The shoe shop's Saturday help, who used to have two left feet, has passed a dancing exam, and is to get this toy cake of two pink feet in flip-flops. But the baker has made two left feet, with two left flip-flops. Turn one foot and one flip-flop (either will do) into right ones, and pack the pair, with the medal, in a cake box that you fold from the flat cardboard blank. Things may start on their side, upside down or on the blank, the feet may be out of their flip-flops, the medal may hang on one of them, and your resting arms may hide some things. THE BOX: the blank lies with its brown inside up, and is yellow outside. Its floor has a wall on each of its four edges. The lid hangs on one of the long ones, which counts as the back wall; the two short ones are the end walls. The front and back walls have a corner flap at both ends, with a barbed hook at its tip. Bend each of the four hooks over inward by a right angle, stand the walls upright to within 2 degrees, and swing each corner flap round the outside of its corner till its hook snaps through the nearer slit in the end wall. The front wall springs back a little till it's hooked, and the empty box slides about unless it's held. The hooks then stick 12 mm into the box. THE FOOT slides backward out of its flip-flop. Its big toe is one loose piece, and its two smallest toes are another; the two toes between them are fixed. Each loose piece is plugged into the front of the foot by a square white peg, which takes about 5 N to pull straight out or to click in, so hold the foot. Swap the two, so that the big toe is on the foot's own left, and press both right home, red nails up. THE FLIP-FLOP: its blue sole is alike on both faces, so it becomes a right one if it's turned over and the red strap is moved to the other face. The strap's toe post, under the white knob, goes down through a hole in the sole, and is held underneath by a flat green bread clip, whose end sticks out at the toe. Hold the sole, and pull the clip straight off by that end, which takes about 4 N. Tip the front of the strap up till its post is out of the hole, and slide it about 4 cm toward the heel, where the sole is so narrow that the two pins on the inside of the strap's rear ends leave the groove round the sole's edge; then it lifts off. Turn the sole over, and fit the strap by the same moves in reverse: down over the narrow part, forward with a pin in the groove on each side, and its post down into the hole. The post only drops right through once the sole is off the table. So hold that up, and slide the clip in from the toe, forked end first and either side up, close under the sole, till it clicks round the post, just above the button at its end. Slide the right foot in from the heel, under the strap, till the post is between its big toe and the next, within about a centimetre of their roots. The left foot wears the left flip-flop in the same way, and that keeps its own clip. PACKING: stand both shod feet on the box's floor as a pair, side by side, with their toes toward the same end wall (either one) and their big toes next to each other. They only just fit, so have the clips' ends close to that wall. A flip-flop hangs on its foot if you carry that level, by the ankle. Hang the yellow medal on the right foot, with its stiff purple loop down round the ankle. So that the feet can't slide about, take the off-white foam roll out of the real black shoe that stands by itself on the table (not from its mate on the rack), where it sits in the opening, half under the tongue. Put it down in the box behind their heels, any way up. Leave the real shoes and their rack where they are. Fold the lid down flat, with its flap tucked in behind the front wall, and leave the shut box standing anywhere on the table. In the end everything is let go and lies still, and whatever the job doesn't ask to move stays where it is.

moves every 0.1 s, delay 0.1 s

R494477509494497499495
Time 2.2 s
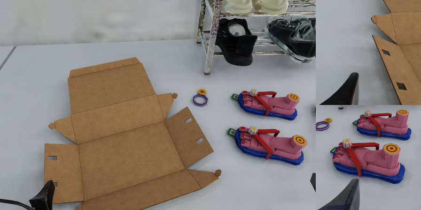C547 R585601299498539592600502501100 L437603296496542591599492508100

R488454518488493497495
R483441532486491496493
R480443540485490496495
R477458548484490496493
R475467553484490495495
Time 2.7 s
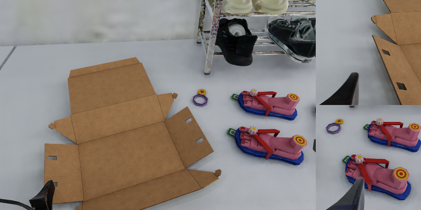C547 R579581311491557582599499511089 L437603296496542591599492508100

R472479559485490495495
R470486563485490495500
R468497563486490496494
R467504561487491496495
R466516559487491496495
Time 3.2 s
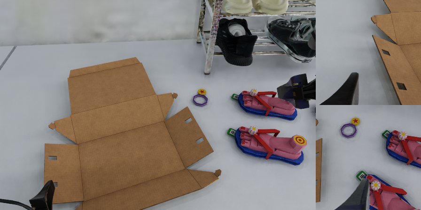C547 R567577338486575565597497524081 L437603296496542591599492508100

R464520558488491496500
R463529555488490496500
R463535552488490496500
R464540546489491496493
R465543541489492496493
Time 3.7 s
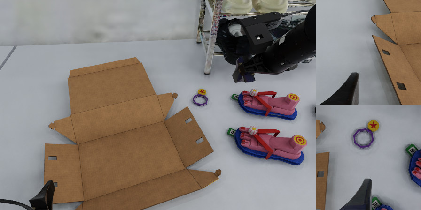C547 R552591361483586548593497537075 L437603296496542591599492508100

R466548536490492497494
R466552533490491497500
R465559528490491497500
R465563525489491497500
R476542514493494498500
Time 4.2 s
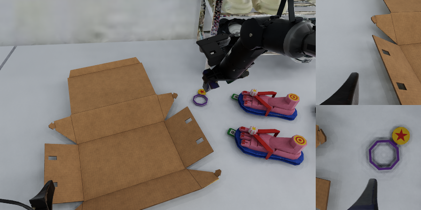C547 R538615376483593533588500547069 L437603296496542591599492508100

R487519505496496499500
R494501501
R497494502
R498495501
R498497500
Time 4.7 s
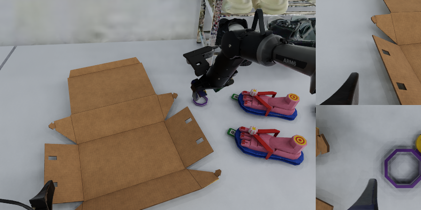C547 R535621376483594529587500550069 L437603296496542591599492508100

R498497500
R498496500
R498496500
R498497500
R498497500
R499497500
R498497500
R498497500
R498497500
R499497500
R498497500
R499497500
R499497500
R499497500
R499497500
R498497500
R499498500
R499498500
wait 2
R497507503
R496513505
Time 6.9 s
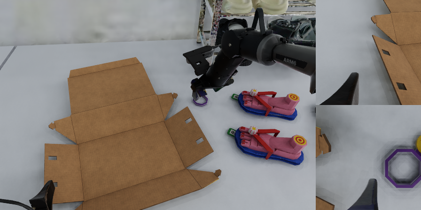C547 R535621377483594529587501550069 L437603296496542591599492508100

R496517506
R496517507
R497511506
R497508506
R496507506
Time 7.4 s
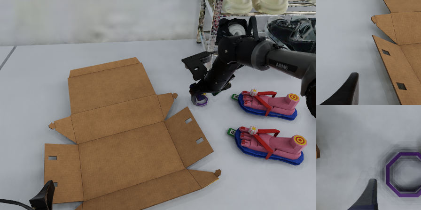C547 R535627378483595527587501550069 L437603296496542591599492508100

R496508507
R496508506
R496508505
R497508505
R497505505
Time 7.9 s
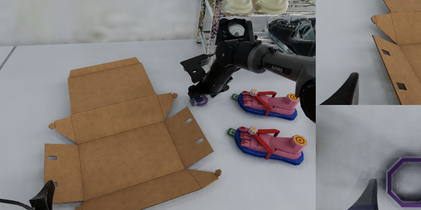C547 R534630379483595527587501550069 L437603296496542591599492508100

R497502504
R498501503502500500495
R498500503502500501495
R498500503502500501492
R499501503502500500492
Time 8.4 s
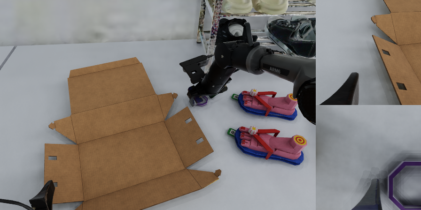C547 R533630379483594528587501550062 L437603296496542591599492508100

R499501502501500500492
R500501502501500500492
R500501501501500500492
R499501501501500500492
R499501501501500500494
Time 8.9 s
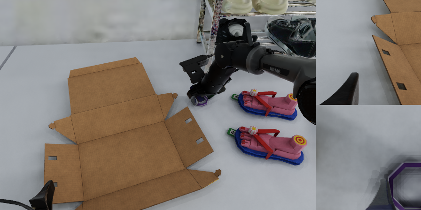C547 R533630379483594528587501550048 L437603296496542591599492508100

hold
hold
hold
hold
R500501501500500500495
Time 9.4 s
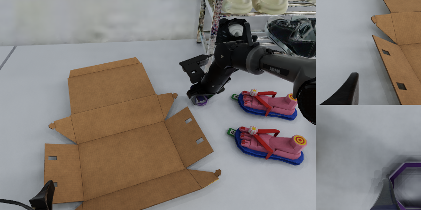C547 R533630380483594529587501550046 L437603296496542591599492508100

R501502500500500500495
R501502499500500500495
R501502500500500500506
hold
hold
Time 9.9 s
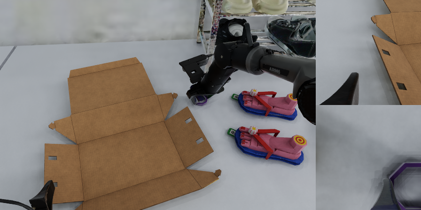C547 R533630380482594529586500550045 L437603296496542591599492508100

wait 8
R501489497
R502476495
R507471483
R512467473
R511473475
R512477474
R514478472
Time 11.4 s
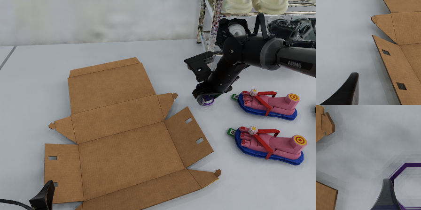C547 R536622370483595527586501551044 L437603296496542591599492508100

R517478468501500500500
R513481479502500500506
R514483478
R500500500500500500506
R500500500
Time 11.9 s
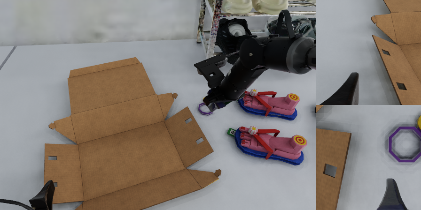C547 R541617359483595527586500552037 L437603296496542591599492508100

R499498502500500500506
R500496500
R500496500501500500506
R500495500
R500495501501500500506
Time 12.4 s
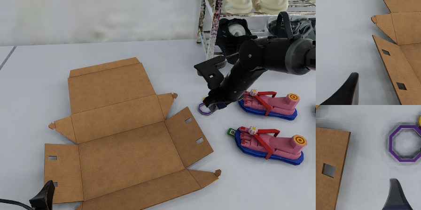C547 R541618359484595526586500552032 L437603296496542591599492508100

R500494502
R500494502501501501506
R500494502
R500494502501500500506
R500494502
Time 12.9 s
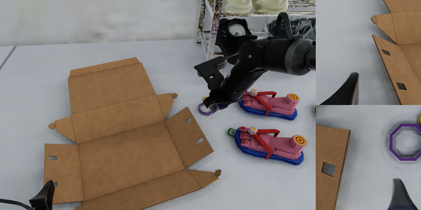C547 R541618359484595526586500552026 L437603296496542591599492508100

R500494502501500501506
R500494502
R500494502501500500506
R500494502
R500494502501501500506
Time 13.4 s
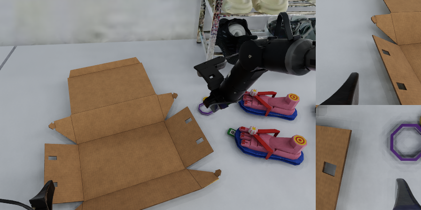C547 R540618359483595526585501552021 L437603296496542591599492508100

R500494502
R500494502501501501506
R500494502
R500494502501500500506
R500494502
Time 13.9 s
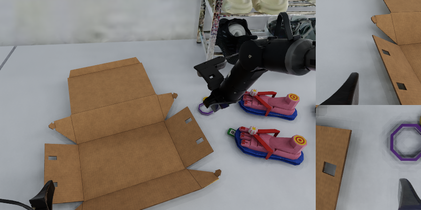C547 R540618359483595526585501552015 L437603296496542591599492508100

R500494502501501500506
R500494502
R500494502501501501506
R500494502
R500494502501501500506
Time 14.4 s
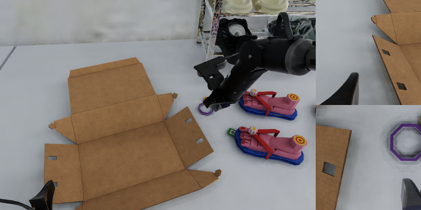C547 R540618359483595526585501552009 L437603296496542591599492508100

R500494502
R500494502501501500506
R501494502
R501494502501500501506
R501494502
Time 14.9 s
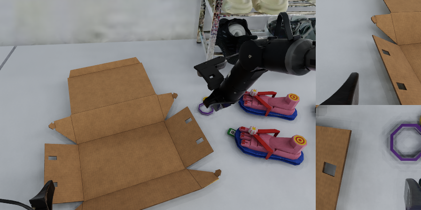C547 R540618359483595526585501552003 L437603296496542591599492508100

R500494502501500500506
R500494502
R501494502501501500506
R500494502
R500494502
R498492506501501500517
R497489511500501500517
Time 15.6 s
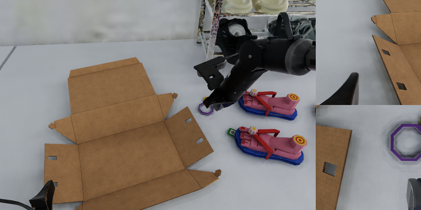C547 R540618360483595526585501552007 L437603296496542591599492508100

R496490513499501499517
R497494512498501498508
R498500510496501497525
R498503511495501497522
R498505512494501496532
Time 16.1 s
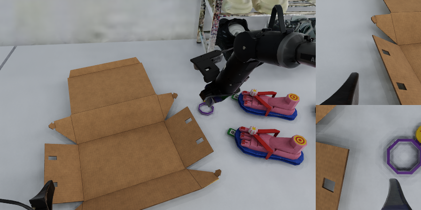C547 R539617365485596524586501551044 L437603296496542591599492508100

R498507514493501495522
R499504509495501496511
R501501504497501497500
R501497501
R501496501
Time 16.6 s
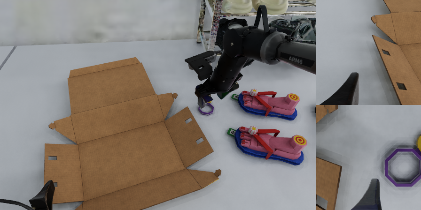C547 R538621368488598518586501551066 L437603296496542591599492508100

R501496501
R501496501
R501496501
R501496501
R501496501
R501497501
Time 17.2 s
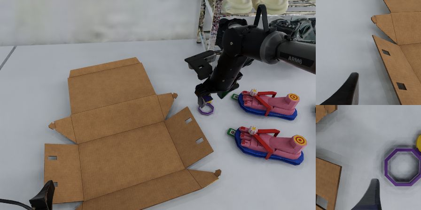C547 R538620368489598518586501551066 L437603296496542591599492508100

R500497501
R501497501
R501497501
R501497501
R501497501
R500497501
R500497501
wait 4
R500501500
R500504500
R500505500
R500504500
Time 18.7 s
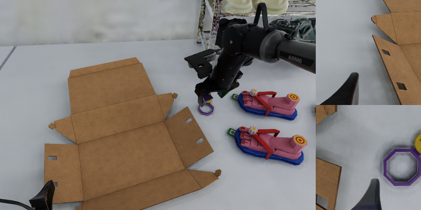C547 R538620368489598518586500551066 L437603296496542591599492508100

R500503500
R500502500
R500503500
R500503500
R500502500
R500502500
R500502500
R500503500
R500502500
R500502500
R500502500
R500502500
R500502500
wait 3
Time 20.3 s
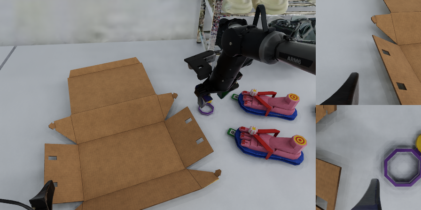C547 R538620368489598518586500551066 L437603296496542591599492508100

hold
R499509502499499500500
R498516503
R497519504
R496516504
R497509503
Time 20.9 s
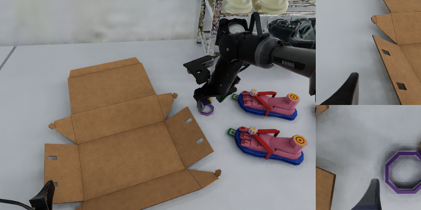C547 R537626369490598517586500550066 L437603296496542591599492508100

R497507502
R498508502
R498509502500498501500
R498510501
R497509501
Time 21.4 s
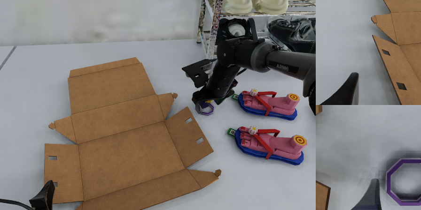C547 R537629370490598517586500551066 L437603296496542591599492508100

R497509501
R498506501
R498503500
R498501500500500501495
R498500500500500501495
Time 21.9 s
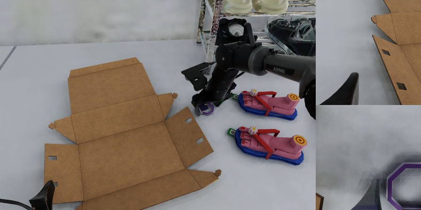C547 R537632370490598517586500552064 L437603296496542591599492508100

R498500499500500501490
R498500499500500500490
R498500499500500500490
R499499500500500501490
R499499500500500501494
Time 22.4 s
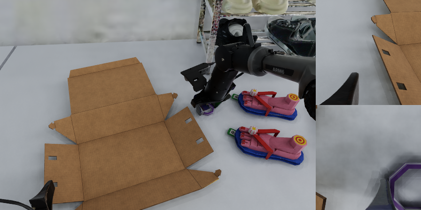C547 R536632370490598517585500552047 L437603296496542591599492508100

hold
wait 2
R499499500500500501495
R499499500500500500495
R499499500500500500495
R499499500500500501505
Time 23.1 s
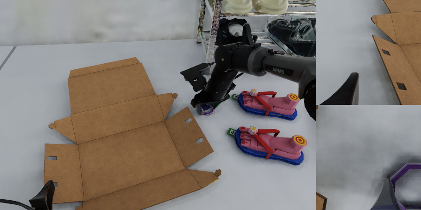C547 R536632370489598518585500552045 L437603296496542591599492508100

hold
hold
hold
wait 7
R502484497
R503469493
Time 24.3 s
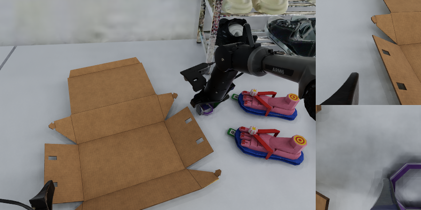C547 R536631370489598518585500552045 L437603296496542591599492508100

R511458478499497499500
R518453464499495499500
R522464459499494499500
R523475460499494499500
R523483463499494499500
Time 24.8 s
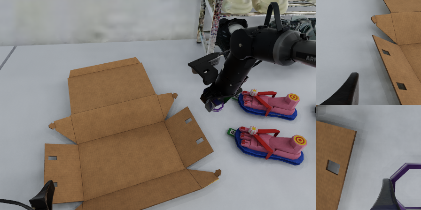C547 R541615356488598516581501558045 L437603296496542591599492508100

R517489476500496500500
R517490477501495500500
R518490473502493500500
R521490467501492500500
R516492477501494500500
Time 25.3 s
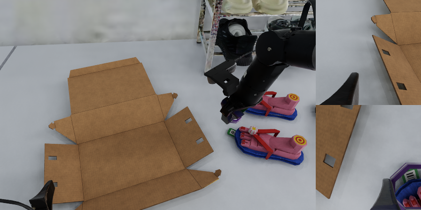C547 R548611343487598514575501566045 L437603296496542591599492508100

R516494476501493500500
R518496472501491500500
R521496466501489500500
R517497475501491500500
R516500475501490500500
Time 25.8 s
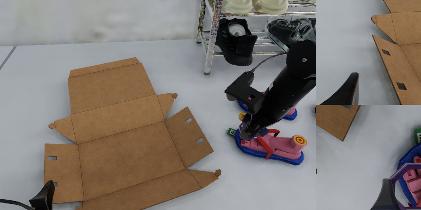C547 R555609330485598512566501575045 L437603296496542591599492508100

R517502472501487500500
R519504468501485500500
R520509467501483500500
R519513467501481500500
R515512476501484500500
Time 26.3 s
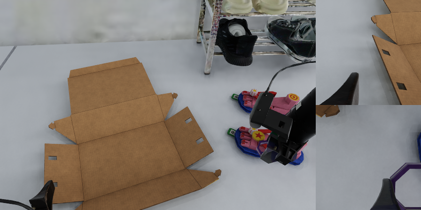C547 R562612316482598508548501588045 L437603296496542591599492508100

R512518480501484500500
R512523482501484500500
R511523484501485500500
R508523489501488500500
R506522494501492500500
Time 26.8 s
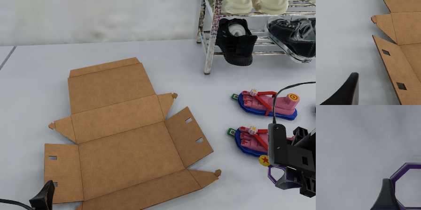C547 R566620307480598505527501596045 L437603296496542591599492508100

R504521496500495500500
R504519497499496500500
R504516497
R503512498499498500500
R502511499
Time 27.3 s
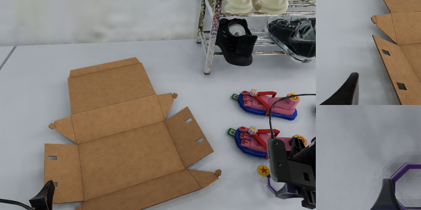C547 R567627306479598505520500598045 L437603296496542591599492508100

R502511499
R502511499
R502511499
R502510499
R502508499
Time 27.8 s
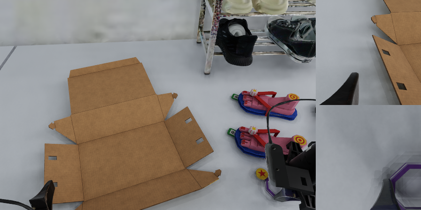C547 R567630306479598505520500598045 L437603296496542591599492508100

R502505499
R502503499
R502503499
R502503499
R502503499
R502503499
R502503499
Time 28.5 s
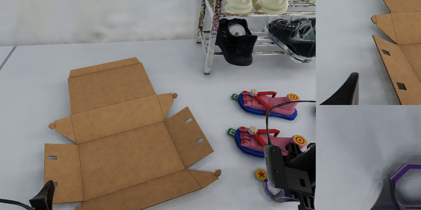C547 R567631306479598504520500598045 L437603296496542591599492508100

R501502499
hold
hold
hold
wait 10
R500500501500500500517
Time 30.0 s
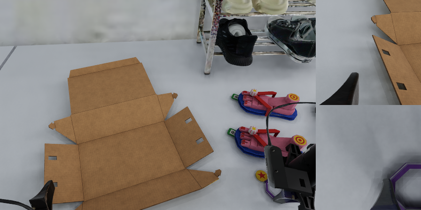C547 R568632305479598504520501598045 L437603296496542591599492508100

R500500501500500500517
R500500501500500500510
R500499501
R500499501
R500500501
R503484501
R506469501
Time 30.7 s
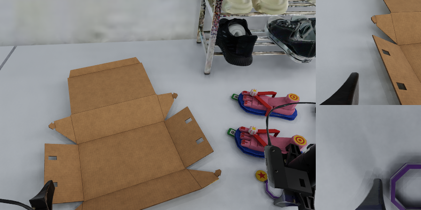C547 R568631305479598504521501598061 L437603296496542591599492508100

R499462508502506503500
R492463515504511505500
R479464526503520510495
R469463535502526515495
R461464539498530518490
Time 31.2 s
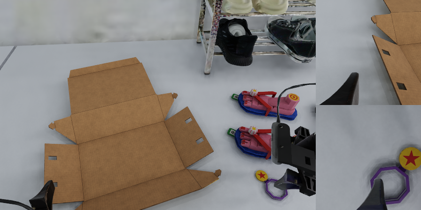C547 R564617314472595512540500592057 L437603296496542591599492508100

R457468539495530520490
R453475539489530521490
R451480539485530522494
R450488538481529522492
R450495536479528521494
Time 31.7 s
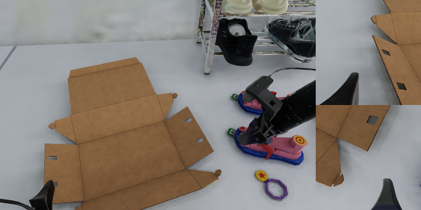C547 R547609332453587517573527563041 L437603296496542591599492508100

R451511534475526518491
R451523533472525517493
R466518520481516511500
R481506507490507506500
R491496500498500502500
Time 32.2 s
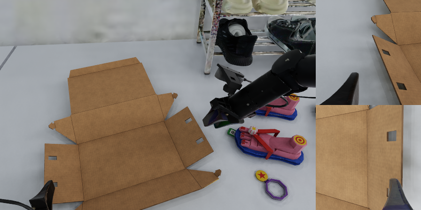C547 R532617343442581508580555525033 L437603296496542591599492508100

R494493500
R494495499
R495495498
R495495498
R495496498
R495496498
R495496498
R495496498
R495496498
R496496498
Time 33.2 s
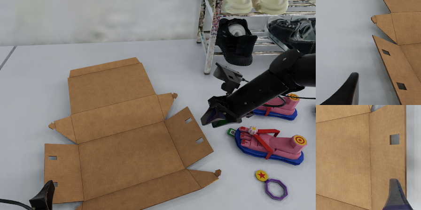C547 R531616343441581508579555525033 L437603296496542591599492508100

R497497499
R499498499
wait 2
R490510501504503502500
R481522501509506504500 L500500500501500500500
R478527503509506503500
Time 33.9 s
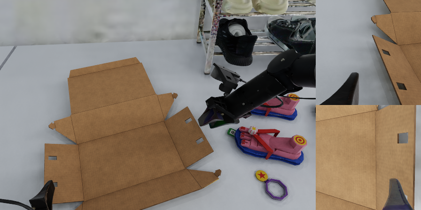C547 R527617342439579510578557527033 L437603296496542591599492508100

R482528505507505501500
R485510503504504500489
R485495498502502500489
R488488497501502500483
R488485496501501500487
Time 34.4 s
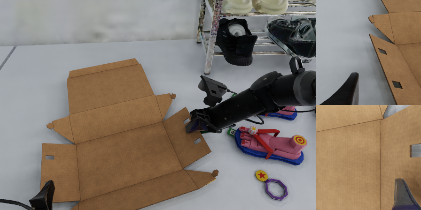C547 R520622342439577517578557525017 L437603296496542591599492508100

R490484499504501493484
R491486500507501486489
R491489500510500480495
R494494501511500477500
R495496501511501476500
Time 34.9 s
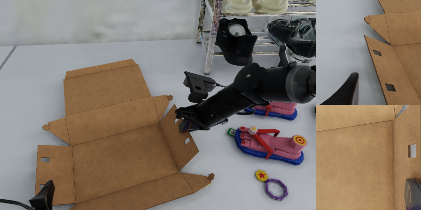C547 R514617340452585521586542528004 L437603296496542591599492508100

R495497501511501475500
R495499501510501475497
R495501501510500475497
R495502500509500475497
R495503500509500474497
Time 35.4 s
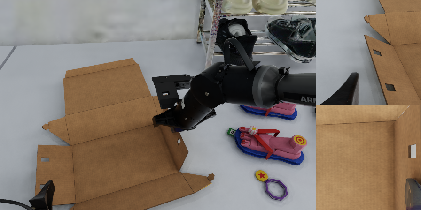C547 R508615338481593532595509531003 L437603296496542591599492508100

R500501501507499481497 L504502501486502498488
R504498503504499489497 L509504501471503497488
R521500495502503494497 L512503504466505495483
R534502487501507495497 L514503506468506493488
R543502481500511496497 L516505510470507490483
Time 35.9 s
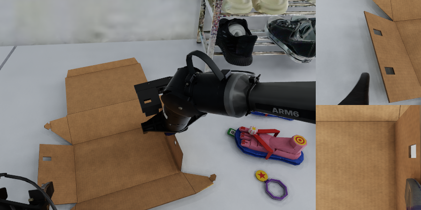C547 R510614335495593537596495527003 L439606296500570572599492508077

R545502479501511497498 L518505513472509488488
R546503477501512497498 L520504518476510485484
R546503477501512498498 L520505521478509484488
R541502480500511498498 L519507525480509482483
R535501483501509498498 L518507528481508480488
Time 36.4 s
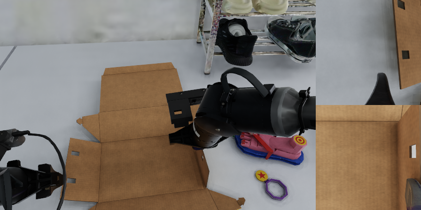C547 R527614325503593537599493510003 L446609303522589540597474504048

R523501491501506499498 L518513538482509474483
R514501497501503499498 L518517548482509468488
R508500501 L514512536488507476495
R507500502 L510503519495504486500
R507500502 L506497505499502494500
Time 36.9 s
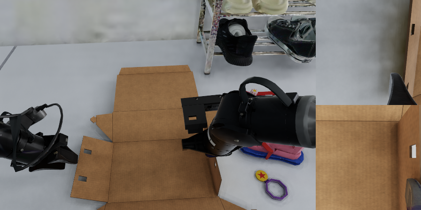C547 R531615323505593536600492506003 L451616317552584518584447506032

R507500502 L504497501500502497500
R507500502 L503497502
R507500502 L503497502
R505500502 L503497502
R503500501 L503497501
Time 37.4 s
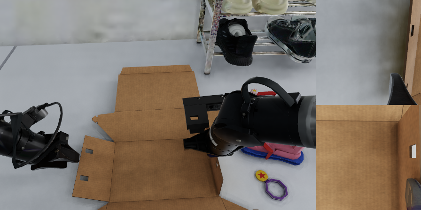C547 R532615323506593537600492505003 L451616317552583517584446505032

L503497501
L503497501
L502498501
L502498501
L502498501
L502498501
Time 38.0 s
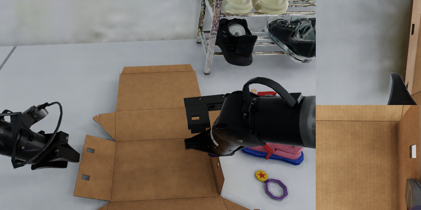C547 R533614323506593537600492505003 L451615317553583517584446505032

L502498501
L502498501
hold
hold
hold
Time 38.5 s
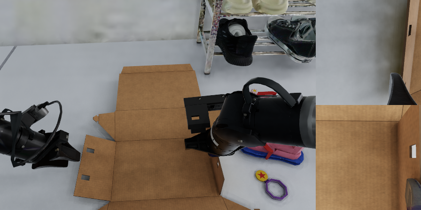C547 R533614323506593537600492505003 L451615317554582517583445504032

hold
L508513503
L516525506
L518530507
L516529505
L515511503501499501490
L516496501501499501489
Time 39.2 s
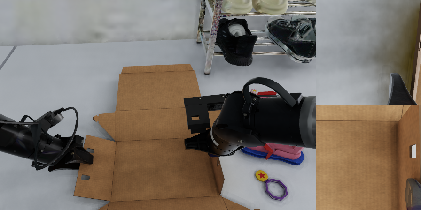C547 R533614323506593537600492505003 L458623320555582517582444504027

L515489499500499501483
L514486499500499501487
R496499500 L514486498500500507484
R494499500 L515487499500501512489
R495499500 L512490500500500519495
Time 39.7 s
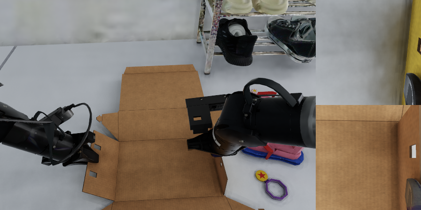C547 R534615323508593537599489505003 L465618320552584516585447505003

R496499500 L507495500500499524500
R495499500 L507495501500499525500
R495499500 L507496501500499526500
R495499500500500502520 L508498500501499526497
R496499500500500502520 L508499500501499526497
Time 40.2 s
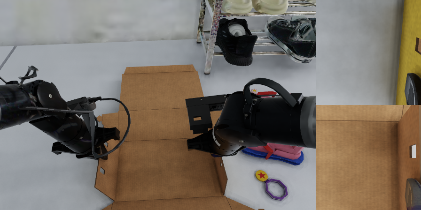C547 R534615323508593537599489505008 L470616320522597514597477505003

R496482500500500502514 L507500502501499526497
R496464500 L507501502500499526497
R496464502 L503501501500500518497
R497472503500499503500 L499502501501500510497
R499487512500496506505 L496502501501500505519
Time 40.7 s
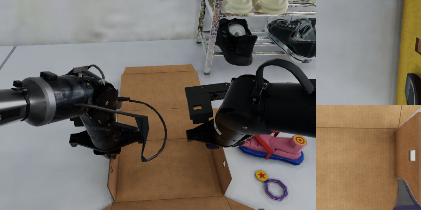C547 R533606324506592538599491507022 L474615320496599513600503506003

R500495522500494509505 L495502501501500503519
R499497534500490514513 L496481501501500503513
R497498542501487518511 L498460501502500502500
R495499547502485519515 L502457505510499501508
R494501549502485519510 L506463509518498499508
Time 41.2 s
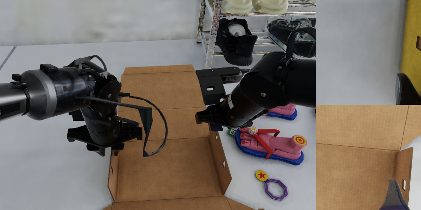C547 R535606337486592536598507520041 L473608320492599514600507506025

R494500549502484519515 L510478512521496499511
R495499550502484519511 L514486515522496498508
R496498549503485520514 L526500516523497496512
R496498548502485520510 L538510516524499495508
R495502538500486518505 L544523511519502495511
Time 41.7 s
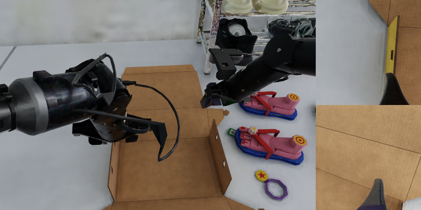C547 R535608357456584531587531539064 L480605325492591540599503512044

R493505529498487516500 L544533506513504496508
R490514517494489516500 L539544501507506497512
R488521510491490516500 L534550497504506498509
R486527505488490517500 L523547498503505499500
R485530503487490517500 L513542498502503498500
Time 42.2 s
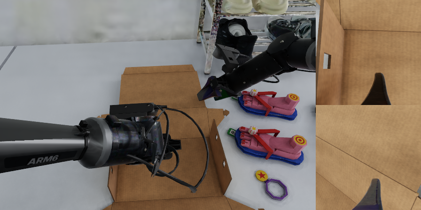C547 R533616365436575515572551547064 L494623326495587549600502507059

R489518502491494513500 L507530499501502498500
R493505501496497508500 L505521499
R495495502500499504500 L500517495499501500500
R496492504501500503500 L495518490497501502500
R497493503501500503500 L490523485494501504500
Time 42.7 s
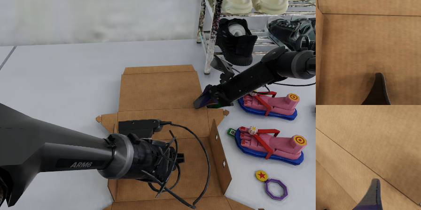C547 R531623364430571506565561546064 L495631326496587550600501507059

R497493503500500503500 L484531480491500506500
R497494503500500503500 L485530481492501506500
R497494503500500503500 L487527483493501506500
R497495502 L486527482493500506500
R497495502 L486527483493501506500
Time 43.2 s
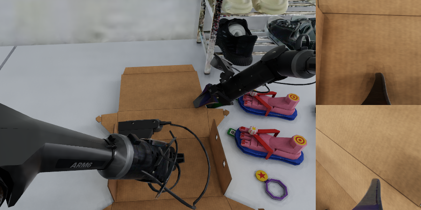C547 R531622365429571506565561546064 L495631326496587550600500507059

R497495502 L487528483492501506500
R497495502 L487528482492501506500
R497495502 L487527483493501506500
R497495502 L487527483493501506500
R498496502 L487527483493501506500
R499498501 L487527483493501506500
L487527483493501506500
L487527483493501506500
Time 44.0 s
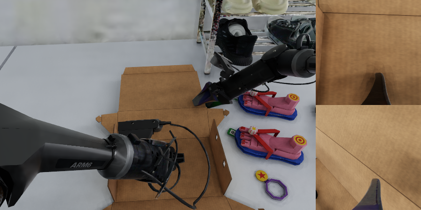C547 R530621365428569506563562546064 L495631326496587550600500507059

L487527483493501506500
R491503499 L487527483493501506500
R483507499 L487527483493501506500
R479508498 L487528483493501506500
R479508499 L487527483493501506500
R485505500 L487527483493501506500
R491502501 L487527483493501506500
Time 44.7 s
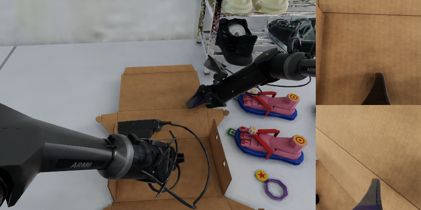C547 R525623364427569505563563545064 L495631326496587550600500507059

R492493498502499500500 L487527483493501506500
R493485496503498501500 L487527483493501506500
R492476492504497501500 L487527483493501506500
R491468487505497501500 L487528483493501506500
R492466480506498502500 L487527483493501506500
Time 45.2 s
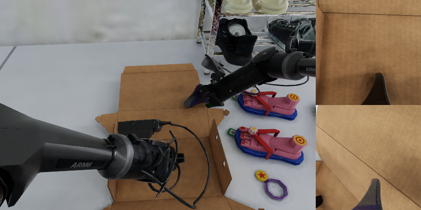C547 R524620363427568506562563546065 L495631326496587550600500507059

R491465474508499502500 L487527483493501506500
R491467470510498502495 L487527483493501506500
R490470467510497502495 L487527483493501506500
R490475464512495502494 L487527483493501506500
R489478461513494502500 L487527483493501506500
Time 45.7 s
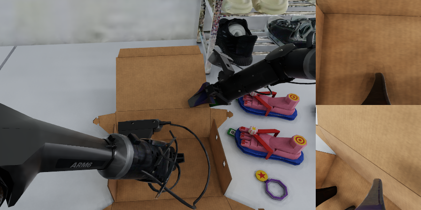C547 R526610354427567515563558551060 L495631326496587550600500507059

R489482458514492502495 L487527483493501506500
R489485455514491501500 L487527483493501506500
R488489453514491501500 L487527483493501506500
R488492452514492502500 L487527483493501506500
R487492463509493503500 L487527483493501506500
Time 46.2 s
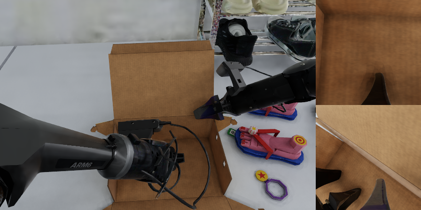C547 R527607342428565526563544564056 L495631326496587550600500507059

R486492473504493503500 L487527483493501506500
R484492478500493504500 L486527483493501506500
R483492479499492504500 L486527483493501506500
R500489493497494503500 L486527484493501506500
R516485508494496503500 L486527484493501506500
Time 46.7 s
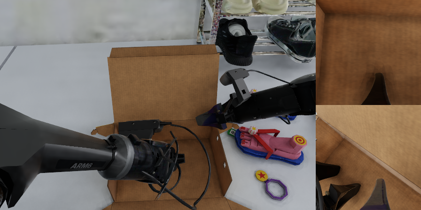C547 R528607341428564529563541566056 L496631325496587550600500507059

R522484514494498502500 L486527484493501506500
R526488519495500500500 L486527484493501506500
R522497512497500496500 L486527484493501506500
R516500505498499495500 L486528484493501506500
R514501492503494487494 L486527484493501506500
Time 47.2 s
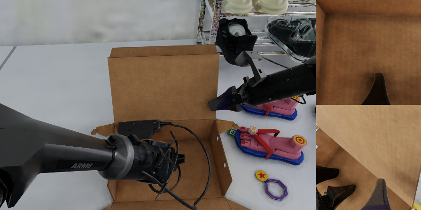C547 R536601347427564525562545564056 L496631325496587550600500507059

R515501484507491480494 L486527484493501506500
R519503483510489474489 L486527484493501506500
R522507485511489471491 L486527484493501506500
R527518490510488468486 L486527484493501506500
R532525493509487465490 L486527484493501506500
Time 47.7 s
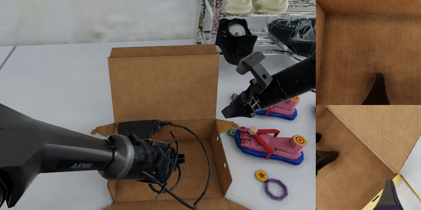C547 R544603341447582522561518577037 L496631325496587550600500507059

R524520497507492475495 L486527484493501506500
R513510499505496486500 L486527484493501506500
R505502500503499495500 L486527484493501506500
R501499500502500498500 L486527484493501506500
L486527484493501506500
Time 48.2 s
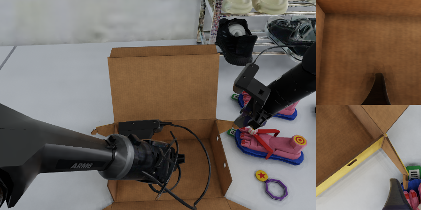C547 R550608340463590522557503582033 L496631325496587550600500507059

L486527484493501506500
L486527484493501506500
L486527484493501506500
L486527484493501506500
L486527484493501506500
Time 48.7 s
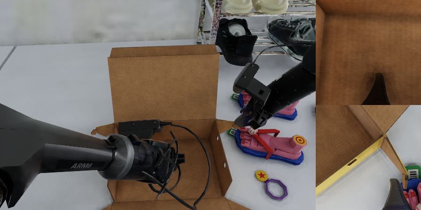C547 R550608340464590523556502583033 L496631325496587550600500507059

L486527484493501506500
L486527484493501506500
L486527484493501506500
R500511498501500500486 L486527484493501506500
R501521496502501500486 L486527484493501506500
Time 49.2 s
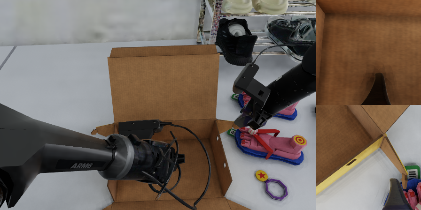C547 R550609340465590524557501582026 L496631325496587550600500507059

R500526497502501500493 L486527484493501506500
R499525500 L486527484493501506500
R499517502 L486527484493501506500
R499510501 L486527484493501506500
R499505500499500501481 L486527484493501506500
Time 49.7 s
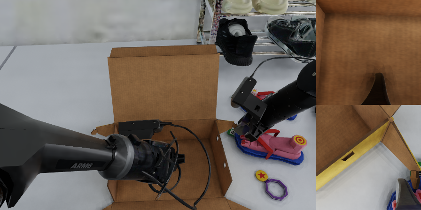C547 R551616339465590527558498582020 L496631325496587550600500507059

R499504500499500501481 L486527484493501506500
R499504500499500501494 L486527484493501506500
R499504500 L486527484493501506500
R499504500 L486528484493501506500
R499504500 L486527484493501506500
R498504499499508501498 L486527484493501506500
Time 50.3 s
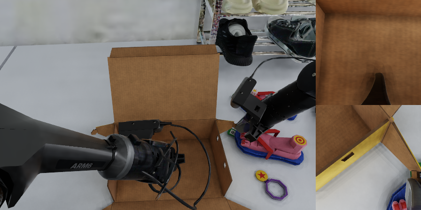C547 R550616339465590527557498582002 L496631325496587550600500507059

R498504498499516501498 L486527484493501506500
R497504497499522501498 L486527484493501506500
R497504495498524500498 L486527484493501506500
R497504495498524500498 L486527484493501506500
R497504494498524500498 L486527484493501506500
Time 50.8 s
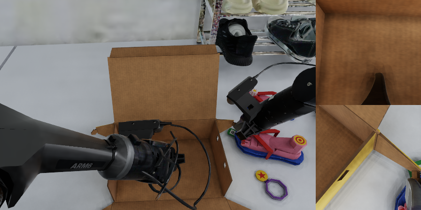C547 R550616340473589536579499562002 L496631325496587550600500507059

R497504493498523500498 L486527484493501506500
R497504493498523500498 L486527484493501506500
R497504493498524500498 L486527484493501506500
R497504493498524500498 L486527484493501506500
R497504493498524500498 L486528484493501506500
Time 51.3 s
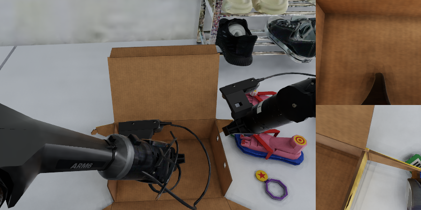C547 R549616339486589543595500531002 L496631325496587550600500507059

R498504493498524500498 L486527484493501506500
R498504495498525500498 L486527484493501506500
R498504496498525500498 L486527484493501506500
R498504498498526500498 L486527484493501506500
R498504498498526500498 L486527484493501506500
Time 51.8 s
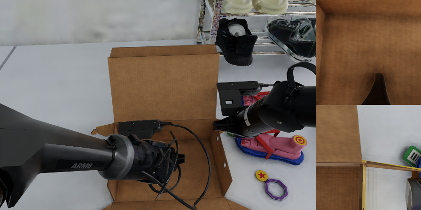C547 R547616337500589545600500500002 L496631325496587550600500507059

R499503499499527500498 L486527484493501506500
R499503499499527500498 L486527484493501506500
R499504498499519500498 L486527484493501506500
R501504499499511500498 L486527484493501506500
R501504499499506500517 L486527484493501506500
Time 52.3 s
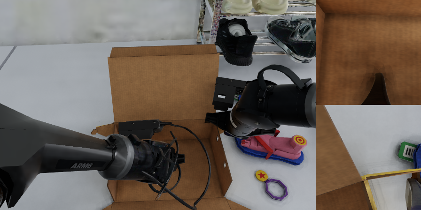C547 R546616337512589543596500473002 L496631325496587550600500507059

R501504499499504500517 L486527484493501506500
R501503499499503499512 L486527484493501506500
R502500501 L486527484493501506500
R502499501 L486527484493501506500
R501499501 L486527484493501506500
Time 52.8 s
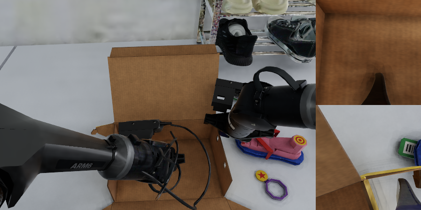C547 R546617337512590542596501471019 L496631325496587550600500507059

R501499502 L486527484493501506500
R501480501 L486528484493501506500
R502461501 L486527484493501506500
R500465502501495499505 L486527484493501506500
R498476503501490499505 L486527484493501506500
R497489503500487499518 L486527484493501506500
R496493505501487499517 L486527484493501506500
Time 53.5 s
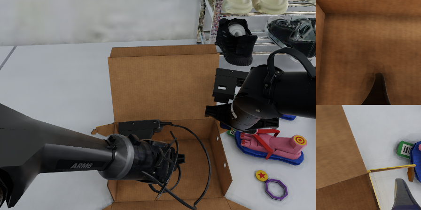C547 R545610336510590541598499479031 L496631325496587550600500507059

R497493506502488500524 L486527484493501506500
R498493506502488500517 L486527484493501506500
R500494505501492500508 L486527484493501506500
R502495503501496500500 L486528484493501506500
R503496503 L486527484493501506500
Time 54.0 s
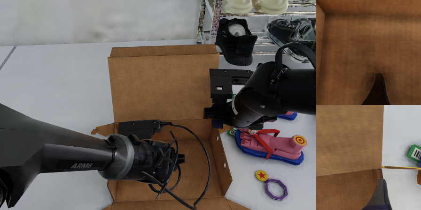C547 R543609337503591542600499493054 L496631325496587550600500507059

R503495503 L486527484493501506500
R503496503 L486527484493501506500
R504496503 L486527484493501506500
R504496502 L486528484493501506500
R504496502 L486528484493501506500
R503496502 L486527484493501506500
R503495503 L486527484493501506500
R503495503 L486527484493501506500
R503495503 L486527484493501506500
R503495503 L486527484493501506500
R503495503 L486527484493501506500
R503496502 L486527484493501506500
R502497502 L486527484493501506500
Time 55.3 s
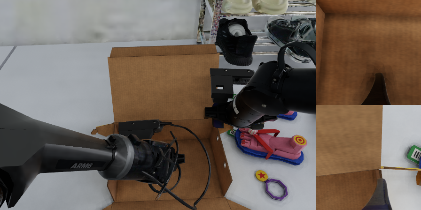C547 R543608337503590543600500493054 L496631325496587550600500507059

R501498501 L486527484493501506500
R501499501 L486527484493501506500
R501499501 L486527484493501506500
R501499501 L486527484493501506500
R501498501 L486527484493501506500
R501498501 L486527484493501506500
L486527484493501506500
L486527484493501506500
L486527484493501506500
R498499503500492499500 L486527484493501506500
R495498504500484499500 L486528484493501506500
R491497505500477500500 L486527484493501506500
R488497505500475501500 L486527484493501506500
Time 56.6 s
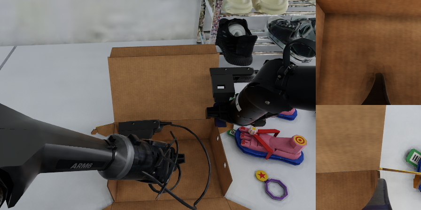C547 R543608339498590543600499507054 L496631325496587550600500507059

R487497505501474501506 L486527484493501506500
R487497505501474501506 L486527484493501506500
R487496506501474501505 L486527484493501506500
R487496506501474501500 L486527484493501506500
R487497507501475501500 L486527484493501506500
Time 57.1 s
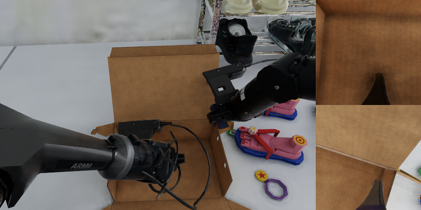C547 R539606340483591539591499542062 L496631325496587550600500507059

R487498506500475501500 L486527484493501506500
R490508504499483500500 L486527484493501506500
R494517501499491500500 L486527484493501506500
R496524500498497500500 L486527484493501506500
R498525500 L486527484493501506500
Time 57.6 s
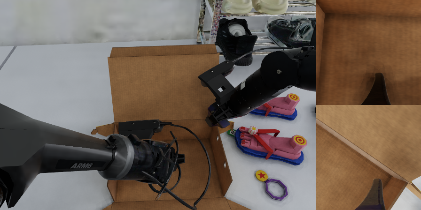C547 R536608342474590535579499561062 L496631325496587550600500507059

R498523500 L486527484493501506500
R499517499 L486527484493501506500
R500512499 L486527484493501506500
R501508497499502501493 L486527484493501506500
R502507495499504501493 L486527484493501506500
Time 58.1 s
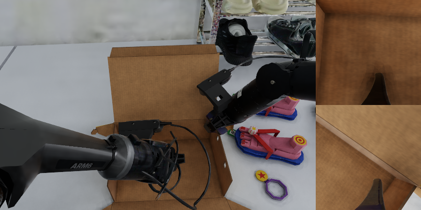C547 R536613341474590534579499562059 L496631325496587550600500507059

R501506493499511501489 L486527484493501506500
R500504492499517501492 L486527484493501506500
R498502494500521501488 L486527484493501506500
R497503494500522501491 L486527484493501506500
R497503495499523501489 L486527484493501506500
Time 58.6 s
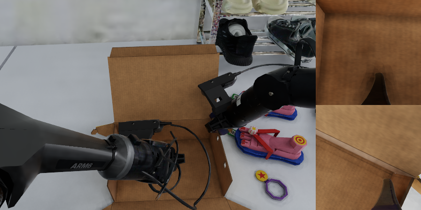C547 R538614340482590539590499543041 L496631325496587550600500507059

R497503495499523501493 L486527484493501506500
R498504494499523501489 L486527484493501506500
R498504495498523501491 L486527484493501506500
R497505495498520500479 L486527484493501506500
R495505495498516500483 L486527484493501506500
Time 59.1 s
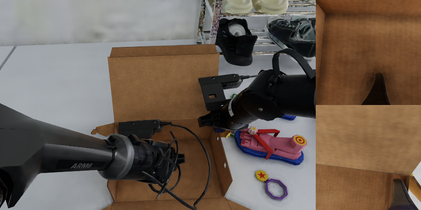C547 R538613340494590544599501512019 L496631325496587550600500507059

R496505496498509499489 L486527484493501506500
R498506496498504498500 L486527484493501506500
R500506496 L486527484493501506500
R500505497 L486527484493501506500
R500505497 L486527484493501506500
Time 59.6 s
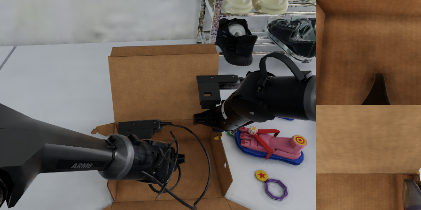C547 R537613339497590544600501505008 L496631325496587550600500507059

R500506497 L486527484493501506500
R500505498 L486527484493501506500
R500506498 L486527484493501506500
R500506498 L486527484493501506500
R500505497 L486527484493501506500
R500505497 L486527484493501506500
R500505497 L486527484493501506500
R500505498 L486527484493501506500
R500505498 L486527484493501506500
R500505498 L486527484493501506500
R500505498 L486527484493501506500
R500505498 L486527484493501506500
R500505498 L486527484493501506500
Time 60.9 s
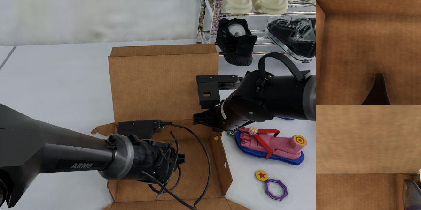C547 R537613339497590544600501505008 L496631325496587550600500507059

R500505498 L486527484493501506500
R500504498 L486527484493501506500
R501505498 L486527484493501506500
R501505498 L486527484493501506500
R500504498 L486527484493501506500
R501504498 L486527484493501506500
R501505498 L486527484493501506500
R500504498 L486527484493501506500
R500504498 L486527484493501506500
R501505498 L486527484493501506500
R500504498 L486527484493501506500
R500504498 L486527484493501506500
R501505498 L486527484493501506500
R500505498499501500492 L486528484493501506500
R500504498499501500492 L486527484493501506500
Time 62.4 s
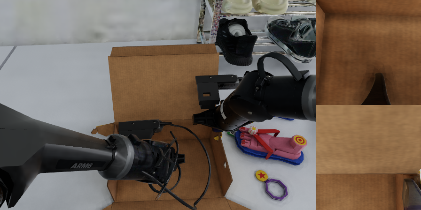C547 R536613339498590544600500505005 L496631325496587550600500507059

R501504497 L486527484493501506500
R502505498 L486527484493501506500
R502505498 L486527484493501506500
R502504498 L486527484493501506500
R502504498 L486527484493501506500
R502505497 L486527484493501506500
R502504498 L486527484493501506500
R502504498 L486527484493501506500
R502505498 L486527484493501506500
R502505498 L486527484493501506500
R502505498 L486527484493501506500
R502505497 L486527484493501506500
R502505497 L486527484493501506500
R502504497 L486527484493501506500
R503504498 L486527484493501506500
R502505498 L486527484493501506500
R502504498 L486527484493501506500
R502504498 L486527484493501506500
R502505498 L486527484493501506500
R502504498 L486527484493501506500
R502504497 L486527484493501506500
R502504497 L486527484493501506500
R502504497 L486527484493501506500
R502504498 L486527484493501506500
R502504498 L486528484493501506500
R502504498499500500518 L485504489495501504500
R501504498499500500518 L485481495498500502500
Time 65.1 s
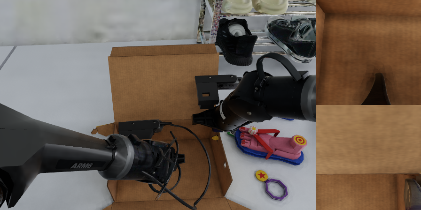C547 R536614339498590544600500504009 L496631325496587549600500507059

R500484498499500500512 L477468494499502501500
R498460500 L473455497502503499500
R493456499 L462447494503507499500
R488461497502499504500 L451445489502511500500
R479475490500499505513 L443452483499518502492
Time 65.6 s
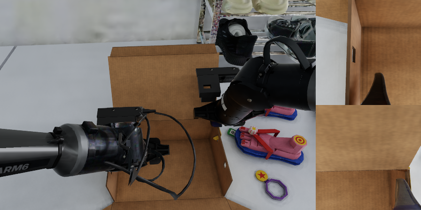C547 R537606338501591541600498502021 L483614323499587549600501501060

R470483484498498506513 L442460479497523505492
R464491477495499506517 L453472481496528506488
R461498473493499505511 L465481484496531506491
R460509470490500502513 L480488493497530504493
R460517467487500500509 L489492499498528502500
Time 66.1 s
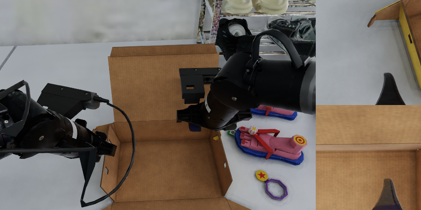C547 R524606329497594533600502504048 L463602317509591541594506467042

R466524470488500499512 L493495516500531500493
R472527474489500499508 L494496532502535498494
R480539484494500500500 L492511551502536496493
R487549492497500501500 L490524563501534495500
R491544498 L493520545501522496500
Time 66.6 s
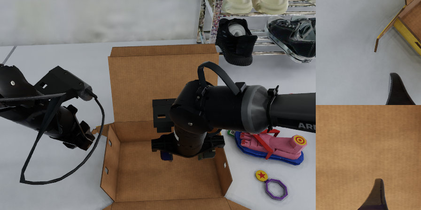C547 R515622319502598519600497504059 L459605330529591529570501429032

R493534501501500503500 L497509522501511498500
R494519502502499503500 L500500506501503499500
R494511502502499503500 L500499501
R500512498499499500500 L500499501
R506519493497500497500
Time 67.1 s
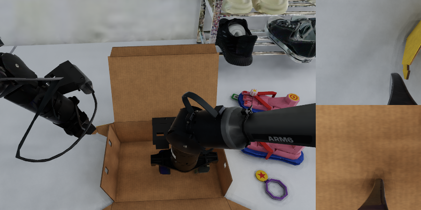C547 R514631318502598519600498503059 L458608336533590527564500423032

R512526488494500494500
R518534483492500492500
R517533484492500492500
R515530485493500493500
R515530485493500493500
R515529486493500493500
R515530486493500493500
R515530486493500493500
R515529486493500493500
R515529486493500493500
R515529486493500493500 L501510500500500500487
R515529486494500493500 L501521500500500500487
R515529486494500493500 L501527500500500500494
R515529486493500493500 L500528500
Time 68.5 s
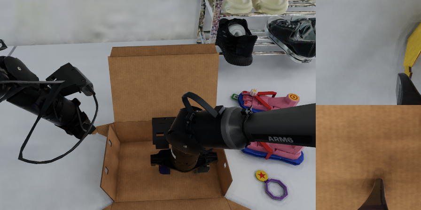C547 R514631318502598519600498503059 L459612336534590527564499423019

R515529485493500493500 L500519500
R515529485493500493500 L500510500
R515529486493500493500 L500505499500500500480
R515530485493500493500 L499504498500500501480
R515529485493500493500 L499505498500500501494
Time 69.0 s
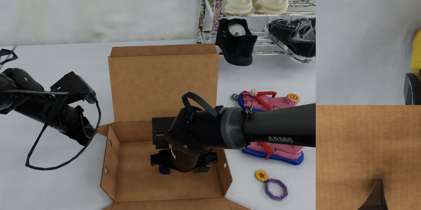C547 R514631318502598519600498503059 L459615336534590527564499423003

R515529486493500493500 L499505498
R515530486493500493500 L499504498
R515530486493500493500 L499504498
R515529486493500493500 L500505497500492501498
R515529486493500493500 L501505496500484500498
R515529486493500493500 L501505496500478500498
R515529486493500493500 L501505495499476501498
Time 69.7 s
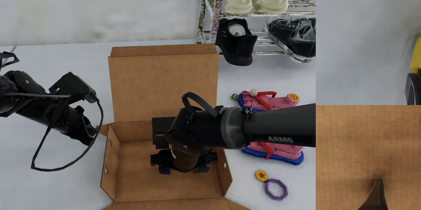C547 R514631318502598519600498503059 L459615336531589532574499432002

R515529486494500493500 L502505494499475501498
R515529486494500493500 L502505494499475501498
R515529486493500493500 L502504493499476500498
R515529485493500493500 L502505493499476500498
R515529485493500493500 L503505493499476500498
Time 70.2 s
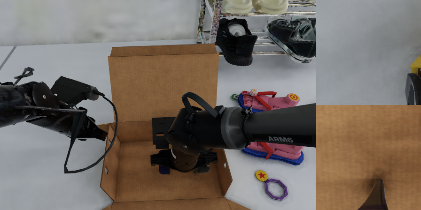C547 R514631318502598519600498503059 L460615336517589541593499462002

R515529486493500493500 L503504493499476500498
R515530485493500493500 L503505493499476500498
R515530485493500493500 L502505493499476500498
R515529486493500493500 L502505493499476500498
R515529485493500493500 L503504494498476500498
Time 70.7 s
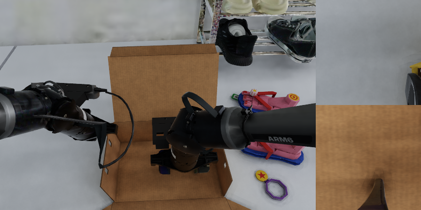C547 R514631318502598519600498503059 L461615335502589545600500496002

R515529486493500493500 L502504496499475500498
R515529486493500493500 L502504497499474500498
R515529486493500493500 L502504497499474500498
R515529486493500493500 L502504498499474500498
R515529486493500493500 L501504498499482500498
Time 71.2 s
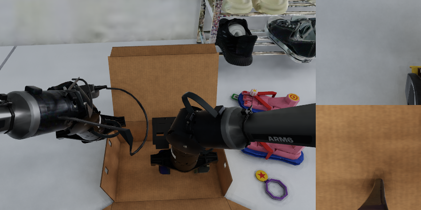C547 R514631318502598519600498503059 L462615335487590542596500530002

R515529486493500493500 L501504498499490500498
R515529486493500493500 L500504497499496500517
R515529486494500493500 L500504497499498500517
R515529486493500493500 L501504498499499500511
R515529486493500493500 L501503498
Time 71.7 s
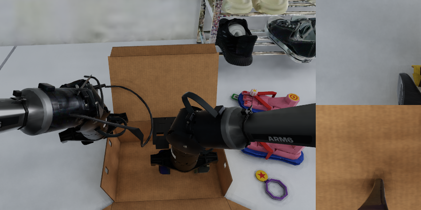C547 R514631318502598519600498503059 L462616335484590541593500538018

R515530485493500493500 L501503498
R515529486493500493500 L501503499
R515529486493500493500 L501484499
R515529486493500493500 L501466498
R515529486493500493500 L503468500500506501505
R515529486493500493500 L504479501501512501505
R515529486493500493500 L505491501501515501519
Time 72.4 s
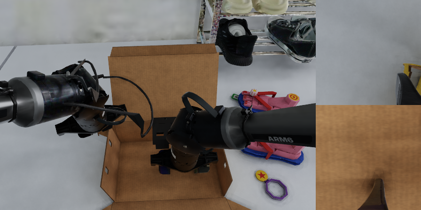C547 R514631318502598519600498503059 L463608335485591540594501535022

R515529486494500493500 L505495502502515500517
R515529486494500493500 L506496503502515500523
R515529486493500493500 L506497503502514500516
R515529485493500493500 L504498502502510500507
R515529485493500493500 L502498501502506500500
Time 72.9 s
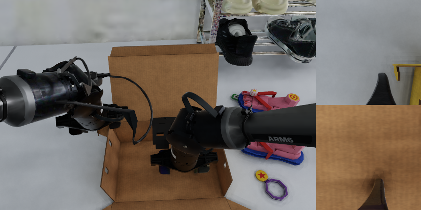C547 R514631318502598519600498503059 L465608336492591542598501517054

R515530485493500493500 L501498500502503499500
R515530485493500493500 L501497500
R515530485493500493500 L501497500
R515530486493500493500 L501498500
R515529485493500493500 L500498500
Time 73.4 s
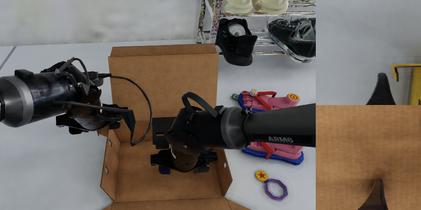C547 R514631318502598519600498503059 L465608336492591542599501516054

R515529486493500493500 L500498500
R515529486493500493500 L500497500
R515529485493500493500 L501497500
R515529486493500493500 L501498500
R515530486493500493500 L501498500
R515529486493500493500 L501497500
R515529486493500493500 L501498500
R515529486493500493500 L501498500
R515529486494500493500 L501498500
R515529486494500493500 L501498500
R515529486493500493500 L501498500
R515530485493500493500 L501498500
R515529485493500493500
R515529486493500493500
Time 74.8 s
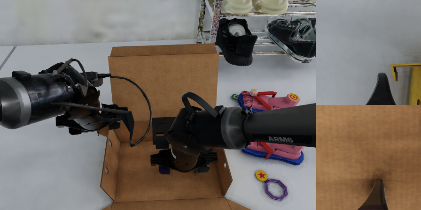C547 R514631318502598519600498503059 L465607336494590543599500516054

R515529486493500493500
R515529485493500493500
R515529486493500493500 L502499502500508501500
R515530486493500493500 L504498503500514501500
R515530485493500493500 L507498504500519501500
R515529486493500493500 L508498504500520500500
R515529486493500493500 L509498504500521500505
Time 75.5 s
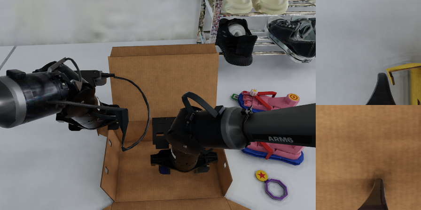C547 R514631318502598519600498503059 L467607337500590543600501497054

R515529486493500493500 L509498504501521499505
R515529486493500493500 L510497505501521499505
R515529486493500493500 L510497505501521499500
R515529486494500493500 L510497505501521499500
R515529486494500493500 L510496507501521499500
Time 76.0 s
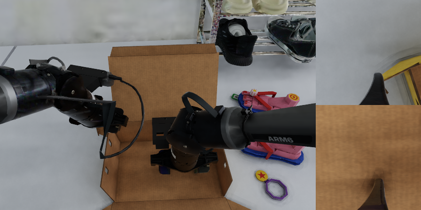C547 R514631318502598519600498503059 L469607337513590541594501467061

R515529486493500493500 L510496508501521499500
R515529485493500493500 L510498507500521500500
R515529485493500493500 L508508504499514500500
R515529486493500493500 L505517501498507500500
R515530485493500493500 L503523501498502499500
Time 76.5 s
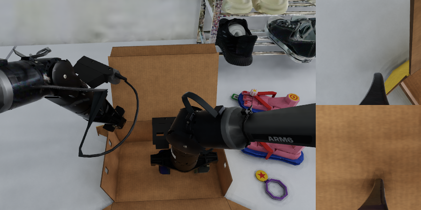C547 R514631318502598519600498503059 L473606339523589538583502445061

R515530485493500493500 L501525501
R515530486493500493500 L501523501
R515529486493500493500 L501516500
R515529486493500493500 L500511500
R515529486493500493500 L499507498498498499493
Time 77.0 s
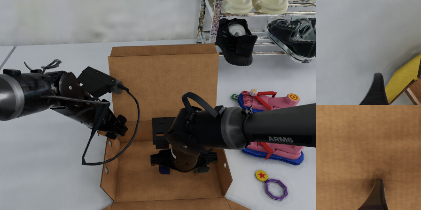C547 R514631318502598519600498503059 L473612339524589538583502444061

R515529486493500493500 L498506496498496499493
R515529486493500493500 L499506493498489499490
R515529486493500493500 L500504492498482499493
R515529486493500493500 L501503493498478499489
R515529486494500493500 L502504491497476499491
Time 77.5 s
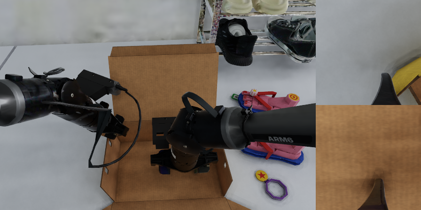C547 R514631318502598519600498503059 L471613339518589543591502458045

R515529486494500493500 L502506491496476499489
R515529486493500493500 L503507490496476499492
R515529485493500493500 L502508489496476499488
R515529485493500493500 L502509488495476499491
R515529486493500493500 L504509488495477498478
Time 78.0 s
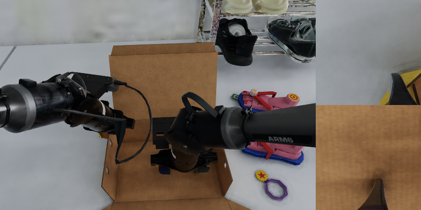C547 R514631318502598519600498503059 L471611339505587548599502486027

R515530485493500493500 L506510489494480498482
R515530485493500493500 L507511490495488499490
R515529486493500493500 L507512491495494500494
R515529486493500493500 L506512491495497500495
R515530485493500493500 L505512492495498500500
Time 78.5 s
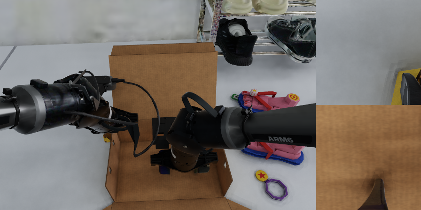C547 R514631318502598519600498503059 L471611338499587548600499503010

R515529486493500493500 L504513492495499501500
R515529486493500493500 L504512492495499501500
R515529486493500493500 L503512492495499501500
R515529486493500493500 L503513492495499501500
R515529486493500493500 L504513492495499501500
R515529486493500493500 L504513492495499501500
R515529486493500493500 L503512492495499501500
R515529486493500493500 L503513492495499501500
R515529486493500493500 L503513492495499501500
R515529486494500493500 L504512492495499501500
R515529486494500493500 L503513492495499501500
R515529486493500493500 L503513492495499501500
R515530485493500493500 L503512492495499501500
R515530485493500493500 L503512492495499501500
R515529486493500493500 L504513492495499501500
R515529486493500493500 L504513492495499501500
R515529485493500493500 L503513492495499501490
R515529486493500493500 L503513492495499501490
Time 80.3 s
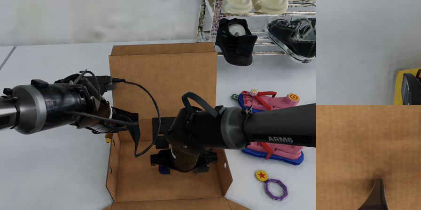C547 R514631318502598519600498503059 L471611338499587548600499503009

R515529486493500493500 L504513492495499501491
R515529486493500493500 L504513492495499501491
R515529486493500493500 L503512492495499501491
R515529486493500493500 L503512492495499501491
R515529486493500493500 L504513492495499501491
R515529486493500493500 L503513492495499501491
R515529486493500493500 L503513492495499501491
R515529486493500493500 L504513492495499501491
R515529486494500493500 L503513492495499501514
R515529486494500493500 L503513492495499501509
R515529486493500493500 L503513492495499501523
R515530485493500493500 L501511493496498501517
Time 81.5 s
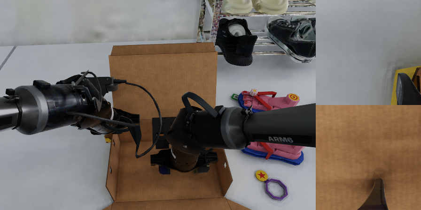C547 R514631318502598519600498503059 L472612338499588548600500502027

R515530485493500493500 L501510494496498501509
R515529486493500493500 L499506496497498500500
R515529485493500493500 L499506496497498501500
R515529486493500493500 L499505497
R515529486493500493500 L498491499499499501500
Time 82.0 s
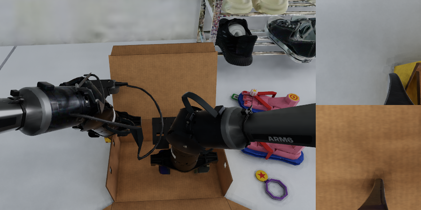C547 R514631318502598519600498503059 L473613337499589546600500503036

R515529485493500493500 L497476501501500500500
R515529486493500493500 L497463504
R515530486493500493500 L498454507504501499500
R515530486493500493500 L498467506503500499500
R515529486493500493500 L497482503
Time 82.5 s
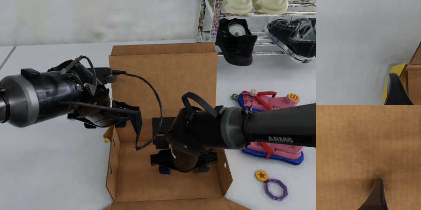C547 R514631318502598519600498503059 L473602338500588547600499502036

R515529486494500493500 L497492502
R515529486494500493500 L498494502
R515529486493500493500 L498493502
R515529485493500493500 L499493502
R515529485493500493500 L499493502
R515529486493500493500 L499493503
R515530485493500493500 L499493503
R515530485493500493500 L499493503
R515529486493500493500 L499493502
R515529486493500493500 L499493502
R515529485493500493500 L499493502
R515529486493500493500 L499493502
R515530486493500493500 L499494503
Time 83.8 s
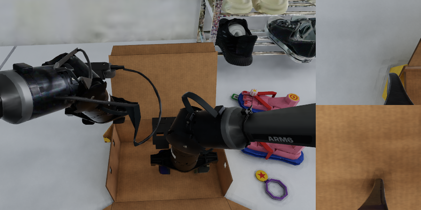C547 R514631318502598519600498503059 L472602338499588547600500502036

R515530486493500493500 L499495502
R515529486493500493500 L499497501
R515529486493500493500 L499497501
R515529486493500493500 L499498501
R515529486494500493500 L499498501
R515529486494500493500 L499498501
R515529486493500493500 L499498501
R515529485493500493500 L499498501
R515529485493500493500 L500498501
R515529486493500493500
R515530485493500493500
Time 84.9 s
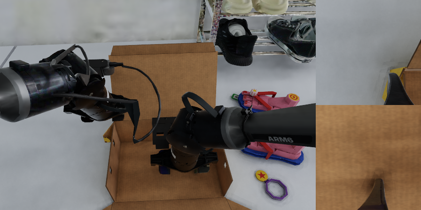C547 R514631318502598519600498503059 L472600338499588548600499503036

R515530485493500493500
R515529486493500493500
R515529486493500493500 L494499491494508497505
R515529486493500493500 L488498482488517493505
R515529486493500493500 L491501480487522490505
R515529486493500493500 L499505482488523488500
R515529486493500493500 L504507487492520488500
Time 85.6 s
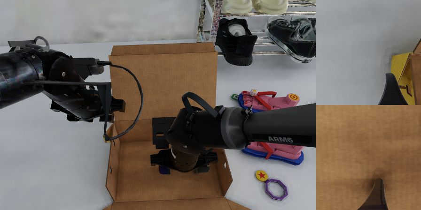C547 R514631318502598519600498503059 L468599334516592535598488485042

R515529486493500493500 L506508490494518488500
R515529486493500493500 L506508495496515489500
R515529486494500493500 L506509497497514489500
R515529486494500493500 L506510508502517483507
R515529486493500493500 L507510517506520476507
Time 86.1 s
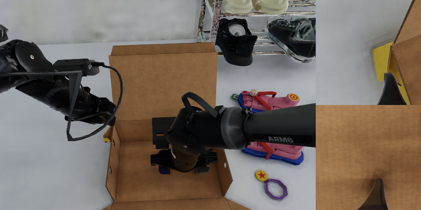C547 R514631318502598519600498503059 L470599333540588527589471464046

R515530485493500493500 L503510529513518473508
R515530485493500493500 L499510537517514472506
R515529485493500493500 L501508527513509480500
R515529485493500493500 L505507515507505488500
R515530485493500493500 L514505505502502494500
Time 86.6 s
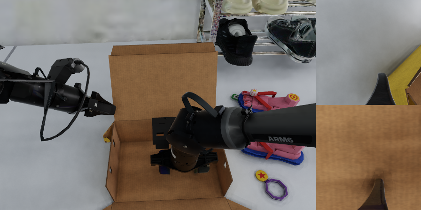C547 R514631318502598519600498503059 L470602345568565533569456443054

R515530485493500493500 L519506501500502497500
R515530485493500493500 L525509500
R515529486493500493500 L527512500
R515529486493500493500 L524512500
R515529485493500493500 L521513499497499500500
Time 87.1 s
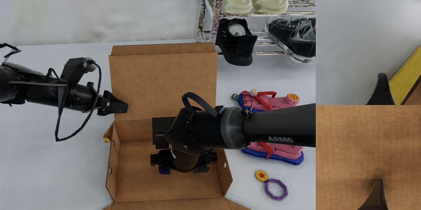C547 R514631318502598519600498503059 L479602346571563532567455440054

R515529486493500493500 L513512497497499500500
R515529486493500493500 L508512495497499499500
R515530486493500493500 L506510488
R515529486493500493500 L507509482499501499500
R515529486493500493500 L507506477501502500500
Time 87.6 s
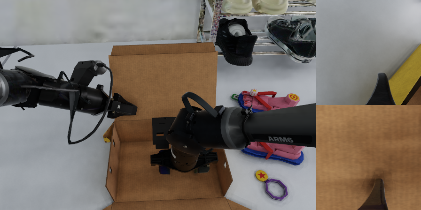C547 R514631318502598519600498503059 L482604344571562532566454441054

R515529486493500493500 L507502476503503500500
R515529486493500493500 L510501473502504499500
R515529486494500493500 L514501469501505497500
R515529486494500493500 L515501472499506496500
R515529486493501493500 L516500476497506496500
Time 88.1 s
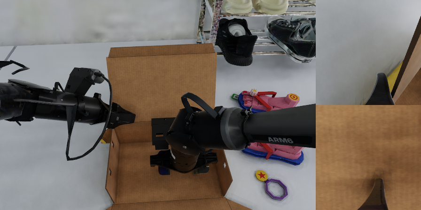C547 R514631318502598519600498504059 L481604340568562539569462438055

R516529487493501493500 L517500478495507495500
R516529487494500493500 L518500478495507495500
R515529487494500493500 L518500478495507495500
R515529486493500493500 L518500478495507495500
R516530487493501493500 L518500478495507495500
R516529487493500493500 L518500478495507495500
R515529487494500493500 L518501476498507495500
R515529487494500493500 L518501473501507496500
R515529487493501493500 L518502471503507496500
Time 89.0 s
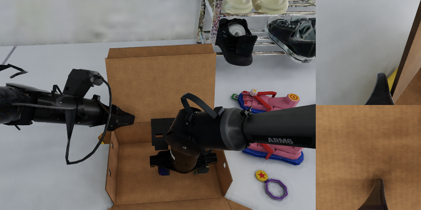C547 R514631318502598519600497504059 L480604340568561541570464438056

R516529487493501493500 L519502471502507496500
R516529488494501493500 L520502474499508495500
R516528488494501493500 L521501475497509495500
R516528488494501493500 L521501476496509495500
R516529488494501493500 L521501476495509495500
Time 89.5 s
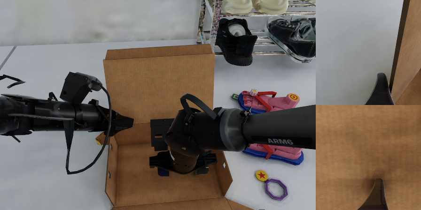C547 R514631317502598519600498504059 L480604339566560545571469437056

R516529488494501493500 L521501476495509495500
R516529488494501493500 L521501476495509495500
R516529488494501493500 L521501476496509495500
R516529488494501493500 L521501476496509495500
R516529488494501493500 L501498484497506496500
R516529488494501493500 L481495492498504498500
R516529488494501493500 L474494496499502499500
R516529489494501493500 L472494501499500501500
R516529489494501493500 L481496502499499502500
R516529489494501493500 L488498498497499502500
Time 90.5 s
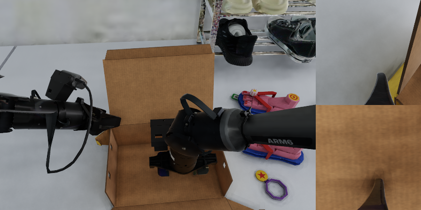C547 R514631317502598519600498504059 L471602339567560544570469436056

R516528489494501493500 L498499487493499504500
R516528489494501493500 L505500478490500506500
R516528489494501493500 L508503465482496514494
R516528489494501493500 L508507454476492521494
R516528489494501493500 L501509463479488522500
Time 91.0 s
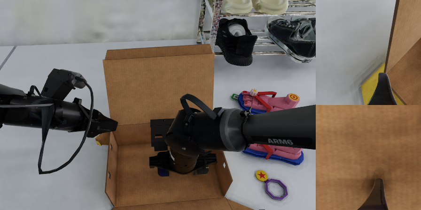C547 R514631317502598519600498504059 L473601328557574534575469442050

R516528489494501493500 L493510477486486519500
R516529489494501493500 L491508492493486515500
R516528489494501493500 L492505499497486513500
R516528489494501493500 L493503505500484513495
R516528489494501493500 L493502509502481514495
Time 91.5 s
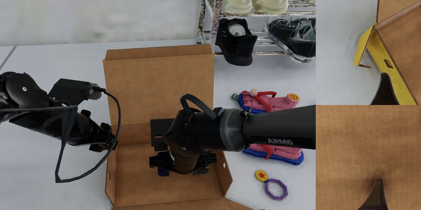C547 R514631317502598519600498504059 L471604321533590529590481460048

R516528489494501493500 L499504519507477515494
R516528489494501493500 L504505528510475515500
R516528489494501493500 L504505524509482510500
R516529489494501493500 L502504515505490504500
R516529489494501493500 L502504506502497501500
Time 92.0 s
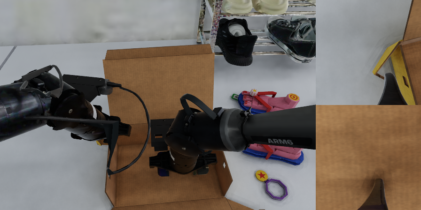C547 R514631317502598519600498504059 L470604328506590543599500485042

R516528489494501493500 L503504503
R516528489494501493500 L504504503
R516528489494501493500 L504504503
R516528489494501493500 L503504503
R516528489494501493500 L503504503
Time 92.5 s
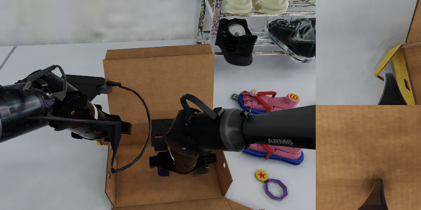C547 R514631317502598519600498504059 L470604328506590543599500485042

R516528489494501493500 L503504503
R516528489494501493500 L503504503
R516528489494501493500 L503504503
R516529489494501493500 L503504503
R516529489494501493500 L502503502
R516528489494501493500 L501501501
R516528489494501493500
R516528489494501493500
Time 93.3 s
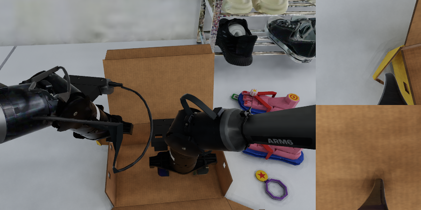C547 R514631317502598519600498504059 L471605329506590543599500485042

R516528489494501493500
R516528489494501493500 L501501506500507500506
R516528489494501493500 L501501511501513500506
R516528489494501493500 L500501515501518500510
R516528489494501493500 L500501516500519500507
R516529489494501493500 L501508511500513500500
R516529489494501493500 L501515506500507500500
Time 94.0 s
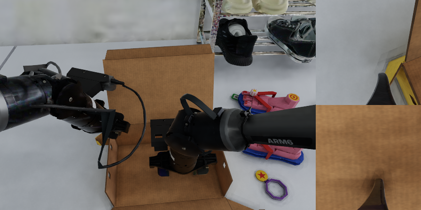C547 R514631317502598519600498504059 L471606334515590541594501465054

R516528489494501493500 L501513502
R516528489494501493500 L499515499
R516528489494501493500 L499516497
R516528489494501493500 L499516497
R516528489494501493500 L499515497
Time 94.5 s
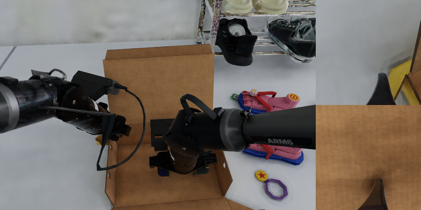C547 R514631317502598519600498504059 L472611335515590542593501463054

R516528489494501493500 L499512497
R516528489494501493500 L498509497
R516528489494501493500 L498507497
R516528489494501493500 L498506495499500499488
R516528489494501493500 L497505494499499499488
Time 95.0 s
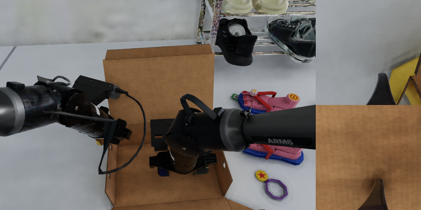C547 R514631317502598519600498504059 L472613335516589542593501463048

R516529489494501493500 L497505494498492499491
R516529489494501493500 L498503495499484499500
R516528489494501493500 L498503495498479499492
R516528489494501493500 L498503494498477500494
R516528489494501493500 L498504494498477500489
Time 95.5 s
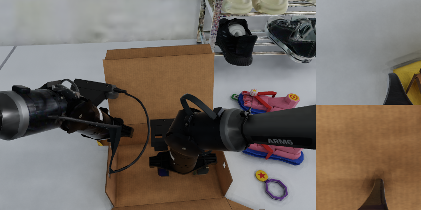C547 R514631317502598519600498504059 L471614335509589545598500481034

R516528489494501493500 L497504493497476500492
R516528489494501493500 L499505493497480500479
R516528489494501493500 L501505493497483500482
R516528489494501493500 L501504494498490500490
R516528489494501493500 L501503495498495500500
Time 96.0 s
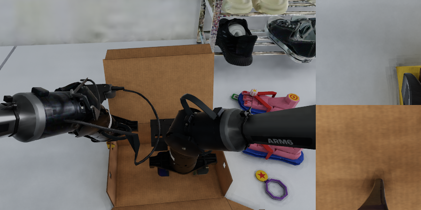C547 R514631317502598519600498504059 L471614334497589545600500507008

R516529489494501493500 L501503495
R516529489494501493500 L501503495
R516528489494501493500 L501503495
R516528489494501493500 L501503495
R516528489494501493500 L501503495
R516528489494501493500 L501503495
R516528489494501493500 L501503496
R516528489494501493500 L501503496
R516528489494501493500 L501503496
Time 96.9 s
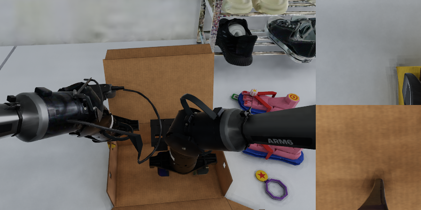C547 R514631317502598519600498504059 L471614334497589545600500508006

R516528489494501493500 L500502497
R516528489494501493500 L499502498
R516528489494501493500 L499502498
R516528489494501493500 L499502498
R516528489494501493500 L499502498
R516528489494501493500 L499502498
R516528489494501493500 L499502498
R516529489494501493500 L500502498
R516529489494501493500 L500502498
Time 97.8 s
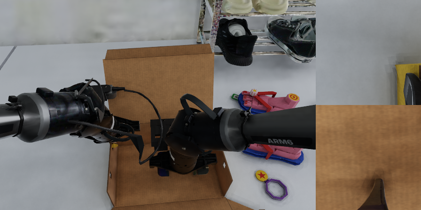C547 R514631317502598519600498504059 L471614334497589545600500508005

R516528489494501493500 L499501498
R516528489494501493500 L499501499
R516528489494501493500 L499501499
R516528489494501493500 L500501499
R516528489494501493500
R516528489494501493500
R516528489494501493500
R516528489494501493500
R516529489494501493500
R512506492496500495500 L500501499500500501517
R507483495497500497500 L500501499500500501517
R509464497499501499500 L498481501501500500508
R509444499502502502500 L496461502
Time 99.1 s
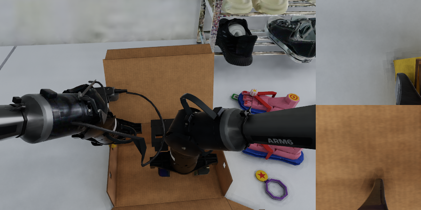C547 R516630316506599516600493503059 L472615332497590543600500508021

R514433503506505508494 L498459501502501500500
R521432505508508512494 L500465501503503500500
R537443500507512511491 L515476484504516504500
R548453495505514509494 L529482467505528508500
R554468490503516505489 L535488454505537511500
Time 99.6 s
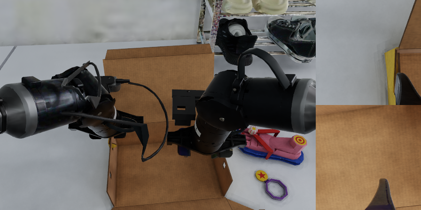C547 R527606316498597524600504492049 L478605326500591542600503494021

R555478487501517503491 L532495449505541514500
R556498483497518499488 L526500449505542515506
R557512480493519495491 L522503449506542516506
R539511487494513496500 L517505450506542516500
R520504495497507499500 L514506451507542516500
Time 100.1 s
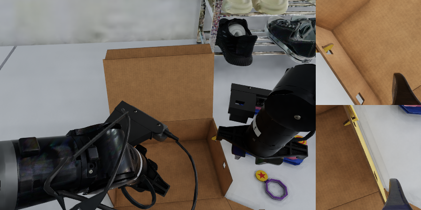C547 R549605310508598518595498468032 L492607302508591541576521439027

R506497500 L508508454508542517500
R501496501 L505510457508541517500
R500496500 L501512460509541518505
R500496500 L499514462509541518505
R500496500 L498509478507527512500
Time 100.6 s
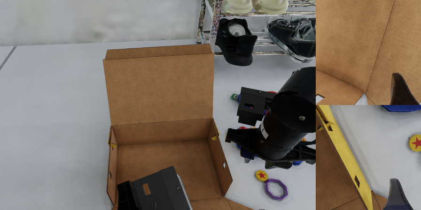C547 R551605310509598517594498466032 L495614280510590541521539410031

R500496500 L498503494505514506500
R500496500 L499499504504504502500
R499497500 L499498507503502501500
L499498507503501501500
L499497507
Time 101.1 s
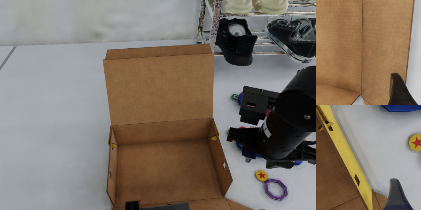C547 R551605310507598518594499466032 L495615276510590542508541409031

L499497507
L500497506
L501497506
L501497506
L501497506
L501497506
L501497506
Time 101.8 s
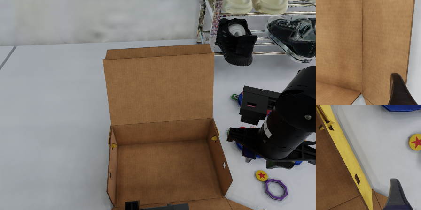C547 R551604309507598518594499466032 L494615277509590543508542410031

L501497506
L500498505
L500499503
L500499502
L500499502
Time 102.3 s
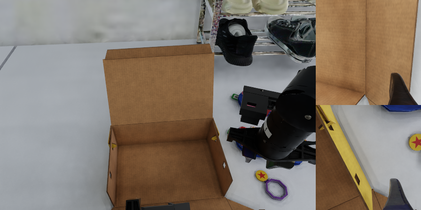C547 R551604309507598518594499466032 L494615278510589544507543410031

hold
hold
L500499502
L500499502
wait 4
L502513507
L503527514
L504533515
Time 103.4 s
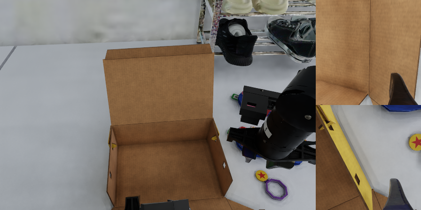C547 R551604309507598518594499466032 L494618281508589545507545411031

L505531512
L504512513499501498490
L502495514499500498490
L501486516499501499493
L502481517
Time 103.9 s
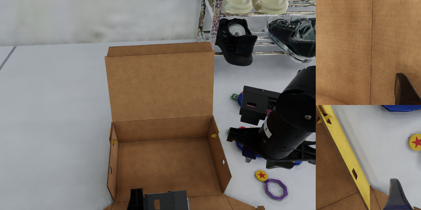C547 R551604309507598518594499466032 L494623287509589545506545411021

L502482516497500498488
L501484515495499498489
L501489511487499497486
L501492508481499497489
L501494506476500496495
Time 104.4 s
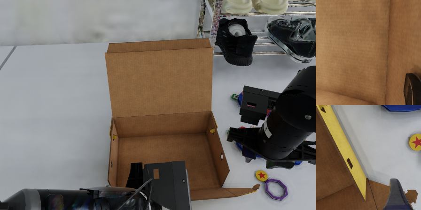C547 R551604309507598518594499466032 L494617296510593537507536407004

L501498503473500496500
L501502502472500497500
L502503503472500497500
L502504499479499498500
L502505495485499498498
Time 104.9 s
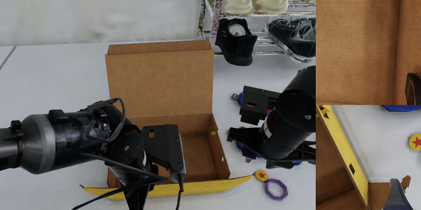C547 R551604309507598518594499466032 L493615301514599506507505400003

R502503497495513503500 L501506492491499500498
R504507494490526507500 L501507491493499500498
R504511492486537509500 L496516485491499504498
R503513492484540510500 L490525480489499507498
R501509495489528506500 L490524481489499506498
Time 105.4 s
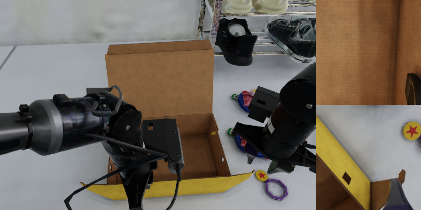C547 R552607307502600505578501437032 L494615301514599503506502400002

R499504498494514503500 L491522481490498506498
R498501499498505500500 L492520482490498505498
R499500501 L492520482490498505498
L492520482490499505498
L492519482491499505498
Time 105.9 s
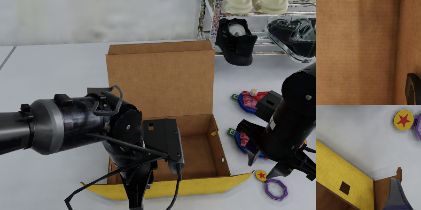C547 R553608307499600500569501428032 L494615301514599502506502400003

L492519482491498505498
L492519482490498505498
L492519482490498505498
L492519482491498505498
L491520482490499505498
L491520482490498505498
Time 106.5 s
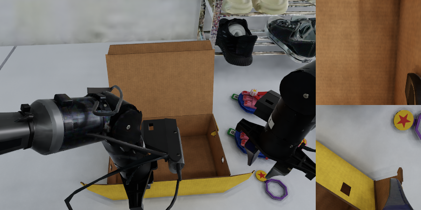C547 R552608307500600500569500427032 L494615301514599502506502400003

L492520482490498505498
R499510505501502500487 L492519482491498505498
R499519511502504501487 L492519482491499505498
R499525510502503501493 L492519482490498505498
R500527507 L492520482490498505498
R501519503 L492520482490499505498
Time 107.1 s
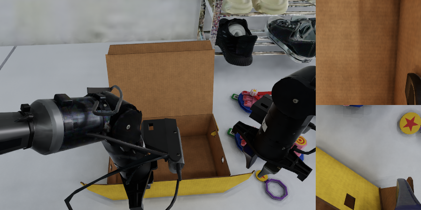C547 R552614309500600500567500426020 L494615301514599502506502400003

R502510502 L492520482491499505498
R502504501501501500481 L492519482491498505498
R502503500501501500481 L492519482491498505498
R502503500501501500494 L492520482491498505498
R502503500 L492520482490498505498
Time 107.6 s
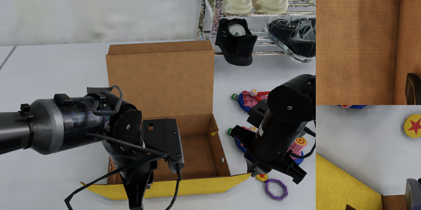C547 R552616309500600500566500425002 L494615301514599502506501400003

R502503500 L492520482490498506498
R502503500 L492520482491498505498
R501503501501492500498 L492519482491498505498
R500503502501484500498 L491520482490498505498
R499503502500477499498 L492520482491498505498
R498502502500475499498 L492519482491499505498
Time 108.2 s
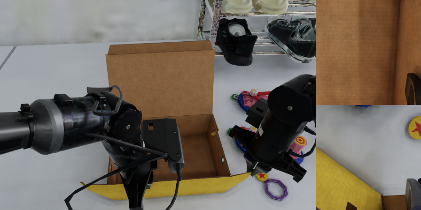C547 R551616310499600501575501434002 L494615301514599502506501400003

R498502502500474499498 L492520482490498505498
R498502503500474499498 L492520482490498506498
R497502503500474499498 L492520482491498506498
R497502503500474499498 L492519482491498505498
R496502503500474499498 L491520481490498505498
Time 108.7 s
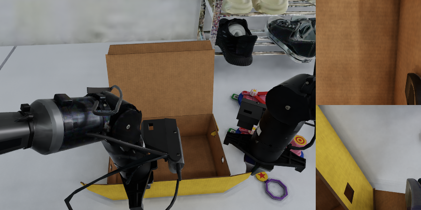C547 R550616310499600501593501463002 L494615301514599502506501400003

R496502503500474499498 L492520482491498505498
R496502503500474499498 L492519482491498505498
R496502503500474499498 L492519482491498505498
R495502503500474499498 L492520482490498506498
R495502502500474499498 L492520482490498506498
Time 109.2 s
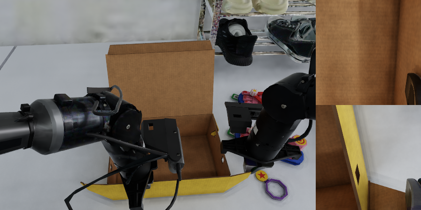C547 R549616311499600501600501497002 L494615301514599502506501400003

R495502501500474499498 L492520482491498505498
R495502501500474499498 L491520481490498505498
R495502501500474499498 L491520482490498506498
R495502501500473499498 L492519482491498505498
R496502501500481499498 L492519482491498505498
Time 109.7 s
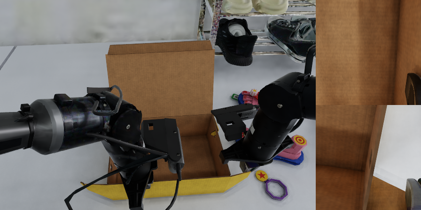C547 R547616311499600501595500532002 L494615301514599502506501400003

R497503501500490499498 L491520482491498505498
R498503501500496499517 L492520482490498505498
R499502501500498500517 L492520482490498505498
R499502501500498500512 L492520482491498506498
R498500501 L492519482491499505498
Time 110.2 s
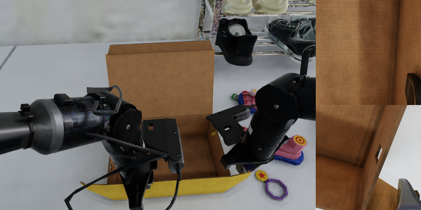C547 R547617311500600501592499539018 L494615301514599502506501400003

R498500501 L492519482491498505498
R498500501 L492519482491498505498
R498500500 L492520482490498506498
R498481500 L492520482490498506498
R498463500 L492520482491498505498
R496466499500504501505 L491520481491498505498
R495477497500509501505 L491519482491498505498
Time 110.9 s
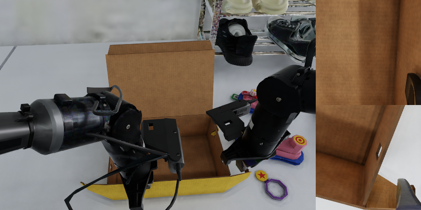C547 R547610312500600501592500539021 L494615301514599502506501400003

R495489496500512501518 L492520482490498506498
R494493496500512501517 L492520482490498506498
R493493497501511501524 L492520482491498505498
R493493497501511501517 L491520481491498505498
R495494499501507501508 L491520482491498505498
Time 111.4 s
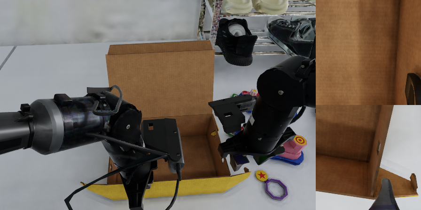C547 R545609310501600500597499523054 L494615301514599502506501400003

R497494500501503501500 L492520482490498506498
R497494500 L492520482490498506498
R497494500 L492519482491498505498
R497494501 L491520481491498505498
R498494501 L491520481490498506498
R498493501 L492520482490498506498
R498494501 L492519482491498505498
R498494501 L491519482491498505498
R498494500 L491520482490498506498
R498494501 L492520482490498506498
R498494501 L492520482491498505498
R498494501 L491520481491498505498
R498494500 L491519482491498505498
R498494501 L492519482491498505498
R498495500 L492520482490498506498
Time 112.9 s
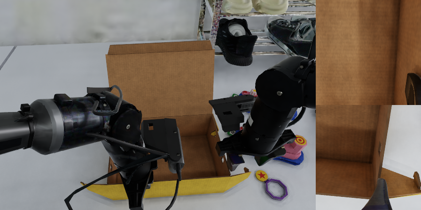C547 R545609310501600500598499519054 L494615301514599502506501400003

R498495500 L492520482490498506498
R498495500 L492520482490498506498
R498495500 L491520481490498506498
R498496500 L491519481491498505498
R498496500 L491519481491498505498
R499497500 L491520482490498506498
R499497500 L492520482490498506498
R499497500 L492520482491498505498
R499497500 L491520481490498506498
R496497498500507501500 L491520482490498506498
R494496496500515501500 L492519482491498505498
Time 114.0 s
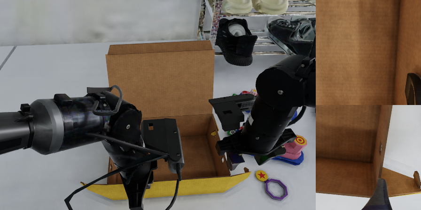C547 R545608310500600501598500519054 L494615301514599502506501400003

R492496495499521501500 L491520481491498505498
R492496494499523501500 L491520481490498506498
R492497494499523501500 L492520482491498505498
R491498493499523501500 L492519482491498505498
R491498493499523501505 L492519482491498505498
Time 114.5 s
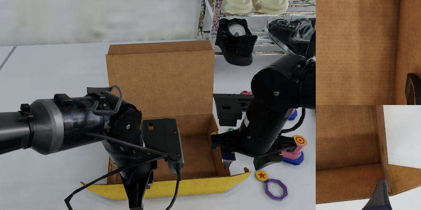C547 R542607308500600501599500488054 L494615301514599502506501400003

R491498493499523501505 L492520482490498506498
R491498493499523501500 L492520482490498506498
R491497493499523501500 L492520482491498505498
R493506495499516501500 L491520481490498505498
R496514497499508501500 L491520482490498506498
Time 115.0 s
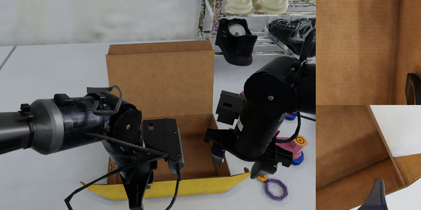C547 R539606306500600501591500459059 L494615301514599502506501400003

R498522499 L492519482491498505498
R498526499 L492519482491498505498
R498522499 L491519482491498505498
R499515499 L492520482491498505498
R499510499 L492520482490498506498
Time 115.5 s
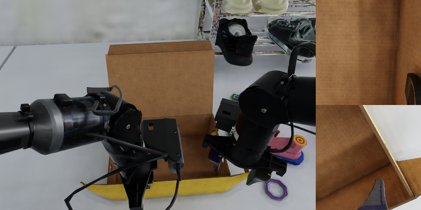C547 R539613306500600501590500457059 L494615301515599502506501400003

R500508501498500500492 L492520482490498506498
R501507503498499500492 L492520482491498505498
R500506506499496500491 L491520481490498506498
R499504508499495500494 L491520482490498506498
R498503510499494500500 L492519482491498505498
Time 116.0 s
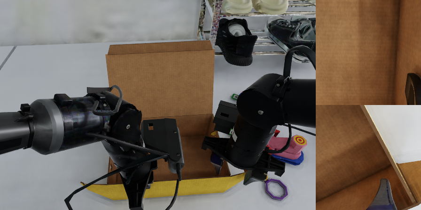C547 R539614307501600500592499461047 L494615301515599502506501400003

R497504509500490500492 L491520481491498505498
R497504508500486501493 L491520482490498506498
R497504506500481501490 L492520482491498505498
R497504506500479501493 L492519482491498505498
R498504505500478500489 L491519482491498505498
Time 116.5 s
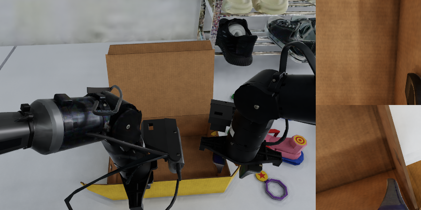C547 R538614308501600500598499481035 L494615301515599502506501400003

R498504505500477500492 L492520482491498505498
R497505505500481500479 L492520482490498506498
R496505505500484501482 L492520482490498506498
R496504505500491501482 L492520482491498505498
R497503504500496501489 L491520481490498506498
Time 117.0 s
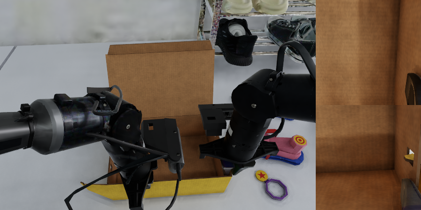C547 R537614309500600499600500507005 L494615301514599502506501400003

R500503504 L491520482490498506498
R500503504 L492519482491498505498
R500503504 L491519481491499505498
R500503504 L491520481491498506498
R500503504 L492520482491498506498
R500503504 L492520482490498505498
R499503503 L492520482491499505498
R500503503 L492519482491499505498
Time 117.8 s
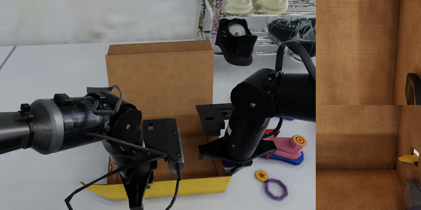C547 R537614309500600499600500507005 L494615301515599502507501400003

R500502503 L492519482491499506498
R500502503 L492520482490499506498
R500503503 L492520482490499506498
R500503502 L491520481491499506498
R500502502 L495509490495500503498
R500503502 L499499500500500500498
R500503502 L499503499499500501520
R500503502 L499504498498500501520
R500503502 L499504497498500501513
R500503502 L500503497
R500502502 L500502498
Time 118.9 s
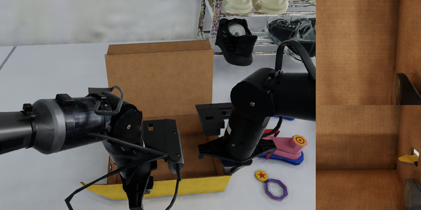C547 R537614310500600499600500508005 L493615301514599502507501400021

R500502501 L500502498
R500502501500501500518 L500484497
R500502501500501500518 L500466498
R500483499500500500512 L498464499500494499500
R500462497 L496470501500488498500
R498460498502499500500 L488479503499475498500
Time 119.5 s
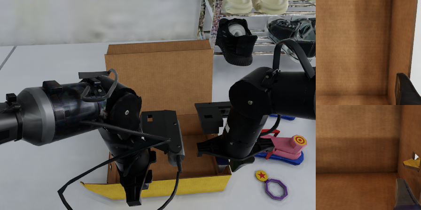C547 R536611311499600500600501507021 L492607301513599501510500401021

R496467498503500500500 L483483506499464497500
R488480504506500501514 L480486506499456497500
R479486509509500502514 L479490505498453497500
R468494513511500502517 L478495503496453497500
R461502517511500502511 L477497502496453497500
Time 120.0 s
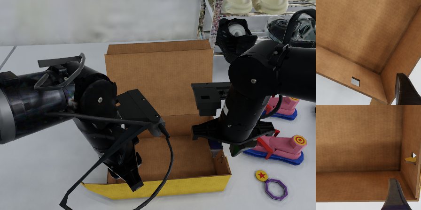C547 R531603315498600508600502506040 L484602304513599507562497422021

R456513517510500501513 L477498502496453497505
R455520515509500500508 L478499501496453498505
R462528510506499499511 L478500501496453498500
R470533507504499499508 L478501500496453498500
R481544503 L478502499496453498500
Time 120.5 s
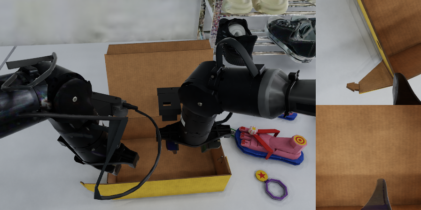C547 R515614321499598518600500506059 L475602305510599509597493477026

R489552500 L478503499496453498500
R495544498 L478505499496454498500
R498532496 L479506498495454498500
R499518496 L479507497495453499505
R499511495 L480508496496453499505
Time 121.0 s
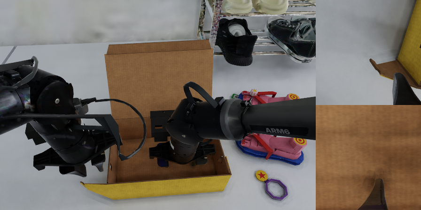C547 R513631322499598520600500506059 L466604305505600508591492541028

R505514490498499497500 L479510496495453501500
R511521485495500494500 L480512495495454501500
R517528481493500492500 L487508496496469501500
R522535476490500489500 L493506497497484501500
R521534477491500490500 L498504498498494501500
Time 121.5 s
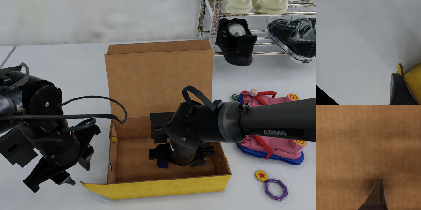C547 R513631323499598520600500506059 L459607304501600505558496581030

R519531478491500490500 L499503498
R519532478491500490500 L499503498
R519532478491500490500 L500503498
R519531479492500491500 L500503498
R519531479492500490500 L500503498
R519532478491500490500 L500502498
R519531478491500490500 L500502498
R519531478491500490500 L500502498
R519531479492501491500 L500502498
R519531479492501491500 L500502498
R519531479491500491500 L500502498
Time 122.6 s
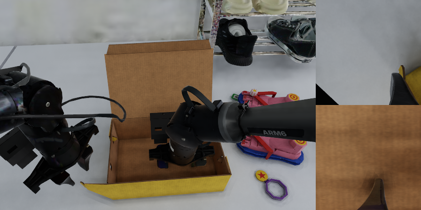C547 R513631323499598520600500506059 L459607304500600504556497582030

R519531478491500490500 L500502499
R519532478491500490500
R519531478491500490500
R519531479492501491500
R519531479492501491500
R519531479492500491500 L499512499499499500488
R519532478491500490500 L498522499499499500488
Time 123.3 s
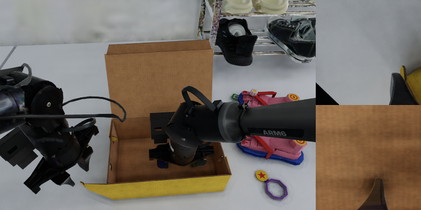C547 R513631323499598520600500506059 L459608303499600502556499583025

R519532478491500490500 L499527500500499499494
R519531478491500491500 L501525504
R519531478491501491500 L502515505
R519531478491501490500 L503507505
R519531478492500490500 L503501505502500499481
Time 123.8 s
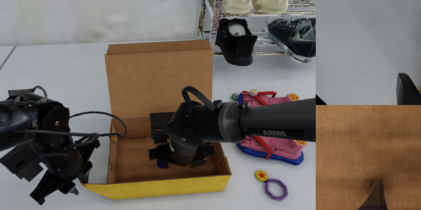C547 R513631323499598520600500506059 L458617302499600501555500583019

R519531478492500490500 L502500504501500499481
R519531479492500491500 L502500503501500499495
R519531478491501491500 L502500503
R519531478491500491500 L502500503
R519531478491500491500 L502500503
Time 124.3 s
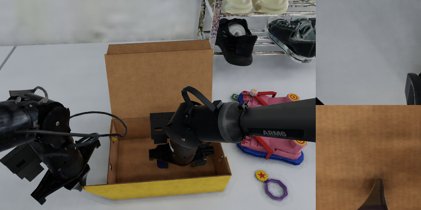C547 R513631323499598520600499506059 L458617302499600501555500583003

R519531478491500490500 L503500504501508499497
R519531478491500490500 L504500505501516499497
R519531478491500491500 L504500506501523500497
R519531478491500491500 L504500506501525500497
R518531478492500491500 L505500506501526500497
R518531478491500490500 L505500505501526500497
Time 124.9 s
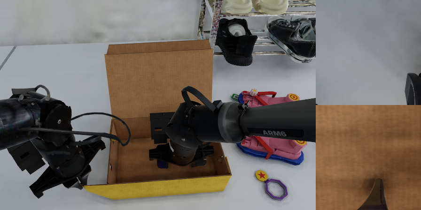C547 R513631323499598520600499506059 L459617304499600501575500566003

R519531478491500490500 L505500505501526500497
R519531478491500491500 L505500504501526500497
R518531478492500491500 L505500504500526500497
R518531478491500491500 L505500504500526500497
R519531478491501491500 L505500503500526500497
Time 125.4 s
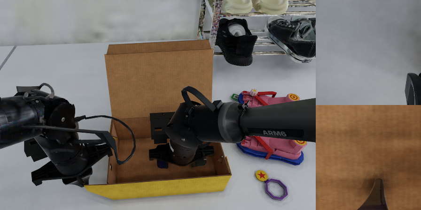C547 R513631323499598520600499506059 L460617305500600502593500536003

R519531478491501490500 L505500502500526500497
R519531478491500490500 L505500502500526500497
R519531478491500491500 L505500502500526501498
R518531479492500491500 L505500501500526501498
R518531478492500491500 L505500501500526501498
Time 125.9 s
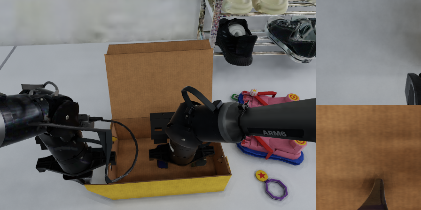C547 R513631323499598520600499506059 L462617306500600502600500503003

R519531478491500491500 L505500501500526501498
R519531478491500491500 L505500501500526501498
R519531478491500490500 L504500500500518500498
R518531478491500490500 L502500500500510500498
R519531478491500491500 L501500500500505500517
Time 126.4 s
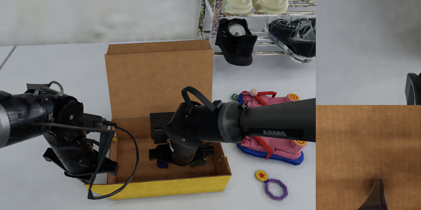C547 R513631323499598520600499506059 L463617306500600502597500475003

R519531478492500491500 L501500500500503500517
R518531478492500491500 L501500500500502500511
R519531478491500491500
R519531478491501491500
R519532478491500490500
R519531478491500490500 L501480501
R519531478491500491500 L501462500
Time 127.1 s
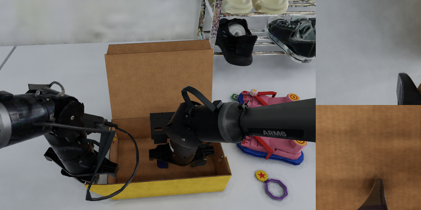C547 R513631323499598520600499506059 L464617306500600501596501473018

R519531478491500491500 L502465499501496500505
R518531478491500491500 L504477498501491499505
R518531478491500490500 L505489497501488499518
R519531478491500490500 L505493498501487499516
R518531478491500491500 L505493498501487499523
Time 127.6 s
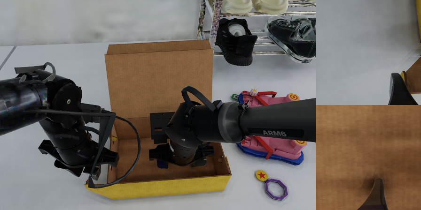C547 R513631323499598520600499506059 L465610305499600500599501483038

R518531478492500491500 L505493499501488499516
R518531478492500491500 L504493499502492499508
R519531478491500491500 L503494500502495499500
R519532478491500491500 L502494501
R519531478491500490500 L502494501
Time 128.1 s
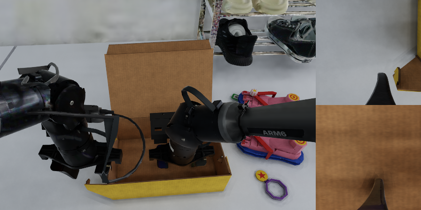C547 R513631323499598520600499506059 L466609305499600500600501493054

R519531478491500490500 L502494501
R519531478491500491500 L502494501
R518531478492500491500 L501494501
R518531478491500491500 L501494501
R519531478491500491500 L501495501
R519531478491500490500 L501495501
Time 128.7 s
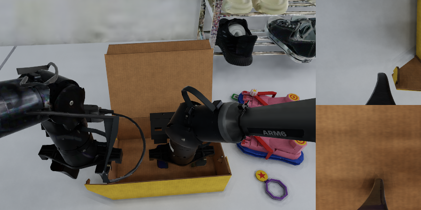C547 R513631323499598520600499506059 L466609305500600501600500494054

R519531478491500490500 L501496501
R519531478491500491500 L501496501
R518531478492500491500 L501496501
R518531478492500491500 L501495501
R519531478491500491500 L501496501
R519531478491500491500 L500496501
R519531478491500491500 L500497501
R518531478491500490500 L500497501
R518531478491500490500 L500497501
R519531478491500491500 L500497501
R518531478492500491500 L500497501
R518531478492500491500 L500498500
R519531478491500491500
R519531478491501491500
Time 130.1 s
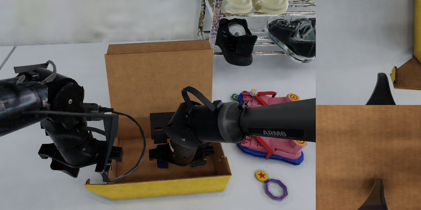C547 R513631323499598520600499506059 L466608305500600502600500494054

R519531478491500491500
R519531478491500490500
R519531478491500490500 L503499498500493500500
R518531478491500491500 L505499496499485500500
R518531478492500491500 L507499495499480500500
R518531478491500491500 L508499495499478499500
R519531478491500491500 L509499496500477499500
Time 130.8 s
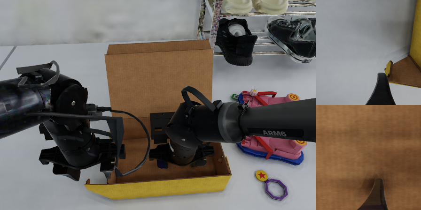C547 R513631323499598520600499506059 L468608304500600501599500513054

R519531478491500490500 L509499496499477499500
R518531478491500490500 L509498495499477500505
R519531478491500491500 L508499495499477500505
R518531478492500491500 L508500494499477500500
R518531478492500491500 L508500495499477500500
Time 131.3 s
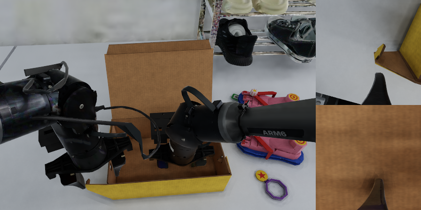C547 R513631323499598520600499506059 L472607302500600501590499544059

R519531478491500491500 L506508497499484500500
R519531478491500491500 L503516499499492500500
R519532478491500490500 L501524500
R519531478491500491500 L500529500
R519531478491500491500 L500523500
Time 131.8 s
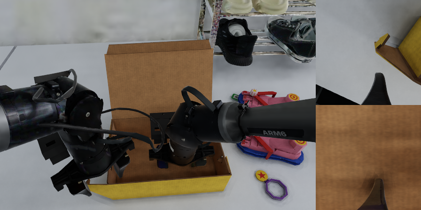C547 R513631323499598520600499506059 L473611301500600501583499556059

R519531478491500490500 L500516500
R518531478491500490500 L499511501
R518531478491500491500 L498509504499500501492
R518531478492500491500 L496508506499501501492
R518531478492500491500 L497507509499504501492
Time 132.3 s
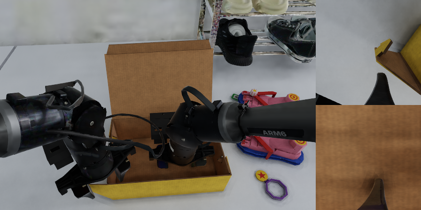C547 R513631323499598520600499506059 L473614301500600500583500556052

R519532478491500491500 L499505511500507500500
R519532478491500491500 L500504512500507500500
R519531478491500490500 L501504512501511500493
R519531478491500490500 L502504511501515500493
R519531478491500491500 L502504509500520500490
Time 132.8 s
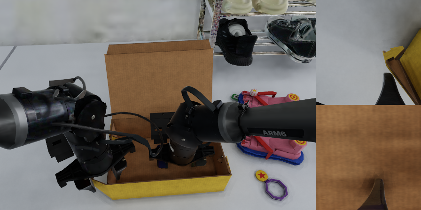C547 R513631323499598520600499506059 L472614304500600500589501546042

R518531478492500491500 L503504508501523500492
R518531478491500491500 L502504507501525500488
R519531478491500491500 L502504506500525500491
R519531478491500490500 L503504506500522499479
R518531478491500490500 L505504507500518499483
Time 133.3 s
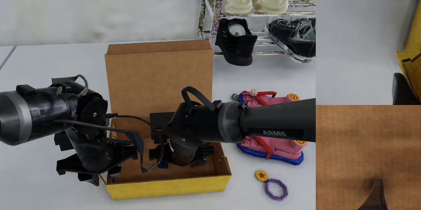C547 R513631323499598520600499506059 L472615305499600500599501516017

R519532478491500491500 L504503506500511499483
R518531478492500491500 L501504504500505500489
R518531478492500491500 L499504504
R519531478491500491500 L499504503500500501495
R519532478491501491500 L499504503500501501495
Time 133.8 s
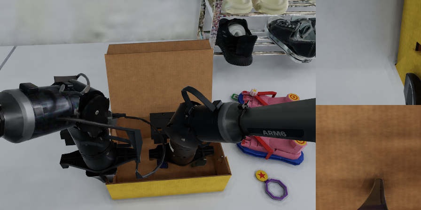C547 R513631323499598520600499506059 L474614306501600500600499507005

R519531478491500491500 L499504503
R519531478491500491500 L499504503
R519531478491500490500 L499504503
R518531478491500491500 L499504503
R518531477491500491500 L499504503
R518531478491500491500 L499503503
R519531478491500491500 L499503503
R519531478491500490500 L499503503
R516508481493500492500 L499503503
R513485485494500494500 L499503503
R510466488496500495500 L499503503
R506447493498500498500 L499503502
R499436502502499502500 L499503501
R497436506503499504500 L499503500
R513450509501497503500 L499503500
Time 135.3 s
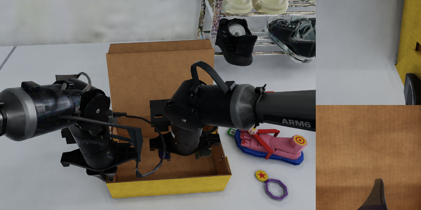C547 R514615322501598519600498506059 L474614306501600500600499506005

R528463511500496502500 L499503500
R550473516499493502500 L499498499
R564479518499491501500 L500492497
R574486514498489500500 L501492511
R576489510499487501500 L503493525
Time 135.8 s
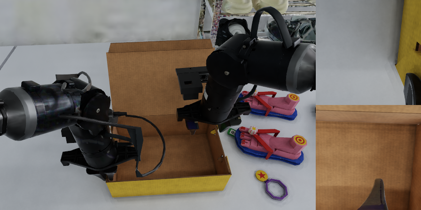C547 R534604331498598518599500513059 L474614308500600500600500506005

R576493504500486501500 L504494534
R575496500501486502500 L504495537500500498495
R573500493501486501500 L504495537
R572503488502486501500 L505494537500501498495
R569509482501486501500 L506494536
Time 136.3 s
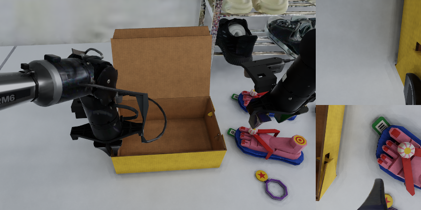C547 R568604333494598516596501529059 L475614324499600501600500506005

R567514478501486502500 L506494536
R542509482501490502500 L506494530500501499495
R518503489502494502500 L505494524
R501498495502497501500 L504497512
R497496497 L503501503
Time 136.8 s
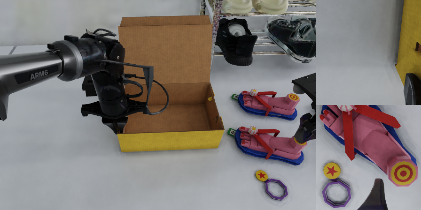C547 R586608328490598516592503540059 L476614338500600502600500504005

R497497497 L502500498499499498517
R497497497 L502500497499499498517
R497497497 L502499496499499499512
R497497497 L503498496
R497497497 L503498496
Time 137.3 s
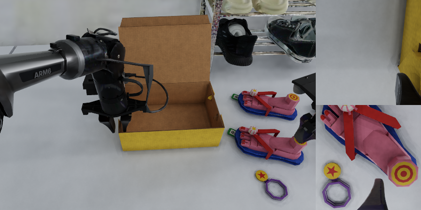C547 R586607328490598516591503540059 L476614338499600501600501504021

R497498498 L503498496
R497499498 L503498496
R498499499 L502483497501499498500
L502468497504499499500
L502465498510499499500
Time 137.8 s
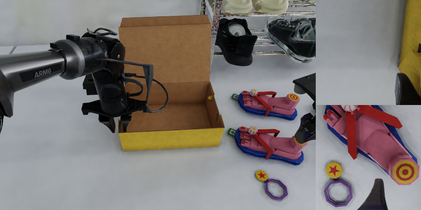C547 R585607327490598517591503540059 L476613338499600502600500504021

L502467498515499499500
L504474498518500499500
L505479499520500499500
L504485499514500499500
L501489499508499499500
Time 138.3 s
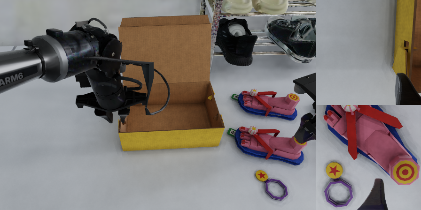C547 R585607327490598517591503540059 L476603338498597523600501504021

L501492498503499499500
L501494497
L502494497
L502494497
L502494496
L502494496
L502494497
L502494497
L502494496
L502494497
L502494497
L502494496
L503494497
L502494497
L502494497
L502494497
L502494497
L503494497
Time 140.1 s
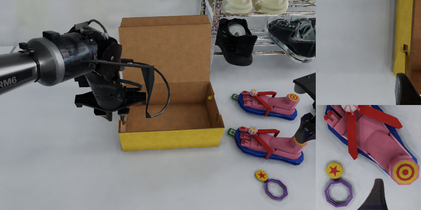C547 R585607327490598517591503540059 L475603339498597525600501505021

L502495497
L502497497
L501498497
L501499498
L501499498
L501499498
L501499498
R499509501 L501499498
R499516502501500499500 L501499498
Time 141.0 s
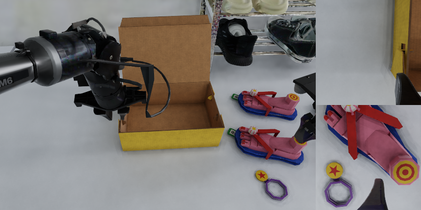C547 R585607327490598516591503540059 L476602338498597525600501505021

R499520503 L501499498
R498520505 L501498498
R499514505 L501498498
R499512505 L501499499
R499511505 L502499499
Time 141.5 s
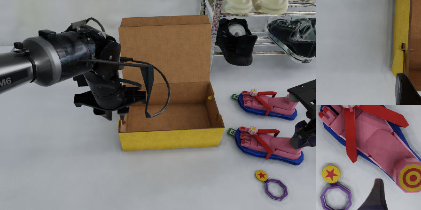C547 R585613327490598517592502540059 L476602338498597525600501505021

R499512504501500499500 L501499499
R499512504
R499512504
R500512504
R500509504
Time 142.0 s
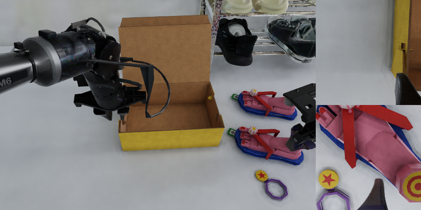C547 R584616328491598518591501541059 L476602338498597525600501505021

R500506503
R500504503501500500469
R500504503501500500469
R500504502501500500482
R501503502
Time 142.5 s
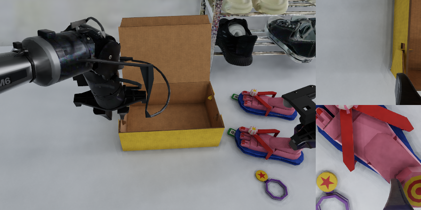C547 R584617328491598518592501540032 L476601338498597526600500505021

R501503502
R500503502
R500503502500500500468
R500503502
R500503502
R500503502
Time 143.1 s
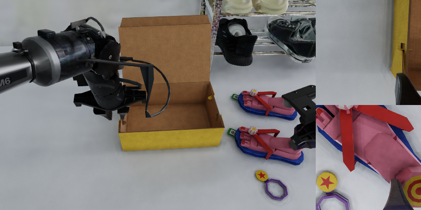C547 R584617328491598518592501540032 L476601338498597526600500505021

R501503502
R501503502
R500503502
R500503502
R500503502
R500503502
R500503502
R500503502
R501503502
R501503502
R501491501
R501480499
R506476488500495500490
R512473479501491500490
R509475471502484499490
R502479467501479500490
R485484469501479500490
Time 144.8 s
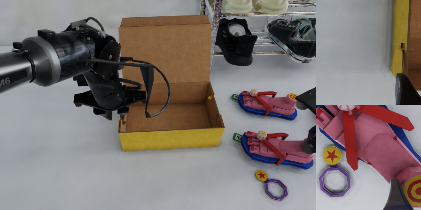C547 R586610320488598516585502553032 L476601338498597526600500505021

R473488472501480501490
R470490477501484501490
R465492482501487501490
R461492485501490501490
R458493486501492501490
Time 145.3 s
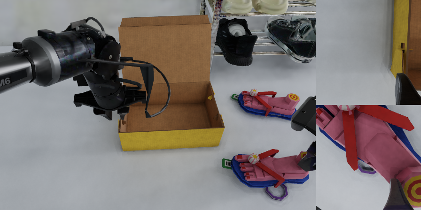C547 R574609310484598511570503572032 L476601338498597526600500505021

R472493490501495500490
R472494492501497500490
R468495494502497500490
R461495493502497500490
R472494497503498501490
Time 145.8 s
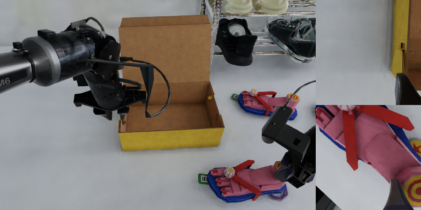C547 R559609305484598508564504577032 L476601338498597526600500505021

R471494500503498501490
R466494501503498500490
R458494501503498501490
R468493503504499501490
R468493504504500502490
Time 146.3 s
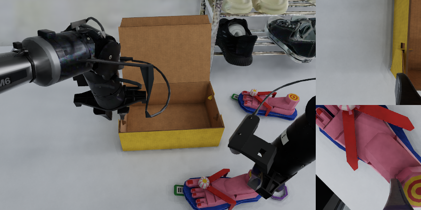C547 R546610301484599506562505579032 L476601338498597526600500505021

R463494504504499501490
R456494504504499502490
R467493505504500502490
R466493507504500503490
R462494508503500502490
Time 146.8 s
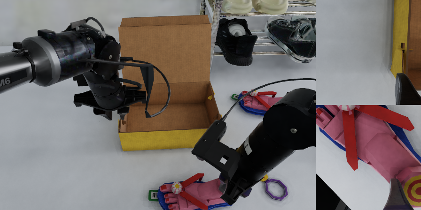C547 R533611300485599506561505579032 L476601338498597526600500505021

R455494509504499502490
R466492508504500503490
R468493510504500503490
R470493511503500503490
R469493512504500503490
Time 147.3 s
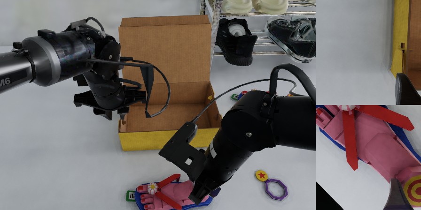C547 R520613302485599506560504580032 L476601338498597526600500505021

R472492510504500503490
R481491508504500503490
R485494508503500503490
R488496508503499503490
R488496507504499503490
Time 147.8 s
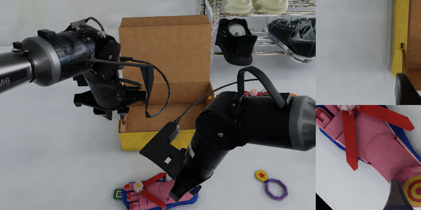C547 R514616303486599506561504579032 L476601338498597526600500505021

R490496507504499503490
R492498506503500503490
R494500506503500502490
R495502505503500502490
R497502504
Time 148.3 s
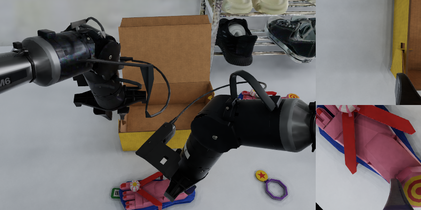C547 R511617304483598508560504580032 L476601338498597526600500505021

R499502503
R499501502
R499501502
R499501502
R499501502
R499501502
R499501502
R499501502
R508501504
R516501505
R526502505
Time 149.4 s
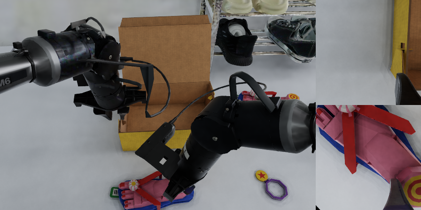C547 R512617304481598509560504580032 L476601338498597526600500505021

R535502506
R541502507
R542502505
R542501505
R541501505
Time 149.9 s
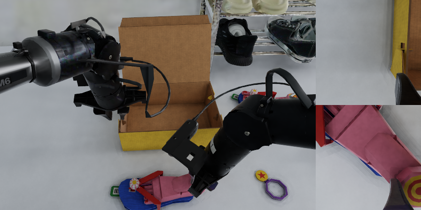C547 R525617306481598509561504579032 L476601338498597526600500505021

R534496504
R528491503
R525477502
R525464502500499499490
R517469502
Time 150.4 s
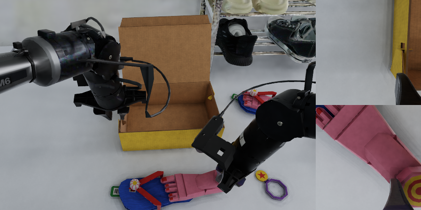C547 R537614307483598508561504579032 L476601338498597526600500505021

R508478503
R502486504503499501490
R500489504503499501490
R500489505503500501490
R500489505503500501490
R500489504503499501490
R500489504503499501490
R500489504503500501490
R500490504503500501490
R501490504503500501490
R500489504503499501490
R500490504503499501490
R500490504503500501490
R500490504503500501490
R500490504503500501490
R500490504503499501490
R500490504503499501490
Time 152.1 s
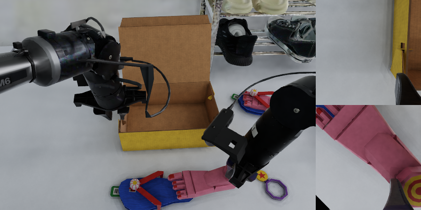C547 R539611307484598507560504580032 L476601338498597526600500505021

R500491504
R501492503
R501493503
R501493503
R501493503
R501493503
R501493503
R500486506505494505490 L492489519515495498500
R499481509507487510490 L484478539529490497500
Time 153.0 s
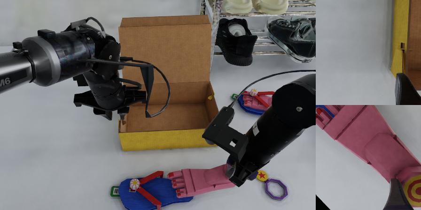C547 R539609308482598509559503581032 L476601339499596528600499506021

R500477511510483512490 L486469551540490492500
R499476512512482513490 L492465553544493488500
R500475513515483512490 L505467539538500484500
R502475514516484511490 L516469525531506482500
R503474514518485509490 L532472505524515478500
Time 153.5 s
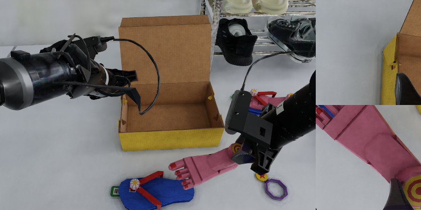C547 R540599313463591517537497593032 L474590355508569572597479509021

R504474514519486508490 L544475490521523475500
R505474514520487507490 L550476473517528473506
R506474514521487506490 L552475461514530471506
R507473513521488505490 L549481447506531472500
R507472512522490504490 L546488438500532475500
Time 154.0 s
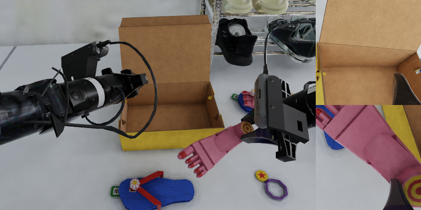C547 R543588319450581532518473595032 L492582344555541573579446471027

R505481509515494503490 L539497431492531479500
R502491507508498503490 L533502427487530482500
R500498504502500502490 L525506424483529486500
R500499503 L520508421481529488500
R500500502 L512506446487520493500
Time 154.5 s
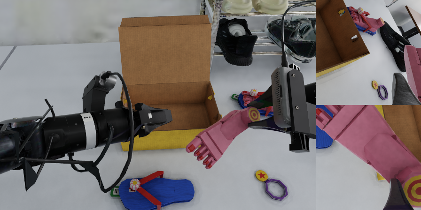C547 R544583321446575539512461591032 L506582314587532537546422458027

L506503472493511496500
L501500491498504498500
R499500501 L500499497
R499500501
hold
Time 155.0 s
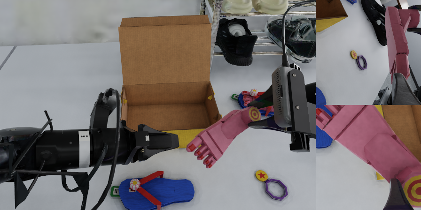C547 R544583321446575539512461591032 L507583307591531527540418459027

hold
hold
hold
hold
hold
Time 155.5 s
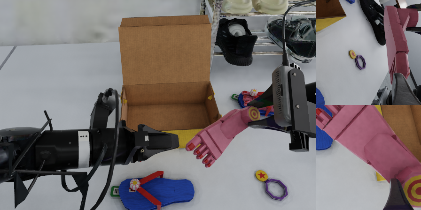C547 R544583321446574539513461591032 L507583307592530527539418459027

hold
hold
L508503502
L515505503501499501500
L518507504
L517507508501496501500
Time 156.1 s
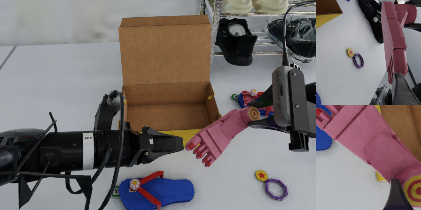C547 R544583321446574539513461591032 L510584306592530525538418458027

L511505508501496501500
L509503509501497501500
L509503508
L510503508
L510503508
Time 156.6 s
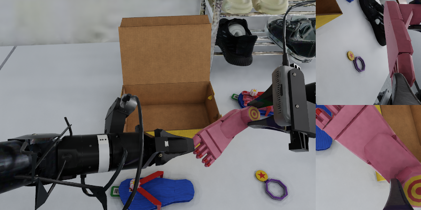C547 R544583321446574539513461591032 L514585307591530527539418458027

L509503508
L509503508
L507503507
L504502506
L503501506501498501473
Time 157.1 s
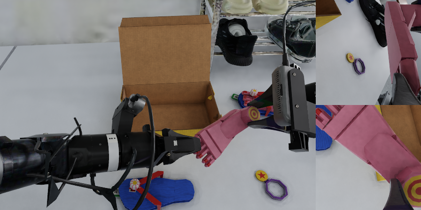C547 R544583321446574539513462591032 L517586308591530528539418458027

L502501506501498501473
L503500504501499500486
L503500504501499500486
L503500504501499500486
L503500503
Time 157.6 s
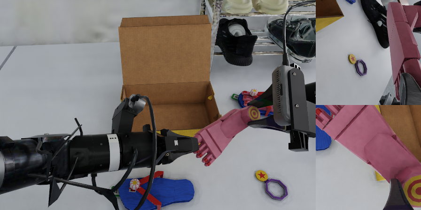C547 R544583322446574540514461591032 L517586308591530529540419458014

L502499503
L502499503
L502500503
L502499503
L502500503
L502499503
L502499503
L502500503
L502500503
L502499503
L502499503
L502500503
L502499503
L502499503
L502500503
L502499503
L502499503
L502499503
L502499503
L502500503
L502499503
L502500503
L502500502
L502499502
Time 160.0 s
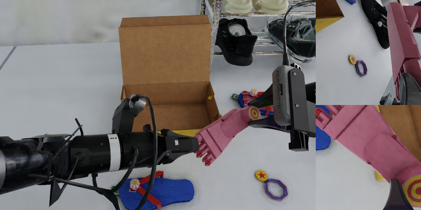C547 R545583322446574540514461591032 L517586308591530529541419459014

R501499502501501500490 L500500500
R502499504 L498501497
R503499505501502500490 L496501495501501501490
R504498506502503499490 L494502493
R504498506502503500490 L495501494
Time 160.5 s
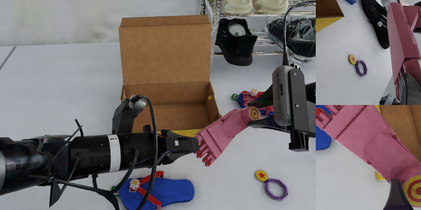C547 R544583321446574539513462591032 L517587308591530529541419459014

R506497509503504500490 L494502492
R508497511504504499490 L493503491
R509497511504504499490 L494503492
R511496514505506498490 L493504491
R513496517506507498490 L492505491500502502490
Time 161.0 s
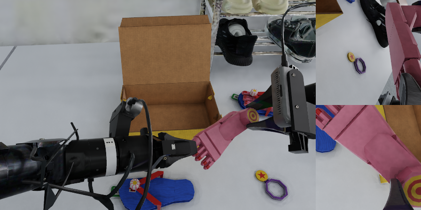C547 R543583320444574537513463592032 L516586306591530529540418459014

R513496517506507498490 L493505491
R514496518506507498490 L494505493
R515496518507507497490 L495505493
R515496519507507497490 L495505494
R515496519507507497490 L495505494
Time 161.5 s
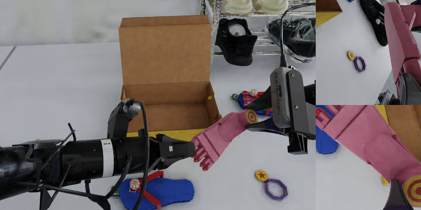C547 R542583319444574536513465593032 L515586305591530528540418458014

R515496519507507497490 L495505494
R515496519507507497490 L496505494
R515496519507507497490 L496505494
R515496519507507498490 L496505494
R516495520507507497490 L495505494
R517496521508508497490 L495506493
R517495521508508497490 L494506492
R518495522508508497490 L494506492
R519495523508508496490 L494506491
R520494524509509496490 L494507491
R520494525509509496490 L493507491
R521494526509510496490 L493507491500501503490
R521493527510510496490 L494507491500501503490
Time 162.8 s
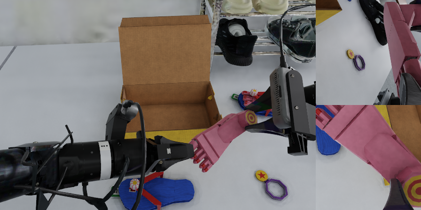C547 R545584321447575539515463592032 L513587304591530528540419458014

R513493519508506498490 L497505494
R506495511505502499490 L498502498
R504495508504501499490 L498502498
R504495507504501499490 L498502498
R503495507504501499490 L498502498
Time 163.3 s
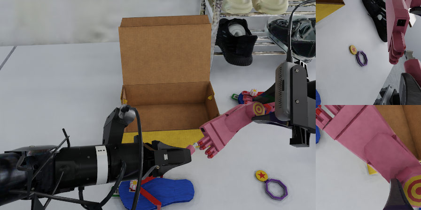C547 R547583324449574544519459590032 L513587303591531528541419458014

R503495507504501499490 L498502498
R503495507504501499490 L498502498
R503495507504501499490 L498502499
R503495507504501499490 L499502499
R503496506503501499490
R502497505
R502498503
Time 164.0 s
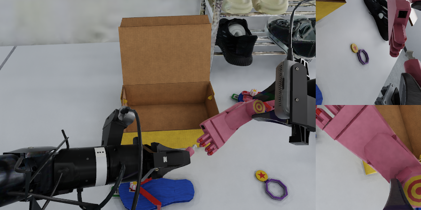C547 R548582326450573546519458588032 L513588302591532527541419457014

R502499502
R502499502
R502499502
R502499502
hold
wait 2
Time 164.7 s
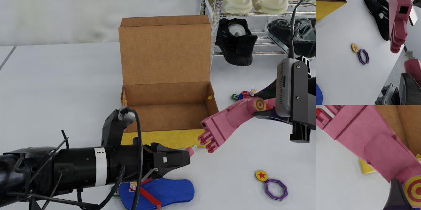C547 R548582326450573547519457588032 L513588302591532527541420457014

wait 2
L483495513509492500490
L467491525519484500490
L453497542525477505490
L446504553526473510490
L443513557523473515490
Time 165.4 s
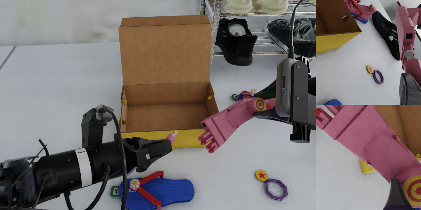C547 R548582326450573547519457588032 L500587313581527552554432451014

L442518557520473518490
L441527554514475522490
L441533551510476524490
L441538545505478525490
L440542542502480526490
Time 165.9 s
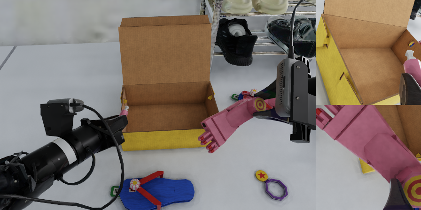C547 R548582326450573547519457588032 L476598333549533581585462464014

L441545539499482526490
L443547537497484526490
L449550533494487525490
L454552530493489523490
L470543520495493515490
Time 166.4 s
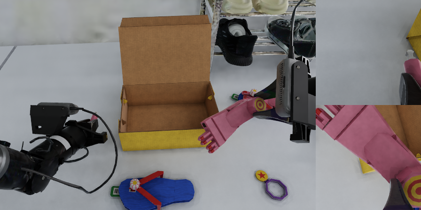C547 R548582326450573547519457588032 L454619346516551585599493485014

L483533512497496508490
L492522508501498503490
L496516508
L497508508503500501490
L498502507
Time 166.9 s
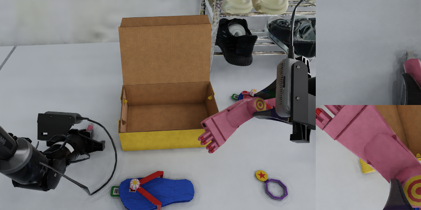C547 R548582326450573547519457588032 L450630348510555583599499489014

L498499506
L498499505
L498499505
L498499505
L499499505
L499499505
L499499505
L499499504
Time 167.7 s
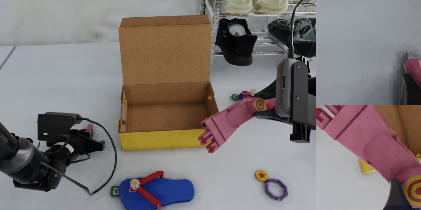C547 R548582326450573547519457588032 L450630349509555583599500489014

L500499504
L500499504
L500499503
L500499503
L500499503
L500499503
L500499503
L500499503
L500500502
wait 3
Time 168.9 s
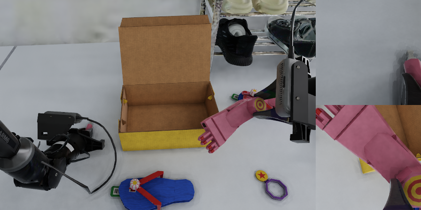C547 R548582326450573547519457588032 L449630349509554584599500489014

hold
R503497501499502503490 L500500500500500500514
R506494501499504507490 L500500500500500500513
R511493502497506512490 L500486489500500500509
R513492500496508516490 L499472477
R508496497497505512490 L511462470503502496500
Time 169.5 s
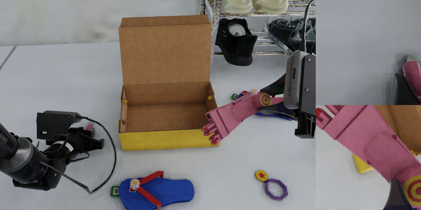C547 R553580329447569550530460587032 L449626348509552585599500489025

R502499495497502507490 L523460468504505492500
R498500494498500504490 L539458468506508485500
R497500494499499503490 L550457468507510480500
R497500494 L557459466506513477500
R497501494 L559461465504514475500
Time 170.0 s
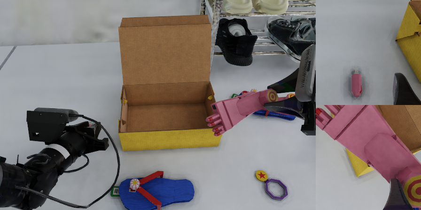C547 R554579329445566551534462586032 L465607336528539588596484477025

R497501494 L561462464502515474500
R497501494 L561463463500517473500
R497501493 L561466462497518473500
R497501494 L561468461495519473500
R497501494 L563471460492520475500
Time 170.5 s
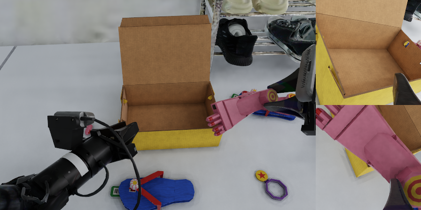C547 R554579329445566551534462586032 L491593322559523577576452456025

R497501494 L564471461491520475500
R496501494 L568476463488520478500
R497501494 L570483466486519480500
R497500495 L547493478489513488500
R497500495 L523497488494506494500
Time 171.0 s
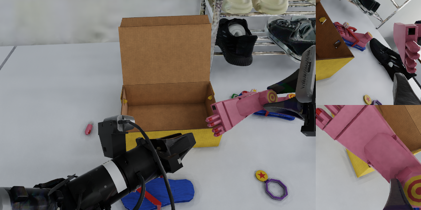C547 R554579329445566551534463586032 L518584309582512556546427449025

R498500496 L507500495497502498500
R498500496 L503500498
R498500496 L502500499
R498500496 L502500499
R498500496
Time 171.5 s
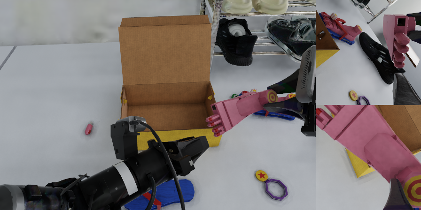C547 R554579329445566551534462586032 L519584308583512555544426449025

R498500496 L501501499
R498500497 L501501499
R499500498 L501501498
L501501499
L501501499
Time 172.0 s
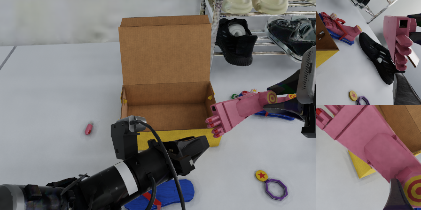C547 R553579328444566550534463586032 L519584308583512555544426450025

L501501499
L501501499
L501501498
L501501498
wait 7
L507502506
L514503510501500501500
L517503512
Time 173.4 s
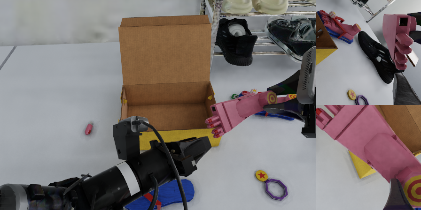C547 R553579328444566550534463586032 L522585309583512554544425450025

L514502510
L511501509
L509500508503500500500
L509499507
L508498506
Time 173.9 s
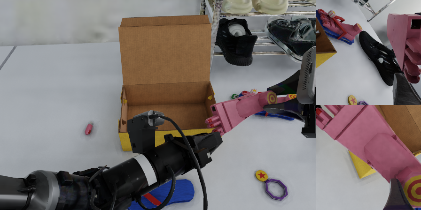C547 R553579328444566550534463586032 L527586312583513554544426450025

L506497504
L505497505
L506497505
L505496504
L502496503
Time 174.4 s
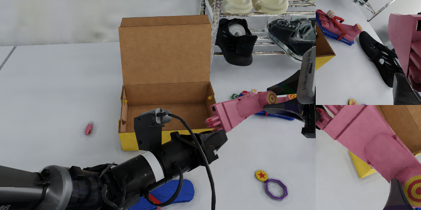C547 R553579328444566550534463586032 L529587314584513553544426449025

L501497502
L500497502502499500474
L500497502502499500474
L500497502502499500489
L500497502502499500489
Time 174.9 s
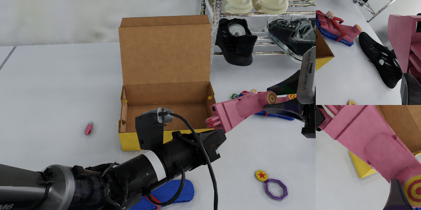C547 R553579328444566550534463586032 L530587314583513554544426449011

L500497502502500500489
L500497502
L500497502
L499497502
L500497502
L500498501
L500498501
L500497502
L500498502
L500498501
L500497501
L500498501
L500498502
L500498502
L500498501
L500498501
L500498501
L500497502
L500498502
L500498501
L500498501
L500497501
L500498501
L500498501
L500498502
L499498502
R501500501500501499490 L497498500
R503500503 L495498498
R505500504501502498490 L493498497
R506500505502502498490 L491498495
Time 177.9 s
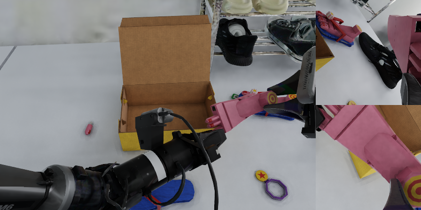C547 R553579328444566550535464587032 L529586314583512554544426449011

R507500506502502498490 L489498494
R510499508503503497490 L487498495
R512499510504504496490 L487498494500499500490
R513499511504504496490 L487498495
R509499508503503497490 L491498497
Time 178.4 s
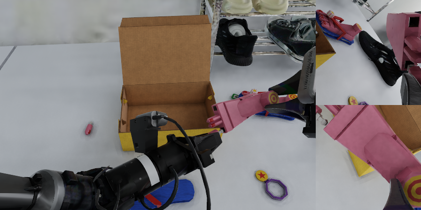C547 R555579329446566552536463586032 L527586312584513553544427448011

R506499506502502498490 L494498498
R505499506502501498490 L495498499
R505499505502501498490 L495498499
R505499505502501498490 L495498500
R504499505 L496498500
R504499505 L496498500
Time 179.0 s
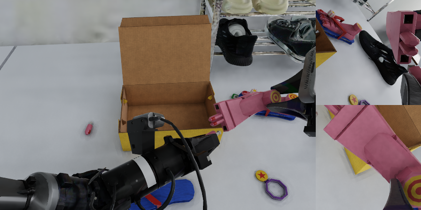C547 R556580329447566552536462585032 L526586311583513554544427448011

R504499505 L496498499
R504499505 L496498499
R504499505 L496498499
R504499505 L496498500
R504499505 L496498500
R503499504 L497498500
R501499503 L497499500
L497499500
L497499500
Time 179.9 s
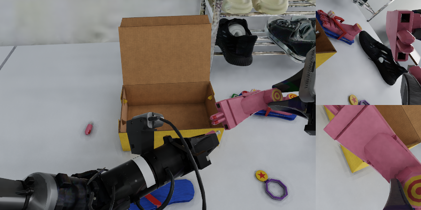C547 R556579330448566554536460584032 L525586311583513554544427449011

L497499500
L497499500
L498498499
L499498499
L499498500
L498499500
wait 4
L493498502502502498490
L486498503504505496490
L487494505504505496490
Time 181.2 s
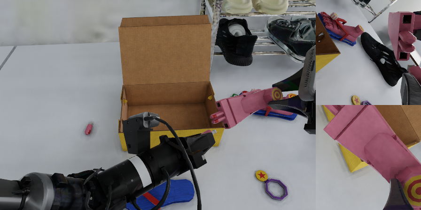C547 R557579330448566554536460584032 L522586313583511554544427447011

L492490506502504497490
L493485512
L492478518
L495483514
L499492506
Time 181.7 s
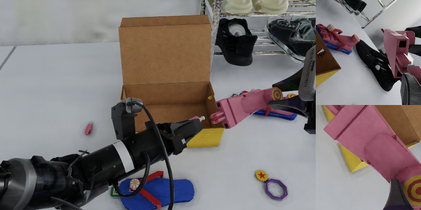C547 R557579330448566554536460584032 L518580318585507552539426445011

L505498504
L508499505
L509499506
L511502506
L511504507
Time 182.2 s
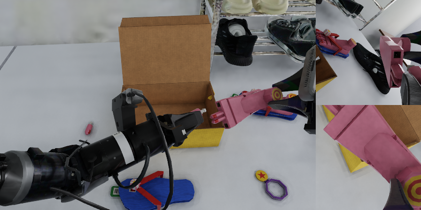C547 R557579330448566554536460584032 L519578318586506551538427444011

L511504508
L509504507
L506504505
L504504503
L504504503
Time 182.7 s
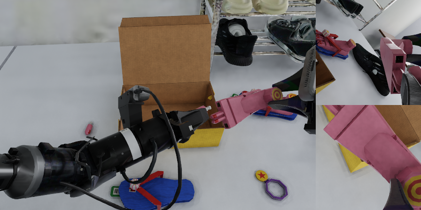C547 R557579330448566554536460584032 L521579320586506551538426444011

L504504503
L503504503
L503504502
L503504502
L503504502
L503504502
L503504503
L503503502
L502502502
L502502501
L501501501
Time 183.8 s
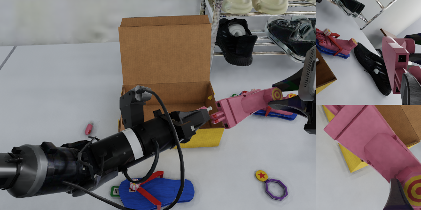C547 R557579330448566554536460584032 L522579321586507551539427445011

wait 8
L503501502500501500490
L506501503499502500490
L507501504
L508500503498502499490
L505501502
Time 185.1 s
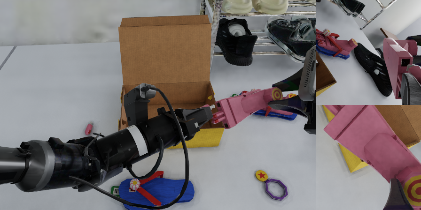C547 R557579330448566554536460584032 L524580322586507550539426444011

L502501500
hold
hold
hold
hold
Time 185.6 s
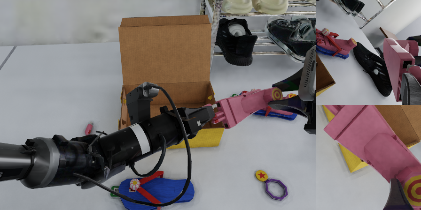C547 R557579330448566554536460584032 L525580322586508550538426445011

L501500499500502500490
hold
hold
hold
hold
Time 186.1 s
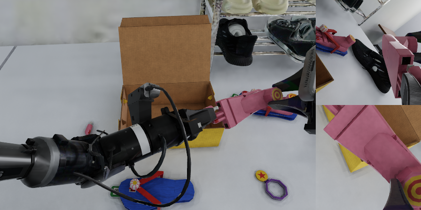C547 R557579330448566554536460584032 L525580322587508548537426444011

hold
R498500499
R495500497500498500490
R495500498
R493500497500497500490
R492500496500497500490
R494500497
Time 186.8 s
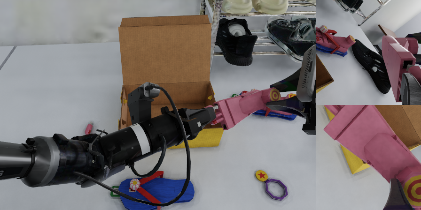C547 R555579330447566553535460585032 L525580322587508548537426445011

R495500497
R497500497
R497500498
R497500498
R497500498
R497500498
R498500498
R498500498
R498501498
R498501498
R498500498
R498500498
R498501497
R498501498
R498500498
R498500497
R498501498
R498501498
R498500497
R498500498
R498500498
R498500498
R498501498
R498501498
R498500498
R494501495499497501490 L502500500
R491501491498495501490 L504500501
R488501489497494502490 L506500502
R485501487497493503490 L508499503501499499490
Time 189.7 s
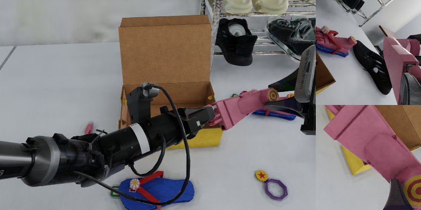C547 R554579329447567552533460585032 L526580322587508549538425445011

R483501485496493503490 L508498503
R482501484496492504490 L508498504
R482501484496492504490 L507498503
R482501483495492504490 L506498502
R486501487496494503490 L505498501
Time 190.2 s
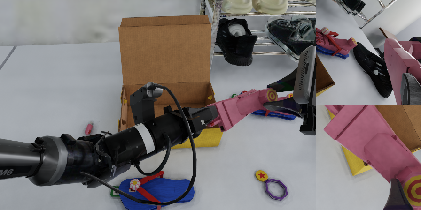C547 R554579330447566553533459585032 L527581323586508550538425446011

R490501490497496503490 L504498500
R492501492497497503490 L503498500
R492501492497497503490 L503498500
R494500494498498502490 L502498501
R496500496498499502490 L502498501
R498500498498500502490 L501498500
R500500500499501501490
R502500502499502501490
R502500502 L500498500
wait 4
R494503495498498499490 L500499500501500500519
R487506489497494497490 L501499500501500500519
R482508485497491494490 L482499491501499501514
R479509482497489493490 L461502484500497502500
R476510479496487492490 L443505490504491505500
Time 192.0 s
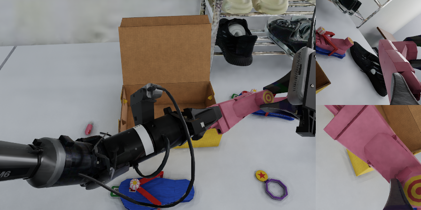C547 R549580327447569548528461588032 L524580319587507548537426444030

R480511480497488491490 L433506501507484508500
R490507489499492493490 L429517515509478514500
R496503495500496496490 L427528524509474518500
R500500499 L426538529506473521500
L426542530504472523500
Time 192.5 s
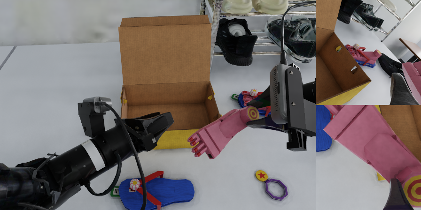C547 R544583322447575539516463592032 L499584323572510568560443445030

L428544527501474525500
L428547525499474526500
L429555523495476527500
L429560520491477527500
L431562516488479527500
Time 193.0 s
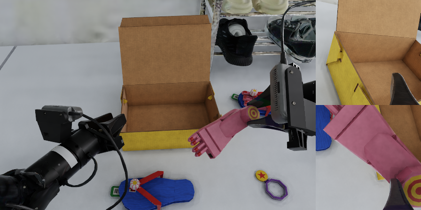C547 R544583322447575539515463592032 L473599334542525587589471465030

L433562513487480526500
L437566512484483525500
L440568512483484523500
L458548507487489515500
L474528500491493508500
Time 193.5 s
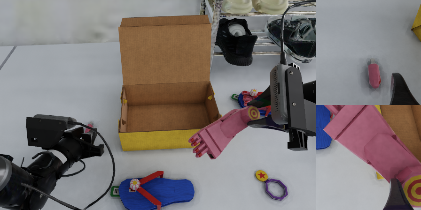C547 R544583322447575539514462592032 L452621341514547587599499484030

L485514496494495503500
L488511495495495501500
L489511495494495500500
L489511495494495500500
L489512494494495500500
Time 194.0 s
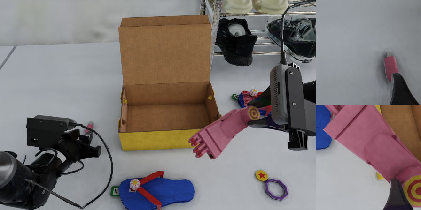C547 R544583322447575539514462592032 L451621341513547587599501485030

L489512494494495500500
L489511494494495500500
L489511494494496500500
L489512494494496500500
L490511494494496500500
L491511493494496500500
L491511493494496500500
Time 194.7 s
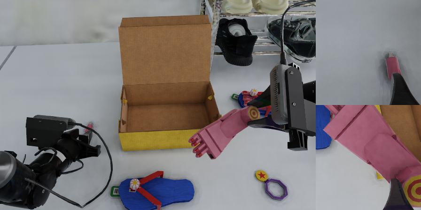C547 R544583322447575539514462592032 L451622341512548587599501486030

L491511493495496500500
L491511494495496500500
L490511494495496500500
L490511494495496500500
L491510494495496500500
L491510494495496500500
L491510494495496500500
L491510494495496500500
L490510494495496500500
L490510494495496500500
L491510494495496500500
L492510492495496500500
L492510491495496500500
L492510491495496500500
L492510492495496500500
L491510492495496500500
L491510492495496500500
L491510492495496500500
L491510492495496500500
L491510492495496500500
L491510492495496500500
L492509492495496500500
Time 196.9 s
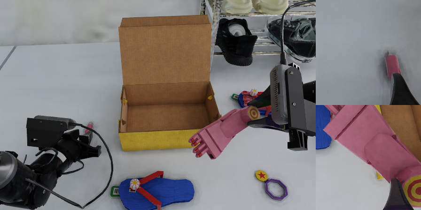C547 R544583322447575539514462592032 L450622341512548587599501487030

L494508494496497500500
L496506496497498500500
L497504497
L497504497
L498504497
L498504497
L498504497
L498503498
L498503498
L498503498
L498503498
L498503498
L498502498
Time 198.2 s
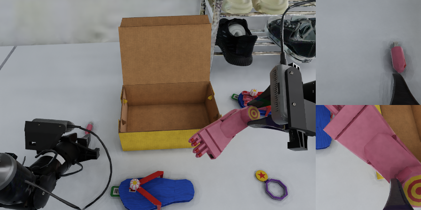C547 R544583322447575539514462592032 L449623340510551586599500489030

L498502498
L499502498
L499502498
L499506507
L499509514
L500510519499499500500
L500508519
L500506516
L500506513
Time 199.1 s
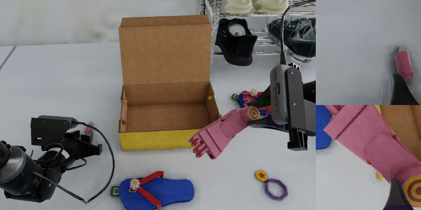C547 R544583322447575539514462592032 L450627345509551585599500489030

L499506511500498500500
L499506510
L499504509
L501503509
L502502510
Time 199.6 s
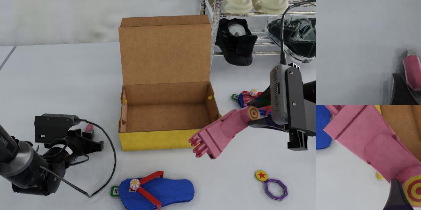C547 R544583322447575539514462592032 L449629348507552585600500491030

L502501508
L501500506
L501500504501501500470
L501500503500501500470
L501499503501501500485
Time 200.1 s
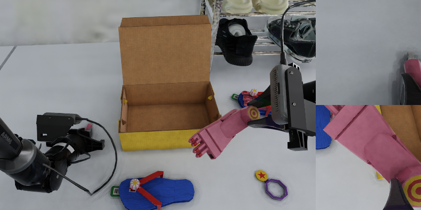C547 R544583322447575539514462592032 L449630349507552585600500491014

L501499503501501500487
L501499503501501500487
L501499503501501500487
L502499503
L501499503
L501499503
L501499503
L501499503
L501499503
L501499503
L501499502
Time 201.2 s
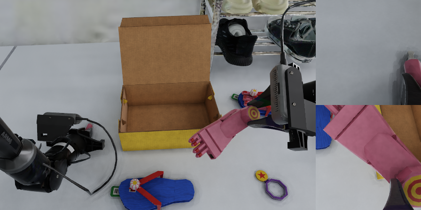C547 R544583322447575539514462592032 L449630350508552585600500491014

hold
hold
L504480499501500499490
L507460496502501497490
L520447485505505490490
L533446474506508484490
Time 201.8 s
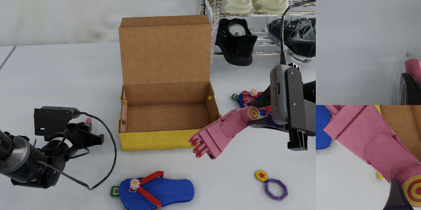C547 R544583322447575539514462592032 L451619350510548587599498490014

L545453463505512479490
L550457459504515477490
L553463455501517476490
L554466453499518476490
L554471449495520476490
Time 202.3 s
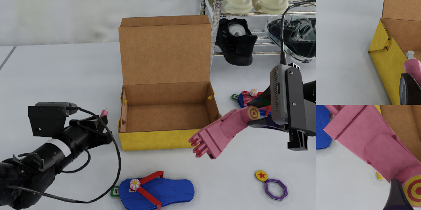C547 R544583322447575539514462592032 L472600335541533585590469469014

L553475446492521477490
L552481442488523479490
L550486439485524480490
L548492437481525483490
L546495435478526485490
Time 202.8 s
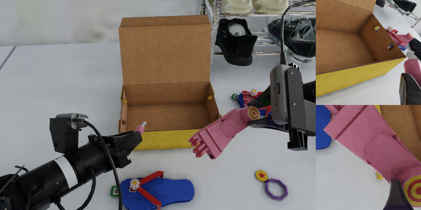C547 R544583322447575539514462592032 L494591312575526561561438451013

L547500437474527489490
L549505439470528493490
L534502460480519496490
L517500480489509498490
L509499497496502499490
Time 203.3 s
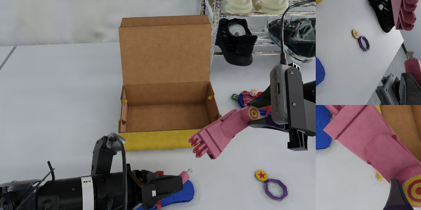C547 R544583322447575539514462592032 L510592292591531526540418458013

L510499505
L512499509
L512498511
L512498512
L511498512
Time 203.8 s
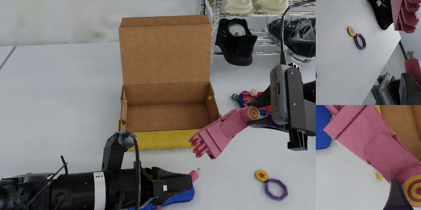C547 R544583322447575539514462592032 L514592294592531524539417459013

L507499509
L504500505
L501500503
L501500502
L501500502
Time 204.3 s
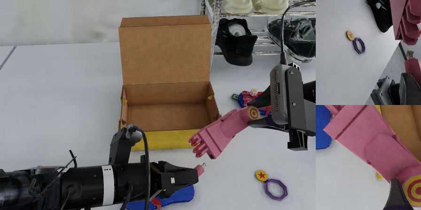C547 R544583322447575539514462592032 L516592296592531524538417459013

L501500502
L500500502
L500500502
L500500502
L500500502
L500500502
L500500502
L500500502
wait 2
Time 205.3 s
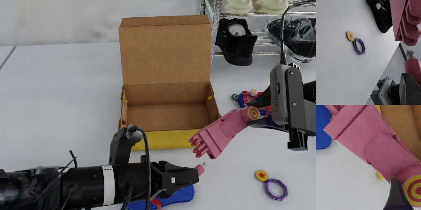C547 R544583322447575539514462592032 L516592296592531525539417459013

hold
L502500504501499501490
L504500506
L506501507501498501490
L506501507501498501490
L504501504
L502501502
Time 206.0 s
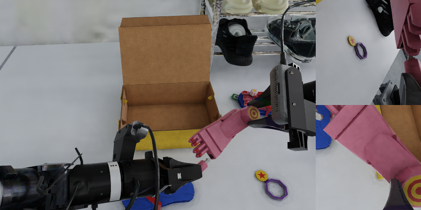C547 R544583322447575539514462592032 L518592299591531527540418459013

hold
hold
hold
R497500498500499500490
R495500497500498500490
R494500497
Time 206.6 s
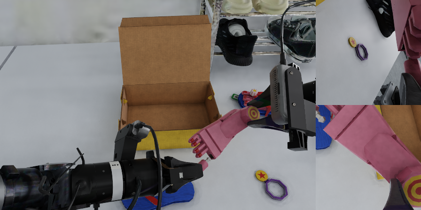C547 R544583321447575539513462592032 L518592299591532527541419459013

R493501496500497500490
R493501496500497500490
R494500496
R496500497
R497501498
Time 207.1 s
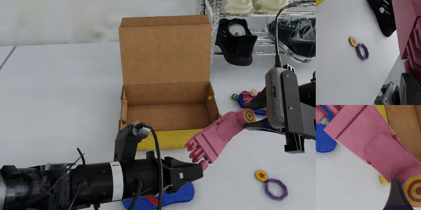C547 R541583320446575537510462592032 L518593299591532527541419459013

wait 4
R497502496498499501490 L501497503501499499490
R494502492497498502490 L502495505501498499490
R492503488495497502490 L503494506502497498490
R489503484494496503490 L504492508502496498490
R487504482492495504490 L505491509502496497490
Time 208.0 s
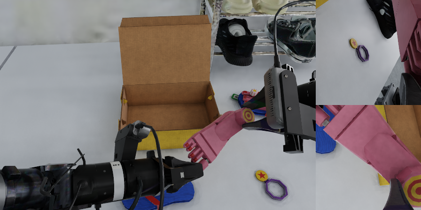C547 R541583320445575537510462592032 L519592299590531529542419459013

R487505480491495503490 L505490510502495497490
R487505479491495503490 L505490509502496497490
R487505479491495504490 L504490508501497497490
R490504484492496503490 L503492504500499497490
R493504487493497502490 L503494502
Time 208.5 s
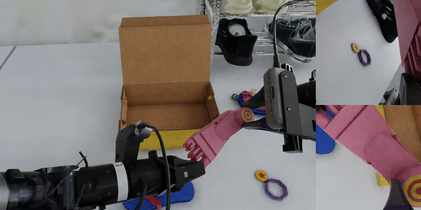C547 R541583320446575538510460591032 L519593300589532532543420459013

R495503490494498502490 L502495501500500498490
R495503490494498502490 L502495501
R496503492495498502490 L502496500
R498502494496499501490 L502497499500501499490
R499502496497500501490 L501499498
R501502499498500500490 L501500497
R502501500499501500490 L501501496500501500490
R502501500 L501500497
R501502499 L500500497
R501502499 L500500497
R501502499 L500500497
R501502499 L500500497
R500502498 L500500497
R500502498 L500500497
R500501498 L500501497
R501502499 L500500497
R501502499 L500500497
R500501498 L500501497
R500501498 L500500497
R500502498 L500500498
L500500498
L500500498
L500500498
L500500498
L500500498
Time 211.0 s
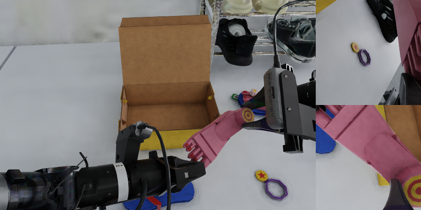C547 R541583320446575538510461591032 L519593300589532532543420459013

hold
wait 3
L500500499500501500517
L500500499500501500517
L500500499500500499512
R500499502
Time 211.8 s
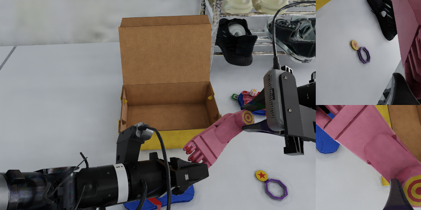C547 R541583319445576536509462592032 L519593299590532530543420458029

R501499503
R501499503 L499500502
R500499502 L483495497
R501499502 L466490491
R501499503 L466490493501499502500
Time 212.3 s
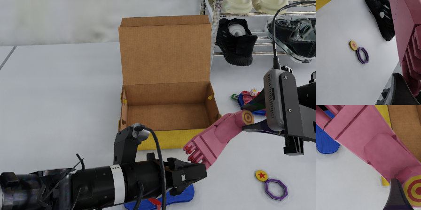C547 R541583319445576536509463592032 L515591298590530532542419458029

R501499503 L476494497503499503500
R518505495497507497490 L480497519516495510500
R536512488494514494490 L477499540527489516500
R544519488491519492490 L470502553535487525500
R545522490490520491490 L466501558537486529500
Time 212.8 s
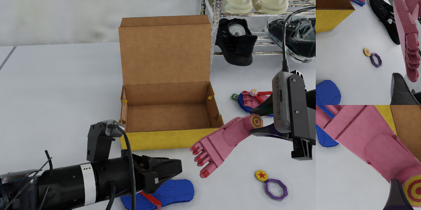C547 R549586316453580538520468593032 L505590304583534544555438444029

R540522495490521492490 L462505555535488534500
R537521498491521493490 L459508551532489538500
R533520500492522494490 L455518545522491543500
R531519502492522494490 L451526539513492545500
R528518504493522495490 L443539529495489541506
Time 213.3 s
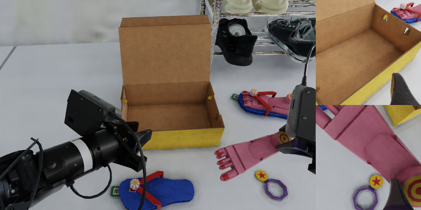C547 R562595314471589535545480587032 L489594323555547569578501438029

R527517506493523496490 L437547519482484536506
R525517507493523496490 L437549506474486533500
R523517508493523497490 L440546496473492534500
R521516508493523497490 L458539484475509533500
R520516509494523498490 L472533477477522530500
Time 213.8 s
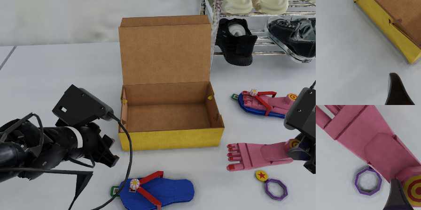C547 R571602314485594530570489570032 L466611326515582555577525442035

R519515509494523498490 L488526472477534524500
R517514510494523498490 L497523468477539518500
R516513511495522499490 L507518466478542510500
R515511513496522499490 L513514465478544504500
R513510515496522500490 L520509466480545497505
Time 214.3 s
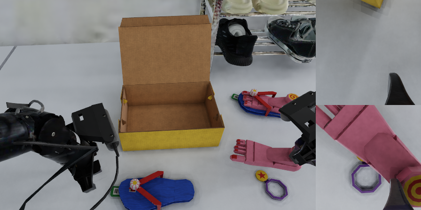C547 R576609315494598521590496544032 L465619313514597522528517406035

R512510516497523501490 L524506466481546491505
R510511519497523501490 L518503476486531492500
R509512520497522501490 L510501486492516495500
R507514520498518500490 L503500494495504498500
R506516518500514500490 L501501497496500499500
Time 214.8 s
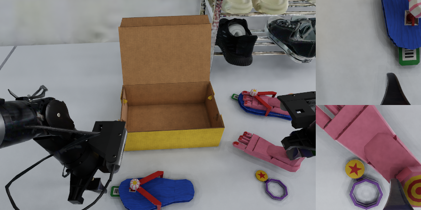C547 R578615319497599513599502512032 L471621306525597501490504401039

R505518514501507499490 L500501497496499499500
R505518511502502499490 L500501497496499500500
R505513508502499498490 L500501497496500500500
R505508505502498498490 L501500497496500500500
R504503504502498498490 L500501496496500500500
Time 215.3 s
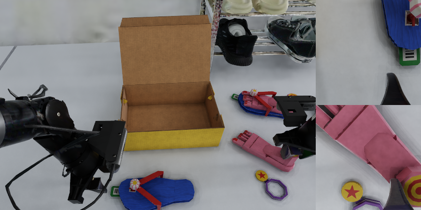C547 R579621322497599513600502503032 L471621306526597500490503401039

R504502503502498498490 L500501496497499500500
R504502503 L500501496497500500500
R504502503 L500501496496500500500
R504501502 L499501496496499500500
R504501502501498498490 L500501496497499500500
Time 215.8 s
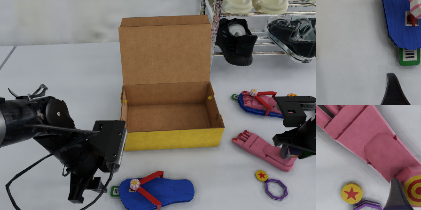C547 R579621322497599513600502504032 L471621306526597500490503401039

R504501503 L500501496497500500500
R504501503501498498490 L499501496496500500500
R504501502501498498490 L500501496496499500500
R504501502501498498490 L500501496497499500500
R504501503501498498490 L500501496497499500500
R504501503501498498490 L500501496497500500500
R504501502501498498490 L500501496496500500500
R504501502501498498490 L499501496497499500500
R504501503501498498490 L500501496497499500500
R504501503501498498490 L500501496496500500500
R504501503501498498490 L499501496496500500500
R504501502501498498490 L500501496497500500500
R504501503501498498490 L500501496497499500500
R503501502 L500501497497499500500
R503501502 L499501496497499500500
R503501502 L500501496497500500500
R503501502 L500501497497500500500
R503501502501498498504 L500501497497499500500
R503501502 L500501496497499500500
R502501501500499499518 L499501496497500500500
R501501501500499500518 L499501496497500500500
R501501500500499500511 L500501496497500500500
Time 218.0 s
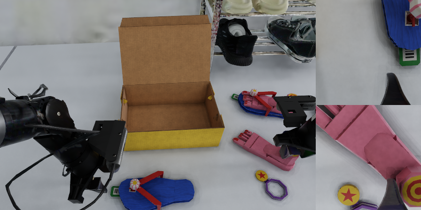C547 R579621323498599514600501505048 L471621306526597500490503401039

L500501496496499500500
L499501496496499500500
L500501497497499500500
L500501497497500500500
R500487497 L500501496497499500500
R501473495 L500501496497500500500
R504471493502499498500 L499501496497500500500
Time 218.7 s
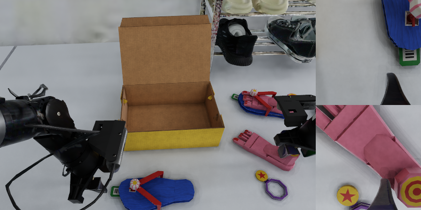C547 R580618323498599515600501505049 L471621306526597500490503401039

R507477492504498496500 L500501497497499500500
R519484492512493488500 L500501497497499500500
R530488491520489481500 L499501496497499500500
R528490498524484479500 L500501496497500500500
R520490508524482481500 L500501497497500500500
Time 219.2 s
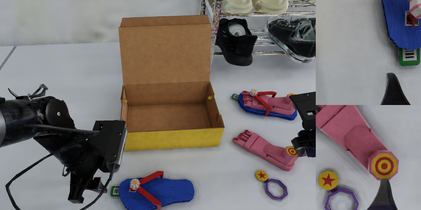C547 R588611319512594533597482514049 L471621306526597500490503401039

R507489515522479484506 L500501497497499500500
R499488517521478487506 L499501496497499500500
R481489518521473491505 L500501496497500500500
R467491518521470495500 L500501496497500500500
R447493516520469506500 L500501496497499500500
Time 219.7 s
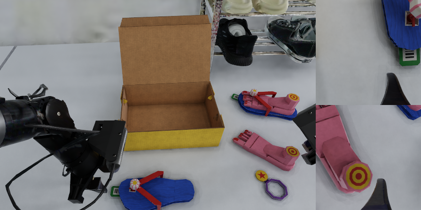C547 R587608326511577563584459536056 L471621306526597500490503401039

R433494514518471516500 L500501496497499500500
R425494509514469519505 L500501497497500500500
R423496505511466517505 L500501496497500500500
R424504493506462512505 L500501496497499500500
R426509483502459508500 L499501496497499500500
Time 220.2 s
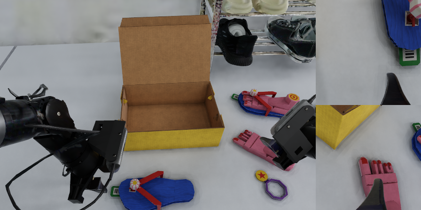C547 R560607330465561572569465563062 L471621306526597500490503401039

R430516471497457507500 L500501497497499500500
R434519463493456507500 L500501496497500500500
R441520459489457508500 L500501496497500500500
R447521456485458509500 L499501497497499500500
R456527456480460509505 L499501497497499500500
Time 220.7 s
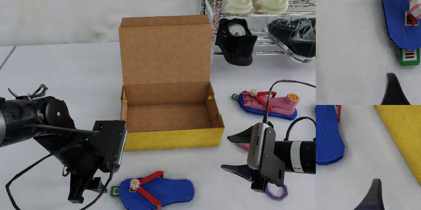C547 R534616316426560531523479595063 L471621306526597500490503401039

R462532457477461509505 L500501496497500500500
R476521471484474506500 L500501496497500500500
R488509483492486503500 L500501497497499500500
R495501493497495501500 L500501496497499500500
R497499497 L500501496497499500500
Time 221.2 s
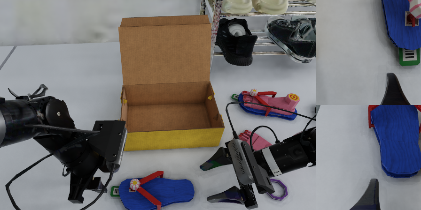C547 R526624306418557494492499600067 L471621306526597500490503401039

R497500498 L499501497497500500500
R497500498 L500501496497500500500
R497499498 L500501496497499500500
R497499498 L499501496496499500500
R497499499 L499501497497499500500
R497499499 L500501497497500500500
R497499498 L500501496497500500500
R497499498 L500501496497500500500
R497499498 L500501497497499500500
R497499498 L500501497497499500500
R497499498 L499501496497500500500
R497500498 L500501496497500500500
R498500498 L500501496497499500500
L500501497497499500500
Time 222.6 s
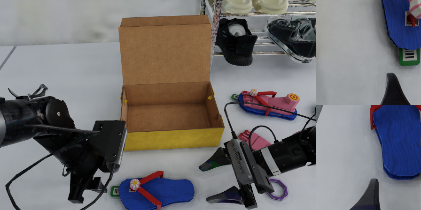C547 R525623305418556493491500600067 L471621306526597500490503401039

L500501497497500500500
L500501496497500500500
L499501497497499500500
L499501496497499500500
L500501496497500500500
L500501496497500500500
L500501497497499500500
R491505500501499500500 L500501496497499500500
R485509500 L500501497497500500500
R483510501501499500500 L500501496497500500500
R486510504 L499501496497500500500
R489509505502501500500 L499501496497499500500
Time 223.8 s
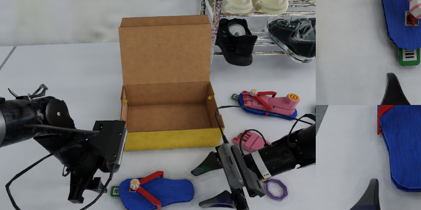C547 R520626303417555489488501599067 L471621306526597500490503401039

R491508505 L500501497497499500500
R493507505 L500501497497499500500
R493507505 L499501496497499500500
R496506505 L500501496497500500500
R496505504 L500501496497500500500
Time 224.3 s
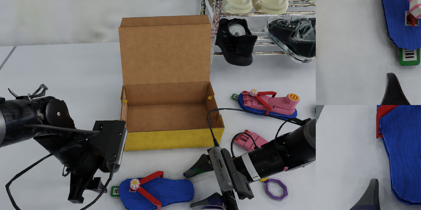C547 R516628304417555489487501599067 L471621306526597500490503401039

R495506504 L499501496497499500500
R496505504 L500501497497499500500
R499504504 L500501496497500500500
R501502504 L500501496497500500500
R501502504502501498494 L500501496497499500500
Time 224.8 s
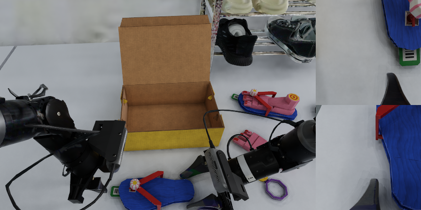C547 R515629304417555489488500599067 L471621306526597500490503401039

R501502504502501498494 L500501497497499500500
R501502504502501499488 L500501497497500500500
R501501504502501499488 L500501496497500500500
R501501504502501499488 L500501496497499500500
R501501504501501499493 L499501496497499500500
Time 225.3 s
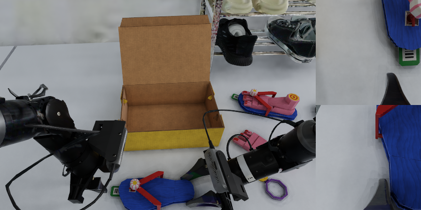C547 R515630304417555489487500599049 L471621306526597500490503401039

R501501504 L499501496497500500500
R501501504 L500501497497500500500
R502501504 L500501497497499500500
R502501504501501499494 L500501496497499500500
R501501503501501499494 L499501496497499500500
R501501502501501499494 L500501496497500500500
R501501502501501499504 L500501496497500500500
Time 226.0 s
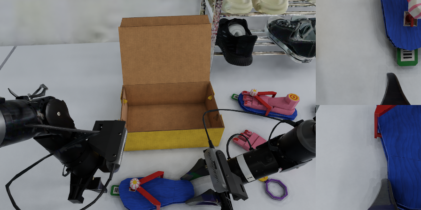C547 R515630304417555490487500599048 L471621306526597500490503401039

R501501502 L499501496497499500500
R501501502 L500501496497499500500
R502501503 L500501496497500500500
R502501503 L500501497497500500500
R501501503 L499501497497499500500
R501501502 L500501496497499500500
R501501502 L500501496497499500500
R502501503 L499501496497499500500
R502501503 L499501496497499500500
R502501503 L500501497497500500500
R501501502 L500501496497500500500
R501501502 L499501497497499500500
R501501502 L499501497497499500500
R501501502 L500501497497500500500
R501501502 L500501496497500500500
R501501502 L500501496497499500500
R502501502 L499501497497499500500
R502501501 L499501497497500500500
R501501501 L500501496497500500500
R501501501 L500501496497500500500
R501501501 L500501497496499500500
R501501501 L499501497497499500500
R502501501 L500501497497499500500
R502501501 L500501496497500500500
R501501501 L500501496497500500500
L500501496497499500500
R501501501 L499501497497499500500
R502501501 L500501497497500500500
R501501501 L500501496497500500500
R501501501 L499501496497499500500
R501501501 L499501496497499500500
R501501501 L502510496497498500500
R501501501 L503517495497497500500
R502501501 L504521495496497500500
R502501501 L503516495497497499500
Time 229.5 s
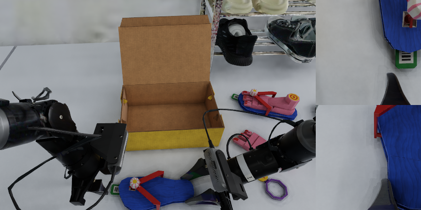C547 R515630304417555490488499599048 L471624306525597500491502400039

R501501501 L503514496497498499500
L503513495497498500500
L503513495497498500500
R501501501 L503513495497498500500
R501501501 L502511495497498500500
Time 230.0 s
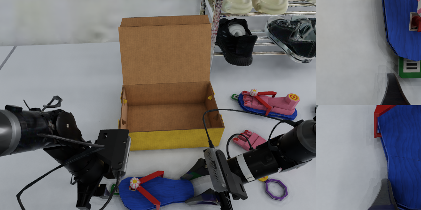C547 R515630304417555490488499599048 L472628306526597501493502400039

R501501501 L502511495497499500493
L503512495497499500494
L502510495497500500500
L501507495497500500500
L501505495497500500500
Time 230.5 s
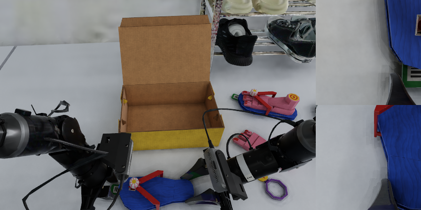C547 R515630304417556490488499599048 L473631306525597501494502400033

L500504495497499500500
L500504495497499500500
L500504495497499500500
L500504495497499500500
L500504495497499500500
L500504495496499500500
L500504494496500500500
L500503495497499499500
L500503495497499499500
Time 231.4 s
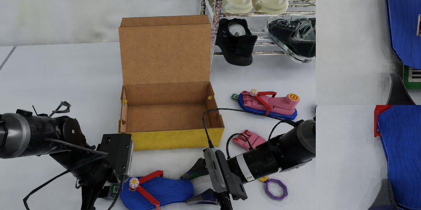C547 R515630304417556490488498599048 L473631306526597501494503400033

L500503495497499500500
L500503495497499500500
L499503495497499500500
L499503495497500500500
L499503496497500500500
L499503496497499500500
L499503495497499500500
L499503496497499500500
L499503496497499500500
L499503496497499500500
L499503495497499500500
L499503495497499500500
L500503496
L500503496
L499502497497499500483
L499502496497499500483
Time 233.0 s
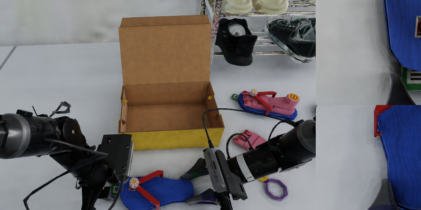C547 R515630304417556491488498599048 L473631305526597500494502400025

L500502497498499500475
L500502497498500500477
L500502497498499500477
L499502497498499500477
L499502497
L499502497
L500502496
L500502496
L499502497
L499502496
L499502496
L499502497
L499502497
L500502496
L500502496
L499502497
L499502496
L499502496
L500502497
L500502497
L499502496
L499502497
L499502497
L500502496
L500502496
L499502496
L499502496
L499502496
L499502497
L499502496
L498502497
L496502497
L494502497
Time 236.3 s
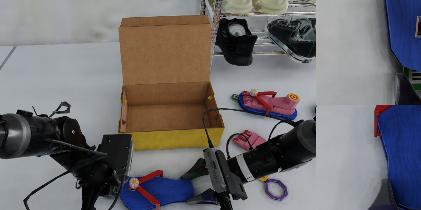C547 R515630304417556491488499599048 L473631305526597501494502400023

L492502497
L491502497498500501490
L490502496
L489502496
L488502496498501502490
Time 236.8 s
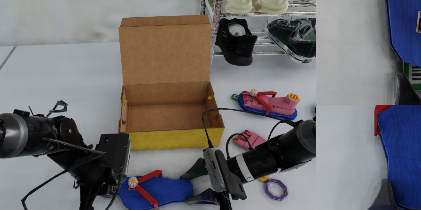C547 R514630304417556491488499599048 L472631306527596500495502400023

L488502496
L488502496
L489502496
L491502496
L485500497
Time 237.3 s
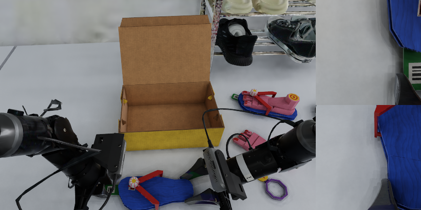C547 R514630304417556491488499599048 L469632306526597500496501400023

L477499497
L470498497498501500490
L471498496498501500490
L479498495
L484497495499493500490
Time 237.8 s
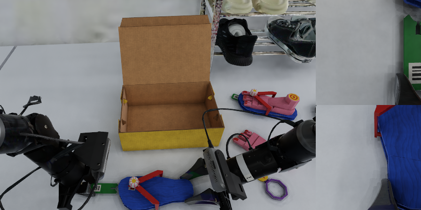C547 R514630304417556491488499599048 L459632307526597500497501400023

L485496495499486500490
L489497495499488500490
L490497498499486500490
L490497499500485500490
L489497500500484500490
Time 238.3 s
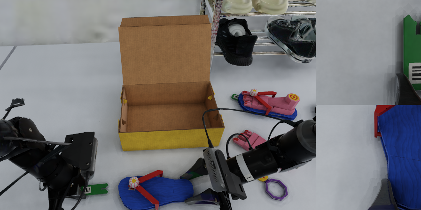C547 R514630304417556491488499599048 L455631305525597503513499401023

L493498500500489500490
L494498501500489500490
L493499500500488500490
L491500500501486500490
L492499500501488500490
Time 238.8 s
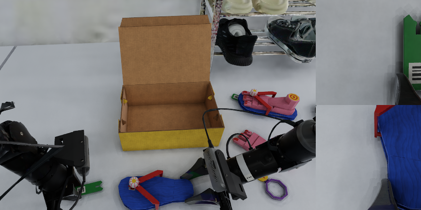C547 R514630304417556491488499599048 L452631304524597506528499404023

L496499501501492499490
L498498501500496499490
L500498501
L500498501
L500498501
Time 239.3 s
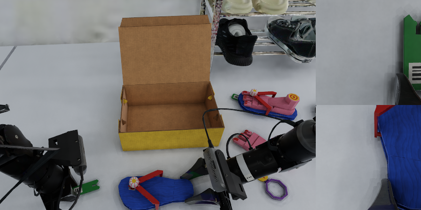C547 R514630304417556491488499599048 L451631304524597508534499406023

L500498502
L500498501
L500498501
L500498502
L500498501
L500498501
L500498501
L500498502
L500498502
L500498501
L500498501
L500498501
L500498501
L500498502
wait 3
L500499501501499500505
hold
hold
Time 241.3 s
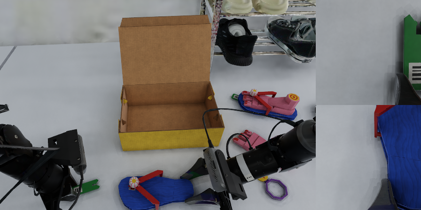C547 R514630304417556491488499599048 L451631305524597508535500406023

hold
hold
L500500500500500500514
L500500499500500500513
L500500499500500500507
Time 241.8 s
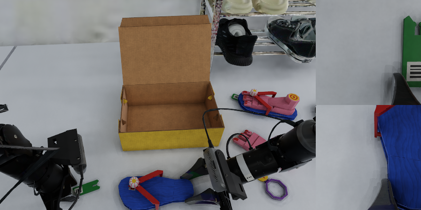C547 R514630304417556491488499599048 L451631305524597509535500406035

hold
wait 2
L497485497
L493470496
L495470497499502500500
L499477498498504500500
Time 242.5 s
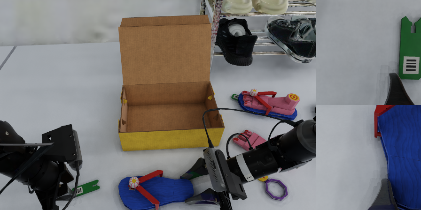C547 R514630304417556491488499599048 L450624305524597511536501407035

L519483502500511497500
L537484506501518494500
L556482506503525491500
L567480505503529488500
L573481497502531487506
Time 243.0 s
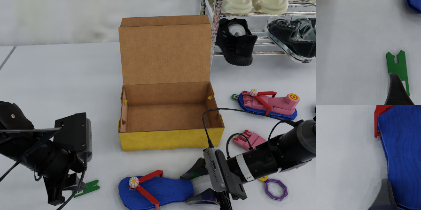C547 R514630304417556491488499599048 L464617307534594508514503401035

L575481491501532487506
L551487491500522491500
L526494494499512496500
L509499497498505499500
L504501499498503500500
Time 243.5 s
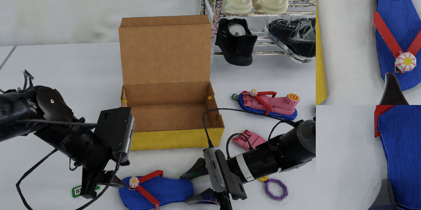C547 R514630304417556491488499599048 L482612306545589500489505401041

L503501499498503500500
L502501499499503500500
L502501498
L502501498
L502501499
L502501498
L502501499
L502501498
L502501498
L502501499
L502501499
L502501498
L502501498
L502501498
L502501498
L502501499
L502501499
L502500499
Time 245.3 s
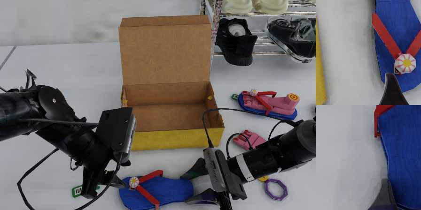C547 R514630304417556491488499599048 L483612305545589498488504401041

hold
hold
hold
hold
hold
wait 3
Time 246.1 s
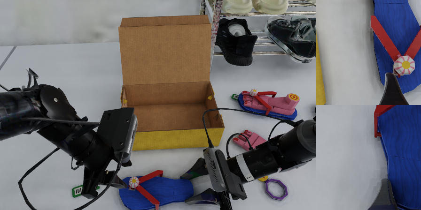C547 R514630304417556491488499599048 L483612305545589498487504401041

hold
L504508500
L507514500499500500500
L509517501
L507516502
L504512501
L503510500500498501500
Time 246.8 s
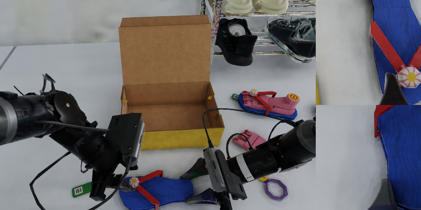C547 R514630304417556491488499599048 L486616305545589496486503401041

L503510500
L503511500
L501510500
L501509500
L501510500
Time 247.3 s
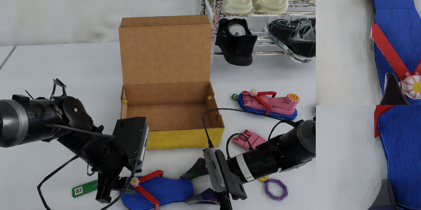C547 R514630304417556491488499599048 L488619305545589495486502401041

L501508500
L499506499
L498504500500499501480
L498503500500499501480
L498503500500499500490
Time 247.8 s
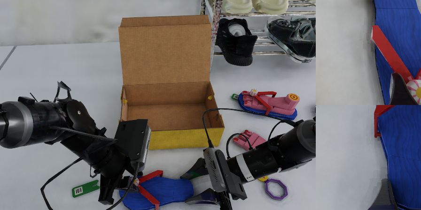C547 R514630304417556491488499599048 L489620305545589495486502401022

L498503500
L498503500
L498503500
L497503500500498501479
L497503500500498501479
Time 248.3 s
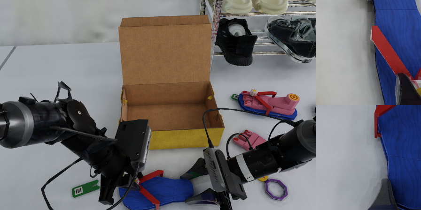C547 R514630304417556491488499599048 L489620305545589495485502401019

L497503500500498501481
L497503500500499501481
L497503500500499501481
L497503500
L497503500
L497503500
L498503500
L498502499
L498502499
L498502499
L498502499
L498502499
L498502499
L498502499
L498502499
L498502499
L501498498502499507490
L504494497504498514490
L506491497505498520490
L507488498506499521490
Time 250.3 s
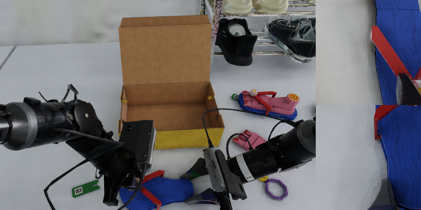C547 R515630305418556491488499599048 L490620305535594499488503401019

L507489498505499522490
L507490499504499522490
L507491500503499519490
L506492500502499515490
L509494501501499509490
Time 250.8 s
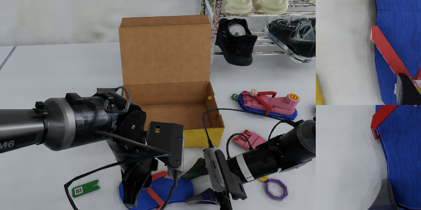C547 R515630305418556491488499599048 L494617304508600504488505401019

L513495501501499505490
L516496502501498502490
L517496501
L516496502500498499490
L512495502
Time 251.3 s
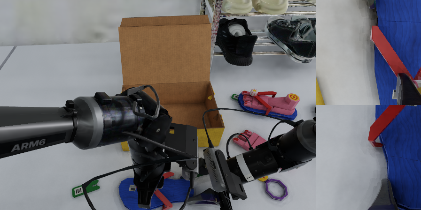C547 R515630304418556491488499599048 L498617304503600504490504401019

L511495502501498499490
L511495501501496499490
L513495501501496499490
L513495501501496499490
L510495501
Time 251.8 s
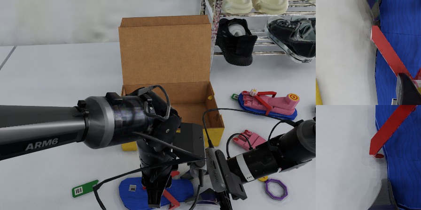C547 R515630304418556491488499599048 L501617304503600504495504400019

L507495501
L505495502
L504495502
L503496501
L502496501
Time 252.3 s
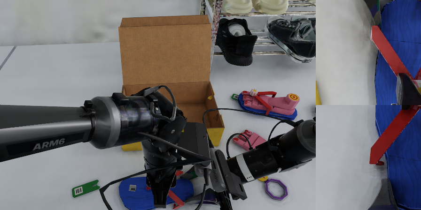C547 R515630304418556491488499599048 L503617304503600505496505400019

L502496501
L502496501
L502496501
L502496501
L501497501
L500498501
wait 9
L500494501
L500489501
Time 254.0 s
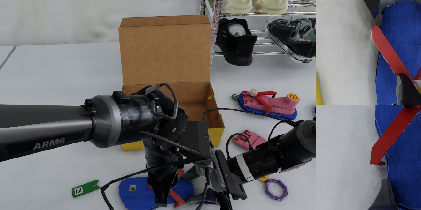C547 R515630304418556491488499599048 L503616304503600505496505400019

L500480500
L499473500
L499479500
L499488500
L499495499
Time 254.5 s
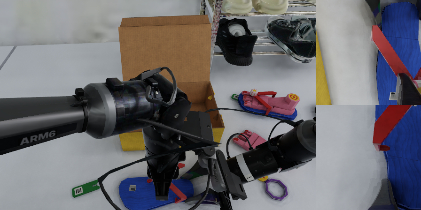C547 R515630304418556491488499599048 L503609304503600505496505400019

L500497500
L500497500
L500497500
L500497500
L500497500
L500497500
L500497500
L500497500
hold
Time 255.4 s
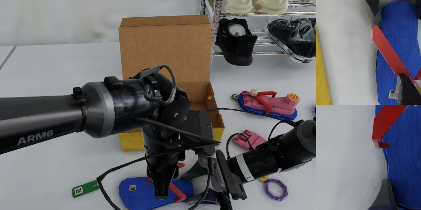C547 R515630304418556491488499599048 L503609304503600505496505400019

hold
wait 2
L477497501501497499490
L454495502503494499490
L437495503504492499490
L434495503505492499490
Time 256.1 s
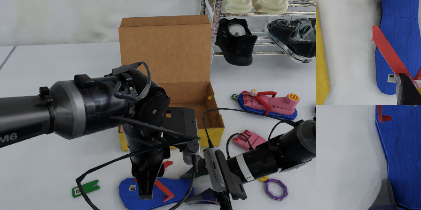C547 R515630304418556491488499599048 L491606304503600507502507400019

L435495504505492499490
L435495504505492498490
L435495504505492498490
L435494504505493498490
L436494503505493498490
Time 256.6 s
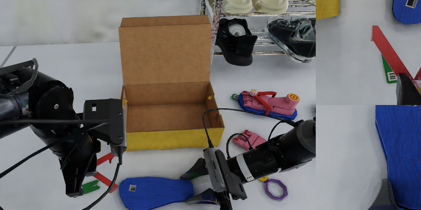C547 R515630304418556491488499599048 L461602306503599515515514402019

L437494502504493498490
R500477502500502501500 L460498500502496498490
R500453504501504501500 L483501498
R497434517503515505500 L498504497
R494426528505524510500 L502504497
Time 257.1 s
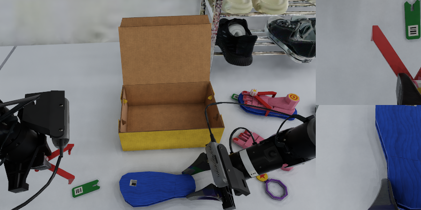C547 R515620306418557496493497600048 L445600307504598520520519404019

R496425538502533515500 L502504497
R499424542499538519500 L503504497
R504425540494539523500 L503504497
R509426537491539526500 L503504497
R514431532487537529500 L502504497
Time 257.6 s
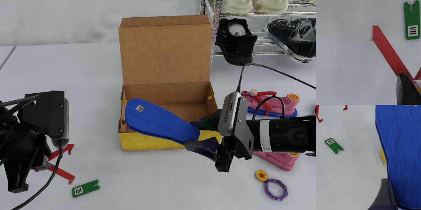C547 R517592324418540541545501589048 L445600307504598520521519404019

R517434527485535531500 L502504497
R520441522483532533500 L502503498
R521445518482529534500 L502503498
R520450514481526536500 L502503498
R519453510480524537500 L501502499
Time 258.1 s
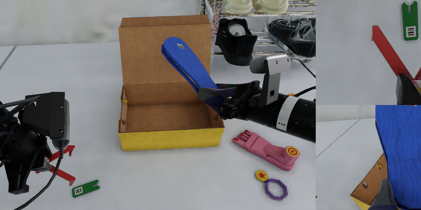C547 R527574334434526571573546552048 L446600306504598519521518404019

R517458506479522537500 L501502499
R515461503478520538500 L501501499
R509468498483514528500
R504472494488509518500 L501502499
R499477488491504505500
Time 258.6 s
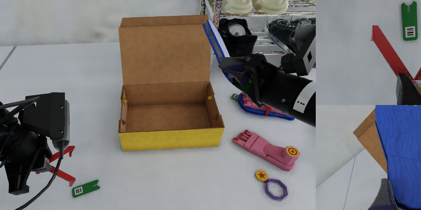C547 R534566335447527581557581510048 L446600306504598519521518404019

R496480485491501497500
R492487484486501497500 L501502499
R489493485481502500500 L501502499
R483497484475505512500
R478499484471507521500
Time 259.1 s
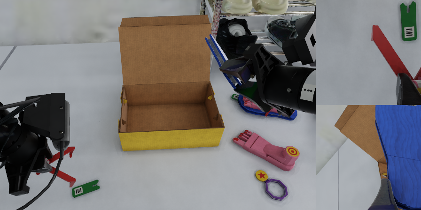C547 R533566329452549573559580485048 L446601306505598518521517404019

R470502481466509528500
R465502480465509529500
R461500477464509528500
R458498475463508527500
R454497473461508526500
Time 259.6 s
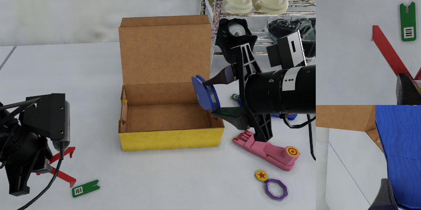C547 R521572320443565551525572436048 L446601306505598518521517404019

R451496472460507524500
R449496471459506522500
R447495471458505520500
R443500475457505517500
R440505478456504515500
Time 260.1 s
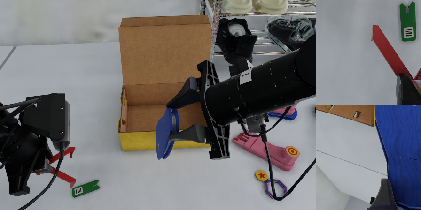C547 R502575309429569516502525403048 L446601306505598518521517404019

R458502486471503510500
R476495492486502507500
R489489497496501505500
R493487499500500504500
R494489500500500503500
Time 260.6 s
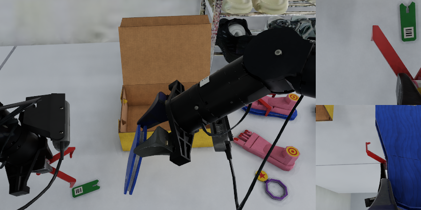C547 R493579305425566501498499400048 L446601306505598518521517404019

R494490500501500503500
R494490500501500503500
R494490500501500503500
R494490500501500503500
R494490500501500503500
R494490500501500503500
R494490500500500503500
R494490500500500503500
R496492499
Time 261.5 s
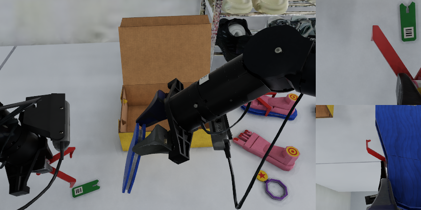C547 R492578306425566501498500400048 L446601306505598518521517404019

R496494499
R496494500
R497494500
R497494499
R496494499
R496494499
R497494500
R497494500
R497494499
R496494499
R496494499
R494507500501501502508
R492519500
R491530500
R491535502
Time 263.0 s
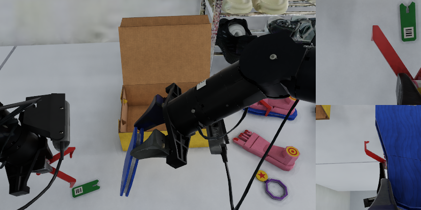C547 R491583305424565500499498400048 L446601306505598518521517404019

R493532503
R496528503
R504525502
R511525502501500501500
R519522501501500499500
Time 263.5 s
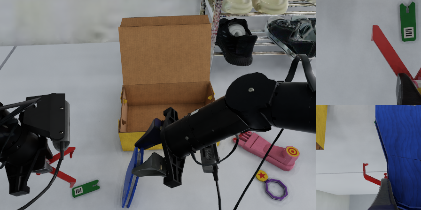C547 R491595304423564500499499400048 L446601306505598518521517404019

R526524502501501497500
R532530501501500493500
R534535500501499491500
R534538499501499489500
R534540498501499487500
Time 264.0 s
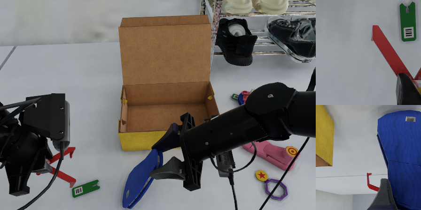C547 R501601305424566501497498400049 L446601306505598518521517404019

R532542497501499485500
R529540499501499485500
R525538502501500486500
R524537503501501486500
R520536504501501486500
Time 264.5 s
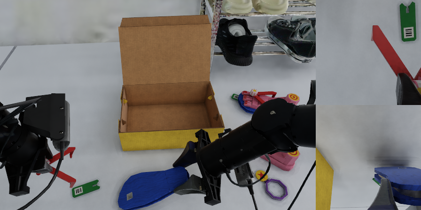C547 R511615303438578498500498400048 L446601306505598518521517404019

R516532504501502487500
R513527504501502488500
R509523503502501491500
R506519503502501494500
R505516503502501496500
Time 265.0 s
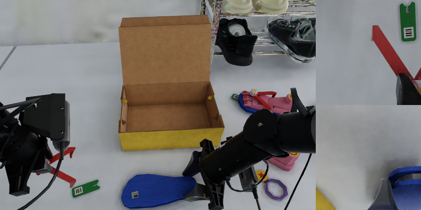C547 R516625304449586499499498400048 L446601306505598518521517404019

R504514503501501496500
R503513503501501497500
R503512503501501497500
R503511503502500497500
R501508502
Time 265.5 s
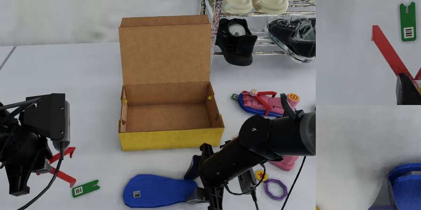C547 R517629304452588499499498400048 L446601306505598518521517404019

R500506500
R500505500
R500505500
R501505500
R501505500
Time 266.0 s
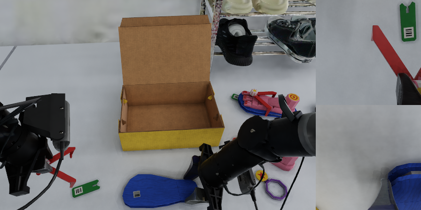C547 R517629304452588499499499400048 L446601306505598518521517404019

R501505500
R501505500
R501505500
R501505500
R502505500
R502505500500501499490 L523499509498502499490
R502505500 L546499518497504497490
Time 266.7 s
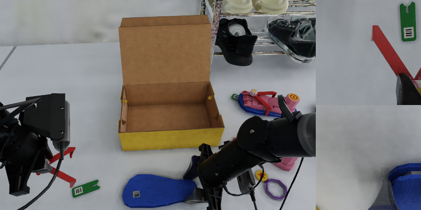C547 R517629305452588500499499400048 L447601306505598517520516403019

R502505500500501499514 L564500520496504497490
R502505500500501499511 L570501517495503497490
R502504500500500499506 L572504509495502498490
L572507502495502499490
R503501500 L571509493495502500490
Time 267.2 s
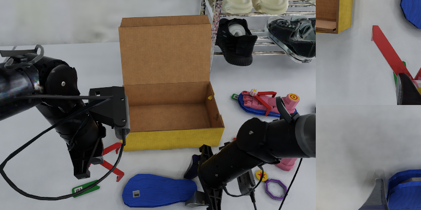C547 R517631305453588500498499400058 L476604311509599508513506401019

R506501501 L570510489495502501490
R506501501 L568511482496502501490
R505501501 L566512477497502502490
R504501501 L542507483
R504501501 L520501493
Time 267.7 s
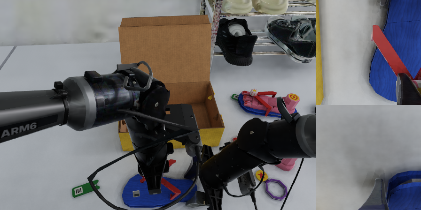C547 R517631305453588500499499400058 L503611304507600500508499400019

R504501501501499499471 L505497501
R504501500501499499471 L502495503
R504501501501500499482 L501495503
R504501501501500499482 L501496503
R504501501501500500482 L500496503
R504501500 L500496503
R504501500 L501496503
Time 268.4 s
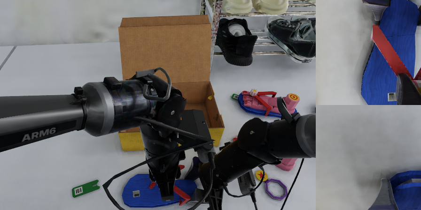C547 R517631305452588500499499400048 L504611303507600500509499400019

R504501500 L501496503
R504501500 L501496503
R504501500 L500495503
R503501500 L500495503
R503501500 L500496502
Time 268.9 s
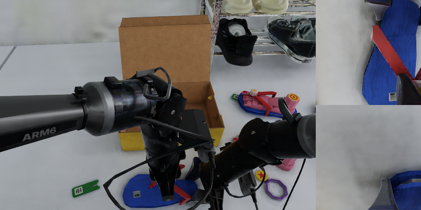C547 R518631304452588500499500400048 L504611304507600500509500400019

R502501500 L500497501
R502501500 L500497501
R502500500 L500497501
R502501500 L500497500
R502501500 L500497500
R502500500 L500498500
R502501500 L500498500
R502501500 L500498500
R502500500 L500498500
R502501500 L500498500
R502501500 L500498500
R502501500 L500498500
R502501500 L500498500
R502501500
R502501500
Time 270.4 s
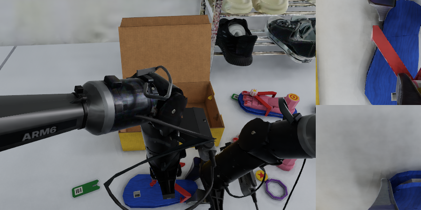C547 R518631304452588500499500400048 L505610304507600502509501400019

R502501500
R502500500
L501503499
L502507499
L502508499
L501510499
L500513499
L500514499
L500514500
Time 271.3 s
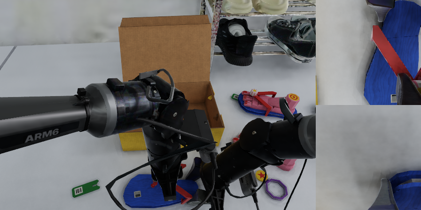C547 R518631304452588500499499400048 L505612304507600502509501400019

L500514500
L500514500
L499511500
L499508500
L499507500
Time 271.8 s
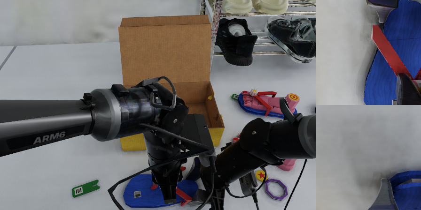C547 R518631304452588500499500400048 L505614304507600502509501400019

L499507500
L499506499
L499506499
L499506500
L499506500
L499506499
L499506499
L499506500
L499506500
L499506500
L499506500
L499506500
L500505500
L500503500
hold
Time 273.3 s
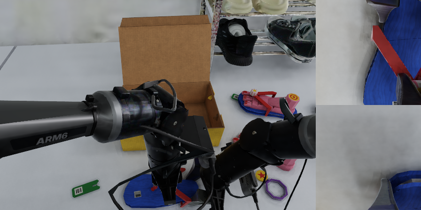C547 R518631304452588500499499400048 L505616304507600501509501400019

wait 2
L501502500
L502503500500501501490
L502502500
hold
L502498500
L502498501
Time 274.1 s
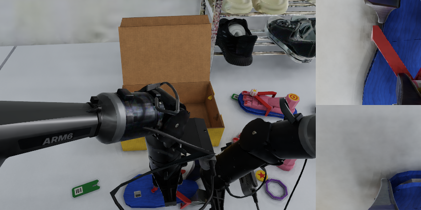C547 R518631304452588500499499400048 L505617304506600501508500400019

L501498501
L501498501
L501498501
L501498501
L501498501
L501498501
L502498500
L502498500
L501498500
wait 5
L496499500500497499490
L491499500500494499490
L486500499501494498490
L483501500501494497490
L488500500501496497490
L490501500501497496490
L491501500501498495490
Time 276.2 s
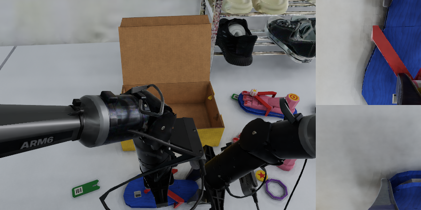C547 R518631304452588500499499400048 L500617304508600503514502401019

L491501499500498495490
L492500499500499495490
L492500499500499494490
L492501499501499494490
L493501499501499495490
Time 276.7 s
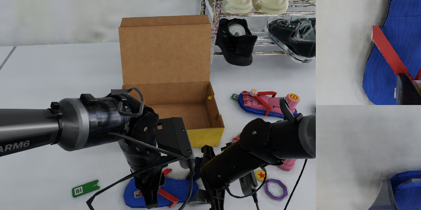C547 R518631304452588500499499400048 L497617303513599503516501401019

L496500499500499497490
hold
hold
hold
L500499499500499498509
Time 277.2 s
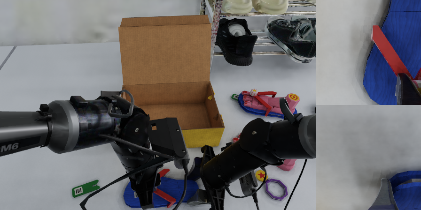C547 R518631304452588500499499400048 L496618303515599504516501401019

hold
hold
hold
hold
L500500500500500500516
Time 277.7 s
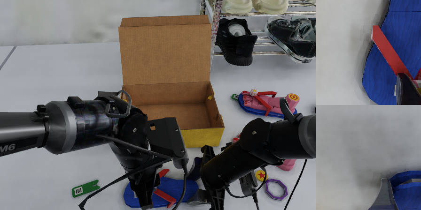C547 R518631304452588500499499400048 L496618303516599504517501401020

L500500500500500500516
L500500500500500500508
hold
hold
hold
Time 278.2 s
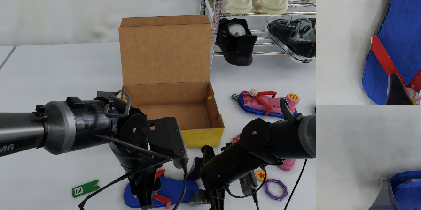C547 R518631304452588500499499400048 L496617303516599504517501401035

L489492501
L478484502
R503492501500501498490 L465489504499498503500
R507483502500502497490 L457499505498496506500
R509477503499503497490 L447509506497494508500
R507472504499503497490 L439514507497494509500
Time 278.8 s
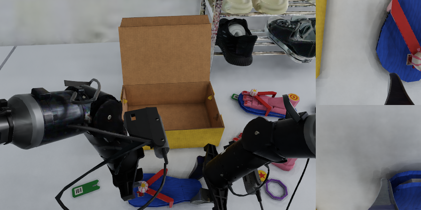C547 R521629305457590501498501400048 L484614307515599506523502403035

R505468504499503498490 L433515504497493510500
R504467504499503498490 L432516500496493510500
R505467504500503498490 L432515493495493509500
R505467503500503498490 L432515488494493509505
R503476502 L455510490496496506505
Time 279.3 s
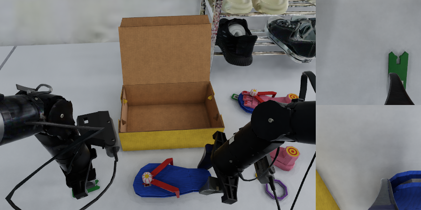C547 R525618306461592503495501400048 L456620307504600502535501406037

R500484501 L477505493498499504500
R497490501 L492502497
R495491501 L497501497
R494491501 L497501497
R494491501 L497501497
R494491502 L497501498
R494491501 L497501498
R494491501 L497501498
R495491501 L497501498
R494491501 L497501498
R494491501 L498501498
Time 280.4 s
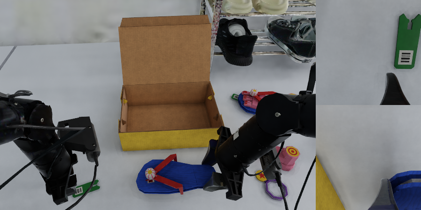C547 R526616306463593502494500400048 L451621305501600501536500407040

R494491501 L499501498
R494491501
R494491501
R496493501
R497495500
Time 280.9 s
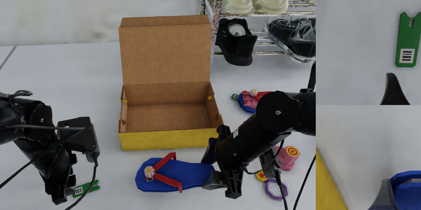C547 R525615307462592503494501400048 L451621305500600501536501407040

R498497499
R498498499
R498499500
R498499500
R498499500
R498499500
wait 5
L499509499
L499517499
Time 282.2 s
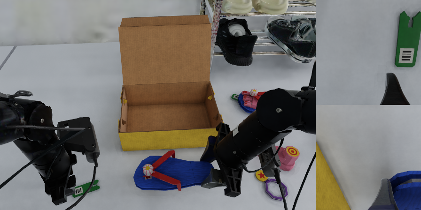C547 R525614307461592503493501400048 L451622305500600500536500407040

L499520499
L500514503
L500512504
L500511504
L500512503
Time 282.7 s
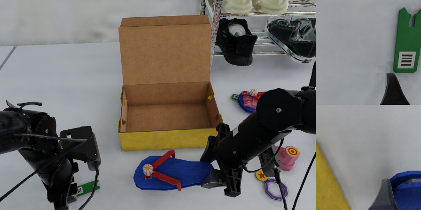C547 R525614307461592503493501400048 L450628303500600499536499407040

L500511503
L500509504
L500509504501501500493
L501509504501501500493
L500508503
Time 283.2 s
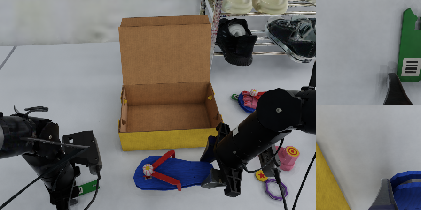C547 R525614307461592503493501400048 L450631303500600498536499407033

L500505503
L500503504
L501503503
L501503503
L501503503
L500503503
L500503503
L500503503
L500503503501500499483
L501503503501500499483
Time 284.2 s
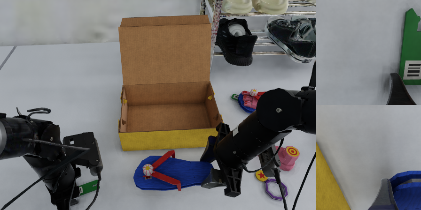C547 R525614307461592503493501400048 L450632303500600499535499407024

L501503503501500499476
L501503503501500499477
L501503503501500500477
L501503503501500500477
L500503503
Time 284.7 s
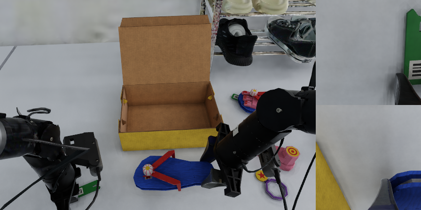C547 R525614307461592503493501400048 L450632303500600499535499406023

L500503503
L500503503
L501503503
L501503503
L500503503
L500503503
L500503503
L500503503
L501503503
L502493502
L502484502501500499490
L508483502501503497490
L514484503502507496490
L527487502502513493490
L536488501502517491490
L541488501503519490490
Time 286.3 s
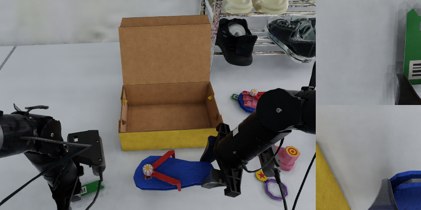C547 R525614307461592503493501400048 L456628303504600499523498403023

L540488501503518490490
L532489501502514492490
L527490503502508494490
L523491504501504496490
L521492504501502497490
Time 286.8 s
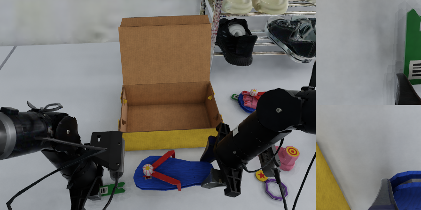C547 R525614307461592503493501400048 L467626303513599499504499400023

L516494503
L514495502
L513496501
L513496502
L513496502
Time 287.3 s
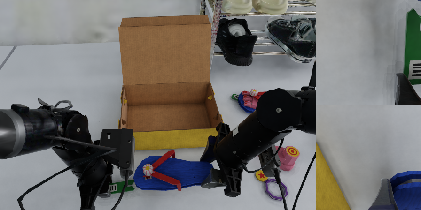C547 R525614307461592503493501400048 L472625304513599500503500400023

L513496502
L512496502
L508496502
L505497502
L504497501
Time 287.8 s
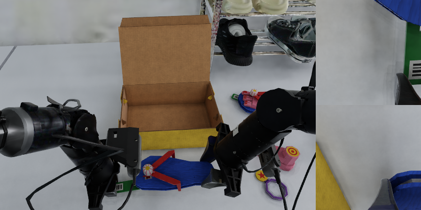C547 R525614307461592503493501400048 L475624304514599500503499400023

L504497501
L504497501
L504497502
L503497502
L503498501
L502498501
L502498501
L502498501
L502498501
L502498501
L502499501
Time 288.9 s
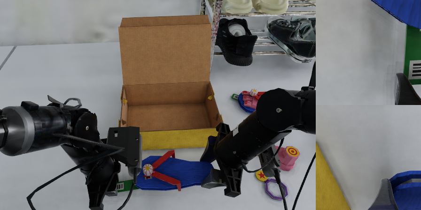C547 R525614307461592503493501400048 L475624304514599500503499400023

L502499500
hold
hold
L502497500
L503494500
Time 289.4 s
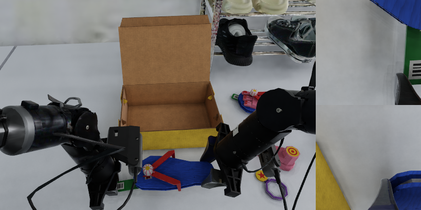C547 R525614307461592503493501400048 L475624304514599500504499400023

L503492500500499500490
L503490500
L502492501
L501494501
L502495502
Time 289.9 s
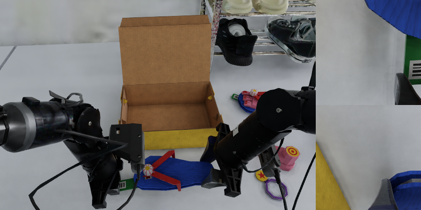C547 R525614307461592503493501400048 L477622304514599498505497400023

L505495502
L506495502
L507496502
L504497502
L502498502
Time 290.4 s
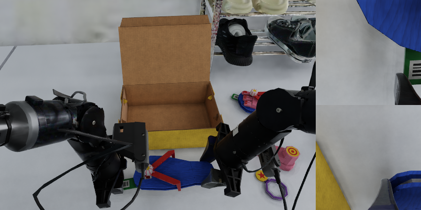C547 R525614307461592503493501400048 L479621304514599499505498400023

L500498502
L500499502
L500499502
L500499502
L500499502
L500499502
L500499502
L500499502
L500499502
hold
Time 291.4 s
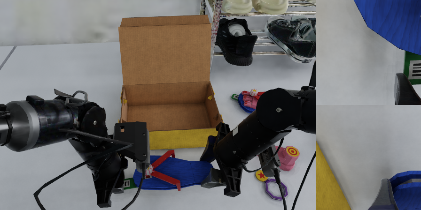C547 R525614307461592503493500400048 L479621304514599499505499400023

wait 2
L499500501
L499501502
L498501502
L497502502
L497502502
L498501501
L501501501
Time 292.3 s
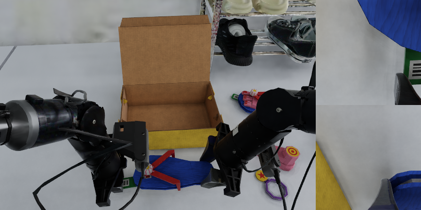C547 R525614307461592503493500400048 L478621305514599499505499400023

L503501501
L504501500
L505501500
R499499499500500501490 L508499501500499499490
R497498499 L511497502501498498490
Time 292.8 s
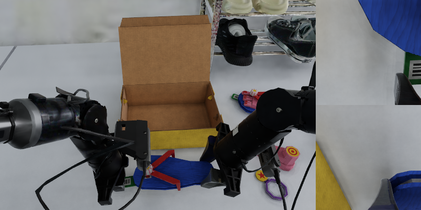C547 R525614307461592503493500400048 L480621305514599500504499400023

R495497499500500502490 L512496503501498497490
R493497499 L514495504502498496490
R492496499500500503490 L517493506503499495490
R490495498500500503490 L520492507503498494490
R492496499 L516493506503498494490
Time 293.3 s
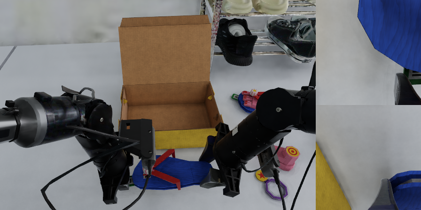C547 R524614307460592503492500400048 L482620306515599500504499400023

R493496499 L514494506503498495490
R495497499 L510496504502498496490
R497498500 L508498503501498497490
R499499500500499501490 L506499502501498498490
R500500500500500500490 L503500501500498499490
R501500500 L501502500
R503501500500501499490 L499503499499499500490
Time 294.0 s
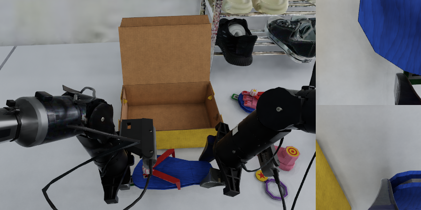C547 R524614307460592503493500400048 L482620306515599500504499400023

R503501500 L498503498
R503501500 L498503498
R502501500 L498503498
R502501500 L499503498
R502501499 L499503498
R502501499 L499503498
L499503498
R502501499 L499503498
L499503498
L499503498
L499502499
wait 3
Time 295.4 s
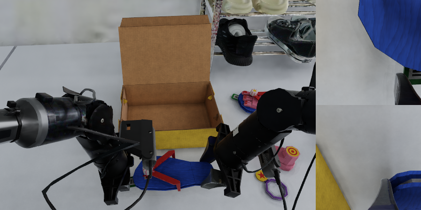C547 R525614307461592503493500400048 L482621305515599499505499400023

L499500500500500501506
hold
hold
hold
hold
L499500500500500501515
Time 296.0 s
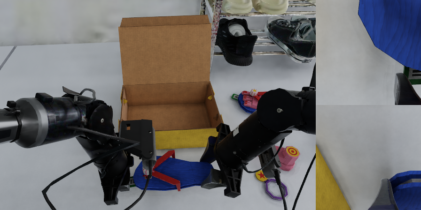C547 R525614307461592503493500400048 L482621305515599499505499400023

L499500500500500501515
L500500500500500500508
hold
R498499501
hold
L479490499500499499500
L458480498500498499500
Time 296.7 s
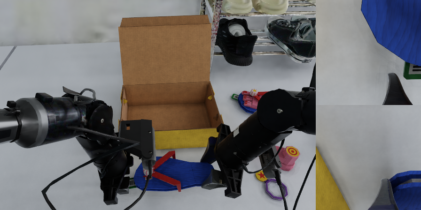C547 R525614307461592503493500400048 L481620306514599500506499400037

R486505501500499503490 L439474499502487497500
R472510500500498505490 L431474499502478494500
R462515500501498506490 L429476501503470493500
R457515502501499507490 L429476502504467492500
R456515504502499508490 L430476502504466491500
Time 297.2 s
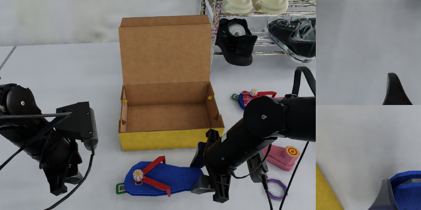C547 R516619305457590501495499400048 L451610308518598511540503408037

R456515504502499508490 L430476502504466491500
R458514504502499507490 L431475503505467491500
R460514503501499507490 L430472506506466492500
R470514503501499506490 L456480505505479494500
R479515503501500504490 L481489503502491496500
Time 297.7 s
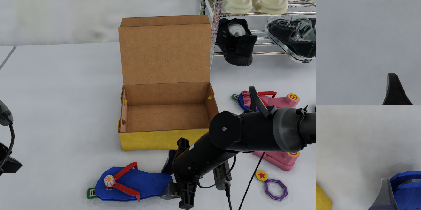C547 R501626305449586500498499400048 L421601310518594527579502439037

R488516504 L499496501
R492516504 L503498500
R495510503 L503498501
R497505502 L503498501
R498503501 L503498501
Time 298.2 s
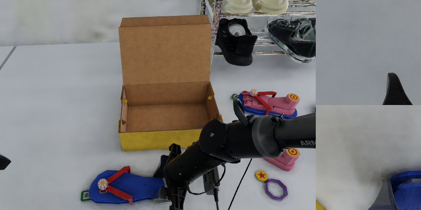C547 R498630306448585501498500400048 L421601310519594527580501440037

R499503501 L503498501
R499503501 L503497501
R499503501 L503497501
R499503501 L502498501
R499503501 L502498501
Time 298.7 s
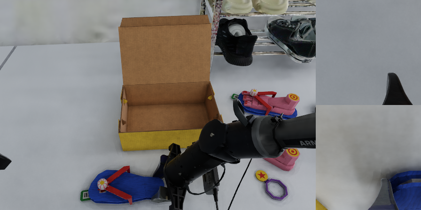C547 R498630306448585501498500400048 L421601310520594527580500440037

R499502501 L502498501
R499502501 L501498501
R499502501 L501498501
R499502501 L502498501
R499502501 L502498500
R499502501 L502499500
L502499501
L502498501
L501498500
L501498500
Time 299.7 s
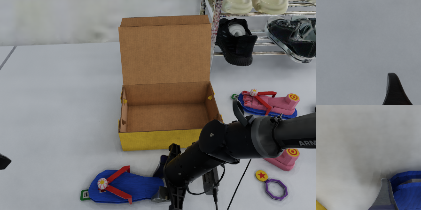C547 R498630306447585501497500400048 L421601310520594527580500440037

L502499500
L502499501
L502498501
L501498501
L501498501
L501499501
L502498501
L502498501
L501498501
L501498500
L501498501
L502498501
R500501500500500500504 L502498500
L502498501
L502498501
L501498501
L501498500
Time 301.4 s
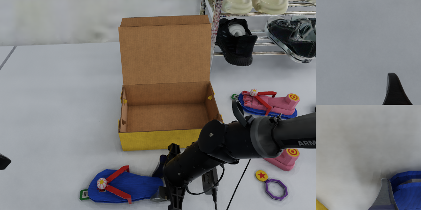C547 R498630306447585501497500400048 L421601310520594527580500440037

R501501500500500500515 L501498500
R501501499500500500515 L502498501
R501500499500500500509 L502498501
R501501497 L502498501
R501501496 L501498501
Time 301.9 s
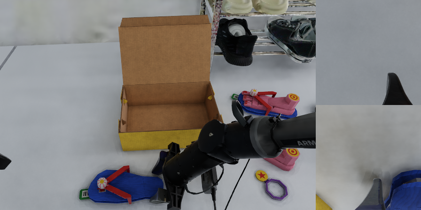C547 R497630307447585503496501400061 L421601310520594527580500440037

R502501496 L501498500
R512487497500498499500
R522473498502497499500
R540464508513487496500
R553460520524479495500
R563466524531472490500
R567472523533469487500
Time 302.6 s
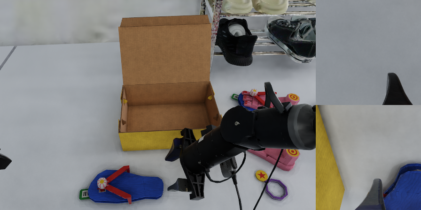C547 R512619313450585513515523404061 L421601310521594527579500439037

R570478519532468483500
R572482516531467479500
R573486511529467476500
R573488507527468474500
R573491503524468471500
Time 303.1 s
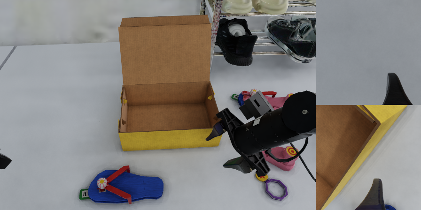C547 R540612322463588531562548438061 L421601310521594527579500439037

R572493500522468469500
R572495495518468466495
R572497492516468465495
R571501487511468463500
R570504484507467462500
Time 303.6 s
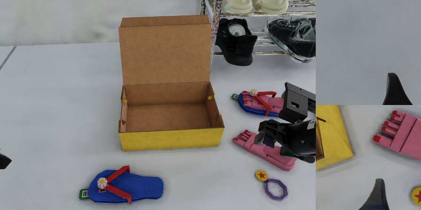C547 R568611322486589543596523485057 L421601310521594527579500439037

R547502487503478473500
R525500491501488485500
R510498495500497495500
R506498495
R505498495
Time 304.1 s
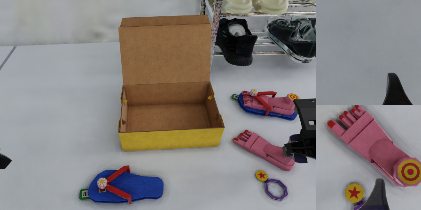C547 R579612320496590544600501506057 L421601310521594527579500439037

R505498495
R505498495
R504498495
R504498495
R504498495
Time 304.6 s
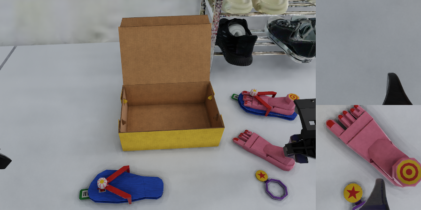C547 R579612320497590544600501506057 L421601310521594527579500439037

R504498495
R504498495
R504498495
R503499496
R502500497
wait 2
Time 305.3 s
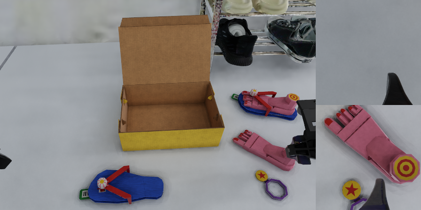C547 R580611319497590544600501505057 L421601310521594527579500439037

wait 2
R500508504
R500514508
R500517511
R499516511
R500510508
R500509507
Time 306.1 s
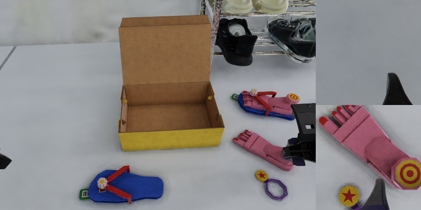C547 R580616321497590543600500505057 L421601310521594527579500439037

R500509507
R499509507
R499509507
R499509507
R499509507
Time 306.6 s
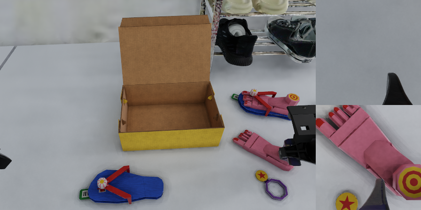C547 R580620322497590544600500505057 L421601310521594527579500439037

R499507505
R499504504
R500502503501501500471
R500502503501501500471
R499502502501500500484
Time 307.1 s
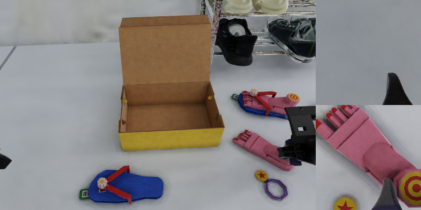C547 R580621323498590544600500505032 L421601310521594527579500439037

R499502502
R498502502
R498502502
R499502502501500500468
R498502502
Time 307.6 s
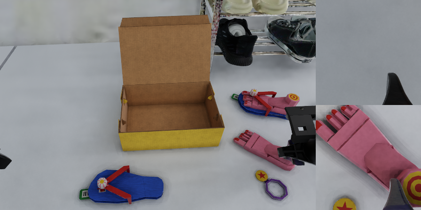C547 R580621323498590544600500505032 L421601310521594527579500439037

R498502502
R498502502
R498502502
R498502501
R498502502
R498502502
R498502502
R498502501
R498502501
R499502501
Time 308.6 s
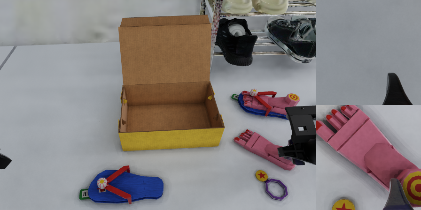C547 R580621323498590545600500504032 L421601310521594527579500439037

R499502501
R499502501
R498502501
R498502501
R499502501
R499502501
R499502501
R499502501
R499502501
R499502500
R499502500
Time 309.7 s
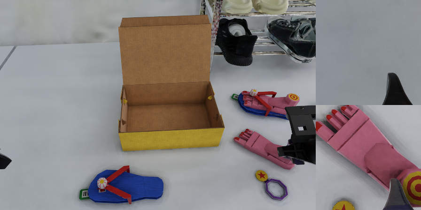C547 R580621324498589545600500505032 L421601310521594527579500439037

R499502499
R499502499
R499489499 L517512504498491497490
R499476498 L533522508496483493490
R501474496499497500490 L545533506493477491489
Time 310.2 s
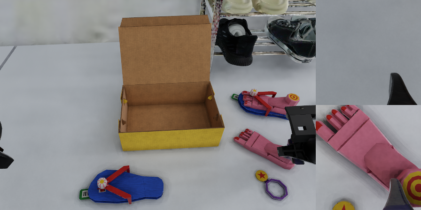C547 R581620323499590543600499504032 L426603311522594526583496444028

R501472498501495501490 L547536503492474490494
R501478495503489501490 L542535498491475492486
R502483492504484502490 L537532495491476493488
R496486490504479502490 L537534489490475494491
R490490488503476502490 L540538483489474494500
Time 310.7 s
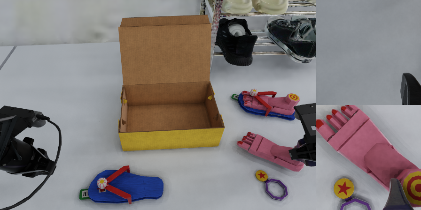C547 R581615319491590542598500522032 L444616310525594522595481474007

R479490487502476502490 L531533484491479495492
R471490487503476502490 L521527488494484497495
R456489485503478502490 L513523494498492499500
R444488484502478502490 L510523497499496500500
R436488483501482503490 L510518498
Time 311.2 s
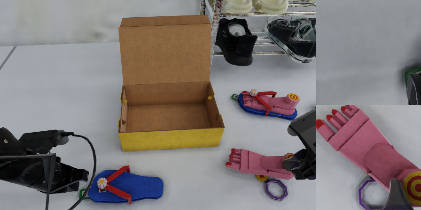C547 R568614312476590537584501553032 L454626306525595520597475494000

R434488484501486503490 L511512498
R433486489503491503490 L507508498
R432483495504495503490 L503506497
R430483499504498504490 L500506497
R430483500504499504490 L499506497
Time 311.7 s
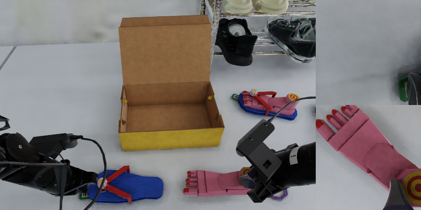C547 R541613305470591530574502567032 L457628306526595520597475493000

R436484503504500504490 L499505497
R442485505503501504490 L499505496
R459490506503501504490 L499505496
R474494506503501504490 L499505496
R486501505502500503490 L499505497
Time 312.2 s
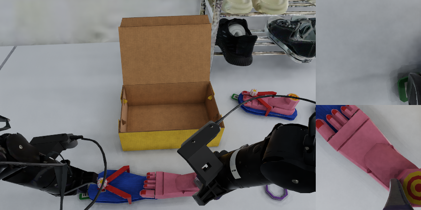C547 R522613304470590531574501567032 L457628306526595520597475494000

R490505505502500504490 L499505497
R492501505502500504490 L499505497
R494497504502501504490 L499505497
R495493503502500503490 L499505497
R495492503502500503490 L499505497
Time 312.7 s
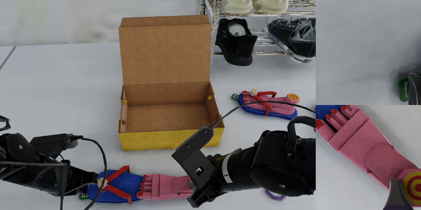C547 R521616305469590531574502567032 L457628306525595520597475494000

R495492503502500502490 L499504497
R495492503502500502490 L499503498
R496491503502500503490
R495491503502500503490
R495491503502500503490
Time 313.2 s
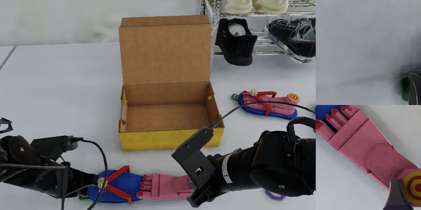C547 R521616305470590531574502567032 L457629305525595520597476495000

R495491503502500503490
R496491503502500503490
R496491503502500503490
R495491503502500503490
R495491503502500503490
R495491503502500503490
R496491503502500502490
R496491503502500502490
R496491503502500503490
R495491503502500503490
R495491503502500503490
R495491502502500503490
R495491503502500503490
R496491503502500503490
R496491503502500503490
R496491502502500502490
R495491502502500503490
R496491503502500503490
R490493502501501502490
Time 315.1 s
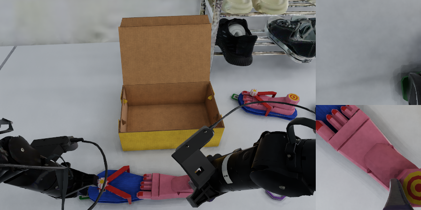C547 R521616305470590532574501567032 L457629305525595520597476495000

R484496501501502502490
R479496501501502502490
R478496501
R478495502
R478495502
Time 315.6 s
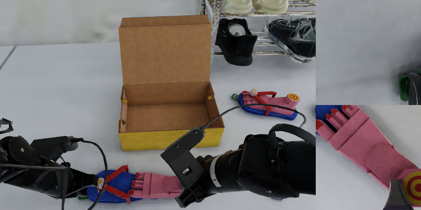C547 R514617305469589533576503565032 L457629305525595520597476495000

R485495502
R487495502
R488495502
R488495501
R492495501
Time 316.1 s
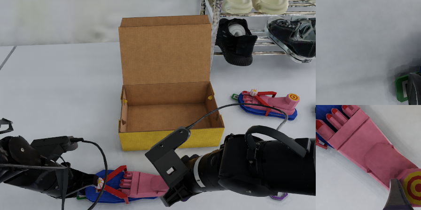C547 R509617305468589533576503565032 L457629305525595520597476495000

R493495501
R492495501
R490495501
R490496501
R492496501
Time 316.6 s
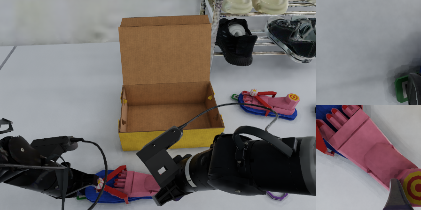C547 R505617306468589533576503565032 L457629305525595520597476495000

R496496501
R498496500
R499496500
R499496500
R499496500
R499496500
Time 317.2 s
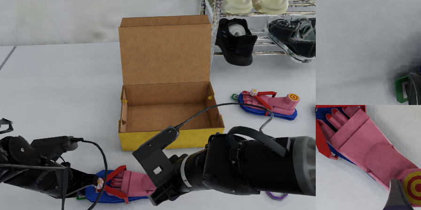C547 R504617306468589533576503565032 L457629305525595520597476495000

R500496500
R500497501
R500498501
R500497501
R500497501
R500497501
R500498501
R500498501
R500498501
R500498501
R500498501
R500498501
R500498500
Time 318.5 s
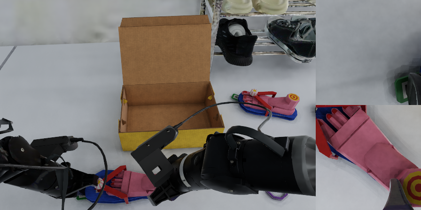C547 R504616306469589533575502566032 L457629305525595520597476495000

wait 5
R499499500
hold
R499499500500499500490
R498500500500498499490
R493499500
R487499500
R483500500
R481500500
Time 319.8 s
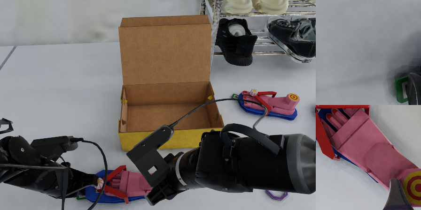C547 R502616306470590533574500568032 L457629305525595520597476495000

R481500500
R482501500
R483501500
R485501500
R487501500
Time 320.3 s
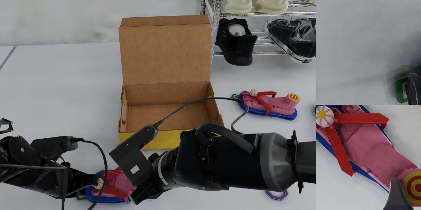C547 R495615306470590533573500568032 L457629305525595520597476495000

R492501500
R492501500
R491501500
R490501500
R490501499
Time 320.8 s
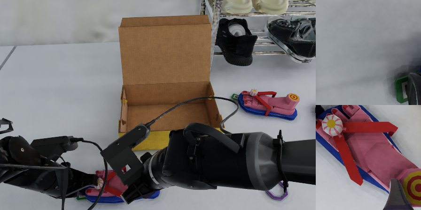C547 R492615306470590533573500568032 L457629305525595520597476495000

R493502499
R495502499
R496502500
R496502500
R496502500
R496502500
R496502500
R496502500
R496501500
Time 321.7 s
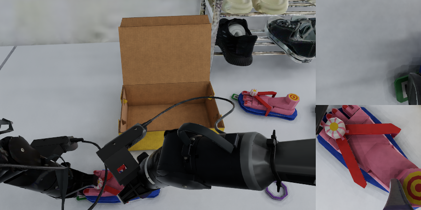C547 R491615306470590533574500567032 L457629305524595520597476495000

R497501500
R497501499
R498501499
R498501499
R498501499 L491488500500498500500
R498501499 L481476499500496500500
R498501499 L474467499501495500500
L479474501502497501500
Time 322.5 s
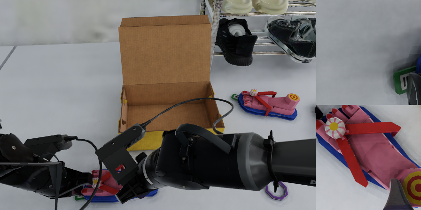C547 R490616306469589533575501567032 L453624304524595520597475498000

L479474508504502504514
L477471514506506507508
L474468518507508508500
R501484500 L470465522509512511509
R502469501 L468462525511515513511
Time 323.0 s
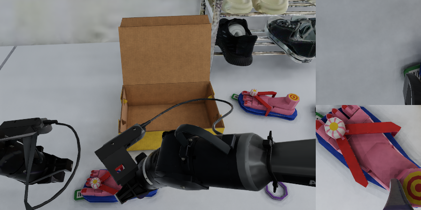C547 R490615306470590533574501567032 L445614309520595523598482491012

R506453508 L465458528512517514518
R509441515501500502490 L464457529512518515513
R511440523501500504490 L475470520509512511506
R514445528501501505490 L486484509505507507500
R515454527501501504490 L493494502501502503500
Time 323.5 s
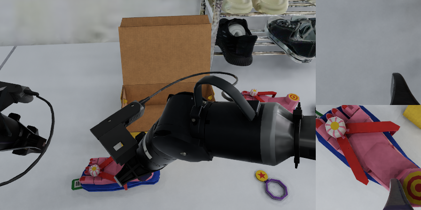C547 R493600311471591531572500569032 L434602318512594532596498471029

R517459529501500503490 L495496501
R518461531501500503490 L495496502
R517462531502500504490 L495496502
R518464533502500504490 L495496502
R519465534502500504490 L495496502
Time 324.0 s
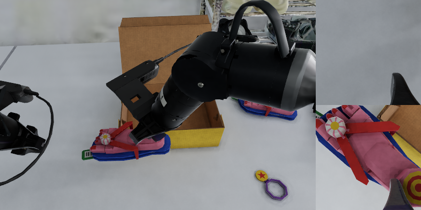C547 R499589323471591530571500570032 L435602318512594532596498471029

R519468533502500504490 L495496502
R519473535501499504490 L495496502
R520477537501499503490 L495497502
R520480535501499503490 L497498501
R521483536501500503490
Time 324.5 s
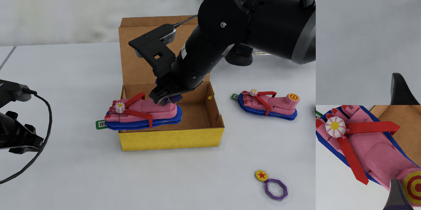C547 R507582337469590530570501572032 L433601318511594532596499471029

R521485537501499503490
R520486536501499503490
R520492536502499503490
R520498536502499504490
R518500533502500504490
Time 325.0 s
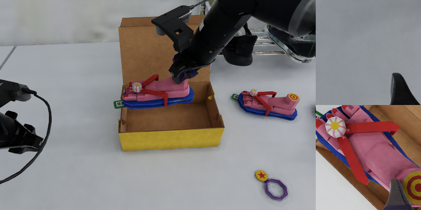C547 R515582352467590528568501574032 L433601318510594532596499471029

R516509530502500504490
R512514526502500504490
R508513521503500504490
R505514514503501503490
R503513509502502503490
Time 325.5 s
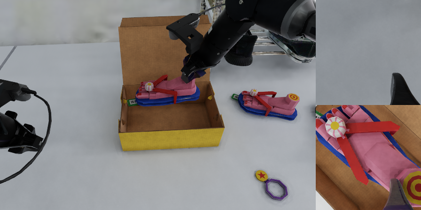C547 R519592360467590527566502575032 L433601318510594532596500471029

R502510507502502504490
R502503506502502504490
R502500506503502504490
R502499505503503504490
R502499505503503504490
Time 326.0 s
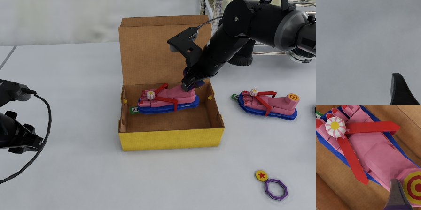C547 R519599361466590527566502575032 L433601318510594532596500471029

R502498505503503503490
R501496505503502503490
R501496505502502503490
R501497505502502503490
R501496505502502503490
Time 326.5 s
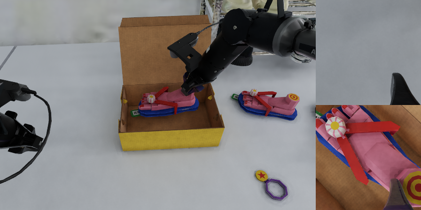C547 R520602361466590527566502575032 L433601318510594532596500471029

R501493504502502504490
R501491504502503504490
R501490504502503504490
R502489505502503503490
R502488505502503503490
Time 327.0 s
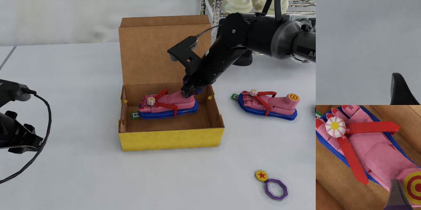C547 R520604361466590527566502575032 L433601318510594532596500471029

R501488505502503503490
R501488505502502503490
R501488505502502503490
R501488505503502503490
R501487505503503503490
R501488505502503503490
R501487505502502503490
R501487505503502503490
R502487505503502503490
R502487505502503503490
R501488505502503503490
R501487505502503503490
R501487505503502503490
R501487505503502503490
R502487505503502503490
R502487505502503503490
R501487505502503503490
R501487505502503503490
R501487505503502503490
R500487505503502503490
R498487505503502503490
R499487505503502503490
R499487505503502503490
R499487506503502503490
R499487505503502503490
R499487505503502503490
R499487505503502503490
R499487505503502503490
R499487505503502503490
R499488505502502503490
R499489504502502503490
R500491503501502502490
R501493502
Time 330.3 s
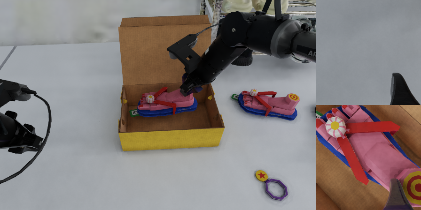C547 R519603362465589528566502575032 L433601318510594532596500471029

R501493502
R501495501
R501495500
R502496500
R502496500
R502496500
R502496500
R502496500
R501496500
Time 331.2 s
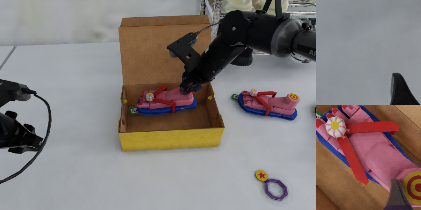C547 R519602362465589529567502574032 L433601318510594532596500471029

R501497500
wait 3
R501505501
R501511502
R501516503
R501521504
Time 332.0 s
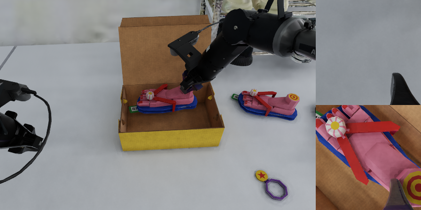C547 R519602362464589530568503573032 L433601318510594532596500471029

R500524504
R498525503
R495523503
R492521503
R489519502
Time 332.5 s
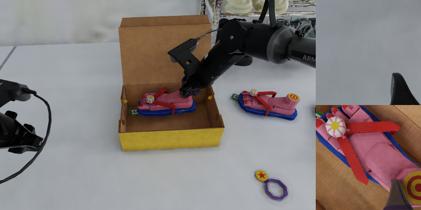C547 R519608364464589530568503573032 L433601318510594532596500471029

R488517501
R489513501
R491509501
R493505501
R495507501
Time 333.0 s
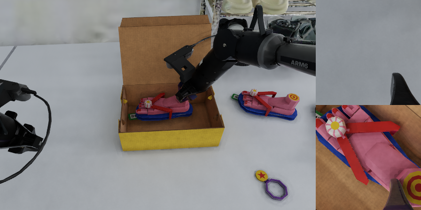C547 R517612364465589529568503573032 L433601318510594532596500471029

R496510501
R496511501
R496514500
R497516499
R497515498
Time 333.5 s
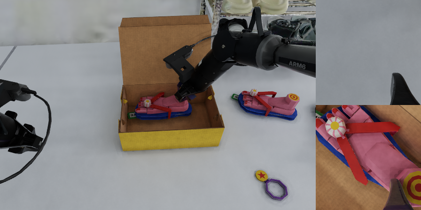C547 R517613365464588530569503573032 L433601318510594532596500471029

R497513498
R497511497
R497510497
R497510497
R497509497
R497509497
R497509497
R497510497
R497510497
R498508497
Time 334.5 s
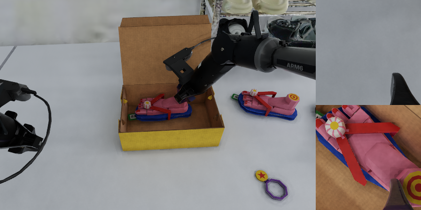C547 R517614366464588530569503573032 L433601318510594532596500471029

R498507497
R498506497
R498506498
R498506498
R498505498
R498504498
R499504498
R499504498
R499505498
R499504498
R499504498
R499504498
R499504498
R499505498
R499504498
R499504498
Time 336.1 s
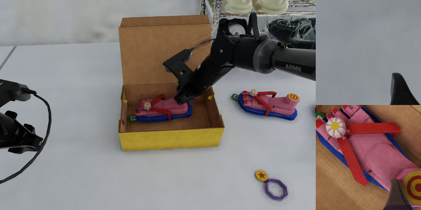C547 R516615365464588530568503573032 L433601318510594532596500471029

R500504499
R500504499
R500504499
R500504499
R500504499500499500514
R500503499500499500513
R500502499500499500510
R501503497
R502504497
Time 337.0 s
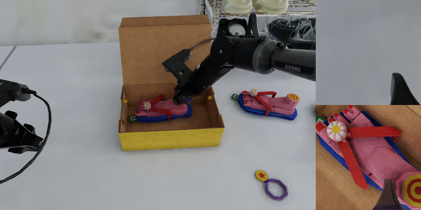C547 R515615366463588531568503573043 L433601318510594532596500471029

R502504497
R505489494
R508473491
R511469487498502499500
R513472485497504498500
R524482470495513497500
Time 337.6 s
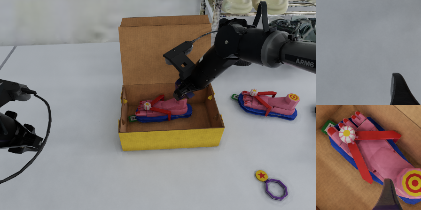C547 R516605364462587532569503573043 L433601318510594532596500471029

R535492455492521495500
R543502446490526495507
R544507446492528495507
R544512448494527496508
R544514449495527496505
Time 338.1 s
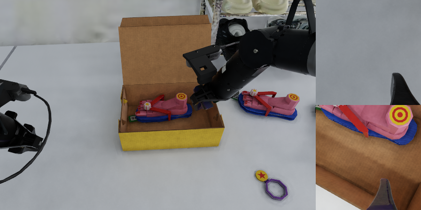C547 R532603344478591534589505545052 L433601318510594532596500471029

R545518450496525496506
R545520451497525497500
R545523452497523497505
R545524453498523497500
R546527453498522497500
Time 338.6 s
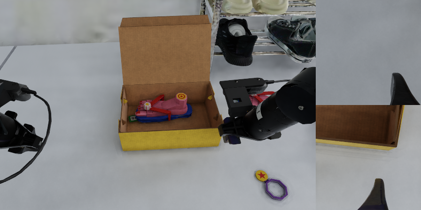C547 R549609323492593535599504512060 L433601318510594532596500471029

R547529452499522496500
R547532452499521496506
R547534453499520496506
R533523469499513496500
R518512485499506497500
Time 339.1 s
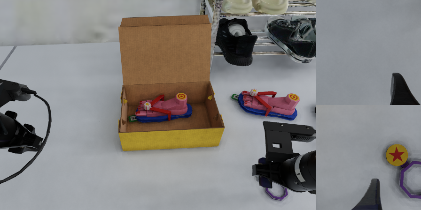C547 R566621304505594534598502482065 L433601318510594532596500471029

R508503496
R506502498
R507503497499500497500
R506503497499500497500
R506503497499500497500
R507503497499500497500
R507503497499499497500
R507503497499499497500
R507504497499500496500
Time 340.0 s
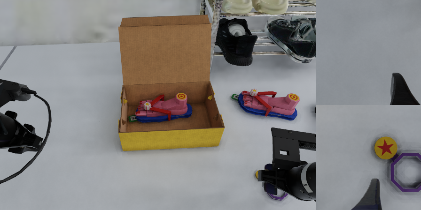C547 R566621304504593535598503481065 L433601318510594532596500471029

R507504496498500496500
R507504497498500496500
R508504496498500496500
R508504496498500496500
R508504496498500496500
R508504496498500496500
R508504496498500497500
R508504496498500497500
R507504497498500497500
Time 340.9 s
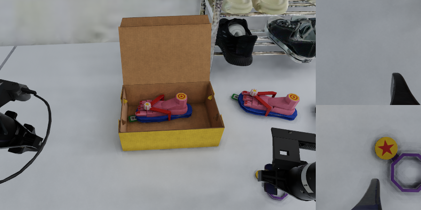C547 R566621304504593535598502482065 L433601318510594532596500471029

R506503497499500497500
R506503497499500497500
R506503497498501497500
R506503497498501497500
R506503497499500497500
R507503498499500497500
R508503500498501497500
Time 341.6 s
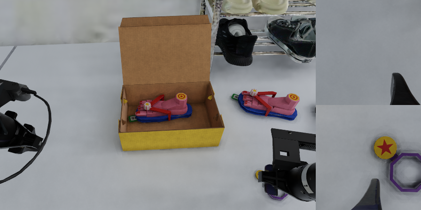C547 R567621304505593536598502482065 L433601318510594532596500471029

R507503500498500497500
R506503499
R505503499
R505503499
R505503499
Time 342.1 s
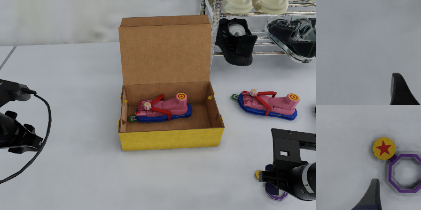C547 R567621304505593536599501483065 L433601318510594532596500471029

R505503499
R505503498
R504502499
R503501499
R503501499
R503501499
R503501499
R503501498
R503501498
R502501499
R502501499
R502501499
R502501499
R502501499
R502501499
R502501499
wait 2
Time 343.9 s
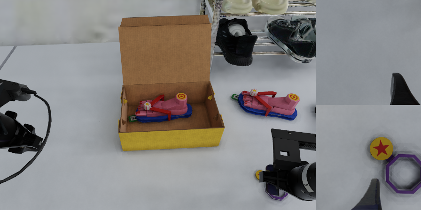C547 R568621304506594535598500483065 L433601318510594532596500471029

R501509502500502500500
R501515504
R500518506
R499516506501501501500
R498510505
R499509503
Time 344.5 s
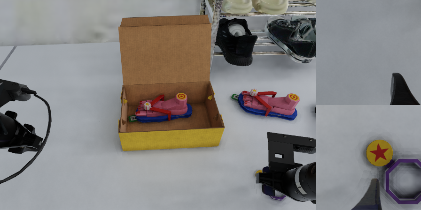C547 R568627305508594533598499480065 L433601318510594532596500471029

R499508503501501500500
R499509503
R499508502
R499508502
R499509502
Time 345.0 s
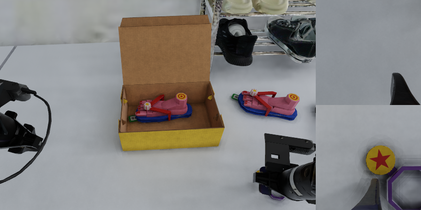C547 R569630307509594534598498478065 L433601318510594532596500471029

R499507501
R499504500
R499502499500499501495
R500501499500499501495
R500501499500500501490
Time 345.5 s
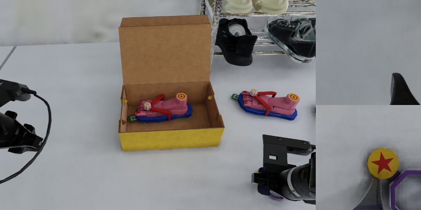C547 R569631307509594534598498478061 L433601318510594532596500471029

R499501498500500501490
R499501498500499501490
R499501498500499501491
R499501498500499501494
R499501499
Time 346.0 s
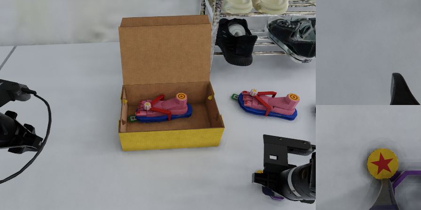C547 R569632307509594534598499478046 L433601318510594532596500471029

R499501499
R499501498
R499501498
R499501498500500501495
R499501498500500501495
R499501498500500501495
R499501498500499500505
R499501498
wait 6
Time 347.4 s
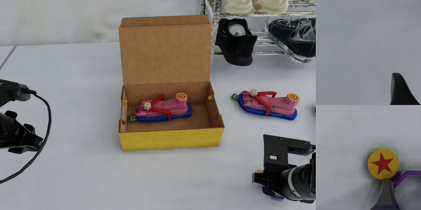C547 R569632307509594534598499478045 L433601318510594532596500471029

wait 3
R500495499
R500489499
R499478499
R499468501
R492456509500498501500
R486449516500495501500
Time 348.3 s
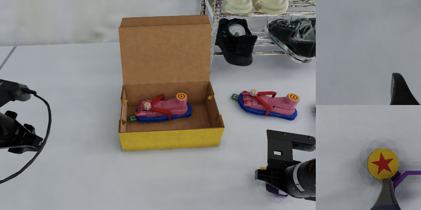C547 R568623308508594534598499480045 L433601318510594532596500471029

R478449524500491501500
R474452530501488501500
R469458535501486501500
R467464538501485500500
R468472536500486500500
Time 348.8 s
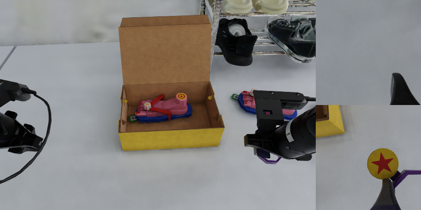C547 R556605321501593536600501496045 L433601318510594532596500471029

R471477533500487500500
R475481529500489501500
R475483529500489501500
R473484530500489501500
R474486529500489501500
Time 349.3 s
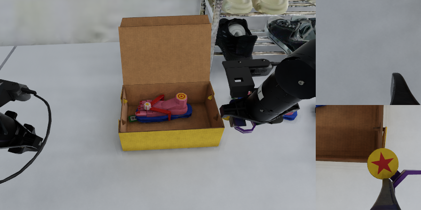C547 R545599334494593536599501513045 L433601318510594532596500471029

R473488530500489501500
R472489531500488501500
R473490530501488501500
R473492531501488501500
R472494532501488501500
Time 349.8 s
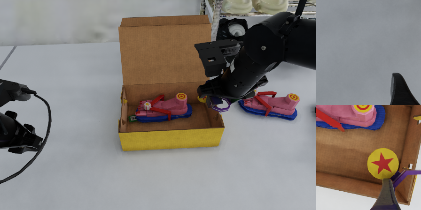C547 R533596346488593534596502530045 L433601318510594532596500471029

R474495530501489501500
R473499530500488501500
R472501531500488502500
R474503529500489502500
R478508525501490502500
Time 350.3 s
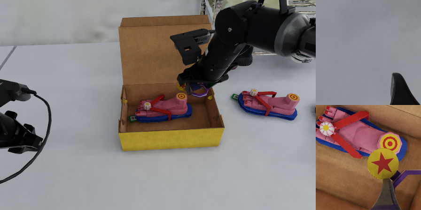C547 R522599359482593531589503545045 L433601318510594532596500471029

R482510520501492501500
R485510517501493501500
R487508515501495502500
R489504511501496502500
R492502508502497502500
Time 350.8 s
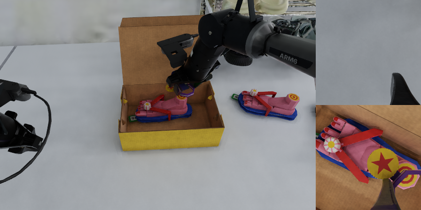C547 R517606365479593529585503553045 L433601318510594532596500471029

R495501507502498502500
R495501506502499502500
R496502506502499502500
R496502506
R496503505
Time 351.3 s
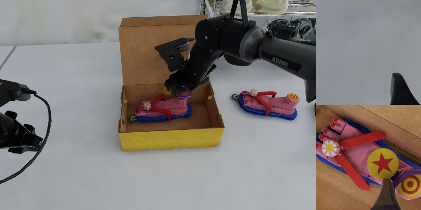C547 R516609366478593529584503554045 L433601318510594532596500471029

R497503504
R497500503
R497498503
R498496502
R498495502
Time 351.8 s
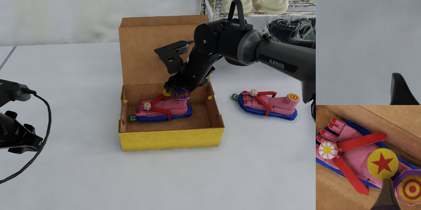C547 R515611367478593528584503554045 L433601318510594532596500471029

R498495502
R497495503
R497495503
R498495502
R497495503
R497495503
R497494502
R498494503
R497494503
R497494503
R497494503
R498494503
R497494503
R498495503
R498495503
R498495503
R498494503
R498495503
R499495503
R499495503
R499495502
R497495501
R496495500
R497495500
R497495500
R497495500
R497495500
R497495500
R497496500
R497496500
R497496500
R497496500
R497496500
R497496500
R498496500
R498496500
R498496500
R499496500
R499496501
R499497501
R499497500
R498497500
R499497500
R499497500
R499497500
R499497500
R499497500
R499497500
R499497500
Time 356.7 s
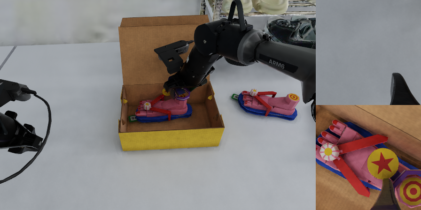C547 R515611367477593529584503554045 L433601318510594532596500471029

hold
hold
R501502502
R502504503501500501500
R502506503
R501508501
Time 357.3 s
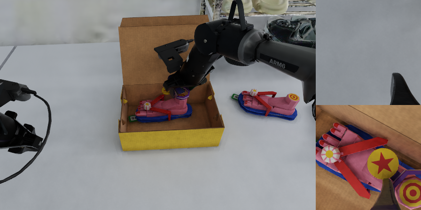C547 R514610368476592531584504554045 L433601318510594532596500471029

R502510500
R503511500
R503512500
R503514500
R503513499
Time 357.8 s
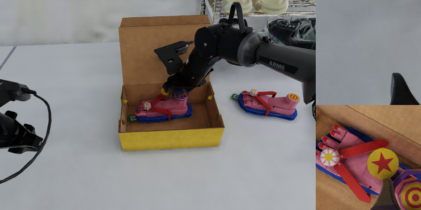C547 R514612368475592532584504554045 L433601318510594532596500471029

R503515499
R503517499
R503518499
R504518498
R504518497
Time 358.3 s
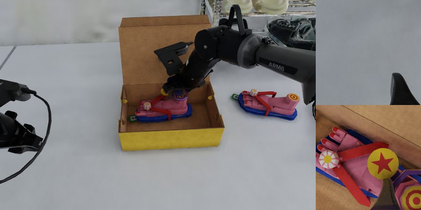C547 R514612369475591533584504554045 L433601318510594532596500471029

R504518497497500498500
R505518497497500498500
R504518497497500498500
R504518497497500498500
R504518497496500498500
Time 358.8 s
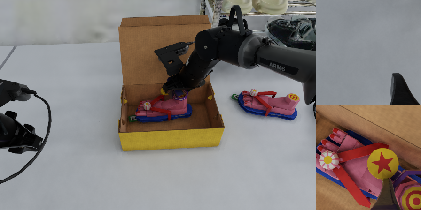C547 R514612369474591534584503554045 L433601318510594532596500471029

R505518497496500498500
R505510496496500498500
R505502496496500498500
R505495496496500498500
R505488497497500498500
R505491498
R505496499
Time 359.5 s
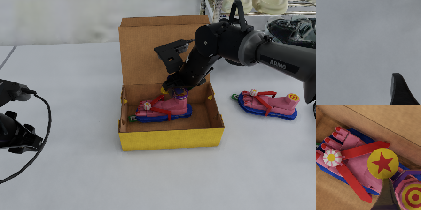C547 R514609368475592532584504555045 L433601318510594532596500471029

R505499499
R505501500
R505501500
R504501500
R504501500
R504501500
R505501500
R505502499
R504502500
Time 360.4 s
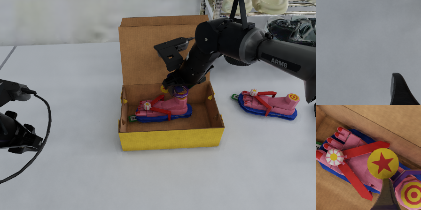C547 R514609368475592531584504555045 L433601318510594532596500471029

R504502500
R504502500
R504502500
R504502500
R504502500
R504502500
R503501500
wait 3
R501504500
R501507500
R501509500
R501511500
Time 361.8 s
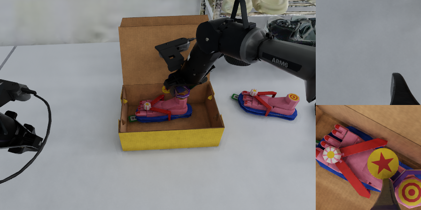C547 R515610367476592530584504554045 L433601318510594532596500471029

R501511501
R500511502
R500512502
R500513502
R500512501
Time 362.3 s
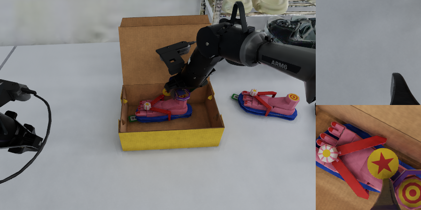C547 R515612367476592531584504554045 L433601318510594532596500471029

R500513501
R499514501
R499516501
R499515501
R499511501
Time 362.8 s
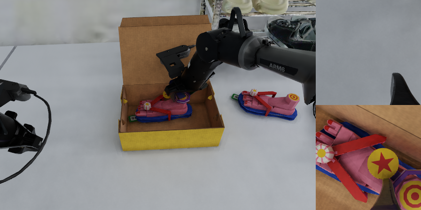C547 R515615368476592531584504554045 L433601318510594532596500471029

R499508500
R499507500
R499507500
R499507500
R499506500
R499506500
R499506500
R499506500
R499506500
R499506500
R499504500
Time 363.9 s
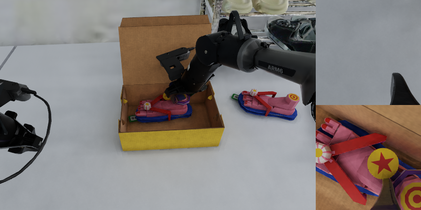C547 R515617368476592531584504554045 L433601318510594532596500471029

R500502500
hold
hold
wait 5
R500501500501500500514
R500500500501500500511
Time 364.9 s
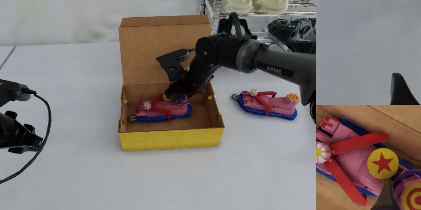C547 R515617368476592531584504554050 L433601318510594532596500471029

R500500500500500500505
hold
R499498500
R500498500
R504484495
R509470490
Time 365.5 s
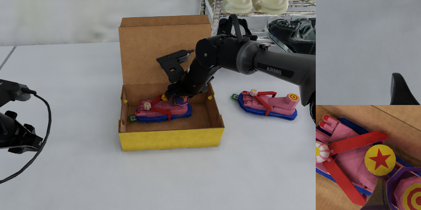C547 R516617367476592531584504554056 L433601318510594532596500471029

R521462493502505501500
R532459499503509501500
R549465506504515502500
R561470509504520502500
R570477508504523501500
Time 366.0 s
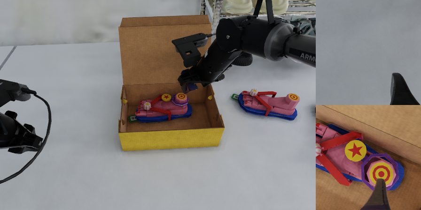C547 R529604368478590537590505542056 L433601318510594532596500471029

R572479508504524501500
R573485505503524501500
R573489502503525501500
R573494497502525500500
R572498493502525500500
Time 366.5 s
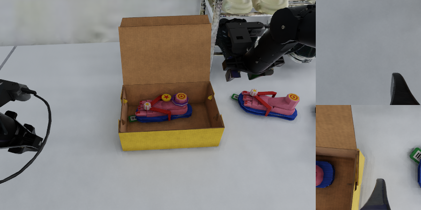C547 R560599369492589545600505508056 L433601318510594532596500471029

R571504489501525500500
R570508486500525500500
R567516483498524500500
R564523480496523500500
R541515486497515500500
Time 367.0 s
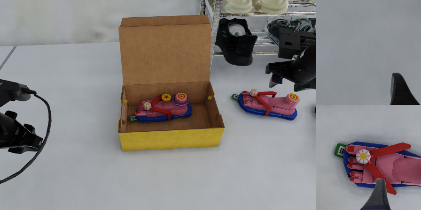C547 R589606363507591542596505473056 L433601318510594532596500471029

R520505494499507499500
R505498500
R501497501
R500497501
R500497501
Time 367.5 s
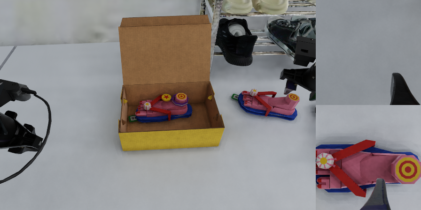C547 R594608361510591540594504467056 L433601318510594532596500471029

R500497501
R500497501
R499497501
R500497501
R499498501
R499498501
R499498501
R499498501
R499498501
R499498501
R499498500
R499498500
hold
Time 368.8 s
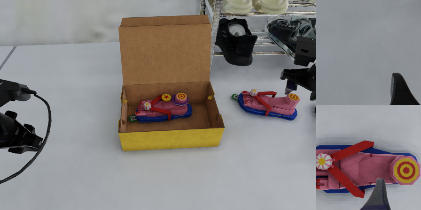C547 R595608361511591540594503467056 L433601318510594532596500471029

hold
hold
hold
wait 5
R501508504
R502514507501500500500
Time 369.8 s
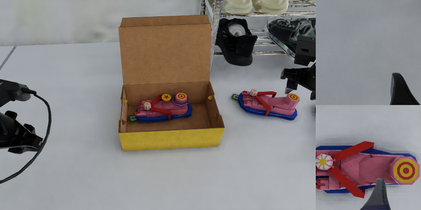C547 R595607362511591540594504467056 L433601318510594532596500471029

R502518508501501499500
R502520507
R502516504
R501514503
R501513502500500500500
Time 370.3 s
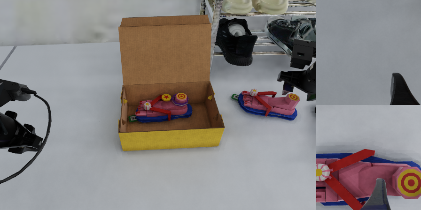C547 R595611364512590542594503466056 L433601318510594532596500471029

R501514503
R501513502
R502513502
R502513502
R502512502
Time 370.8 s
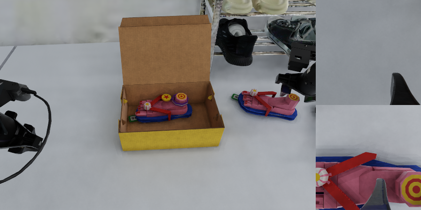C547 R595614366512589543594504466056 L433601318510594532596500471029

R501509501
R501507500498500500470
R501505500499500500470
R501505500499500500484
R501505500499500500494
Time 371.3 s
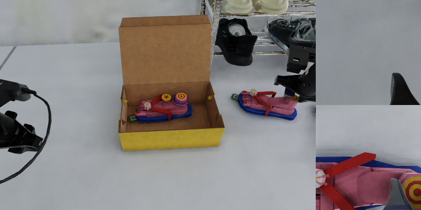C547 R595615366512589543594504466032 L433601318510594532596500471029

R501505500499500500494
R501505500499500500494
R501505500499500500468
R500505500
R500504500
R500504500
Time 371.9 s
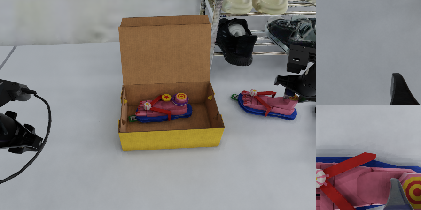C547 R595615366512589543594504466032 L433601318510594532596500471029

R500504500
R500504500
R500504500
R500504500
R500504500
R500504500
R500503500
R500503500
R500504500
R500488500
R500471499
R498453498499496500490
R496437498500492500490
R484428498503486501490
R474427496504482501490
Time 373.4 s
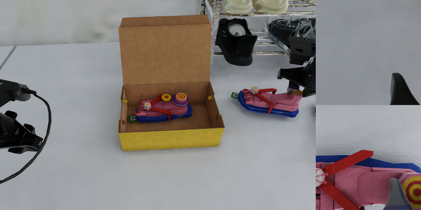C547 R594604365510592538597501475032 L433601318510594532596500471029

R465440493504484502490
R459453491503487502490
R459462491503490502490
R458466492504492502490
R458467491504493502490
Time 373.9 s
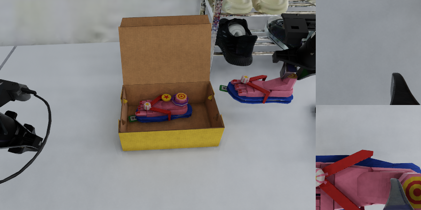C547 R580592362502592538600501494032 L433601318510594532596500471029

R459468492505495503490
R458470491505496503490
R458471491505497502490
R460472491504498502490
R460473491504498502490
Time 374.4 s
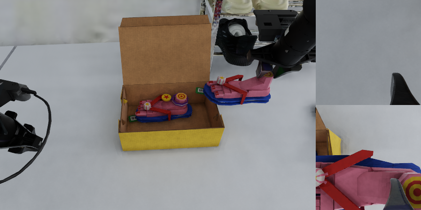C547 R562588358498593538600502502032 L433601318510594532596500471029

R460474490504499502490
R461477491504499502490
R460481491504500502490
R459483491503500502490
R461484492503500502490
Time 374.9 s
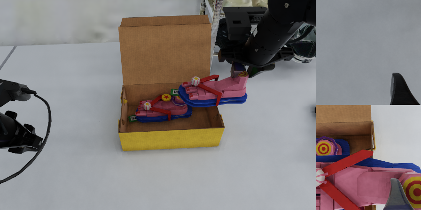C547 R545585355497592539600502505032 L433601318510594532596500471029

R461486491503500503490
R460488491503501503490
R462490492503501503490
R464496492503501502490
R467501493503501502490
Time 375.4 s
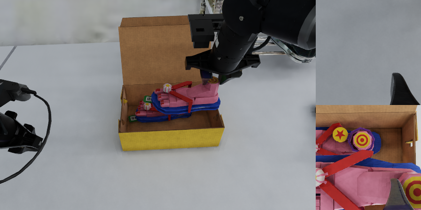C547 R528588351496592538600502506032 L433601318510594532596500471029

R474501495503501503490
R483503499504501503490
R489503502504501504490
R495504503504501503490
R497499502504501503490
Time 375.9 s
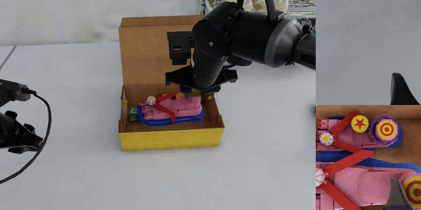C547 R521596349497593537600501506032 L433601318510594532596500471029

R498497502504501503490
R498495502504501503490
R498495503504500503490
R498495503503500503490
R497495502503500503490
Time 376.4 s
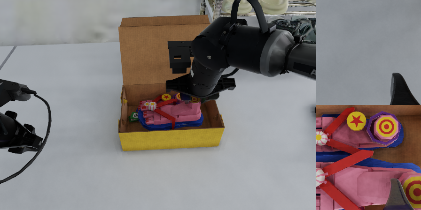C547 R522600349497593538600501505032 L433601318510594532596500471029

R497494502503500503490
R497494502504501503490
R498491502504501503490
R498489502504501503490
R498487502503500503490
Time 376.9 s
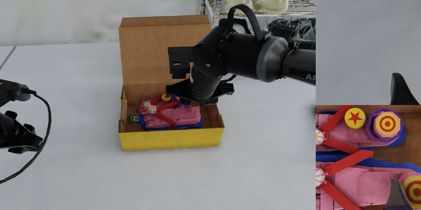C547 R522603349497592538600501505032 L433601318510594532596500471029

R497486502503500503490
R497485502503500503490
R497485502503500503490
R497485502503500503490
R497485502503500503490
R497485502503500503490
R497486502503500503490
R498487501503500503490
R498489501502500502490
R498492501
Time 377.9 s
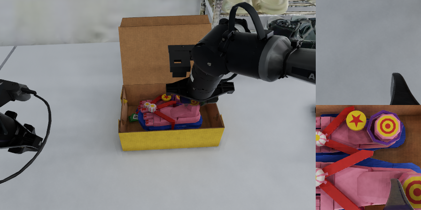C547 R522602349496592539600502505032 L433601318510594532596500471029

R498494501
R499494501
R499495500
R500496500
R500496500
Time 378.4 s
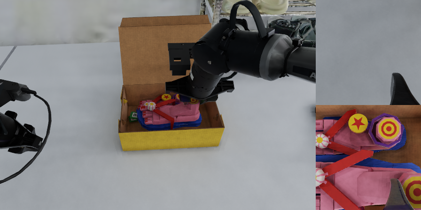C547 R521601349496592540600503505032 L433601318510594532596500471029

R500496500
R500496499
R500496499
R499496499
R500496500
R500496500
R500496500
R498500495
R497504491
R497509490
R497514492
R498516496
R498516499
R495515500
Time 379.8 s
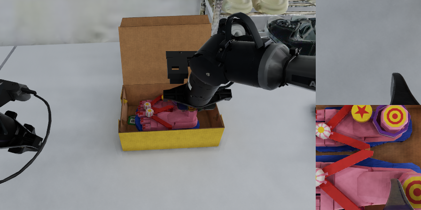C547 R520605346495591540600504504032 L433601318510594532596500471029

R493516500
R492517499
R492516499
R494513499
R497509500
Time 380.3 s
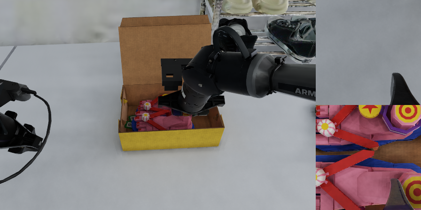C547 R517609346495591540600504504032 L433601318510594532596500471029

R499506501
R500507501
R500510500
R500511500
R501513499
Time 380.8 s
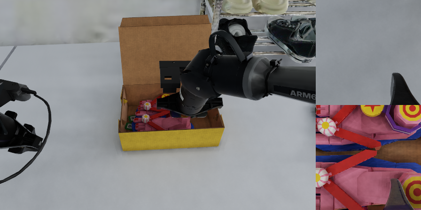C547 R516610346495591541600504504032 L433601318510594532596500471029

R501514499
R501513499
R501510499
R501507499
R502506499
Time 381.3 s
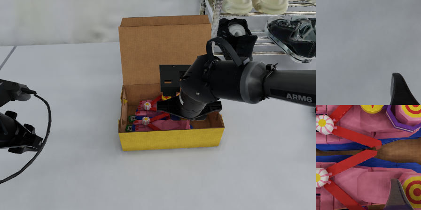C547 R516612346495591541600504504032 L433601318510594532596500471029

R502506499
R502507499
R502506499
R502506499
R502506499
R502506499
R502506499
R502505499
R501504499
R500502499
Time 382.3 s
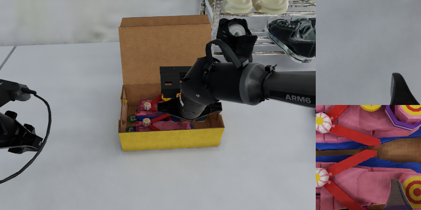C547 R517614346495591540600503504032 L433601318510594532596500471029

R500501500
hold
hold
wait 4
R500501500501499500514
R500501500501499500513
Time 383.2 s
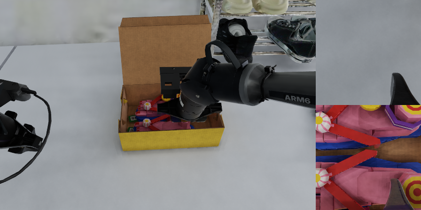C547 R516614346495591541600504504033 L433601318510594532596500471029

R500500499500500500511
R502501498
R503502497
R503502497
R504485493
R504469490
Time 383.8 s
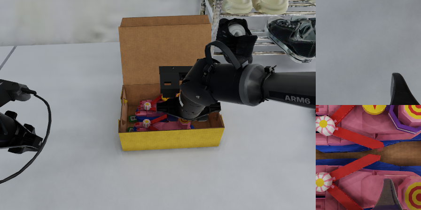C547 R516613347494590542600505505044 L433601318510594532596500471029

R507466492
R509471495
R526479509498500498500
R542482521
R559483528498500497496
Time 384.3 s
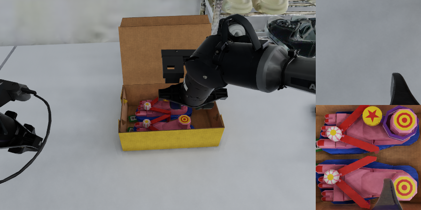C547 R521601349493590543600505506044 L433601318510594532596500471029

R567485528498500497500
R571488522497499497500
R574490517497499497500
R576494510496499496500
R577497504495498496500
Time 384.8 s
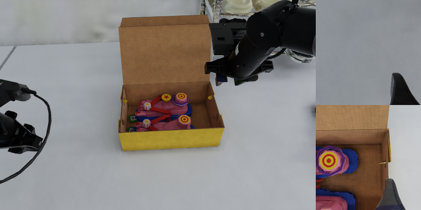C547 R549594361496590544600502505041 L433601318510594532596500471029

R575499497495498497494
R574500493495498497494
R573501487495498498495
R573502482495498498500
R571504476495498499500
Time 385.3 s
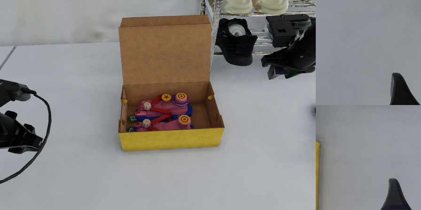C547 R582592362499591542600498507033 L433601318510594532596500471029

R569505472496497500500
R565506466496497500500
R563507461497497500500
R558509456497497501493
R554510452497497502493
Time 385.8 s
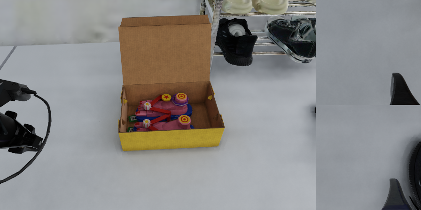C547 R612593350501591540600495508030 L433601318510594532596500471029

R548512447498497502495
R544514442499497503500
R534520437499498504500
R526524434499498506500
R510517455499498505500
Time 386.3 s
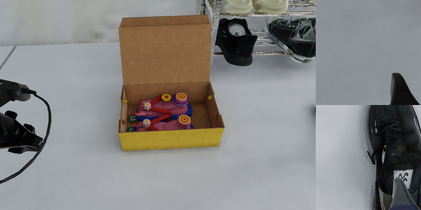C547 R632599326500592540600497509026 L433601318510594532596500471029

R500509478500497504500
R493502494500498504500
R492501497500499504500
R493502497500499504500
R493502497500499504500
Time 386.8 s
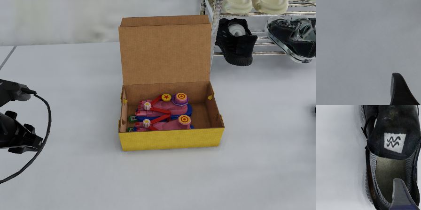C547 R634601321499592540599497510026 L433601318510594532596500471029

R493502497500499504500
R493502497500500504500
R493502497500500504500
R493502497499500504500
R493502497499500504500
R493502497500500504500
R493502497500499504500
R493502497499499504500
R493502497499500504500
R493502497499500504500
R494502497500500504500
R494502497499499504500
R494502497499500504500
R493501497499500504500
R494501498500500503500
R494502497500499503500
R494502497499499504500
R493502497499500504500
R493502497499500504500
R495502496499500504500
R495502495499499504500
R495502495499499504500
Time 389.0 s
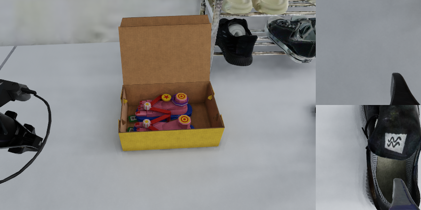C547 R634601321498591541599497510026 L433601318510594532596500471029

R495502496500500503500
R494501496500500503500
R494502497500499504500
R493502497499499504500
R493502497499499504500
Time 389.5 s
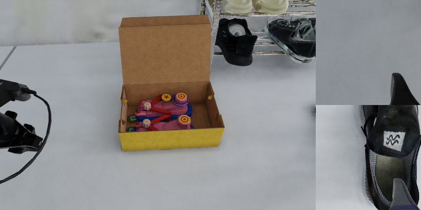C547 R634601321499591541599497510026 L433601318510594532596500471029

R493502497499500504500
R494502497499500504500
R494502498499500504500
R494502497499499504500
R494502497500499504500
R494502498500499503500
R494502498499500504500
R493502498499500504500
R493502497499500504500
R493502498499499504500
R493502498499499504500
R493502498499499504500
R494502498499500504500
R494502498499500504500
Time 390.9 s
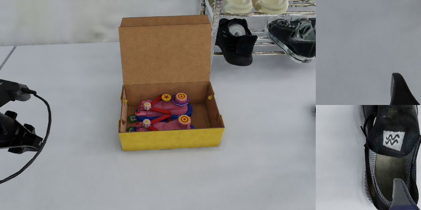C547 R634601320498591541599497511026 L433601318510594532596500471029

R495501498
R495501499
R496501499
R496501499
R496501499
R496513504501500502500
R496526509503501502500
R496534513503501503500
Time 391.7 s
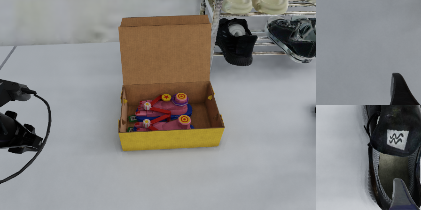C547 R633603321497591541600499510026 L433601318510594532596500471029

R497535515503501502500
R498523512
R497518512503500500500
R497517513
R497514511
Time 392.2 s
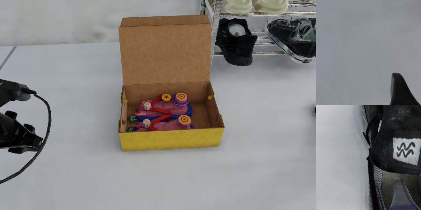C547 R633613326497589545600500508026 L433601318510594532596500471029

R497514510501500501500
R496513509
R496513509501500501500
R496512508
R497509504
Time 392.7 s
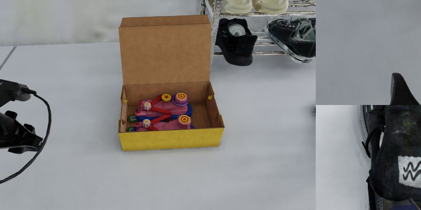C547 R633616330497589546600500508026 L433601318510594532596500471029

R497509504
R496509505
R496509506
R496509506
R497507504
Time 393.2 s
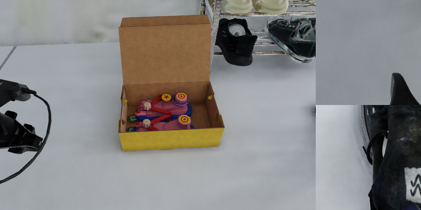C547 R632619331496589546600500508026 L433601318510594532596500471029

R498504503
R498503502501500501474
R498503501501500501474
R499503501500499500489
R499503500
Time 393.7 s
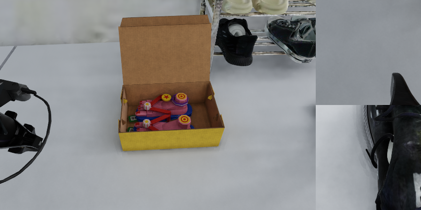C547 R631619332496588547600500508000 L433601318510594532596500471029

R499503500
R499503500
R499503500
R499503500
R499503500
R499503500
R499503500
R500503500
R499503500
R499503500
R500503499
R499503499
R499503499
R499503499
R499503499
R500502499
R500503499
R499502499
R500502499
R499502499
R500502499
R500502499
R499502499
R499502499
R500502499
R500502499
R499502499
R500500493
R501498486
R501496480497500501500
R501495474496501501500
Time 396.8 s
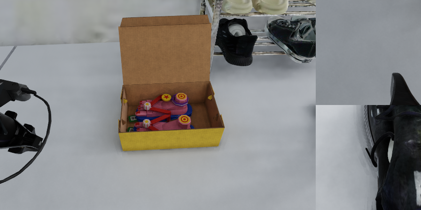C547 R632619331497588547600499509000 L433601318510594532596500471029

R501491471493501501500
R501487470490500501500
R500479471492500501500
R502471475495501500500
R503461480
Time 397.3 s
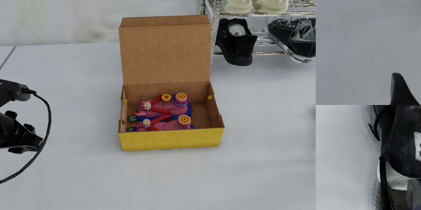C547 R632615320496593537600500509000 L433601318510594532596500471029

R503456483
R502450487
R500446490
R500461493
R499477494
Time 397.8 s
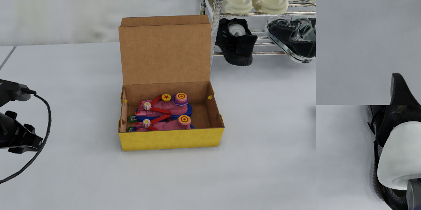C547 R633597317496593537600500510000 L433601318510594532596500471029

R500490495
R501492496
R502492497
R502492497
R502492497
R502492497
R502492497
R502492497
R502494498
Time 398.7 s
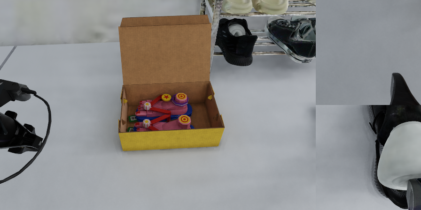C547 R633596316497593537600500509000 L433601318510594532596500471029

R501496499
R500498499
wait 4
R494494525500500498500
R488488551499501497500
R473490567499501497500
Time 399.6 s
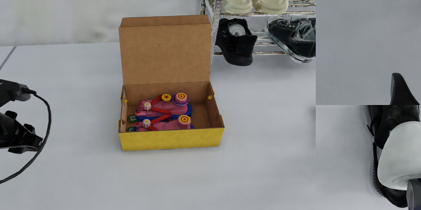C547 R632592322499593537600498509000 L433601318510594532596500471029

R463495569499502498500
R452500563499503498500
R447502559500503498500
R440503552501503498500
R436503547502503499500
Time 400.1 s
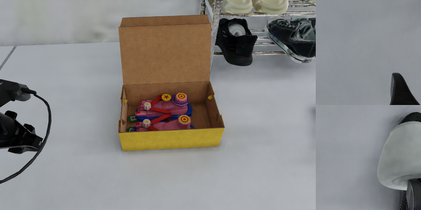C547 R611591347502594535600495507000 L433601318510594532596500471029

R431504540503503499500
R428504535504502500500
R425505528505502500500
R422505522505501501500
R421505515505501502500
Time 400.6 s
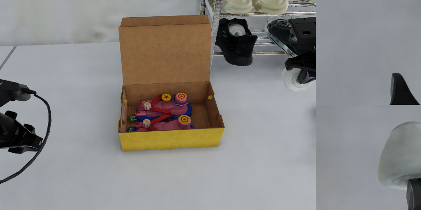C547 R581592359504593537600494504000 L433601318510594532596500471029

R420505509506500502500
R420506501506500503500
R419507495506499503500
R421509487505499504500
R422510480505499504500
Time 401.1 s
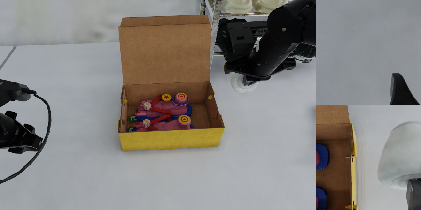C547 R548594357501590543600497504000 L433601318510594532596500471029

R440514481504499503500
R457519483502499502500
R477529490
R488537495
R493539499
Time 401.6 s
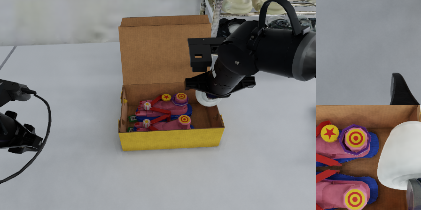C547 R532601351498589546600500503000 L433601318510594532596500471029

R494539500
R495535500
R495531500
R495529499
R495529499
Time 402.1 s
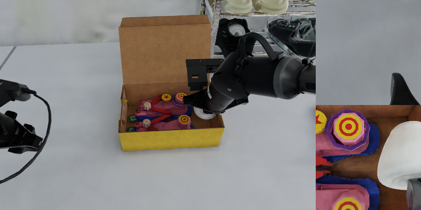C547 R532613351499589546600500502000 L433601318510594532596500471029

R495530498
R495530498
R495522497
R495514497
R496508497500497500500
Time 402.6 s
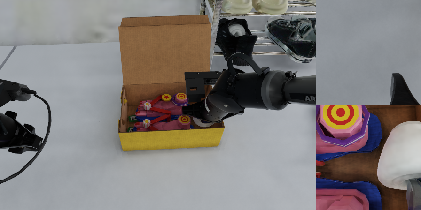C547 R532620351499589546600500502000 L433601318510594532596500471029

R496507496
R496507496
R496506497
R496506497
R496506497
R496506497
R496506497
R497506497
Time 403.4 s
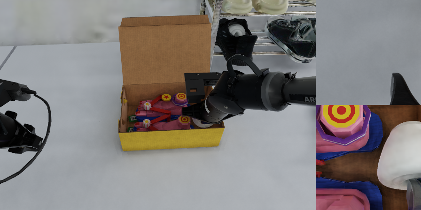C547 R532621351499588547600500503000 L433601318510594532596500471029

R497505497
R498504498
R499503498
R499503498
R499503498
R499503498
R499503498
R499503499
R499502499
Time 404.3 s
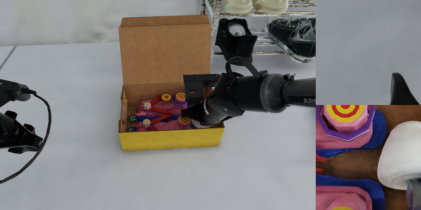C547 R531621351498589546600500504000 L433601318510594532596500471029

hold
hold
hold
R500501499500500500516 L509494516503493502500
R500501500500500500516 L519489532505486505500
R500489495500500500510 L531490544507482504500
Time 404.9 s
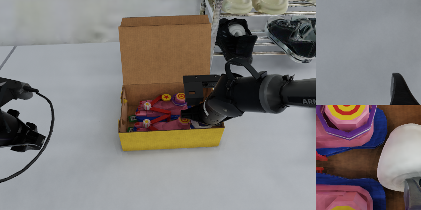C547 R531622351498588547600500505014 L436599322507594534597502475029

R502478490 L538495549507481503500
R503458491 L546502546508483500500
R503442493 L551505542509485499500
R500434500501497499500 L555509536509488497500
R497432505502493499500 L559511531509490496500
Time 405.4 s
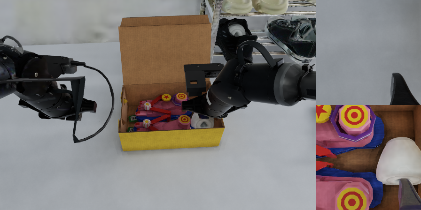C547 R531607349498588547600499505015 L455599339496590544600506497029

R492438517507482497507 L562516525507493495500
R488443527511472494507 L564519521506494494500
R488448535514467491507 L542514514504496496500
R490452538515465488500 L521507508503498498500
R492460536515467486507 L507502505
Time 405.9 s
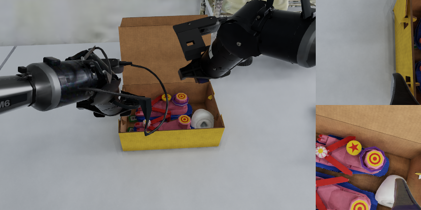C547 R525584360486581556590487541025 L475605346497587549600501505029

R493465535516468485506 L503501504
R494468534517469484507 L503501503
R495468536518469483500 L503501503
R497469536519470482505 L503501503
R498471536520470481500 L503501503
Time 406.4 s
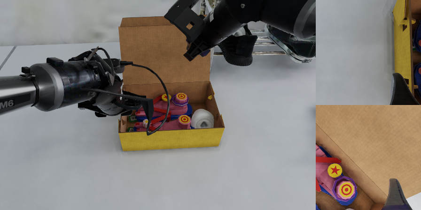C547 R522573374476573564557457570035 L475605346497587549600501505029

R500475535520472480507 L503501503
R501479535519473479506 L503501503
R502487537519473477507 L503501503
R504494538519472475505 L503501502
R503496526514481483500 L502500501
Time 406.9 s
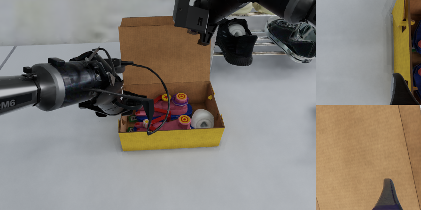C547 R522568389469565570507428569045 L476606347497587550600501505029

R503495514508490492500
R501492506504498500500
R501489503503500502500
R501490503502501503500
R501490503502501502500
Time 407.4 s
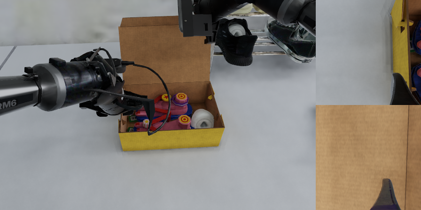C547 R522570391468564570494425565046 L476605347497587550600501505029

R501490503502501502500
R501491502
R501493502
R501493502
R501493501
R501493501
R501493501
R501493501
R501493501
R501494501
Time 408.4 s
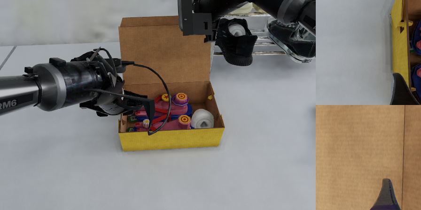C547 R522569392468563571495424565046 L476605347497586550600501505029

R501494501
R501495501
R502495501
R502495501
R502495501
R502495501
R502496501
R502496501
R502496501
R502500508 L500512508
R503503514 L500524516
R503508519 L499528519
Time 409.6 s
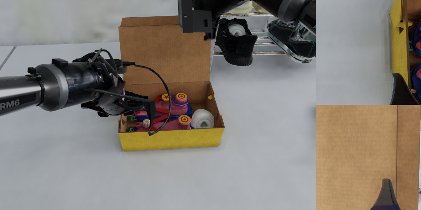C547 R522567394467561573496423563046 L477609349497587550600501504029

R504514520 L498526518
R503512512 L498514512
R502509504 L498505507
R501506499499500499489 L496504501500499500470
R501504498501500500489 L495506498498499500470
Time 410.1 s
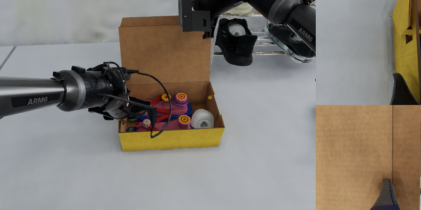C547 R523571399468561573497423563041 L477616353498587550600501504015

R501504497502500500483 L493512495496498501485
R500502497503499501488 L492517491495499503500
R499502496508498501480 L493516491495499503500
R499503495514497502485 L493516492495499503500
R499502496511498502483 L493516492495499503498
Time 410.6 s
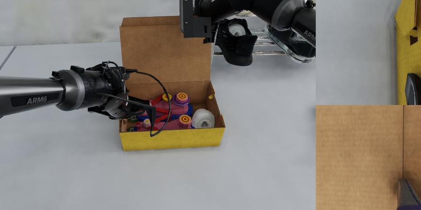C547 R523572398466555576498418558012 L476616353498586550600500505003

R499502498506499501488 L493516491495500503498
L492516491495500503498
R501496500 L492516491495500504498
R501496500 L492516491495500504498
R501496500 L492516491495500504498
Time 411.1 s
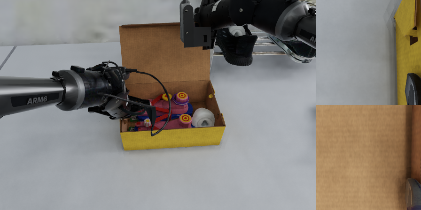C547 R523574397465552578497416554002 L477616353498586550600499506003

R501497498509499501498 L492516491495500504498
R501497497517498502498 L492516491495500504498
R501496495522497502498 L492516491495501504498
R501496494523497502498 L492516491495500504498
R501496493523498502498 L492516491495500504498
R500496492523497503498 L492516491495500504498
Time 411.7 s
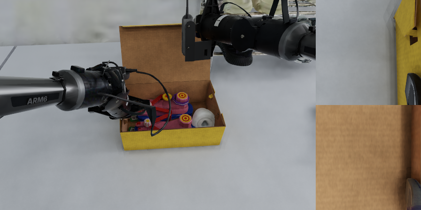C547 R523574396462528588498405530003 L477616353498586550600499506003

R501495490523497501498 L492516491495500504498
R501494488523498501498 L492516491495500504498
R502493486524499501498 L492516491495500504498
R502493485524499500498 L492516491495500504498
R502495483523500500498 L492516491495500504498
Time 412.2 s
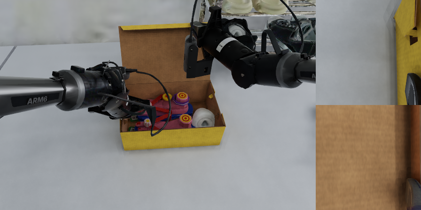C547 R523573391458498591500400498003 L477616353498586550600499506003

R502496480521500500498 L492516491495500504498
R502500474518500500498 L492516491495500504498
R502503470516499500498 L492516491495500504498
R501504479510500499498 L492515491495500503498
R501505489504500499498 L492515491495500503498
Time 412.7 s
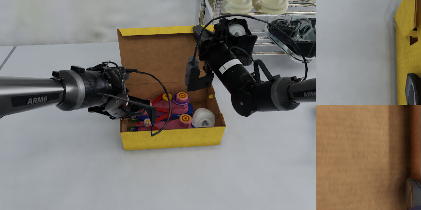C547 R524571382458475587502404473002 L477616353498586550600499506003

R501506497 L492515491495500504498
R501506498 L493515491495500503498
R500506499499500499514 L493515491495500503498
R500506499499500499514 L492515491495500503498
R500506499499500499510 L493515491495500503498
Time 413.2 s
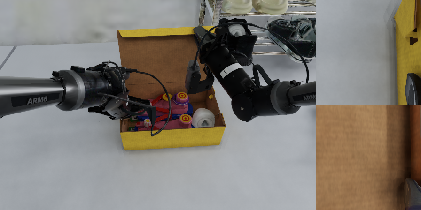C547 R524571381458474587502404472014 L477616353498586550600499506003

R501506499 L493515491495500503498
R501506499 L493515491495500503498
R500506499 L493515491495500503498
R501505500 L493515491495500503498
R501505500499500499516 L493515491495500503498
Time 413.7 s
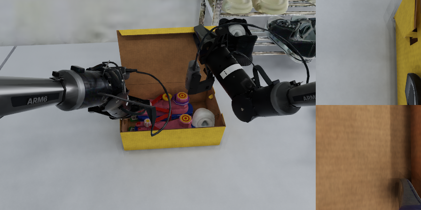C547 R524571381458474587502404472015 L477616353498586550600499506003

R500506500499500499516 L493515491495500503498
R500506500499500499508 L493515491495500503498
R501506500 L493515491495500503498
R501506500 L493515491495500503498
R501506500 L493515491495500503498
R504508492497500499500 L493515491495500503498
R507509486496500499500 L492515491495500503498
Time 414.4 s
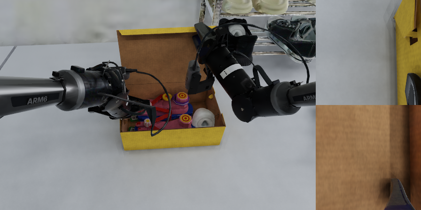C547 R524572381457475587502404473031 L477616353498586550600499506003

R509507483496500499500 L493515491495500503498
R506501488 L493515491495500503498
R505500490498500500500 L493515491495500503498
R505500491 L493515491495500503498
R505501490 L493515491495500503498
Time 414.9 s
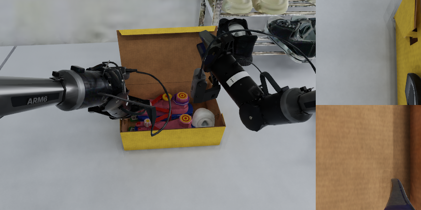C547 R527573375457479588500403477031 L477616353498586550600499506003

R505501491498500500500 L493515491495500503498
R505501491 L493515491495500503498
R505501491498500501500 L493515491495500503498
R505501492 L493515491495500503498
R503500495 L493515491495500503498
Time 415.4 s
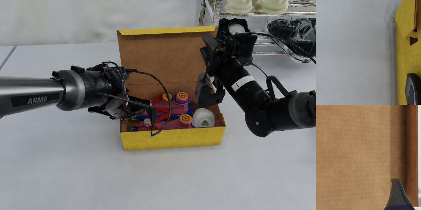C547 R528574372457481588500402479031 L477616353498586550600499506003

R502499497 L493515491495500503498
L493515491495500503498
L493515491495500503498
L493515491495500503498
L493515491495500503498
L493515491495500503498
L493515491495500503498
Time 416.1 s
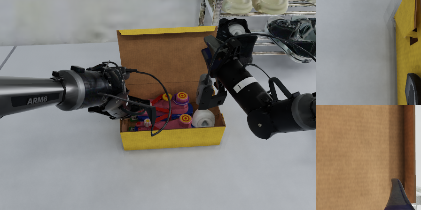C547 R529574371457481588501402479031 L477616353498586550600499506003

L493515491495500503498
L493515491495500503498
R503497496488500498489 L493515491495500503498
R506493491477500497489 L493515491495500503498
R505489494470501497486 L493515491495500503498
R503489499469502497491 L493515491495500504498
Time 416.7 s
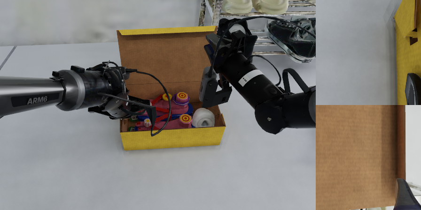C547 R530570368457496590499400496017 L477616353498586550600499506003

R502484504466503498484 L493515491495500503498
R501479505464503498487 L492515491495500503498
R500485506472503498500 L492515491495500504498
R502495507481503498500 L493515491495500503498
R499506528484504498500 L493515491495500503498
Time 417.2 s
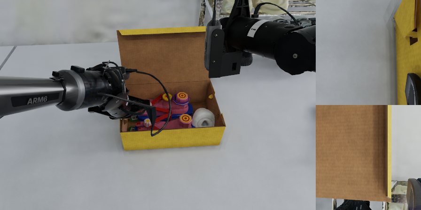C547 R530561370460532586498406534000 L477616353498586550600499506003

R496511549483505497500 L492515491495500504498
R494516565480507496500 L492515491495500503498
R495518568479507496500 L492515491495500503498
R498516546484505497500 L492515491495500504498
R499516525488502497500 L493515491495500503498
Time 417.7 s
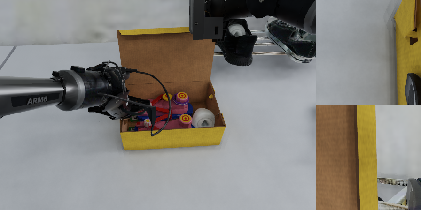C547 R527565394468552579499416554000 L477616353498586550600499506003

R497515513491500498500 L493515491495500503498
R494515507493499499500 L492515491495500504498
R492517503494497500500 L493515491495500503498
R491519501494496500500 L493515491495500503498
R490519500494496500500 L492515491495500503498
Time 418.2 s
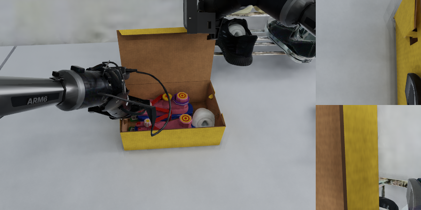C547 R524570397467558574497421561000 L477616353498586550600499506003

R493514500495497500500 L492515491495500503498
R496508500497498499500 L493515491495500503498
R499504486498498499500 L496508495497500502522
R500504472497498499500 L500500500500500500522
R500501463497498500500 L499482496500500500514
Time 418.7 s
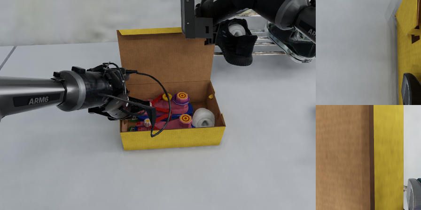C547 R524572394466561572497423564000 L476618353497587549600500506022

R499502459496498500500 L499461493
R498506457495498500500 L497460488
R497510456494498500500 L496467484
R497518456492498500500 L489477468
R496526456490498499500 L480484451
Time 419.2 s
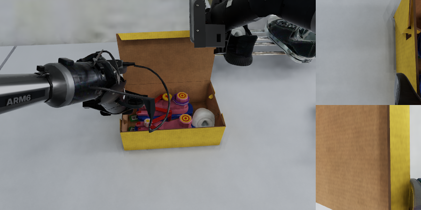C547 R526569378464561571498423564000 L475608348497587550600500505023

R496531456489498498500 L484489450499505500500
R496535456488498497500 L492490458499509500500
R496542457487498496500 L504492467499516500492
R497548458486498496500 L512493471499520500492
R498553459485498495500 L516494474499523499489
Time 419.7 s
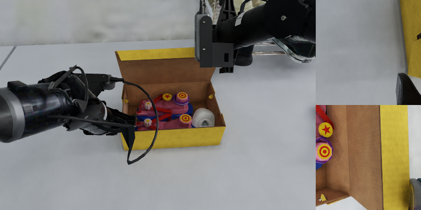C547 R526573364463564568499427568000 L472606331502588547600502490016

R499557459484498495500 L518494475500524499493
R500560462483498494500 L518494475500524498494
R502557465483499494500 L518494475499524498500
R503554468483500494500 L515494482500518498495
R503552469483501494500 L512494489501513498500
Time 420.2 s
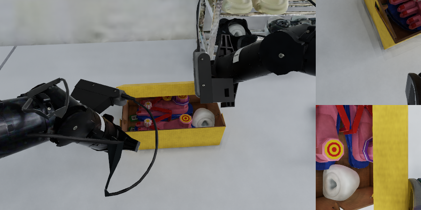C547 R526589351465575557495438579000 L478606322517590541591502459000

R502540477486501495500 L510495496501507498500
R502530483489500495500 L509496502501504498500
R502524486491499495500 L514499512501502497500
R502524487492498495500 L520503522502501497500
R501523487492498495500 L517501519502501497500
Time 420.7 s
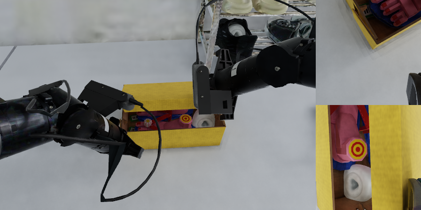C547 R527593348466577554498442581000 L482607323519590539589501453000

R501523487492498494500 L511497511502500497500
R502524487492498494500 L506494505
R502523487492498495500 L505494503
R501523488492498495500 L504494503
R501523487492498495500 L504494503
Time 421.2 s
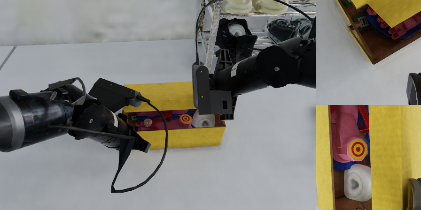C547 R527593348466577554498442581000 L484608325520590539588501453000

R502523487492498494500 L504494502
R502523487492498494500 L504494502
R502523487492498495500 L504494503
R501523488492498495500 L504494503
R501523488492498495500 L504494502
R502523487492498495500 L504494503
R502523488492497495500 L504494503
R502523488492497494500 L504494503
R502523487492498494500 L504494503
R502523487492498495500 L504494503
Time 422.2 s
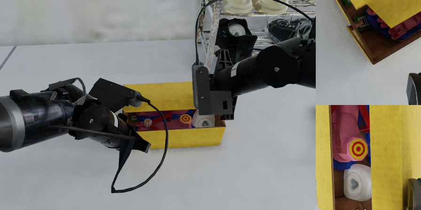C547 R527593348466577554497442581000 L484608325520590539588501453000

R501523488492498495500 L503495502
R501523488492498495500 L502496501
R502523488492498495500 L501497500
R502523488492498495500 L501497500
R502523488492498495500 L501497500
R502523487492498495500 L501497500
R502523487492498495500 L501497500
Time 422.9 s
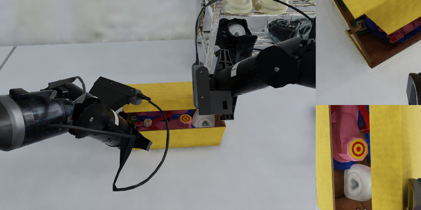C547 R527594348466577554497442581000 L484608326521589540589500454000

R501520489493498495500 L501498500
R501518490493499496500 L500498500
R502518490493499496500
R501517491494499496500
R501517491494499496500
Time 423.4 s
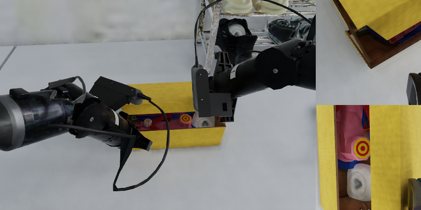C547 R527594348466578553497443582000 L485607326521589540589500454000

R501517491494499496500
R501517490494499496500 L500501507
R501517490494499496500 L500503513
R501517490494499496500 L500504516
R501517491494499496500 L499506515
R502524488490499495500 L499506514
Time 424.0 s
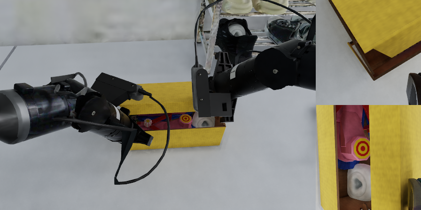C547 R527595348467578553497443582000 L485607330522589541588500453000

R503532485487500494500 L499505513
R504534484487500493500 L498504509
R504532486488501494500 L498504505
R504528487490501495500 L498504502
R504527488492500496500 L499504501
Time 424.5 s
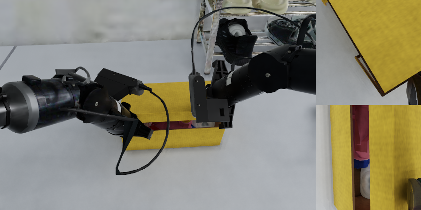C547 R527600346469583547496449586000 L485608333522589541588500453000

R504526488493500496500 L499504501
R504528488493499495500 L498503501
R504529488493499495500 L498503501
R504529488493499496500 L499502501
R504527488493499496500 L499502501
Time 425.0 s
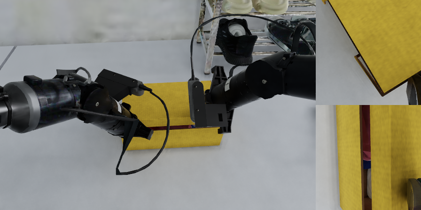C547 R527604345470583546496450587000 L485608333522589541588500453000

R504525489494499496500 L499502501
R504525490494499496500 L498503501
R504526489494499496500 L498503501
R504524489494499496500 L499502501
R504521490494499496500 L499502501
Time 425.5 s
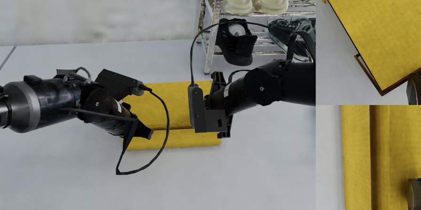C547 R527607344470583546496450587000 L485608333522589541588500453000

R504519490494499496500 L499502501
R503517491495499496500 L498503501
R503516491495499496500 L499498487
R503516491494499496500 L500493472
R503517490494499496500 L499493473
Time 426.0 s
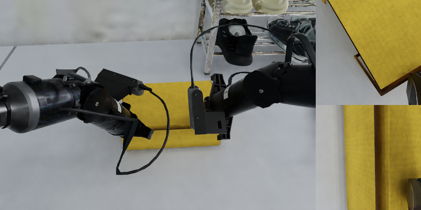C547 R527608344470584546496451587000 L486607331523588541588499453000

R504520489493499496500 L494495476499499502500
R505524487492499495500 L489497479499497502500
R507528485491499494500 L477498480499492502514
R508530484491499494500 L466499483499488501508
R507526485492499494500 L459500486500485501514
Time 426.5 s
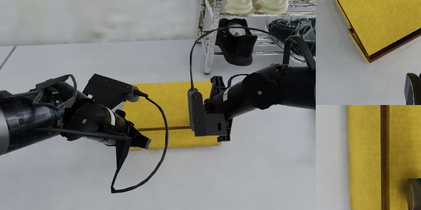C547 R527609343471585545496452588000 L482603323521588544591499459009

R507525486492499494500 L458501488500484501509
R507526486492499495500 L462501490500485502505
R506525485492499495500 L474502492499490502500
R506525485492499495500 L477502492499492502512
R507526486491499494500 L478502492499493501512
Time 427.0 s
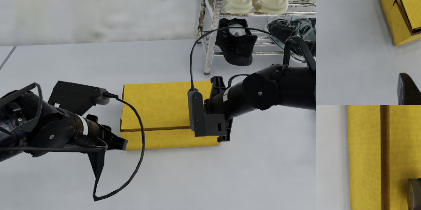C547 R527609343471584545496452587000 L470602321513587548597499475023

R507526486491499494500 L478502492499493501506
R507525486491499494500 L481503493499493502500
R507525486492499494500 L484503493499494502500
R507525486492499494500 L485503493499495502500
R507525486491499494500 L485503493499495501500
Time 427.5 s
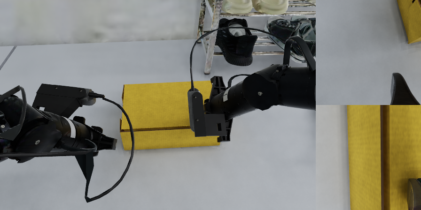C547 R527609343471584545496452587000 L465602320510586550598499482029

R506525485491499495500 L485503493499495501500
R506525485491499495500 L486503494499495502500
R507525486492499494500 L489503494499497502500
R507525486491499494500 L491503495498498502500
R507526486491499494500 L493504495
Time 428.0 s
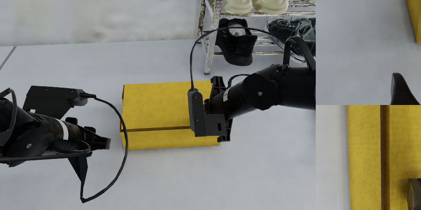C547 R527609343471584545496452587000 L462601320508586551599499486029

R506525485491499494500 L494504495
R507525486491499494500 L495504495
R507526486491499494500 L495504495
R507525485491499494500 L495503495
R507525486491499494500 L495504495
R507526486491499494500 L496504495
R507525486491499494500 L496503495
R507525486491499494500 L496504495
R507525486491499494500 L496504495
R507525485491499494500 L496503495
R507525486491499494500 L496504495
R507525486491499494500 L496504495
R507525485491499494500 L496503495
R507525486491499494500 L496503495
R507525486491499494500 L496504495
R507526486491499494500 L496504495
R507525486491499494500 L496503495
R507525485491499494500 L496503495
R507525486491499494500 L496504495
R507525486491499494500 L496503495
R507525486491499494500 L496503495
R507526485491499494500 L496504495
R502504493496499497500 L496504495
R498482500500499500500 L496504495
R496479504 L513506499504504503491
R494476509502499501500 L529508504509508504491
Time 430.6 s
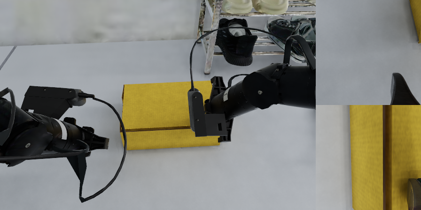C547 R528609342472587542495455589000 L462602319507586551599500486025

R488478528504500501500 L547509511512511503490
R485484542504500501500 L558509516511513501494
R482490556 L563510514509513499492
R483495563502501498500 L566508513507513497494
R483495566 L568510510506513496495
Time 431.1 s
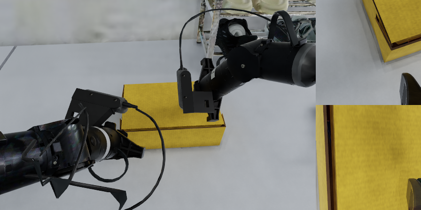C547 R521604358471585544495452588000 L484606324515578561595506469010

R483494566 L570512508504513496500
R486494560501501498500 L571516505503513495500
R489495553 L571518503502512495500
R494499535 L560517502501510496494
R499501521 L548515502500508497494
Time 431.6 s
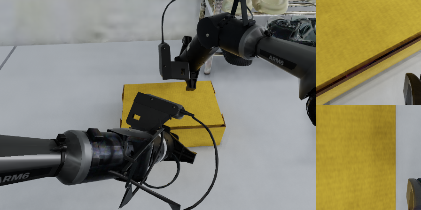C547 R513605381473585544496453588000 L512612327530574560588502453000

R502506510 L529509504500504498500
R502510506 L515505505
R502513504 L506502512
R502517503503500499500 L502501518
R501510504503500499500 L501501515
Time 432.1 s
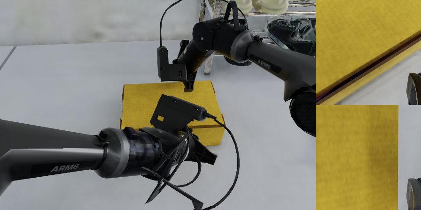C547 R513612382474586543496455589000 L520614330534574559586500450000

R500502505504499500500 L500502508
R499504499501499499500 L498501505
R499511492498499498500 L497500506501499501500
R500517487495498497500 L497499508
R501523483493499496500 L496498510
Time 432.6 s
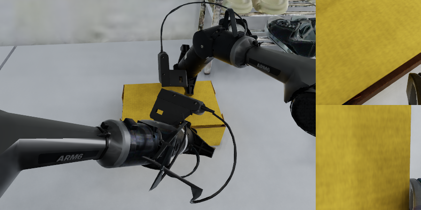C547 R514613382474585545496452588000 L519614333534574559587500450000

R502529478490498495500 L495498511501498501500
R502535474488498493500 L493497513502497501500
R502541469486498492500 L492496516502496501500
R502548464483498491500 L491495518503496501500
R502545465484498492500 L491495518503496501500
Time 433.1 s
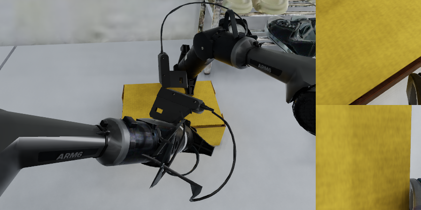C547 R514613382474584547495450587000 L519614333534574558587500450000

R502544466483498492500 L491495517503496501500
R502544466483498492500 L491495517503496501500
R502544466483498492500 L491495517503496501500
R502544466483498492500 L491495517503496501500
R502544466483498492500 L491495516503496501500
R502544466483498492500 L492495516503496501500
R502544466483498492500 L491495516503496501500
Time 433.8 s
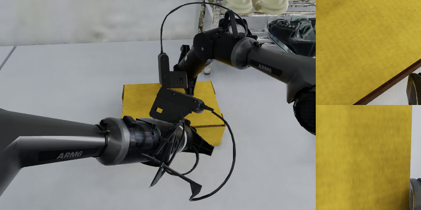C547 R514613382474584547495450587000 L519614334534574558586500450000

R502544466483498492500 L491495516503496501500
R502544467483498492500 L491495516502496501500
R502544466483498492500 L491495516502496501500
R502544466483498492500 L491496516503496501500
R502544466483498492500 L491495516503496501500
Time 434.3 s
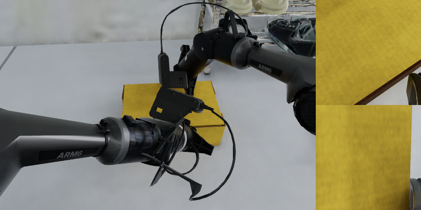C547 R514613382474584547495450587000 L519614334534574558586500450000

R502544466483498492500 L491496516503496501500
R502544467483498492500 L492495515503496501500
R502544467483498492500 L492495515502496501500
R501545464483498492500 L491495516503496501500
R500545461482498492500 L491495516503496502500
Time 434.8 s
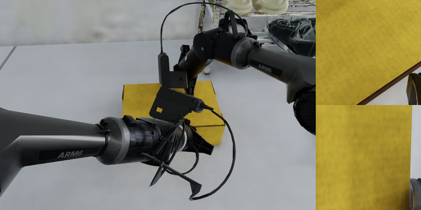C547 R514613382474584547495450587000 L519614334534574558587500450000

R498545459481497492500 L490495517503495502500
R498545457481497492500 L490494517503496502500
R497546456480497492500 L489494518503495502500
R495546454480497492500 L489494518503495502500
R496546454480497492500 L489494518503495501500
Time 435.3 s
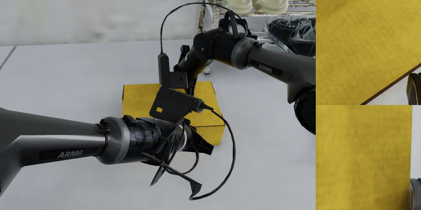C547 R514613382474584547495450587000 L519614334534574558586500450000

R496546454480497492500 L489494518503495501500
R496546455480497492500 L489494518503495501500
R496546455480497492500 L489494518503495502500
R496546455480497492500 L489494518503495502500
R496546455479497492500 L489494518503495501500
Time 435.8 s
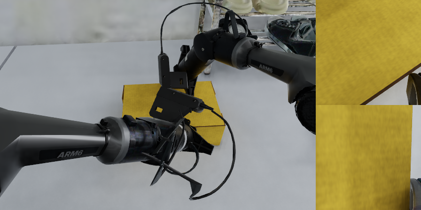C547 R514613382474584547495450587000 L519614334534574558587499450000

R496546455479497492500 L489494518503495501500
R496546455480497492500 L489494518503495502500
R496546455480497492500 L489494518504495502500
R496546455480497492500 L489494518503495502500
R496546455479497492500 L489494518503495501500
R496546455479497492500 L489494518504495502500
R496546455480497492500 L489494518503495502500
R496546455480497492500 L489494518503495502500
R497539463483498493500 L491495515503496502500
R497532470486498494500 L492496512503497501500
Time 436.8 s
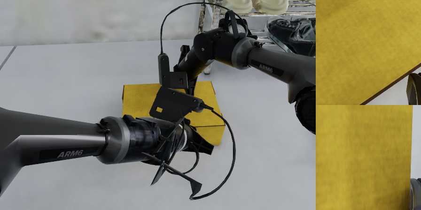C547 R514613382474584547495450586000 L519614334534574558587499450000

R498525477489499496500 L494497509502497501500
R498518483492499497500 L496498506501498501500
R499513489495499498500 L497498504501499501500
R499507496498500499500 L499499501500500500500
R499497500 L494497489
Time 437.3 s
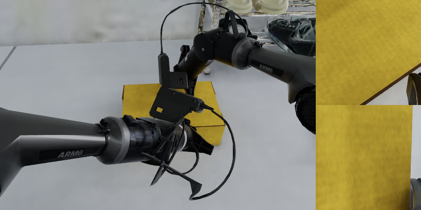C547 R514613382474584547495450586000 L519614334534574558586500450000

R499488504 L490496477
R501475501 L478495475500497501514
R502462498 L471493478499496501506
R501463498 L472494488500496502500
R506466495 L467493491499495502500
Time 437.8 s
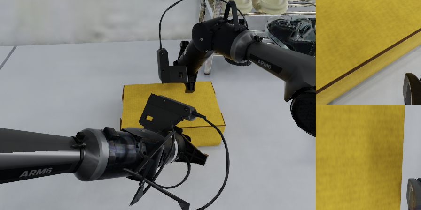C547 R514608380476587542493455589000 L513612326534574558587498451002

R510469493502501502500 L460494492499495503507
R514471491502502502500 L454493491498494503507
R523477486501503502514 L452493491498493503511
R531482482500505501509 L452494490497494503509
R535484481501506502500 L452494490497494503500
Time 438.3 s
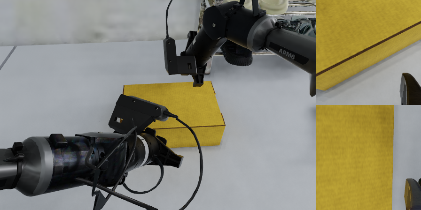C547 R520600374477588541495456590010 L497608322529576558590498457016

R535484481502506502506 L452494489497494503508
R535484481503506503507 L453495489497494503508
R535484481502506503500 L453495488497495503500
R524486489503504503500 L468498491497497503500
R524486489503504502509 L468498490497497503508
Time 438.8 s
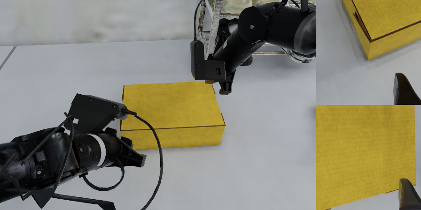C547 R535597364479588542504458591015 L479604319523578558594499465024

R527486486502504502509 L464497490497496503508
R533486481502505502500 L457495488497495503500
R524487489503504501500 L469498490497497502500
R524487489503504501508 L470499489496497502508
R527487486502504501508 L466498488496497502508
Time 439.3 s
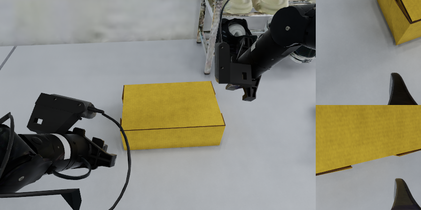C547 R545594357481589542509459591027 L466601316518580558595500470036

R532487483502505501505 L461497487496496502500
R525488488502504501500 L472499488496498502500
R520489489502503501509 L486501491497500501500
R518490490502502501508 L495503494
R517491490501502501500 L498503496
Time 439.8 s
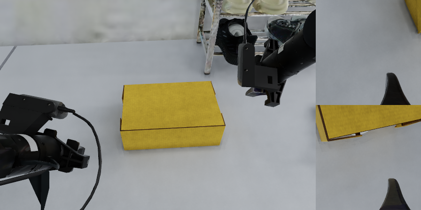C547 R556591350483588544515459590039 L456600314515581556596501473039

R515491492 L499503496
R513492493501502501500 L499503496
R511493494 L499503496
R509494495 L499503496
R508494496 L499503496
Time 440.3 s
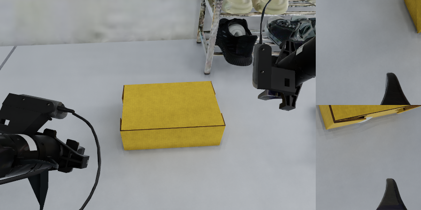C547 R561590347483588544518459589039 L456600314515581556596501473039

R508494496501501500500 L499503496
R509493496 L499503496
R507494497 L499502497
R504495499 L499501498
R502495500
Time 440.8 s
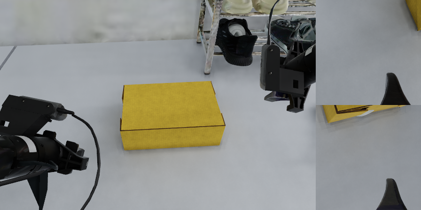C547 R563590345483588544519459589039 L456600313515582555596500473039

R501495501
R501495501
R501495501
R502495501
R501495501
R501495501
R501495501
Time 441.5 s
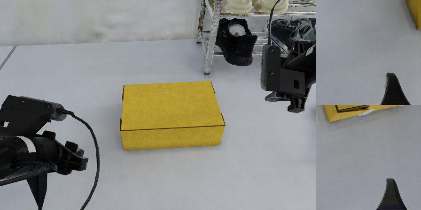C547 R563589345483588544518459589039 L456600313515582555596500473039

R501495501
R501495501
R501495501
R500496501
R500497501
R500497502
R500498502
R500498501
R500498502
R500498502
R500498502
R500498502
R500498502
R499498501
R499498501
hold
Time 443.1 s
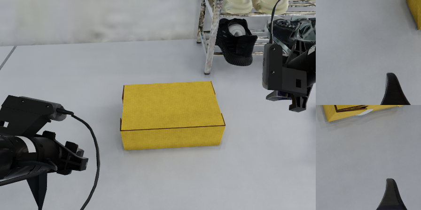C547 R563589345483588545519458589039 L456600313515582555596500473039

hold
hold
hold
hold
hold
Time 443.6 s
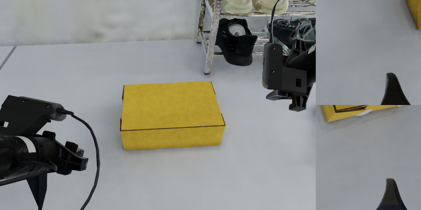C547 R563588346483588545519458589039 L456600313515582555596500473039

hold
hold
hold
hold
hold
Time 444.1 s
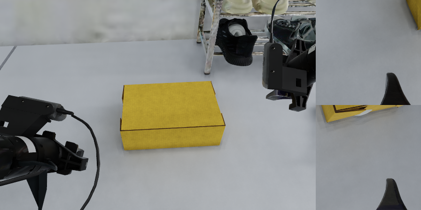C547 R563588346483588545519458589039 L456600313515582555596500473039

done
